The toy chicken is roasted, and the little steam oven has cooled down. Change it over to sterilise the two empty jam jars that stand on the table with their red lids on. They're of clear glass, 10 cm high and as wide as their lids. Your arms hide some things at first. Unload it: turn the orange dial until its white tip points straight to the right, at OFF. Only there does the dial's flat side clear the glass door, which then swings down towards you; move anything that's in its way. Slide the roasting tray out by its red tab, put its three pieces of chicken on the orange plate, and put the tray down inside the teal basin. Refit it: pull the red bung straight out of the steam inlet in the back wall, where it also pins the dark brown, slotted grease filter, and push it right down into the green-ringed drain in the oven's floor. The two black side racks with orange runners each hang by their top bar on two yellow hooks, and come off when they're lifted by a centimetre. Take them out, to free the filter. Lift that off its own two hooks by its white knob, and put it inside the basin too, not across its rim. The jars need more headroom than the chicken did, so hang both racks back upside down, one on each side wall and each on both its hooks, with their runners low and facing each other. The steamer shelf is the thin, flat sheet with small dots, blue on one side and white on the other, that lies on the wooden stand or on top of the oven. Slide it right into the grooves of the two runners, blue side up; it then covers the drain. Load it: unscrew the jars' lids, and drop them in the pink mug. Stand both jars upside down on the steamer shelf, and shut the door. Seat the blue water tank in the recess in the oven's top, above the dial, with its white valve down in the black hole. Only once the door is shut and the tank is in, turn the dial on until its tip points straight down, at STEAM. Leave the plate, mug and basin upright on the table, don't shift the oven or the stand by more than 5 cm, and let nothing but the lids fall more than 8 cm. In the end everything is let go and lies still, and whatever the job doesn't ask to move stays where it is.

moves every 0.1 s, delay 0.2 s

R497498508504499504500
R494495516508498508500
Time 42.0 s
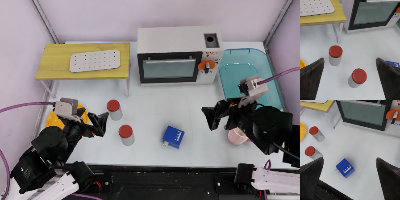C560 R544650334458525587590517539086 L449667339534514593593483469086

R498502527511501508500
R498503533513502507500
R496499527513501506500
R494500528512501505500
R495501528512501504500
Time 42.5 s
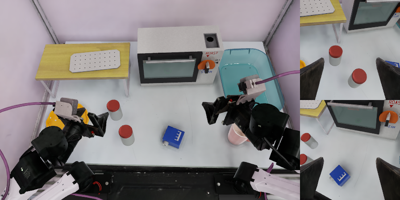C560 R547657343464520591593517533086 L449667339534514593593483469086

R499507533511503504500
R499503526510502503500
R498502526511502503500
R498502528512503503500
R501510534512505502500
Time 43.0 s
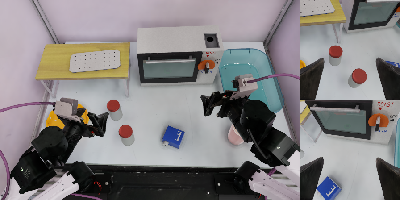C560 R549665353471515594595515527086 L449667339534514593593483469086

R502506528510505501500
R501502528511505501467
R502499530514505502467
R506504535515507502474
R509511538514509500500
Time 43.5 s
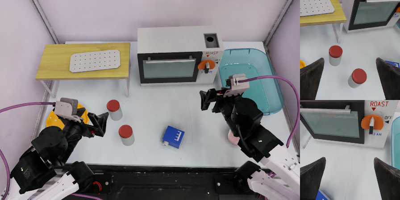C560 R550674363478511597597512521067 L449667339534514593593483469086

R508508538515509500500
R507501537517508500500
R508499537518509500500
R510497537519510500500
R510497537519510500500
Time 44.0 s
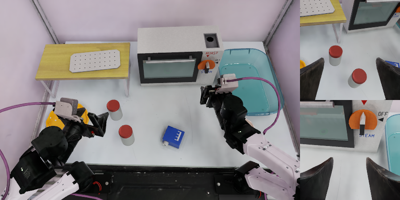C560 R552689377488509599599506512053 L449667339534514593593483469086

R509488525517508502500
R509482526515507502500
R508475526515506502500
R507479529513505502500
R505481530510504501500
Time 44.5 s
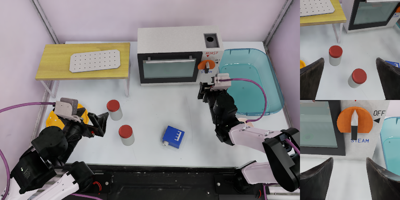C560 R554698388495502600600502505053 L449667339534514593593483469086

R502475527510502501500
R499471521510501502500
R498473514509500502500
R497477508508499501500
R497479506507499501500
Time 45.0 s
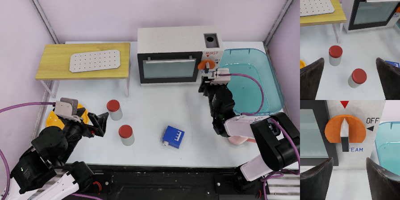C560 R557699396501500600600501499053 L449667339534514593593483469086

R497479506507499501500
R497484505505499501500
R498487504504499500500
R498490503503499500500
R498493502
R499496501502499500500
R499499500501500499500
R499500500500499499500
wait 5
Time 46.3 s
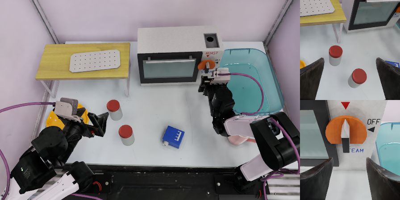C560 R557699396500500600600500500053 L449667339534514593593483469086

hold
hold
R498496502501501500500
R496492504501502500500
R493489508
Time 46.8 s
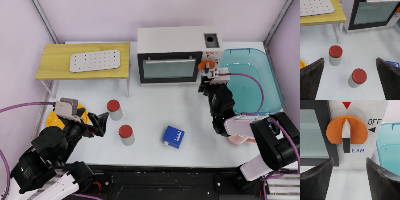C560 R557699396499500600600500501053 L449667339534514593593483469086

R491486512501503501500
R492485519502502501500
R495487522
R498492521
R500493519
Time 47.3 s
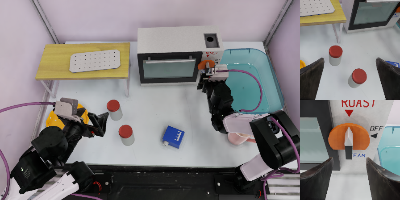C560 R555697399500499600600500500053 L449667339534514593593483469086

R501492517
R499491515
R498491512
R497491509
R498493505
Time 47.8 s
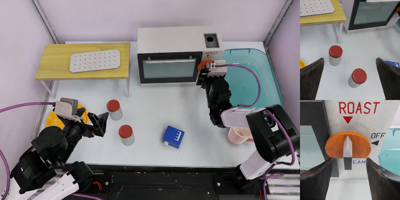C560 R556698404501500600600499499053 L449667339534514593593483469086

R499495503
R499498501
R500499500
R500498500
R500497500
R500497500
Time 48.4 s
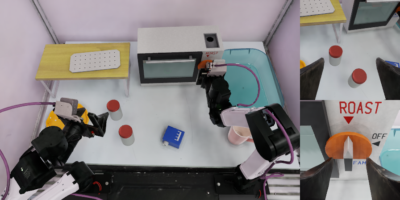C560 R555698405501501600600499499053 L449667339534514593593483469086

R500497500
R500497500
R500497500
R500497500
R500498500
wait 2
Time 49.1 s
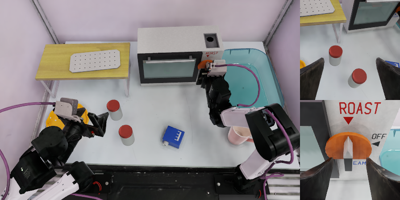C560 R555698405501500600600499499053 L449667339534514593593483469086

hold
R500499501500500500460
R500499501500501500460
R500499501500500500460
R500499500500500500485
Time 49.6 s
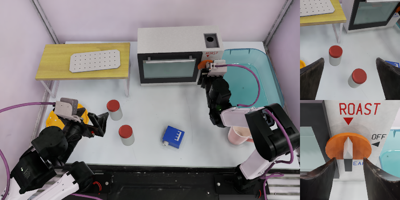C560 R556697405501499600600500499029 L449667339534514593593483469086

R500499501500501500489
R500499501500501500489
R501499501500501500489
R501499501500501515490
R501499501500501531490
R501499500500500545490
R500499500500500553490
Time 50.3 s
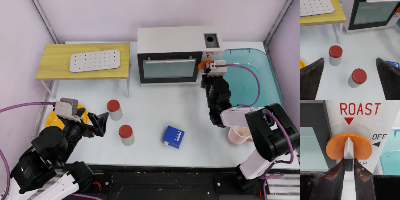C560 R555697405501499600600503500012 L449667339534514593593483469086

R500499500499500557490
R500499500499500558490
R500499500499500559490
R500499500500500560490
R500499500500500560490
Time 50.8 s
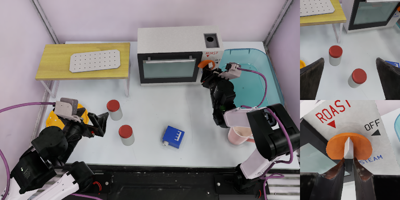C560 R555698405500499600583556500012 L449667339534514593593483469086

R500499500500500560490
R501499500500500560490
R501500500499500560490
R501500500499500545490
R501500500499500529490
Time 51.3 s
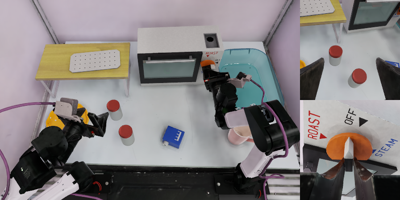C560 R555698405501499600530595501012 L449667339534514593593483469086

R501500501499500516490
R502500501499501509490
R502501500499501506490
R502500501499501504490
R501500501499501504490
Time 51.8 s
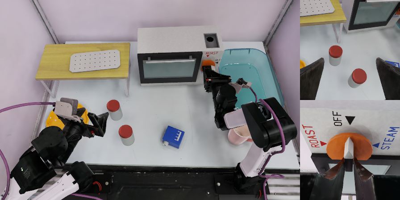C560 R555697405501500600502600500012 L449667339534514593593483469086

R501500501499501503490
R501500501499501503490
R502501501499501503490
R502500501499501503490
R502500501499501503490
R502501501499501503490
R502500501499501503529
R501500500499501503529
R501500501499501503527
R501501501
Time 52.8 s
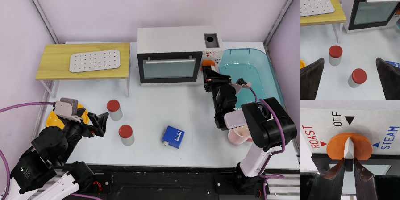C560 R555697405501500600501600500025 L449667339534514593593483469086

R502501501
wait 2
R500494499501501502500
R498488497503502501500
R497489486503501500500
R498489475
R493487462504496495540
R487482457506492491540
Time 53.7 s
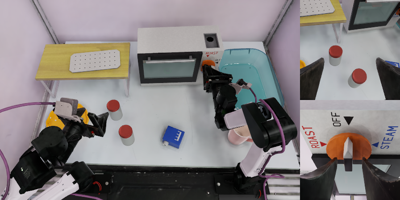C560 R555698403501501600500600499040 L449667339534514593593483469086

R485481463507491490536
R484485469508488486508
R483491475508485482505
R484497476507483478500
R486497476508482477500
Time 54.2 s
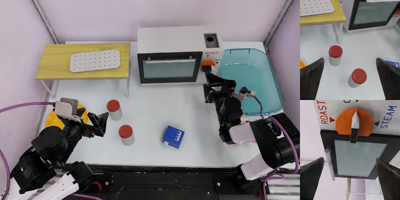C560 R553696390493498600509600503085 L449667339534514593593483469086

R486496475509482476500
R485500474509481475500
R483502473509480475500
R483505473508480474500
R483508472507480474500
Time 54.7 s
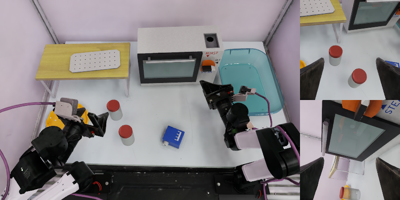C560 R549697381473495596532594513085 L449667339534514593593483469086

R482510472507480474500
R483513471506480474500
R484517472505480474500
R485516472505480473500
R486515473506481473500
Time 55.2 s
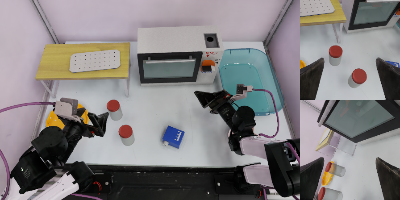C560 R544697372452496588551580531085 L449667339534514593593483469086

R486516472505481473500
R486517473505480474500
R486516473505480474500
R485513474506480474500
R485509474507480475500
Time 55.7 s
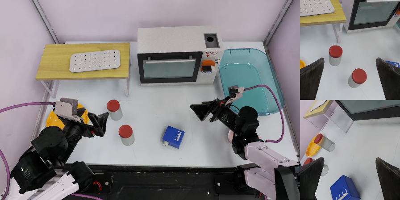C560 R540701362435506576563560549085 L449667339534514593593483469086

R485508473508480475500
R486511473507481475500
R488514474507482474500
R489514474507482474500
R490513475508482475500
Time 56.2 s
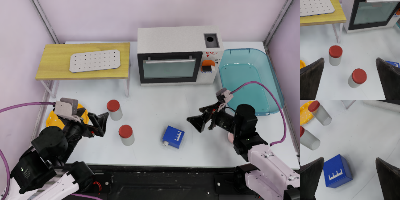C560 R536705353425520563565537566085 L449667339534514593593483469086

R491514476508482475500
R492515477508483475500
R492516478508484476500
R492515480509485477500
R489520487509488481500
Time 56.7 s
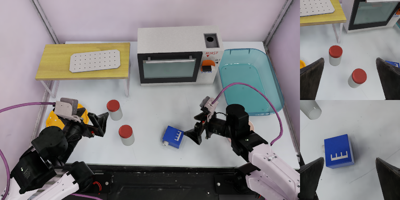C560 R531711344420537547555515582085 L449667339534514593593483469086

R485524494508490485500
R486524502506494490500
R488525506503498494500
R496505505504500498500
R500482503506500501500
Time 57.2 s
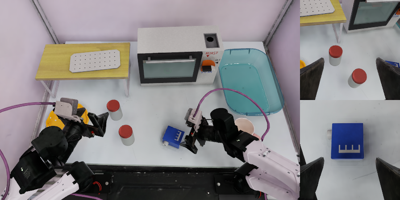C560 R526721338422551536543502590085 L449667339534514593593483469086

R497477504507500504500
R495485504505500503500
R494496505
R494501504
R493502504
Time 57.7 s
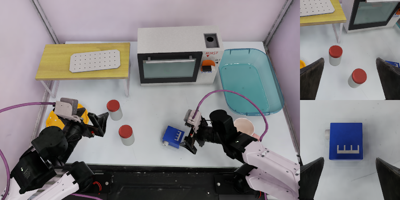C560 R526721338422550538543499590085 L449667339534514593593483469086

R493502502501499501500
R494502501
R496503499
R497502497500499500500
R497500497
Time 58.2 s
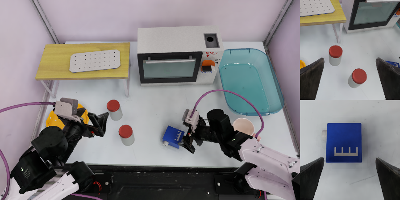C560 R525724340422551537543499590085 L449667339534514593593483469086

R497500497
R497500497
R497500497
R497500497
R497500497
R498500498
hold
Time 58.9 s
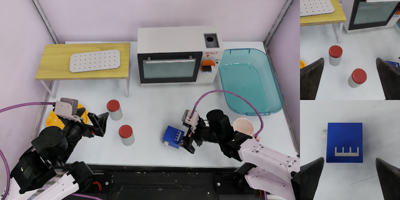C560 R524724339422551537542499591085 L449667339534514593593483469086

hold
hold
R494499503502502502500
R486498506505502505500
R483504507504502504500
R484508508504502504500
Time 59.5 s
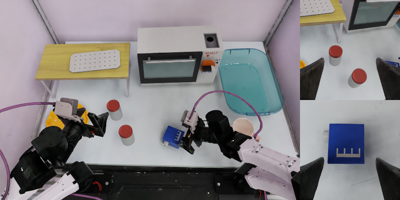C560 R523724339422550537542498591085 L449667339534514593593483469086

R487508510503503504500
R488508510503502504500
R490502510503502504500
R491501508503501503500
R493500505502501502500
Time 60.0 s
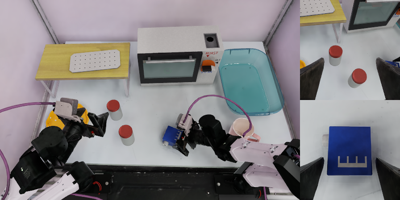C560 R519732340422550538542498591085 L449667339534514593593483469086

R495503503
R497506502
R498506502500501500500
R498502502
R497498502
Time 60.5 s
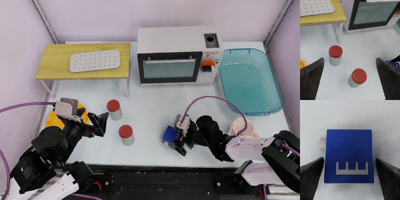C560 R518734340422549538543498590085 L449667339534514593593483469086

R499499501500500500500
R500502499498500499500
R501502499
R501502499
R501502499
R501502499
R501502499
R501502499
hold
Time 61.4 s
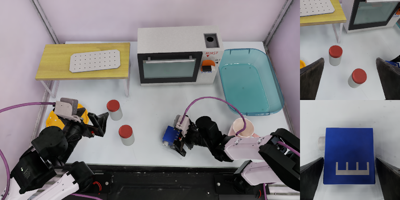C560 R518735340422550538543498590085 L449667339534514593593483469086

hold
R499499501
R499498501
R499498502
R499498502
R498498502
R498497502
R498497502500500501460
R498497502500500501460
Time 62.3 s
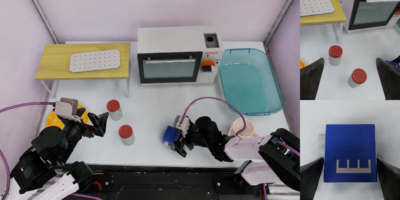C560 R518736340423552537543499590085 L449667339534514593593483469086

R498497502501500501460
R498497502501500501460
R498497502501500501460
R498497502501500501460
R498497502
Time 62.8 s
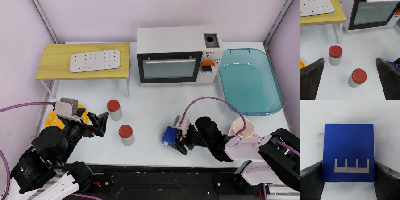C560 R518736340423552537543499590066 L449667339534514593593483469086

R498497502
R498497502
R498497502
R498497502
R498497502
R498497502
R498497502
R498497502
R498497502
R498497502
R498497502
R498497502
R495478504502499502490
R492459507504498503490
R494444506506498501490
R496433505508497500490
R504453501504495490490
R512479496500493480490
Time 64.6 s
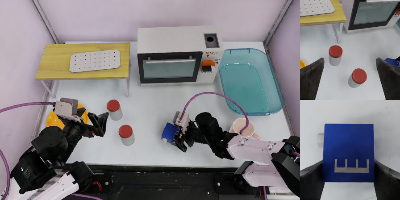C560 R516726341422549538543498590066 L449667339534514593593483469086

R519503493496492471490
R523515491495491467490
R525514491496491467490
R524509492497490468490
R524503494498490469490
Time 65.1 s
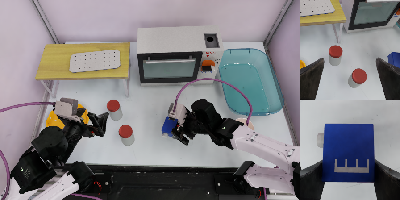C560 R518716342431564533537491593066 L449667339534514593593483469086

R523500495499489470490
R524498495499489470490
R525497494499489469490
R526497494498489469490
R528498494497489468490
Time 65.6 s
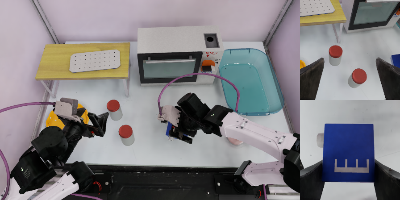C560 R523717341454585525523485596066 L449667339534514593593483469086

R530497494497489468490
R531496493497489468490
R532494493497489467490
R532493492497489467490
R533491493497489466490
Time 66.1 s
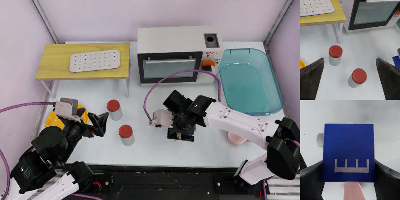C560 R527717341481596518508483598066 L449667339534514593593483469086

R535490493496488466490
R536487494496488465490
R537485495496488465490
R536484495496488464490
R537483494496488463490
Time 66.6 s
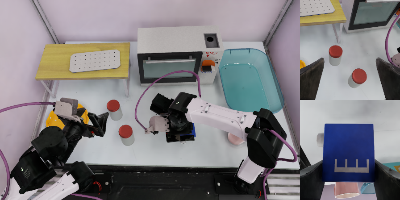C560 R530717340508599515493486599066 L449667339534514593593483469086

R536483495496488464490
R534482496497488466490
R532489497497490472490
R529495497497492477490
R527499497497494481490
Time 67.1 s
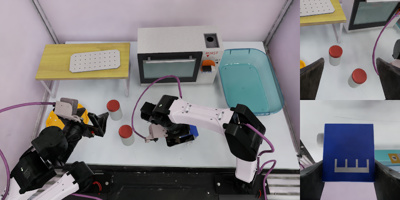C560 R534717340534593515481492598066 L449667339534514593593483469086

R526499496497494483490
R525501495497495485490
R525501494496495485490
R524501494496495486490
R524501494496496486490
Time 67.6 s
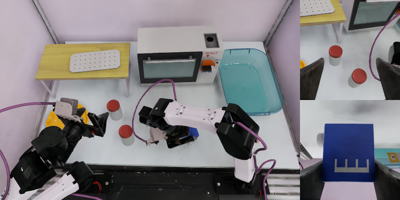C560 R535720340539591515479493597066 L449667339534514593593483469086

R524501494496496487490
R524499494496496487490
R524497493496496487490
R525495493495496487490
R525494493495496486490
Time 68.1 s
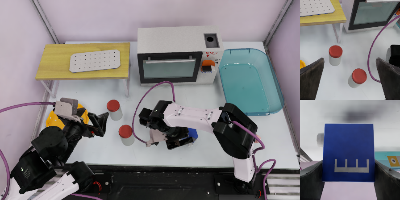C560 R534724341539591515479492597066 L449667339534514593593483469086

R526493492495496486490
R526493492495496486490
R526492492495496486490
R526491492495496486490
R525491492495496486490
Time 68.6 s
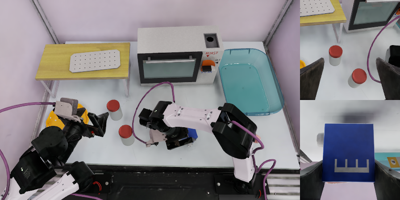C560 R534725341539591515479493597066 L449667339534514593593483469086

R525491492495496486490
R526491492495496486490
R525491492495496486490
R525491492495496486490
R525491492495496486490
R525491492495496486490
R525491492495496486490
R500500500500500500490
R500500500500500500490
R497500501
hold
R502497498
R510493497498499495490
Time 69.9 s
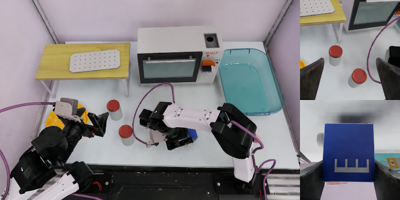C560 R534726341539591516478492597066 L449667339534514593593483469086

R516489496498498492490
R521486494497498489490
R525484493496497487490
R528483491495497485490
R528482490495497485490
R524483491496498487490
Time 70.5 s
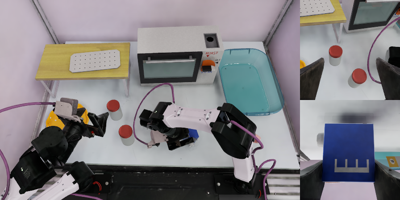C560 R536725341542590516476494597066 L449667339534514593593483469086

R522484492496498488490
R521485492496498489490
R519486493496499490490
R517487493497499491490
R515487494497499493490
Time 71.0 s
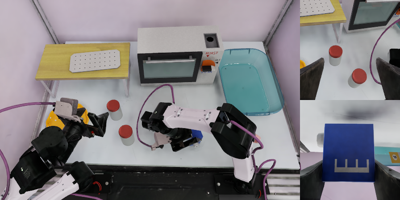C560 R540723339548587514474498597066 L449667339534514593593483469086

R514488495498499493490
R511490495498500495490
R508492495498500496490
R506493496498501498490
R503495496499501499490
R503495496
R504495496
R505494495
R505494495498501498490
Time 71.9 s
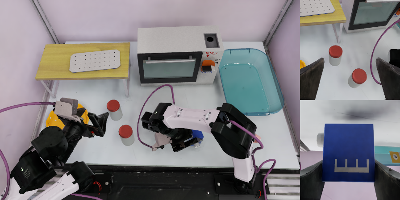C560 R540723339548586514474498597066 L449667339534514593593483469086

R506494495498501498490
R506494495498501498490
R506494495498501498490
R506494495498501498490
R506493495498501498490
R506494495498501498490
R506494495498501498490
R506494495498501498490
R506494495498501498490
R506494495498501498490
R505494495498501498490
R504495496
R502496497
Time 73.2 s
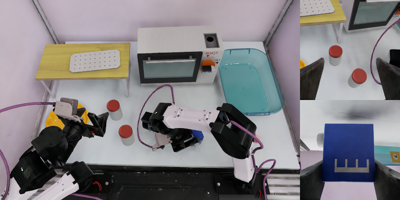C560 R540723339549586514474499597066 L449667339534514593593483469086

R500497498
R500498499
R499498499
R499498499
R499498499
R499498499
R499498499
R499498499
R499498500
R499498500
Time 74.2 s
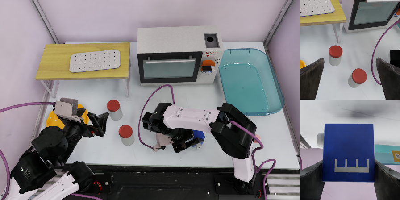C560 R541722338551585512474501597066 L449667339534514593593483469086

hold
R499500501
R497501502501500502490
R497502503
R497502503
R497502503
R497502503
R497502503
R497502503
R497502503
R497502502
R498501502
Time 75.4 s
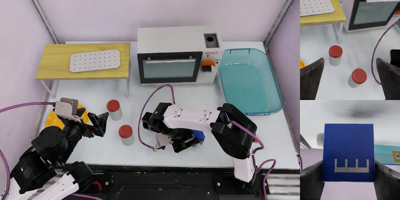C560 R541722338550586512475501597066 L449667339534514593593483469086

hold
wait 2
R501506500501501500490
R501512500501502499490
R502517499
R504521498
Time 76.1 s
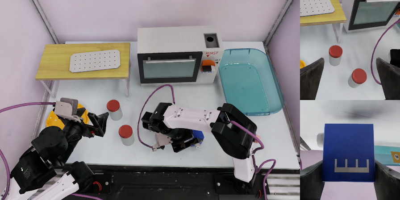C560 R540723339548586513475499597066 L449667339534514593593483469086

R506523497500502497490
R506524497500502496490
R505523498500502496490
R505522498499501496490
R505520498499501496490
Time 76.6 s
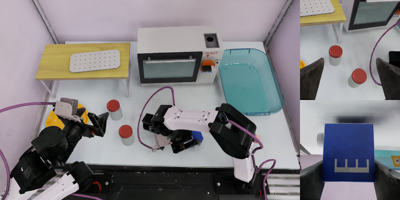C560 R540727339547587514475498597066 L449667339534514593593483469086

R506518497499501496490
R506517497499501496490
R506517497499501496490
R504512498499500497490
R501507499499499498490
R501507499
R501507499
R501507499
R501507499
R501507499
R501507499
R501507499
R501507499
R500506499
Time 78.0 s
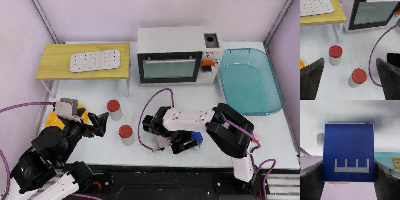C560 R541729339549586514475498597066 L449667339534514593593483469086

R499506499
R499506500
R499506499
R499506500
R499506500
R499506500
R499506499
R499506499499501501520
R499506500499501501520
R499506499499501501519
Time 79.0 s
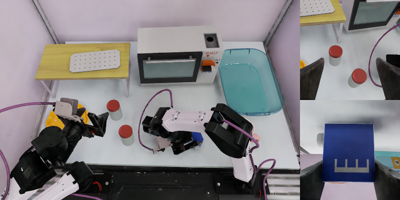C560 R541729339550586515474499597066 L449667339534514593593483469086

R499503499
hold
R499498499
R500498499
R502491499
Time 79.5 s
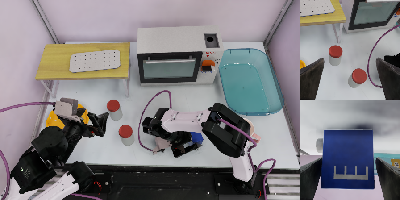C560 R541731339550585514474499597085 L449667339534514593593483469086

R504484499499503501500
R505474498498503501500
R506463497498503500500
R502452497500505503500
R498443497503507506500
R499450497503513507500
R501461496502518506500
R503475496501523504500
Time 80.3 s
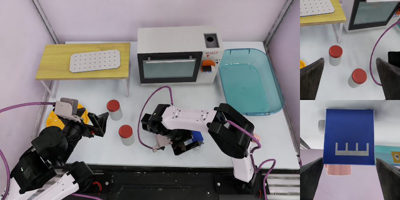C560 R540722339550585514475499597085 L449667339534514593593483469086

R504484496501526504500
R502489496502528504500
R501492495502530505500
R499491496502531506492
R498490496502532507492
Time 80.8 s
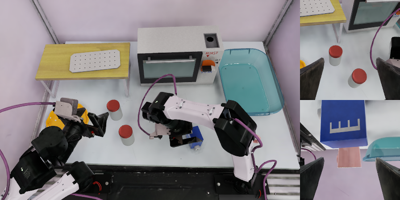C560 R540716339548587505498495600085 L449667339534514593593483469086

R498490497502532507493
R498490496502532507500
R497490496502532507500
R496490496502532507500
R495490497502532507500
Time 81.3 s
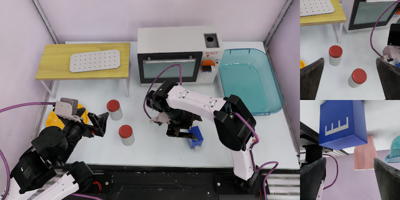C560 R541716340542590493532493595077 L449667339534514593593483469086

R495490497502532508500
R495490497502532508500
R495490498502532508500
R493489499503532508500
R491488501504532509500
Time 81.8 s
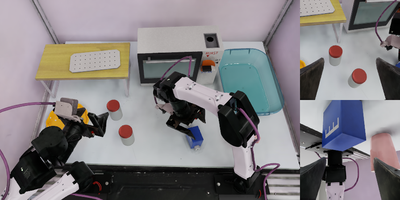C560 R541716340533593482561493579077 L449667339534514593593483469086

R490487502505532509500
R490487503506532510500
R490486505508531511500
R490486506509530512500
R492491504508526511500
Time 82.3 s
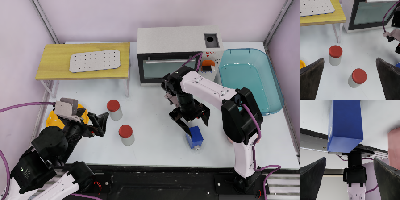C560 R541716340523594474584494554077 L449667339534514593593483469086

R494497502506522509500
R494499502504516508500
R494499502503511506500
R493498502503507506500
R495499501503506505500
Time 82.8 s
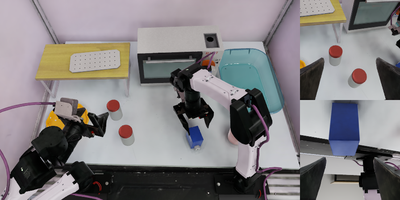C560 R541717341512596475595497532077 L449667339534514593593483469086

R497501499502505505500
R497500499502505504500
R496496501502504505500
R495493502503504505500
R496492502502504505500
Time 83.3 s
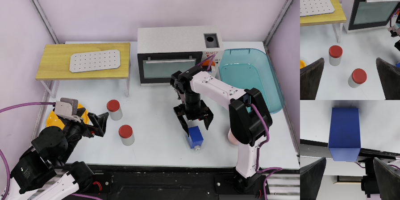C560 R541720340511596475595497530077 L449667339534514593593483469086

R496492501502504505500
R496492501502504504500
R496492501502504504500
R496492501502504504500
R497491501502504504500
R497491501502504504500
R497491501502504504500
R497492502502504504500
R497492502502504504500
R497492501502504504500
R497492501502503504500
R494499502504505506500
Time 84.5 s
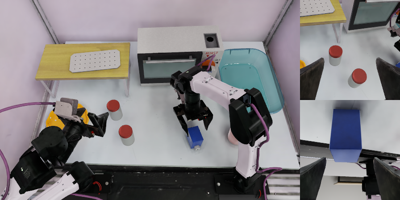C560 R540720341510596475595497530077 L449667339534514593593483469086

R490506502505507509500
R491512501504507508500
R492513502503506506500
R492511504502505505500
R493510504502504504500
R495507503501504503500
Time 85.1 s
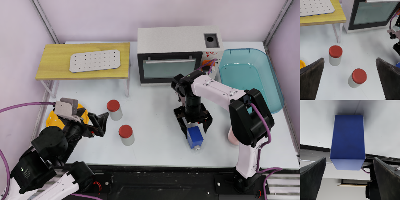C560 R539725340506597476597500526077 L449667339534514593593483469086

R497507502500503502500
R497507501499503502500
R498509500499503502500
R499511499498503501500
R500508499499501500500
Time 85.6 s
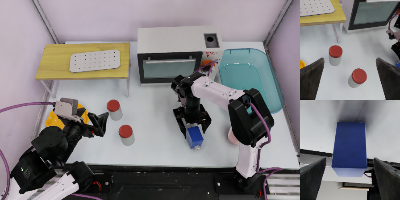C560 R539727340505597477597501525077 L449667339534514593593483469086

R500505500500499499500
R500503500
hold
hold
hold
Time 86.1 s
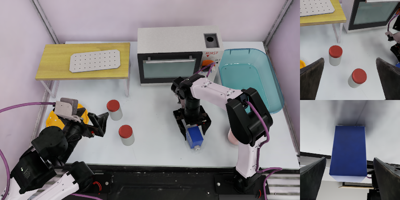C560 R539729340506597476597501525077 L449667339534514593593483469086

hold
R500501501500500500460
R500500501500500500460
R500500501500500500460
R500500501500500500460
R500500501500500500460
R500500501500500500460
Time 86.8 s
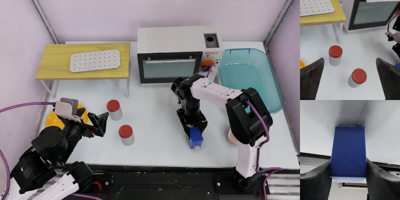C560 R539730340506597476597501525046 L449667339534514593593483469086

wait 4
R502478497
R504456494499500500490
R506440498501500500490
R508428502503499500490
R508426512510499502490
R509428517514499502490
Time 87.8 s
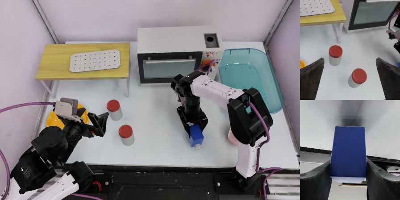C560 R539724341506597476597500525046 L449667339534514593593483469086

R512432524519500503490
R514434529523501503490
R517434531526502504490
R519431531528502504490
R521429529530502504490
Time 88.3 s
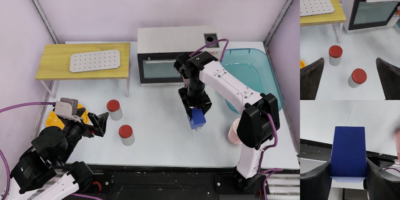C560 R539703351502600496597499524046 L449667339534514593593483469086

R522427527530503503490
R522431523530503503490
R522436521529504503490
R519447516525504503490
R515453513522503503490
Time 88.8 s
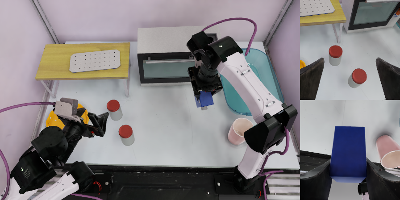C560 R544683362499597524598496518046 L449667339534514593593483469086

R509463511518502503490
R506470509514501503490
R504474507512500503490
R503475507512500503490
R502479506510500503490
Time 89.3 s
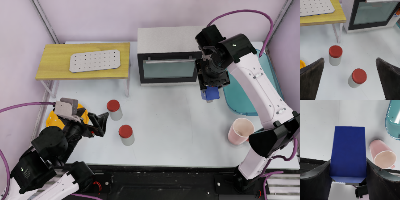C560 R548676364500594535599494515046 L449667339534514593593483469086

R501483506509500502490
R500485506508500502490
R499488505507500502490
R499491505506500502490
R499492505505500502490
R499492505505500502490
R499492505505500502490
R499492505506500502490
R499492505506500502490
R499492505505500502490
R499492505505500502490
R499492505506500502490
R499492505506500502490
R499492506506500502490
R499491506506500502490
R499491506506500502490
R499491506506500502490
R499491506506500502490
R501483519511500502490 L504493506504499503500
R503476532516501501490 L507486512507498506500
R503475531516500501490 L507485513507498506500
R504469538519501502490 L509487517506497510500
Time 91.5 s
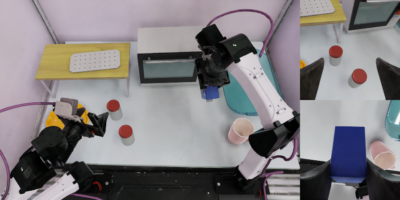C560 R548676365500593537599494515046 L450666339534513593593484468086

R505468540520501502490 L509487518506497512500
R505467541521502502490 L511486517506498512500
R506463546524502503490 L515487518506499515500
R506461548526502503490 L517487520506499516500
R506462546525502503490 L515488519506499516500
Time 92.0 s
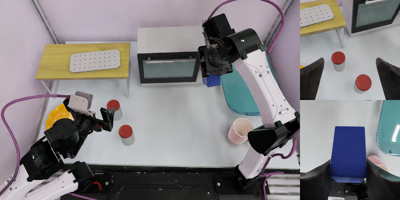C560 R550668376499585552599494512046 L455665344533515593594499467086

R507460550528502504490 L516490521506499517460
R507458552530502504490 L517490522506499518460
R506460548528502504490 L515488519506499516468
R507460549529502504490 L517487520506499517500
R508456548531502504490 L518488521506500518500
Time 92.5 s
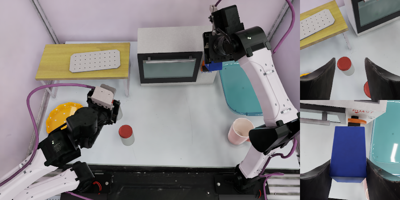C560 R553661391498571570600495508046 L464667352530522593591524465046

R507456543529502504490 L514487518506499515500
R508452545532502505490 L516488520506499517500
R508446548535502506490 L518489520506500518500
R507449542533502506490 L515488518506500516500
R508449545535502506490 L517488520506500517500
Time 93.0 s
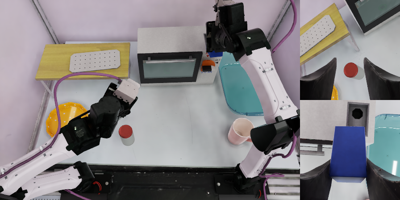C560 R556658404499558582600495505046 L471669358526527593583544464044

R507446548538502506490 L518489521506500519500
R506447540534501506490 L515486518506499515500
R504456538532500506490 L518489520506499518500
R503465538530500506490 L519490521506499520500
R500480533524499504490 L524489526506500523500
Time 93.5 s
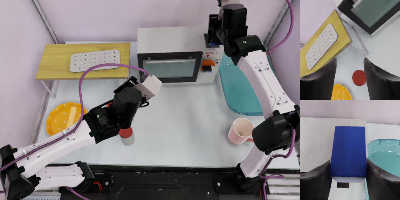C560 R559657418501539592600497500046 L480671366521531593568563464044

R497488526519498503490 L527492528506500526500
R495479519517498503490 L525493527506500527500
R495473514515497503490 L525492526506500528500
R496468511514498503490 L525491526506500528500
R496468509514497503490 L525491527506500528500
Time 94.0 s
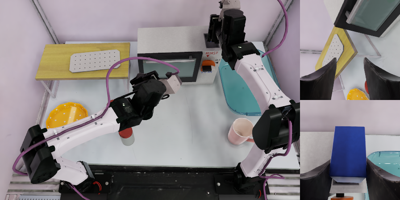C560 R561661425503529596600498498046 L490673375513534593545582464044

R496483502508498502490 L525494526506500528500
R497497496503498501490 L524496524505500528500
R497498495503498501490 L516494516504500520500
R497491497504498501490 L511495518504500515500
R497478499507498502490 L505494519503499510500
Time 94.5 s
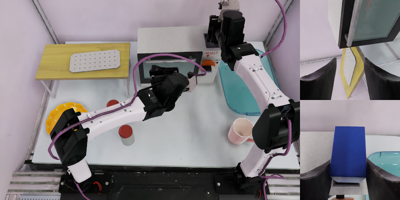C560 R561664425503530595600498498046 L502676385505534594513593466044

R497471500509498503490 L505494523504499508500
R497471500509498503490 L501495519503498505500
R497471500509498503490 L497497517502498503500
R497471500509498503490 L496496515
R497471500509498503490 L498495516502498498500
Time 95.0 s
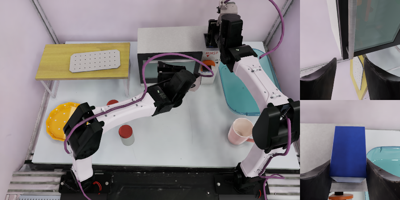C560 R561667424503533594600497498046 L506679391502533594500594467044

R497472500509498503490 L498498516502498498500
R498473501509498503490 L499497512
R498475501508499502490 L500495508
R499480502507500502490 L500493505
R499484503506500501490 L500492505
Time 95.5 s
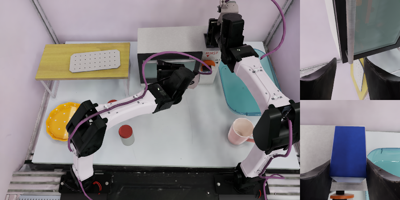C560 R561664424501530595600498500046 L505680395500533594499594467044

R499485503506500501490 L499495503
R499485503506500501490 L498498502500500499500
R499485503506500501490 L498501501
R499485503506500501490 L497504500499500500500
R499485503506500501490 L496503500
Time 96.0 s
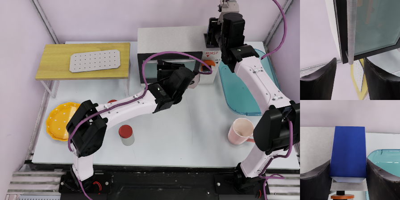C560 R561664424501530595600498500046 L505680395501533594500594467044

R499486503505500501490 L496503500
R499486503505500501490 L496503500
R499486502505500501490 L496503500
R499486502505500501490 L496503500
R499486502505500501490 L496503500
R499486503505500501490 L496503500
R499486502505500501490 L496502500
R499486502505500501490 L496501500
R499487502505500501490 L497499501
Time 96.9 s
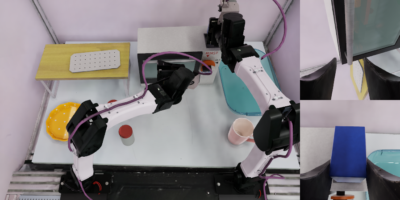C560 R561664424501529596600498500046 L505681395501533594499594467044

R499487502505500501490 L497499501
R499487502505500501490 L497498501
R499488502505500501490 L497498501
R500488502504500501490 L497498501
R500489501504500501490 L497498501
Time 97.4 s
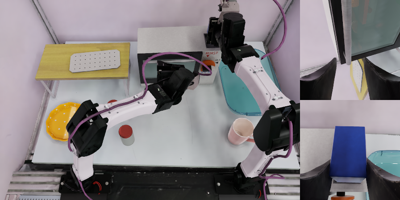C560 R561663424501529596600499499046 L505682395501534594499594466044

R500491501503500501490 L497498501
R500491501 L498498500
R500492501 L499497500
R500492501 L500497499
R500492501 L500497499
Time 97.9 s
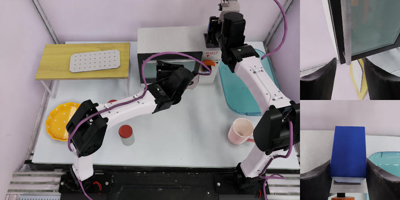C560 R561662424501527596600499499046 L504682395500534594499594466044

R500492501 L500497500
R500492501 L500497499
R500492501 L500497500
R500492500 L500497499
R500493500 L499497500
R500493500 L500497499
R500494501 L500497499
R500495501 L500497499
R500495501 L500497500
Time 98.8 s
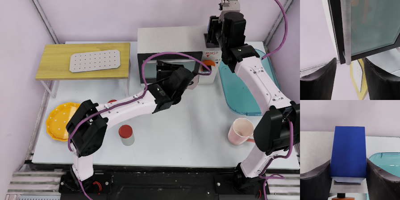C560 R561662424501527596600499499046 L505682395500534594499594466044

R500495501 L500497500
R500495501 L500497500
R500495501 L500497499
R500496501 L500497499
R500497500 L500497499
R500497500 L500497500
R500497500 L499497500
R500498500 L500497500
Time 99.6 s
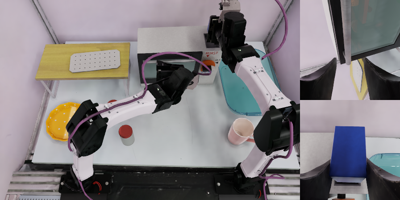C560 R561661425501526597600499499046 L505682395500534594499594466044

R500498500 L500497500
R500498500 L500497500
R500498500 L500497500
R499501500 L500497499
R499504500 L500497500
R498508500 L500497500
R497513499 L500497500
R497518498 L500497499
R497522498497499500490 L500497499
R496522498 L499497500
R496521499 L499497500
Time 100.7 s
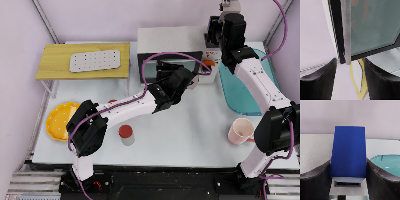C560 R560662425501524597600500499046 L505682395500534594499594466044

R497520499 L500497500
R497519499 L500497500
R497516499 L500497500
R497516498 L500497500
R497516498 L499497500
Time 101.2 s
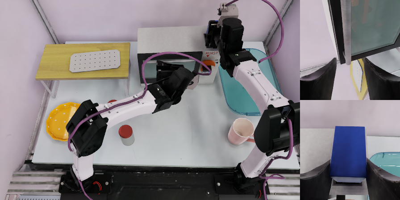C560 R560667425501525597600499499046 L505682395500534594499594466044

R497517498 L500497500
R497516498 L500497499
R497515498497499500490 L500497500
R497515497496499499490 L500497500
R497515497496499499490 L500497500
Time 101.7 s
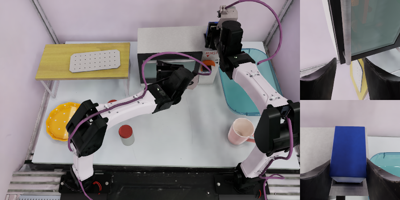C560 R560668425501523597600500499046 L504682395500534594499594466044

R497515497496499499490 L500497500
R497515497496499499490 L500497500
R498515497496499499490 L500497500
R497515497496499499490 L500498499
R497515497496499500490 L500497500
R497515497496499500490 L500497500
R498515497496499499490 L500497500
R498515497496499499490 L500497500
R497515497496499499490 L500497500
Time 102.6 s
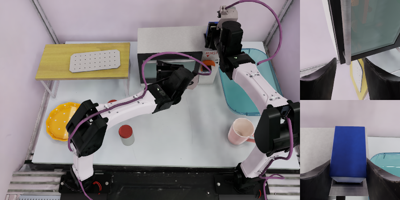C560 R560668425501523597600500499046 L504682395500534594499594466044

R497515497496499499490 L500497500
R494509497496499500490 L500498500
R491503497496498500490 L500498500
R489502495495498499490 L500498499
R488501494494498499490 L500498500
R488501495494498499490 L500498500
R490499496496498500490
R492508497496498500490
R492516498496498500490
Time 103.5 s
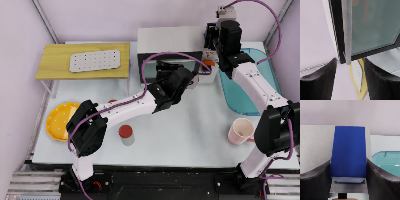C560 R559668424500525597600499501046 L504682395500534594499594466044

R492518498497499500490
R492522498496499500490
R493525497496499500490
R493525496495498500490
R493524496494498500490
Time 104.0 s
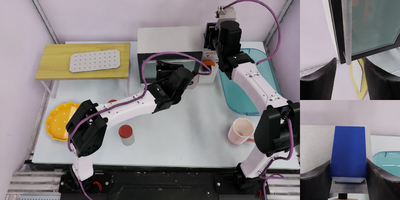C560 R559668424500524597600499500046 L504682395500534594499594466044

R492524496493498499490
R497519498494499499490
R502514499495500499490
R502515499495500500490
R501515499495500500490
R501515499495500500490
R500515499495500499490
R501515499495500499490
R501515499495500500490
R501515499495500499490
R501515499495500500490
R501515499495500500490
R501515499495500499490
R501515499495500499490
R500515499495500500490
R501515499495500500490
R501515503493500499490
R501515506491500499490
R500524506490500499490
R500533506491500499490
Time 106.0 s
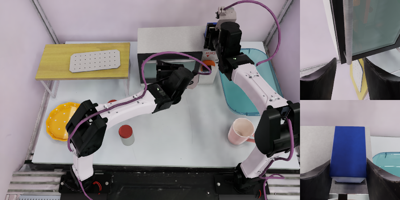C560 R559668424500523597600500500046 L504681395501534594499594466044

R500540504492500499490
R500543503491500499490
R500541502491500499490
R499538502491500499490
R499519500495500500490
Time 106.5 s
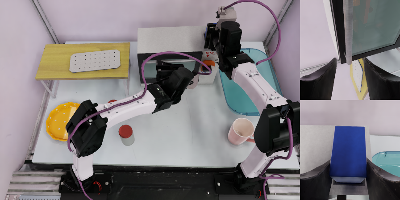C560 R560670425500525597600499500046 L504681395501534594499594466044

R499504498498500500490
R499504498
R500505498
R500505498
R499505498
R499505498
R499505498
R499505498
R499505498
R499505498
R499505498
R499505499
R499505499
R499505499
R500505499498500500523 L502508509500500501500
R499504499498500500523 L504515518499501503500
R499515487494501498522 L502517523499501503500
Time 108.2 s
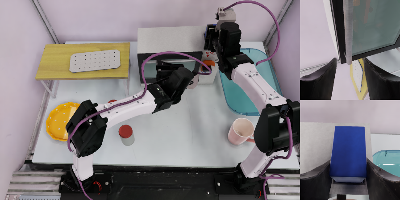C560 R559671425500526597600499501046 L504681395501534594499594466044

R498527476490501497500 L501520527499501504500
R498535473488501496500 L501523522498502504500
R499543463485500494500 L503520518498502504500
R502544458484500493500 L504517516499502503500
R503543461484500493500 L505516513499502503500
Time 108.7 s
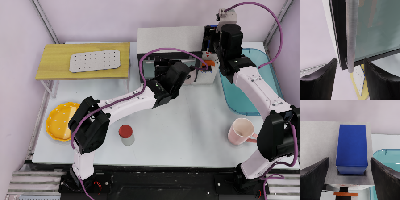C560 R558668419498524597600500502068 L502683401499533594500594467044

R511542461482498491500 L504516510499502503500
R518544463481496489500 L505516507498502503500
R523552463478495488500 L505515506498502503500
R526558460475493487500 L503511503498501502500
R528559458473492487500 L500506501498500501500
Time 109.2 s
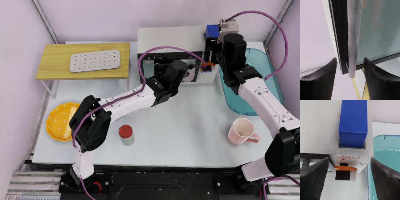C560 R559671406497531595600496504068 L502683404499533594500594467044

R524558460474491488500 L499503500498500500500
R521559456473490489500 L499504500
R519559454472489490500 L499505500
R518559451471489490500 L499504500
R517558448471489492483 L499504501
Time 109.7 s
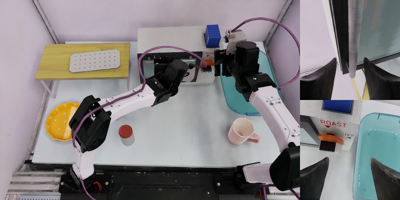C560 R568678394495546589599489512068 L502683404499533594499594467044

R516557445471488493483 L500503501
R515556442471488494486 L500503501
R512554440472488496500 L500503501
R508552438472488498500 L500503501
R506551437471488499500 L500503501
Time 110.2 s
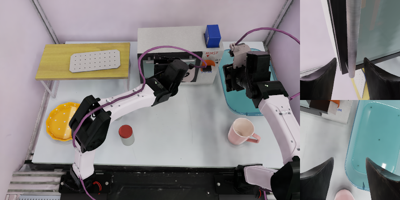C560 R575686380491562578596486523051 L502683404499534594499594466044

R504548436472488500500 L500503501499500500460
R502547435472488502500 L500503501499500500460
R500545438473489503500 L500502500500500500468
R498541440474490504500 L500499501501500501489
R496538445476491505500 L500500501501500501489
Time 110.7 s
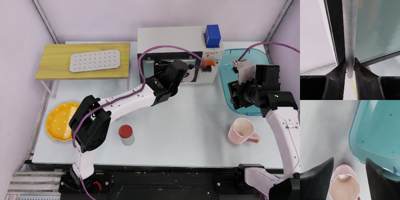C560 R578694363485574566594490534051 L502684403500535594500594465012

R495535452478492505500 L500500501501500501489
R495532458480493505500
R494528462482493505500
R495527469483495504500
R495525474484495503500
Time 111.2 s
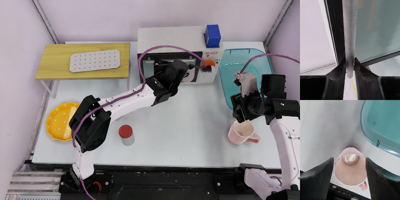C560 R578698351479580557592496540051 L502684403500535594500594465012

R495524478485496503500
R495523480485497503500
R496520485488497503500
R497517489490498502500
R498515491492498502500
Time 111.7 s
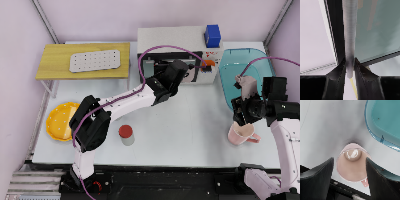C560 R578699348478581555591497541051 L502684403500535594500594465012

R498513494493498502500
R499511496494499502500
R499511498495499501500
R499510499495499501500
R499510499495499501500
R500512497493499502500
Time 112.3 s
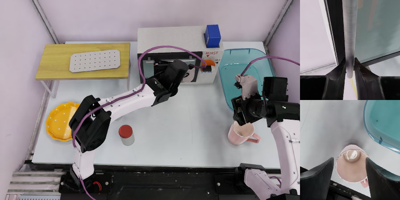C560 R578698349478579557591496541051 L502684403499535594500594465012

R500513495492499502500
R499514494492499502500
R498514494492499502500
R498514494492499502500
R499514494492499502500
R499514493491499502500
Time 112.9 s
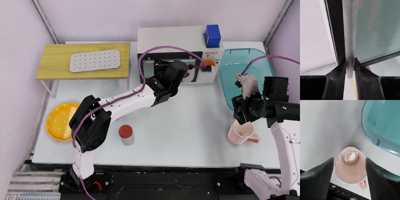C560 R579697350478578559591495541051 L502684403499534594500594466012

R499515493491499502500
R498515493491499502500
R498515493491499502500
R498515493491499502500
R499515493491499502500
R499515493491499502500
R498514493491499502500
R498513493492499502500
R498513493492499502500
R498513493492499502500
R498513493492499502500 L498507488498499502490
R498512493492499502500 L497516475496498504490
R498512493492499502500 L496519470495498504490
R498511492493499501500 L495525457493498504490
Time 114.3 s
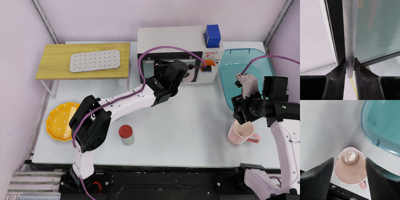C560 R579697350478578558591495541051 L502684403499534594500594466012

R498509492494499501500 L493530446491498504490
R498509492494499501500 L493531445490498504490
R499509492494499501500 L493537442488498503490
R499509492494499501500 L494541443488498503490
R498509492494499501500 L494540447488499502490
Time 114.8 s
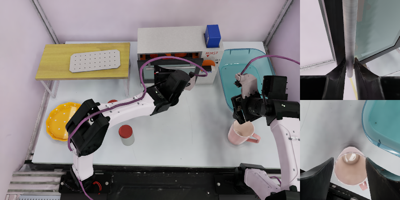C560 R579698351478579557591496541051 L502686395498532595500595468012

R498509492494499501500 L494546447487500502490
R498508492494499501500 L495551449486500501490
R499509492494499501500 L495549454487500501490
R499509492494499501500 L495557456486501501490
R499509492494499501500 L495562458486501501490
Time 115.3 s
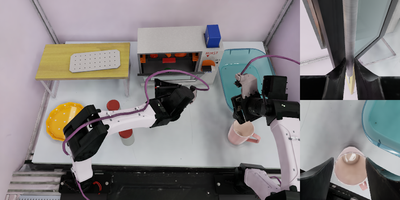C560 R579698351478579557591496541051 L502692383497534594500594466012

R498509492494499501500 L495566460485502502490
R498509492494499501500 L496572462484502502514
R498508492495499501500 L497576465483503502513
R498507493495499501500 L497567471484502502512
R498507494496499501500 L495559475486501502500
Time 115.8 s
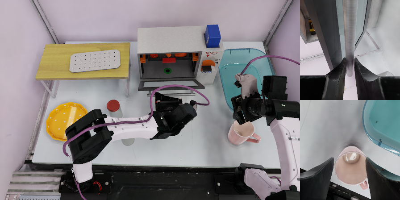C560 R578698350478580556591497541051 L503703373498537593499593463018

R498507494496499501500 L494549479489500500500
R499507494496499501500 L491546479490499500500
R499507494496499501500 L489548479490498501500
R498507494496499501500 L488537473491497501500
R498507494496499501500 L488525468492497501500
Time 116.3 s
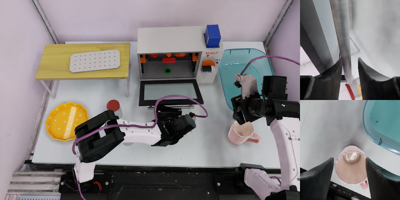C560 R578699350477580556591497541051 L503719368500546589495589455025

R498507494496499501500 L490507460494496499540
R499507494496499501500 L489494456494495499540
R499507494496499501500 L489475462496492492540
R498507494496499501500 L491452476500487484520
R498507494496499501500 L494442488502483477515
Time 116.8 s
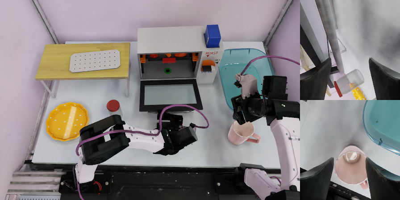C560 R578698350477580556591497541051 L504725359501552586494586449064

R498507494496499501500 L496435498504480474508
R499507494496499500500 L492448501503480474500
R499507494496499501500 L486465502500481478500
R498507494496499501500 L485476505499481479500
R499507494496499501500 L488477507498482478500
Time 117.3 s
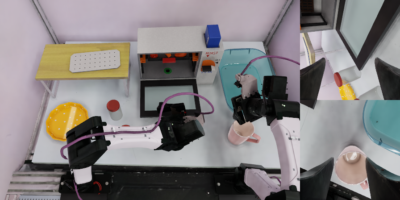C560 R579698350477580556591497541051 L509705357506548588526584452082

R498507494496499500500 L492476510499482475500
R499507494496499500500 L494477511499482474500
R499507494496499500500 L495480512499483473500
R499507494496499500500 L497483512498484473500
R499507494496499500500 L498487513498484472500
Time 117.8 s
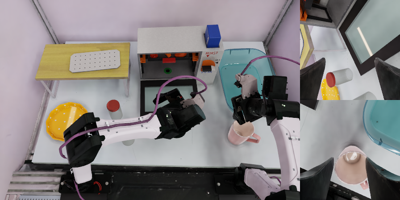C560 R578698350477580556591497541051 L509697364502545589555574461082

R500507494496499500500 L502488514498485471500
R499507494496499500500 L505491515498485470500
R499507494496499500500 L507495517498486469500
R499507494496499500500 L509502519497486470500
R500507494496499500500 L510509522497486470500
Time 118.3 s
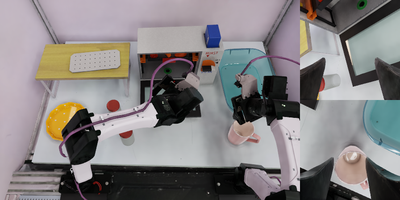C560 R578698350477580556591497541051 L510689374501541591582551476082

R500507494496499500500 L511514525497487470500
R499507495496499500500 L512517527497487470500
R499506496496499500500 L514520530497488470500
R499506496497499500500 L518521533497489470500
R500506496497499500500 L517519522497493476500
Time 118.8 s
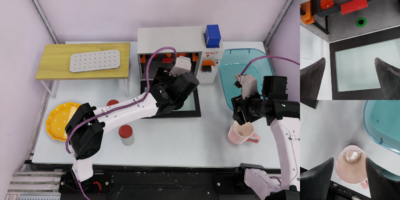C560 R578699350477580555591498541051 L511690386499539592596527490082

R500506496497499500500 L514517520496495482500
R500505496497499500500 L511513517496498487500
R499506496497499500500 L510510518496498490500
R499506496497499500500 L506512515496499492500
R499506496497499500500 L505512511495499494500
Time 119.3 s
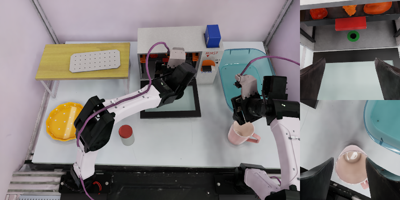C560 R578699350477580555591498541051 L514694398499538592600509498082

R500505496497499500500 L505511506495500495500
R500506496497499500500 L506509505495500496500
R500505496 L505509504495500497500
R499505497 L504510500495500497500
R499505497 L504512496494501498500
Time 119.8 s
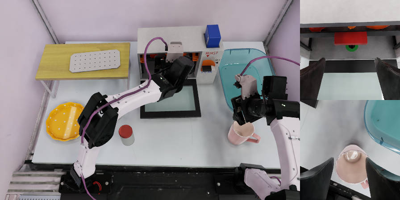C560 R578699349477580555591498541051 L514694404499537593600504500082

R499505497 L502507492494500497500
R500505497 L502503490495500495500
R500505497 L501502490495500495500
R500505497 L501503490495500496500
R499505497 L501503490495500496500
R499505497 L501503490495500496500
R499504497 L501503490495500496500
R500504497 L501503490495499496500
R500504498 L501503490495499496500
R500504498 L500502491495499497500
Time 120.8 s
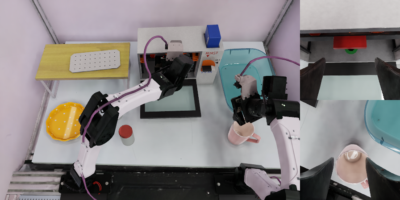C560 R578699349477581554591498542051 L515694406499537593600504499082

R499504498 L500500492496499497500
R499504498 L500499493497500497500
R499504498 L500498493497500497500
R500504498 L500498493497499498500
R500504498 L500498493497499498500
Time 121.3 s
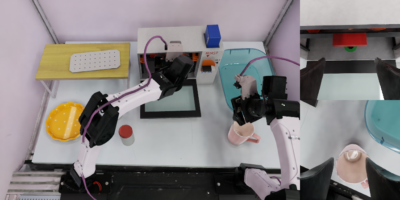C560 R578699349477581554591498542051 L515695405500539592600503499082

R500503498 L499498493497499498500
R499503498 L500498493498499498500
R499503498 L500498493498499498500
R499503498 L499498493498499498500
R500503498 L499498494498499498500
R500503498 L499498493498499498500
R500503498 L500509494496500501500
R500503498 L501520495494501504500
R500503498 L500520501494500504500
R499502499 L500520507494500503500
L499520514494499502500
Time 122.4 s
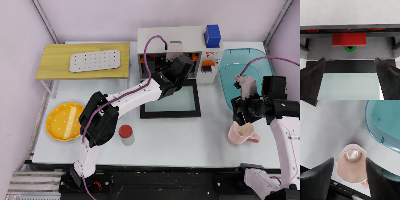C560 R578700349477581553591498542051 L515695405500539592600503499082

L496520518493499502500
L496519512493499502500
L498518508494499502500
L499519505494500502500
L501518502494500502500
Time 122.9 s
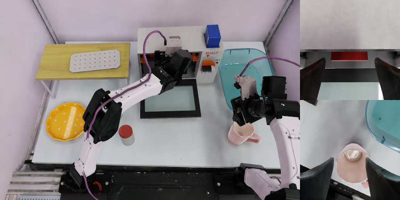C560 R578700349477581553591498542051 L515696412499540592600501500082

L500519500494500503500
L498508501497499501500
L498498501500500500500
L499499501
hold
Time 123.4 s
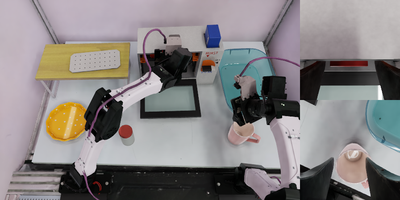C560 R578700349477582553591499542051 L515696414500540592600501500082

hold
L499502498
L499502498
L499502498
L499502498
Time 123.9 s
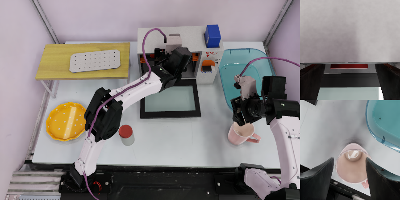C560 R578700349477582553591499542051 L515695414500539592600502499082

L499502498
L499502498
L499502498
L499502498
L499502498
L499502498
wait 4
L500499500500499499460
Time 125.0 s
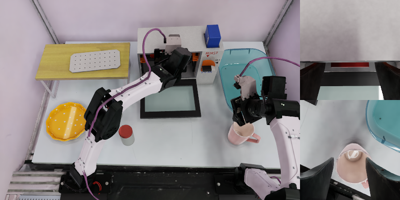C560 R578700349477582553591499542051 L515696414500540592600502500082

L500499500500499499460
L500498500500500499460
L500498500500500500460
L500498501500500500460
L500498500500500500460
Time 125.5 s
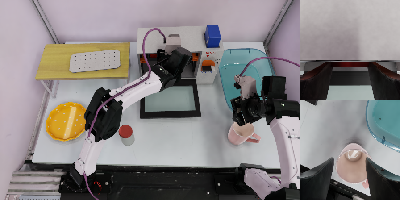C560 R578700349477582553591499542051 L515696414500540591600501500056

hold
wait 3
L501497487502499499490
L501495474504498498490
L500496464504497499490
L499496458503497499490
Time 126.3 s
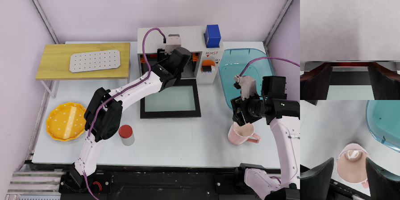C560 R578700349477582553591499542051 L514696413500541591600501500056

L497499456502496500490
L493502455500496502490
L491502466500496502490
L491503463500497502490
L491503460501497502490
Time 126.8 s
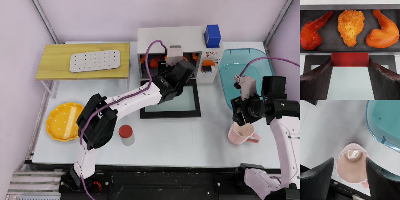C560 R578700349477582553591499542051 L515696398500541591600501500056

L491503465502497502490
L493504461502497501490
L495505459502496500490
L492503468503496500490
L488508470503496499490
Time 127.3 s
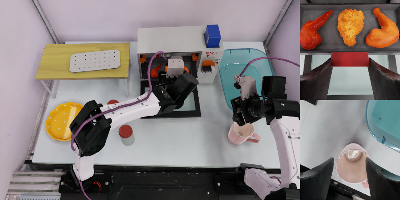C560 R578700349477582553591499542051 L515697386500542591600501499056

L483515473504495499490
L479523472504495499490
L483526471505496498490
L486525471506497496490
L487521475507497494490
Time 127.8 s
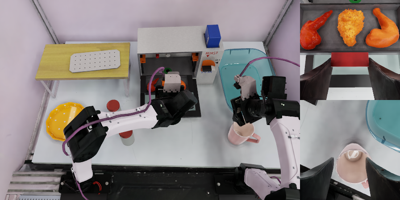C560 R578700349477582553591499542051 L511706373499545589600504499056

L487521479508497495490
L488520483508496495490
L491515488508496496490
L493514493508496497490
L494513498508497499490
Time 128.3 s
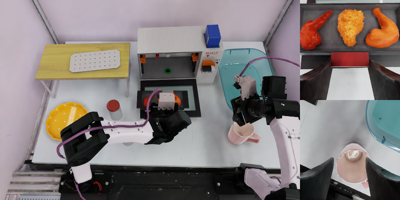C560 R578700349477582553591499542051 L506718363501545589600503498056

L493514500507497500490
L492517499506497502490
L492518499505497504490
L491517498504497505490
L491516498504497505490
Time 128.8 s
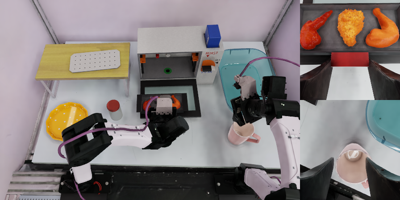C560 R578700349477582553591499542051 L506722362502543590600499499056

L490516497503498505490
L490516497502498505490
L490516496502499506490
L492513497501499505490
L495510498500500504490
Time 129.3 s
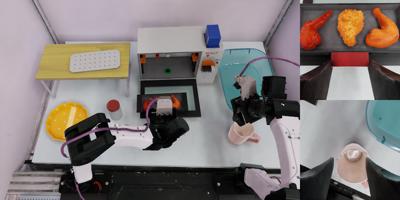C560 R578700349477582553591499542051 L506723363501541591600498500056

L495510498500500504490
L495511498500500504490
L495511498500500504490
L494511498500500504490
L495511498500500504490
L495511498500500504490
L495511498500500504490
L495511498500500504490
L495511498500500504490
L495511498500500504490
L494510498500500504490
L494510497499500504490
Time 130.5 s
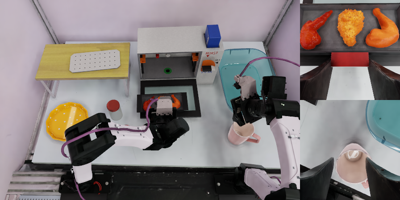C560 R578700349477582553591499542051 L507723363501540592600498500056

L494510496498500504490
L494510496498500504490
L492513495497500505490
L490516494496500506490
L489518493495500507490
L487520492495500508490
L487520492495500508490
L488520492495501508490
L491515494496501506490
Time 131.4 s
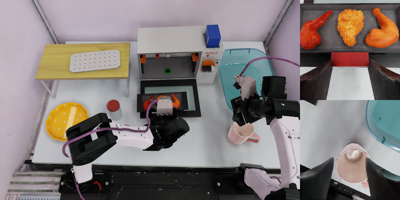C560 R578700349477582553591499542051 L507723363500538592600497501056

L494510496497501504490
L494510496497501504490
L494510496497501504490
L494510496497501504490
L494510496497501504490
L494510496497501503490
L494510496497501504490
L494510496497501504490
L494510496497501504490
L494510496497501504490
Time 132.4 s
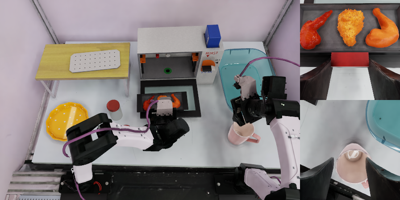C560 R578700349477582553591499542051 L507723363500538593600497501056

L494510496497501504490
L494510496497501504490
L494510496496501504490
L494510496496500504490
L494510496496500504523
L494510496496501504523
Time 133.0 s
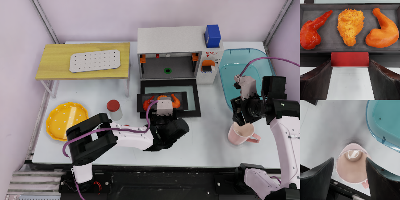C560 R578700349477582553591499542051 L507723363500537593600497501056

L495509497497501503522
L494510496496501504500
L494510496496500504500
L493511496496500504500
L494510496496500504500
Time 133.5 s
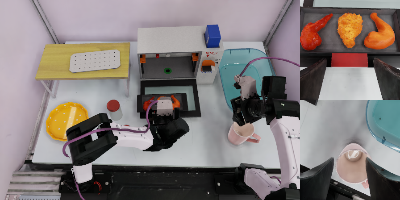C560 R578700349477582553591499542051 L507723363501537593600497501078

L497500498498500502500
L499491499500499500500
L497488490498500501500
L496485481496501503500
L496475481490502502500
L498466484485502501500
L501455498481502499500
L501447509478501497500
L498455516477500498500
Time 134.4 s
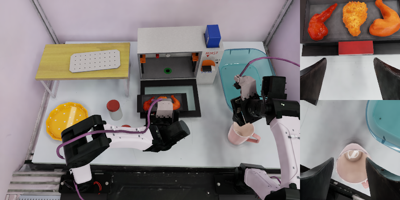C560 R578700349477582553591499542051 L505721358500547588600504498078

L497467515475500499500
L498477511475501501481
L500486508474501502481
L499490509473502502486
L498489510473502501500
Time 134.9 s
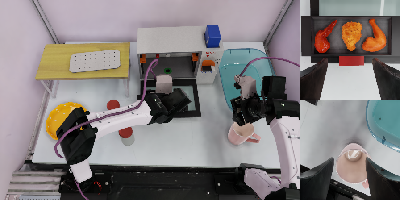C560 R578700349477582553591499542051 L506707366500568573600500501067

L498490513474502500500
L500492514475502499500
L500502510481503499500
L499508505486503499500
L499509501492503499500
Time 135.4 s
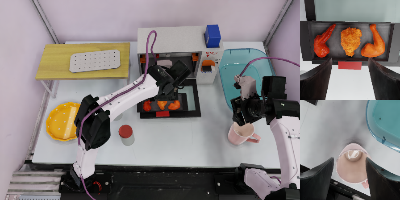C560 R578700349477582553591499542051 L507707375498587550600501503059

L503502503496503498500
L503499506499502497500
L503498509501501497500
L502497510502501497500
L503498511503500497500
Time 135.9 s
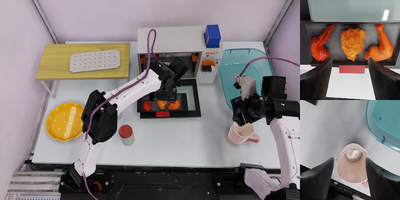C560 R578700349477582553591499542051 L506714375497592538600503501059

L503499510503501497500
L504496509504500497500
L505491509505500497500
L505489508505500497500
L504489508505500498500
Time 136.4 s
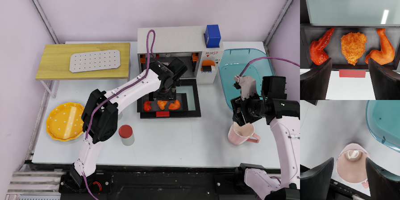C560 R578700349477582553591499542051 L505716376497592538600502501059

L504489507505500498500
L504489507505500498500
L504489507505500498500
L504489507505500498500
L503489507505500498500
L503489507504500498500
L503489506504500498500
L502489505504500499500
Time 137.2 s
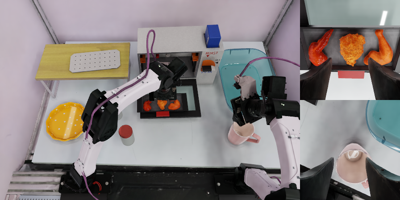C560 R578700349477582553591499542051 L506716377498592539600502501059

L502489505504500499500
L502489506504500499500
L502489506504500498500
L503489505504500498500
L502489505504500498500
L502489505504500499500
L502490505504500499500
L502489505504500499500
L502489505504500499500
L501500505502500500500
L501511504501501501500
L501515509502501501500
L500518514504501500500
L501515515504501499500
L501512516505500498500
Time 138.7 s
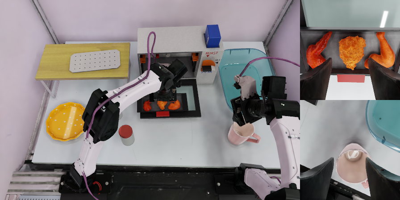C560 R578700349477582553591499542051 L506719377497592539600503501059

L502505515505500498500
L501506512504500499500
L498510510
L496512508
L495512507
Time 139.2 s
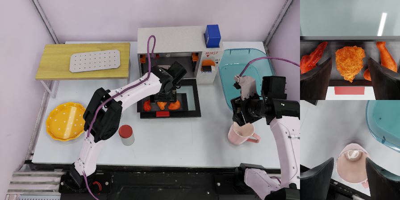C560 R578700349477582553591499542051 L507723379499591541600501500059

L494511505
L495505505500499501500
L497499504500499500500
L497499504
L497499504
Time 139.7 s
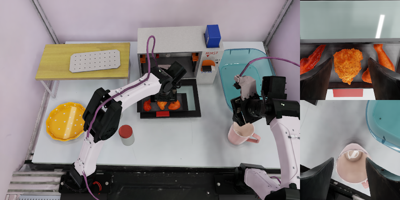C560 R578700349477582553591499542051 L507723380501591542600499500059

L497499504
L497499504
L497499504
L497499504
L497499504
L497499504
L499499502
hold
L501499500501500501492
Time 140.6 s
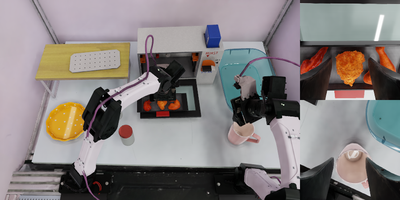C560 R578700349477582553591499542051 L507723381501591542600499501059

L501499500501500501492
L501499500501500501484
L500499500501500501484
L500499500500500501484
L500499499500500501484
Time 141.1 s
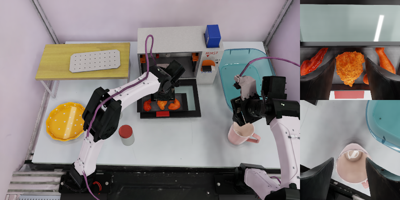C560 R578700349477582553591499542051 L507723381501591542600499501047

L500499499500501501492
L500499499501501501492
L500499499501500501492
hold
hold
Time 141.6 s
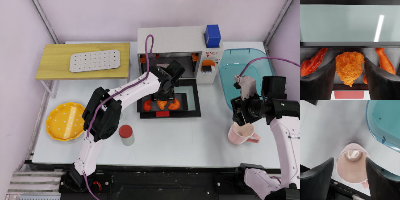C560 R578700349477582553591499542051 L507723381501591542600499501045

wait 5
L496483498
L492466495500499500490
L490449494501495498490
L491434495503492494490
L480437491504488493490
L469445485503486493490
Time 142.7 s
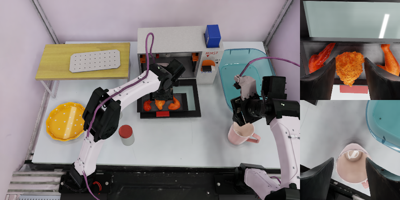C560 R578700349477582553591499542051 L504720380496591541600503502045

L459456481502485495490
L453470479500484496490
L452481480499484497490
L453485481499484497490
L453486484500484497490
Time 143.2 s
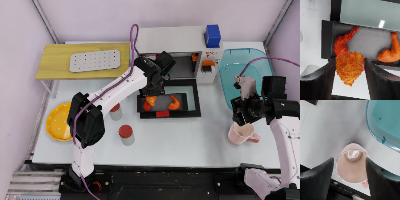C560 R578700349477582553591499542051 L493706376492590542599500517045

L454486486501484497490
L453488487502484497490
L453490490502484497490
L452492492502484497490
L454492494502484497490
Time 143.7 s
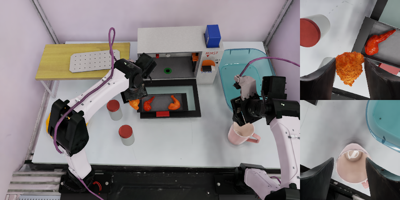C560 R578700349477582553591499542051 L474704371484591538594502535045

L454494494503484497490
L455496494503484497490
L455497495503485496490
L456498498504484496490
L456499500505485496490
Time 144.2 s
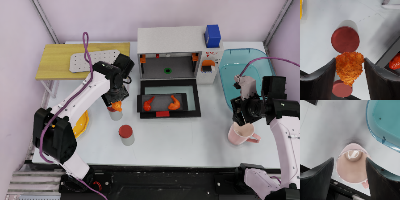C560 R578700349477582553591499542051 L455705369475591533585504553045

L458500501505485496490
L472498502506490497490
L473499504506491497490
L471501505506491497490
L461504506506488497490
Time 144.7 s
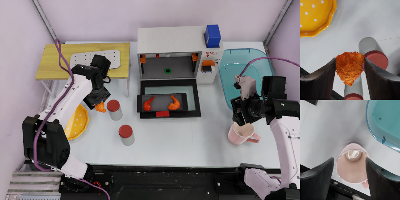C560 R578700349477582553591499542051 L438707368469591528572503569045

L470501506506491497490
L473504507506492497490
L474508509506492497490
L466513509506490497490
L473511508505492497490
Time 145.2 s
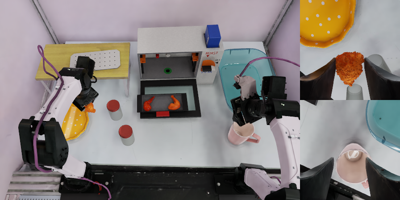C560 R578700349477582553591499542051 L425710368465591524561502579045

L474513511505493497490
L474516515505493497490
L467521516504490497490
L476517513504493497490
L481521513504495497490
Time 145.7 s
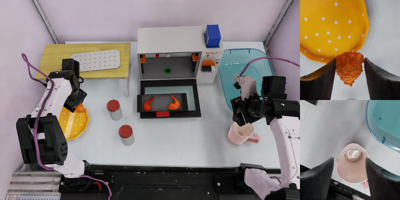C560 R578700349477582553591499542051 L411715370462590520548501588045

L484524514505496497490
L484526513505496497490
L489528510504497497490
L497524509504500497490
L502520509505501497490
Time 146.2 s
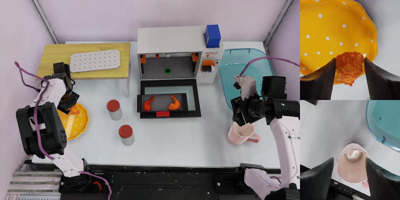C560 R578700349477582553591499542051 L402725372460590515538502592045

L502516508505501497490
L503514507504501497490
L503511506504501497490
L503510506504501497490
L503510504503501497490
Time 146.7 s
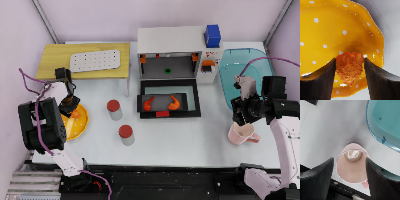C560 R578700349477582553591499542051 L401733372460590514538502593045

L503509504503501497490
L502504505503501498490
L501500506503501498490
L501499506503501498490
L502499506503501498490
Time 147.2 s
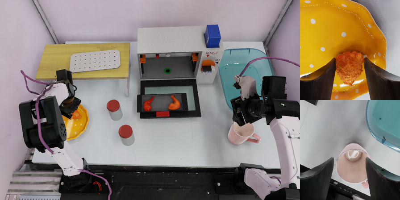C560 R578700349477582553591499542051 L401735372460591514538502593045

L502499506503501498490
L502499506503501498490
L502499506503501498490
L502499506503501498490
L502499506503501498490
L502500505503501498490
L501500503
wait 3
L500500498
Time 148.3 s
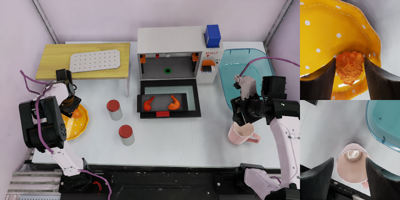C560 R578700349477582553591499542051 L401735373461591517538499592045

L500500498
L500500498
L501500498
L501500498
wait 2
L501500498500500500514
L501500499500500500513
L500499500500500500511
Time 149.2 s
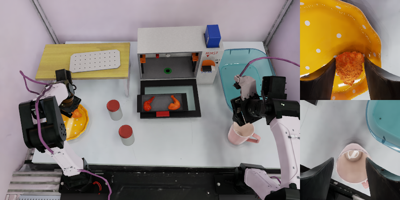C560 R578700349477582553591499542051 L401735373462591517538499592045

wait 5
L503491502500501500500
L506484504500502500500
L507474501
L507465499499502500500
L507449500501504500500
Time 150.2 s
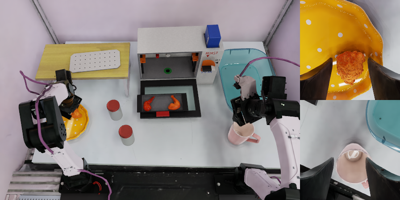C560 R578700349477582553591499542051 L402735373462591516539500592057

L507438501501505500500
L518440501500512500500
L529447499499518500500
L540459496496524500500
L546465495495527499500
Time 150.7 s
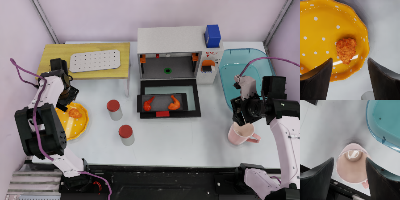C560 R578700349477582553591499542051 L403718375462590520543498590057

L546466498497528499500
L545467499498528500500
L531474498499520500500
L531478499499520500492
L532482500498521500492
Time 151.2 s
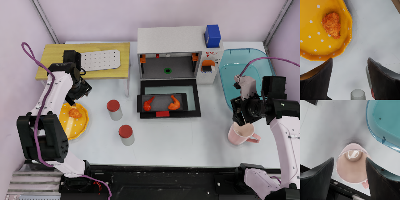C560 R578700349477582553591499542051 L420707375471591528570501571057

L540482502498525500484
L546481504499528500486
L546483504499528500489
L544486503498528500500
L544488503497528500500
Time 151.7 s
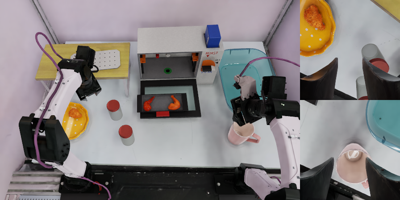C560 R578700349477582553591499542051 L433702375479592534587502549038

L545490503497529500500
L546491503497529500500
L546492502498529500500
L547492503498529499500
L547493503498529499500
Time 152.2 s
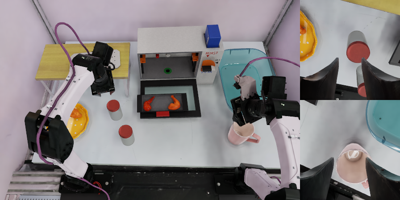C560 R578700349477582553591499542051 L449699376491592537598502517037

L549494504499529499500
L550496505500530499500
L551498504500530499500
L551499506500530499500
L551503507501530498500
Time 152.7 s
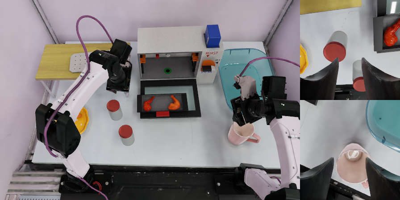C560 R578700349477582553591499542051 L466698377504593536598502483037

L551506506501530498500
L552510506501529498500
L552509509502527497500
L542505510503520496500
L531509509503515496500
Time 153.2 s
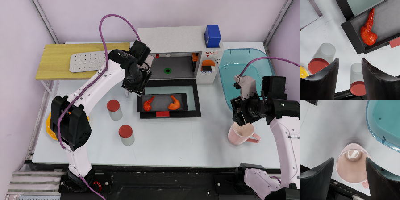C560 R578700349477582553591499542051 L482702378515594530587502451037

L523511508503510497500
L521514507503508497500
L519517504501507498500
L515520501499506499500
L512518500499504499500
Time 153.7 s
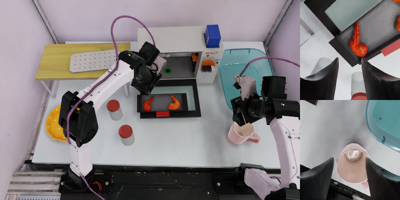C560 R578700349477582553591499542051 L490706380521593530579502438037

L510516500499503499500
L509515499
L509513499
L509511499
L509508499
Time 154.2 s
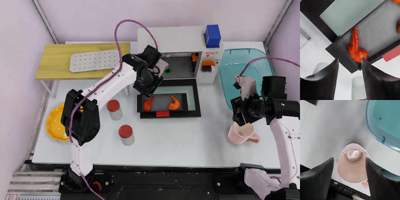C560 R578700349477582553591499542051 L491711380521594528577502437037

L507506499499501499500
L504506498
L503506498
L503506497
L504506498
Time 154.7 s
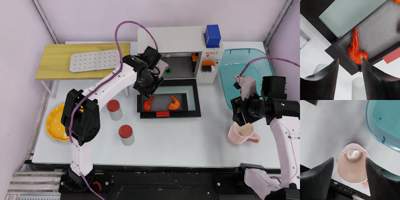C560 R578700349477582553591499542051 L491712381521594528577502437037

L504505499
L505504499
L505503499
L505503500
L505503500
L505503499
L505503500
L505503500
L505503500
L505503499
L510509502500501497500
L514515504501501496500
L515521504500501496500
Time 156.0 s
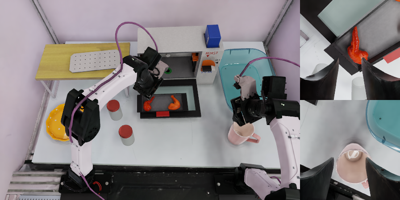C560 R578700349477582553591499542051 L491712380521594528577502437037

L514524503500501497500
L512523502500501497500
L511520501
L511513501
L510511501
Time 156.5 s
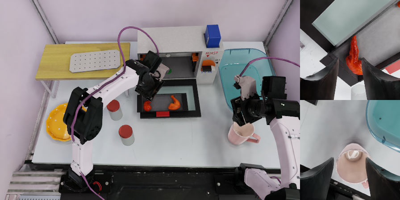C560 R578700349477582553591499542051 L492719381522594528577501436037

L509511500499501498500
L508513498
L508512498
L507509498
L507506498
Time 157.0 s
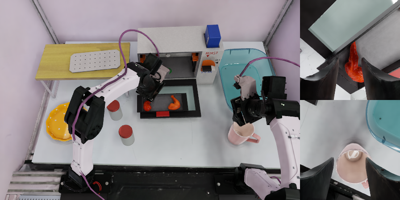C560 R578700349477582553591499542051 L493722382523593528577500436037

L504503496499500500500
L501502495
L499501495499500502500
L498501495
L499500496
L499501496
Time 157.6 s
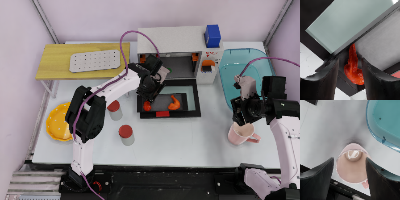C560 R578700349477582553591499542051 L493724382523593527577500436036

L499501496
L499500496
L499500496
L499501496
L499500496
L499500496
L499500496
L499501496
L499500496
L499500496
L499500496499500501492
L499501495499500501492
L499500496499500501484
L498500496499500501484
L498501496499500501484
L498500496499500501487
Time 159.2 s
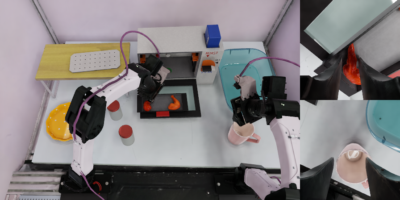C560 R578700349477582553591499542051 L494724381523593527576500436023

L498500497499500501492
L498500497499500501492
L498500497499500502492
L498500497
L497501497
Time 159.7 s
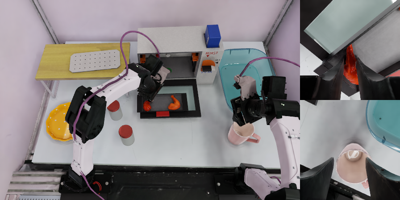C560 R578700349477582553591499542051 L494724381523593527576500435019

L498500497
L498500497
L498500497
L498500497
L498500497
L498500497
L498500497
L498500497
L499500497
L499500498
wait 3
L497479503501498499490
L494459507503497497490
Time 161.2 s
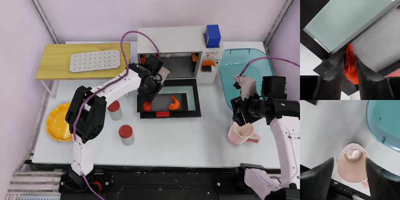C560 R578700349477582553591499542051 L493724381523594527576500435019

L490443506505494497490
L487432508508492495490
L475440498507489495490
L467451489506487496490
L461465482504485497490
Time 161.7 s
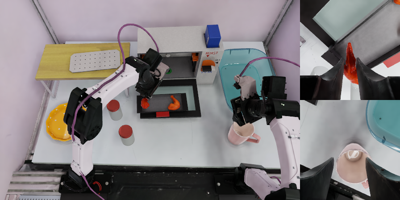C560 R578700349477582553591499542051 L491713380521594526578501437019

L456480478502484498490
L456488479501484498490
L455491481501483498490
L469491490502487497490
L469492492503487497490
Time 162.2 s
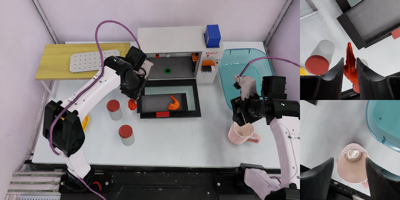C560 R578700349477582553591499542051 L476703371517594530586501449019

L467494492503487498490
L459498488502485498490
L468495493503488498490
L468496494504488498490
L466499495504488498490
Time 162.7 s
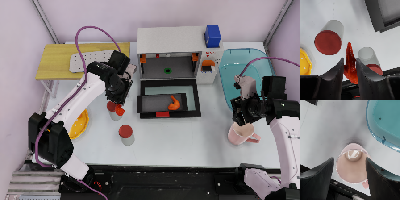C560 R578700349477582553591499542051 L463702365512595530592500461019

L458504492503486499490
L454502494504485498490
L455501496505486498490
L455503496504487499490
L455505497504488499490
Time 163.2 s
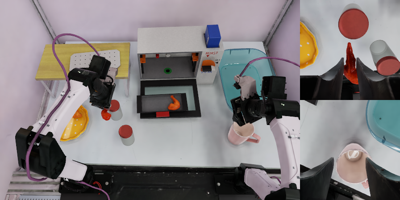C560 R578700349477582553591499542051 L446703361507595531598500479019

L455505498505488499490
L455505499506488499490
L469502503506492499490
L470503506507493499490
L468506508508492499490
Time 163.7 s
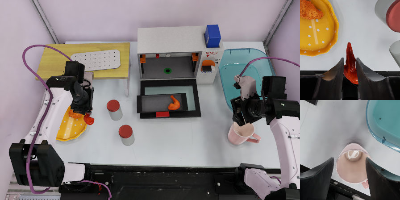C560 R578700349477582553591499542051 L429705357500595530600501497019

L459509508508489499490
L467506509508491500490
L468506512509492500490
L467510514509492500490
L458515512508489500490
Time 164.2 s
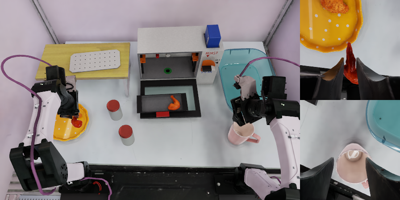C560 R578700349477582553591499542051 L416708355495595530599502511019

L465513512507491501490
L466516515507492501490
L465518517507492501490
L458522517507490502490
L466518515507492502490
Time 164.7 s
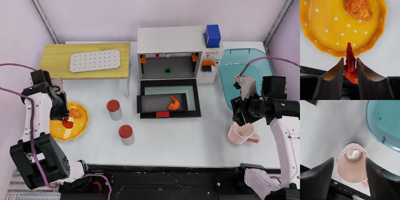C560 R578700349477582553591499542051 L404712355491595531597502524019

L470522515507493502490
L473524516508494502490
L473527515507494502490
L479529513506496501490
L486524513507498502490
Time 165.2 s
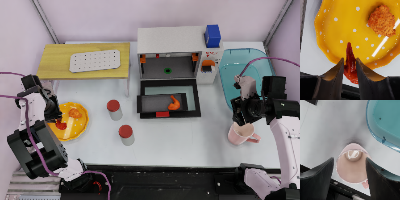C560 R578700349477582553591499542051 L392723357488595528593501536019

L490520512507500502490
L492517511507500502490
L492512511507500502490
L493510510506499502490
L494509509506499501490
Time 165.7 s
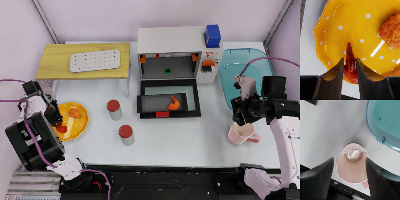C560 R578700349477582553591499542051 L391730357487595528593502537019

L494510508505499501490
L495512506505499501490
L495512506505499501490
L495509506505499501490
L494505507505499501490
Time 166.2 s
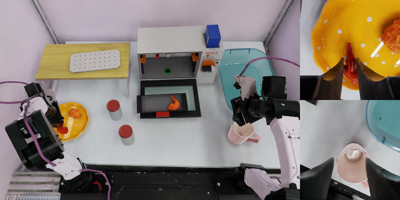C560 R578700349477582553591499542051 L391733357487595528593502537019

L494503507505499501490
L495502507505499501490
L495502507505499501490
L495502507505499501490
L495502507505499501490
L495502507505499501490
L495502506505499501490
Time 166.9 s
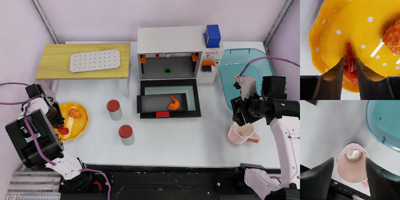C560 R578700349477582553591499542051 L391735357487595528593501537019

L496501505504500500490
L498500504
L499500503
L499500503
L499500502
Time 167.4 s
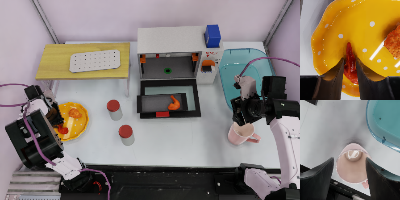C560 R578700349477582553591499542051 L390735358487594531593500538019

hold
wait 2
L499499501501500501514
L499500501500500501513
L500500501500500500511
hold
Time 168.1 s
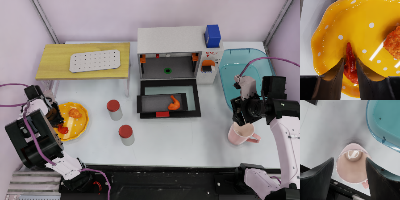C560 R578700349477582553591499542051 L390735358487594532593500538025

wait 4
L501492501500499501500
L502484501499498502500
L504474498498498501500
L504463496498498501500
L504446498500496502509
L504436498502495503509
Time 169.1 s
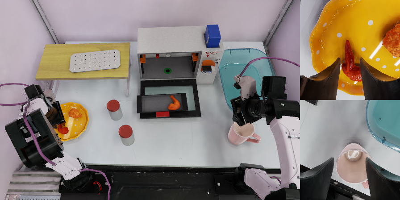C560 R578700349477582553591499542051 L391734358488595530593500537031

L519445495500497502507
L534461490
L546476484495500500500
L550485484495500499500
L548488485496499500500
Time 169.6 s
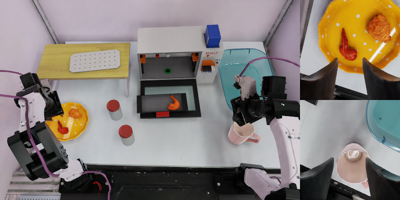C560 R578700349477582553591499542051 L396716359485593533593501538040

L546491485496498500500
L531495485496497501500
L530494487497496501500
L531492488498496502500
L540489491500497503500
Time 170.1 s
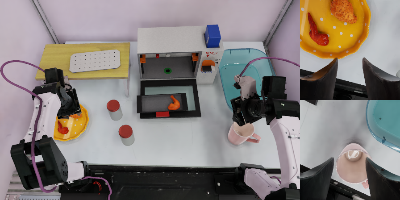C560 R578700349477582553591499542051 L414712358489594532595500531040

L531490492500497503500
L529490494501496503500
L528491496501496503500
L538490499501498503500
L529489501502498503500
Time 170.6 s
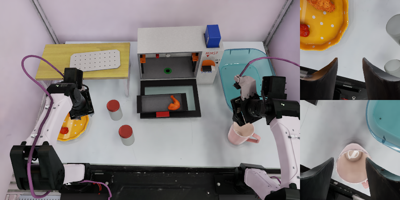C560 R578700349477582553591499542051 L428711356489594532596501529040

L528488504502497503500
L527488505503496504500
L537487506503499504500
L530488505503499503500
L528489505503498503500
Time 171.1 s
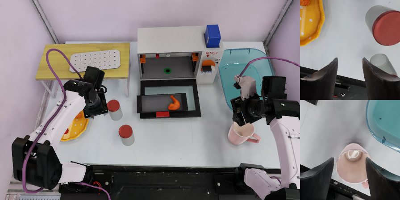C560 R578700349477582553591499542051 L443709357490594533597502524040

L528489506503497503500
L537488507503499504500
L530489506503499503500
L528489506504498503500
L527489506504498504500
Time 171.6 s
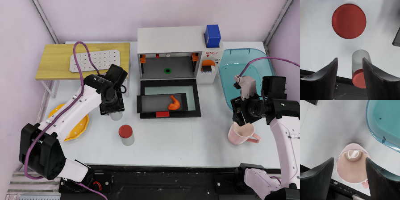C560 R578700349477582553591499542051 L459707359492594534598502518040

L536487508505500504500
L529489507505500503500
L528490507505499503500
L527490509505499503500
L537488512506500503500
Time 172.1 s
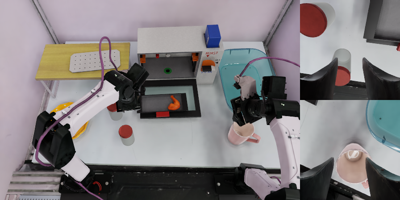C560 R578700349477582553591499542051 L473706360493593537599502513040

L529491509505500503500
L528492508505500503500
L527491509505500503500
L535489513506501503500
L528491510505500503500
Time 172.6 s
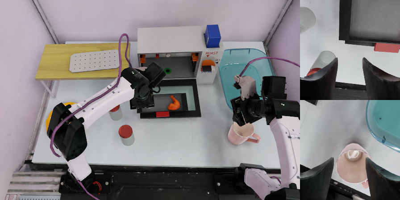C560 R578700349477582553591499542051 L486705363495592539600502510040

L527493510505501503500
L527494510505501503500
L533493515506501502500
L526494511505501502500
L526495511505501502500
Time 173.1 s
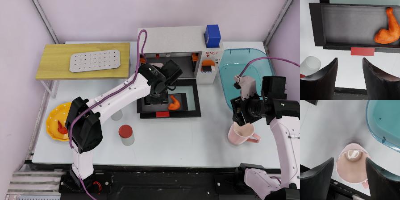C560 R578700349477582553591499542051 L501705368497590543600501505040

L526494513506501502500
L533492518507501501500
L529494515507501501500
L521501512506501502500
L512504511505500502500
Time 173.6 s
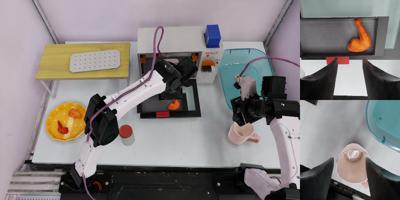C560 R578700349477582553591499542051 L515705373502589547600498500040

L511503512505500502500
L512502513506500501500
L510498511506500500500
L505498508506500501500
L503497507506500501500
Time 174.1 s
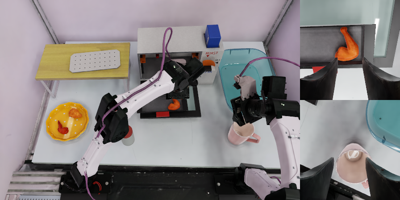C560 R578700349477582553591499542051 L521710376502588547600498499040

L501500507505500501500
L500503506504499501500
L498507505503499502500
L496507505503499503500
L496505504502499503500
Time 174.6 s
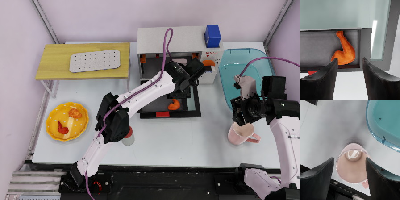C560 R578700349477582553591499542051 L523711378504587548600496499040

L495504504502499503500
L495503503502499503500
L495502504502499503500
L495502503502499503500
L495501503502499503500
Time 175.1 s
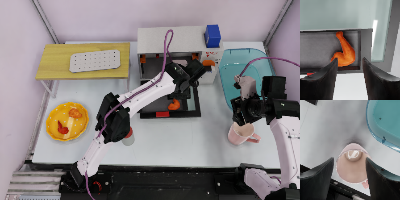C560 R578700349477582553591499542051 L523712378503588548600497499040

L495501503502499503500
L495501503502499503500
L495501503502499503500
L495502504502499503500
L495501503502499503500
L495501503502499502500
L496500502
L496500502
L497498503
L497497503
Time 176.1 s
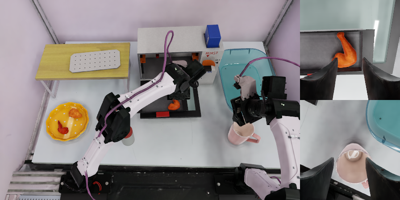C560 R578700349477582553591499542051 L522713378502588548600498500040

L497497503
L497497503
L497497503
L497497503
L497498503
L498498502
L498498502
L498497502
L498497502
L496498507502498500500
L493499513503497500500
L492506516503496500500
L490513518503495501500
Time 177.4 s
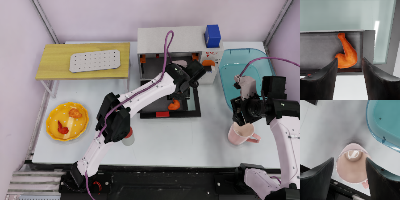C560 R578700349477582553591499542051 L522713378502587549600498500040

L493519514502496502500
L496521511502498501500
L499516508
L499513506
L499509507502499500500
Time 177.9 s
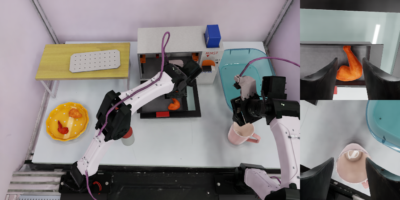C560 R578700349477582553591499542051 L519719383499587550600499504040

L498510506
L498507505
L498505504
L501502502501500501500
L502500499
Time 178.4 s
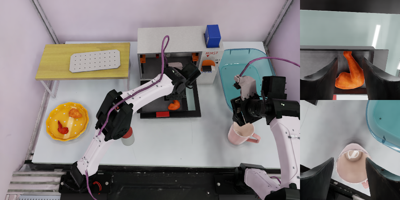C560 R578700349477582553591499542051 L519723384499587550600499504040

L504500497500501501500
L506499495500502500500
L507499494
L507498494
L507498494
L507498494
L506498495
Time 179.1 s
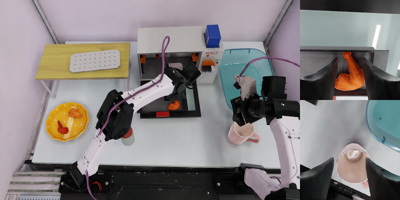C560 R578700349477582553591499542051 L519723383499587550600499504040

L505498496
L505498496
L505498496
L505498496
L505498496
L505498496
L504498497
L502498499
hold
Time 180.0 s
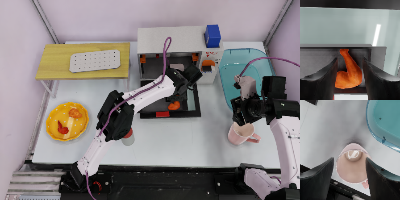C560 R578700349477582553591499542051 L521723382499587550600499503040

hold
hold
L499499501500500500492
L499500501500500500492
L499500501500500500484
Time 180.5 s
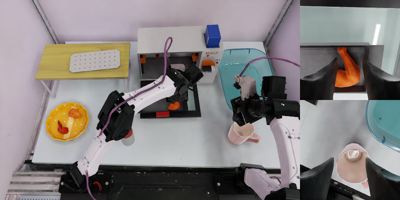C560 R578700349477582553591499542051 L521723382500586550600499502039

L499500501500500500484
L499500501500500500484
L499500501500500500486
L499500501500500500488
L499500500500500500489
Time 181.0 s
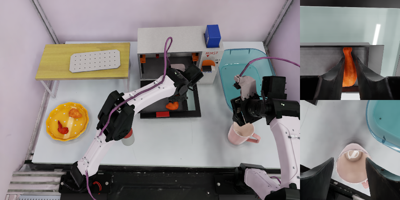C560 R578700349477582553591499542051 L521723382500586550600499502018

L499500501500500500493
L499500500500500500493
L499500500500500500493
hold
hold
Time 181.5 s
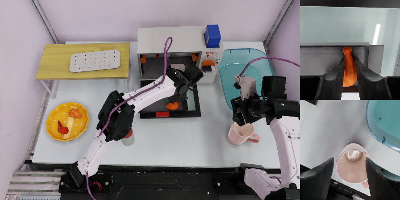C560 R578700349477582553591499542051 L521723382500586550600499502017

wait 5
L495490499498499501490
L491480497497498503490
L485457498500495501490
L481438501503492498490
L467449496502489498490
L455455493503486498490
L449461490503484498490
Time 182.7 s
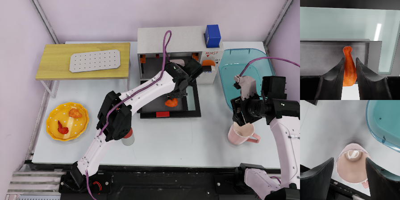C560 R578700349477582553591499542051 L519715382498587549600501504017

L446470490503483499490
L448478491503483499490
L450485492502484499490
L450488492502484499490
L451486494503484499490
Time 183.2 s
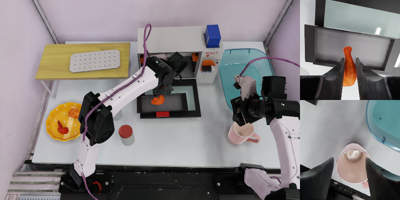C560 R578700349477582553591499542051 L502705379491587548598500519017

L451487493504484499490
L451489494504484499490
L450491493504484499490
L451492494504484499490
L465493497504488499490
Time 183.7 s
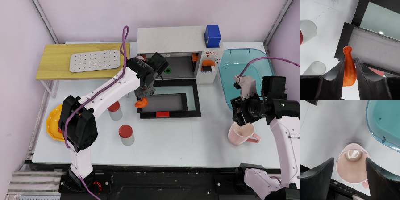C560 R578700349477582553591499542051 L483703375482588545594501535017

L466494498504488499490
L464497497504488499490
L455500494503486500490
L464497496504488499490
L465495497505488499490
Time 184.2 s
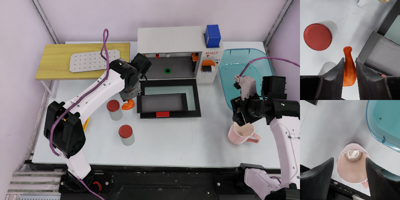C560 R578700349477582553591499542051 L468704373476588541588501548017

L464497497505488499490
L456501495504486500490
L464499497504488500490
L466499498504489500490
L465501498504489500490
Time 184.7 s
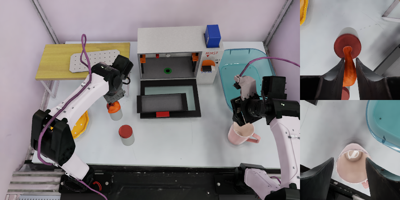C560 R578700349477582553591499542051 L453704370470588538580501560017

L456504496503487501490
L465502497503490501490
L466502498504491501490
L465505498504492501490
L456508496503489501490
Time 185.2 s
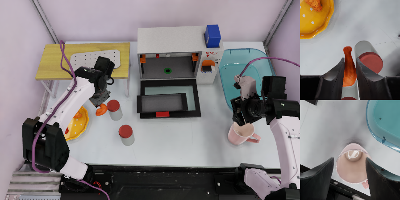C560 R578700349477582553591499542051 L439706369465587534569500572017

L465505497503492501490
L468506499504492501490
L468508499504493501490
L460512497504490501490
L468508498503492500490
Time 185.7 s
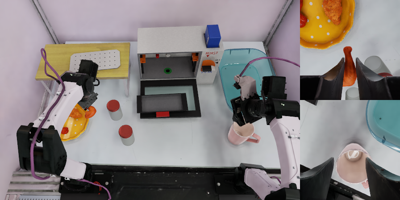C560 R578700349477582553591499542051 L425709367461587530560500580017

L470510500504493500490
L470512501504493500490
L463518499504491500490
L470514499504492500490
L474518501504494500490
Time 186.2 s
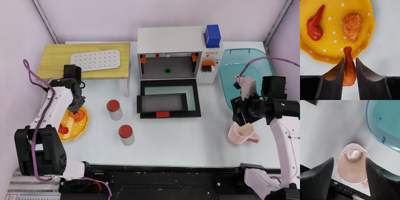C560 R578700349477582553591499542051 L411715365456586525549500587017

L477523502504495500490
L477527501503494500490
L483530501501496500490
L492527504
L498524505
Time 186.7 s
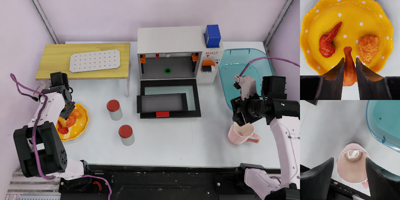C560 R578700349477582553591499542051 L399724362453586520538499593017

L499520504502500499490
L499514504
L499512504
L500512502
L501513500
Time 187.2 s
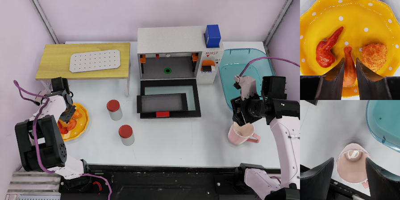C560 R578700349477582553591499542051 L399730362453586520538499592017

L501514499499500499490
L501514499
L500511500
L501508500
L501504500
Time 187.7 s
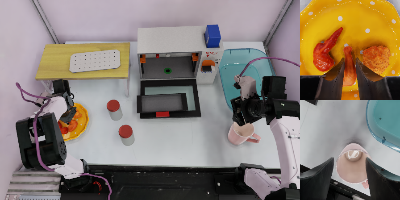C560 R578700349477582553591499542051 L399733362453586520538499592017

L501504500
L501504499
L501504499
L501504499
L501504499
L501504499
L501503499
L500502500
hold
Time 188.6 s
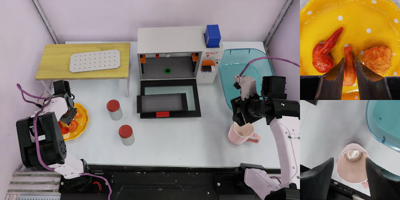C560 R578700349477582553591499542051 L399734362454586520538499592017

hold
hold
hold
R493492509504498499500 L500501500499500500514
R485484518507496498500 L500501500499500500513
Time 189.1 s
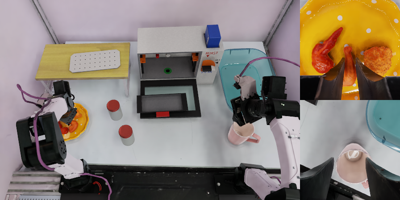C560 R578700349477582553591499542051 L399735362454586520538499592017

R472485521508490498500 L500500500499500500511
R464486522507487498500
R474490518505492499500
R472494515503490499500 L501494499499501501500
R469495515503489498500 L502489497498501502500
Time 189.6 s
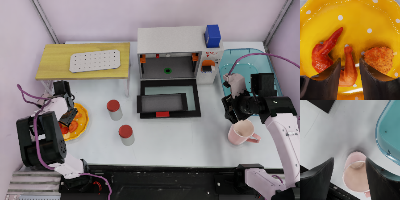C560 R569699352470580551584496554051 L399735362454587519538499592029

R469495513503488498500 L502487496498501503500
R464495514503486498500 L502478495497501503500
R463494515503485499500 L501470494497501503500
R465493515504486499500 L500467496499501503500
R464494514504485499492 L497457502502501506507
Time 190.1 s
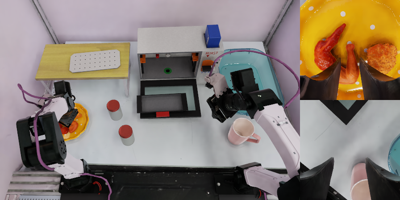C560 R556700354463582543573497569051 L400734360454587517539502592029

R465494513504484500492 L495452505503502507507
R462493513504482500494 L494445509504503509505
R456494513504479500500 L497455510503507512500
R451495511503477501500 L501469506501511515500
R456494509503479501500 L504482502498511515500
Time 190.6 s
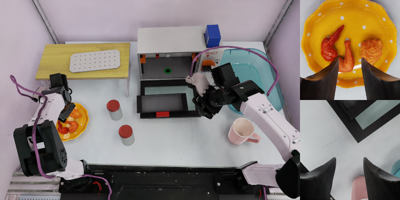C560 R543701357457584534558496581044 L399721363451585522540500592036

R456495508502479501500 L504488503498512517500
R455495508502478500500 L503491504499513518500
R462495506501481501500 L500492504501510516500
R460498503499480500500 L501487508502512517500
R461501500498479499500 L501483511504513519500
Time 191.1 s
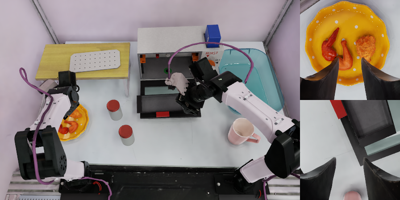C560 R527702360452584523536495593044 L402718364444578528554509584036

R466499499498481499500 L502484510504511517500
R463501500499480499500 L503483510504512518500
R463501501498481500500 L502481511504512519500
R466499502499483500500 L501482509504510518500
R468507502499485501500 L503480510504512519500
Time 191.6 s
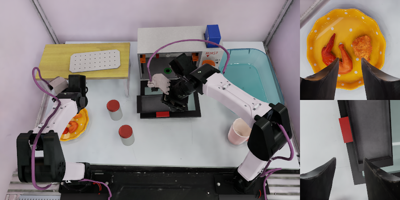C560 R513703363450586512516496599044 L405717366437568538565518574036

R474516499499486501500 L504478512505514521500
R483520497499490501500 L506477513505516523500
R489522498499493501500 L508475514505518524500
R492513499500496502500 L508473515506518524500
R495509497500497502500 L508472515507518524500
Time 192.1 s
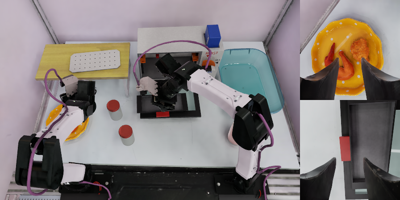C560 R504709365450587504502497600044 L408715369434555551573532560036

R499508494498497501500 L509471515507518524500
R502510492497498499500 L510471515507518524500
R502509492497498499500 L511470515508518524500
R501507493497498499500 L511470515508518523500
R501505494498498500500 L512469514508518523500
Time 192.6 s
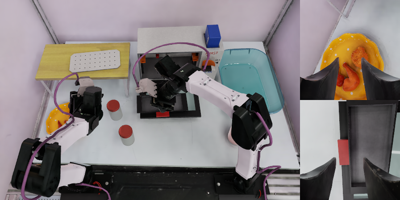C560 R503711365450586504501496600044 L412712372437538568575552540036

R500505494498498500500 L514468515509519522500
R500505494498498500500 L516471515508520522500
R500504494 L518474515507521521500
R500504494 L519475516506522522500
R500504494 L521474516506523521500
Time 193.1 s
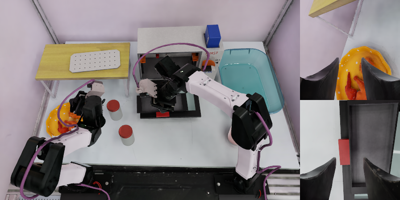C560 R504711365450587503501497600044 L414708374446520582565571525036

R500505494 L522475515506524521500
R500505494 L522475514506524521500
R500504494 L522477513506524521500
R500504495 L521477513506524522500
R500504495 L521478513506524522500
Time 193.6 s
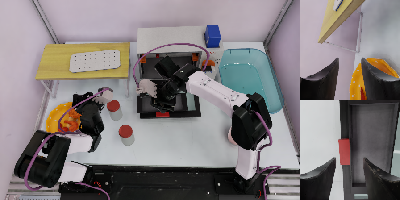C560 R504712365450587503501497600044 L420705377466509594547588508036

R500504495 L522478512506525522500
R500504495 L523478511506525521500
R500504495 L524478510506526521500
R500504495 L524477511506525521500
R499503495 L523476510507523519500
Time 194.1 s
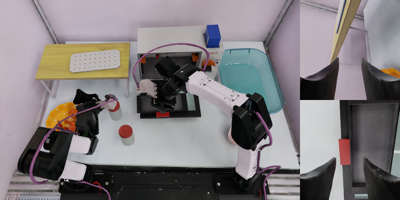C560 R504712365450587503501497600044 L423702380487504599526596499036

R499501497 L520477508507519515500
R498500498 L518476507507517512500
R499499498 L516476506507516512500
R499499499 L513476506507513510500
L511479506506511508500
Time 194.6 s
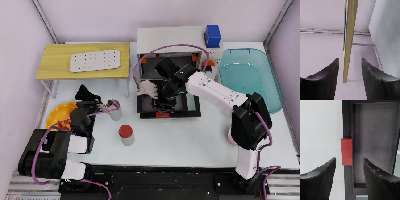C560 R504713364450587502500498600044 L427700383506503600507600497036

L510482506505508505500
L508482505505506503500
L506484505505504501500
L504487504504503500500
L503489503504502499500
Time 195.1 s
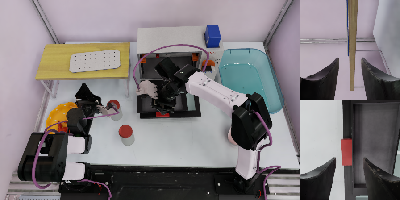C560 R504713364450587501500498600044 L428699383514503599498600497036

L503488503504502499500
L503489503504502499500
L503488503504502499500
L503488503504502499500
L503488503504502499500
L503488503504502499500
L504488503504502499500
L503489503504501499500
L502489503504501499500
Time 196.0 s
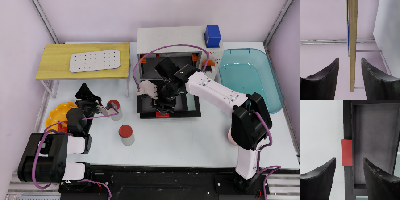C560 R504713364450587501499498600044 L428699383515503599498600497036

L502489503504501499500
L502489503504501499500
L502489503504501499500
L502489503504500499500
L502489503503500499500
L501492502
L501494501
L501496501
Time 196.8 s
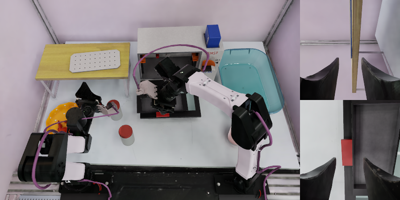C560 R504713364450587501499498600044 L429697384516501599498600499036

L501496500
L501497500
L501497500
L501498500
L501498500
L501498500
L501498500
L501498500
L501498500
L501498500
L501498500
R501500504501499501500 L501498500
R503499509503499501500 L501498501
R505507508503498501500
R508516507
R509524505501499501500 L501502500
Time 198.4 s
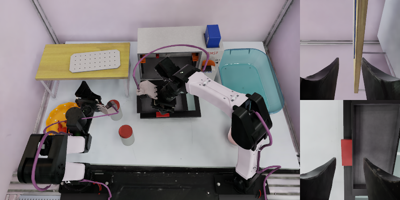C560 R504713364450587501498498600044 L429695384516499599498600501036

R508525504 L501503500
R504517508501500502500 L500502500
R501513509
R501512508501501502500
R503515505
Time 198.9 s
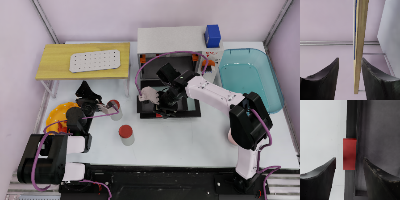C560 R506720362451587499495498600044 L429695384517500599498600501036

R505515504499502500500
R504512505
R503509505
R501506504
R500506501
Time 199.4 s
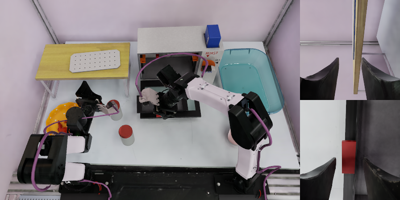C560 R506722363450587500495498600044 L429696384517500599499600500036

R499504500
R499504500498503500500
R500504501
R500504501
R500504501
R500504501
R500504501
R500504501
R500504501
R500504501
R500503501
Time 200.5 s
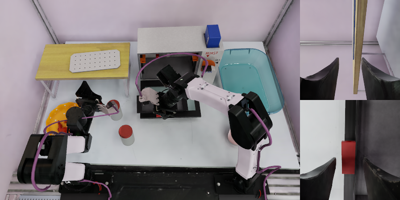C560 R505722363450587500497498600044 L429696384517500599499600500036

hold
hold
R501501500500500500460
R501501500500499500460
R501501500500499500469
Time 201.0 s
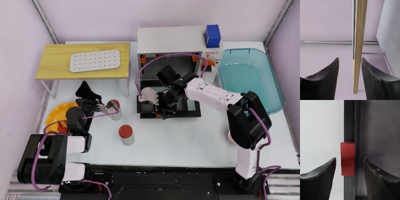C560 R505723363450586500497499600038 L429696384517500599499600500036

R501501500500499500478
R501501500500499500478
R501501500500500500478
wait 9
R503482498
R505462496
R507446497501503499490
R507431499504507499490
R513432491505511500490
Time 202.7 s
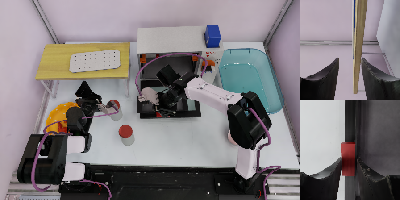C560 R506722362451587498497501600024 L429696384517500599499600500036

R522441480505514500490
R528453470504515498490
R533466465502516497490
R535475465500518496490
R536480468500519495490
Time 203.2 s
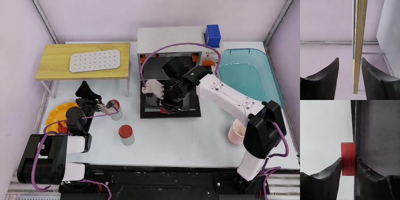C560 R511703355449586506511499599024 L429696384517500599499600500036

R541480475501521495490
R544479480502522496490
R540482486502520496490
R544485493502522496490
R548488500502524496490
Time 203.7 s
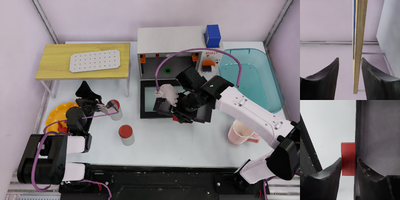C560 R522699345453588512529502596024 L429696384517500599499600500036

R542492502502520496490
R544490506503521496490
R544489510504521496490
R536490510504517496490
R541491513503520496490
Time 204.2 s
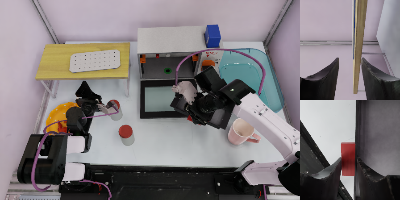C560 R536697344458588522551503586024 L429696384517500599499600500036

R542492515503520497490
R537493513503518497490
R540492517504519497490
R539490519505519497490
R536490519505518497490
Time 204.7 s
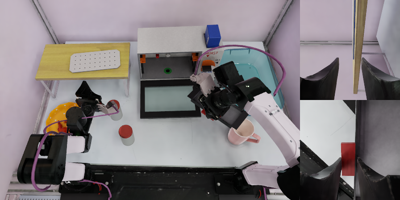C560 R549697350465588531570502571024 L429696384517500599499600500036

R539490524505519497490
R538490528506519497490
R537490531507518497490
R537490538508519497490
R536489542509519496490
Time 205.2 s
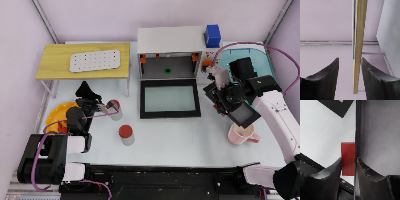C560 R562697355473589537584503554024 L429696384517500599499600500036

R536487547509519496490
R529484540510515496490
R529484543510515496490
R530485543510515496490
R533487549510516496490
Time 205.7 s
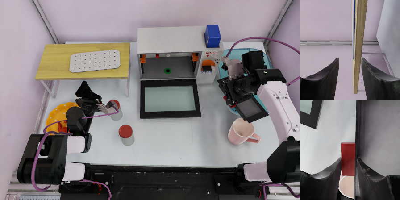C560 R573700365482589542593502536024 L429696384517500599499600500036

R530486543509514495490
R530487543509514495490
R529486545509514495490
R531488551509515495490
R527487542508512495490
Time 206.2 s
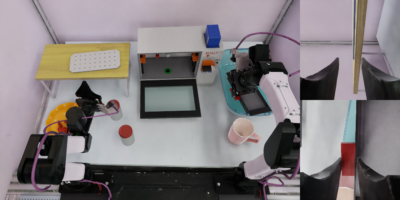C560 R582703378488589545598502521024 L429696384517500599499600500036

R527488543508512495490
R527487544509512495490
R529487552510513495490
R526487544509511494490
R526490543509511494490
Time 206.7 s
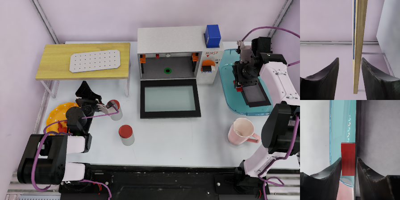C560 R588707389493588546599503510024 L429696384517500599499600500036

R525492544509510494490
R526493548510510494490
R523505542509509494490
R520515530508508494490
R516509521507506494490
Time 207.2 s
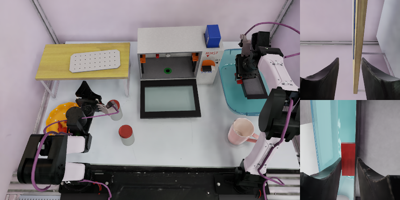C560 R593712402497587548600502502024 L429696384517500599499600500036

R513516514506505495490
R512523511505504495490
R512519509505503495490
R511521508504503495490
R512515511505503495490
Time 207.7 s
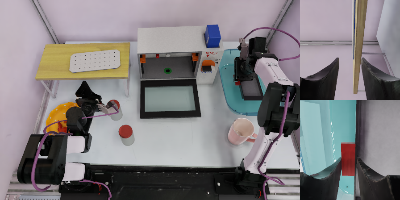C560 R594723405498587550600502499024 L429696384517500599499600500036

R511512512505503495490
R511509511505503495490
R511506510504503495490
R511504509504503495490
R511502509503503495490
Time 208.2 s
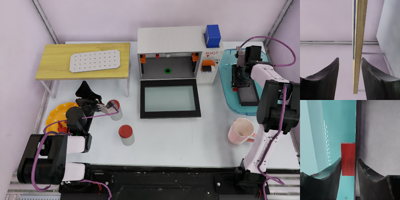C560 R594733404498587549600502499024 L429696384517500599499600500036

R510502508503503495490
R510503505502503495490
R510502504501503495490
R510501503501503496490
R506500502500502497490
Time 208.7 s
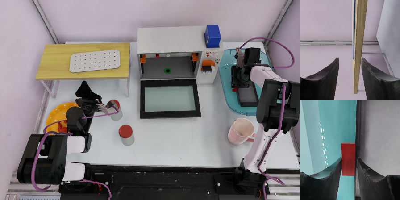C560 R595735405500586551600501498024 L429696384517500599499600500036

R502499501500501498490
R500499501
R502499501
R502499501
R502499501
R503499501
R503499501
R502499501
R502499501
R503499501
R502499501
R502499501
R503499501
R503499501
R503499501
R502499501500501498514 L504499499497499501500
R502499501500501498514 L507499497493498501500
R499493501500500499513 L516487497495499501500
R496486502501499499500 L523479498496500501500
R492480502 L525480500496500501500
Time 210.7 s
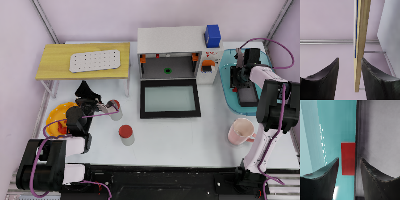C560 R595735405500586551600501498035 L430693383515500599499600501036

R493480502 L516495501494499501500
R493474502 L518500503493498501500
R495467502502499499500 L525501505492499502500
R497460502 L536493506494502501500
R498459505503499499500 L530492506495501501500
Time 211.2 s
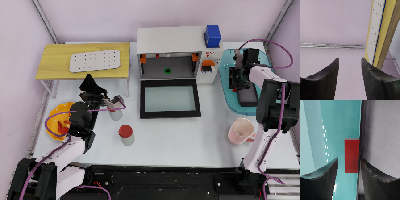C560 R594736403499588548600502499036 L438682383517497598499600503036

R498450506505499498500 L528499508495500501500
R499445506505499498500 L530507511495500501500
R499441503504499498500 L541508514496502501500
R499445504504499498500 L534505511497502500500
R500445503505499497500 L533499512500502499500
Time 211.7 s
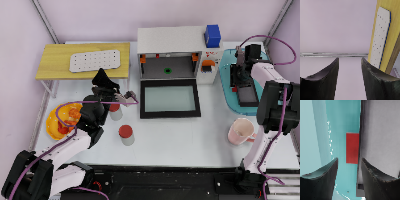C560 R593729403498588547600502499036 L452678385522500598498600501036

R500445500504498496500 L532496513503502497500
R501442499504498495500 L542498516503503497500
R501446501505498495500 L535501512502503498500
R504451497506495490500 L535501512503503497500
R506458491506493486500 L533501513504503496500
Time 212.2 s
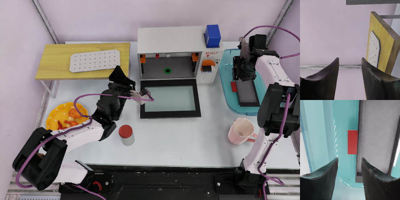C560 R593716404499588548600502499036 L467681390527502596496600499036

R508460487507491483500 L541504517504504496500
R508465489506492484500 L534506513502503497500
R510471488506491482500 L532508512503503497500
R512475491506491481500 L532509513503503496500
R512479490506490479500 L538515517503504496500
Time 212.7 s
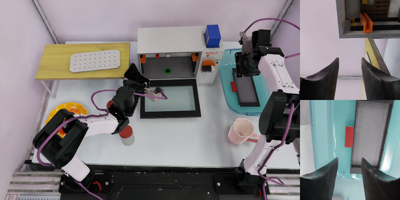C560 R594706401503585553600493506036 L480684396532501595497600500036

R511477495507492482500 L531514512502504497500
R511473500509492481500 L529517511502504497500
R512472503511492481500 L528518511502504497500
R513473502511491479500 L534523516502505497500
R511474502509492482500 L529522512501505498500
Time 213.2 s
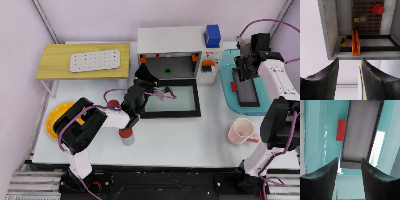C560 R596705397509583555597479515036 L490691402534500594498600501036

R512471504510492481500 L526524512501505498500
R511470505510492481500 L525524514501505498500
R511472502510492480500 L529528518502505498500
R509473502509493482500 L524527514500505499500
R510470503510492480500 L518522521500504499500
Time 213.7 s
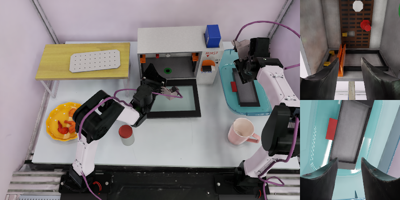C560 R599703396516578561590464523036 L498701408536499593498600502036

R511469504511491478500 L513514529500504499500
R510470503510492479500 L510507529501503498500
R511468504511490477500 L503512527
R511465506513489475500 L500519522496502502500
R512465506513487472500 L503518514496503503500
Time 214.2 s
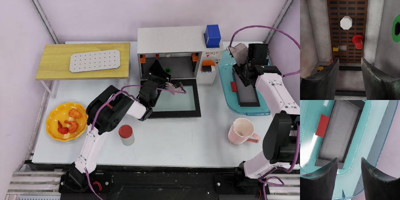C560 R600701395521571567580448530036 L503706418538496592500600504036

R512464506514487471500 L504517509496503503500
R513463509515487470500 L506511500496503502500
R515463511515487470500 L509506497497502501500
R513464513515487470500 L509505497498502501500
R512464516516487470500 L509504497
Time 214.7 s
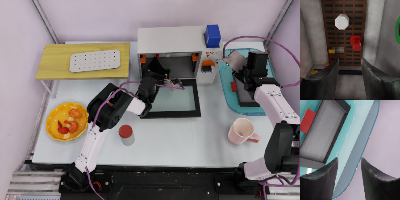C560 R603698395525559577556426538036 L502707423538497592499600503036

R513468517516487471500 L508504497
R514470518515488471500 L508504497
R513472519514490475500 L508504497
R512473519513492479500 L508504497
R509477517510494483500 L509504497
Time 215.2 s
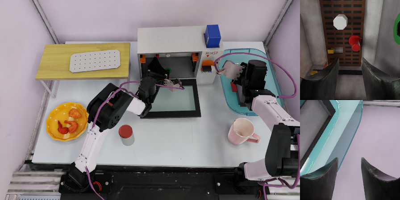C560 R605698398525546585529412538036 L502707423538498592499600503036

R507483514508495486500 L508504497
R507486511507496489500 L506503498
R506487508506498491500 L503504499
R506489505504500494500 L502504500
R505489503503501496500 L502504500
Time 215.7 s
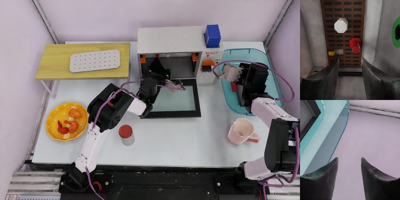C560 R607696402524537590512407535036 L503707422539498592499600503036

R505489502503502497500 L502504500
R505489502503502498500 L502504500
R505489502503502498500 L502504500
R506489502503502498500 L502503500
R505489502503502498500 L502503500
R504489502503502498500 L502503500
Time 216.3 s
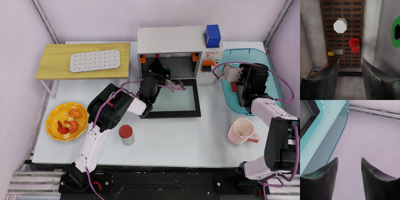C560 R607697402524536590510407534036 L503707422539498592499600503036

R504489502503502498500 L502502500
R505489502503502498500 L502502499
R506489502503502498500 L502502499
R505489502503502498500 L501503499
R505489502503502498500 L502502499
R504489502503502498500 L501503499
R505489502503502498500 L501503499
R505489502503502498500 L503506507497501501500
R505489502503502498500 L504510514496501502500
R505489502503502498500 L504509521496501502500
R505489502503502498500 L501511524496500502500
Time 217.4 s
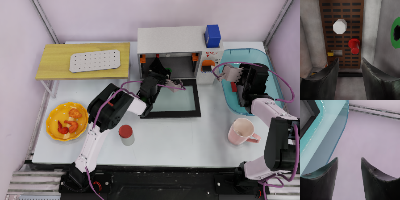C560 R607697402524536590510407534036 L504707423539499592499600502036

R505489502503502498500 L496514519496500502500
R504489502503501498500 L494513518497499502500
R503490502503501498500 L495512516
R503491502502501498500 L496510516
R502492502 L495509515
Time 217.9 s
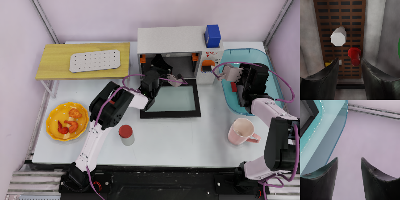C560 R608696402524535590510406534036 L506707430540500592498600500036

R502493501 L495508513
R502493501 L495508512
R502493501 L495508510
R502493501 L494506507500500500500
R502493501 L494504504501500499500
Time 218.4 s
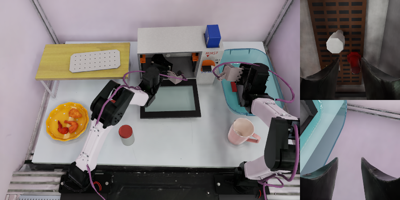C560 R608696402525535590509406534036 L506708434540500592498600500036

R502493501 L494504503
R502493501 L494502503
R502494501 L494502503
R501494502 L494501503
R500495502 L494501503
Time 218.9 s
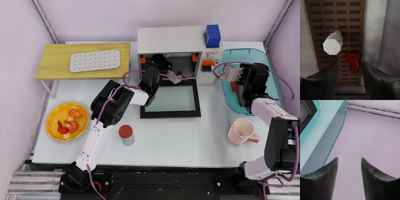C560 R608696402525535590509406533036 L506708435540501592498600500036

R500496501 L494501503
R500497501 L494501503
R500497501 L494501503
R500497501 L494501502
R500497501 L496501501
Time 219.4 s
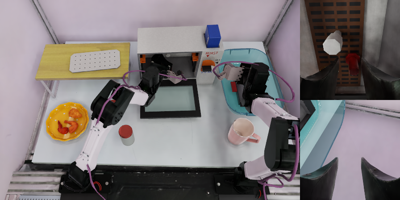C560 R608695402526534590509406533036 L506708435540501592498600500036

R500497501
R500497501
R500497501
R500497501
R500497501
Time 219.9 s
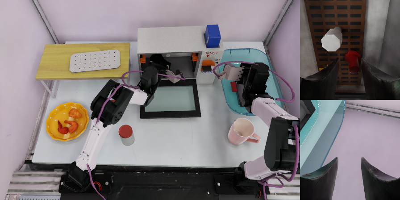C560 R608695402526534590509406533036 L505708436539499592499600501036

R500498501 L500502499
L500502499
L500502499
L500502499
L500502499
L500502499500500500464
L500502499500500500464
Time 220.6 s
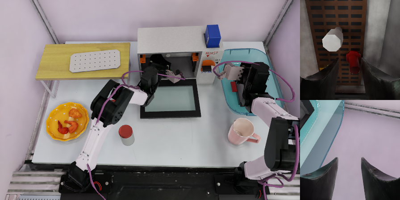C560 R608694402526534590509406533036 L505708436540499592499600502036

L500502499500500500476
L500496499501500500486
L500496499501500500486
L500496499501500500486
L500496499
L500496499
L500497499
L500497499
L500496499
L500497499
L500497499
L500497499
L500496499
L500497499
L500497499
L500497499
L500497499
L503488490502499498490
L505480481502499495490
L505480477502499495490
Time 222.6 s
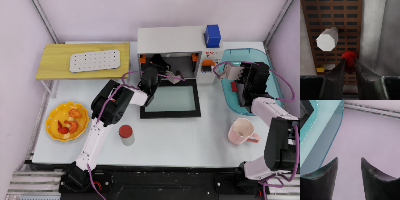C560 R608694402526533591509406532036 L505710435540500592499600501015

L502479477501498496490
L500479475502498496490
L498477473503497496490
L495476466503497495490
L496474460503497495490
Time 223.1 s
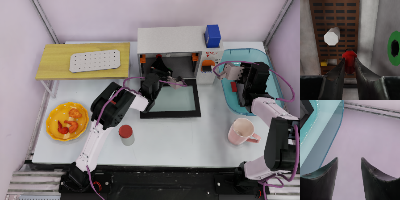C560 R608694402526533591509406532036 L506710427541500591500600500015

L497473464503497495490
L498474463503497495490
L498476462503497495490
L495482464502496496490
L498484465496494494490
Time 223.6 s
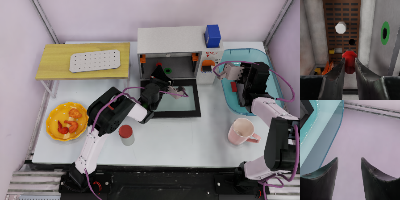C560 R608694402526533591509406532036 L506708412541500591500600500015

L499484467491491491490
L499486475485488488490
L499492481480486487490
L497501488476485488490
L497507492474484489490
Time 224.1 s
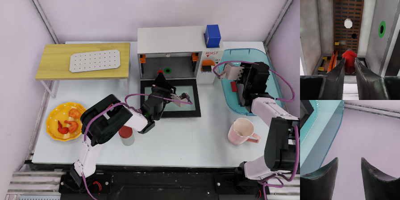C560 R608694402526533591509406532036 L508703399537503593509599494015

L498505491474484488490
L499503489474484488490
L498503486473484489490
L496504483472484490490
L495506481472484491490
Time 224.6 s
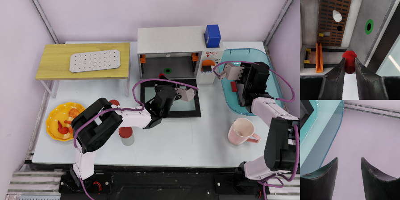C560 R608694402526533591509406532036 L510703396526524594527591469015

L494509479472484491490
L493509479472485492490
L493510479472485492490
L495513478471486492490
L495517478471486493490
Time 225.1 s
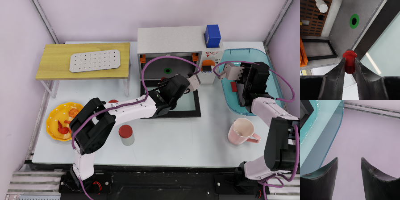C560 R608694402526533591509406532036 L512703392518547587546574451015

L493520478470486494490
L491520478470486494490
L490515478471485494490
L491510478471485493490
L493508477472485492490
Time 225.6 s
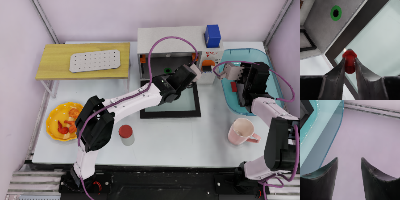C560 R608694402526533591509406532036 L515704388517567572563549440015

L493508476471485492490
L492508476471486493490
L493507477471486493490
L494506478473487493490
L494506478474487493490
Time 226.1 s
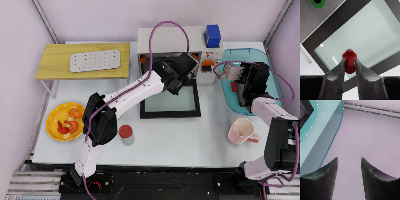C560 R608694402526533591509406532036 L518703384520582554578521440015

L493513481479490496490
L492518484484492498490
L491522487488494500490
L489523489491496503490
L489520492494497503490
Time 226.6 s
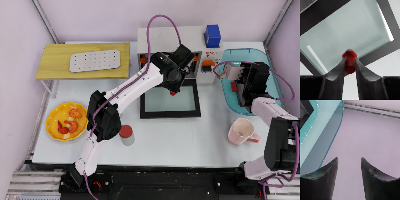C560 R608694402526533591509406532036 L519704381524589539585500448015

L490514496497498503490
L490511498498498503490
L491504498499498502490
L491500499
L492501499
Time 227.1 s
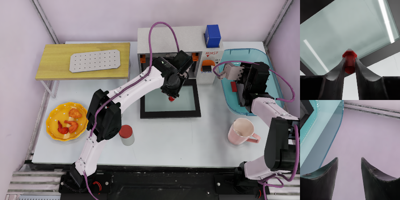C560 R608694402526533591509406532036 L518711379522591535586499449015

L493502500499499503490
L492501499499500503490
L491501498498500503490
L491501498498500503490
L491502497498499504490
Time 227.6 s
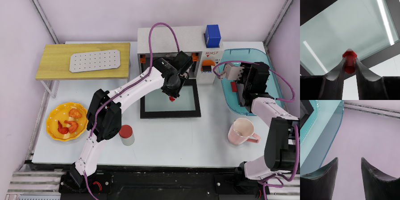C560 R608694402526533591509406532036 L519712380523590536586498449015

L490502497498499504490
L490502497498499504490
L490502497497500504490
L490502497498500504490
L491502497498500504490
L490502497498499504490
L490502497497499504490
L490502497497499504490
L490502497498499504490
L490502497498500504490
L494508500498500504490
L497514503498499503490
L497517503498499504490
L495519502497499504490
L493518500497500505490
L492516499497500505490
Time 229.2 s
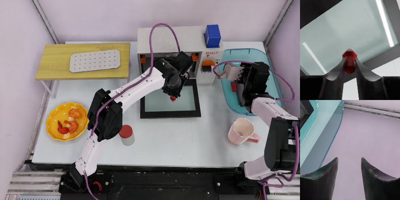C560 R608694402526533591509406532036 L520714381524590537586498449015

L491517498497499506490
L490520496496499506490
L489519496496499507490
L488516495496500506490
L491509494497500505490
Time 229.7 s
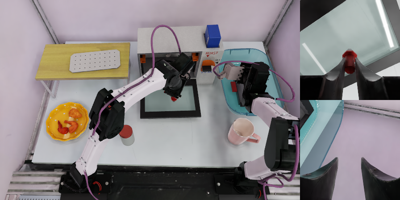C560 R608694402526533591509406532036 L521716382524590537586498449015

L494502492498500503490
L494502492498500503490
L494502493498500503490
L494503492498500503490
L494503492498500503490
L493503492498500503490
L493502492498500504490
L493503492498500504490
L493503492498500504490
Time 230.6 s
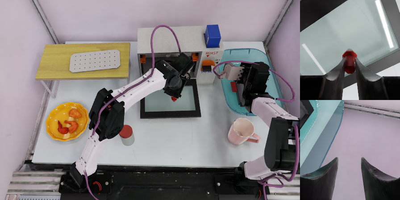C560 R608694403526533591509406532036 L521716382525589537586498449015

L493503492498500504490
L493503492498500504490
L493503492498500504490
L493503492498500504490
L493503492498500504490
L493502492497500504490
L493502492497500503490
L493502493497500503490
L493503493497500503490
L493502493497500503490
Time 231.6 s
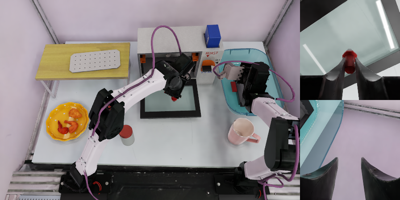C560 R608694403526533591509406532036 L521716382524589538586499449015

L493502493497500503490
L496502495498500502490
L498501497499500501490
L498501497499500501540
L498501497499500501540
L498501497499500501536
L500498499
L500497500
L499497500
L499497501
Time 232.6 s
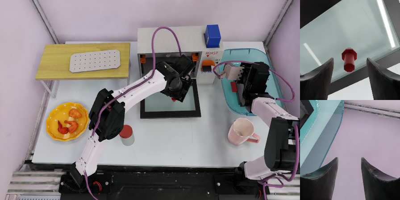C560 R608694403526533591509406532036 L521717381523590537586499449054

L499497501
L499497501
L504493507506498496500
L508489514513496493500
L509487515519494490500
L511478518525494487500
L512472517529493485500
L512470518531492484500
L512470519532492483500
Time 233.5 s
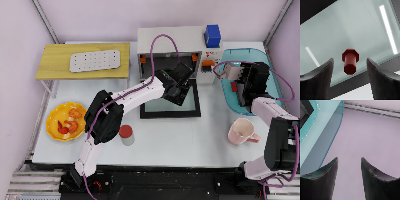C560 R608694403526533591509406532036 L519721380524585546587502451054

L512472519532491482500
L511471520533491482500
L511468520534491481500
L511465519535491481500
L510462518535491480500
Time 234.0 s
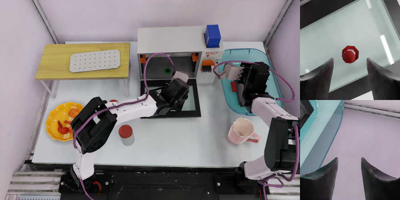C560 R608694403526533591509406532036 L519721379529566570590505457054

L509463517535491481500
L507465517535491482500
L505468515534491483500
L503475513532491485500
L500484509527492488500
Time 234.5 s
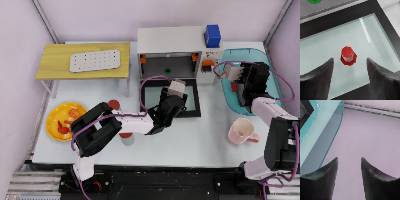C560 R608694403526533591509406532036 L521718380532534588594504465054

L499485507524492490500
L499484506519494491500
L499485505516495492500
L497489503509496494500
L497494501504498497500
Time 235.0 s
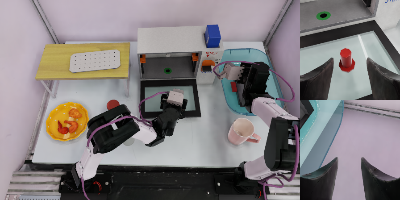C560 R608694403526533591509406532036 L522717381528508596596503472054

L498497500
L499498500
L500496501
L501496501
L500496501
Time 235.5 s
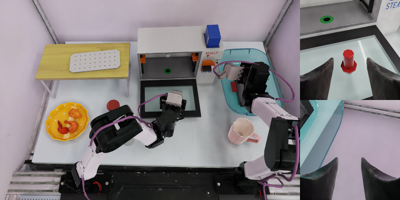C560 R608694403526533591509406532036 L521716381526503596596501474054

L501496501
L501496501
L501496501
L501496501
L501496501
L501496501
L501497501
L501498501
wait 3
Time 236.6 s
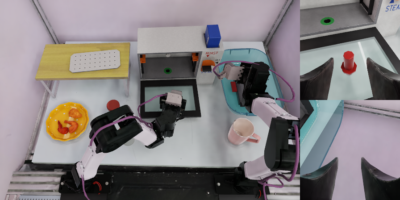C560 R608694403526533591509406532036 L521715381526502596597501474054

hold
L501499501500500499460
L501499500500500499460
L501499500500500499460
L501499501500500499484
L501500501500500499485
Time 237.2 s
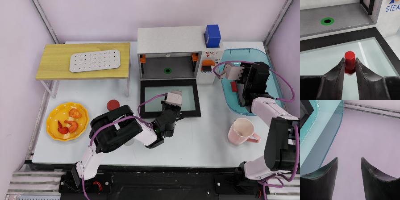C560 R608694403526533591509406532036 L521715381526502597597501474016

L501500501500500499485
L501500500500500499485
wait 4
L498476506502497497490
L495453511503494495490
L490455523502488497490
L484462534501484498490
L478480544499480501490
L473502548496478505490
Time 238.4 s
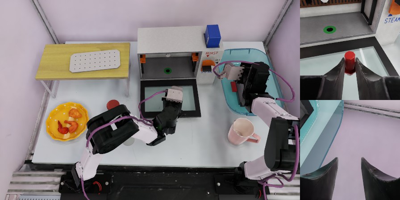C560 R608694403526533591509406532036 L521704385520497598598495480016

L477512540495481506490
L484519537495487506490
L488519531495492506490
L492514530496495504490
L493511526497497503490
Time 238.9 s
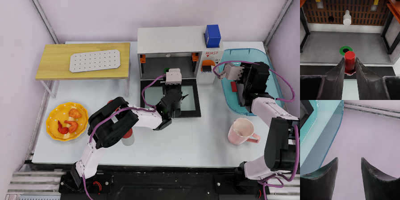C560 R608694403526533591509406532036 L516702399500498600600495500016

L496509522497499503490
L499510519497501503490
L501510517498502503490
L502509515498503503490
L501509511498503503490
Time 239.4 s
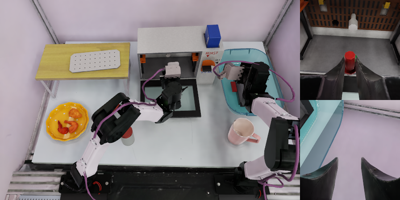C560 R608694403526533591509406532036 L514703407495499600600496504016

L501507508498502502490
L500506507498502502490
L500506506498501502490
L500509504497502503490
L500511502497502503490
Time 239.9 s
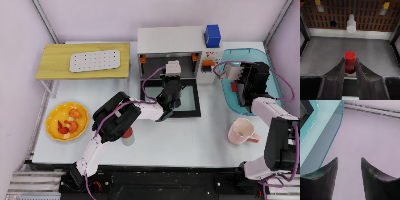C560 R608694403526533591509406532036 L515704409497499600600497503016

L501513500497502504490
L501514499497502504490
L501514499497502504490
L501514499497502504490
L501514499497502504490
L501514499497502504490
L501513499497502504490
L500511499497502503490
L499508499498501503490
L499505499
L498504499
L498504500
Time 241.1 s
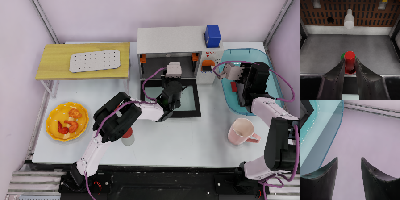C560 R608694403526533591509406532036 L515706409499500600600499501016

L498504499
L498504499
L498504499
L498504500
L498504499
L498504500
L498503500
L499503500
L499503500
L498503500
L498503500
L499503500
L498503500
L498503500
L499503500
L502502502499500499490
L505500504500501497490
L504501510499501497490
L504500516499501497490
L502498522500500497490
L499495526500499496490
L496496527500499496490
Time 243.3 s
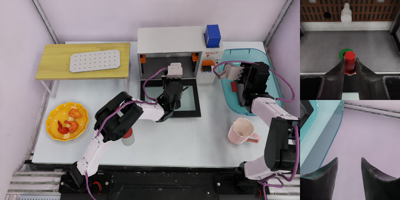C560 R608694403526533591509406532036 L517709410501503600600501499016

L496496525500499497490
L498494521500499497490
L499493518501499496490
L499492516501499496490
L499492516501499496490
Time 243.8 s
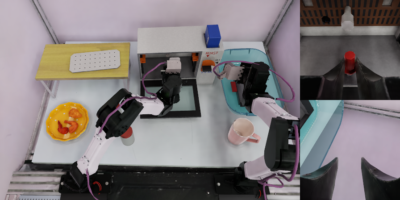C560 R608694403526533591509406532036 L516711417500504600600501500016

L498492516501499496490
L497493511502499498490
L496494506502499500490
L497493504
L497493504
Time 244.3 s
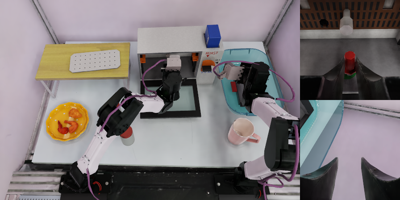C560 R608694403526533591509406532036 L516711420500504600600501500016

L497494504
L497493504
L497494504
L497494504
L497494504
L497494504
L497494504
L497494504
L497494504
L497494504
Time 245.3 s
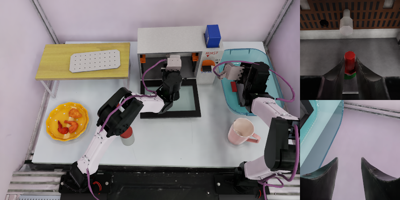C560 R608694403526533591509406532036 L516711420500504600600502499016

L498495503
L500496502
L501496500
L502496500
L502497500
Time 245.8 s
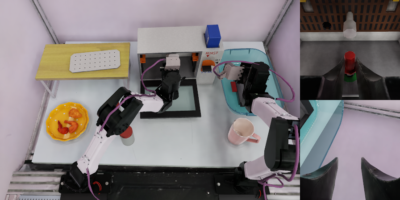C560 R608694403526533591509406532036 L515710421499503600600501500016

L502497500
L502497500
L502497500
L502497500
L502497500
L501498500
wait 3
L500505499
L500510499501500499490
L499513498
L499515498
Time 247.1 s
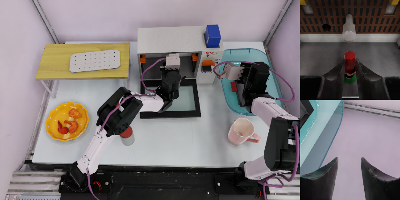C560 R608694403526533591509406532036 L515709421500502600600500500016

L498515498
L498515497
L498519497
L498523496
L498523496497501502490
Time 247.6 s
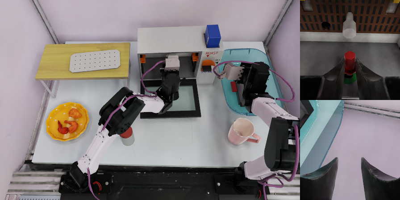C560 R608694403526533591509406532036 L515711421499499600600498501016

L498526495496501503490
L498529495495501504490
L497530495495501505490
L497530495494501505490
L497530494494501506490
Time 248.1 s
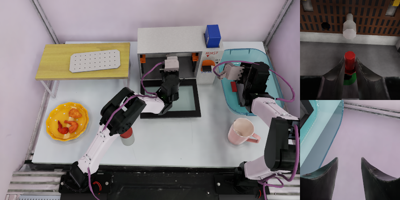C560 R608694403526533591509406532036 L515711422499496600600495501016

L498528495493501507490
L498525495492501507490
L498525495492501507490
L498525495492501507490
L498526495492501507490
L498525495492501507490
L498526495492501507490
L498526495492501507490
L498526495492501507490
L498525495492501507490
L498526495492501507490
L498525495492501507490
L498525495492501508490
L498525495492501508490
L498525495492501508490
L500500500500500500490
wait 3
L500487500502500498490
L501473500504500496490
L500471500502500498490
L499469499501500499490
L499467499499500500490
L498464498499500500490
L498460498500500499490
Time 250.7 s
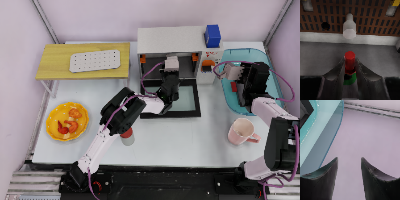C560 R608694403526533591509406532036 L515711422499497600600496501016

L498457499
L499460499503500496490
L499465500504500496490
L500479500502500497490
L500488500501500498490
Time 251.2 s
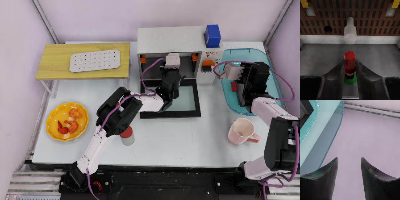C560 R608694403526533591509406532036 L515708421499502600600501501016

L500494500500500499490
L500496501500500499490
L500494501
L500493501
L501488502504500495490
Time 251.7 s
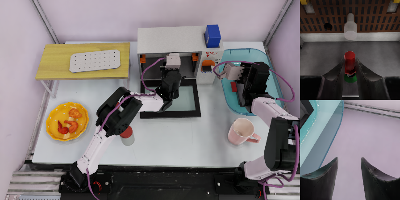C560 R608694403526533591509406532036 L514710421499504600600503501016

L502484502507500493490
L501487502507500493490
L501490502506500493490
L501493501504500495490
L500494500503500496490
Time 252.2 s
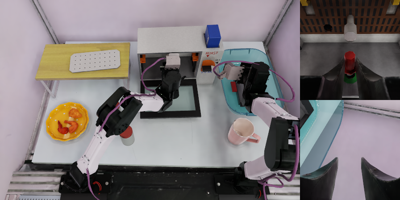C560 R608694403526533591509406532036 L515709421499503600600501501016

L500496500502500497490
L499499500501500498490
L499502500500500500490
L499504499
L499504500
L499503500
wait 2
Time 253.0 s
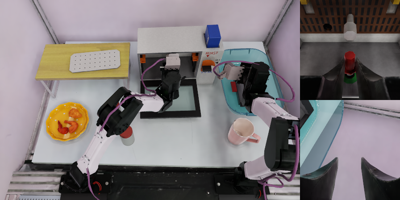C560 R608694403526533591509406532036 L515710421499502600600501501016

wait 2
L500500500
L500501500502500497490
L500502500502500497490
L499504500502500498490
L499505499
L499505500
L499504499500500499490
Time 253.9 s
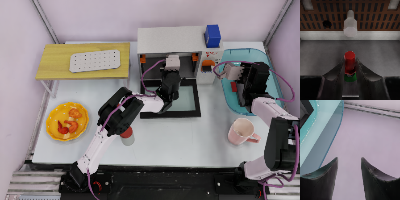C560 R608694403526533591509406532036 L515712421499502600600501501016

L499505499499500500490
L499504499
L499504499
L499504499
L499504499
L499504499
L499504499
L499504499
L499504499
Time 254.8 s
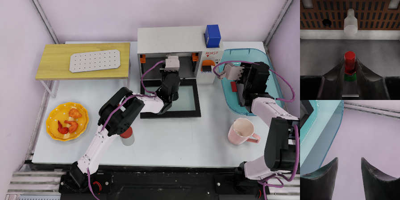C560 R608694403526533591509406532036 L515712421499502600600500501016

L499504499
L499503499
L499503499
L500502499
hold
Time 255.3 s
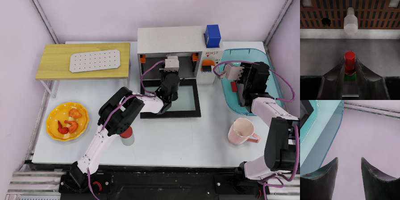C560 R608694403526533591509406532036 L515713421500502600600500500016

hold
L500502499
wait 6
L500502499501500500490
L500504499502500499490
L500507499
L500509499
L500507499
L499506499
L499507499
L499507499
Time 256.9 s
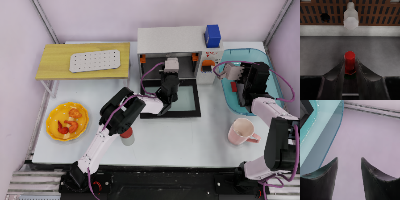C560 R608694403526533591509406532036 L515715421500502600600499500016

L499508499500500501490
L499507498499500502490
L499505498
L498505498
L499505498
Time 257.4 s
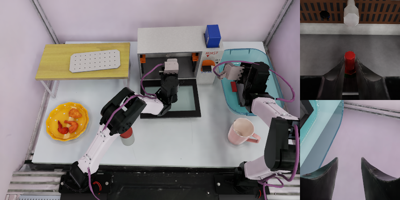C560 R608694403526533591509406532036 L515716421500501600600499500016

L498505498
L498505498
L499505498
L499505498
L499505498
L499505498
L499505498
L498505498
L498505498
L499505498
L499505498
L499505498
L499505498499499502529
L499505498499499502529
L498504499499499502527
L502499501
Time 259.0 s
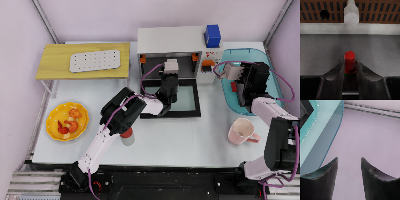C560 R608694403526533591509406532036 L514717421499502600600500501029

L504496502
L504496502
L504496502
L505485500503501499500
L506473498504500498500
L504468491504500499500
L503463485504500499500
L501456474504500499500
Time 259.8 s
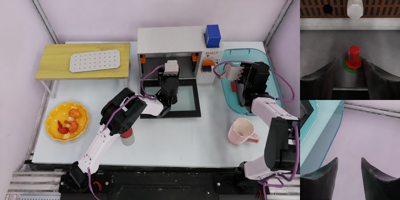C560 R608694403526533591509406532036 L513718420497503600600502503044

L501450466505500499500
L501450475506499497500
L501445475506499498500
L499444474506499500500
L495451477505499500500
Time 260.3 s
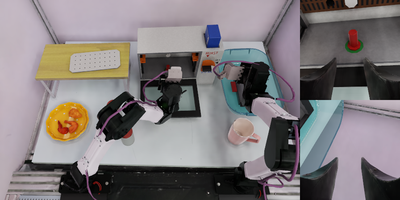C560 R608694403526533591509406532036 L514715408498506600599511501044

L496451486505498504500
L496453497504497508500
L492457503503496514500
L493456504503496516500
L494450505504496516492
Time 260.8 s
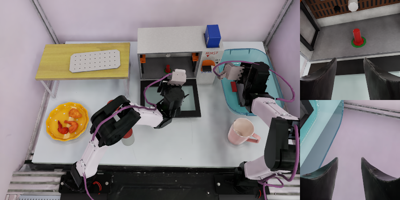C560 R608694403526533591509406532036 L511710400496507600596528502044

L495446505504496515492
L495446503504496516494
L494447502504496516500
L493452501503496517500
L493457502502496518500
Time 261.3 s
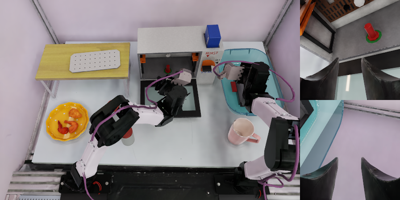C560 R608694403526533591509406532036 L507707400489509599582557504036

L493459502502496518500
L493461502502497518500
L494462503503497518500
L495464503503497517500
L493466503502497518500
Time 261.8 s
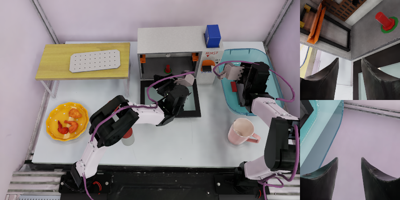C560 R608694403526533591509406532036 L503705399484510598561579502036

L492468503502496518500
L492469503502496518500
L491471503502496518500
L490472502502496518500
L490474502502496518500
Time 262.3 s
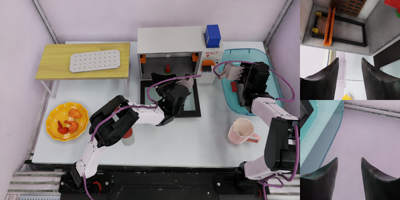C560 R608694403526533591509406532036 L500702398478508597531595499036

L490478503502497518500
L490482503501497518500
L492484513502498512500
L493484520503498505500
L494483526505498499500
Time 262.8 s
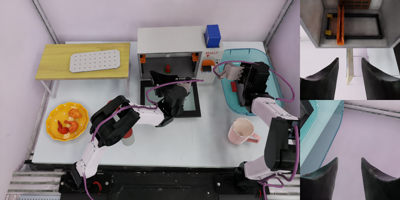C560 R608694403526533591509406532036 L497698398475504597501600496036

L497480527506499495500
L501476523507500492500
L503476520508501491500
L504477519508502491500
L503479520508502491500
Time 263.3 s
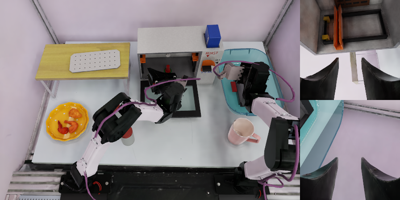C560 R608694403526533591509406532036 L494699403470504595491599493036

L502479521508501490500
L502478519508501489500
L503478515508501489500
L502480512508502490500
L502481510507502490500
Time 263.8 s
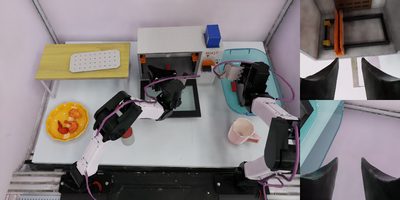C560 R608694403526533591509406532036 L494699406470503595491599494036

L502481510507502490500
L502481510507501490500
L502481510507501490500
L502481510507501491500
L502481510507501491500
L502481510507501490500
L502481510507501490500
L502480510507501490500
L502480510507501490500
L502480510507501490500
L502480510507501490500
L502480510507501490500
L501482509507501491500
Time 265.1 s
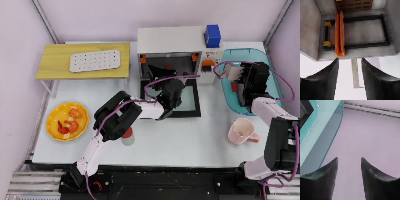C560 R608694403526533591509406532036 L495699407470503595491599494036

L500487506505501493500
L500492502504501495500
L501495500503501496500
L502495500503501497500
L501495500502501497500
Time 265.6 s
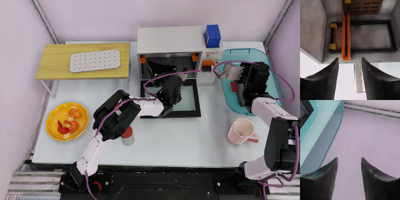C560 R608694403526533591509406532036 L495696409470501596496600497036

L501496500502501497500
L501496500502501497500
L501496500502501498500
L501496500502501498500
L501496500
L501496500
L501496499
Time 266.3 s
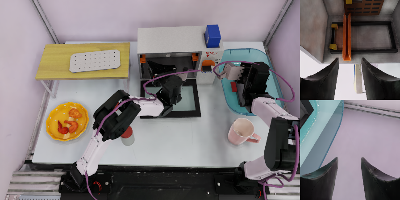C560 R608694403526533591509406532036 L495695409471501596497600498036

L501497499
L501497499
L501497499
L501497499
L500498499
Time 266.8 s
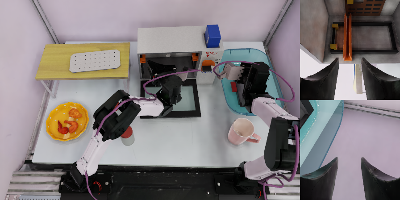C560 R608694403526533591509406532036 L495695409471500596498600499036

L500498499
L500498499
L501498499
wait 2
L499498502
L498498505
L498498506
L498498505
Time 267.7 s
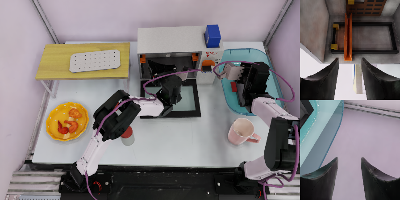C560 R608694403526533591509406532036 L495695409471500596499600500036

L498498504
L500498503
L500498502
L500498502
L500498502
L500498502
L500498502
L500498502
L500498502
L500499502
hold
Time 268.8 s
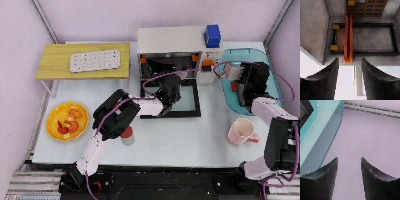C560 R608694403526533591509406532036 L494694410472500596499600500036

hold
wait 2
L498501509
L496500517499501501500
L496500517
L494502517
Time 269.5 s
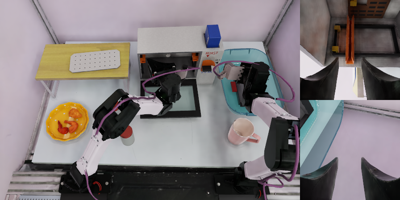C560 R608694403526533591509406532036 L494694411472499596500600501036

L496504514498501502500
L498505513498501502500
L498505510
L497505508
L497505507
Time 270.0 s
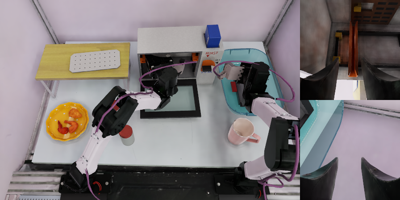C560 R608694403526533591509406532036 L492692418471499596501600501036

L497504507
L496504508
L496504507
L498504505
L499505502
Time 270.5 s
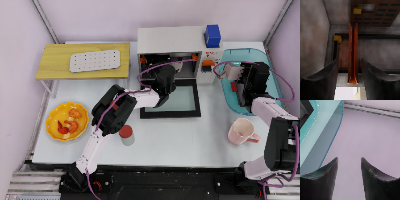C560 R608694403526533591509406532036 L490693421472499596500600501036

L499505501
L499505500
L499505500
L499505500
L499505500
L499505500
L499505500
L499504500
L499503500
hold
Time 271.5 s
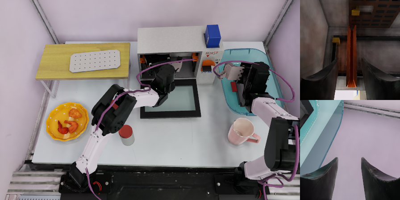C560 R608694403526533591509406532036 L490693422472500596499600500036

hold
hold
L500500499500499500464
L500500499500499500464
L500500499500499500476
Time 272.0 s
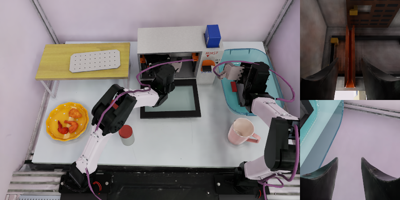C560 R608694403526533591509406532036 L489694422472500596499600500031

L501499499500500499485
L501499499500500499485
L501500499500500500485
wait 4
L503483498503500497490
L505468497506499494490
L504462497506499494490
L504459496506500494490
L503461494505500495490
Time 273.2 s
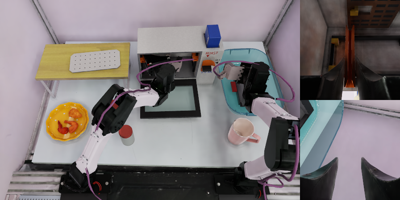C560 R608694403526533591509406532036 L490693422471500596499600500016

L502461493504500496490
L506470494504500496490
L509481496503500497490
L508483496503500497490
L514486496503501497490
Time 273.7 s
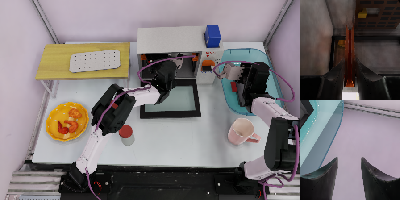C560 R608694403526533591509406532036 L490690422470500596499600499016

L520488495503501497490
L525488496504502496490
L525490495504502497490
L522490495503502497490
L514490496503501498490
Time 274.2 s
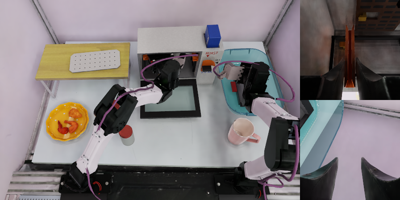C560 R608694403526533591509406532036 L494690422469500595499600499016

L507490498502501498490
L501493499
L500496499501500500490
L499498499
L497501499500501501490
L496504500499501501490
L496504500
L496503499
L496502500
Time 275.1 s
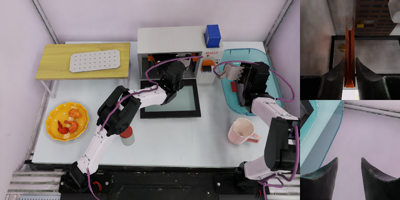C560 R608694403526533591509406532036 L498690421471500596500600500016

L497502499
L496502499
L497502499
L497502499
L497502499
L497502499
L497502499
L497502499
L497502499
L497500500
L498497500
L499495500
L500494500
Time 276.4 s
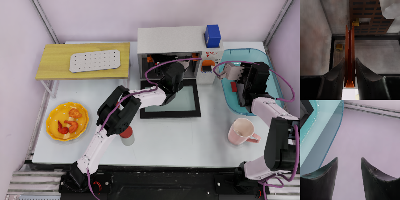C560 R608694403526533591509406532036 L497692421471501596498600498016

L500494500
L500494500
L500494500
L500487486504499497490
L499480473506498494490
L499477470507498494490
L500470460507499492490
L500466454507499492490
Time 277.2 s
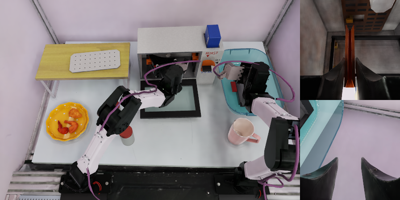C560 R608694403526533591509406532036 L496696419471502596496600497016

L499470453506498493490
L499474452506498493490
L498480452505498493490
L497485452504498494490
L497483451505499490490
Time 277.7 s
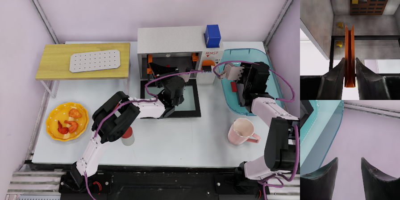C560 R608694403526533591509406532036 L497693404472501596498600499016

L497481450506501486490
L495482461506500485490
L493482472507501479490
L492484484508502474490
L489488489507504471490
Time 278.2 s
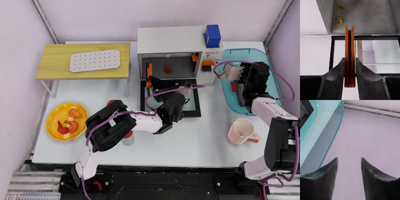C560 R608694403526533591509406532036 L496692388474501597503600500016

L490489490507505470490
L491489492507506469490
L492490493507506469490
L493491494506506469490
L492490494506506469490
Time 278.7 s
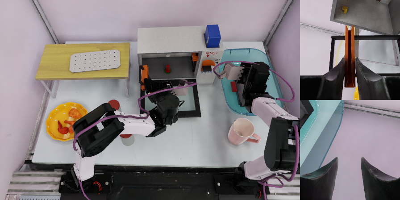C560 R608694403526533591509406532036 L491690384477501597532594506016

L492489495505506468490
L491489495505506468490
L492489496505506468490
L492491496505506468490
R490502492502501500500 L493491497504506469490
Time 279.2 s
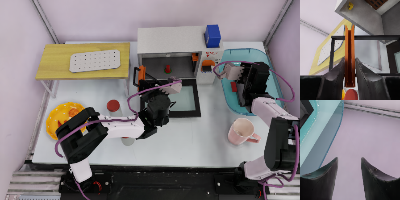C560 R608694403526533591509406532036 L487687382485503599565575508016

R481503483503502499500 L493491497504506468490
R470503476505503497500 L494490498503506469490
R461497474508503496500 L494490498503506469490
R472490481510504497500 L497492499502505476490
R474489485510505496500 L498494499501505478490
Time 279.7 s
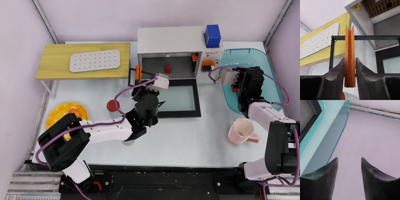C560 R602697398526534591507406533036 L483685381490503599586551507016

R473492487510506496500 L498494499501505479490
R467495487509505496500 L497495498501505480490
R461496488509504497500 L495493498501504479490
R463497489509505497500 L496491498502504478490
R464499489509506498500 L496492499501504478490
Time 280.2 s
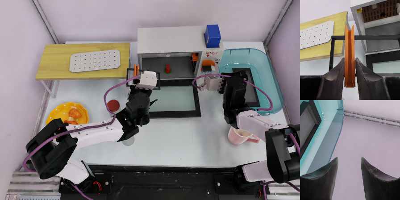C560 R586695394526523594500403524036 L480684381495504600596527503016

R463498491509506498500 L496492499501505478490
R463496493510506499500 L496492499501505478490
R463492495510506500500 L497492499501505479490
R461489498510505501500 L498492498501505479490
R459485501511504502500 L498492499500505479490
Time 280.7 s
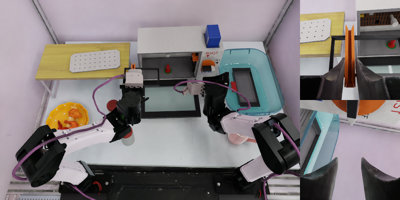C560 R570696392527515595496402517036 L478682381499504600600506501016

R457484502511504502500 L497492498500505478490
R470489501508504501500 L499493499500504483490
R470491503507503501500 L500493498500504483490
R468492505507503501500 L500493498500505483490
R458493508507502501500 L497493498500505481490
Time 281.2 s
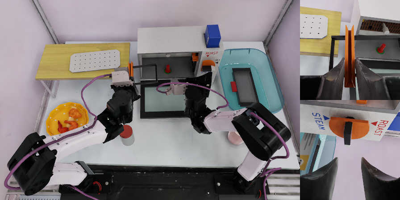C560 R554695393527507596496400509036 L475680381503504600599484498016

R465495506505501501500 L497492498501504484490
R467496509504501501500 L499490499501504483490
R469495513504502501500 L500491499500505482490
R463495519504501502500 L498491499500505481490
R469499527 L495489499500505477490
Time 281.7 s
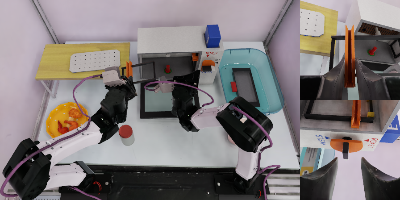C560 R542694397527502596498400503036 L473680382507504600594467495016

R480502534500499499500 L495487499500506473490
R491501532 L495487500499507470490
R497502530498500497500 L495486500499508469490
R499503519497500496500 L497486500498509469490
R496504511497499496500 L499487500498509469490
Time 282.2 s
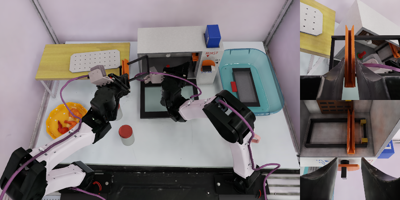C560 R533693407527499596502400498036 L468677383510504599582443494016

R495502504498499497500 L499485501498510468490
R495500502500499498500 L499484501499510468490
R496499502 L499481502499510468490
R496500502 L499478503500510468490
R495500502 L500475504500510468490
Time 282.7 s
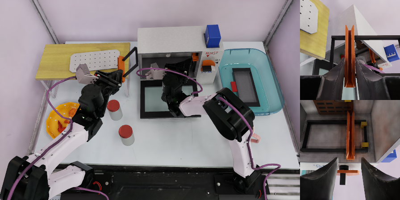C560 R535693410529499596501400499036 L464675385516504599558419493016

R495500502 L499472506501510468490
R495500502 L499471508501510469490
R495500502 L499468509502509469490
R496500502 L499465509503508473490
R496500502 L499461509505507476490
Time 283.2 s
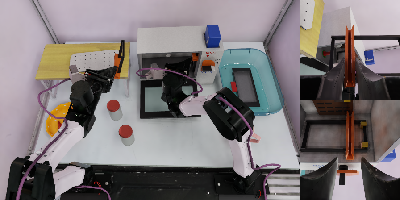C560 R535693410529499596500400499036 L459674388523505597527404499016

R496499501 L499459508508506481490
R496499501 L499460507509505486490
R496499501 L501464505509504491490
R496499501 L503466503510503494490
R497499501 L504467502510502496490
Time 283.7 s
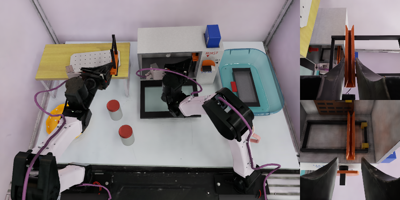C560 R535693410529499596499400499036 L457673391527505596504400504016

R496498501 L503469502510501497490
R497498501 L503475501508501498490
R497499501 L503479501507501499490
R497499500 L502482501506501499490
R497499500 L502485501505501500490
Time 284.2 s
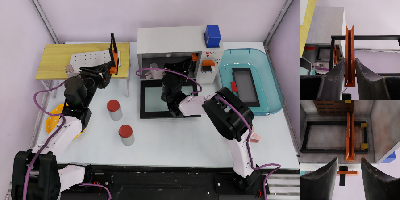C560 R535693411529499596500400499036 L457671391528503596501400503016

R497500500 L502488501504500500490
R497499500 L502491501503500500490
R497499500 L502494501502500500490
R497499500 L502494501
R497499500 L502493501
R497500500 L502493501
R497499500 L502492501
R497499500 L502492501
R497500500 L502492501
R498500500 L502492501
R497500500 L502491501503500500490
R497500500 L502491501503500500490
R497500500 L502492501503500500490
R498500500 L502492500503500500490
R498500500 L502492500503500500490
R498500500 L503492500503501500490
R500500507 L503492500503501500490
R502500514 L503492500503501500490
R506500521 L502492501
R511501523 L502492501
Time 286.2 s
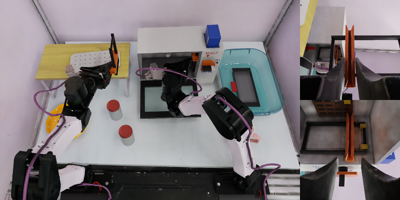C560 R534693411528498596500400498036 L457672391528504596501400504016

R513502518 L502492501
R512503515497500498500 L502492501
R509504513497500498500 L502492501
R507504513497499498500 L502491500503500500490
R507504511 L502491500503500500490
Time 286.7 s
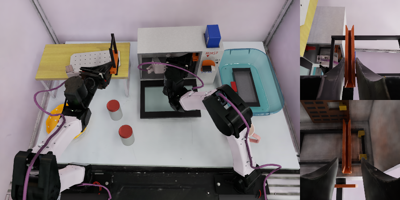C560 R537691418528497596501400497036 L457672391528504596501400504016

R508505510 L502491500503500500490
R510505509 L500491501503500500490
R510504510498501499500 L500491501503500500490
R510504509 L500491501503500500490
R508505507 L500491501503500500490
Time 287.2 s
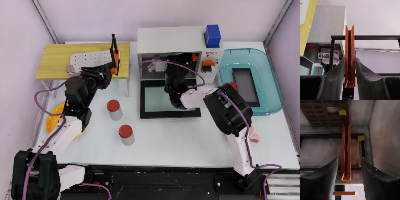C560 R537691421527497596501400497036 L457672391528505596501400504016

R507506505498501499500 L500491501503499500490
R505505503498501499500 L500491501503500500490
R505505503 L500491501503500500490
R505504502 L500491501
R505503502 L499491501
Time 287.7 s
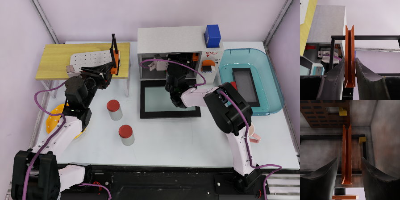C560 R538692422527497596501400497036 L457672391528504596501400504016

R505503502 L499492501
R506503502 L499492501
R506503502 L499492501
R506503502 L499492501
R505503502 L499492501
R505503502 L500492501
R505503502 L500493501
R504503502 L499496500
R504503502 L499498500
R504503502
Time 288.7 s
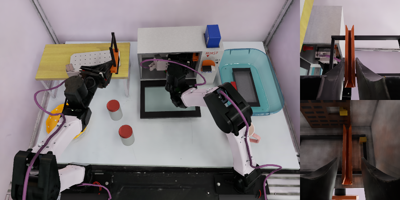C560 R538692422527497596501400497036 L458670391528502596501400502016

R503502501
R502502501
R502502501
R502502501
R502502501
R502502501
R502502501
R502501501
hold
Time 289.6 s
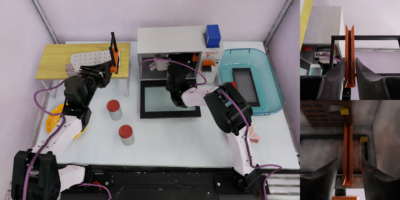C560 R539692422527498596500400498036 L457670391528502596501400502016

hold
hold
hold
R499500500500500500464
R499500500500500500464
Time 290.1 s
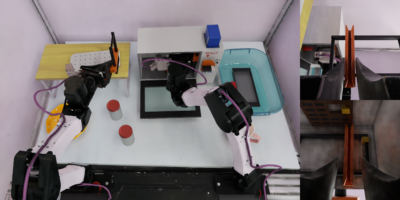C560 R540693423528499596500400499036 L457670391528502596501400502016

R499500500500500500475
R500500499500500500486
R500500499500500500486
R500500499500500500486
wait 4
R498484499503501503490
R497468498506501505490
R497463498506501505490
R498459497506501505490
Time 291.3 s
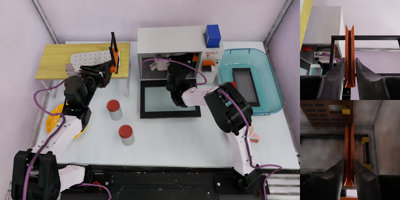C560 R539692423528499596499400499016 L457670391528502596501400502016

R499459495506501505490
R499456494507501505490
R496468496506500504490
R492483497503500502490
R486487497503500502490
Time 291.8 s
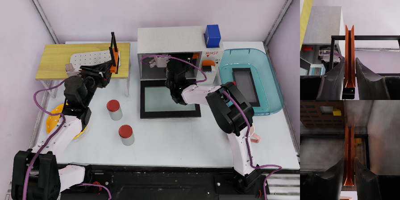C560 R539689423529499596500400499016 L457670391528502596501400502016

R479488497503500502490
R474489497504499503490
R472490496504498503490
R475491496504498502490
R484491496503499502490
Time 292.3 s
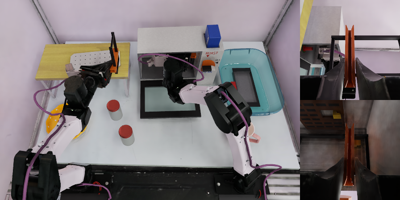C560 R536689424530499595500400499016 L457670391528502596501400502016

R490491497503500502490
R496493497502500501490
R497496497501500500490
R498499497
R499502497500500499490
R500504497
R500504497
R500504497
R501504497
R501504497
R501504497
R501504497
R501504497
R500503497
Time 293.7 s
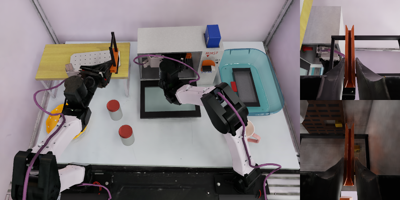C560 R532689424528499596501400498016 L457670391528502596501400502016

R500501498
hold
hold
hold
hold
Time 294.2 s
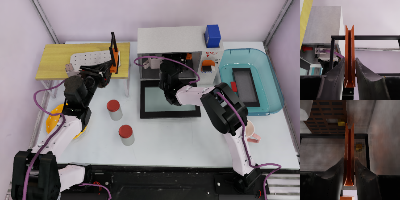C560 R532690423528499596500400499016 L457670391528502596501400502016

R500490484503501502490
R501480469506502505490
R502481456506502506490
R502474449507502507490
R504468454508503508490
R506473455507503508490
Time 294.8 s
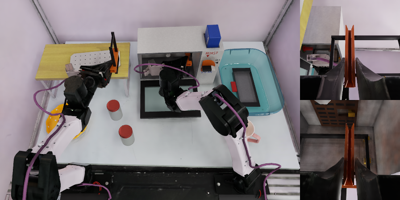C560 R532694415527500596498400501016 L457670391528502596501400502016

R507481455505504506490
R507488453503503504490
R502489452502502507490
R500487451502502511490
R500485462502502512490
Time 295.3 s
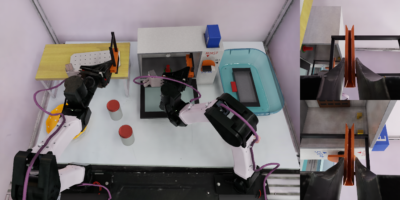C560 R532692398528498596501400498016 L457670391528502596501400502016

R496486475502502518490
R493490487501503523490
R489495492499502527490
R483493494500501531490
R481491494501500533490
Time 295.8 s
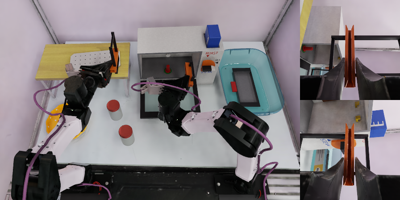C560 R530690387527502596518402497016 L457670391528502596501400502016

R481493493501500534490
R481497493500500534490
R479499493500500534490
R477501494500499534490
R476502494500499534490
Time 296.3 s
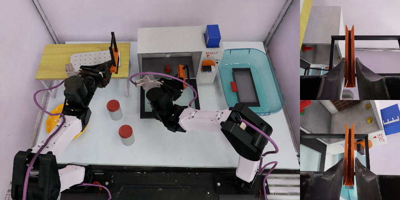C560 R523691386525511596548412497016 L457670391528502596501400502016

R475505495499498534490
R473506496499498535490
R474508496499499535490
R475510496499499534490
R475511496499499534490
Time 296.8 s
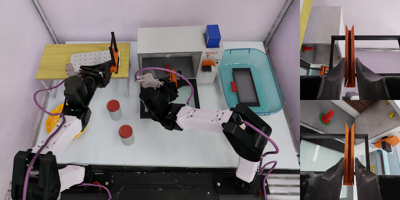C560 R516696385518519596575434499016 L457670391528502596501400502016

R474511496499499534490
R474513495499500534490
R474516494499500534490
R474519493500500532490
R475522493500499531490
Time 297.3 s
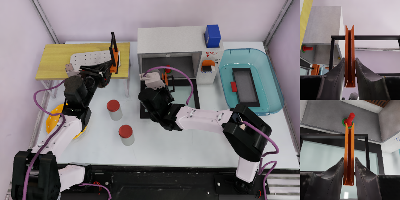C560 R508700384508525597594466500016 L457670391528502596501400502016

R478526494500499526490
R482526495500500523490
R486517497500500517490
R490515498501500512490
R492512498501500508490
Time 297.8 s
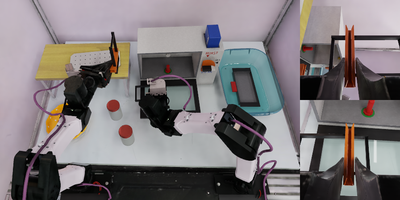C560 R502711383501527596600493501016 L457670391528502596501400502016

R494513499501500506490
R495512498500500504490
R496510498500500503490
R496507498500500503490
R497507498
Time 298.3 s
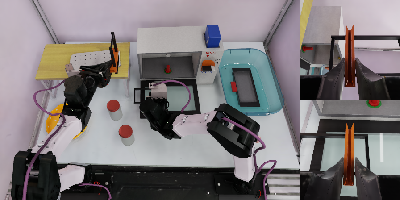C560 R501716383499527596600498501016 L457670391528502596501400502016

R497509497
R498511497499500501490
R498509497
R498506497
R498504497
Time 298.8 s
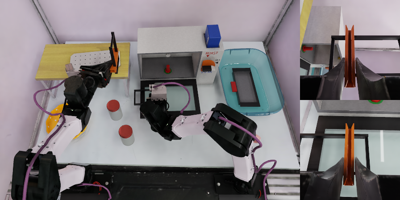C560 R501719383499527596600499501016 L457670391528502596501400502016

R499503497
R499503497
R499503497
R498503497
R498503497
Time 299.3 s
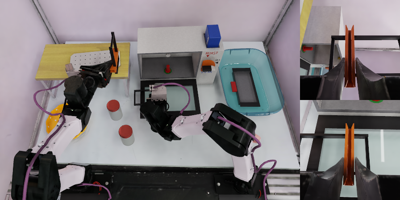C560 R501720383499526596600499501016 L457670391528502596501400502016

R499503498
R499503498
R499503498
R499503498
R499503498
R499503498
R499503498
R499503498
R499503498499500500520
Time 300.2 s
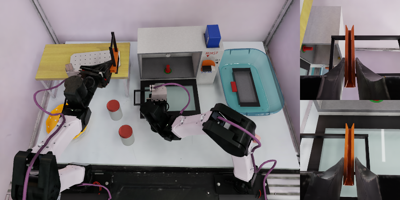C560 R501720383499526596600500501016 L457670391528502596501400502016

R500503498499500499520
R500503498499500499518
hold
R503500501
R503500502
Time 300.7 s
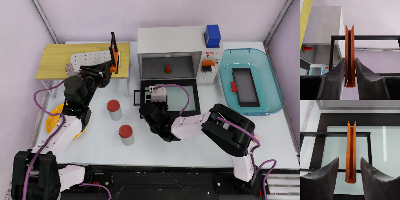C560 R500720382498527596600502501034 L457670391528502596501400502016

R503500502
R504489507501501498500
R504478512
R504466512502500498500
R504455511502500497500
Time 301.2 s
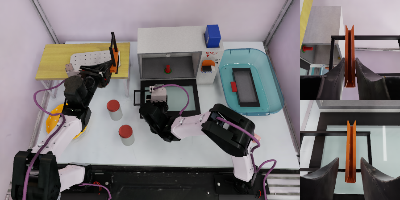C560 R500721381498527596600501501034 L457670391528502596501400502016

R503436512506498496508
R503419515510497495508
R505433518512494488507
R509454519512493481500
R511476519511492475500
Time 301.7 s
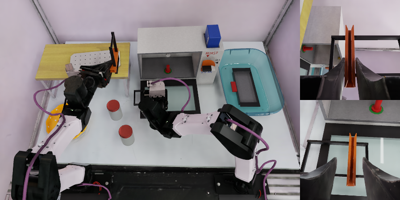C560 R499709383497525597600497504041 L457670391528502596501400502016

R511486518511492473500
R512493518511491471500
R512497518512491470500
R512497518512490470500
R511493518513490471500
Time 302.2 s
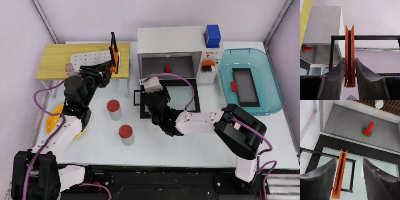C560 R502704387492516598595470513042 L457670391528502596501400502016

R509489518514490472500
R509487518514490473500
R509486518514490473500
R510485519514490473500
R509484519515489473500
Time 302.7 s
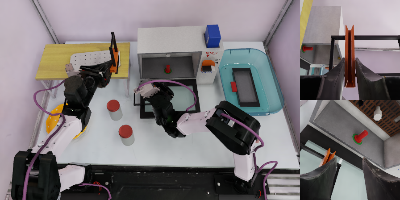C560 R504706391484510598577439519042 L457670391528502596501400502016

R509484519515489473500
R508485518515489472500
R508484518515489472500
R507483517515489472500
R507484517516488473500
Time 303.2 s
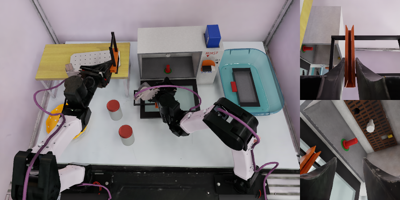C560 R508706396475506597551416518042 L457670391528502596501400502016

R507485517516488473500
R507486516515488473500
R507486516514489473500
R507486516514489474500
R505485523512491481500
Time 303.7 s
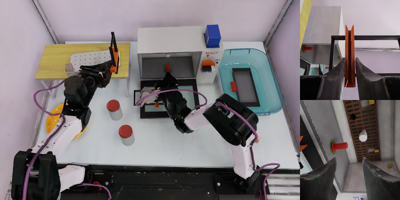C560 R511706402464506593517402512042 L457670391528502596501400502016

R504486528510494487500
R502485531509496492500
R499480531508497496500
R499477523508497498500
R500478519507498499500
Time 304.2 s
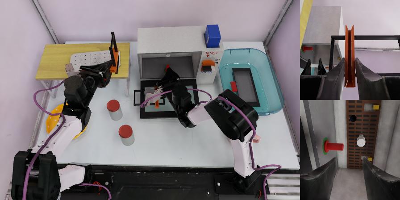C560 R513707409459507591500400508042 L457670391528502596501400502016

R502481517506499499500
R502482519506500499500
R503482519506501500500
R504482519505501500500
R504482516505500500500
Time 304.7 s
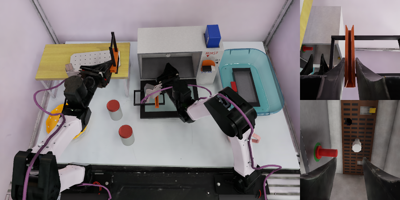C560 R512705413457505590499400506042 L457670391528502596501400502016

R504482513505500500500
R504482511505500500500
R503485507505501500500
R503487505504501501500
R504486506504501501500
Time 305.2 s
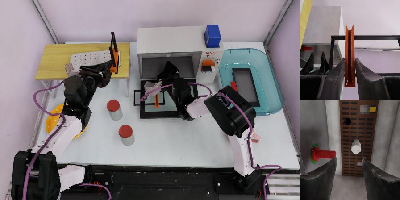C560 R512705415457505590499400506042 L457670391528502596501400502016

R505486507504501501500
R505486507504501501500
R505487507504501501500
R506486507504501501500
R506486507504501501500
R506486507504501501500
R505486507504501501500
R505486507504501501500
R504486506504501501500
R503486505504501501500
R503486505504501501500
R503486505504501501500
R504486509504501501500
R504486512504501501500
R503486512504501501500
R501489510504500500500
R500493506
R499495505
R499493504
R500492504
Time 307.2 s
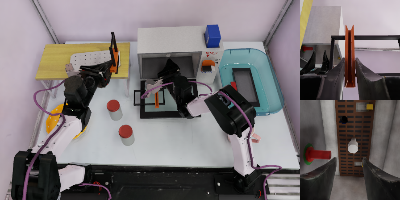C560 R513704417458504591500400504042 L457670391528502596501400502016

R500492504
R500491504
R500492504
R500492504
R500491504
R500492504
R500492504
R500492504
R500491506
R500492508
R500492508
R500494506
R499495504
R499495503
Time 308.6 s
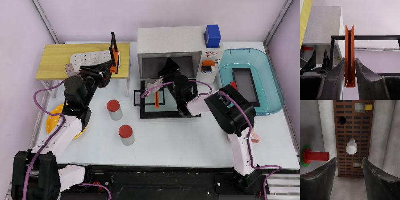C560 R513703419458503591500400503042 L457670391528502596501400502016

R499495503
R499495503
R499495503
R499495503
R500495503
R500495503
R500496503
R500497503
R500497502
R500497502
R500497502
R500497502
R500497502
R500498502
R500497502
R500498502
R501498502
R501498502
R501499501
R500499501
R500499501
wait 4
R500499508
R499500514
R499500520
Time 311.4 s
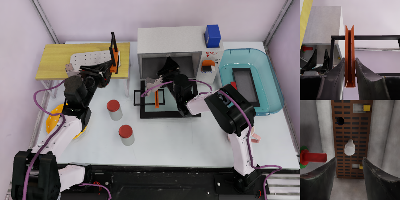C560 R513702419458502591500400502042 L457670391528502596501400502016

R500502521
R500503513
R499504511
R499504509
R499503511
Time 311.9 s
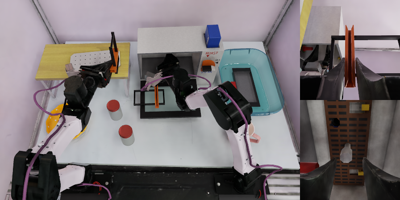C560 R513701426458500591500400500042 L457670391528502596501400502016

R499503509
R501502508
R500502508
R500502508
R499502508
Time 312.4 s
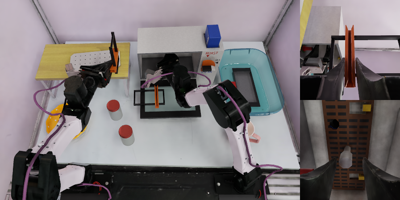C560 R513701430458501591500400501042 L457670391528502596501400502016

R500503506
R500503503
R500503501
R500503500
R500502500
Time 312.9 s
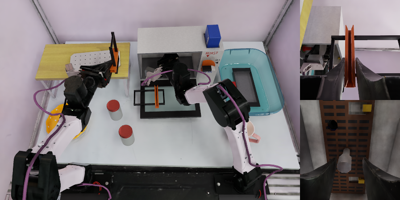C560 R513701433458501591500400501042 L457670391528502596501400502016

hold
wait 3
R500501500500500500460
R500500500500500500460
R500500500500500500470
R500499500500500501482
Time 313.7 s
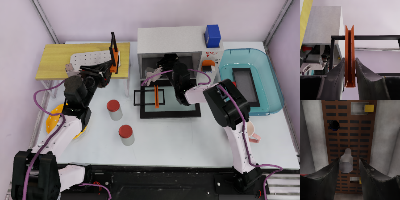C560 R513702433458502591500400502025 L457670391528502596501400502016

R500499500500500501481
R500499500500500501481
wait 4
R501489499502501501490
R501478498503501502490
R501474497503501502490
R502470496503501502490
R502465495503501502490
R503460495504501503490
R502460495505501503490
R503461496506501503490
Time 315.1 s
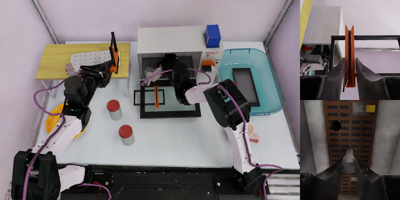C560 R513702432458504590499400504020 L457670391528502596501400502016

R502466497506500503490
R502470498506500503490
R502473498506500503490
R501475498505500503490
R500478498505500502490
R500481499504500502490
R500484499504500502490
R500484499504500502490
R500483499504500502490
R500483499504500502490
R500483499504500502490
R500483499504500502490
R500483499504500502490
R500484499504500502490
R500484499504500502490
R500484499504500502490
R500484499504500502490
R500484499504500502490
R500485499504500502490
R500485499504500502490
R500486500504500502490
R501486500503500501490
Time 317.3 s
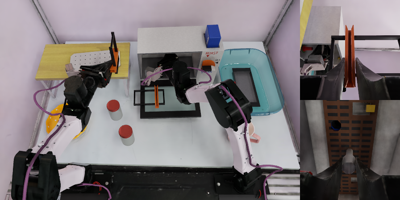C560 R513701432458506590498400505020 L457670391528502596501400502016

R501487500503500501490
R500487499503500501490
R500488499503500501490
R500488499
R500488500
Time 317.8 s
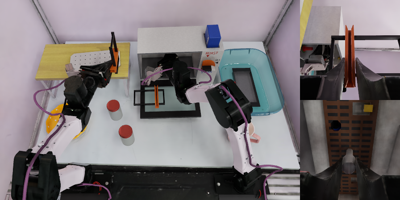C560 R513700432458505590498400505020 L457670391528502596501400502016

R500489500
R500488500
R501488500
R501488500
R500488500
R500489499
R500488499
R501477499505500503490
R502465498508500504490
R502463498509501504490
R501465497509500504490
R501472497507501503490
R503471498508501503490
R502471498507501503490
R503471498507501503490
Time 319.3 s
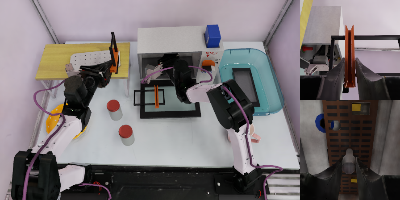C560 R513696432458502591500400502020 L457670391528502596501400502016

R502478499506501503490
R502484499505501502490
R502488500504501501490
R501491500503500501490
R502494500
R501497501502500500490
R501500501501500500490
R499502500500500499490
R499504500
R499504500
R500504501
R500504501
R500504501
R500504501
R500504501
R500504501
R499503500
R499503500
R499504500
R500503501
R500504501
R500504501
R499488498504501502490
R499472496507501504490
R500474491507501504490
R500478486507501504490
R500481482507501504490
R500483477506501504490
R498490481504501502490
R498496485503501501490
R498503490
R500510492500501499490
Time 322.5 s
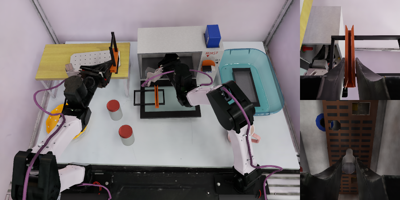C560 R513696428457499590502400499020 L457670391528502596501400502016

R499515492
R499519493497501498490
R499523493496501497490
R498525493496501497490
R500526495494501496490
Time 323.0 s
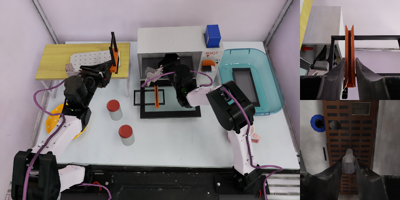C560 R513694428457495590503400496020 L457670391528502596501400502016

R501527496493501496490
R501526496493501496490
R501526496493501496490
R501526496493501496490
R501526496494501496490
R501525496494501496490
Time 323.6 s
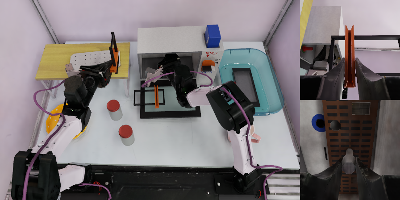C560 R513694428457496590503400497020 L457670391528502596501400502016

R501525496494501496490
R501525496494501496490
R501525496494501496490
R501525496494501496490
R501524496494501496490
R500520497495501497490
R499513498497501498490
R499507499
R499505499
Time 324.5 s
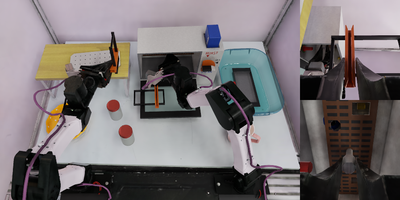C560 R514699427457501590500400501020 L457670391528502596501400502016

R499504499
R499505499
R499504499
R499504499
R499504499
R499504499
R499504499
R499504499
R499503499
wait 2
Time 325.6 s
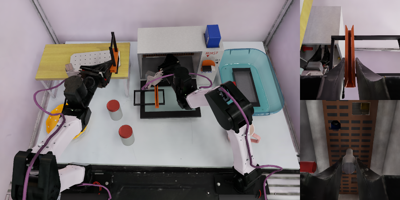C560 R513701427458502591500400502020 L457670391528502596501400502016

hold
hold
R498501491493499501490
R495503483486498502490
R497503476479498502490
R498490472477499504490
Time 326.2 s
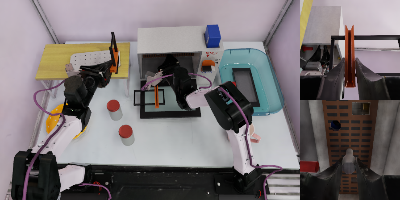C560 R513703426458505591498400505020 L457670391528502596501400502016

R500471475477500505490
R501466476476500505490
R501473474475500505490
R499477472476500505490
R500487458479500504490
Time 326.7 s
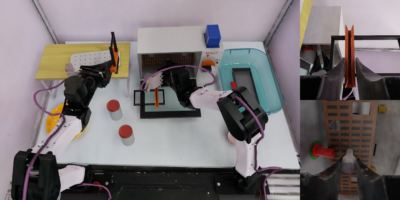C560 R513702417458529586498405531020 L457670391528502596501400502016

R500496445480499503490
R500496446483499503490
R499491439484499503478
R498490439486500502476
R504492451489502502481
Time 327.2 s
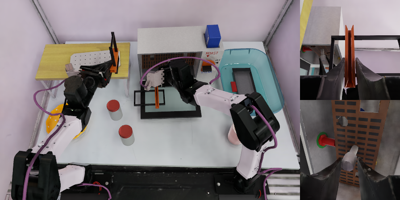C560 R514699408459542581500411546022 L457670391528502596501400502016

R509490453490504503481
R514485454491506504481
R518481454492508505490
R526480457493512506490
R532482459493515506490
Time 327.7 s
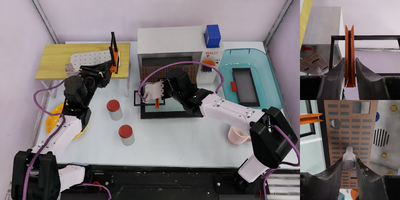C560 R513696389458552575500418557020 L457670391528502596501400502016

R537486460492517507490
R532491470492515505490
R533490471492516506490
R534488471492517507490
R537485467492518509490
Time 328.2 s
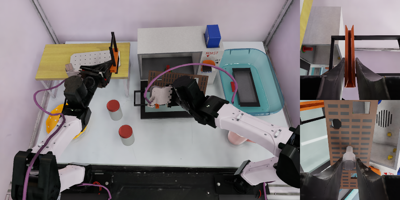C560 R521689375463554576513422561020 L457670391528502596501400502016

R542481468491520511490
R547481471491522512490
R541486478491519510490
R542488483490520510490
R544487486489521512490
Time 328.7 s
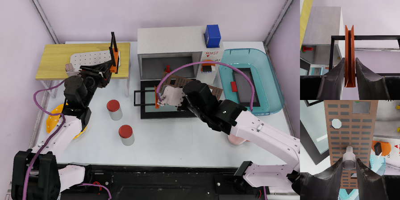C560 R532685364471558576531430564020 L457670391528502596501400502016

R549486491489523514490
R549485492488523515490
R547490496488522515490
R544496499487521514490
R544499501486521515490
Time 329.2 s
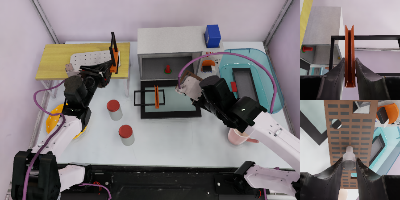C560 R549683361483564575554442561020 L457670391528502596501400502016

R543499502486521515490
R540496506487521516490
R538497510488520516490
R524498506491514513490
R523500509491513513490
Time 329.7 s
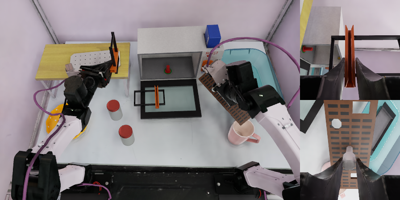C560 R568684365496573569577459548020 L457670391528502596501400502016

R523500511492513513490
R522498513493513513490
R527499518493515512490
R524501520493514512490
R522501522493514513490
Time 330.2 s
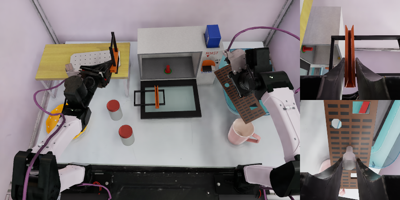C560 R581686371501579561590472535020 L457670391528502596501400502016

R524503525493515512490
R524505526492515512490
R523505528493515512490
R515502519495511510490
R514502519495510510490
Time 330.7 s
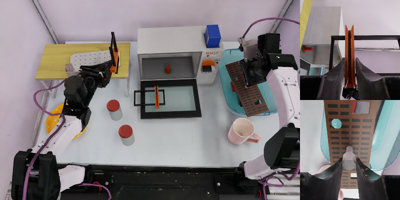C560 R592690382504585553596483520020 L457670391528502596501400502016

R514501521495510510490
R517501530496511511490
R514503523496510509490
R513508520495510509490
R511509520495509509490
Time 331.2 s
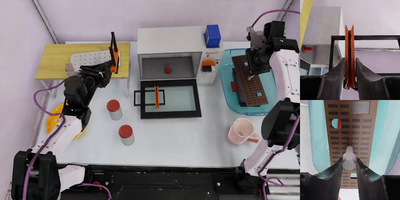C560 R600694395504587549599490510020 L457670391528502596501400502016

R513509527497510509490
R512520523498508508490
R509531514498507507490
R505522504499505506490
R502525504502503505490
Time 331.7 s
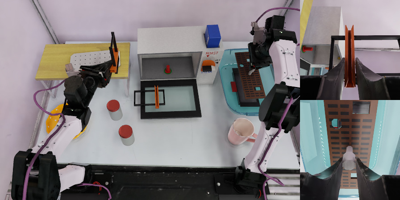C560 R605701405504589544600494501020 L457670391528502596501400502016

R502528505503503504490
R501525503503502504490
R501521501502502504490
R501514503503502504490
R501514502503502504490
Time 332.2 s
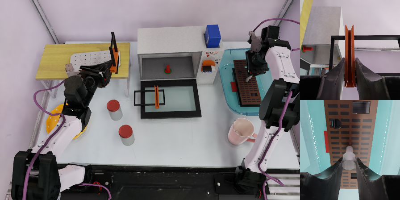C560 R606714406504590543600495500020 L457670391528502596501400502016

R500515499501502504490
R500511498501502504490
R500508498501502505490
R500507497500502505490
R500509496499502504490
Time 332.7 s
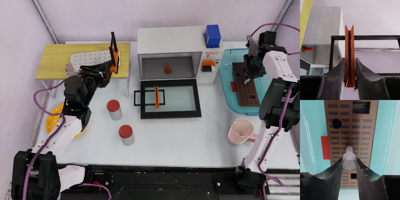C560 R606720407505590544600495500020 L457670391528502596501400502016

R500510494498502504490
R500512493498502504490
R500511492497502504490
R500510491497502504490
R500509490496502505490
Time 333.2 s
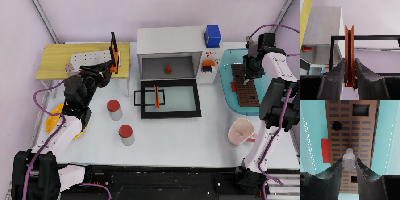C560 R606721408504589546600495500020 L457670391528502596501400502016

R500509490496502505490
R500509490496502504490
R500509490496502504490
R500509490496502504490
R500509490496502504490
R500509491496502504490
R500509490496502504490
R499509491496502504490
R499508491496502504490
R499508491496502504490
R500508491496502504490
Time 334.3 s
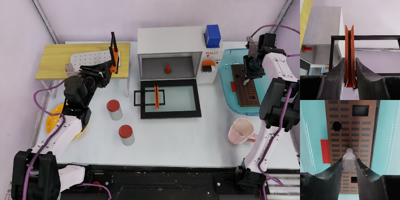C560 R606722408504589546600496499020 L457670391528502596501400502016

R499509491496502504490
R499509491496502504490
R499508491496502504514 L506505492499496498490
R499508491496502503514 L511510485498492497490
R499495495499501501513 L523512478499492497490
R498479501503501498500 L530509475501493496490
R498472504504500497500 L523505482502493497490
R497467502503500498500 L522506488502493497490
R496461500 L523507492502493497490
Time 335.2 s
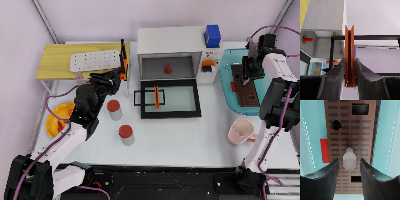C560 R606722407504589546600496499032 L468673384528503596501400503016

R497458496502500500500 L531509492502495497490
R497463492 L524511495501496498490
R497458491 L524513497501496498490
R497452491 L524511498502495498490
R497445491 L534512496502496497490
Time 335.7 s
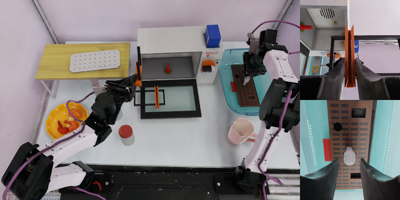C560 R606716408505588547600495500032 L481677379527502596500400502016

R497453491 L527509496502497498490
R495456488 L525505498503497496490
R493457486499501500500 L525500500504496495490
R492451487500501500500 L535503499504498495490
R492457489 L532501498503499495490
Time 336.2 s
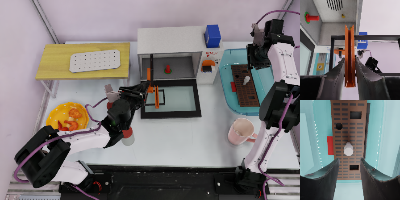C560 R606704409505587549600495499032 L492685377526504596502400503016

R482464482503500500500 L531500501504498495490
R473472476505499500500 L530500503504496494490
R465473471507498500500 L538506503504497494490
R471471479509499500500 L530506502502497496490
R473468485512500500500 L529507503502497496490
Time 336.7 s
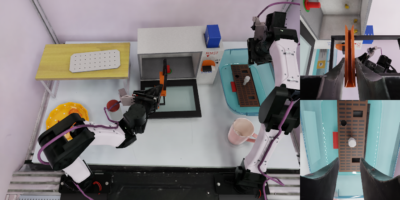C560 R602694406505586551600493501032 L505691377527502596502400502016

R474473486513501500500 L528506507503497495490
R469478481512500501500 L535511508503497495490
R473480485511500501500 L530514505501499497490
R473474487513500502500 L528516505
R474473487513501503500 L528514508501499497490
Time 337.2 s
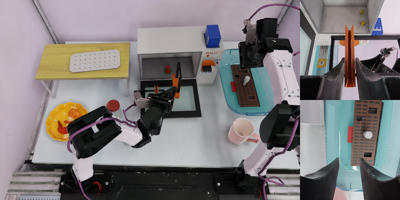C560 R590688398503580560600492505032 L518698378526501596501400501016

R470476483513500504500 L534519511501499497490
R474478485511500504500 L529520507
R473476484512500504500 L520516512
R472475483512500505500 L512508518
R467476479512500505500 L511504525500500497490
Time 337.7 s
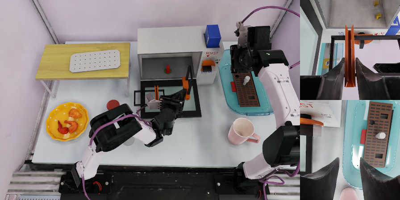C560 R579681393499571570600494507032 L529707381526502596502400501016

R475479483509500505500 L506504522
R479479486509501505500 L504507518
R484482488508501504500 L504509512498502501490
R483487487506500504500 L506509510498503501490
R483487487506500504500 L505509510498502502490
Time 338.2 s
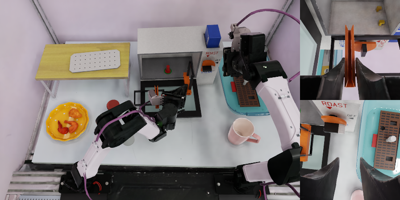C560 R568674387494562578599497511032 L531708388524500597499400500016

R490487492505501503500 L504509508498502502490
R492489493504501503500 L504508505498502502490
R494491493503501503500 L504508502498502502490
R493492492503501503500 L504507501
R492492492503500502500 L504507501
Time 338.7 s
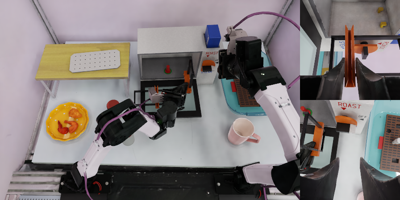C560 R562671384490558581599499513032 L531708390526500597499400500016

R494492493503501502500 L503507501
R496493495502501502500 L503507501
R499495496 L503507501
R501499497500502501500 L503507501
R502502497498501501500 L503507501
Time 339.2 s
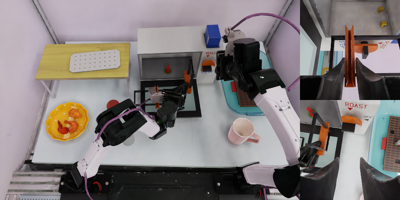C560 R560670382488556582599499514032 L531708390526500597499400500016

R501503496 L503506501
R501502496 L503505501
R501502496 L502503501
R501502496
R501502496
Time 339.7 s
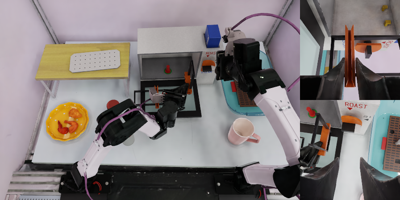C560 R560670382489556582599500514032 L532710390527502596501400501016

R501502497
R501502497
R501502497
R501502497
R501502497
R501502497
R501501497
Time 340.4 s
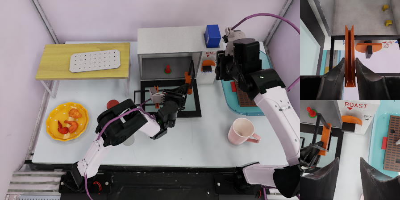C560 R560670382489556582599500514032 L532710391527502596501400502016

R501500498
hold
hold
hold
hold
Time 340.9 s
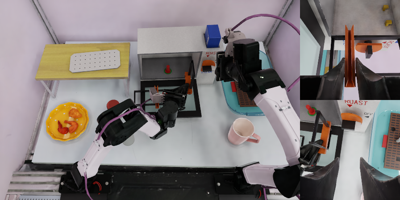C560 R560671381489558581599500513032 L532710391527502596501400502016

hold
hold
hold
hold
L500500503
L500499506501499500490
L500500506
L500500504
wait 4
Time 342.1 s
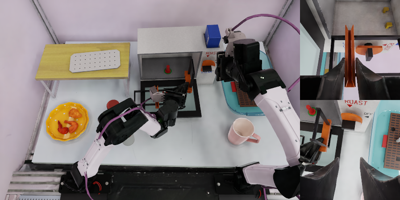C560 R560671381489557581599500513032 L532710392526501597500400501016

L502500505501501502490
L504501511501501503490
L503501510501501503490
L502503511501500504490
L501504509500500504490
L502504508501500504490
L501503509501500503490
L500503509
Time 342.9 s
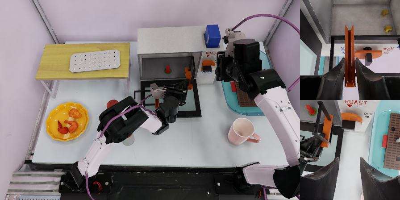C560 R560671381489557581599500513032 L533709397526500597501400500016

L501502509
L501501507
L500500503500499500490
L498501500500498499490
L498502499
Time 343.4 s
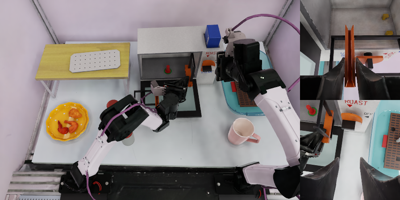C560 R560671381489557581599500513032 L533709400525499597501400499016

L498502499
L499501498
hold
hold
hold
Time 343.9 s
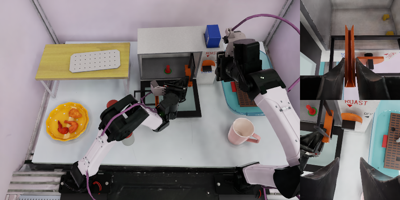C560 R560671381489557581599500513032 L533710400525499597501400499016

L500500498
hold
L501500498
L501500498
L501499498
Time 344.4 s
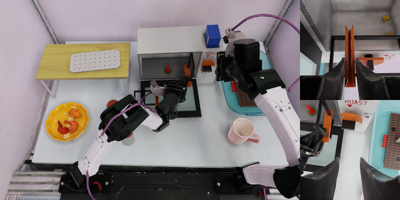C560 R560671381489557581599500513032 L533710400524500597501400499016

L501499498
L501498498
L502500509500502501490
L504501519499503502490
L502500529499503501490
L498500537
L495501538498501502490
L496502536498502503490
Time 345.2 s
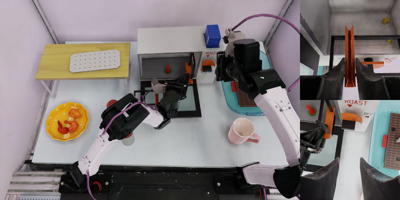C560 R560671381489557581599500513032 L534709405524499597500400498016

L497501533498502503490
L497501529498501502490
L498502522
L505502513
L511503506
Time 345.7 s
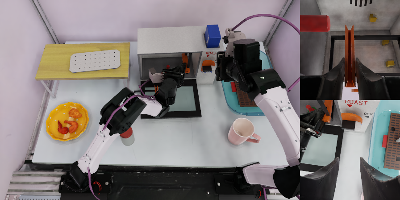C560 R560671381489557581599500513032 L531708418522498598500400498016

L513502503
L514501501
L514501500499502501490
L514500500
L511500500
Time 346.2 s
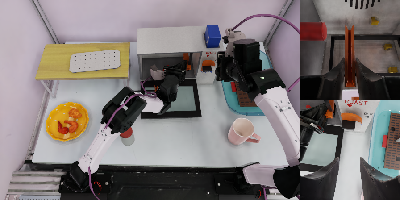C560 R560671381489557581599500513032 L533708421522499598501400499016

L507501500
L505501500
L501501502
L498501504500500500490
L497501503
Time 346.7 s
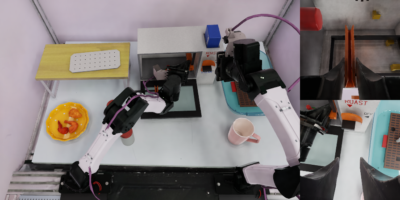C560 R560671381489557581599500513032 L536707420523499597501400499016

L498501503
L498499503
L498498503
L498497503
L497498503
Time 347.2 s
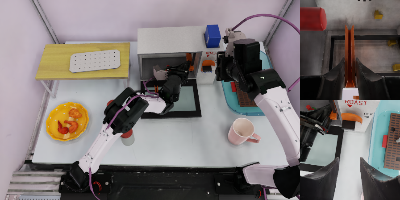C560 R560671381489557581599500513032 L536708421523499597501400499016

L498497503
L497498503
L497498503
L497497503
L497498503
L497497503
L497497503
L497497503
L493489503502500498490
L490480503504501497490
L485480502504501497490
L482482501503501497490
L483488498502501499490
L485487497501501499490
L496482497502501499490
L503480497502501498490
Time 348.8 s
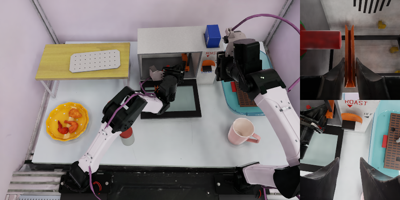C560 R560671381489557581599500513032 L531712422522501598502400500016

L508480498
L510481498
L511482498502501499490
L513485498
L513489498
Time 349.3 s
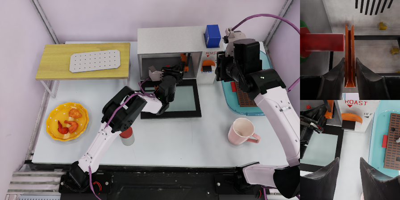C560 R560671381489557581599500513032 L531711422522500598501400500016

L513491499500501500490
L510494499
L508500498
L505504497
L505504497
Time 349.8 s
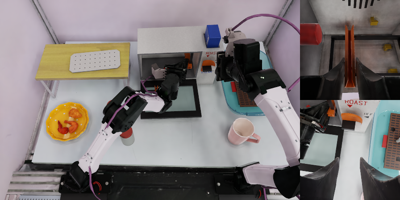C560 R560671381489557581599500513032 L534707422523498597499400498016

L505504497
L505503497
L505503497
L505503498
L504503498
L504502498
L503502498
L503501498
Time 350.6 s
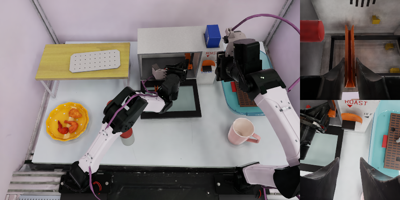C560 R560671381489557581599500513032 L535708422523498597500400498016

L503501499
L503501499
L503501499
L503501499
L503501499
L502501499
L502501499
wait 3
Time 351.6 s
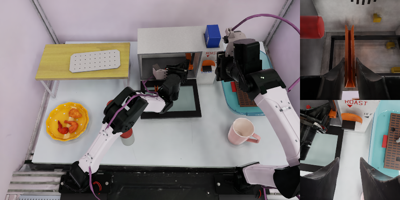C560 R560671381489557581599500513032 L536708422523499597501400499016

hold
L503502499
L507503498
L506503498
L507503499
L506501500
L508499500
L509499499
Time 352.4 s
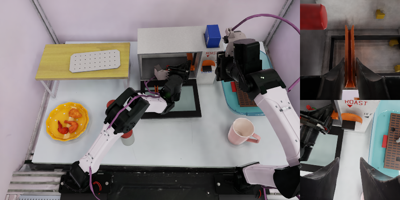C560 R560671381489557581599500513032 L538709421523499597500400499016

L506500499
L503499500
L501498501
hold
L501498500
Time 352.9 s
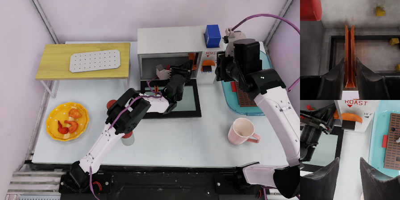C560 R560671381489557581599500513032 L539708422522499598500400499016

L501498500
L501498500
L501498500
L501498500
hold
L501498500
L501498500
L501498500
hold
L501498500
L501498499
L501506500
L501513499499501501490
L501514500
L501516499
L501518499
L501520498
L502520497
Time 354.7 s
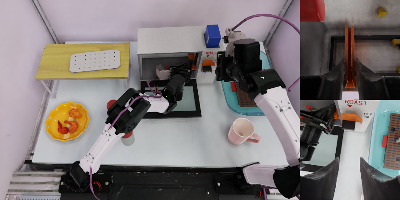C560 R560671381489557581599500513032 L539710422522500598500400500016

L501520498
L501520497
L501513498
L500505498499499502490
L500505498
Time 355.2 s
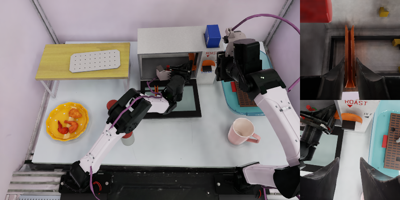C560 R560671381489557581599500513032 L540710422522498597499400498016

L500506498
L500506498
L500506498
L500506498
L500506498
L500506498
L500506498
L500506499
L499506499
L499505500
L499505500
L499504500
L499502500
L499502500
L499502500
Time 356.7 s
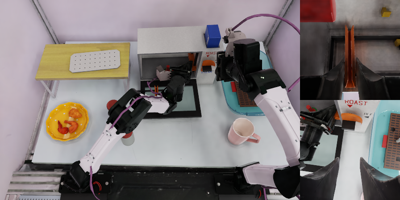C560 R560671381489557581599501513032 L539711422521499598501400499016

L499502500
L500502500
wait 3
L500502499
hold
L500502500500500500517
L499502500500500500517
L499502500500500500516
hold
L498502501
L497501502
L497502502
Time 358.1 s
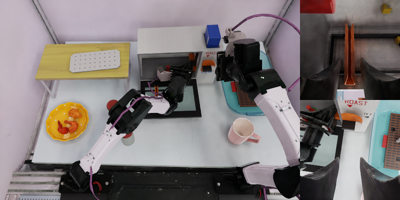C560 R560671381489557581599501513032 L540711421522499598501400499032

L498502501
L497502501
L497502502
L498502501
L497502502
L497502502
L497502501
L497502502
L497502502
L497502502
L498502501
L497502501
L497502501
L487496498502500498500
L476490495503499497500
L473489480502498497500
L476482469502497497500
L483483475501497498500
L490483469501498499500
L494478464
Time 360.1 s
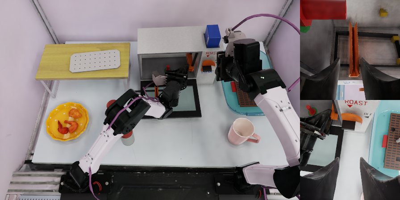C560 R560671381489557581599501513032 L534712416521500598501400500033

L493471460502499497500
L493460460503499496500
L494453462504499496500
L494451461504499496500
L494458473503499496500
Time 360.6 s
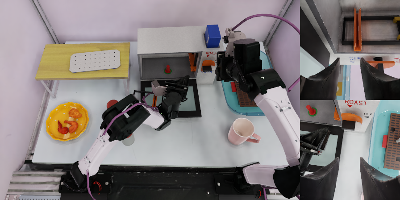C560 R560671381489557581599501513032 L534713401523504597506400503033

L482466476501502501540
L470474479498506507540
L466482480496507510540
L463479483496510511514
L462482485495513513510
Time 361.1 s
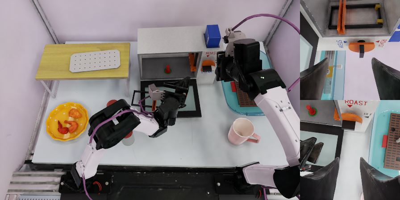C560 R560671381489557581599501513032 L528703388527506596510401503074

L467494486494512513500
R493505505502503499500 L465498485493514515500
R486510510504507498500 L467500482493516516500
R486511511504508498500 L470506482493514515500
R476520509504508498500 L469504482493514515500
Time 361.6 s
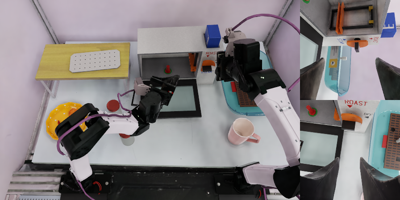C560 R559670382489556582599500513032 L517696384536513592522403505084

R472525507504509498500 L471504481493515514500
R469525504506508498500 L469509480492514515500
R465524504507508499500 L466508480492514515500
R466522505508509499500 L468508479492514515500
R464521506509509500500 L468511477492515516500
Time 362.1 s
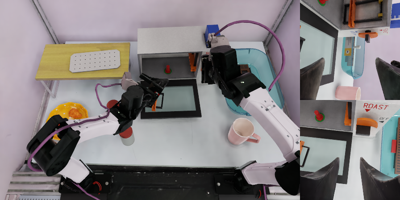C560 R546676383492552585599497510032 L503694379546527585540409507084

R474517505508509500500 L476513481493512512500
R475518504508509501500 L476513480493512512500
R474517503509509501500 L476512480493512512500
R466520502510508501500 L470509480493513513500
R472521501507507500500 L475502483495511510500
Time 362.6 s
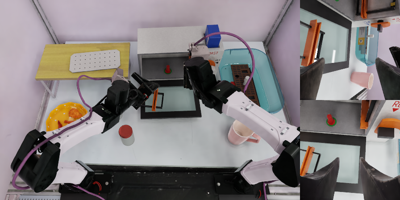C560 R532681385496544590600497506032 L493696374552541575555417508084

R473522500507507501500 L477499483495511509500
R474520500508508502500 L478496484496512509500
R467522499510507503500 L473494484496513510500
R472522498508506502500 L477492487498511508500
R473523498508506502500 L477492485497512509500
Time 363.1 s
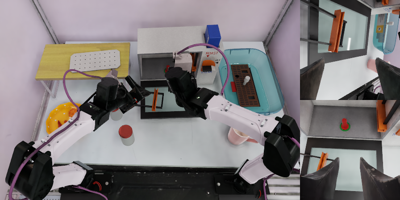C560 R519687385497537593600499504032 L484699370553553567565425508084

R473520499508507503500 L477495482496513509500
R467520498509507504500 L472495482495514510500
R473518497507505503500 L477494484497511508500
R478522498507505503500 L474495481496513510500
R482522500507505504500 L470496477495516512500
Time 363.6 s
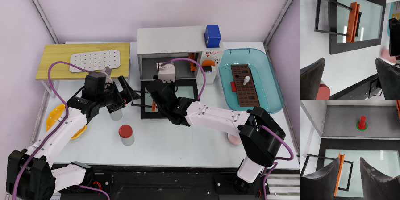C560 R506696385498531595600500503032 L474699366552563558575434504084

R487521500507505504500 L471495480496514510500
R492528496503504501500 L467497478495515512500
R500528494502503499500 L465503474492517513500
R505523494501503499500 L470502477493515511500
R506519494500503498500 L467502477492516512500
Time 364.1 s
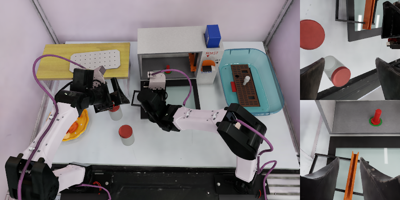C560 R498704386498525597600503501032 L462698362549573548584446496084

R505515494500503498500 L466503473492517513500
R505511494500503498500 L471502477493515511500
R506511491499502497500 L467502476492515512500
R507513489498501496500 L464504474491516514500
R507513488498501496500 L467503478492513512500
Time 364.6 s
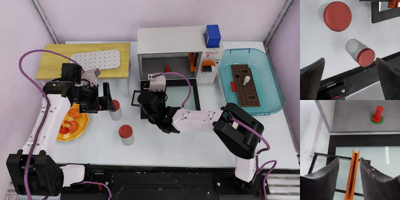C560 R498706386498524597600505501032 L449699355542584533591461484084

R507513489498501496500 L463504477492514514500
R506511490498501496500 L461505474492515515500
R506510490498501497500 L465503478493513513500
R506510491498502497500 L462504477492513514500
R506510491498502497500 L460505476492514515500
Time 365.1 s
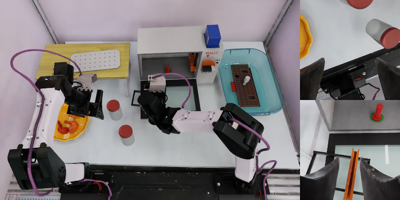C560 R498707385498525597600504501032 L437700350533592522592474473084

R506509491498501496500 L465504479493512513500
R506509491498501496500 L462505478492513514500
R506509491499501496500 L463505478492513514500
R506509491499501496500 L465506479491512513500
R506509491499501496500 L468506480491511512500
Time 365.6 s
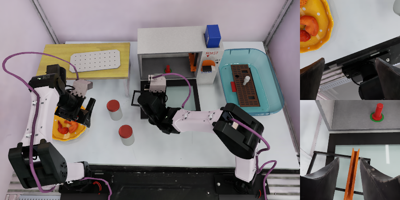C560 R498707385498525597600505501032 L424703345519597513591487460084

R506509491499501496500 L473508481491510511500
R506509491498501496500 L477508482491508509500
R506507492499501496500 L481509482491506508500
R505503495499502498500 L486508484492504505500
R506502497 L488508485492502504500
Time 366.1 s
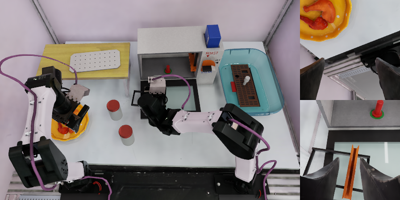C560 R498709384498526597600503502032 L414704343506600507586499448084

R506502498 L490508486493501503500
R505501498 L490508486493501503500
R505501498 L492508486493500502500
R505501498 L494506488494500501500
R505501498 L497505489495499500500
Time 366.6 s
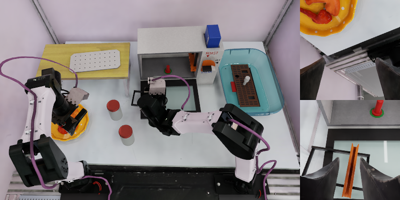C560 R499709383498526596600503502032 L410705341500600502583501444084

R505501498 L499503491497498500500
R504501498 L500501493499498500500
R503500498 L500501493
R502499498 L501501493
R501499499 L501501492498498500500
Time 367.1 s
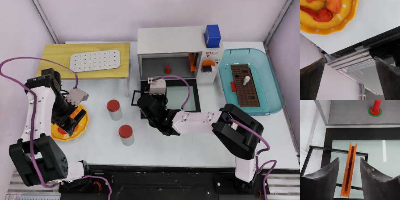C560 R499710383499527596600502500032 L409706341499600501582502443084

L501501492498498500500
L501501492498498499500
L501501492
L501501492498498499500
L501501492
L501501492
L501501493
L501501494
L501500495
L501500495
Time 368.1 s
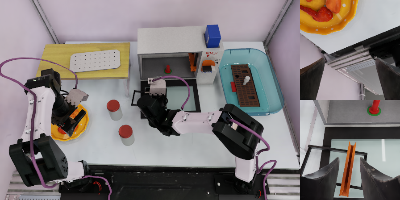C560 R500710383500527596600501500032 L409706340499600501582501443084

L501500496
L501500496
L501500496
L501500496
L501500495
L501500496
L502500496
L502500496
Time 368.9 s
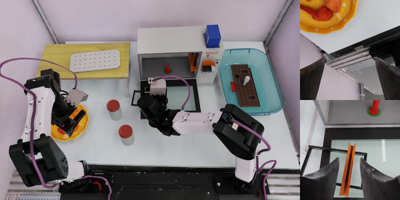C560 R500709383500527596600501500032 L409706340499600501583501444084

L502500497
R501500497500504499500 L502501497
R502500494499508499500 L502501497
R500497492499512499500 L502501497
R496492492500514501500 L502500497
R494497496500513501500 L502500497
R496510498500511500500 L502500497
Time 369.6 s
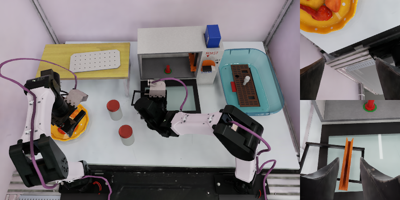C560 R500709380505528596600501494032 L409706340499600501583501444084

R501519500498508497500 L501500498
R502521501498505496500 L501500498
R500515502499503497500 L501500498
R498511503 L501500498
R497513503 L501500498
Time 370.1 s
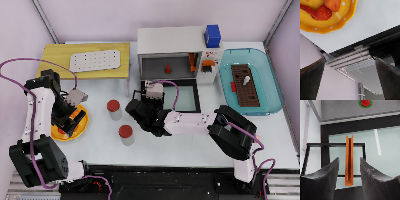C560 R499710378514528595599502485032 L409706340499600501583501444084

R497515503 L501500498
R497515503499500499500
R498514502
R498512502
R499512502
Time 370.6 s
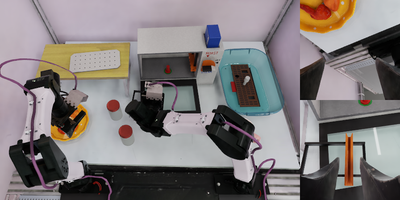C560 R499711378515528595599502484032 L409706339499600500583501444084

R499512502
R499512502
R499512502
R498512502
R499511502
R499509501
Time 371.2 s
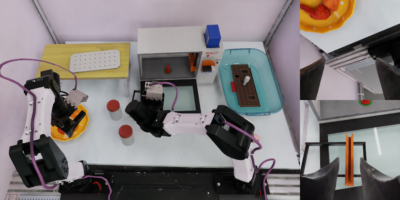C560 R499712379514528595599502484032 L409706339500600500583500444084

R499505501
R500504501
R500504501
R500504501
R500504501
R500504501
R500504501
R500504501
R500504501
R500502501
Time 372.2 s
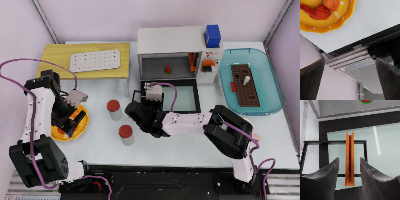C560 R499714379515528595599501484032 L409706339500600500583500444084

hold
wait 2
R500505501
R500509501
R500513501500500501500
R500511501
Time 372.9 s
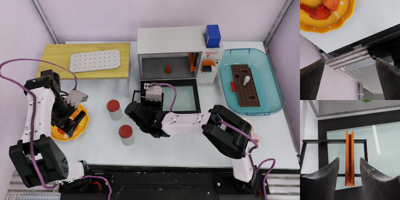C560 R499715379515529595599501484033 L409706339500600500583500444084

R500509501
R499506501
R500507501
R500508501
R500505501500500500500
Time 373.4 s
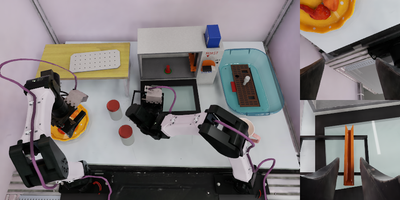C560 R499719379515529595599501484033 L409706339500600500583500444084

R498501501
R498498501
R499498501
R499498501
R498498501
R499498501
R499498501
R499498501
R499498501
R498497501
R498497501
R499498501
R498498501
R499498501
R499498501500500500468
R499498501500500500468
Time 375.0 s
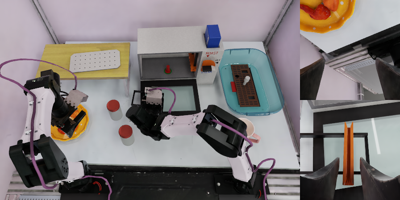C560 R499721379515529595599501484033 L409706339500600500583500444084

R498498501500500500478
R498498501500500500485
R498498501500500500485
R498498501500500500485
R499498501
R498498501
R498498501
R498498501
R499498501
R499498501
R498498501
R499498501
R498498501
R498498501
R498498501
R498498501
R498498501
R497481500499499502490
R497464499499498504490
R494449495500498512490
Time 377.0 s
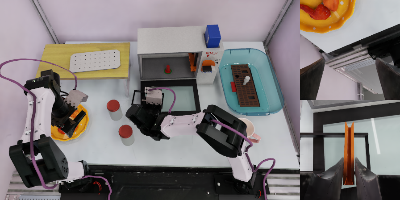C560 R499721379515529595599500484016 L409706339500600500583500444084

R493436492503498520490
R495441488504499527490
R496454484505499530490
R497474482503498530490
R498491481502497528490
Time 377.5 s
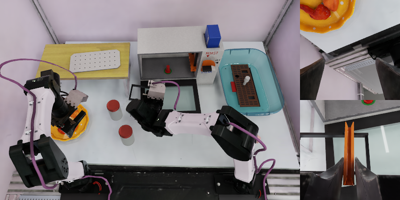C560 R498707377510530595598514485016 L409706339500600500583500444084

R496495484503497530490
R493490488504497533490
R491483491505496536490
R489478493506496538490
R489476496506496539490
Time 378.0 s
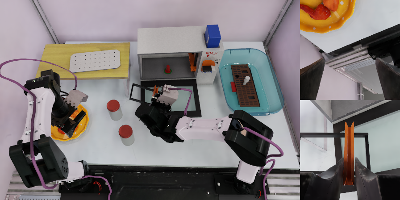C560 R499708373502530595591540486016 L409706339500600500583500444084

R491477498506496539490
R493479500506496539490
R494479501506496539490
R495478504506497540490
R494476505506497540490
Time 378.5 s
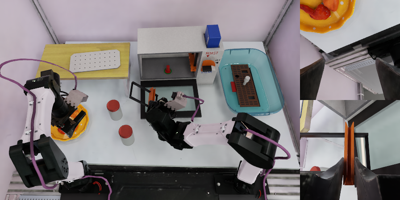C560 R497708371489525596572569490016 L409706339500600500583500444084

R493479507506496540490
R494485508506496538490
R495492510505495537490
R496493511506495537490
R496492514506494537490
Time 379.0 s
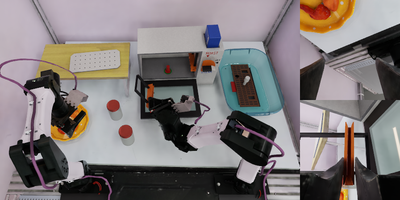C560 R496707374481516597541591493016 L409706339500600500583500444084

R496491516507493536490
R498487520506493529490
R499482521506494523490
R497475520507495518490
R494472519507495515490
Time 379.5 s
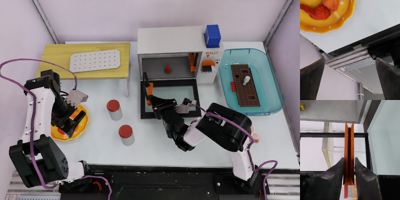C560 R496715381476509597513599494016 L409706339500600500583500444084

R492474512507495511490
R495479509506495508490
R495481507505496506490
R496482509505497506490
R497482510505498505490
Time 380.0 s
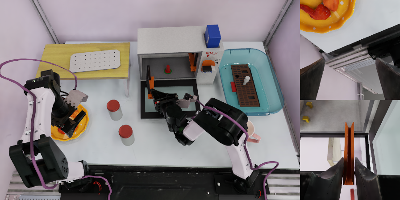C560 R497713388474505597504600496016 L409706339500600500583500444084

R498484509504498504490
R499487505503498503490
R500490501503499502490
R499491500503499501490
R499490500503499502490
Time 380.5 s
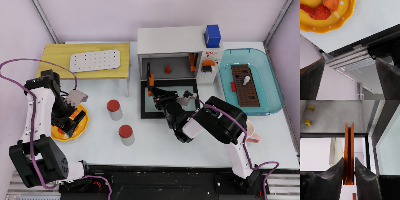C560 R497712391475504597503600497016 L409706339500600500583500444084

R499490500503498502490
R500490500503498502490
R499490500503498502490
R499489500503498502490
R499490499503498502490
R499490499503498502490
R499490499503498502490
R499489500503499502490
R499490500503499502490
R499490500503499502490
R499490500503499502490
R499490503503498502490
R499489506503498502490
R498490505503499502490
R498490504503499502490
R496492501503498501490
R498493501
R497492500502499501490
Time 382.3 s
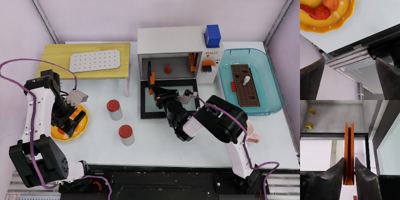C560 R498712392475503597502600497016 L409706339500600500583500444084

R497492500502499501490
R497491500503499501490
R498492501503499501490
R498491501503499501490
R498491501
R498491501503499501490
R498491501503499501490
R498491501503499501490
R498491500503499501490
R498491502503499501490
R498491503503499501490
R498491503503499501490
R497492502
R498494501
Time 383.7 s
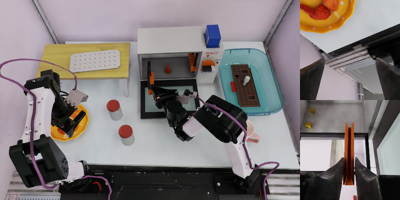C560 R497711393474503597502600497016 L409706339500600500583500444084

R498494501
R499494501
R499494501
R499494501
R499494501
R499494501
R498494501
R499494500
R499494500
R499496500
R499497500
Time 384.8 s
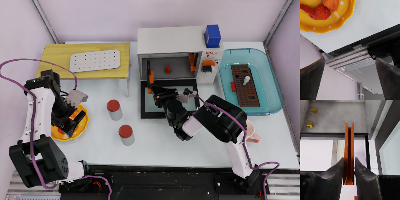C560 R497711393474502597502600498016 L409706339500600500583500444084

R499497500
R499497500
R499496500
R499497500
R500498500
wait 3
R499503504499499499490
R498507509497499498490
R498507513497499498490
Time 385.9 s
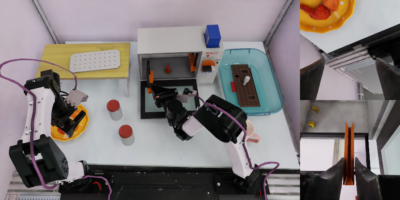C560 R497710393474501596501600499016 L409706339500600500583500444084

R498508514497500498490
R498510509497499497490
R499510507497499497490
R499509506497499498490
R499507508498500498490
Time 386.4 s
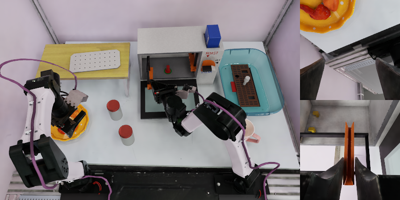C560 R496709398474500596501600500016 L409706339500600500583500444084

R499507506498500498490
R499507503497500498490
R499504500498500498490
R500500499499500500490
hold
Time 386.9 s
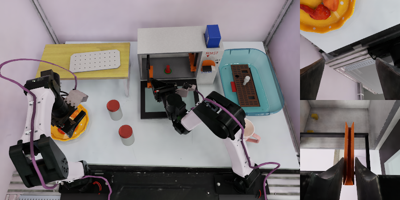C560 R496710400474500596501600500016 L409706339500600500583500444084

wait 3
R499504509498499498490
R498509519497497497490
R498508529497497497490
R500509534497497497490
R500512533496498497490
R499512531496498497490
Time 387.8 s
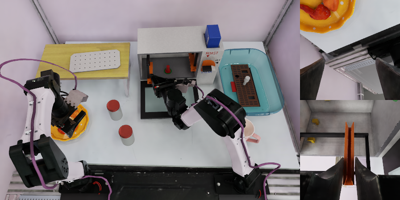C560 R497708406473500596500600500016 L409706339500600500583500444084

R498508530497498497490
R499506527498499498490
R499506519498499498490
R493507510498500498490
R487509503497499497490
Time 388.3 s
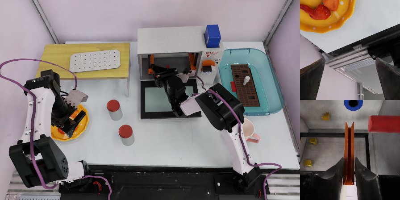C560 R498707419473500596500600500016 L409706339500600500583500444084

R486509501497500498490
R484508499498499498490
R483508497
R483508497
R486508497
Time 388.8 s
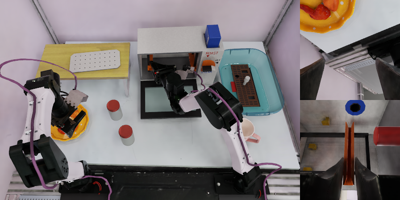C560 R496707422473500596500600500016 L409706339500600500583500444084

R490507498
R493507498
R498505500
R500503501499501499490
R500503500
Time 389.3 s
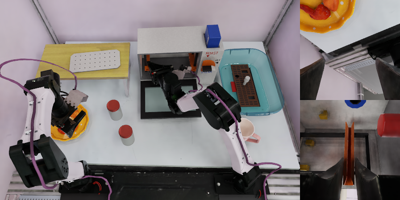C560 R493707422471500596501600500016 L409706339500600500583500444084

R500502500
R500502500
R500503500
R500502500
R500502500
R500502500
R500502500
R500502500
R500502500
R500502500
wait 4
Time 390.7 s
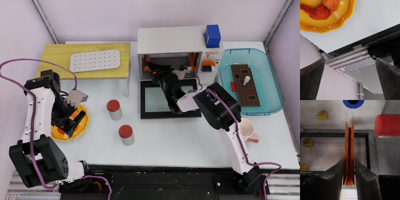C560 R493708422472501596501600499016 L409706339500600500583500444084

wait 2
R498500499
R496502498
R494503497
R491503497500499500490
R490503498
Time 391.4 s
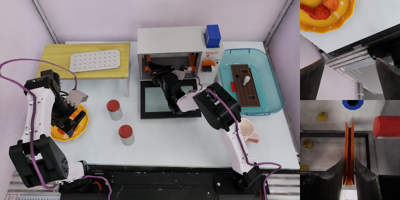C560 R494708422473502596502600499016 L409706339500600500583500444084

R489502499
R490503500
R490503499
R490503499
R492504499
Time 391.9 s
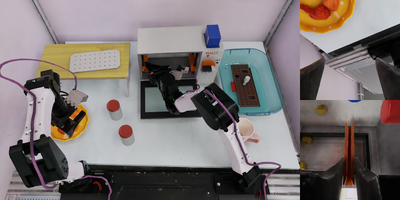C560 R490707421472501596501600500016 L409706339500600500583500444084

R494505499
R495505498
R497503499
R499502500
R499502500
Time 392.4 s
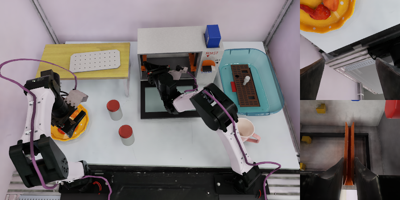C560 R489707422473501596501600499016 L409706339500600500583500444084

R498502499
R498502499
R499502500
R498502499
R498502499
R498502499
R498502499
R498502499
R499502500
R499502500
R499502500
hold
R500515498498499499490
R502526496496499497490
R502527496496499497490
R502529495497499497490
R502528495497499498490
R502530494497499497490
R502534493496499497490
R502533493496499496490
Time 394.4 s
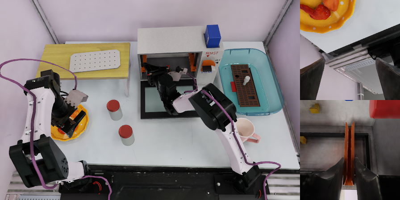C560 R489709422473501596501600499016 L409706339500600500583500444084

R503533493495499496490
R501514496497500498490
R500500499499501499490
hold
hold
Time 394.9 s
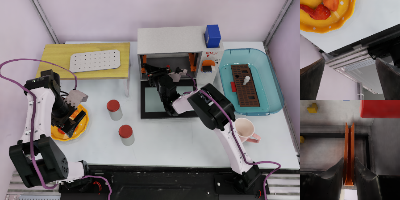C560 R489711422473500596500600500016 L409706339500600500583500444084

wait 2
R500501499499500499517
R500501499499500499517
R500501499499500499517
R500497499
R500494499
R500493499
R500493499
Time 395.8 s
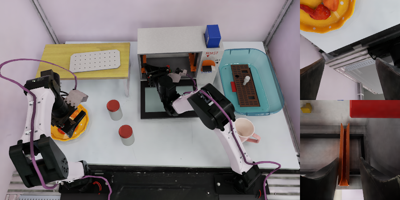C560 R489713422473503596502600498032 L409706339500600500583500444084

R500493499
R500493499
R500493499
R500494499
R500494499
R500494499
R500494499
R500494499
R500494499
R500494499
R500495500
R501495500
R501496500
R501496500
R501496500
R501497500
R501497500
R501498500
hold
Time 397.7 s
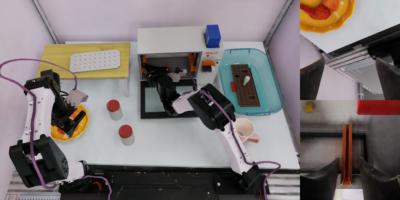C560 R489711421473502596502600499032 L409706339500600500583500444084

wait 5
R512496496501500501500 L505497509501507501500
R522490493503500502500 L509494517501514501500
R525489481502501503500 L516493521501520501500
R523488474502503504500 L519492524501523501500
R518491466500503502500 L520494519501522500500
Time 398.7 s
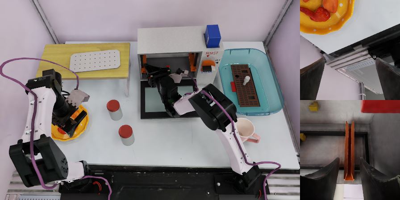C560 R491710419473501596501600500032 L411705341500600500580501440084

R516494462499503501500 L519494515500521500500
R510497463 L516495511500518500500
R505492463498501501500 L517495511499518500500
R504488465 L517495511499518500500
R504486465498501499500 L518495512499519500500
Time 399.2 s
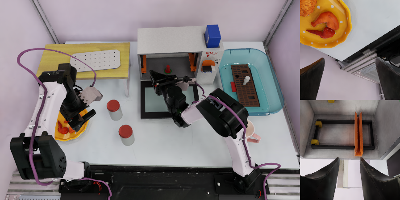C560 R497705405473500596501600500032 L418704347499600502562502422084

R504486464497500499540 L518495512499519500500
R506492463496498497540 L518494512499520500500
R508500463494498496540 L519494513498520500500
R509504462494496495513 L519494513498520500500
R509505462494495494509 L519494513498520500500
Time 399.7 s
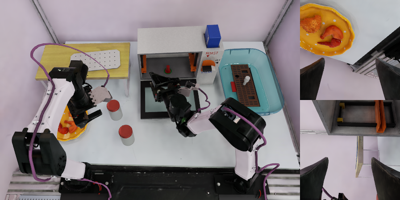C560 R497693389470496595497600503072 L425703351499600502545502410084

R509506461494494494500 L519494512498520500500
R509506461493493494500 L520494511498521500500
R508507460493493493500 L520494512498521500500
R507509461493493492500 L520495511498521500500
R506511461493493492500 L520495511498521500500
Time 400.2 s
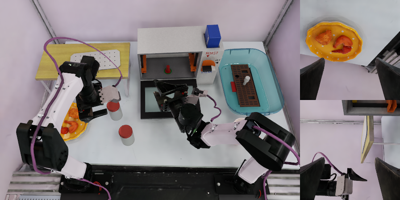C560 R501684373463496593497600503082 L432702356499600502523502403084

R507513462492493491500 L520495511498521500500
R507516463492494490500 L520494511498521500500
R509516464492495490500 L520494512498522500500
R509517464492495490500 L521495511498522500500
R508520467492496489500 L520495510498521500500
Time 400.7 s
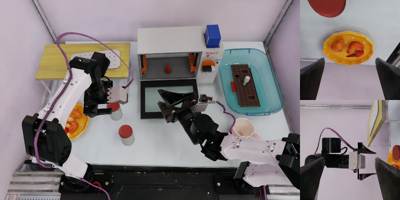C560 R504675356453494588495600504082 L439701361499600502501502400084

R507518468493496489500 L522495511498523500500
R505515469493496489500 L524495513498525500500
R502521479493498489500 L520496510498521500500
R500520485494498490500 L523496512498522500500
R498517489495499491500 L525495513499523500500
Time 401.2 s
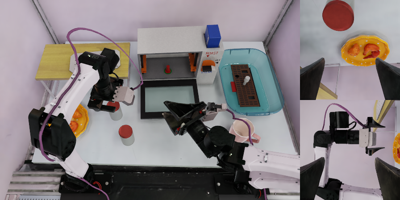C560 R508667340445494583494600504082 L446699367500600503476503403084

R497516494495500492500 L524504514499521500500
R495517498496500492500 L520513510499517500500
R496514503496502494500 L514519506499512500500
R495514504496502494500 L510517505499508500500
R494511504497501495500 L508518502498506500500
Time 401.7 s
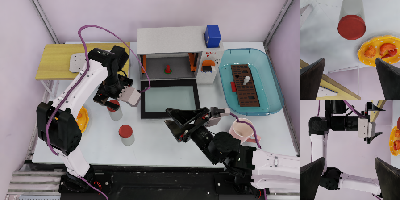C560 R509668335442497582497600502082 L453700371500600503456503410084

R494509503497500496500 L506517500498504500500
R493507503498500497500 L504518497497503500500
R493506503498500498500 L504517497497503500500
R493505503498500498500 L504513498498503500500
R493505503498500498500 L504510498498503500500
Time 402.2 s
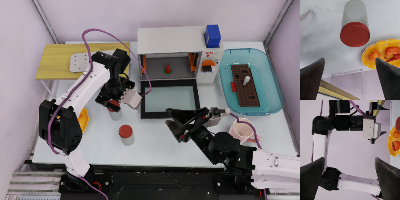C560 R510668335443497582498600502082 L454704372500600503453503412084

R493506503498500497500 L504508498
R493506503498500497500 L502505496498501500500
R493506503498500498500 L500503494
R493506503498500498500 L498502493497500500500
R493506503498500497500 L499502494
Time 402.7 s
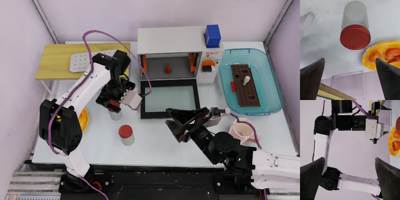C560 R510668335443497582498600502082 L454706372500600503453503412084

R493506503498500497500 L499501494
R493506503498500497500 L499501494
R493506503498500497500 L499501494
R493506503498500497500 L499501494
R493506503498500497500 L499501494
R494504502 L499501494
R496503502 L499501495
R498503501 L499501496
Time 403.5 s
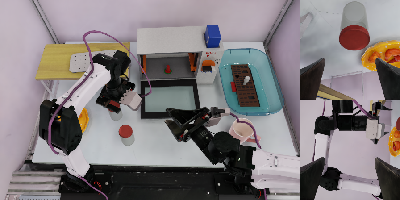C560 R509668335443498582498600502082 L454706372500600502453502412084

R499503501 L499501497
R500502501
R499502501
R500502501
R500502501
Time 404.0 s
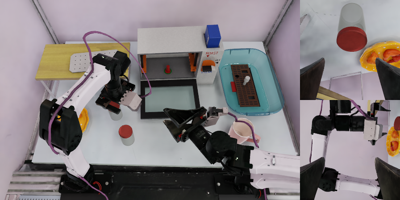C560 R508669335443499582500600501082 L454706371500600501453501412084

R500502501
R500502501
R500502501
R500502501
hold
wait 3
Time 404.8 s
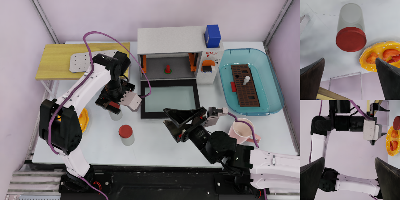C560 R508670335443500582500600500082 L453707370500600500453500412084

L502504501
L503510501502501500500
L504515501
L505517503503501499500
L507510507504501499500
L508508509505501498500
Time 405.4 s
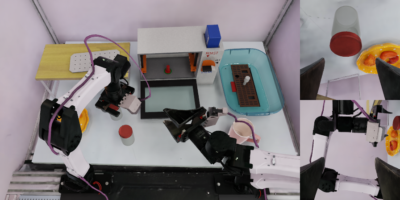C560 R508670335443500582500600500082 L452710368499600498453497412084

L508507509505501498500
L507509507504501499500
L506509506503501499500
L506508506503501499500
L506509505503501499500
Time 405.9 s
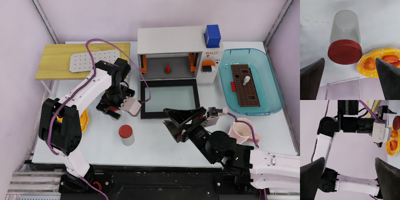C560 R508670335443500582500600500082 L453714368499600498453498412084

L506507505503501499500
L506505506503501499500
L507501507503501499500
L507500507503501499500
L506500506503501499500
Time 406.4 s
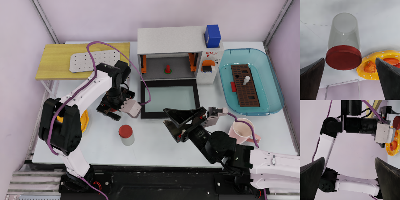C560 R508670335443500582500600500082 L452717368499600498453498412084

L506500506503501499500
L506500506503501499500
L506501506503501499500
L506500506
L506500505
L505500504
L505500503
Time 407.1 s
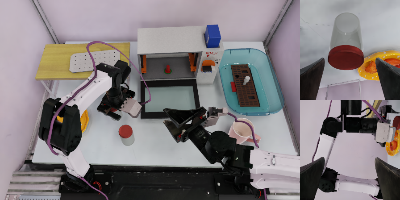C560 R508670335443500582500600500082 L453717369500600499453499412084

L505500503
L505500503
L505500503
L504501503
L503500503
L502500502
L501500502
hold
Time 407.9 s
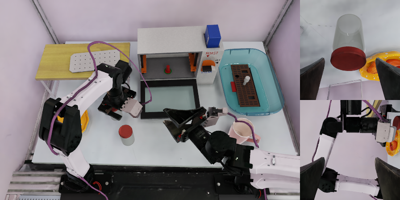C560 R508670335443500582500600500082 L454717369500600500452500412084

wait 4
L501500501500500500460
L500500501500500501460
L500500501500500501460
L500501501500500501460
L499501501500500501460
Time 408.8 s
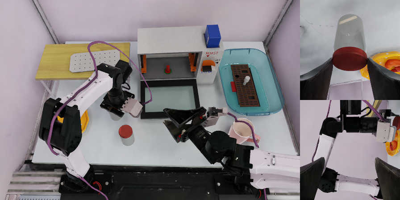C560 R508670335443500582500600500082 L454716369500600501452501412055

L499501501500500501460
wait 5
L497481496499499501490
L495462490
L499444495502500499490
L502434501506501496490
L507441498511503493490
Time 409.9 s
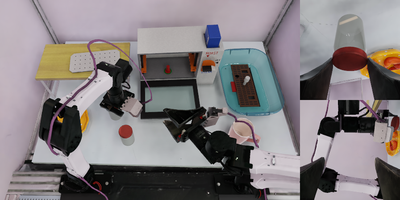C560 R508670335443500582500600500082 L454713369500600501452501412055

L510453492513506491490
L514469486515508489490
L518480486517510487490
L522487490519511485490
L525486497522511483490
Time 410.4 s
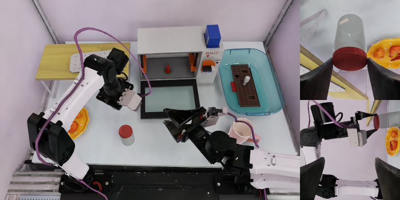C560 R508670335443500582500600500082 L457695368508598516449518416055

L527480501525511482490
L527476502526511481490
L525475502524510483490
L524476503522509484490
L521480504518507487490
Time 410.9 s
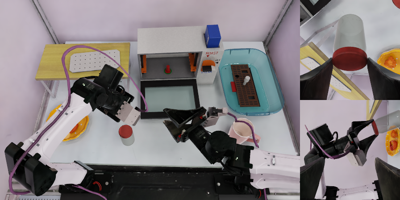C560 R508670335443500582500600500082 L462692362526590535445543429055

L518485504514506489490
L514487506510504492490
L511488508508503494490
L510492507505503496490
L508496506503503497490
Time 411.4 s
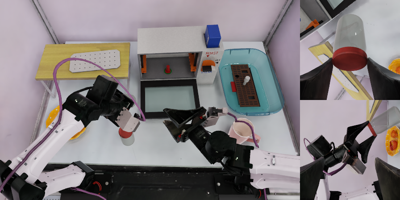C560 R508670335443500582500600500082 L465689360537581545446558440055

L507496505502502497490
L507496505502502497490
L507496505502502497490
L507496505502502497490
L507496505502502497490
L507496505503502497490
L507496505503502497490
L506495505503502497490
L506496505502502497490
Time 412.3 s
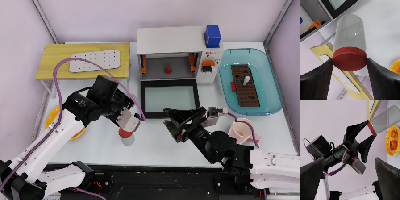C560 R508670335443500582500600500082 L466689360537581545445559440055

L506496504502502497490
L505496505502501497490
L505496505503501498490
L504496505503501498490
L504496505503501498490
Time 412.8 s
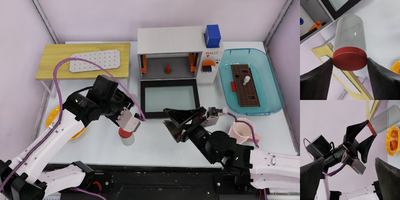C560 R508670335443500582500600500082 L466688360538581545445559441055

L504496505503501498490
L504496505503501498490
L504496505503501498490
L504496504502500498490
L503497503
L502498502
L502499501
hold
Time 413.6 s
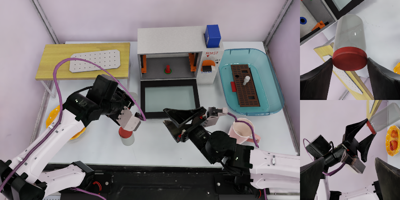C560 R508670335443500582500600500082 L467688361539579546446561442055

L506494502505502496490
L512489502509504493490
L516483500514506490490
L519475497519507487490
L520469495523508484490
L521467495524509483490
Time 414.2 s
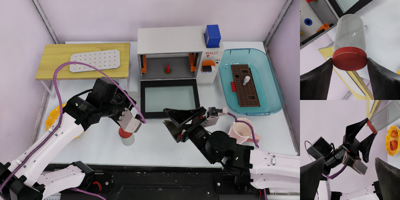C560 R508670335443500582500600500082 L469687361544575550447566448055

L522466495525509482490
L523464495526509482490
L523463494527509481490
L521460493527509481490
L520457493528509480490
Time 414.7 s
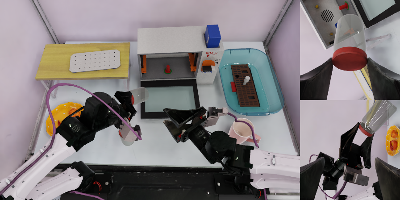C560 R508670335443500582500600500082 L475682356562552560455585472055

L519456492528509480490
R494497506500499501500 L519458490527509480490
R488495512 L517460489526509481490
R489494511 L512464493520506484490
R487495511 L510469495516505487490
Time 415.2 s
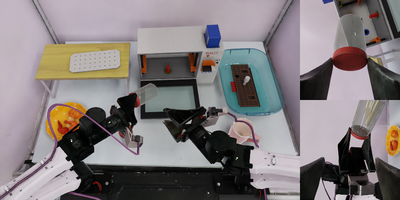C560 R508669336443499582499600500082 L482676352576523561470595501055

R490497509 L508474497513504489490
R492493510501498503500 L508480496511503491490
R493493510 L507485496509503493490
R493495507 L506486497508502494490
R494496506501499501500 L504487498506502494490
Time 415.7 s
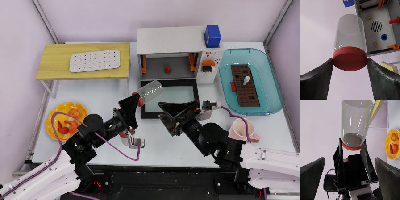C560 R504670342443501582501600499082 L485672350581507559481597516055

R494496507 L503489499506501495490
R496496505 L502489498505501495490
R497496503 L500490498504500496490
R499495500 L497491498503499497490
R499495500 L497491499502499497490
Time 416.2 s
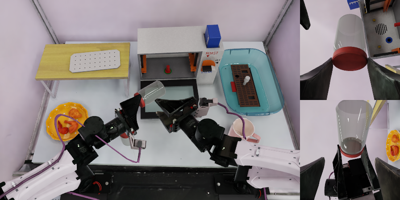C560 R501670344443501582501600500082 L486672349582502557483596520055

R500496500 L497491499502499497490
R500497500 L498494500
R500497500 L498494500
R500497500 L498494500
R500497500 L498493500
R500497500 L498493500
R500497500 L498493500
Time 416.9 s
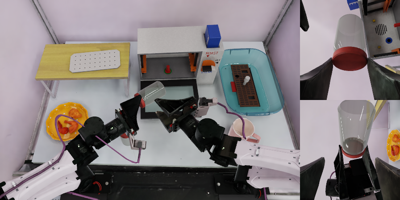C560 R501670344442500582500600500082 L486672349582502557483596520055

R500497500 L498493500
R500497500 L498493500
R500497500 L498493500
R500497500 L498493500
L499494501
L499495501
L500496501
L500496501
L500496501
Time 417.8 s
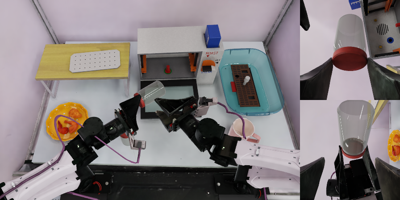C560 R501669344442500582500600500082 L486671349582501557484596521055

L499496501
L499496500
L500496500
L500497501
L500497501
L499497501
L499496501
R495500506500499501500 L499497501
R489499512500498502500 L499497501
R485501519 L499497501
R482503521 L499497501
R487501513 L499497501
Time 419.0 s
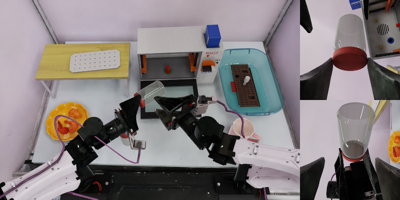C560 R500669347443499582500600500082 L486671349582501557484596521055

R488498511500498503500 L499497501
R489496510500499503500 L499497501
R489497512 L500497501
R491500511 L499497501
R493501509 L499497501
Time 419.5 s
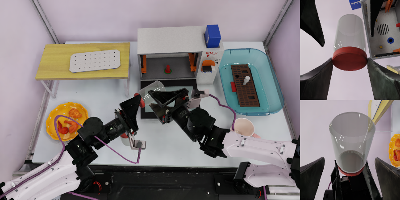C560 R495670353442499581500600501082 L486671349582501557484596521055

R494501508 L499498501
R493500508 L500498501
R493501508 L500498501
R493501508499500501500 L500498501
R496501506 L499498501
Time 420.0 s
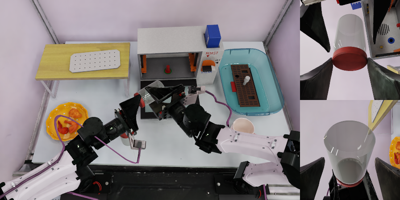C560 R493670357442499581499600501082 L486671349582500557485596522055

R498502504499501500500 L499498501
R500502502 L499498501
R499502501
R499502501
R499502501
R500502502
R500503502
R500502502
R500503501 L499498501
R500503501
R500503501
R500503501
R500503501
R500503501
R499503501
R500502501499501500460
R500502501499501501460
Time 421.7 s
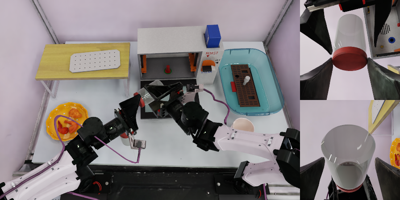C560 R492670358442499582499600501082 L486670349582500557485596522055

R501500501499501501460
R501501501499501500460
R501501501499501500460
R501501501499501500460
R501501501
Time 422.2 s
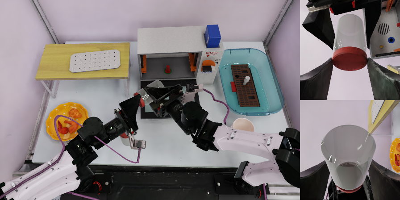C560 R492670359442499582499600500058 L486670349582500557485596522055

R501502501
R501501501
R501501501
R501501501
R501501501
R501501501
R501501501
R501502501
R501502501
R501502501
R501502501
R501502501
R501501501 L501499500483500488490
R501502501 L501499500465500475490
L500498500449501463490
R501497500 L500496499437501454490
R500496499 L500495498433501450490
R500496499502499501460 L501496497431501449490
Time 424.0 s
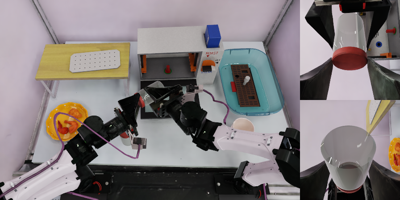C560 R492672359443502582500600497057 L486672350582502558500600497056

R501495500502500501460 L504494494431502447490
R501491500503500504460 L506489492430502443490
R501489500502500505490 L506487492429502442490
R500489499502499506490 L507486492428502441490
R500488499502499506490 L508486492427502440490
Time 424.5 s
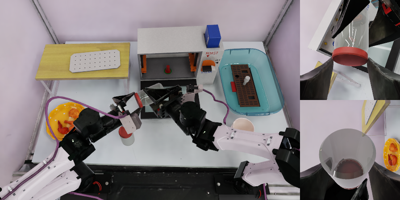C560 R492674359443504582504600498057 L484674351580505559543564436055

R500489499502499506490 L507485492427502441490
R500490498502499505490 L506485493427501441490
R500490498502499505490 L506485493427501442490
R499495497502498502490 L504489489445503457490
R498498497501497500490 L501494486463505472490
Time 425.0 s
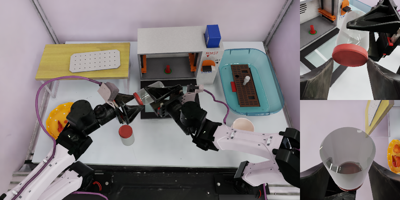C560 R493671360445502583500600498056 L484672350580501559557473423054

R497500496501497499490 L498498484480505485490
R496501494501496499490 L499501484489506493490
R496504494501496498490 L498504485494505497490
R496508494501496496490 L498508486495505499490
R496506494501496497490 L495513490495503501490
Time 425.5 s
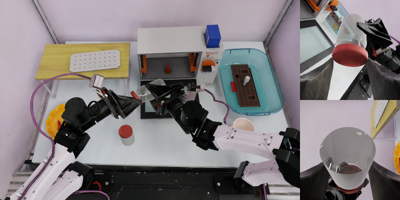C560 R493669361446499584496600499056 L483668349580498560543432440054

R496504493501496498490 L495517492494502502490
R496503493502496498490 L497521493493502503490
R496502493502496498490 L501525495491503504490
R496501493502496498490 L502528496490503505490
R496501493502496498490 L502528497490503505490
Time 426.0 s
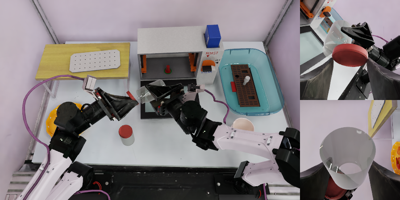C560 R493670361446501584498600498056 L480662346580491559539434436054

R496501493502496499490 L502528498490502505490
R496500493502496499490 L502528498490502505490
R496500493502496499490 L502528498490502505490
R496500493502496499490 L502528498490502505490
R496500493503496499490 L502528498490502505490
R496499493503496499490 L502528498490502505490
R496499493503496499490 L502528498490502505490
R496499493503496499490 L502527498490502504490
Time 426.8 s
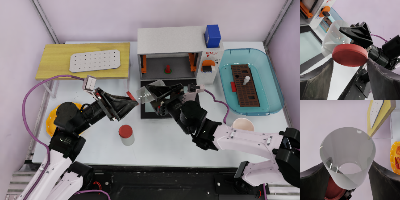C560 R493671361446501584498600497056 L480662346581491558539434436054

R496499493503496499490 L502525498492502504490
R496499493503496499490 L501520499493501503490
R497499494502496499490 L501513499496501502490
R497499494502496500490 L500510499497501502490
R498499495501497500490 L500509499497501502490
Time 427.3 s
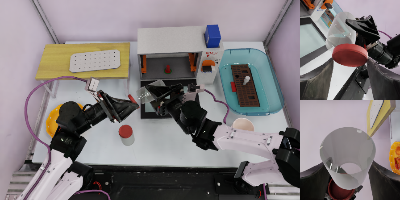C560 R493671361446501584499600498056 L481667345582497558540431439054

R498499496 L500509500497500502490
R499499496 L500509500497500501490
R499499496 L500508500
R499500496 L500508500
R499499496 L500508500
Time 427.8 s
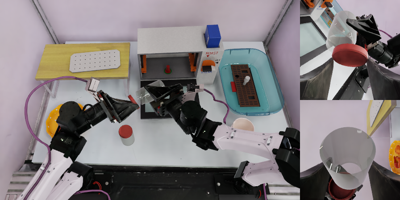C560 R493671360445501583500600498056 L481667345582497557540431440054

R499500496 L500508500
R499499496 L500507500
R499499496 L500506500
R499499496 L500504500
R499499496 L500503500
R499499496 L500503500
R499499497 L500503500
R500499497 L500503500
R501499498 L500503500
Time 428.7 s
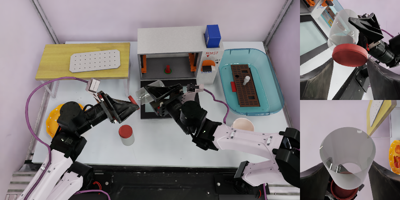C560 R492671360444501583500600499056 L481669345582498557540430440054

L500503500
hold
hold
hold
R501498499
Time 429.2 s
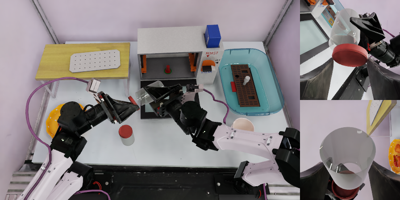C560 R492671359444501583500600499056 L481669345582499557540430441054

R501497499
R501497500
R500498500
hold
hold
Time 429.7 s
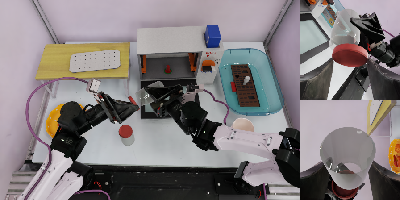C560 R492671359443501582500600499056 L481669345582499557540430441054

R509494501503498495490 L500498500505498503490
R517488503506496489490 L500496499510495506490
R527489507507497485490 L514491499514498507490
R533494513505500482490 L528486500516500507490
R530503515503500480490 L537481504516502506490
R529509516500500477490 L540482510515501507490
R530507517500501477490 L540478512517500506490
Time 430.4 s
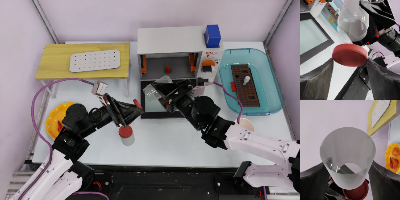C560 R500665360442499581508599507056 L487672342584502554543436436054

R533501518500501478490 L540478510518500505490
R524498512501501484490 L529476508516500502490
R525498512501500484490 L529477508515500502490
R527499513501501483490 L532476507515501502490
R533496516501501481490 L542474504516503502490
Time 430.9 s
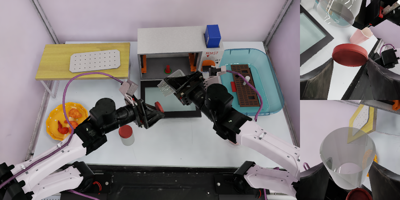C560 R512667366445510583531595508056 L503678344587512548547446430054

R529492514502502485490 L535475504514503501490
R528492513502501485490 L534479505513502502490
R528495513501501484490 L535478506513502502490
R533496517500501482490 L545478503514504503490
R528495515500502485490 L537480502512504501490
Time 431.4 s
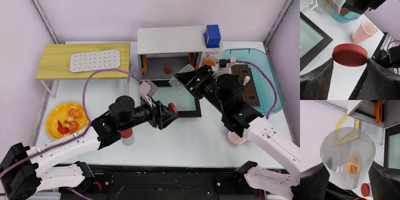C560 R522667371449518584547588510056 L515680344588518545548456424054

R528497515500501484490 L536482503512504502490
R529501515499501483490 L537482505512503503490
R535502518499502481490 L546482503512505504490
R529500516499502485490 L536484502510504503490
R529499514500501485490 L534491501509504505490
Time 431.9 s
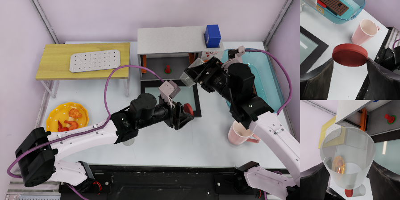C560 R533665376456524586562577510056 L530682344589523540546466418054

R530498514500501484490 L534493502509504506490
R536497517500502482490 L544493501510505507490
R530496515500502486490 L535492500509504505490
R530495514501501485490 L533495498508504507490
R531496514501501485490 L534495500509504507490
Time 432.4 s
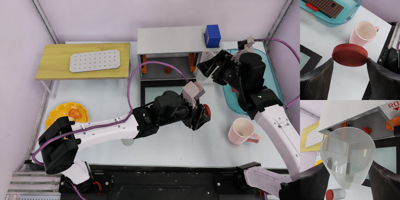C560 R545664382464530588576565509056 L545685343589529535543475413054

R537494518501502482490 L544493500509506508490
R531494515501502486490 L534494499508505506490
R531493515501502486490 L533499498508505508490
R532494514501501485490 L533499498508505509490
R538492517501502483490 L544496498509506509490
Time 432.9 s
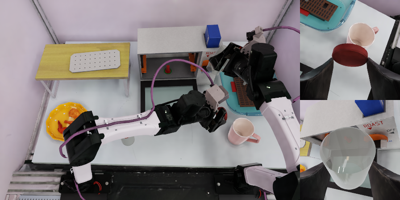C560 R557663387472533590586550509056 L558689342587537531539484409054

R544490520502503481490 L547499495509507509490
R544491519502503480490 L545503494508507510490
R542492519501502480490 L543503494508507510490
R544492519501502480490 L536505495507506508490
R546491520501503480490 L528508496507505506490
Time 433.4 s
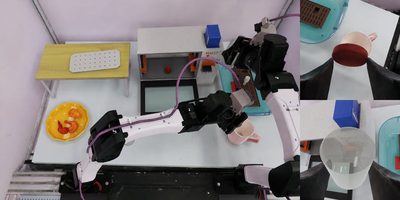C560 R570660393482534592595531507056 L575692341585545527533495406054

R543491517501503482490 L519509496506504505490
R540490516502503483490 L512508497504503502490
R535489514502503485490 L507504498503502500490
R532489514503503486490 L504500497502501498490
R525490511502503490490 L504497497502501497490
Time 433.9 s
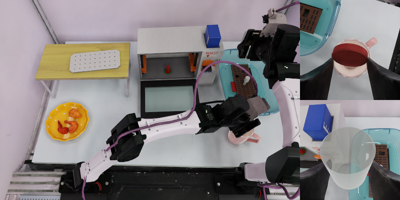C560 R585658400493534594600508505056 L584701340582552525529501404054

R523489510502503492490 L503497497501501497490
R521487510503504494490 L504493497501501496490
R522485510504504495490 L505489497501501495490
R518488508503504496490 L505487498501500495490
R515489507503504498490 L506485498501500494490
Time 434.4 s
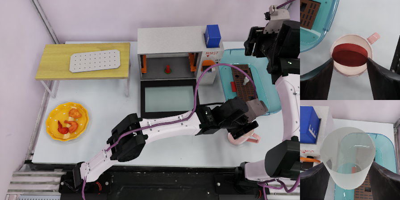C560 R590657402496533594600499505056 L583705340581554524529501404054

R512489506503503499490 L506483498502500494490
R511489506503503499490 L506484498502500494490
R511489506503503499490 L506483498502500494490
R509493505501503500490 L506482498502500494490
R508496504500503501490 L506481498501501494490
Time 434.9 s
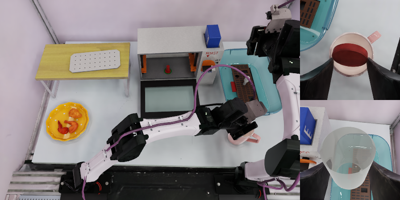C560 R592656403497533594600497504056 L583706340581554524529501404054

R507498503499503502490 L506481498501501494490
R506501502497503502490 L506481498501501494490
R506503501497503503490 L506481498502500495490
R506503501497504503490 L506481498502500495490
R507502501497504503490 L506481498502500495490
R507501501497504502490 L506481498501500494490
R507501501497503503490 L506481498501501494490
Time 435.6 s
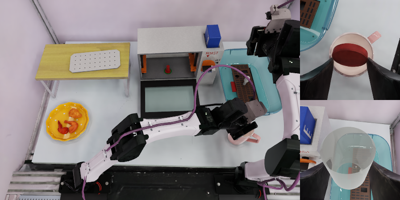C560 R592657403497533594600497504056 L583706340581554524529501404054

R507500502498503503490 L506481498501501495490
R507500502498503502490 L506482498501500495490
R507499502498504502490 L505482498501500495490
R507499502498504502490 L505482498502500495490
R507499502498504502490 L505482498501500495490
R507499502499503502490 L506482498501500495490
R506498502499503502490 L506482498501501495490
R506498502499503502490 L506482498501501495490
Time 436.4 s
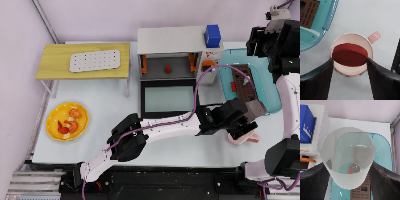C560 R592658403497535594600497505056 L583706340581554524529501404054

R506498501499503502490 L505482498501500495490
R506498501499503502490 L505482498501500495490
R506498501499503502490 L505482498502500495515
R506498501499503502490 L506482498501500495515
R506498502499503502490 L505482498501500495514
R506498501499503502490 L506482498501501495500
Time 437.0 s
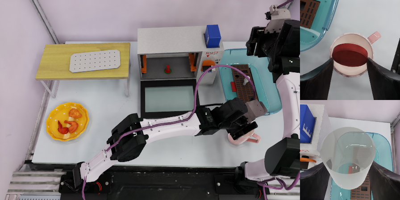C560 R592658403497535594600497505056 L583706340581554524529501404066

R506498501499503502490 L506482498501501495500
R506498501499503502490 L506482498501500495500
R506498501499503502490 L505482498502500495500
R506497501500503502490 L505482498501500495500
R506497501500503502490 L506482498501500495500
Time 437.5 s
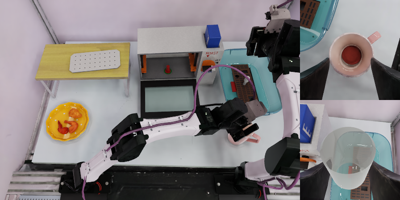C560 R592658403497535594600497505056 L583706340581554524529501404068

R506498501500503502490 L498492502500499499500
R506498501500503502490 L491503507499498503500
R506498501500503502490 L490490507499498502500
R506498501500503502490 L488477506499497500500
R506498501500503502490 L483454510500493492500
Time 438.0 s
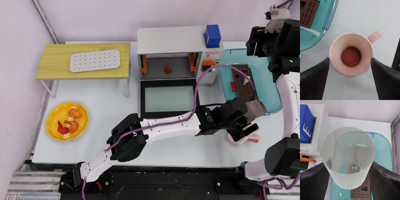C560 R592658403497535594600497505056 L582706340580554524529501404068

R505498501500503502490 L479430513501489483500
R504498501 L482429512502491482500
R504498501 L478429514502488478500
R503498501 L473442514501486477500
R503498501 L471465511499487482500
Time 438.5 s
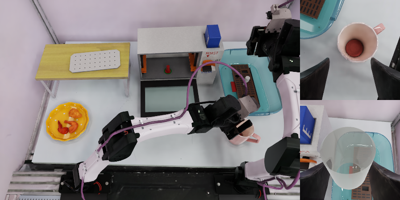C560 R592658403497535594600499503056 L575699342580553528535498406068

R502499501 L468467513498486482500
R502499500 L469460516498485478500
R502499500 L471460515499486479500
R502500500 L467456517499485478500
R502499500 L467454518500484476500
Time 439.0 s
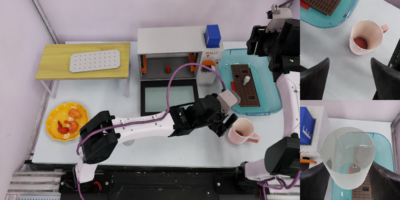C560 R592657403498535594600499503056 L562696344581544538547489412068

R502500500 L469462516500485479500
R502499500 L466465517499484478500
R502499500 L465464517499483477500
R502499500 L468469515499485480500
R502499500 L464468516499484479500
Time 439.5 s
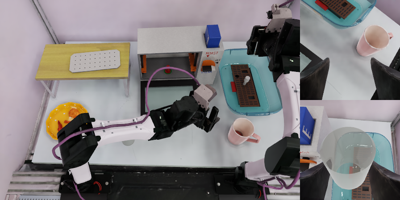C560 R592657403498535594600499503056 L550691347581532550558478421068

R502500500 L463467518500483477500
L466473515500485480500
L462474517499484479500
L462472516499484478500
L465476514499486480500
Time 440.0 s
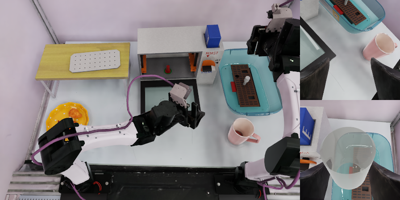C560 R593657403498535594600499503056 L536689351575522562566465433068

L462477515499484480500
L461477515499483479500
L465481513499485481500
L460482515499484481500
L458482515499484479500
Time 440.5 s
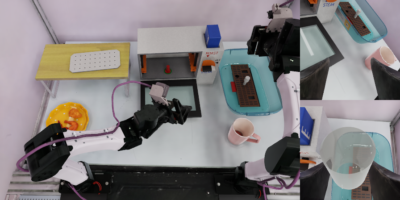C560 R593657403498535594600499502056 L523687355567513574569452446068

L463485513500486482500
L461485513499485481500
L460484514499484480500
L464486512499486483500
L459488513499485482500
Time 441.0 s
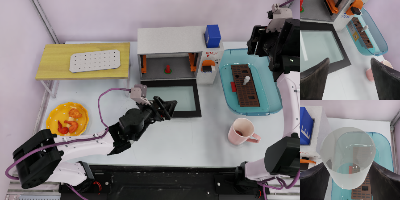C560 R593657403498535594600499502056 L508687359554505584567437461068

L458488513499484481500
L463492511499486483500
L460492511499485482500
L458492511499485481500
L463493509499487484500
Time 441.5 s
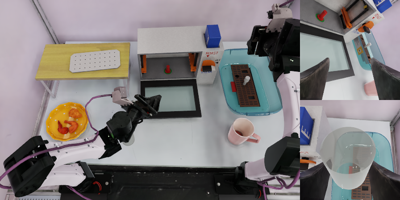C560 R593657403498535594600499502056 L495687363539501592562426475068

L460494510499486483500
L460495510498485482500
L464498509498487485500
L461500510498486484500
L460503511497486485500
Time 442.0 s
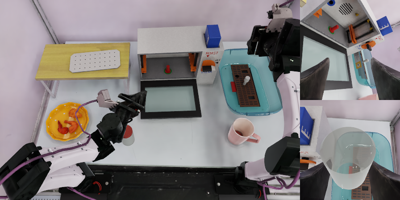C560 R593657403498535594600499502056 L482687367524499597552416486068

L462506510497486486500
L459506510497485485500
L458509509497485484500
L463509507497487486500
L462512508497487486500
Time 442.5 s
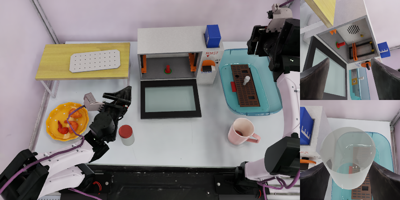C560 R593657403498535594600499502056 L468689371507500600539408497068

L464515508496488486500
L467516508496489488500
L465517508496488487500
L465518509496488486500
L468516508496490487500
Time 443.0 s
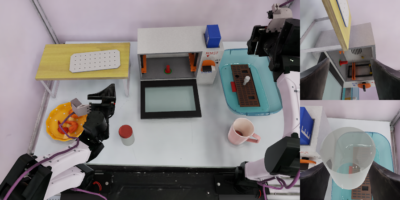C560 R593657403498535594600499502056 L453693375489504599523403506068

L466517508497489486500
L467517508497490485500
L472517507497491487500
L480511514499494491500
L490505519501498494500
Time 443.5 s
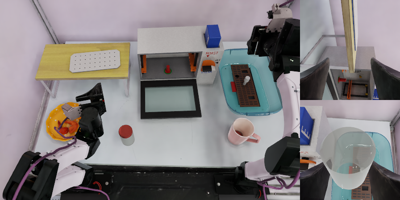C560 R593657403498535594600499502056 L439698379474511596506401513068

L493500524502499496500
L495488525505499496500
L499476520508500496500
L500475518508500497500
L499481516506500498500
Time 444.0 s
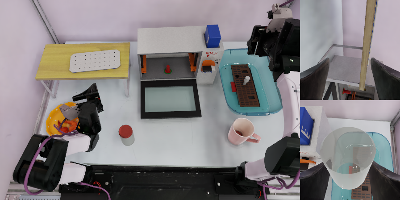C560 R593657403498535594600499502056 L434705385469518593500402519068

L498485516505500499500
L498486516505500500500
L498485515505500500500
L499485511505500500500
L500486507504500500500
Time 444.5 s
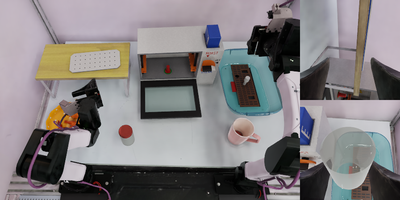C560 R593657403498535594600499502056 L433704388469517593499402518068

L501488504504500500500
L501488504504500501500
L500488504504500501500
L501488504504501500500
L501489504503501500500
L501490504503501501500
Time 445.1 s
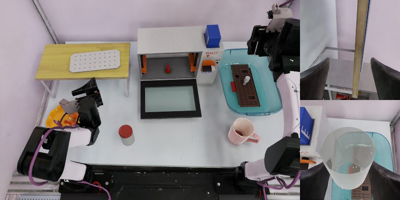C560 R593657403498535594600499502056 L433703389469516594499401517068

L500490504503500501500
L500490504503500501500
L500490504503500501500
L500489504503500501500
L501490504503500501500
L501490504503500501500
L501490504503501501500
L501490504503501501500
L502484513504502501500
L502478521505502502500
L501478533505502502494
L500483538504502502494
L498492541502502502495
L497495541502501502500
L496495541502501501478
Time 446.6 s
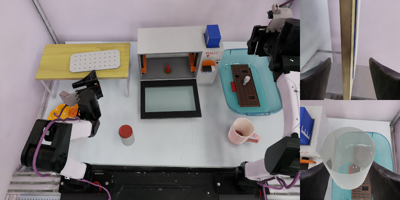C560 R593657403498535594600499502056 L433699398469513594499401514062

L497496540503500501478
L497501528503500501484
L497508517
L498513507501500501500
L498518504
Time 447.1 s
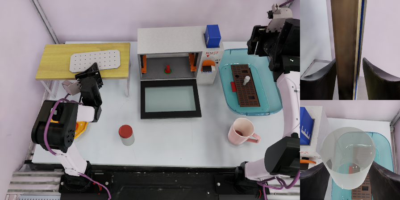C560 R593657403498535594600499502056 L432702411469514594499401514040

L497519502497500502500
L497519500495500502500
L496517499494500502500
L496517499493500503500
L496517499493500503500
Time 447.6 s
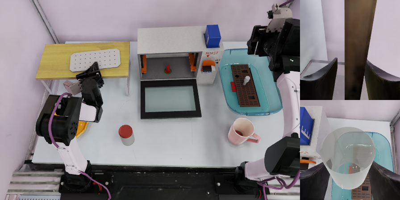C560 R593657403498535594600499502056 L433702413470509595498400509041

L496517499493500503500
L496517499493500503500
L496517499493500503500
L496517499493499503500
L497516498494499502500
L497516498494499502500
L497516498494499502500
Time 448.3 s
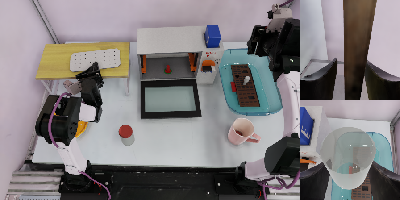C560 R593657403498535594600499502056 L433702413471509595498400509041

L497516498494499502500
L497516498494499502500
L498516493494499502500
L498516488494499502500
L499516482494499502500
L499516477494499501500
L500515474494498501500
L501515474494499501500
L502515474494499501500
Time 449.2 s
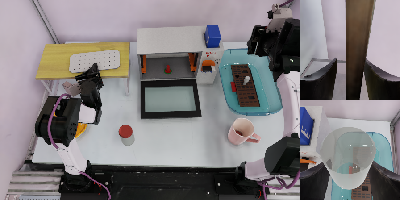C560 R593657403498535594600499502056 L432702410471508595499400508041

L504515474494499501500
L505515474494499501500
L506515474493499501500
L506515474493500501500
L506515474493500500500
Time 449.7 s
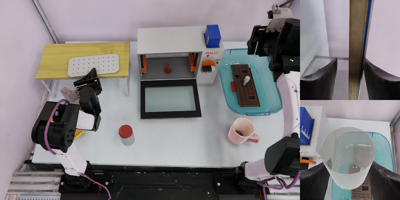C560 R593657403498535594600499502056 L432702404469508595499400508042

L507516475494501500500
L507516476494501500500
L507515481494501501500
L506515485494501501500
L506515489494501501500
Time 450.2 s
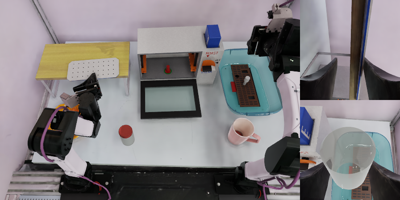C560 R593657403498535594600499502056 L432702397469508595499400508042

L506515491494501501500
L505506490496501501500
L505498489498500501500
L506489489501500502500
L508482489504500501500
L513477491507500501500
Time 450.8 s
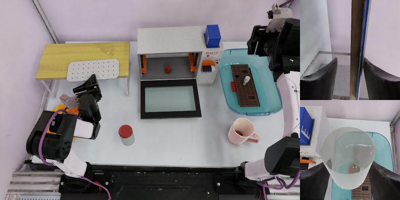C560 R593657403498535594600499502056 L432702395468509594500400510041

L518473493509501500500
L521470494511501499500
L521467495512502498500
L515467496512501497500
L508468497512500496500
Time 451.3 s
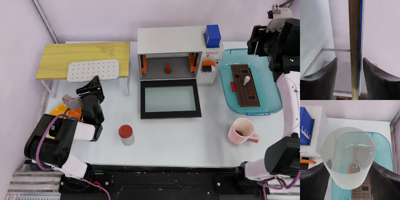C560 R593657403498535594600499502056 L436702393469510595504401512041

L504471498513500495500
L504474498514500494500
L505474498514500494500
L504478498513500495500
L505479497512501495500
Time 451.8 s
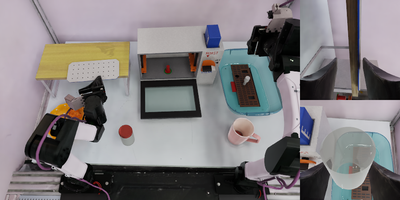C560 R593657403498535594600499502056 L438702393469508595505401511041

L505482497510501495500
L505484497509501496500
L505483497509501496500
L505483497509501496500
L505483497508501496500
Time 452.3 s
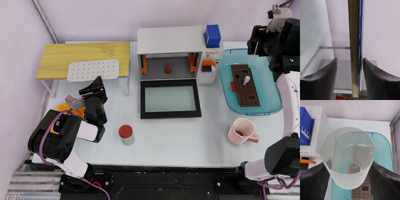C560 R593657403498535594600499502056 L438702393469506595505400508041

L505483497508501496500
L505483496508501496500
L505483496508501496500
L505483496508501496500
L505483497507501496500
L505483497507501496500
L504483497507501496500
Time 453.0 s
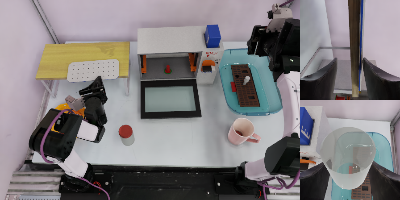C560 R593657403498535594600499502056 L438702393469505595505400507041

L504483497507501496500
L504483497507501496500
L504483497507501496500
L505483498507503496500
L506483499507504495500
L504474499510506494500
L503466499513507493500
L500469499513506493500
L499475500512504494500
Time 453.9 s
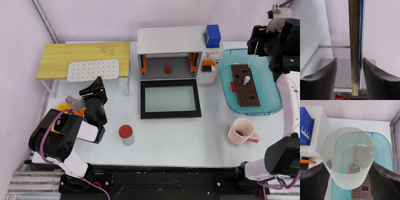C560 R593657403498535594600499502056 L438702393470505595504400506041

L499483500510504495500
L500485500509503495500
L500486501508502496500
L502482501508502496500
L501484501507501497500
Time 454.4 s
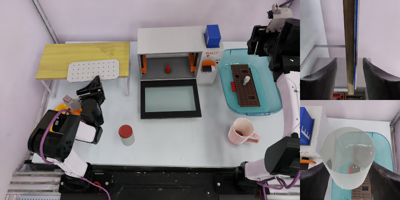C560 R593657403498535594600499502056 L437700393473502596502400503041

L500488501505500498500
L500490501503500499500
L500490501503500499500
L500490501503500499500
L500488501504500499500
L500486501505500498500
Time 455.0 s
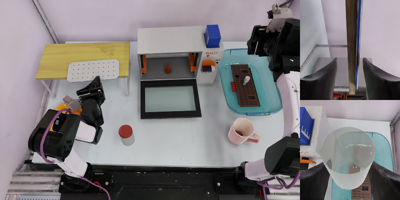C560 R593657403498535594600499502056 L437701393473503596503400504041

L500485501505500498500
L500485501506500498500
L500485501506500498500
L500485501506500498500
L500484501506500498500
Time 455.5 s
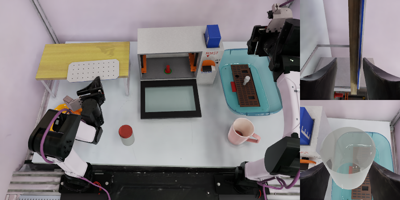C560 R593657403498535594600499502056 L437702393473504596503400505041

L500484501506500498500
L501484501506500498500
L501485501506500498500
L500485501506500498500
L500481501506500498500
L500477501506500498500
L500478501506500498500
L501477502506500498500
L501481502506500498500
L501482503506500498500
L501480503507500498500
L501480503507500498500
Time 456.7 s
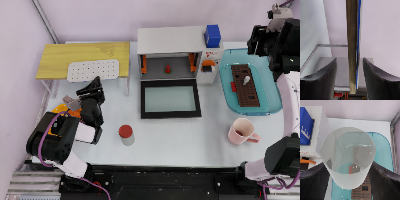C560 R593657403498535594600499502056 L437701392473505596503400506041

L501483503507500498500
L501486503507500498500
L501487504507500498500
L501486503507500498500
L500483503508500498500
L500483502507500498500
L501483502507500498500
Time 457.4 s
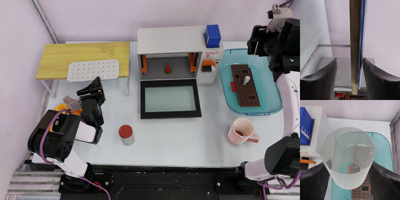C560 R593657403498535594600499502056 L437702393473505596503400506041

L501483502507500498500
L500483502507500498500
L500483502507500498500
L500483502507500498500
L500483502507500498500
L500483502507500498500
L500484502506500498500
L501487502505500498500
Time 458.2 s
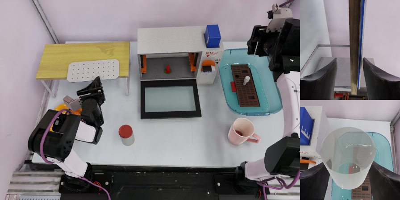C560 R593657403498535594600499502056 L437702393473504596503400505041

L500490502504500499500
L500491502503500499500
L500492502503500499500
L500493502
L500493502
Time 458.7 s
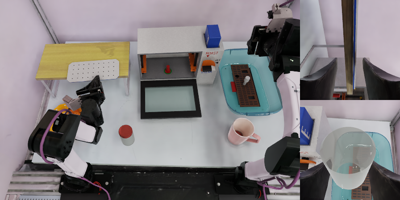C560 R593657403498535594600499502056 L437700393473501596502400502041

L500494502
L500494502
L500494502
L500494502
L500494502
L500495502
L500494502
L500495502
L500494502
L500494502
L500495502
L500494503502500499483
L500494503502500499483
L500494503502500499488
L500494503
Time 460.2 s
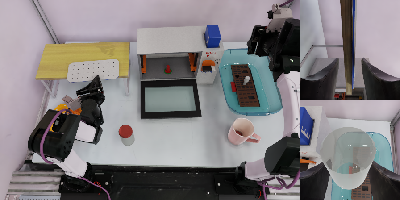C560 R593657403498535594600499502056 L437699393473501596502400501030

L500494503
L500494503
L500496503
L499498501
hold
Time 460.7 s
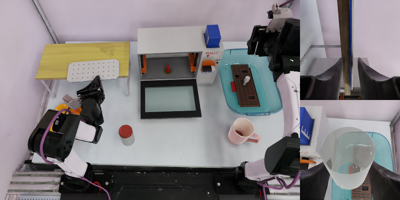C560 R593657403498535594600499502056 L437698393473500596502400500024

hold
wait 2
L500500500500500500476
L500500500500500500476
L500500500500500500484
hold
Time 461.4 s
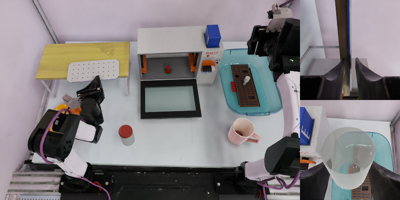C560 R593657403498535594600499502056 L437698393473499596501400499010

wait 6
L500495496497499500497
L500489492495498501497
L499486479494498501497
L500485468494498502497
L501495458493498503497
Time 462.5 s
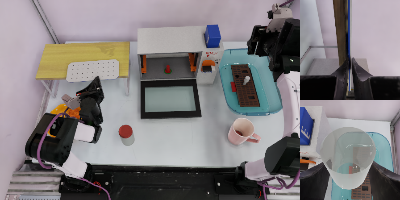C560 R593657403498535594600499502056 L436696392472501596501400501004

L500512451489498505497
L499524456487497506497
L503517455487498510497
L507505454488499512497
L513496462487501519497
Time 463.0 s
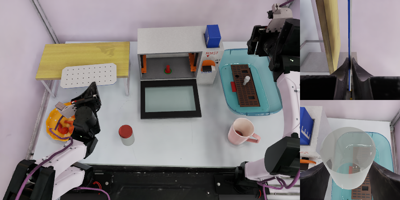C560 R593657403498535594600499502056 L437687378471500596502400501004

L514493474485502524497
L514494489483501530497
L516496494483501533497
L518493492486503532497
L517491492489503532497
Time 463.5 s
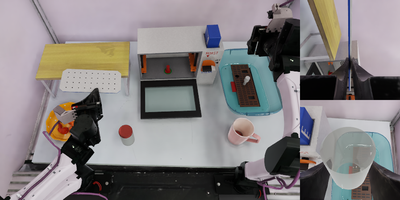C560 R593657403498535594600499502056 L443678366476502597519402507004

L516489492490504532497
L516489493492504531497
L517490494492504531497
L517492494492504531497
L517494495492504531497
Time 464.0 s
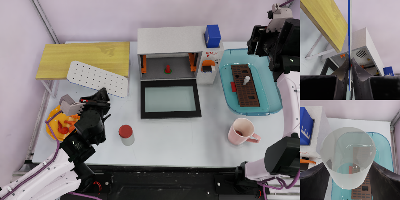C560 R593657403498535594600499502056 L452673363482504598551415513004

L517495495493504531497
L517497496494504531497
L517499496494504531497
L518498497495504531497
L518495497496504530497
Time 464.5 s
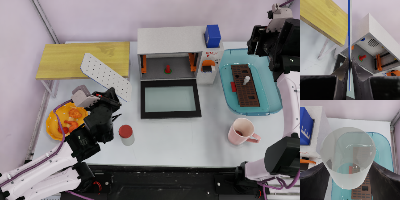C560 R593657403498535594600499502056 L460671362488506599577438513004

L518495498496504530497
L518495498497504529497
L518498499497505529497
L517499498498505529497
L518499499499505528497
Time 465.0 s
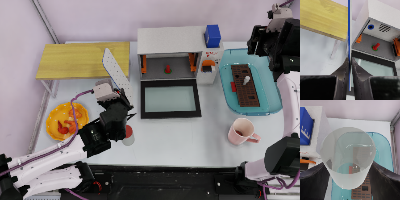C560 R593657403498535594600499502056 L469672362493509599595470510004

L519498499500505528497
L520498500501505527497
L520496500502505526497
L520496500502505526497
L521495500503505526497
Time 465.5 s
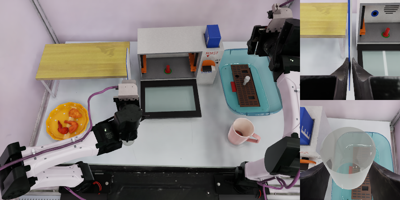C560 R593657403498535594600499502056 L477676363498510599600506502004

L522496501503506525497
L523497501504507525497
L523498501504507525497
L525499501504507525497
L524503502505507525497
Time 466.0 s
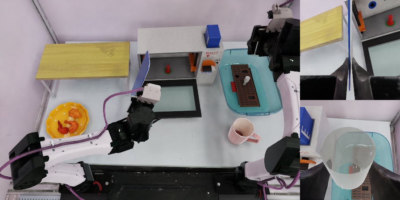C560 R593657403498535594600499502056 L484679363502510600592539494004

L523505502505506525497
L523507503506506525497
L523508502506507525497
L524510502506507525497
L524512502506508525497
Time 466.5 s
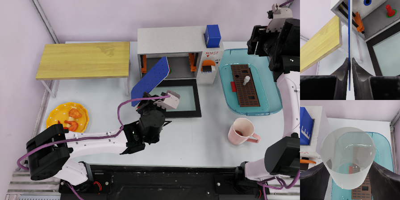C560 R593657403498535594600499502056 L492684365506508600573568491004

L527514503507508525497
L529515504507509525497
L528517505508508525497
L526516506508508525497
L527517507509507523497
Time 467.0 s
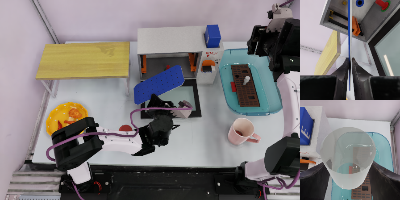C560 R593657403498535594600499502056 L500693368510506599545589490004

L528517508510507523497
L528519509510507521497
L526520509509508519497
L520512507508506514497
L513502514506505507497
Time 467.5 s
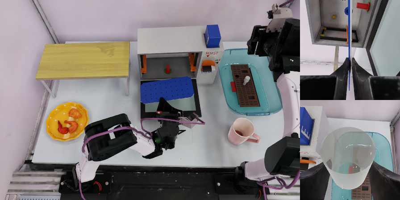C560 R593657403498535594600499502056 L508707371516504599510599494004

L509494518505503502497
L506492521504502499497
L505495519503502498497
L506499514502502499497
L506498507502503499497
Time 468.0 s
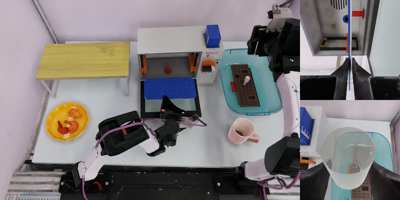C560 R593657403498535594600499502056 L511711377518502598498600498004

L506496506502502498497
L504495506502502498497
L503494509501501497497
L502495510
L502495509
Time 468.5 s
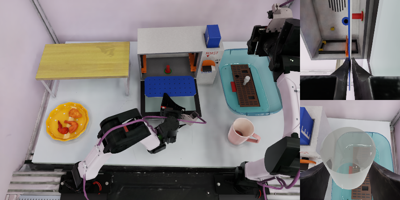C560 R593657403498535594600499502056 L512713381519502598497600499004

L503497505
L504498502
L504499500
L504498500
L504498500
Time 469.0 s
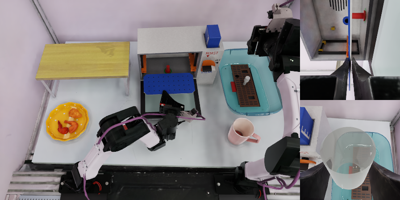C560 R593657403498535594600499502056 L511712383518501598498600499004

L504499500
L504499500
L504498500
L504498500
L504499500
L504498500
L504499500
L504499500
L504498500
L504498500
L503497502
L502496505
L501495507
L501495506
L503495503
L505494500
L506494500
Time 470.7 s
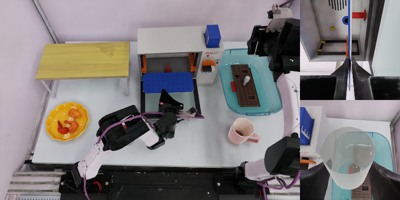C560 R593657403498535594600499502056 L510712385518502598498600499004

L506494500
L506494500
L505494500
L505494499
L504494499
L504495499
L504495499
L504495499
L504495499
L504495499
L503495499
L503495499
L502496499
L502496499
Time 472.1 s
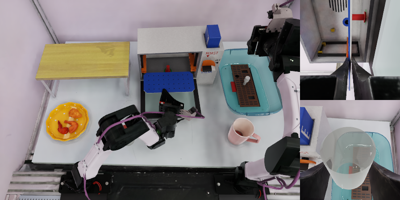C560 R593657403498535594600499502056 L511712385519502598498600499004

L502496499
L501496499
L501496499
L501496499
L501496499
L501496499
L501496499
L501496501
L501496503
L501496503
L500496502
L499497502
L498498502
L498498502
L498497502
L498497502
L498497502
L498497502
L498497502
L498497502
L498497502
L498497501
L499497500
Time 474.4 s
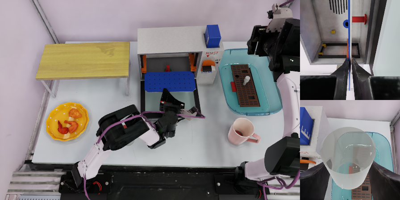C560 R593657403499535594600499502056 L511711386520501598498600499004

L500497500
L500497499
L500497500
L500497501
L500497501
L500497501
L501498500
L501498500
L501498500
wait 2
L500499502
L501499506
L501499506
L500500507
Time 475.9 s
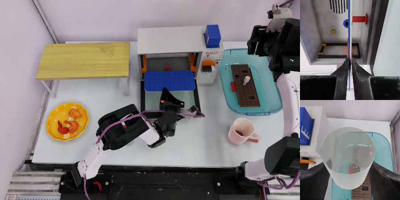C560 R593657403499535594600499502056 L511711387520501598499600499004

L500502507
L500503505
L500503507
L500503508
L500503507
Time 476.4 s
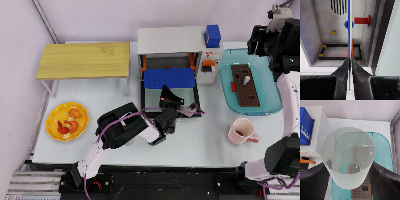C560 R593657403499535594600499502056 L511710389520501598499600499004

L500503505
L500503503
L500502502
L500502501
L500502501
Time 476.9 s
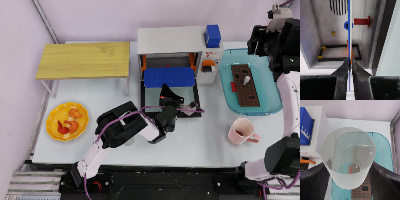C560 R593657403499535594600499502056 L511710391520502598499600499004

L500502501
L500502501
L500502501
L500502501
L500502501
L500502501
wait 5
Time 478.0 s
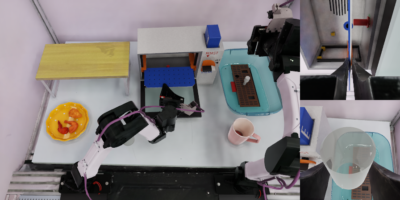C560 R593657403499535594600499502056 L511710391520501598500600499004

hold
L500504504499500503497
L500507508498500504497
L500507512498500504497
L500506514498500504497
L500506514498501504497
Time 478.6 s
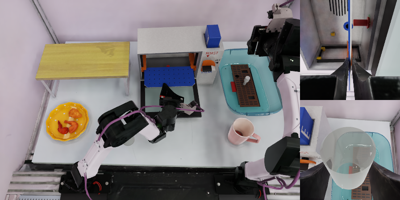C560 R593657403499535594600499502056 L511711392520501598500600499004

L501506514498501504497
L502507513498501504497
L503506514497501504497
L503506514497501504497
L502506513497501504497
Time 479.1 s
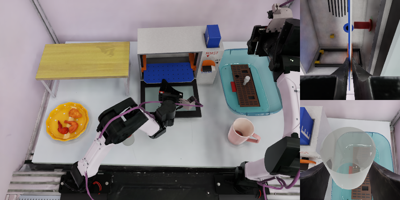C560 R593657403499535594600499502056 L511711398519500598500600500004

L503506509497501503497
L502506508498501503497
L502506507498501503497
L502506508498500503497
L501505506498500503497
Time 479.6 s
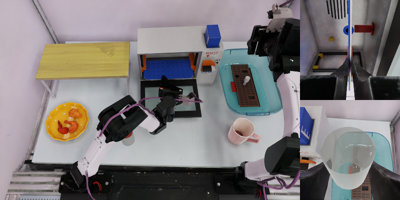C560 R593657403499535594600499502056 L511711402519501598499600500004

L501505504498500503497
L502503501498501502497
L502500501500501500497
hold
hold
hold
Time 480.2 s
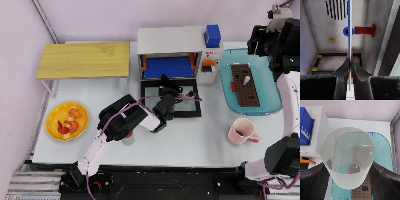C560 R593657403499535594600499502056 L511711404519500598499600500004

hold
L502502504499501501497
L502505508498501503497
L501505511498500503497
L500505512498500503497
L500505512498500502497
L500504512498501502497
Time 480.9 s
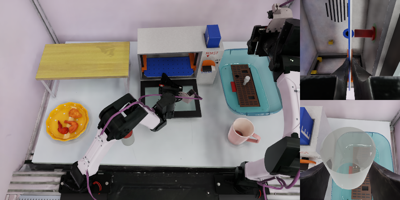C560 R593657403499535594600499502056 L511711406520500598499600500004

L501504512497501502497
L501504512497501502497
L501505512498500502497
L501505511498500502497
L501505508
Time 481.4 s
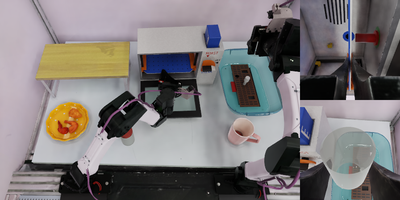C560 R593657403499535594600499502056 L511710412520500598499600500004

L500504507
L500504507
L500504507
L500502505499500501497
L500501503499500500497
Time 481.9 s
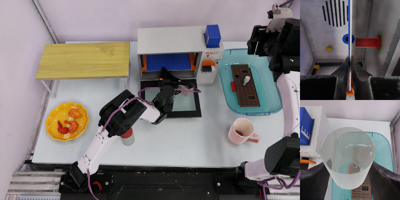C560 R593657403499535594600499502056 L511711414520500598499600500004

hold
hold
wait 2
L501500500499500500540
L501500500500500500540
L500501499500500500540
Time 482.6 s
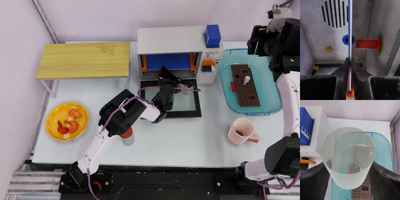C560 R593657403499535594600499502056 L511710416520500598499600500009

L499504498499500501517
L498507498498500502513
L498508498498500502507
L498508498498500502500
L498508498498500502500
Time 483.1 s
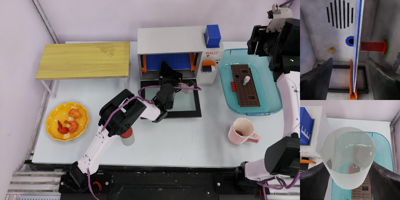C560 R593657403499535594600499502056 L511709416520498598501600502057

L498508498497499502500
L498509498497499503500
L498509498497499503500
L496505492498499500500
L494501486499498498500
L494500480498498498500
L494500474498498498500
L496496471498498498500
L496490470500498497500
L495488467500497497500
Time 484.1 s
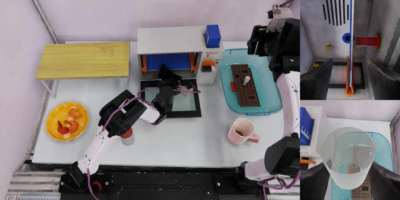C560 R593657403499535594600499502056 L510711413520499598500600501057

L493490464499497498500
R491497499503501499490 L493495456494498503527
R481495498506502497490 L494499450491500506527
R480495497507503497490 L495502456490501507520
R467495495509502497490 L488501462487502509500
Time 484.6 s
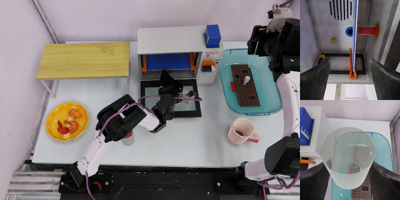C560 R593657403499535594600498501056 L511708401520500598500600500074

R463493494511503497490 L479502468483503512500
R466494495510504498490 L475505472482503513500
R464498495509504498490 L475504473482505513500
R466500497509505499490 L475512474481506513500
R466505497509506499490 L472523473478506516500
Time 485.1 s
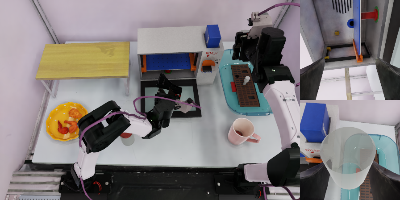C560 R579659401499529596600493503056 L507701390524512596493599489084

R463508496508505500490 L469526473477505517500
R464507495509505501490 L468524473478504516500
R464506494510505502490 L467526471478504516500
R473503495509505502490 L471528474481503515500
R473503495509505503490 L472528474481504515500
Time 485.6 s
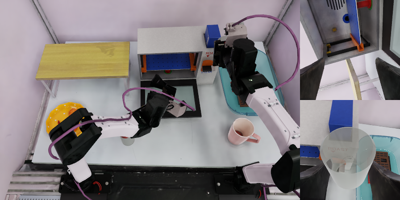C560 R563665400500525597599489503056 L501698384529530591482595475084

R472503495509505504490 L472527475481504515500
R464509494509504504490 L470523473480505515500
R470511495507503503490 L474520477483503513500
R470515496506503503490 L474518476483503512500
R471516496506504504490 L475518475483504512500
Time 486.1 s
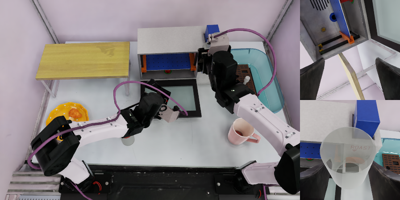C560 R549668397500516599600490502056 L494698378531547583470588462084

R464517494507504504490 L473514473482504513500
R469515495506503504490 L477509477486503510500
R470516495505503504490 L477508477485503510500
R472516494506504505490 L475512476484504511500
R466519492506503506490 L471513473482504513500
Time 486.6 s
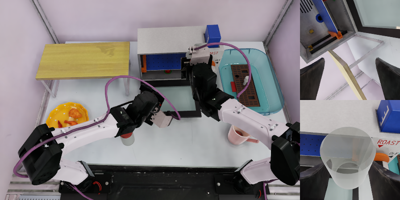C560 R536675396499511599600491502056 L489699372531560574461579452084

R470519492504502505490 L474511476485504512500
R470520493504502505490 L474511474484505512500
R470517494505503506490 L472512472483505513500
R464519494506503507490 L469512470482506515500
R460525493504502506490 L468511468481506515500
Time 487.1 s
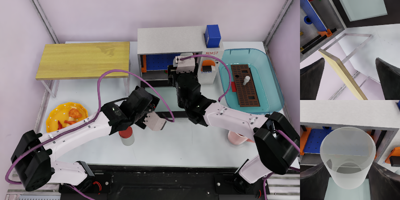C560 R524681394499506600600494501056 L483699367529572563454569444084

R461525493504501506490 L468511467481507515500
R462521494505501507490 L467513466481507515500
R470509496505502508490 L471513470483506514500
R475503511505502507490 L468513466481507515500
R481499524504501507490 L464513462478508516500
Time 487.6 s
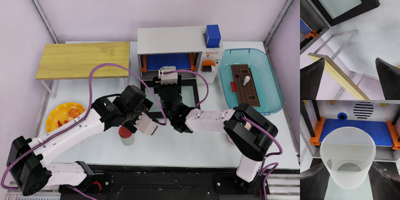C560 R510694392498504600600495502056 L476699360525583550444554437084

R487498530503501505490 L458515457474509518500
R493502529500500502490 L455517453472510520500
R498503519 L454518451471511520500
R496501509 L455520450471511520500
R494502502 L457521451472510519500
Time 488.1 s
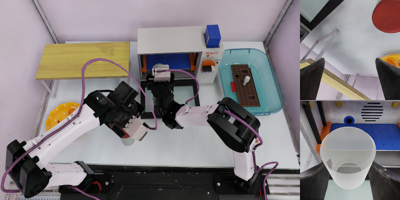C560 R505696399500501600600499500056 L466700353517593531434535433084

R493503500 L462521454474509517500
R493503500 L468518460477507515500
R493503500 L471518464479506514500
R493503500 L473518466481504513500
R494503500 L476516469483503512500
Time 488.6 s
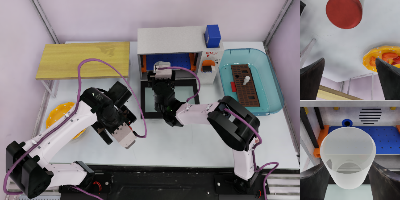C560 R506696401500500600600500500056 L457703345507599512426513434084

R494503500 L479514471485502510500
R494503500 L481514473486502509500
R494503500 L482513474487502509500
R495503500 L482513475488501509500
R495503500 L484511477489501508500
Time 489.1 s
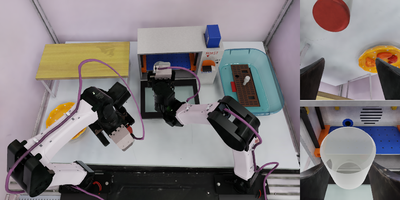C560 R505696401500500600600500500056 L455704343504600506424507435084

R495503500 L486510480490501507500
R495503500 L487509482491501506500
R495503500 L489507484492501506500
R495503500 L491506487493501505500
R495503500 L491506487494501505500
R495503500 L491506487494501505500
R495503500 L490506486493501505500
R496502500 L490506486493501505500
R498501499 L490506485493501505500
R498500499 L490506485493501505500
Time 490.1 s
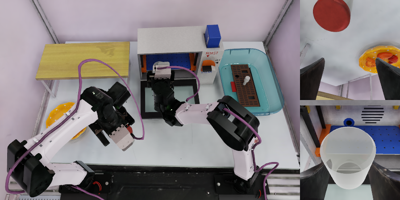C560 R505696401499501600600500501056 L455704343504600507424507436084

L490506485493501505500
L490506485493501505500
L490506485493501505500
L490506486493501505500
L491506487494501505500
L492506489494501504500
L493505491495501504500
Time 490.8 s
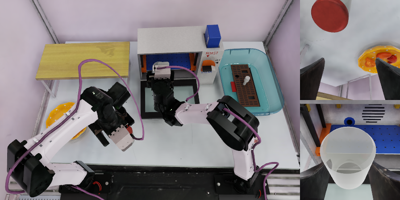C560 R504697402499502600600500501056 L455704342503600505424506436084

L494505491496501504500
L494505492496500503500
L494505492496500503500
L494505492496500503500
L494505492496500503500
L494505492496500503500
L494505492496500503500
L495505493496500503500
L496505494497500503500
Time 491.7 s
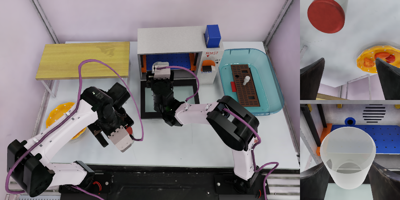C560 R504697401499502600600500501056 L454705341502600504423504436084

L497504496498500502500
L498503497
L499502498
L499502498
L499501498
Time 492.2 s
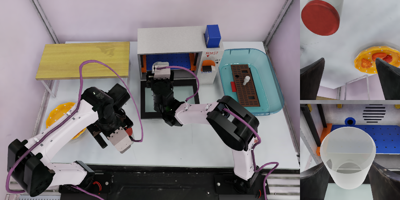C560 R504696401499502600600500501056 L453705340500600501423501436084

L499501498
L499501498
L499501498
L499501499
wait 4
R500500502
R500499505
R500499505
R501501504
R502504503
R502505502
R503505502
R503505502
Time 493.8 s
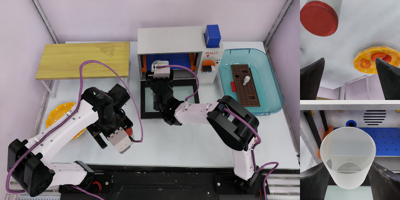C560 R503695402499501600600501501056 L453706340500600501423501436084

R503505503
R502505502
R503505502
R503505503
R503505503
R502505502
R503505502
R502505504
R502504505
R502504505
R503504505
R503505504
R504505504
R504505504
R504505504
R504505504
R504505504
R503505504
R502503503
R503501502
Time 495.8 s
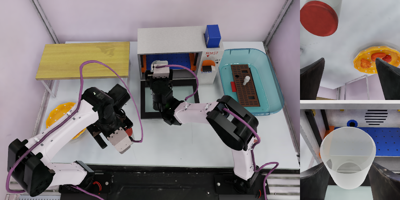C560 R503696402498501600600500502056 L453706340500600501423501436084

R502499501
R502499501
R502499501
R502499501
R502499501
R502499501
R502499501
R502499501
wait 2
R499498503
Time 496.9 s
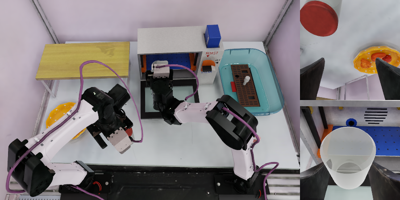C560 R503696403498502600600500502056 L453706340500600501423501436084

R499498505
R498498507
R499498508
R499500508
R499501506
R499502504
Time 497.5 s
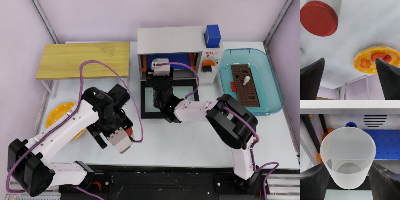C560 R503695405499501600600501501056 L453706340500600501423501436084

R499503502
R498503500
R498503500
R499503500
R498502500
R499502500
R499502500
R498502500
R498502500
R499502500
R499502500
R499502500
R499502500
R499502500
R497502510
R496502519499499498490
R497501528
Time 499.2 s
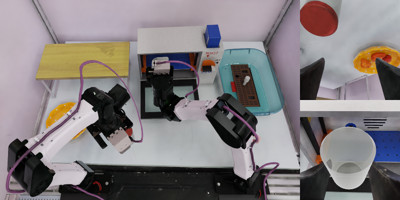C560 R503695406498501600600500502056 L453706340500600501423501436084

R500501530500499499490
R501501530
R499501527
R498501519
R498502515
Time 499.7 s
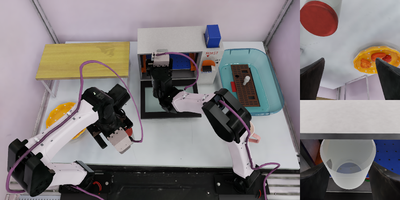C560 R503695417499501600600501501056 L453706340500600501423501436084

R499502512501499499490
R499502513
R499502510
R500500508502500501490
R499498505504500502490
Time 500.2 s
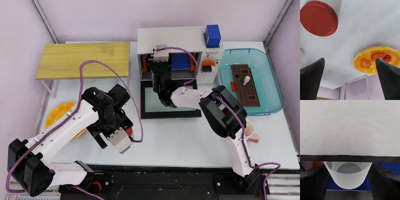C560 R503697423498502600600501502056 L453706340500600501423501436084

R499497503504500502490
R499496502504500502490
R500500501501500500490
R501503500500500498490
R501506500499501497490
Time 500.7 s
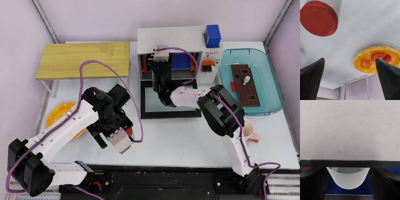C560 R503698424498500600600502502056 L453706340500600501423501436084

R501506500499501497490
R501506500499501497490
R502506500499501497490
R502506500499501497490
R502506500
R502506500
R502506500
R502506500
R501506499
R501506499
R501506499
R502506499
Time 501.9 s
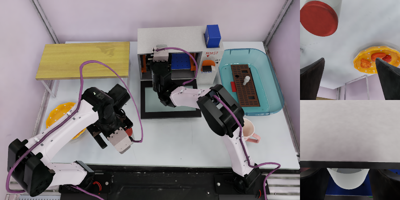C560 R503698425498500600600501502056 L453706340500600501423501436084

R502506500
R502506499
R502506499498500499522
R501506499498500499522
R501506499498500499521
R501503499
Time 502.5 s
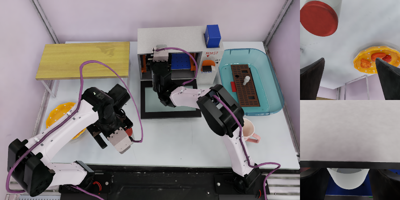C560 R503698425498500600600501502065 L453706340500600501423501436084

hold
R501497499
R501497499
R499490494502501504500
R498483489503501507500
R500483480503502506500
R502483472503502506500
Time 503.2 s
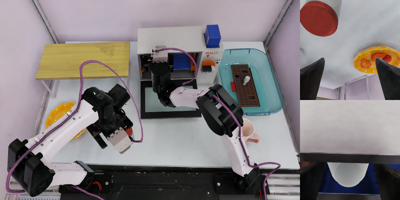C560 R503700425498501600600499502077 L453706340500600501423501436084

R502481460503502506500
R500473453504501508500
R498467449505500511506 L509493500501499499500
R498467448504499513506 L518486500
R498472453503499513505 L522481501502498498500
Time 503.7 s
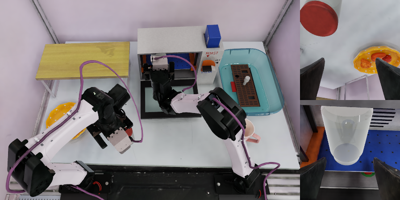C560 R504703415499505600600496501077 L453706340500600501423500436084

R502474456500498517500 L531476505503497497500
R506476458498496521500 L535476506503497497500
R508479467497497519500 L529481505502497498500
R508480467495495522500 L525497503501497498500
R504484465493493523500 L518510502500497499500
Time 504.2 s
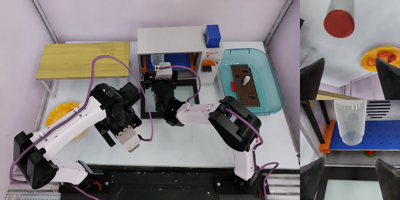C560 R504697399495505600600507504082 L463700340501600502422502438084

R505491458491491525500 L512517501
R505490455490489526500 L508522501500498499500
R504488455490489528500 L503517502500498499500
R504489455489489529500 L502509502
R504490454489490529500 L504502504
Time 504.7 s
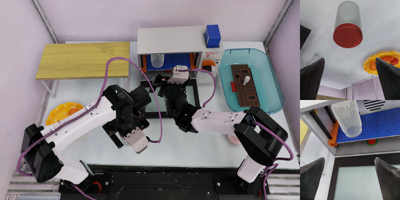C560 R509691388489509599595531508082 L467705339499600500422499437084

R504492454488489529500 L504501504
R505494453488490529500 L504500504
R505494454488490528500 L504500504
R505494454488490528500 L504500503
R505495455488490528500 L504500503
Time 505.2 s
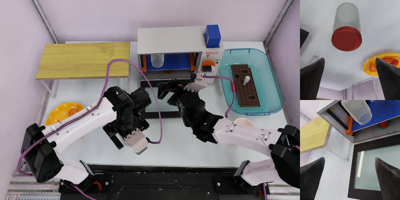C560 R513685375475513596579561512082 L467706339498600500422499437084

R506496455487490528500 L503500503
R507498455487490527500 L502500502
R507498455487490527500 L502500502
R507498456487490527500 L502500502
R507498457486490526500 L502500502
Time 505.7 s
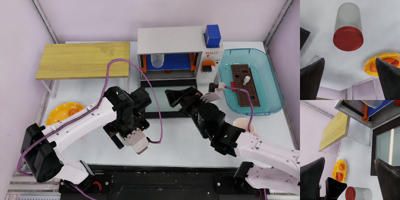C560 R517679359462511592551585511082 L468706339499600501422500437084

R507498458486490526500 L502500502
R508499460487491525500 L502500502
R507501464488492522500
R505505473490494516500
R503505479491495513500
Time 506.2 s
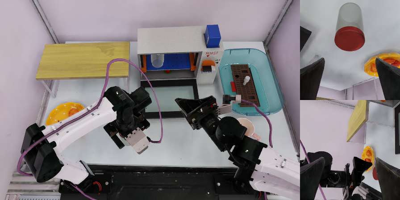C560 R522672345450504587520598506082 L468706340500600501422501437084

R502508482492496511500
R502508483493496510500
R502508487495497507500
R502507490496498506500
R502508491496498505500
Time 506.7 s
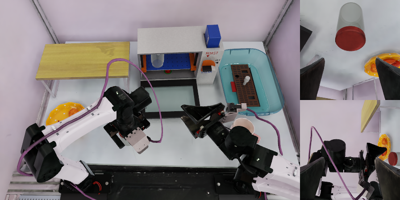C560 R523670338445501583506600503082 L468706340500600502423501437084

R502508491496498505500
R502507493497499504500
R501508496497500502500
R500507497498500501500
R500504499
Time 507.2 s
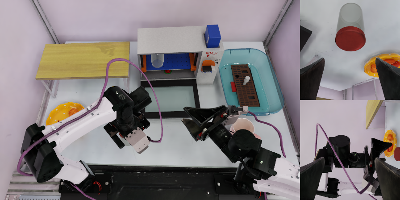C560 R523669336443499582501600501082 L468706340501600501423501437084

R500502499499499502500
R500502499
R499502499
R499501498
R499502498
R499502498
hold
R500502499
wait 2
R499502498
R499501498
R499501498
R500502499
L501506500
L503513501
R500502499 L504520500500501500500
R500501499 L505521500500501501500
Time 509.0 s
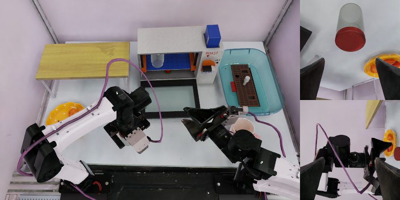C560 R523669335443499582501600501082 L468707340500600501423501436084

R499501498 L505516501
R499502498 L506515501
R500502498 L506514501
L505512500
L504511500500502501500
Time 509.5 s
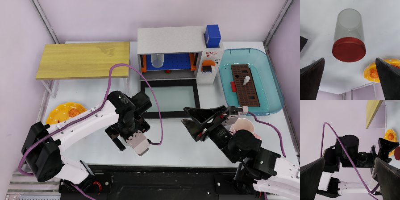C560 R523669335443499582500600501082 L468713339500600500423500436084

L503510500
R500502499 L502511499
R500502500 L501509498499502502500
L503504499500502501500
L504499500501502499500
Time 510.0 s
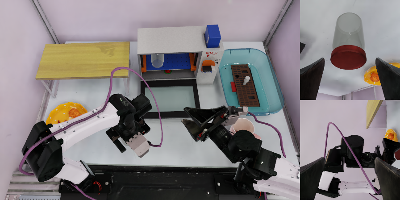C560 R524669335443499582499600500082 L468716339500600500423500436084

L504498500
L503498500
L503499500
L503499500
L503499499
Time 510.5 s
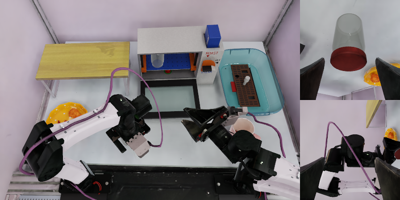C560 R523669335442500582499600500082 L468717339500600500423500436084

L502499499
L502499499
L502499499
L502498499
L502498499
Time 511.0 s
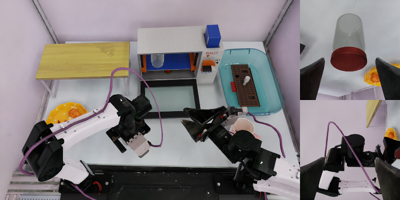C560 R523669335442499582499600500082 L468717339500600501423500436084

L503498499
L502498499
L502499499
L504498500500504500500
L505497500501506500500
L504497500500504500500
L502498500500501500500
L501498500
L502498500
L502498500
L502498500
L502498500
L502498500
L502498500
L502498500
L502498500
L501498500
L501498501
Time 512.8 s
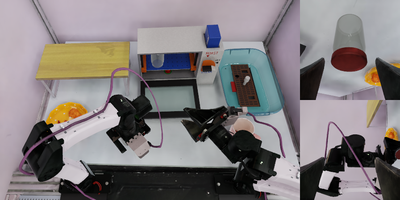C560 R523669335442499582499600500082 L468717339500600501422500437084

hold
hold
L500499500500500500460
L500499500500500500460
L500499500500500500460
L500500500500500500460
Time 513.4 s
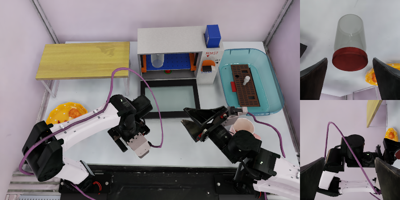C560 R523669335442499582499600500082 L469717339500600501422501437056

L500500500500500500460
L500500500500500500460
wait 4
L494484499500501503490
L488469497500502505490
L495452501503503502490
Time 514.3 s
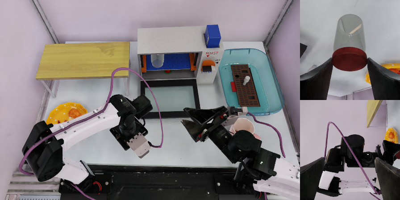C560 R523669335442499582499600500082 L469716339500600501422501437056

L501443505506504499490
L504448506510504493490
L504457505514504489490
L503470504516505486490
L505476505519506484490
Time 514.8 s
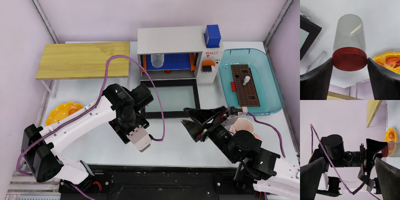C560 R523669335442499582499600500082 L471700341505600506422508438056

L509483509520505482490
L513488512521504481490
L516489515520504482490
L516488516519504483490
L515488515516503486490
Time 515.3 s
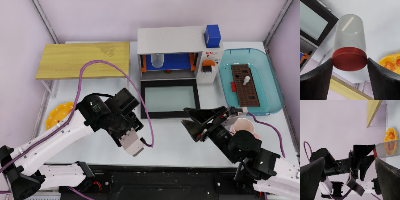C560 R523669335442499582499600500082 L471692339526594522423534445056

L512489514514503489490
L510492512511502493490
L509495511508501495490
L507496510507501497490
L507497510506500497490
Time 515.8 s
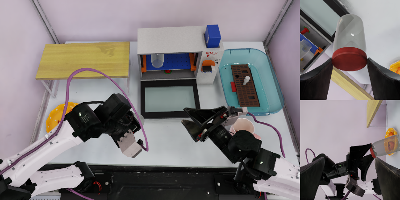C560 R523669335442499582499600500082 L473690340538587531427549452056

L506497509506500497490
L506498509506500497490
L505498509506500498490
L505498509506500498490
L505497509506500498490
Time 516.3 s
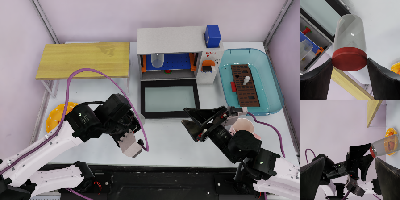C560 R523669335442499582499600500082 L474690340539587532427550453056

L505497509506500497490
L505497509505500497490
L505497509505500497490
L505497509505500497490
L504497510506500498490
L504496510506500498490
L508491513510500494490
L512486516513501490490
L515480517518502486490
L517475518521503483490
L517471519524503480490
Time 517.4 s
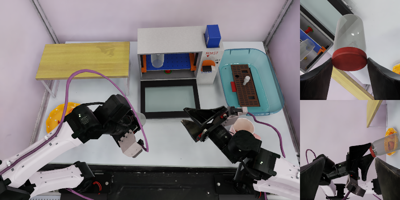C560 R523669335442499582499600500082 L475689341541585534429553454056

L518468519526504478490
L519465519526504477490
L519461520527504475490
L518458520527503475490
L517457519528503474490
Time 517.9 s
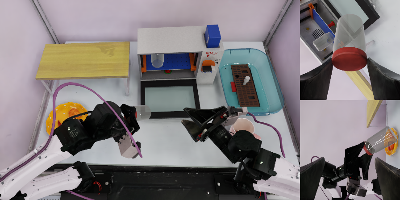C560 R523669335442499582499600500082 L477684343558567547439573470056

L516454516529503474490
L515452515530504473490
R491488502501502503500 L513450513530504473490
R481477505502503506500 L511448512530503473490
R481475505503503507500 L508451509526502477490
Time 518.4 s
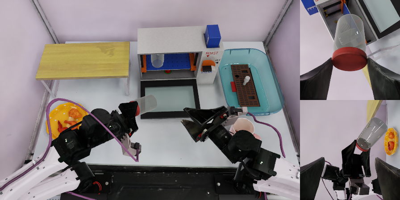C560 R523669335442499582499600500082 L481679346572541556457590491056

R472472504503502508500 L507454507524502479490
R469467503504502510500 L504457507523502480490
R469466502504502509500 L501461506521501482490
R467471511503501508500 L501468506520501484490
R473474518503501507500 L503472506518501485490
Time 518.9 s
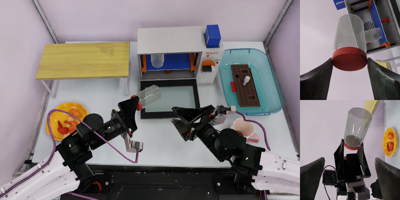C560 R513670337443501582501600499082 L483672348579516559474596510056

R481472518503501508500 L502476506516500487490
R485471517503500508500 L501479505513500489490
R486474513503498508500 L498477504513499490490
R488476508503498507500 L496475503512499490490
R491479504503498506500 L496477502511499491490
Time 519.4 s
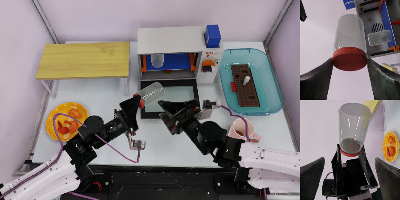C560 R503671344445502583502600499082 L486672349582505558481597518056

R494477499503497506500 L496480502510498493490
R496475498503498507500 L497486499506499495490
R496476498503498506500 L498491498504499497490
R496477498503498506500 L499494497502500497490
R497480499503499505500 L499495498502500498490
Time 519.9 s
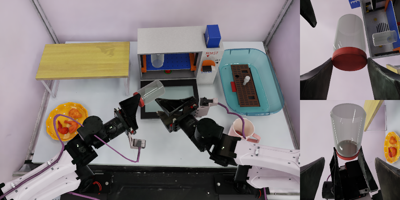C560 R502671345444502583502600499082 L486671350582502557484596521056

R498483498502498504500 L498492500503499497490
R498487498502498504500 L498489501504498496490
R498490498502498503500 L498486501505498495490
R498493497501498502500 L497485501505498495490
R499493497 L496484501505498494490
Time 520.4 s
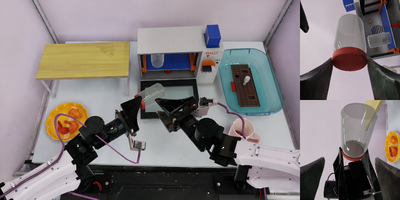C560 R502671345444502583502600499082 L486673349583506556481596518056

R499494498 L496484501505498494490
R499494498 L496484502505498494490
R499494498 L496484502505498494490
R499494498 L496485502505498494490
R499494498 L496484502505498494490
R499494498 L496485502505498494490
R499494498 L496485502505498494490
R500494499 L496484502505498494490
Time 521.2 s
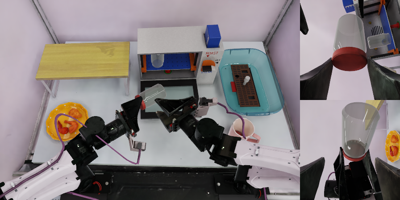C560 R501671345443502582501600499082 L487674349583506556481596518056

R500494499 L496484502505498494490
R500494499 L496484502505498494490
R500494499 L496484502505498494490
R500494500 L496484502505498494490
R501494500 L496485502505498494490
R501494500 L496486502505498495490
R500494500 L497488502504498495490
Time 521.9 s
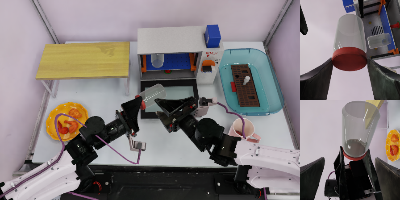C560 R501670345442502582501600499082 L487673349583506556481596518056

R500495500 L497490502503498496490
R500495500 L497491502503498497490
R500495500 L497492502503498497490
R500495500 L497492502503498497490
R500495500 L497492502503499497490
R500495500 L498492501503499497490
R500495500 L498492501503499497490
R500495500 L498492501503499497490
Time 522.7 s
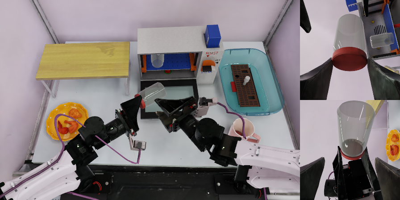C560 R501670344442501582501600499082 L486672349583504556482596519056

R500496500 L498492501503499497490
R500495500 L498492501503499497490
R500496500 L498492501503499497490
R500497500 L498492501503499497490
R500497500 L498492501503499497490
R500497500 L498493501503499497490
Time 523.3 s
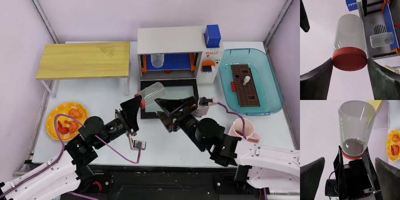C560 R501670344442501582501600499082 L486672349582504556482596520056

R500497500 L498495501502499498490
R500497500 L499498501
R499498500
R499498500
R499498500
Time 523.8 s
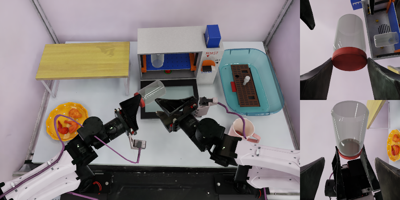C560 R501670344442501582500600499082 L486670349583500556485596522056

R500498500 L499502501
R500498500 L499502501
L499502500
R500498501
R500498501
R499494501501499502500
R498491501502498503500
R493490507502498503500
R489492513502498503500
R484495519
R481497521
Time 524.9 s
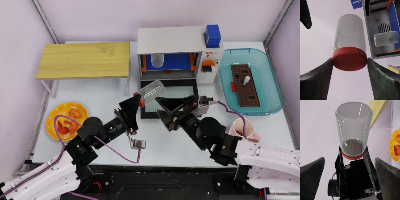C560 R501668346442498581498600500082 L486670349582500557485596522056

R481496521501499501500
R483494518
R485493516
R488495513
R490496511
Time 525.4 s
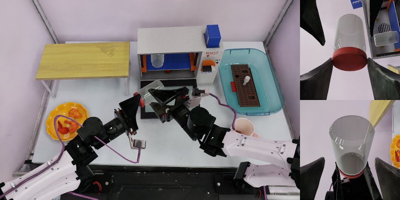C560 R496669354442499582498600500082 L486670349582500557485596522056

R492498510501499500500
R492498509
R493498508
R494498505
R496498502
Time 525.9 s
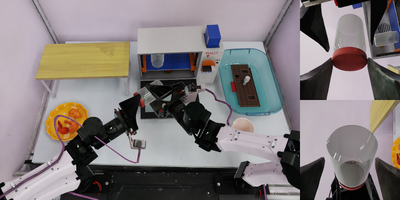C560 R493669358442498581498600501082 L486670349582500557485596522056

R496501500500501499500
R496503500499502498500
R497503500
R497503501
R497504500
R497504500
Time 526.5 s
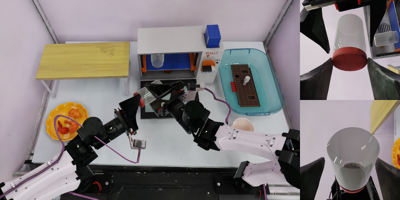C560 R493668359442498581498600501082 L486670349582500557485596522056

R496505500
R496505500
R496505500
R496505500
R496505500
R497505500
R499504500
R500503500
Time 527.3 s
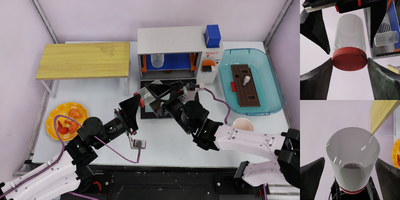C560 R492668359443499582498600500082 L486670349582500557485596522056

hold
hold
R500501500500500499460
R500501500500500499460
R500501500500500499460
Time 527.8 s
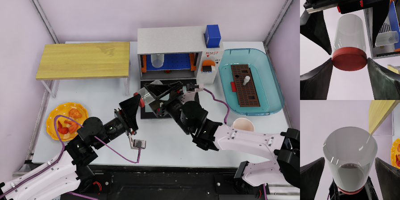C560 R492669359443500582499600500078 L486670349582500557485596522056

R500499500501500500460
R500499500501500500460
R500499500501500500460
hold
hold
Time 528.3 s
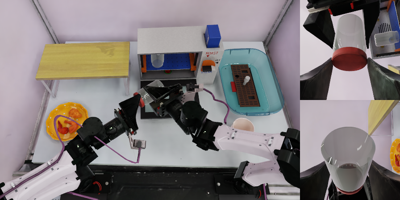C560 R492670359443500582500600500056 L486670349582500557485596522056

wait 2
L500501500482500488490
L500501500465500475490
L500501500448501463490
R501496499 L500497501437501454490
R501491499502499503490 L501493500432501449490
R501490498502499503490 L500492500429500447460
R501490498501499504490 L500492500428500446460
R501491499501499504490 L501492499429500447460
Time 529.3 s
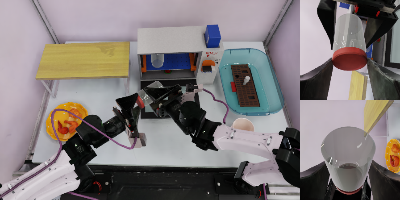C560 R492672359444503582503600499056 L486672349582501557518594472055

R501492499500499504490 L501492499430500448490
R502492500500500504490 L502493499431500449490
R502492500500500504490 L502494498432501451490
R502492499500500504490 L503494498433501451490
R502492499500499504490 L504494497433502452490
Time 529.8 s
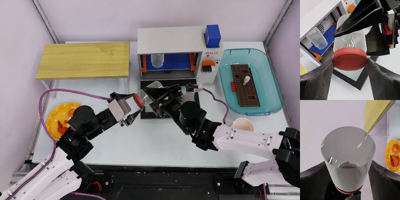C560 R491671359443502582504600500056 L485671349582499558556524421055

R501492499499499504490 L505494497434503452490
R501492499499499504490 L505494497434503452490
R500492498499499505490 L506493496435504451490
R500492497499498505490 L506493495453504463490
R499492496499497505490 L506493493471504475490
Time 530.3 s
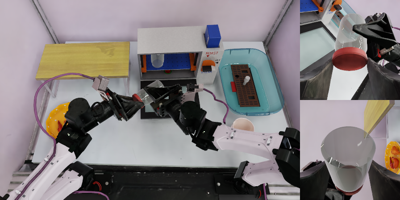C560 R492672360445502584504600501056 L484671350580501560547436439055

R498492495499496505490 L506492493485505486490
R497492495499496505490 L506493493493505492490
R497493495499496504490 L502494490497505495490
R497493495499496504490 L498496489498505497490
R497493495499496504490 L496498488499505498490
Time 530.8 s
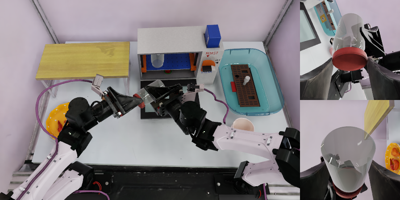C560 R493671360446501584504600501056 L485670350580501560528411465055

R497493495499496504490 L495502490498504499490
R498493496499497504490 L494504492498503500490
R498493496499497504490 L493505493498502501490
R499493496499497504490 L492505494
R499493496499497504490 L492505495498501501490
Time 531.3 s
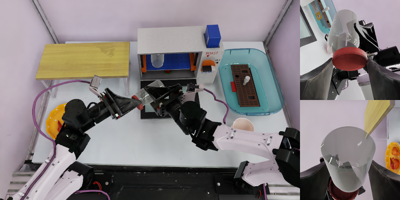C560 R492671360445501584504600501056 L483669347582499557524410463055

R499493496499497504490 L495506496
R499493496499497504490 L497508497497501501490
R499493497499497504490 L499508498497501501490
R499493497499498504490 L499509500496501501490
R500493498499498504490 L499507500497501501490
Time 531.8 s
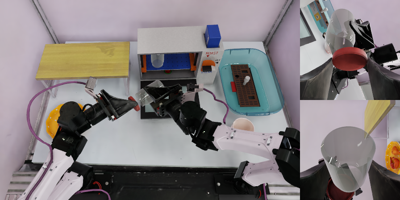C560 R492671360445501583504600501056 L481667345582497558524411462055

R500493498499499504490 L499506500
R501493498499499504490 L500506500
R501493498499499504490 L499506500
R501493498499499504490 L499506500
R501493498499499504490 L499506500
R501493498499499504490 L499506500
R501494498499499504490 L499505500
R501494499499499503490 L500505500
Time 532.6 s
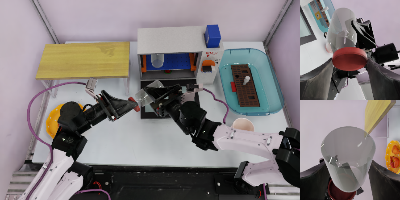C560 R492671359444501583503600501056 L481668345582498557524411462055

R500496499 L500505500
L500504500
L500503500
L500503500
L500502501
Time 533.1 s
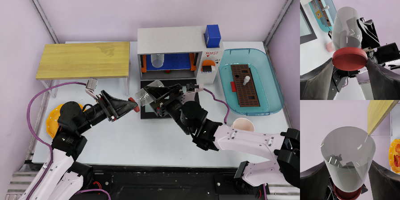C560 R492670359443500582501600500056 L481669345582499557524410463054

L500502501
L500502501
L500502501
L500502501
L500502501
L500502501
hold
R501502501
R500502501
hold
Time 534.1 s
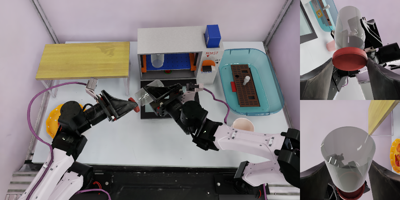C560 R492669359443500582500600500056 L481669345582499557524410464055

hold
R512504506500501494490 L500499500506497502490
R524507511501502488490 L500499501512494505490
R535507514501502483490 L514493502517496506490
R541509515502503480490 L528487503520498506490
R538514511501501478490 L536480506522500505490
R535519510500500476490 L539484510521499506490
R535520510499500475490 L538481512522498505490
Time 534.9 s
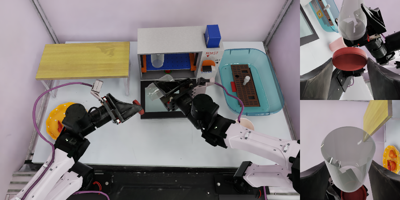C560 R503667363446504584509600501056 L487671343584499555528415456055

R538520511499500475490 L540477510524499504490
R528517507499499480490 L529472509521498501490
R528517506499499480490 L530473509521498501490
R529517507499498479490 L533473507521499501490
R536516509499499478490 L542473505522501502490
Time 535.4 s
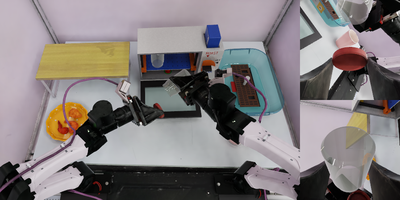C560 R517669368452515586529596500056 L502678344587506549536424446055

R531512508500499482490 L534476505518501501490
R531511508501499481490 L533477506518500501490
R531511509501499480490 L535476507519500501490
R538511513501500479490 L545477504520502502490
R532509511501501482490 L537478503517502500490
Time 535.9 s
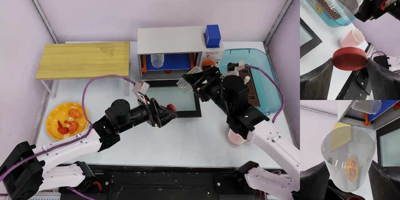C560 R530670371457523587546589499056 L515681345588508546540435435055

R531509510501500482490 L536479503517502501490
R532510510500500481490 L537479505517501501490
R539509514500500480490 L546479503519503502490
R533509513500501483490 L538480502516502500490
R532511513500500482490 L537483502516502501490
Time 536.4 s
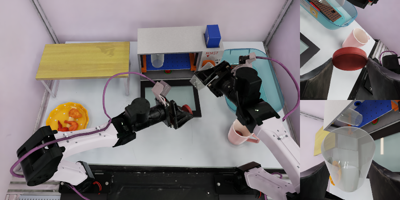C560 R544670375465529589561579498056 L529683344590511542541448425055

R532514513499500481490 L537482504516502502490
R540513516499500479490 L546482503517503502490
R534510515499501482490 L538483501515503502490
R533510514499500482490 L536490500514503504490
R534511514499500482490 L537492501514502505490
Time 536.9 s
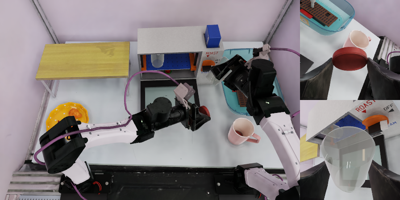C560 R559670381476533591574567495056 L545685344592513537539461417055

R541510517499501480490 L545492500515503506490
R536510515499501483490 L537493499512503505490
R534509515499501482490 L535497498512503506490
R536509515500500482490 L536497499513503507490
R542508517500501480490 L545496499515504507490
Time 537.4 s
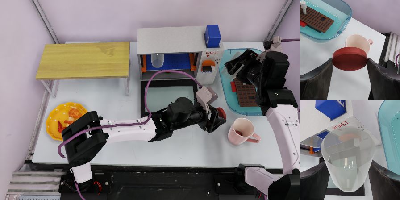C560 R573670386487536593584553492056 L558689343593517534537475411055

R536508514499501483490 L537495497512503506490
R535507515500501482490 L535498496512503506490
R536504516500501482490 L535497497512503507490
R544504519500502480490 L544494497514504506490
R538504517500502483490 L535494496511503505490
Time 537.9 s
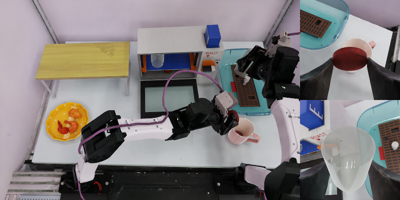C560 R585671390496537593592537489056 L571693343593522530534488407055

R538504517501502483490 L526500495509503504490
R539502517502502482490 L519504496508502503490
R547499521503504480490 L522502497508501501490
R542498519503504483490 L520498496507501500490
R540499518503504484490 L514498494505501499490
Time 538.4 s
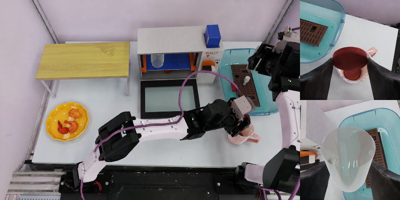C560 R598672394505538592597521486056 L582697342592527528530499404055

R536499515503504485490 L508496495503501497490
R535499515503504485490 L506493496503500496490
R533500514502504487490 L506495496502500496490
R530500512502504488490 L505495496502500496490
R526500511501504490490 L504496495501500496490
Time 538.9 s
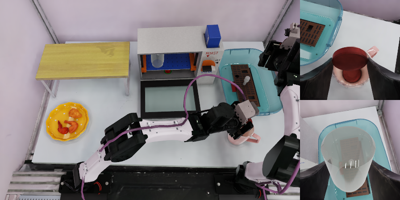C560 R610672398513535593598509483056 L585701341592529527528501404055

R523500509501504491490 L503495495500500496490
R520501509501504493490 L504493495500500496490
R517501507501503494490 L504491495501500496490
R514502506501503495490 L504490496501500496490
R512502506501502495490 L504490496501500495490
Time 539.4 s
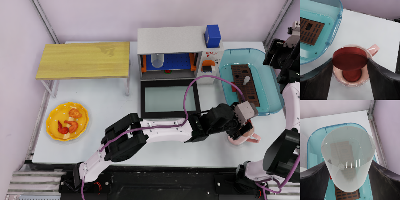C560 R615672400517534592598502481056 L585703341592529527528501404055

R511501506501502495490 L505490496501500495490
R508502504500501496490 L505489496501500495490
R505503503499501497490 L505488496501500495490
R502504502499500498490 L505488496501500495490
R502504502 L505489496501500496490
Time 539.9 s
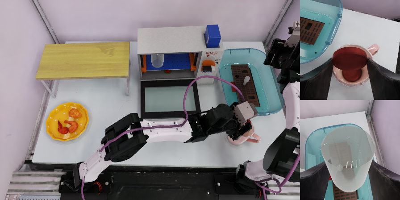C560 R616671400518533593598501481056 L584703341592529527528501404055

R503505501 L505488496501500496490
R504505501 L505488496501500496490
R504505501 L505489496501500496490
R504505501 L505489496501500496490
R504505501 L505489496501500496490
R504505501 L505488496501500496490
R503505501 L505489496501500496490
R503505501 L505489496501500496490
R503504501 L505489496501500496490
R503504501 L505489496501500496490
R503504501 L505489496501500496490
R502505501 L504489496500500496490
R502504501 L503491497500500497490
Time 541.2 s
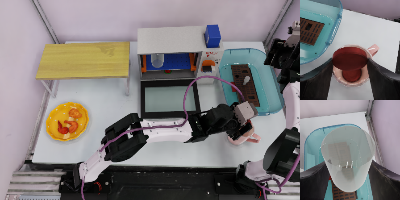C560 R616671400518533593598500481056 L585703341592529527528501404055

R502504501 L502493500
R502504501 L501494501
R502504501 L501495501
R502504501 L501495501
R502504501 L501495501
R502504501 L501495501
R501504501 L501495501
R501504501 L500495501
R501503501 L500495501
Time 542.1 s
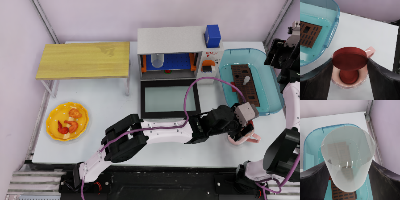C560 R616672400519533592598500481056 L586702340593527526527500404055

R501502501 L500495501
R500502501 L500495501
L500495501
L500495501
L500495501
L500495501501499499514
L500496501501499499514
L500496501501499499514
L500496501
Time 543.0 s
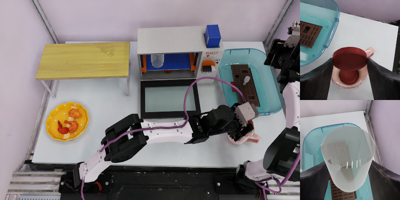C560 R617672400519534592598499480056 L586702340593526527528500404060

L500497500
L500497500
R500502499 L500497500
R500502499 L500497500
R500502499 L500497500
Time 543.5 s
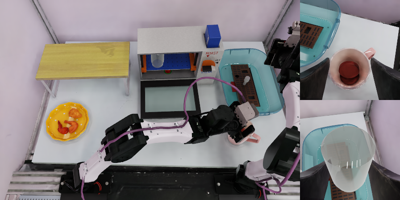C560 R617672401519533592598499480056 L586701340593526527528500404068

R500503499 L496496505500499501500
R499502499 L491495509499498502500
R499503499 L486484508498497501500
R499503499 L482473506497497499500
R488503494500499499490 L472463505494493494500
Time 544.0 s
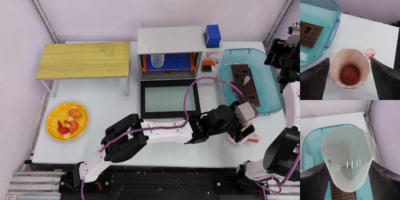C560 R617672401519533592598499480056 L586701340593526527528500404068

R477504488502499497490 L463457504491490489500
R464507481504499497490 L457474502487487489500
R457502477507499497490 L459489503484486489500
R467492481509501498490 L468501505485488491500
R470490485510502497490 L470508505485488492500
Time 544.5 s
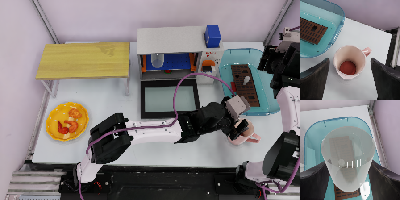C560 R610678397518535592598497482056 L576691339592521532535490407068

R469494487509502497490 L470507505485488492500
R466501487508501498490 L468504505486488492500
R462502487508501498490 L467497505486487491460
R464500489510502499490 L466494506486486490460
R465498490511502499490 L466497506486486491460
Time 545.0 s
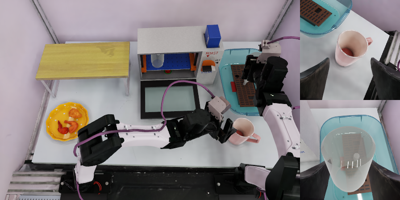C560 R595680392516528595599492486056 L566696338589522540545471416063

R464500491510502501490 L467501506486487492470
R465500492510503502490 L468504505486487492474
R463501493510503503490 L468506505486488493489
R474499494509503504490 L473505505489490495500
R475500494509503505490 L473504505489490495500
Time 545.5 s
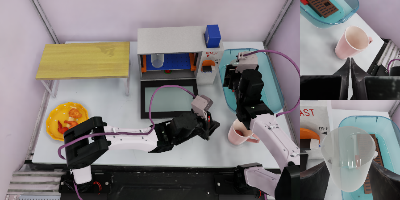C560 R576684388512520597599489490056 L554695338584521549553452430000

R473501495509503505490 L472504506489489494500
R463505495509501505490 L467508505487488494500
R470505496506501505490 L472508506490490496500
R472505497506501505490 L472508506490489496500
R472503498507502506490 L471508505489489496500
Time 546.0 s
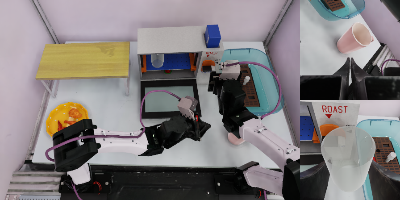C560 R563686387509512599599491492056 L547696337581522554556441441000

R463506498507500506490 L467513503487488496500
R470508498505500505490 L472512503489490498500
R471506500506501506490 L471513503489490498500
R470502503507501507490 L469517503488489499500
R461503504507499507490 L463523502486488500500
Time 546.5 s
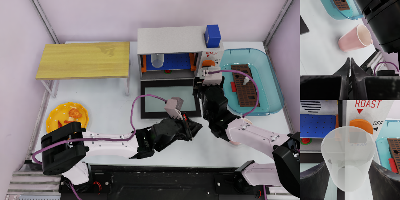C560 R549690386505508600600492495056 L539695337577522560555430455000

R469501504505499506490 L469521503488490502500
R469495507506500507490 L469520503488490501500
R467489512508500509490 L467522503487489501500
R458491516508499510490 L461526503485488501500
R466493512506498508490 L468524503488490502500
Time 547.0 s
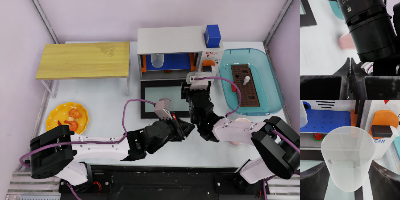C560 R538696387503505600600494497056 L532695337573525564554422469000

R476493521504499506490 L463523503486487501500
R484490531504499506490 L457526502483485500500
R489490536503500505490 L448530501479483499500
R494496534501500503490 L444529501478481498500
R498498521 L444530501477481498500
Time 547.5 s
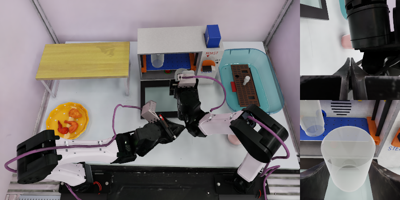C560 R527697394501500600600498499056 L522696336567530568550414488000

R496495512 L445533500477481500500
R495495506500497502490 L456534500481485503500
R494495505500497502490 L459534500482487504500
R494495505500497502490 L462535499484488504500
R495495504 L462534499484489504500
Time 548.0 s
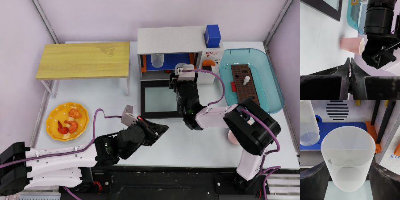C560 R528698400503500600600498497056 L507695336560536571537409515000

R495495504 L466530498486490504500
R495495504 L471528499488492505500
R496495504 L474530498489493506500
R496494505 L476531498490494507500
R496495504 L479530498491496507500
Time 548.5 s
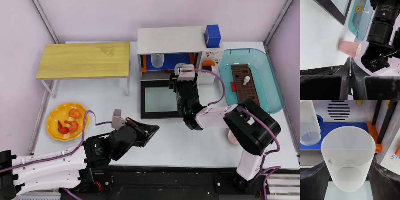C560 R527698400502500600600498498056 L499696336555541573528409531000

R496495504 L480528498492496507500
R497497503 L481527499492496507500
R497497503 L483527498493497507500
R497497503 L485527498494498508500
R497497503 L488527498495499508500
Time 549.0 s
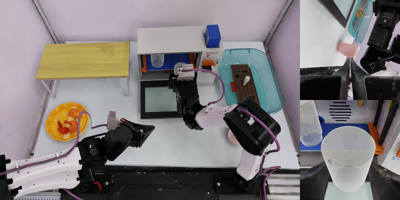C560 R527698400501500600600498499056 L494696336552544573523410537000

R497497503 L489527497495499509500
R497497503 L490527498496499509500
R497497502 L490526498496500509500
R498499502 L490525498496500509500
R499499502 L490525498496500509500
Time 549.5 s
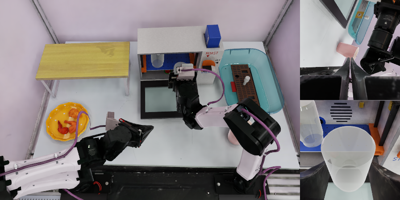C560 R526697401501499600600499499056 L494697336552544573523410538000

R499499502 L490526498496500509500
R499499502 L490525498496500508500
R499499502 L491525498496500508500
R499499502 L491525498496500509500
R499499501 L491525498496500509500
L491525498496500509500
L491525498496500509500
L491525498496500509500
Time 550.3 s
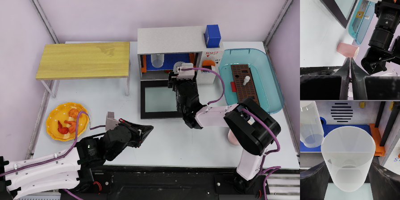C560 R526697401501500600600499499056 L494697336552545573523411539000

R500500500 L500500500500500500500
L500500500
L501497500
L501498500
R501491500503501502490 L500499500500500500500
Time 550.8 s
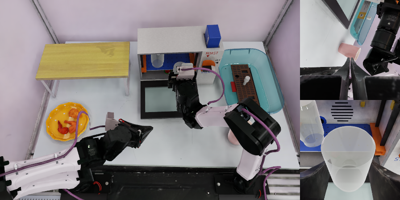C560 R526697401500500600600499500056 L493698336551546573524411539000

R501482500505502504490 L500501500
R501482500505502504490 L498506500500500502500
R501482500505502504490 L495512500499500504500
R502484500504502504490 L494516500499499505500
R503485500504502503490 L493519500498499506500
R503486500504502503490 L494517499499500505500
R503489499503502502490 L495512500499500504500
R503493499502501502490 L496509500499500504500
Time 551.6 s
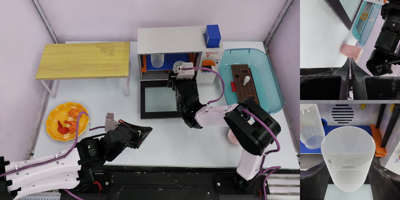C560 R526696401500499600600500500056 L492700336550547572525412540000

R503495499501501501490 L497507500499500503500
R503499499500501500490 L498506500499500503500
R502501498499500499490 L498504499
R502502498 L498504500
R502502498 L499503500
R502501498 L499503500
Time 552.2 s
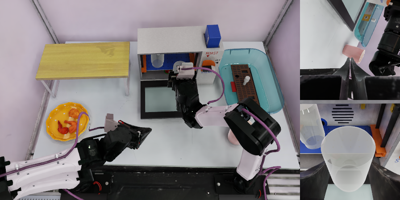C560 R526697401500500600600500500056 L492701336549549572527413541000

R502501497 L499502500
R502501497
R502501498 L499502500
R502501498 L499502500
R502501498 L499502500
R501501498
R502501498 L499502500
R502501498 L499502500
R502501498
R502501498
R502501498
R502501498
R501501498
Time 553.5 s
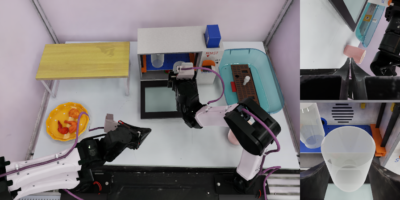C560 R526697401500500600600500500056 L491702336549549572527413541000

R501501498
R501500498
R502501498
R502500498
R502500498
R502500498
R503500499
R503500499
R502500498
R502500498
R502500498
R503500499
R502500498
R502500498
R502500498
R503499501
R503499504
R502499504
R501498503
R499498502
R498497502
R498497502
R498497502
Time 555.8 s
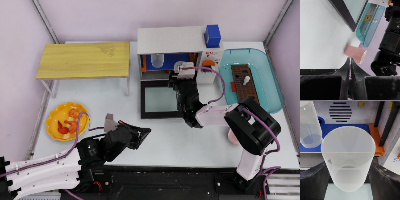C560 R527697402501501600600499499056 L491702336549549572528413541000

R498497502
R498497502
R498497502
R498497502
R498497502
R499497502
R499497502
R499497501
R499498501
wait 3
R499498505
R499498508
R500499510
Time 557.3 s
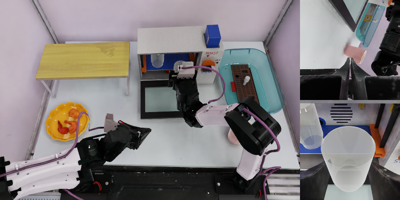C560 R526697402500500600600500500056 L491702336549549572528413541000

R500503508
R500507507
R500508507498500498490
R500508509498500498490
R500508509
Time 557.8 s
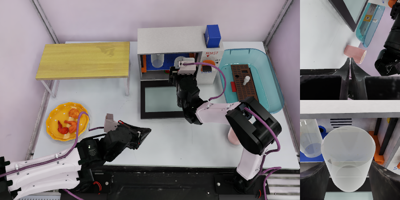C560 R527693405501498600600501499056 L491702336549549572528413541000

R500510506498500498490
R499511503498499498490
R498511501498499498490
R498511501498499498490
R499511501498500498490
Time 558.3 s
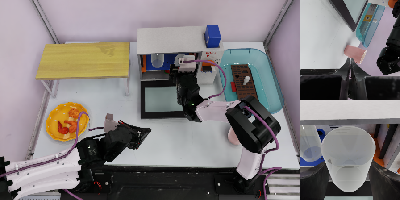C560 R527692407501498600600502499056 L491702336549549572528413541000

R499511501498500498490
R499511501498500498490
R499511501498500498490
R499511501498500498490
R499510501498500498490
R500506500
hold
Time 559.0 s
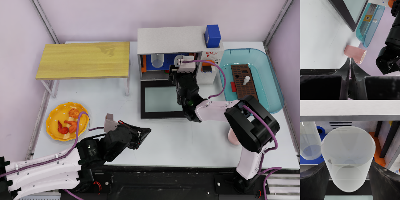C560 R527694407501499600600501499056 L491702336549549572528413541000

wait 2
R500500509
R499500518500499499490
R499500527
R499500530
R499501529
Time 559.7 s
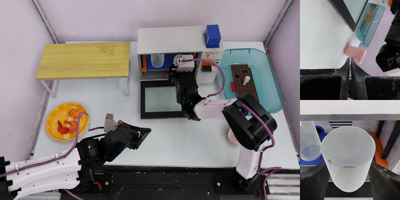C560 R526695410501500600600500499056 L491702336549549572528413541000

R498502527
R498502519
R498502517501499500490
R499499514503500501490
R499497514504500502490
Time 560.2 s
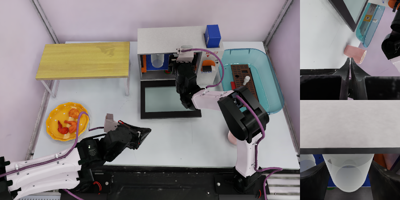C560 R527695421501500600600500499056 L491702336549549572528413541000

R498499510504500502490
R500498506504500502490
R499498504504500502490
R499497502503499501490
R500497502
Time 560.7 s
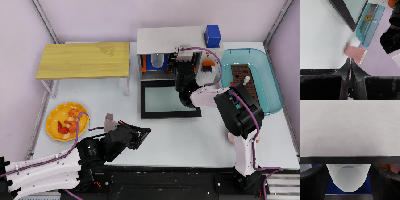C560 R527698425501499600600501499056 L491702336549549572528413541000

R500500501501500500490
R500503500499500499490
R501505500
R501505500
R501505500
R500505500
R501505500
R501505500
R501505500
R501505500
R501505500
R500505500
R500505500
R501504500
R501505500
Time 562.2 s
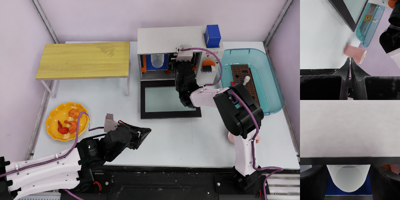C560 R527698425501498600600501499056 L491702336549549572528413541000

R501505500
R501505500498500498522 L498502508503496498500
R500505500498500498522 L496504516507492496500
R500500495500501499521 L492518521507489498500
R500493490501502501500 L488537521505489502500
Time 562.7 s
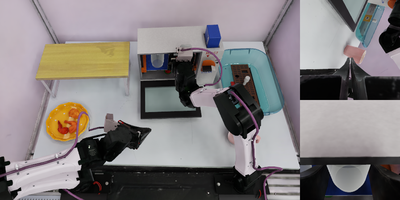C560 R527698425501498600600501499065 L492701337549548573526412540000

R501491489 L488539516502491504500
R503491483 L488538515502492504500
R503491476 L489535515503492503500
R503489471 L487539516504491503500
R501484463503502502500 L487540522503493504500
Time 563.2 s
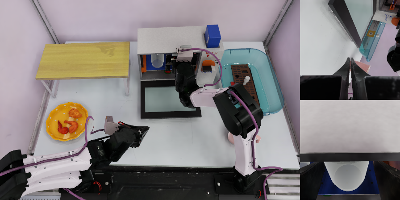C560 R527700424502500600600500498077 L489713343538548579526413541000

R502481457503502502500 L488537528503494503500
R503482463503503502500 L492521524504496500500
R504481460503503500500 L499508516504500497500
R506480458503503499500 L504500510504504496500
R507484455501502497500 L501503509502503498500
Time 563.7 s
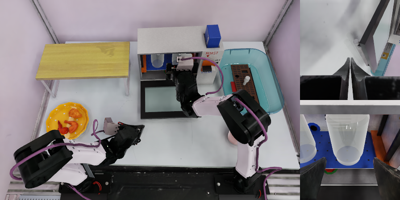C560 R527699413501501600600499499077 L484730353524552582529415545000

R516478457501502492500 L499508504500503500500
R526474462501503486500 L500506498500504500500
R531479467499504483500 L502502495500504499500
R535483469497504478500 L500502495
R537487471495503474500 L498505494
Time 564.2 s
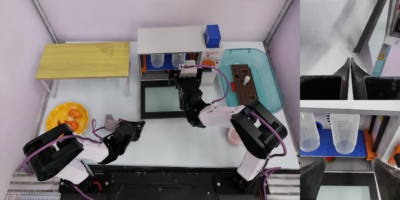C560 R532690399502498600600492498077 L485729357527548583526413542000

R532495475494502476500 L498505494
R537496477494503474500 L494510493498501503500
R539496479494503472500 L490515491497501505500
R534503483494502476500 L490515491496501505500
R536500482494502474468 L490515491496501505500
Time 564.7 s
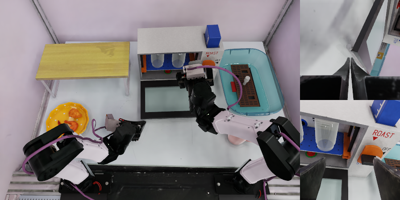C560 R540682392503498600596472496077 L485729357527548583526413542000

R536499482494501472468 L490515491496501505500
R541500482493500468475 L491514491497501504500
R545498482493500467500 L491513491497501504500
R544498484493500466500 L492512492497501504500
R542501485492499465500 L495509494498501503500
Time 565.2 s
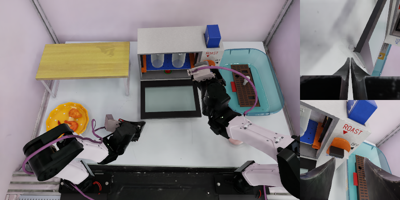C560 R555677387508499600584447493046 L484730356527549583528414542000

R540504487492499464500 L495508494498501503500
R539505488491498464500 L495508494498501502500
R537506491492497465500 L495508494498501502500
R535506494492496465500 L495508494498501502500
R533505498493496466500 L495508494498501502500
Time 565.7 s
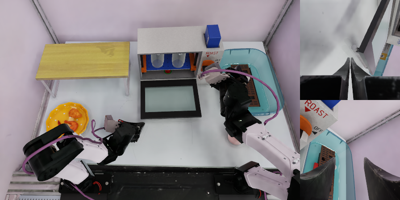C560 R573671383512499599560420492046 L484731356526550583528414543000

R531505501494495466500 L496507495
R530506504495495468500 L496506495
R527508505496495471500 L498503497
R517507504498495477500 L499502498
R511506505499495482500 L499502498
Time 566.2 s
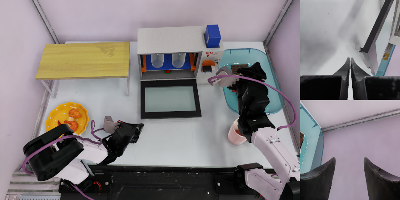C560 R590670383514501599526404497046 L483732355526551582529415544000

R507505504500496485500 L499502498
R509504503500497488500 L499502498
R509504501500499490500 L499502498
R507505500500499492500 L499502498
R505506500500499494500 L499502498
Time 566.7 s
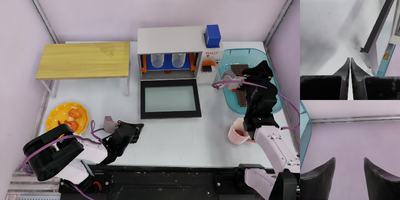C560 R597671386513501599507400500046 L483732355526551582530415544000

R505508500500499495500 L499502498
R505508499500499496500
R502505499
R500501498
R498500498
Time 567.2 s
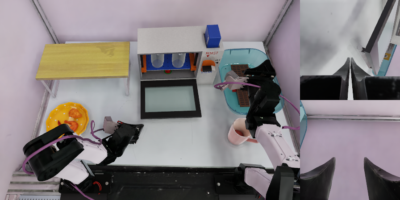C560 R601672387513501599500400501045 L482733354526552582530415544000

R498501498
R498501498
R499501498
R499501498
R499501498
R499501497
R499501497
R499501497
R499501497
R499501497
R499501497
R499501498
hold
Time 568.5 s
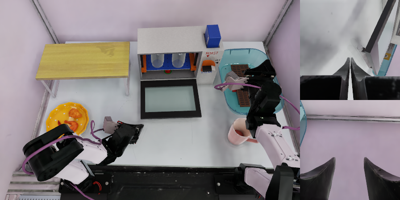C560 R600672387512501599499400501045 L482733354526552581530416544000

hold
hold
hold
hold
L508492506503501498500
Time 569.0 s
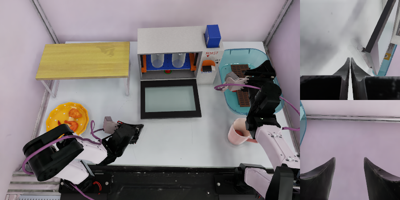C560 R600672386512500599499400500045 L482733354526552581530416544000

L515484511505501495500
L515486518505501495500
L515488525505500495500
L513492530504499496500
L511493532504499496500
L510492530504499496500
L509492528505499496500
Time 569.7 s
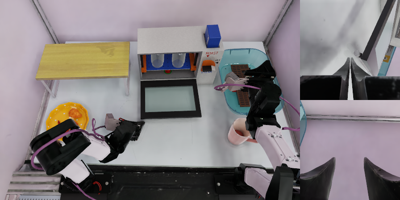C560 R600672386512500599499400500045 L484733359525551582530415544000

L509491522505500496500
L509491517504500496500
L509488513504500496500
L507489510504500496500
L506491508503500497500
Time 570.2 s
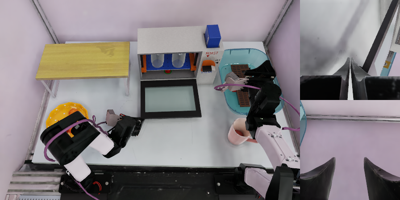C560 R600672386512500599499400500045 L484735364524551582530415544000

L504493506502500497500
L502495505502499498500
L500496503501499499500
L498498502
L498498502
L498498502
L499497502
L499497503
L499497503
L500496503
L500496503
L500496503
L500496503
L500496503
L500496503
L500496503
L500496503
L500497503
L499497503
L502490509503498498500
L505483515505497497500
L506476517507496496500
L507470518508496494500
L508464519510496493500
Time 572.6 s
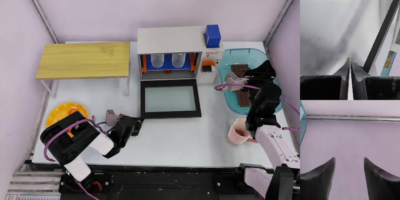C560 R600672386512500599499400500045 L483735364524551582530415544000

L509458521511496491500
L509455522512495490500
L510451524513495490500
L510445524514495489500
L511438525515495488500
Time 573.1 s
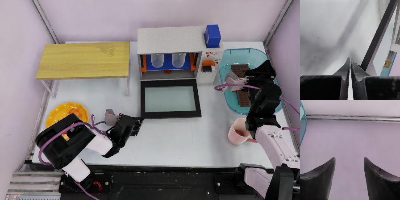C560 R600672386512500599499400500045 L482734364523552582532416544000

L512432526516494487500
L514434528516494486500
L516429530517494484500
L518431532518494483500
L518432532518494482500
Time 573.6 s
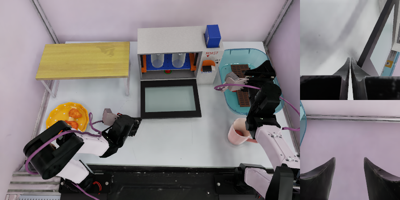C560 R600672386512500599499400500045 L480732362521554581536418545000

L519433533519494481500
L520433533519494481500
L520434533519494481500
L520433533519494481500
L520434533519494481500
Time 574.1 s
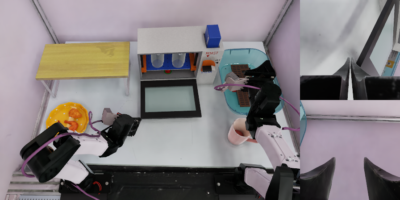C560 R600672386512500599499400500045 L480731362521555581537419546000

L520433533519494481500
L520433534519494481500
L520434533519494481500
L520433533519494480500
L520434533519494480500
L520433534519494480500
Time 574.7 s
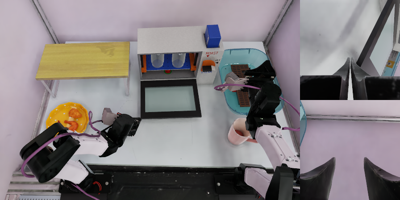C560 R600672386512500599499400500045 L480731362521556581537419546000

L500500500500500500500
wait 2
L501498501
L505488508504498496500
L509477515507497492500
L511473517509497490500
L513469519511496488500
L515465521512496486500
L517460523514496484500
L518456525515496482500
L520451527517496480500
L521448528518495479500
L522445530519495478500
L521441529519495479500
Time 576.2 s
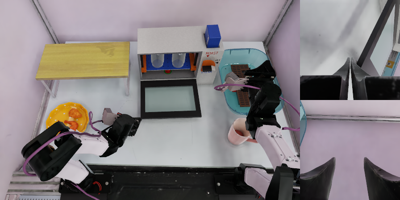C560 R600672386512500599499400500045 L480731362521555581537419546000

L520436528519495479500
L520436528519495479500
L520436528519495479500
L520436527518495479500
L520436528518495479500
L520436528518495479500
L520436528519495479500
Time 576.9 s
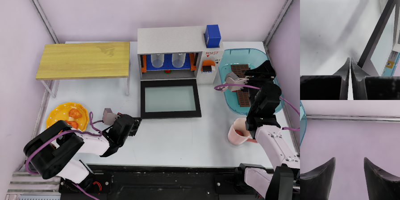C560 R600672386512500599499400500045 L480732362521555581536419546000

L520436528519495479500
L520436528519495479500
L520437528519495479500
L520436528519495479500
L520436528519495479500
L520436528519495479500
L520436528519495479500
L500500500500500500500
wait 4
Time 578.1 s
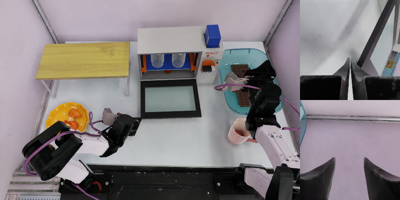C560 R600672386512500599499400500045 L480732362521555581536419546000

L506490507504499496500
L511480513507499492500
L512477515508498491500
L514474516509498490500
L514471518510498489500
L514468520512497488500
L516464522513497486500
L518461523514497485500
L519458524515497483500
L520454525516497482500
L521452526517497481500
L522449527518497480500
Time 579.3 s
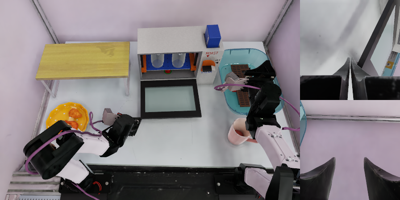C560 R600672386512500599499400500045 L480732362521555581536419546000

L522442527519497479500
L523435528520497477500
L522435527520497478500
L522435527520497478500
L522435527520497478500
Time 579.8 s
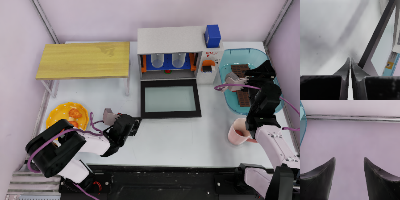C560 R600672386512500599499400500045 L481732363521555581535418546000

L522435527520497478500
L522435527520497478500
L522435527520497478500
L522435527520497478500
L522435527520497478500
L522435527520497478500
L522435527520497478500
L522435527520497478500
L522435527520497478500
L522435527520497478500
L500500500500500500500
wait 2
L501498501
L503494503502500496500
L506490504504500493500
L508493505505500492500
L510497506505500491500
L516496511506500490500
L521494515506501489500
L518489512505501491500
L516485509504502492500
L515476508505502492500
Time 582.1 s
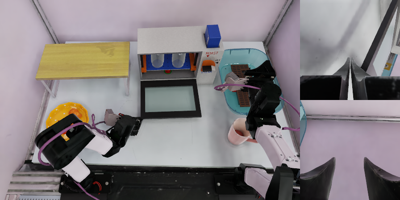C560 R600672386512500599499400500045 L482735364522553582532417545000

L516469508506502492500
L516469508506502492500
L516470509507502492500
L515476509506502493500
L514480509506502493500
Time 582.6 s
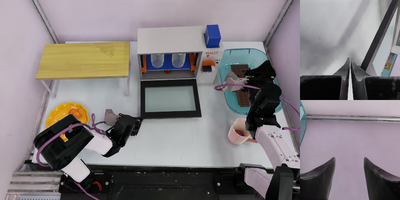C560 R600672386512500599499400500045 L482734364522553582532417546000

L513482508506502494500
L512485507505502495500
L510487506505502496500
L509489505504502497500
L509490504504502497500
L509490504504502497500
L509490504504502497500
L509490504504502497500
L509490504504502497500
L508490504504502497500
L508490504504501497500
L508491504503501496500
L508491504503501496500
L508491505503501496500
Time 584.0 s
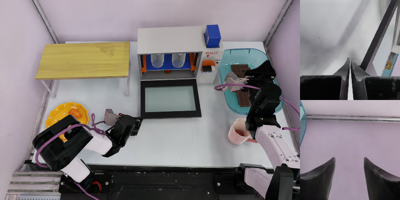C560 R600672386512500599499400500045 L482734364521553582533417545000

L508491504503501496500
L508491504503501496500
L508491504503501496500
L508491504503501496500
L508491504503501496500
L508491505503501496500
L508491505503501496500
L507491504503501496500
L507491504502501496500
L507490504502501496500
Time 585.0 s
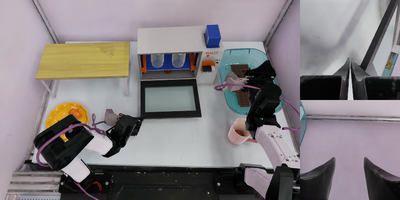C560 R600672386512500599499400500045 L482734364521553582533417545000

L507490504502501496500
L507490504502501496500
L507491504502501496500
L507491504502501496500
L506491504502501496500
L506491504502501496500
L506491504502501496500
L507491504502501496500
L506491504502501496500
L507491504502501496500
L507491504502501496500
L507491504502501496500
L506491504502501496500
L506491504502501496500
L507491504502501496500
L507491504502501496500
L506491504502501496500
L507491504502501496500
L506491504502501496500
L506491504502501496500
R494509491496502502500 L507491504502501496500
R487518481492504504500 L507491504502501496500
R478525473490504504500 L507491504502501496500
R472531469488504504500 L507491504502501496500
R479532474488505504500 L506491504502501496500
R481537477487505502500 L506491504502501496500
R481539478488504501500 L507491504502501496500
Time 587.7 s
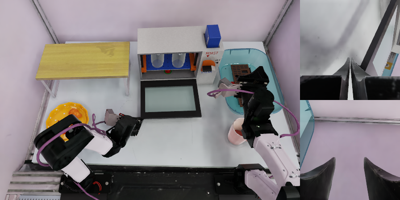C560 R592674379511504599501400504045 L482734364521553582533417545000

R478540477488503501500 L507491504502501496500
R476539476489502501460 L507491504502501496500
R477536475491503502460 L506491504502501496500
R479536475491504502467 L506491504502501496500
R480538475491504502500 L507491504502501496500
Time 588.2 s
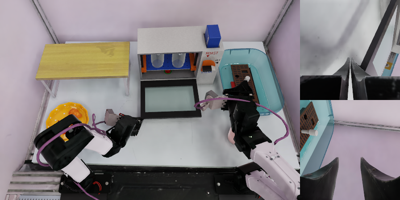C560 R580685372508515598501401515019 L482734364521553582533417545000

R481537475491505502500 L507491504502501496500
R480538475492505503500 L507491504502501496500
R488531480493505502500 L506491504502501496500
R489532481493505502500 L506491504502501496500
R489533480493505501500 L506491504502501496500
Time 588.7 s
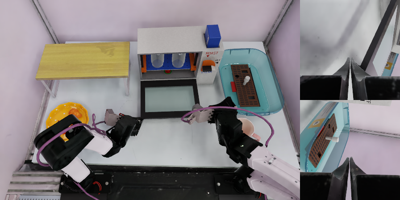C560 R568695364503523597504403523000 L482734364521553582533417545000

R481536477493503502500 L506491504502501496500
R486529481495503501500 L507490504502501496500
R489529482495504501500 L507491504502501496500
R489530482495505501500 L506491504502501496500
R482532479495503502500 L507491504502501496500
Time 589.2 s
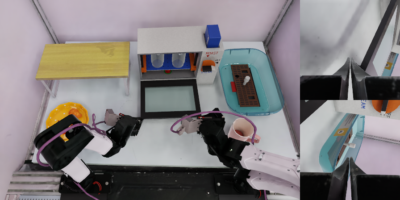C560 R558707358500532595504405532000 L482734364521553582533417545000

R487525483496503501500 L506491504502501496500
R487523485497504501500 L506491504502501496500
R484520486499504503500 L506491504502501496500
R477523485498502502500 L507491504502501496500
R480515489499502503500 L507490504502501496500
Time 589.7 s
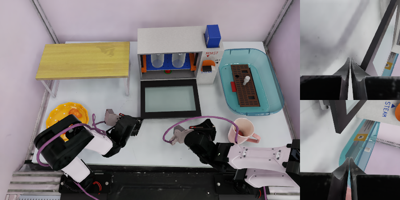C560 R551719352499541591503409541000 L482734364521553582533417545000

R485510500501503504500 L506491504502501496500
R490507508503503503500 L507491504502501496500
R491509511502502501500 L507491504502501496500
R490508512502501501500 L506491504502501496500
R492502509 L506491504502501496500
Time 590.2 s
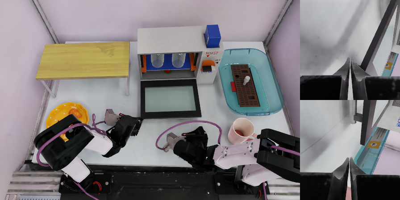C560 R545729349498545589502411545000 L482734364521553582533417545000

R492501509 L506491504502501496500
R494500509 L507491504502501496500
R497501511501499499500 L506491504502501496500
R499503510 L506491504502501496500
R499503509 L507491504502501496500
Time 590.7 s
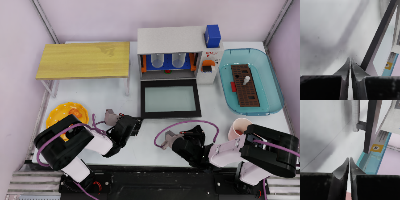C560 R543731352498544590504410544000 L482734364521553582533417545000

R501503505500499497500 L506491504502501496500
R503503502500499496500 L506491504502501496500
R504502500499499496500 L506491504502501496500
R504503499499500496500 L507491504502501496500
R505503499499500496500 L507491504502501496500
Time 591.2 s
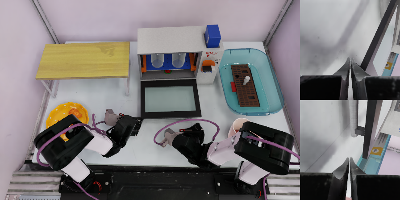C560 R543732355498544590503410544000 L482734364521553582533417545000

R505503499499500496500 L506491504502501496500
R505503499499500496500 L506491504502501496500
R505503498499500496500 L506491504502501496500
R505503498499500496500 L506491504502501496500
R505503498499500496500 L506491504502501496500
R505503499499500496500 L507491504502501496500
R505503499499500496500 L506491504502501496500
R504503498499500496500 L507491504502501496500
R504503498499500496500 L507491504502501496500
R504503498499500496500 L506491504502501496500
R503504500499499498500 L506491504502501496500
R501504501500497500500 L507491504502501496500
R504506505500497499500 L506491504502501496500
R506506510501497497500 L506490504502501496500
R507506514502498496500 L507491504502501496500
R506506515502497496500 L506491504502501496500
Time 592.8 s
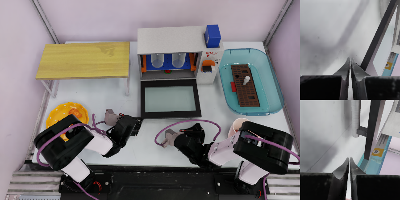C560 R544733356497544590503410544000 L482734364521553582533417545000

R497500520503497499500 L506491504502501496500
R489493525504497502500 L506491504502501496500
R486490521504497503500 L507491504502501496500
R487491520504498502500 L505492503501501497500
R491494519502499501500 L503494501500501498500
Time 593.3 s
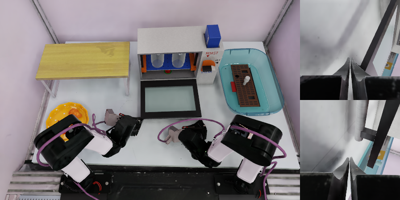C560 R547736362499544590498410544000 L482734364521553582533417545000

R495491514 L504490501501501498500
R496484510501499499500 L505486502502501497500
R493480506502498500500 L505485502502501497500
R492479504502498501500 L506485503503501496500
R492482504 L506486504503501496500
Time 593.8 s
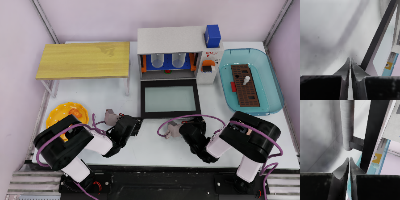C560 R547734366499543590499410543000 L482734363522553582533417545000

R491481505503500502500 L506487505503501496500
R491481506504500503500 L506487505503501496500
R491482507505500504500 L506487505503501496500
R492484506505501503500 L506487505503501496500
R493486505505502503500 L506487505503501496500
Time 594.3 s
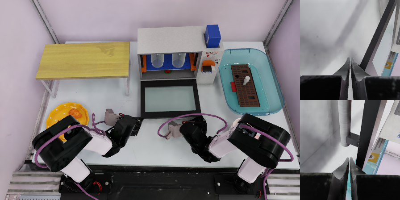C560 R547733365499545589496411545000 L482733363522553582533417545000

R494487504505502503500 L506487505503501496500
R494486504505502503500 L506487505503500496500
R494487504505502503500 L506488505503500496500
R494487504505502503500 L505488505503500496500
R494487504505502503500 L506488505503500496500
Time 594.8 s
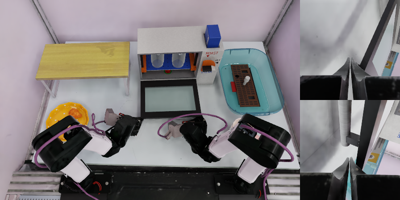C560 R547732365499545589496411545000 L482733363522553582534417544000

R494487504505502503500 L506488505503500496500
R494487504505502503500 L505488505503499496500
R494487504505502503500 L505488505503499496500
R494487504505502503500 L505488505503499496500
R494487504505502503500 L506488505503500495500
R494488505505502503500 L506489505503500496500
R495489505504501503500 L506490505503500496500
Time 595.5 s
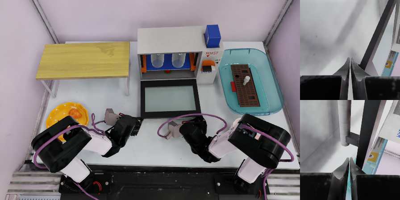C560 R547732365499544590496410544000 L482733363522553582534417544000

R495490505504501503500 L505490505503499496500
R495490505504501503500 L505490505503499496500
R495490505504501503500 L505490505503499496500
R495490505504501503500 L506490505502500496500
R495490505504501503500 L506490505502499496500
R495490505503501503500 L506490505502500496500
R495491505503500503500 L505491505502499496500
R495492505503500503500 L505491505502499496500
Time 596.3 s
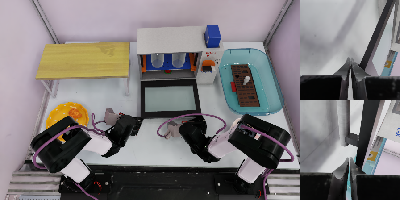C560 R547731365500543590496410543000 L483733363523552582534417544000

R496493504502500502500 L504492505502499497500
R496493504502500502500 L504492505502499497500
R496493504502500502500 L504492505502499497500
R496493504502500503500 L504492505502499497500
R496493504502500503500 L504492505502499497500
R496494504502499503500 L504493505502499497500
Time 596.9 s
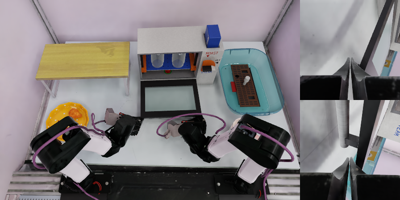C560 R547731365501543590497410543000 L483732363523552582533416544000

R497494503 L503493504502499497500
R497495503 L503493504502499497500
R497495503502499502500 L503494504502499497500
R497495503 L503494504502499497500
R497495503 L503494504502499497500
R497495503 L503494504502499497500
R497495503 L503494504502499497500
R497495503 L503494504502499497500
R497495503 L503494504502499497500
R497496503 L503494504502499497500
R497496502 L503494504502499497500
R498496502 L502495504502499498500
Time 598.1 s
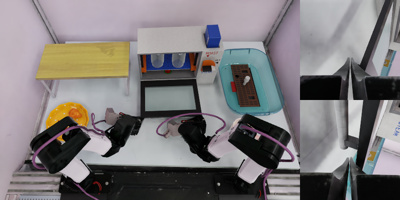C560 R547730365500542591498409542000 L483732363524552582533416543000

R498497502 L502495504501499498500
R498497502 L502495504
R498497502 L502495504
R498497502 L502495504
R499498501 L501496504
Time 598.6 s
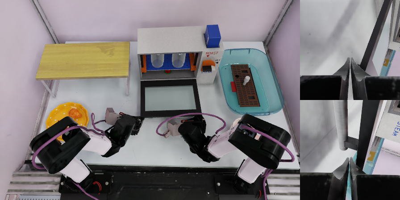C560 R546730366500541591498409541000 L484731363524551582532416543000

R499498501 L501496504
R499499501 L501497504
L501497504
L501497504
R499497501 L499498502500498500500
R499495501500499499500 L497500501499498501500
R499491501 L497495500
R500488501500499497500 L497492500
R503484502499500497500 L493488503499496500500
R507482503499502497500 L490485505498494499500
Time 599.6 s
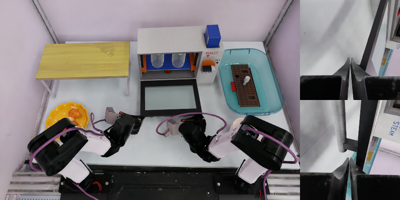C560 R546727366499539592500408539000 L484728364525549583531414541000

R506483504498501497500 L490485506498493498500
R504486503496499496500 L489486505497493499500
R504489502495498495500 L492490503495495499500
R504492502493498493500 L493494501494496499500
R503494502493496493500 L493496501493497499500
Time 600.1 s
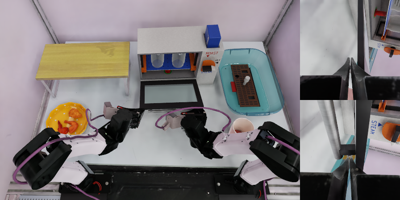C560 R544715369497533594504406533000 L485716367527542587522410537000

R503496503492495493500 L492498501493497499500
R503497504493494494500 L491500502492497500500
R502496505493493494500 L491500504493496500500
R502496507494492495500 L491499507493496500500
R501495508494492495500 L490499509494495500500
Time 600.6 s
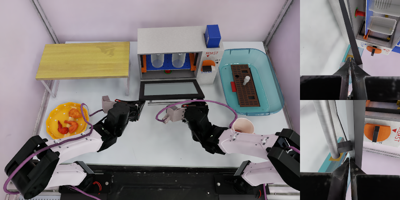C560 R544704372495530595505405530000 L485704370529537588513407535000

R500496509494491496500 L490506510493495501500
R498498509494491496500 L490513510491495502500
R498500510494491496500 L488515512491494502500
R497500511495490496500 L488517513491494502500
R496505513493490496500 L488515515492494501500
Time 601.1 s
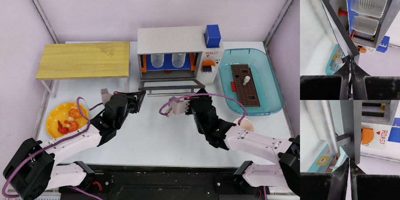C560 R545694377489526596505404527000 L486694374531532590504406533000

R496510515492490495500 L489515517493494500500
R496506518494492496500 L489540511487496506500
R496500521496493498500 L490565506481497512500
R496502516497495498500 L491580502477498516500
R496505512497496498500 L492584498476499517500
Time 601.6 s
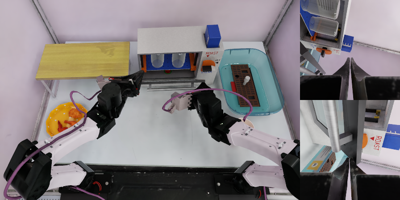C560 R545691382483528594501404529000 L485672383530511595484403516000

R496508507496497498500 L492585495476499517500
R496509506496497498500 L493586494475500518500
R496509506496497499500 L493587494475499518500
R496509506497497499500 L493587494475499518500
R496509506497497499500 L492588494475499518500
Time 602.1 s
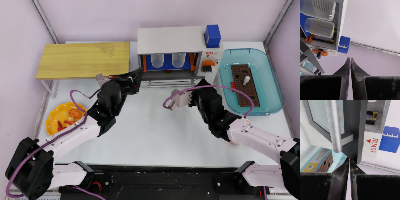C560 R545690383482528594500404529000 L485671384529510595482403515000

R496509506497497499500 L492588494475499518500
R496509506497497499500 L493588494475499518500
R496509506497497499500 L493588494475499519500
R497508505497498500500 L492588494475499519500
R497506502497498500500 L492588494475499519500
R497504500 L492588494475499519500
R500500500500500500500 L500500500500500500500
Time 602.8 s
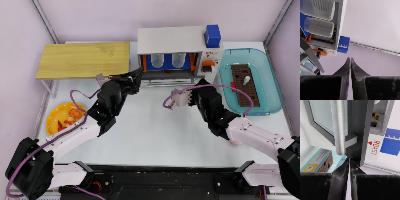C560 R545691385481529594498405530000 L485671384529509595482403515000

hold
L500503500
L500525499492500505500
L501548501486500510500
L502559503483500513500
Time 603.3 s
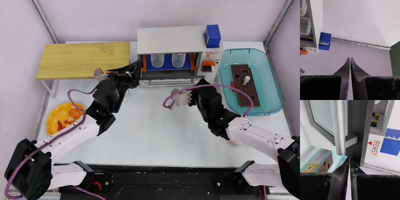C560 R545691385481530594498405530000 L485658384530493595472404502000

L502560503482500513500
L502561503482500513500
L502562503482500514500
L502562503482500514500
L502562503481500514500
L502563503481500514500
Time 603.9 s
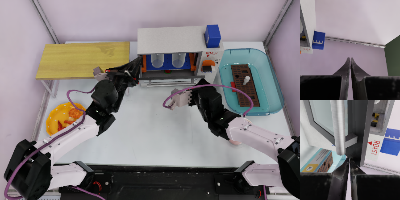C560 R545691385481530594498405530000 L485655383529490595470405500000

L502563503481500514500
R498486503507501503500 L502563503481500514500
R497472506515501505500 L502563503481500514500
R496474506522501506500 L502563503481500514500
R495477505529501506500 L502563503481500514500
R502487503530502504500 L502561503482500513500
R508494502528503502500 L502558502483500513500
R503490506523501502500 L501549502485500511500
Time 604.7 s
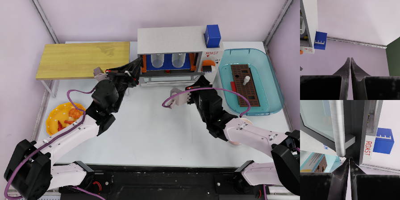C560 R545688387481516597500401516000 L485657383530493595472404502000

R497486510519498502500 L500538501488500509500
R497487514512498501500 L500534500489500508500
R497489516508498501500 L500534500489500508500
R497494519501498501500 L500534500489500508500
R497499522496498501500 L500533500489500508500
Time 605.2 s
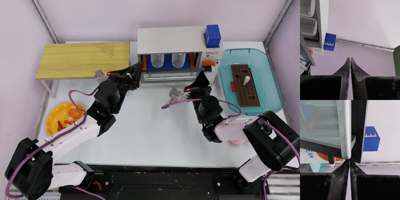C560 R544687391483493598501400493000 L485662384530498595475403506000

R497499523493498501500 L500533500490500508500
R497502524490497501500 L500533500490500508500
R497507523488497500500 L500532500490500508500
R497511522487497500500 L500533500490500508500
R496517519486497500500 L500532500490500508500
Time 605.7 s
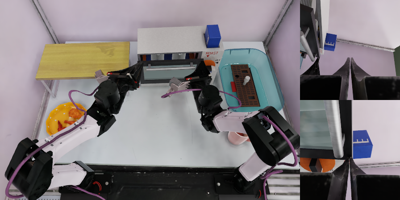C560 R545680400483489598502401489000 L485663384530499595475403506000

R496526516484497499500 L500533500490500508500
R494538513482497498500 L500532500490500508500
R494543512481497497500 L500532500490500508500
R494545511482498497500 L500533500490500508500
R495546509483498497500 L500532500490500508500
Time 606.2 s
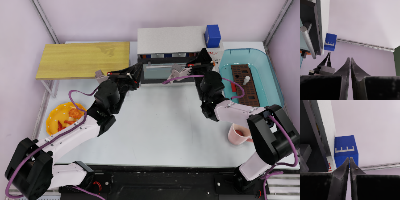C560 R546670407483487598505401487000 L485663384530499595475403506000

R495546505483498498500 L500532500490500508500
R495545502484498498500 L500532500490500508500
R496549497483498497500 L500532500490500508500
R496554493482499495500 L500532500490500508500
R496554493482499495500 L500531500490500507500
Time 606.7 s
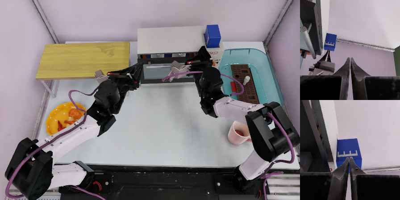C560 R546671410483489598504401490000 L485663384530499595475403507000

R496553494482499495500 L500528500491500507500
R498552494482499495500 L500521500493500505500
R497552494482499496500 L500515500495500504500
R500544483486500498500 L500513500496500503500
R503536471489501501500 L500512500496500503500
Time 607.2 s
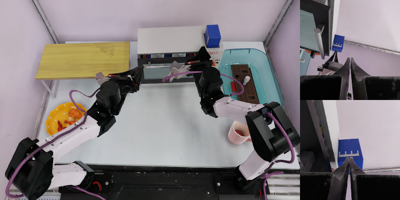C560 R546672411483491598503400491000 L485668384530505595479403512000

R505539457489500501500 L500512500496500503500
R505535451489500501500 L500511500496500503500
R503532459490500501500 L500511500496500503500
R503537466488500500500 L500511500496500503500
R503545471486501498500 L500510500497500503500
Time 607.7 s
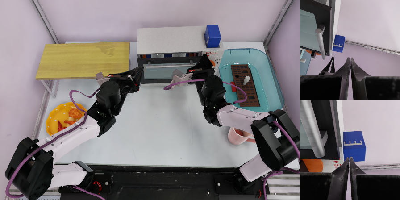C560 R547674401483491598503400492000 L485668384530506595479403512000

R503552472484500497500 L500510500497500503500
R502550474484500497500 L500509500497500503500
R502547479484500497500 L500508500497500502500
R501546481485500497500 L500508500497500502500
R500547482484500497500 L500507500
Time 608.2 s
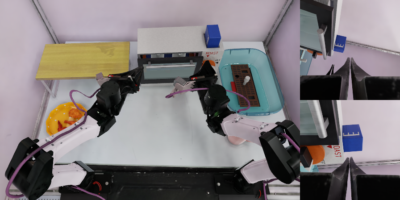C560 R548674394483491598505400491000 L485669384530507595480403513000

R500549481484500496500 L500506500
R500548481485500496500 L500506500
R501547484485500496500 L500506500
R501547487485500496500 L500505500
R500547491485499495500 L500505500
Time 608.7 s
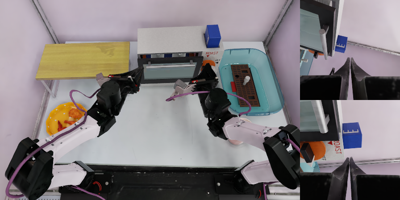C560 R548675390483491598505400492000 L485670384530508595481403514000

R500548493484499494500 L500505500
R499548493484499494500 L500505500
R500548493484499494500 L500505500
R500548493484499494500 L500504500
R500547493484499494500 L500503500
R500547493484499494500
R500546493485500494500
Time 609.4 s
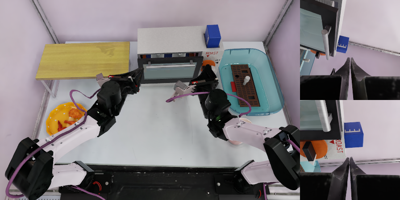C560 R548675390483492598505400492000 L485671384530509595481403515000

R500546493485500495500
R500545493485500495500
R500545493485499495500
R500545493485499495500
R500545493485499495500
R500545493485499495500
R500545493485499495500
R500543493486500495500
R500539494487500496500
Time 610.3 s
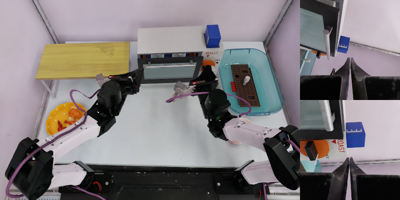C560 R548677390483494598504400494000 L485671384529510595482403516000

R500538494488500496500
R499538494488499496500
R499538494488499496500
R499538494488499496500
R499537494488499496500
R499537494488499496500
R499534494488499496500
R498528495490499497500
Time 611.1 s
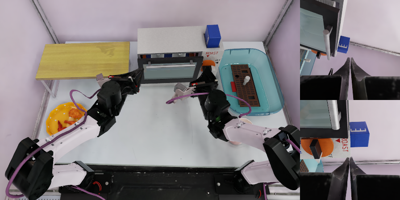C560 R548680389483497598502400497000 L485671384529510595482403516000

R498527496491499497500
R498525496491499497500
R498525495492499497500
R498525495492499497500
R499524496492499497500
R498524496492499497500
R498523496492499497500
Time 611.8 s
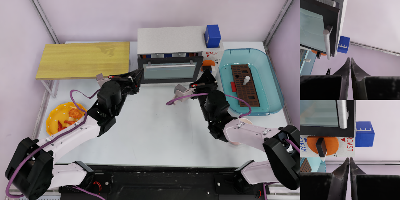C560 R549681389483498598502400499000 L485671384529510595482403516000

R498523496492500497500
R498523496492500497500
R498523496492499497500
R498523496492499497500
R498523496492499497500
R498523496492499497500
R498523496492499497500
R498522496493499498500
R498517497494500498500
R498510498496500499500
R499505499
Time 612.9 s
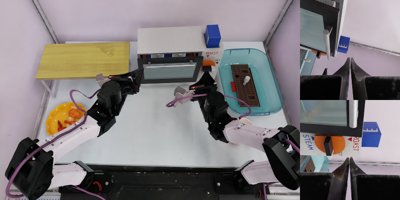C560 R548686389482504598500400504000 L485671384529510595482403516000

R500503500
hold
hold
hold
hold
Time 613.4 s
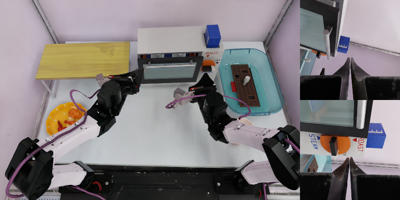C560 R548687388482506598500400506000 L485671384529510595482403516000

R503488504504502501500 L499497498502501500540
R506476507508503502500 L497495497502502500540
R502478516509504502500 L490498491502502501540
R498480524510505502500 L482501485501502501522
R494484532509505501500 L472504476501502502519
R493487534509505500500 L466510470500502503511
R496482527509504501500 L473512476499502504500
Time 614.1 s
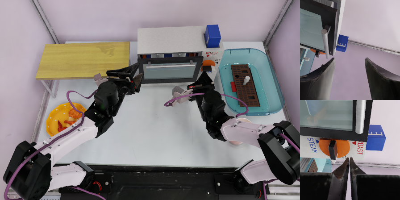C560 R546687392482505598500400505000 L483670382531508595481403515054

R497479524509502501500 L474515476498503504500
R497479522509501501500 L474518475497503505500
R498478519508500501500 L477521478496503505500
R499485519506500499500 L474516476498502504500
R501490518503500498500 L473514477499502504500
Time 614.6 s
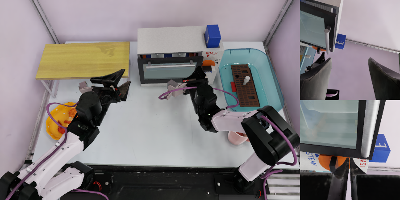C560 R543689400484502599500400502000 L470669373531506595480403513060

R501488520503500498500 L473516479498501504500
R501488521503500498500 L476514481499500504500
R500488521503499498500 L491515489497502504500
R500488523503499498500 L499522497494502503500
R501487524503499498500 L504525501492502504500
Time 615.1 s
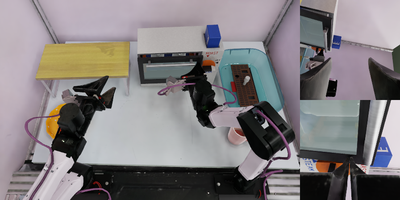C560 R543689404486502599500400502000 L458667366528501596478403508060

R501487524503499498500 L503520501494501503500
R501488520503498498500 L502516500496501503500
R501488517503498499500 L502512499498501502500
R500492514502498500500 L502510499
R498497510500498501500 L501510499
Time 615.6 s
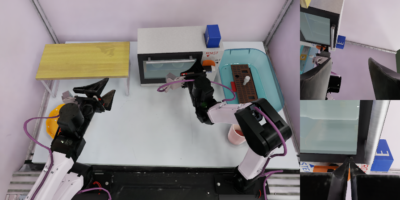C560 R543689407486502599500400502000 L458670366529506596480403513060

R498497510 L502510499
R499497510 L502510499
R499497511 L501510499
R499497511 L501510499
R499497510 L501510499
R499497510 L501510499
R498497510 L501510499
R499497511 L501509499
R502491498503500500500 L501505499
R506484485506501500500
R506484470507501501500
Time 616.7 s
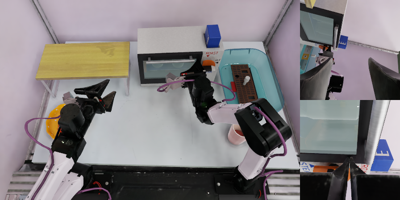C560 R543689407486502599500400502000 L458672366529508595481403514060

R508483458507502502500
R504478466508501503500
R512482473510504503540
R522492478509508503540
R532510485505511500538
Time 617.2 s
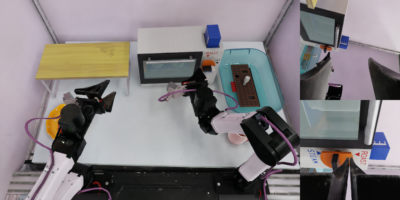C560 R543689397485501599500400501003 L458673365529509595482403514060

R533514493504511498507
R531512501504511498500
R528512504503509497500
R522501509504507498500
R513489512506504500500
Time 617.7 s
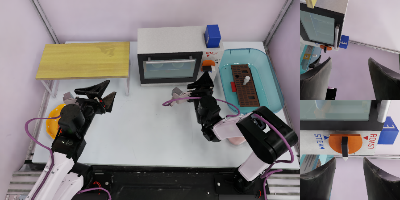C560 R551696392493500600500400500043 L458673365530508595482403514060

R507483515507503501500
R503482516507501501500
R501482513507501501500
R502483509507500500500
R501488506505500500500
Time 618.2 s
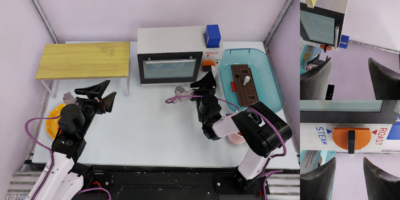C560 R555697395499499600500400499043 L458673365530508595482403514060

R501491504503500499500
R500494503
R500497502501500499500
R501500501500500500500
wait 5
R501497504
R502494508502500500500
R501494514
R500493520
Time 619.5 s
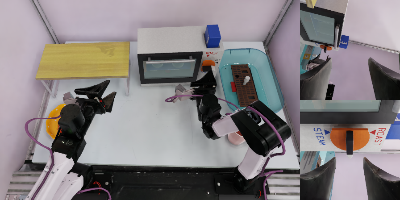C560 R555697396499499600500400499043 L458673365530508595482403514060

R499492524503499501500
R499491524503499501500
R498492520
R498493517
R498494515
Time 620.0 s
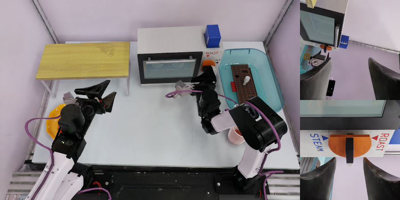C560 R556697401499498600501400498043 L458673365530508595482403514060

R499495514
R499495511
R499495508
R498496504
R497497501
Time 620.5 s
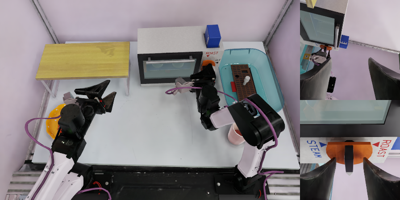C560 R555697405499498600501400498043 L458673365530508595482403514060

R497499499501500499500
R499499499
R499498499
R498498499
R498498499
R498498499
R498498499
R498498499
R498498499
R499498499
R500498499
R501498500
R502498500
R502499500
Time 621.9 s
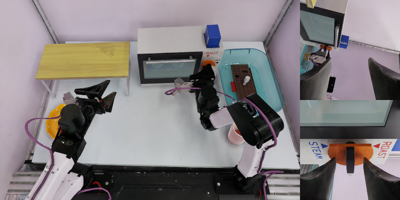C560 R555697405498498600500400498043 L458673365530508595482403514060

R502498500
R502498500
R501498499500500500460
R501498500500500500460
R502498500500501500468
R502501500499500500489
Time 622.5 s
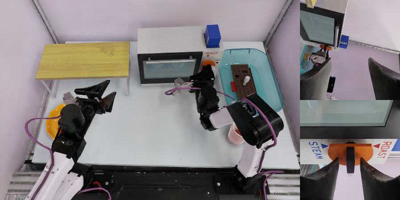C560 R555697405498497600500400497023 L458673365530508595482403514060

R501500500499500500489
R501501500499500500489
R501501500499500515490
R501501500499499530490
R501501500498499544490
R501501500498498553490
R501501500497498557490
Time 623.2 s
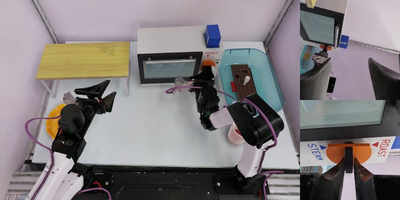C560 R555697405498496600511401496012 L458673365530508595482403514060

R501501500497498559490
R501502500497497560490
R501502500497497560490
R501502499497497560490
R500502499497497560490
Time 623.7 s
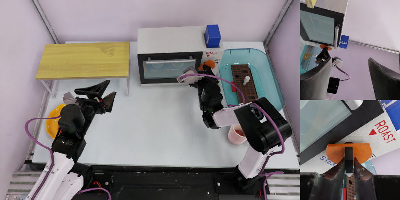C560 R555696405499495600567426497012 L458673365530508595482403514060

R499503499497496560490
R498503499497496560490
R498503499498496545490
R498503499498497529490
R498503499498497516490
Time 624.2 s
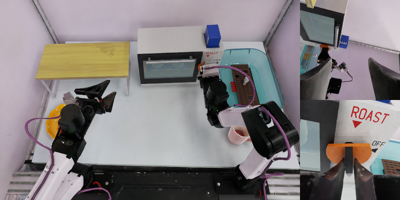C560 R555697405501496600598482498012 L458673365530508595482403514060

R499503499498497509490
R500503499498497506490
R500503499498497504490
R500503499498497503490
R500503499498497503490
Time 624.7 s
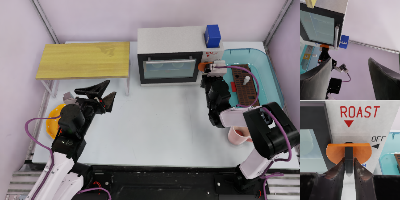C560 R555697405502496600600500498012 L458673365530508595482403514060

R500503499498497502490
R499503499498497502490
R499503499498497502490
R500503499498497502490
R500503499498497502490
R500503499498497502529
R499503499498497502529
R500503499498497502527
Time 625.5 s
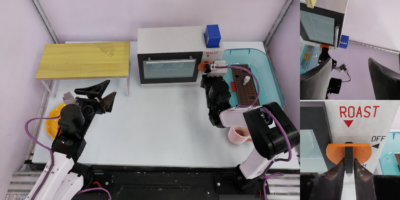C560 R555697405502496600600501498013 L458673365530508595482403514060

R501502499
R502501499
R504501499
R504501499
R503500498500502500500
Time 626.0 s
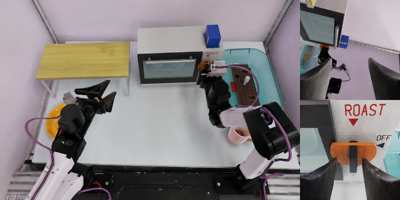C560 R554697405498497600600502502040 L458673365530508595482403514060

R501499497500504499500
R503500489500504499500
R505500482499504499500
R506500471499503498500
R508493468501503498500
R508490473502503499500
R507491478501503499500
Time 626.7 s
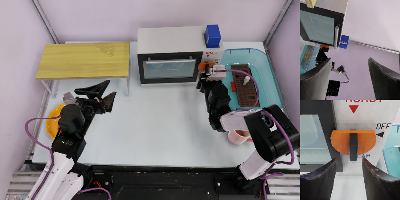C560 R554699399499499600600501501040 L458673365530508595482403514060

R506494481500503498500
R504496482499503498500
R504497483499502498500
R505499487499502498500
R505499486499502498500
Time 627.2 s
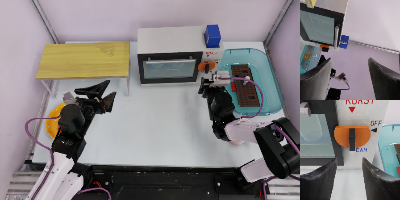C560 R554695392499496600600503501040 L458673365530508595482403514060

R503497484
R502497487
R503498491500502498500
R505503496499503497500
R505507497498503497500
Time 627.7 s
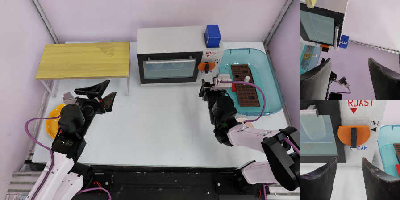C560 R554693387499495600600503502040 L458673365530508595482403514060

R504505498498502497500
R504505498498502497500
R503505498498502497500
R503505498498502497500
R503505498498502497500
R503505498498502497500
R503504498498502497500
R503504498498501497500
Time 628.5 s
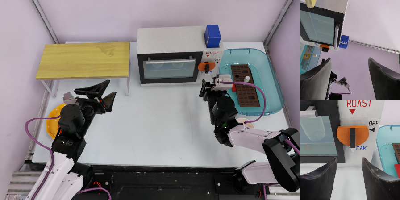C560 R554693387500495600600503501040 L458673365530508595482403514060

R503503498
R503501498
R502500499
R502499499
R502499499
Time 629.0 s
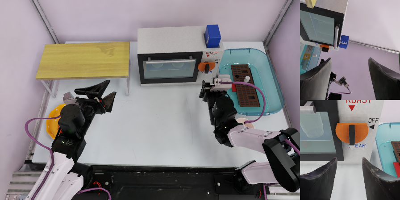C560 R555694386500497600600502500040 L458672365530508595482403514060

R502499499
R502499499
R502499499
R502499499
R502499499
R502499499
R502499499
R502499499
R502499499
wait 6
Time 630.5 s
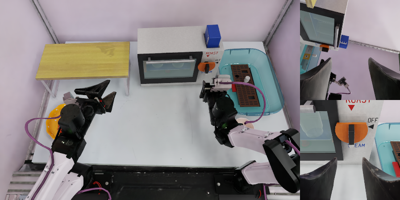C560 R555694386500497600600501500040 L458672365530508595482403514060

hold
hold
hold
hold
hold
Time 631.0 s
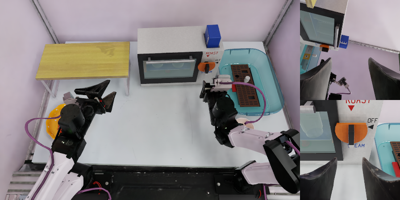C560 R555694386500496600600501500040 L458672365530508595482403514060

done
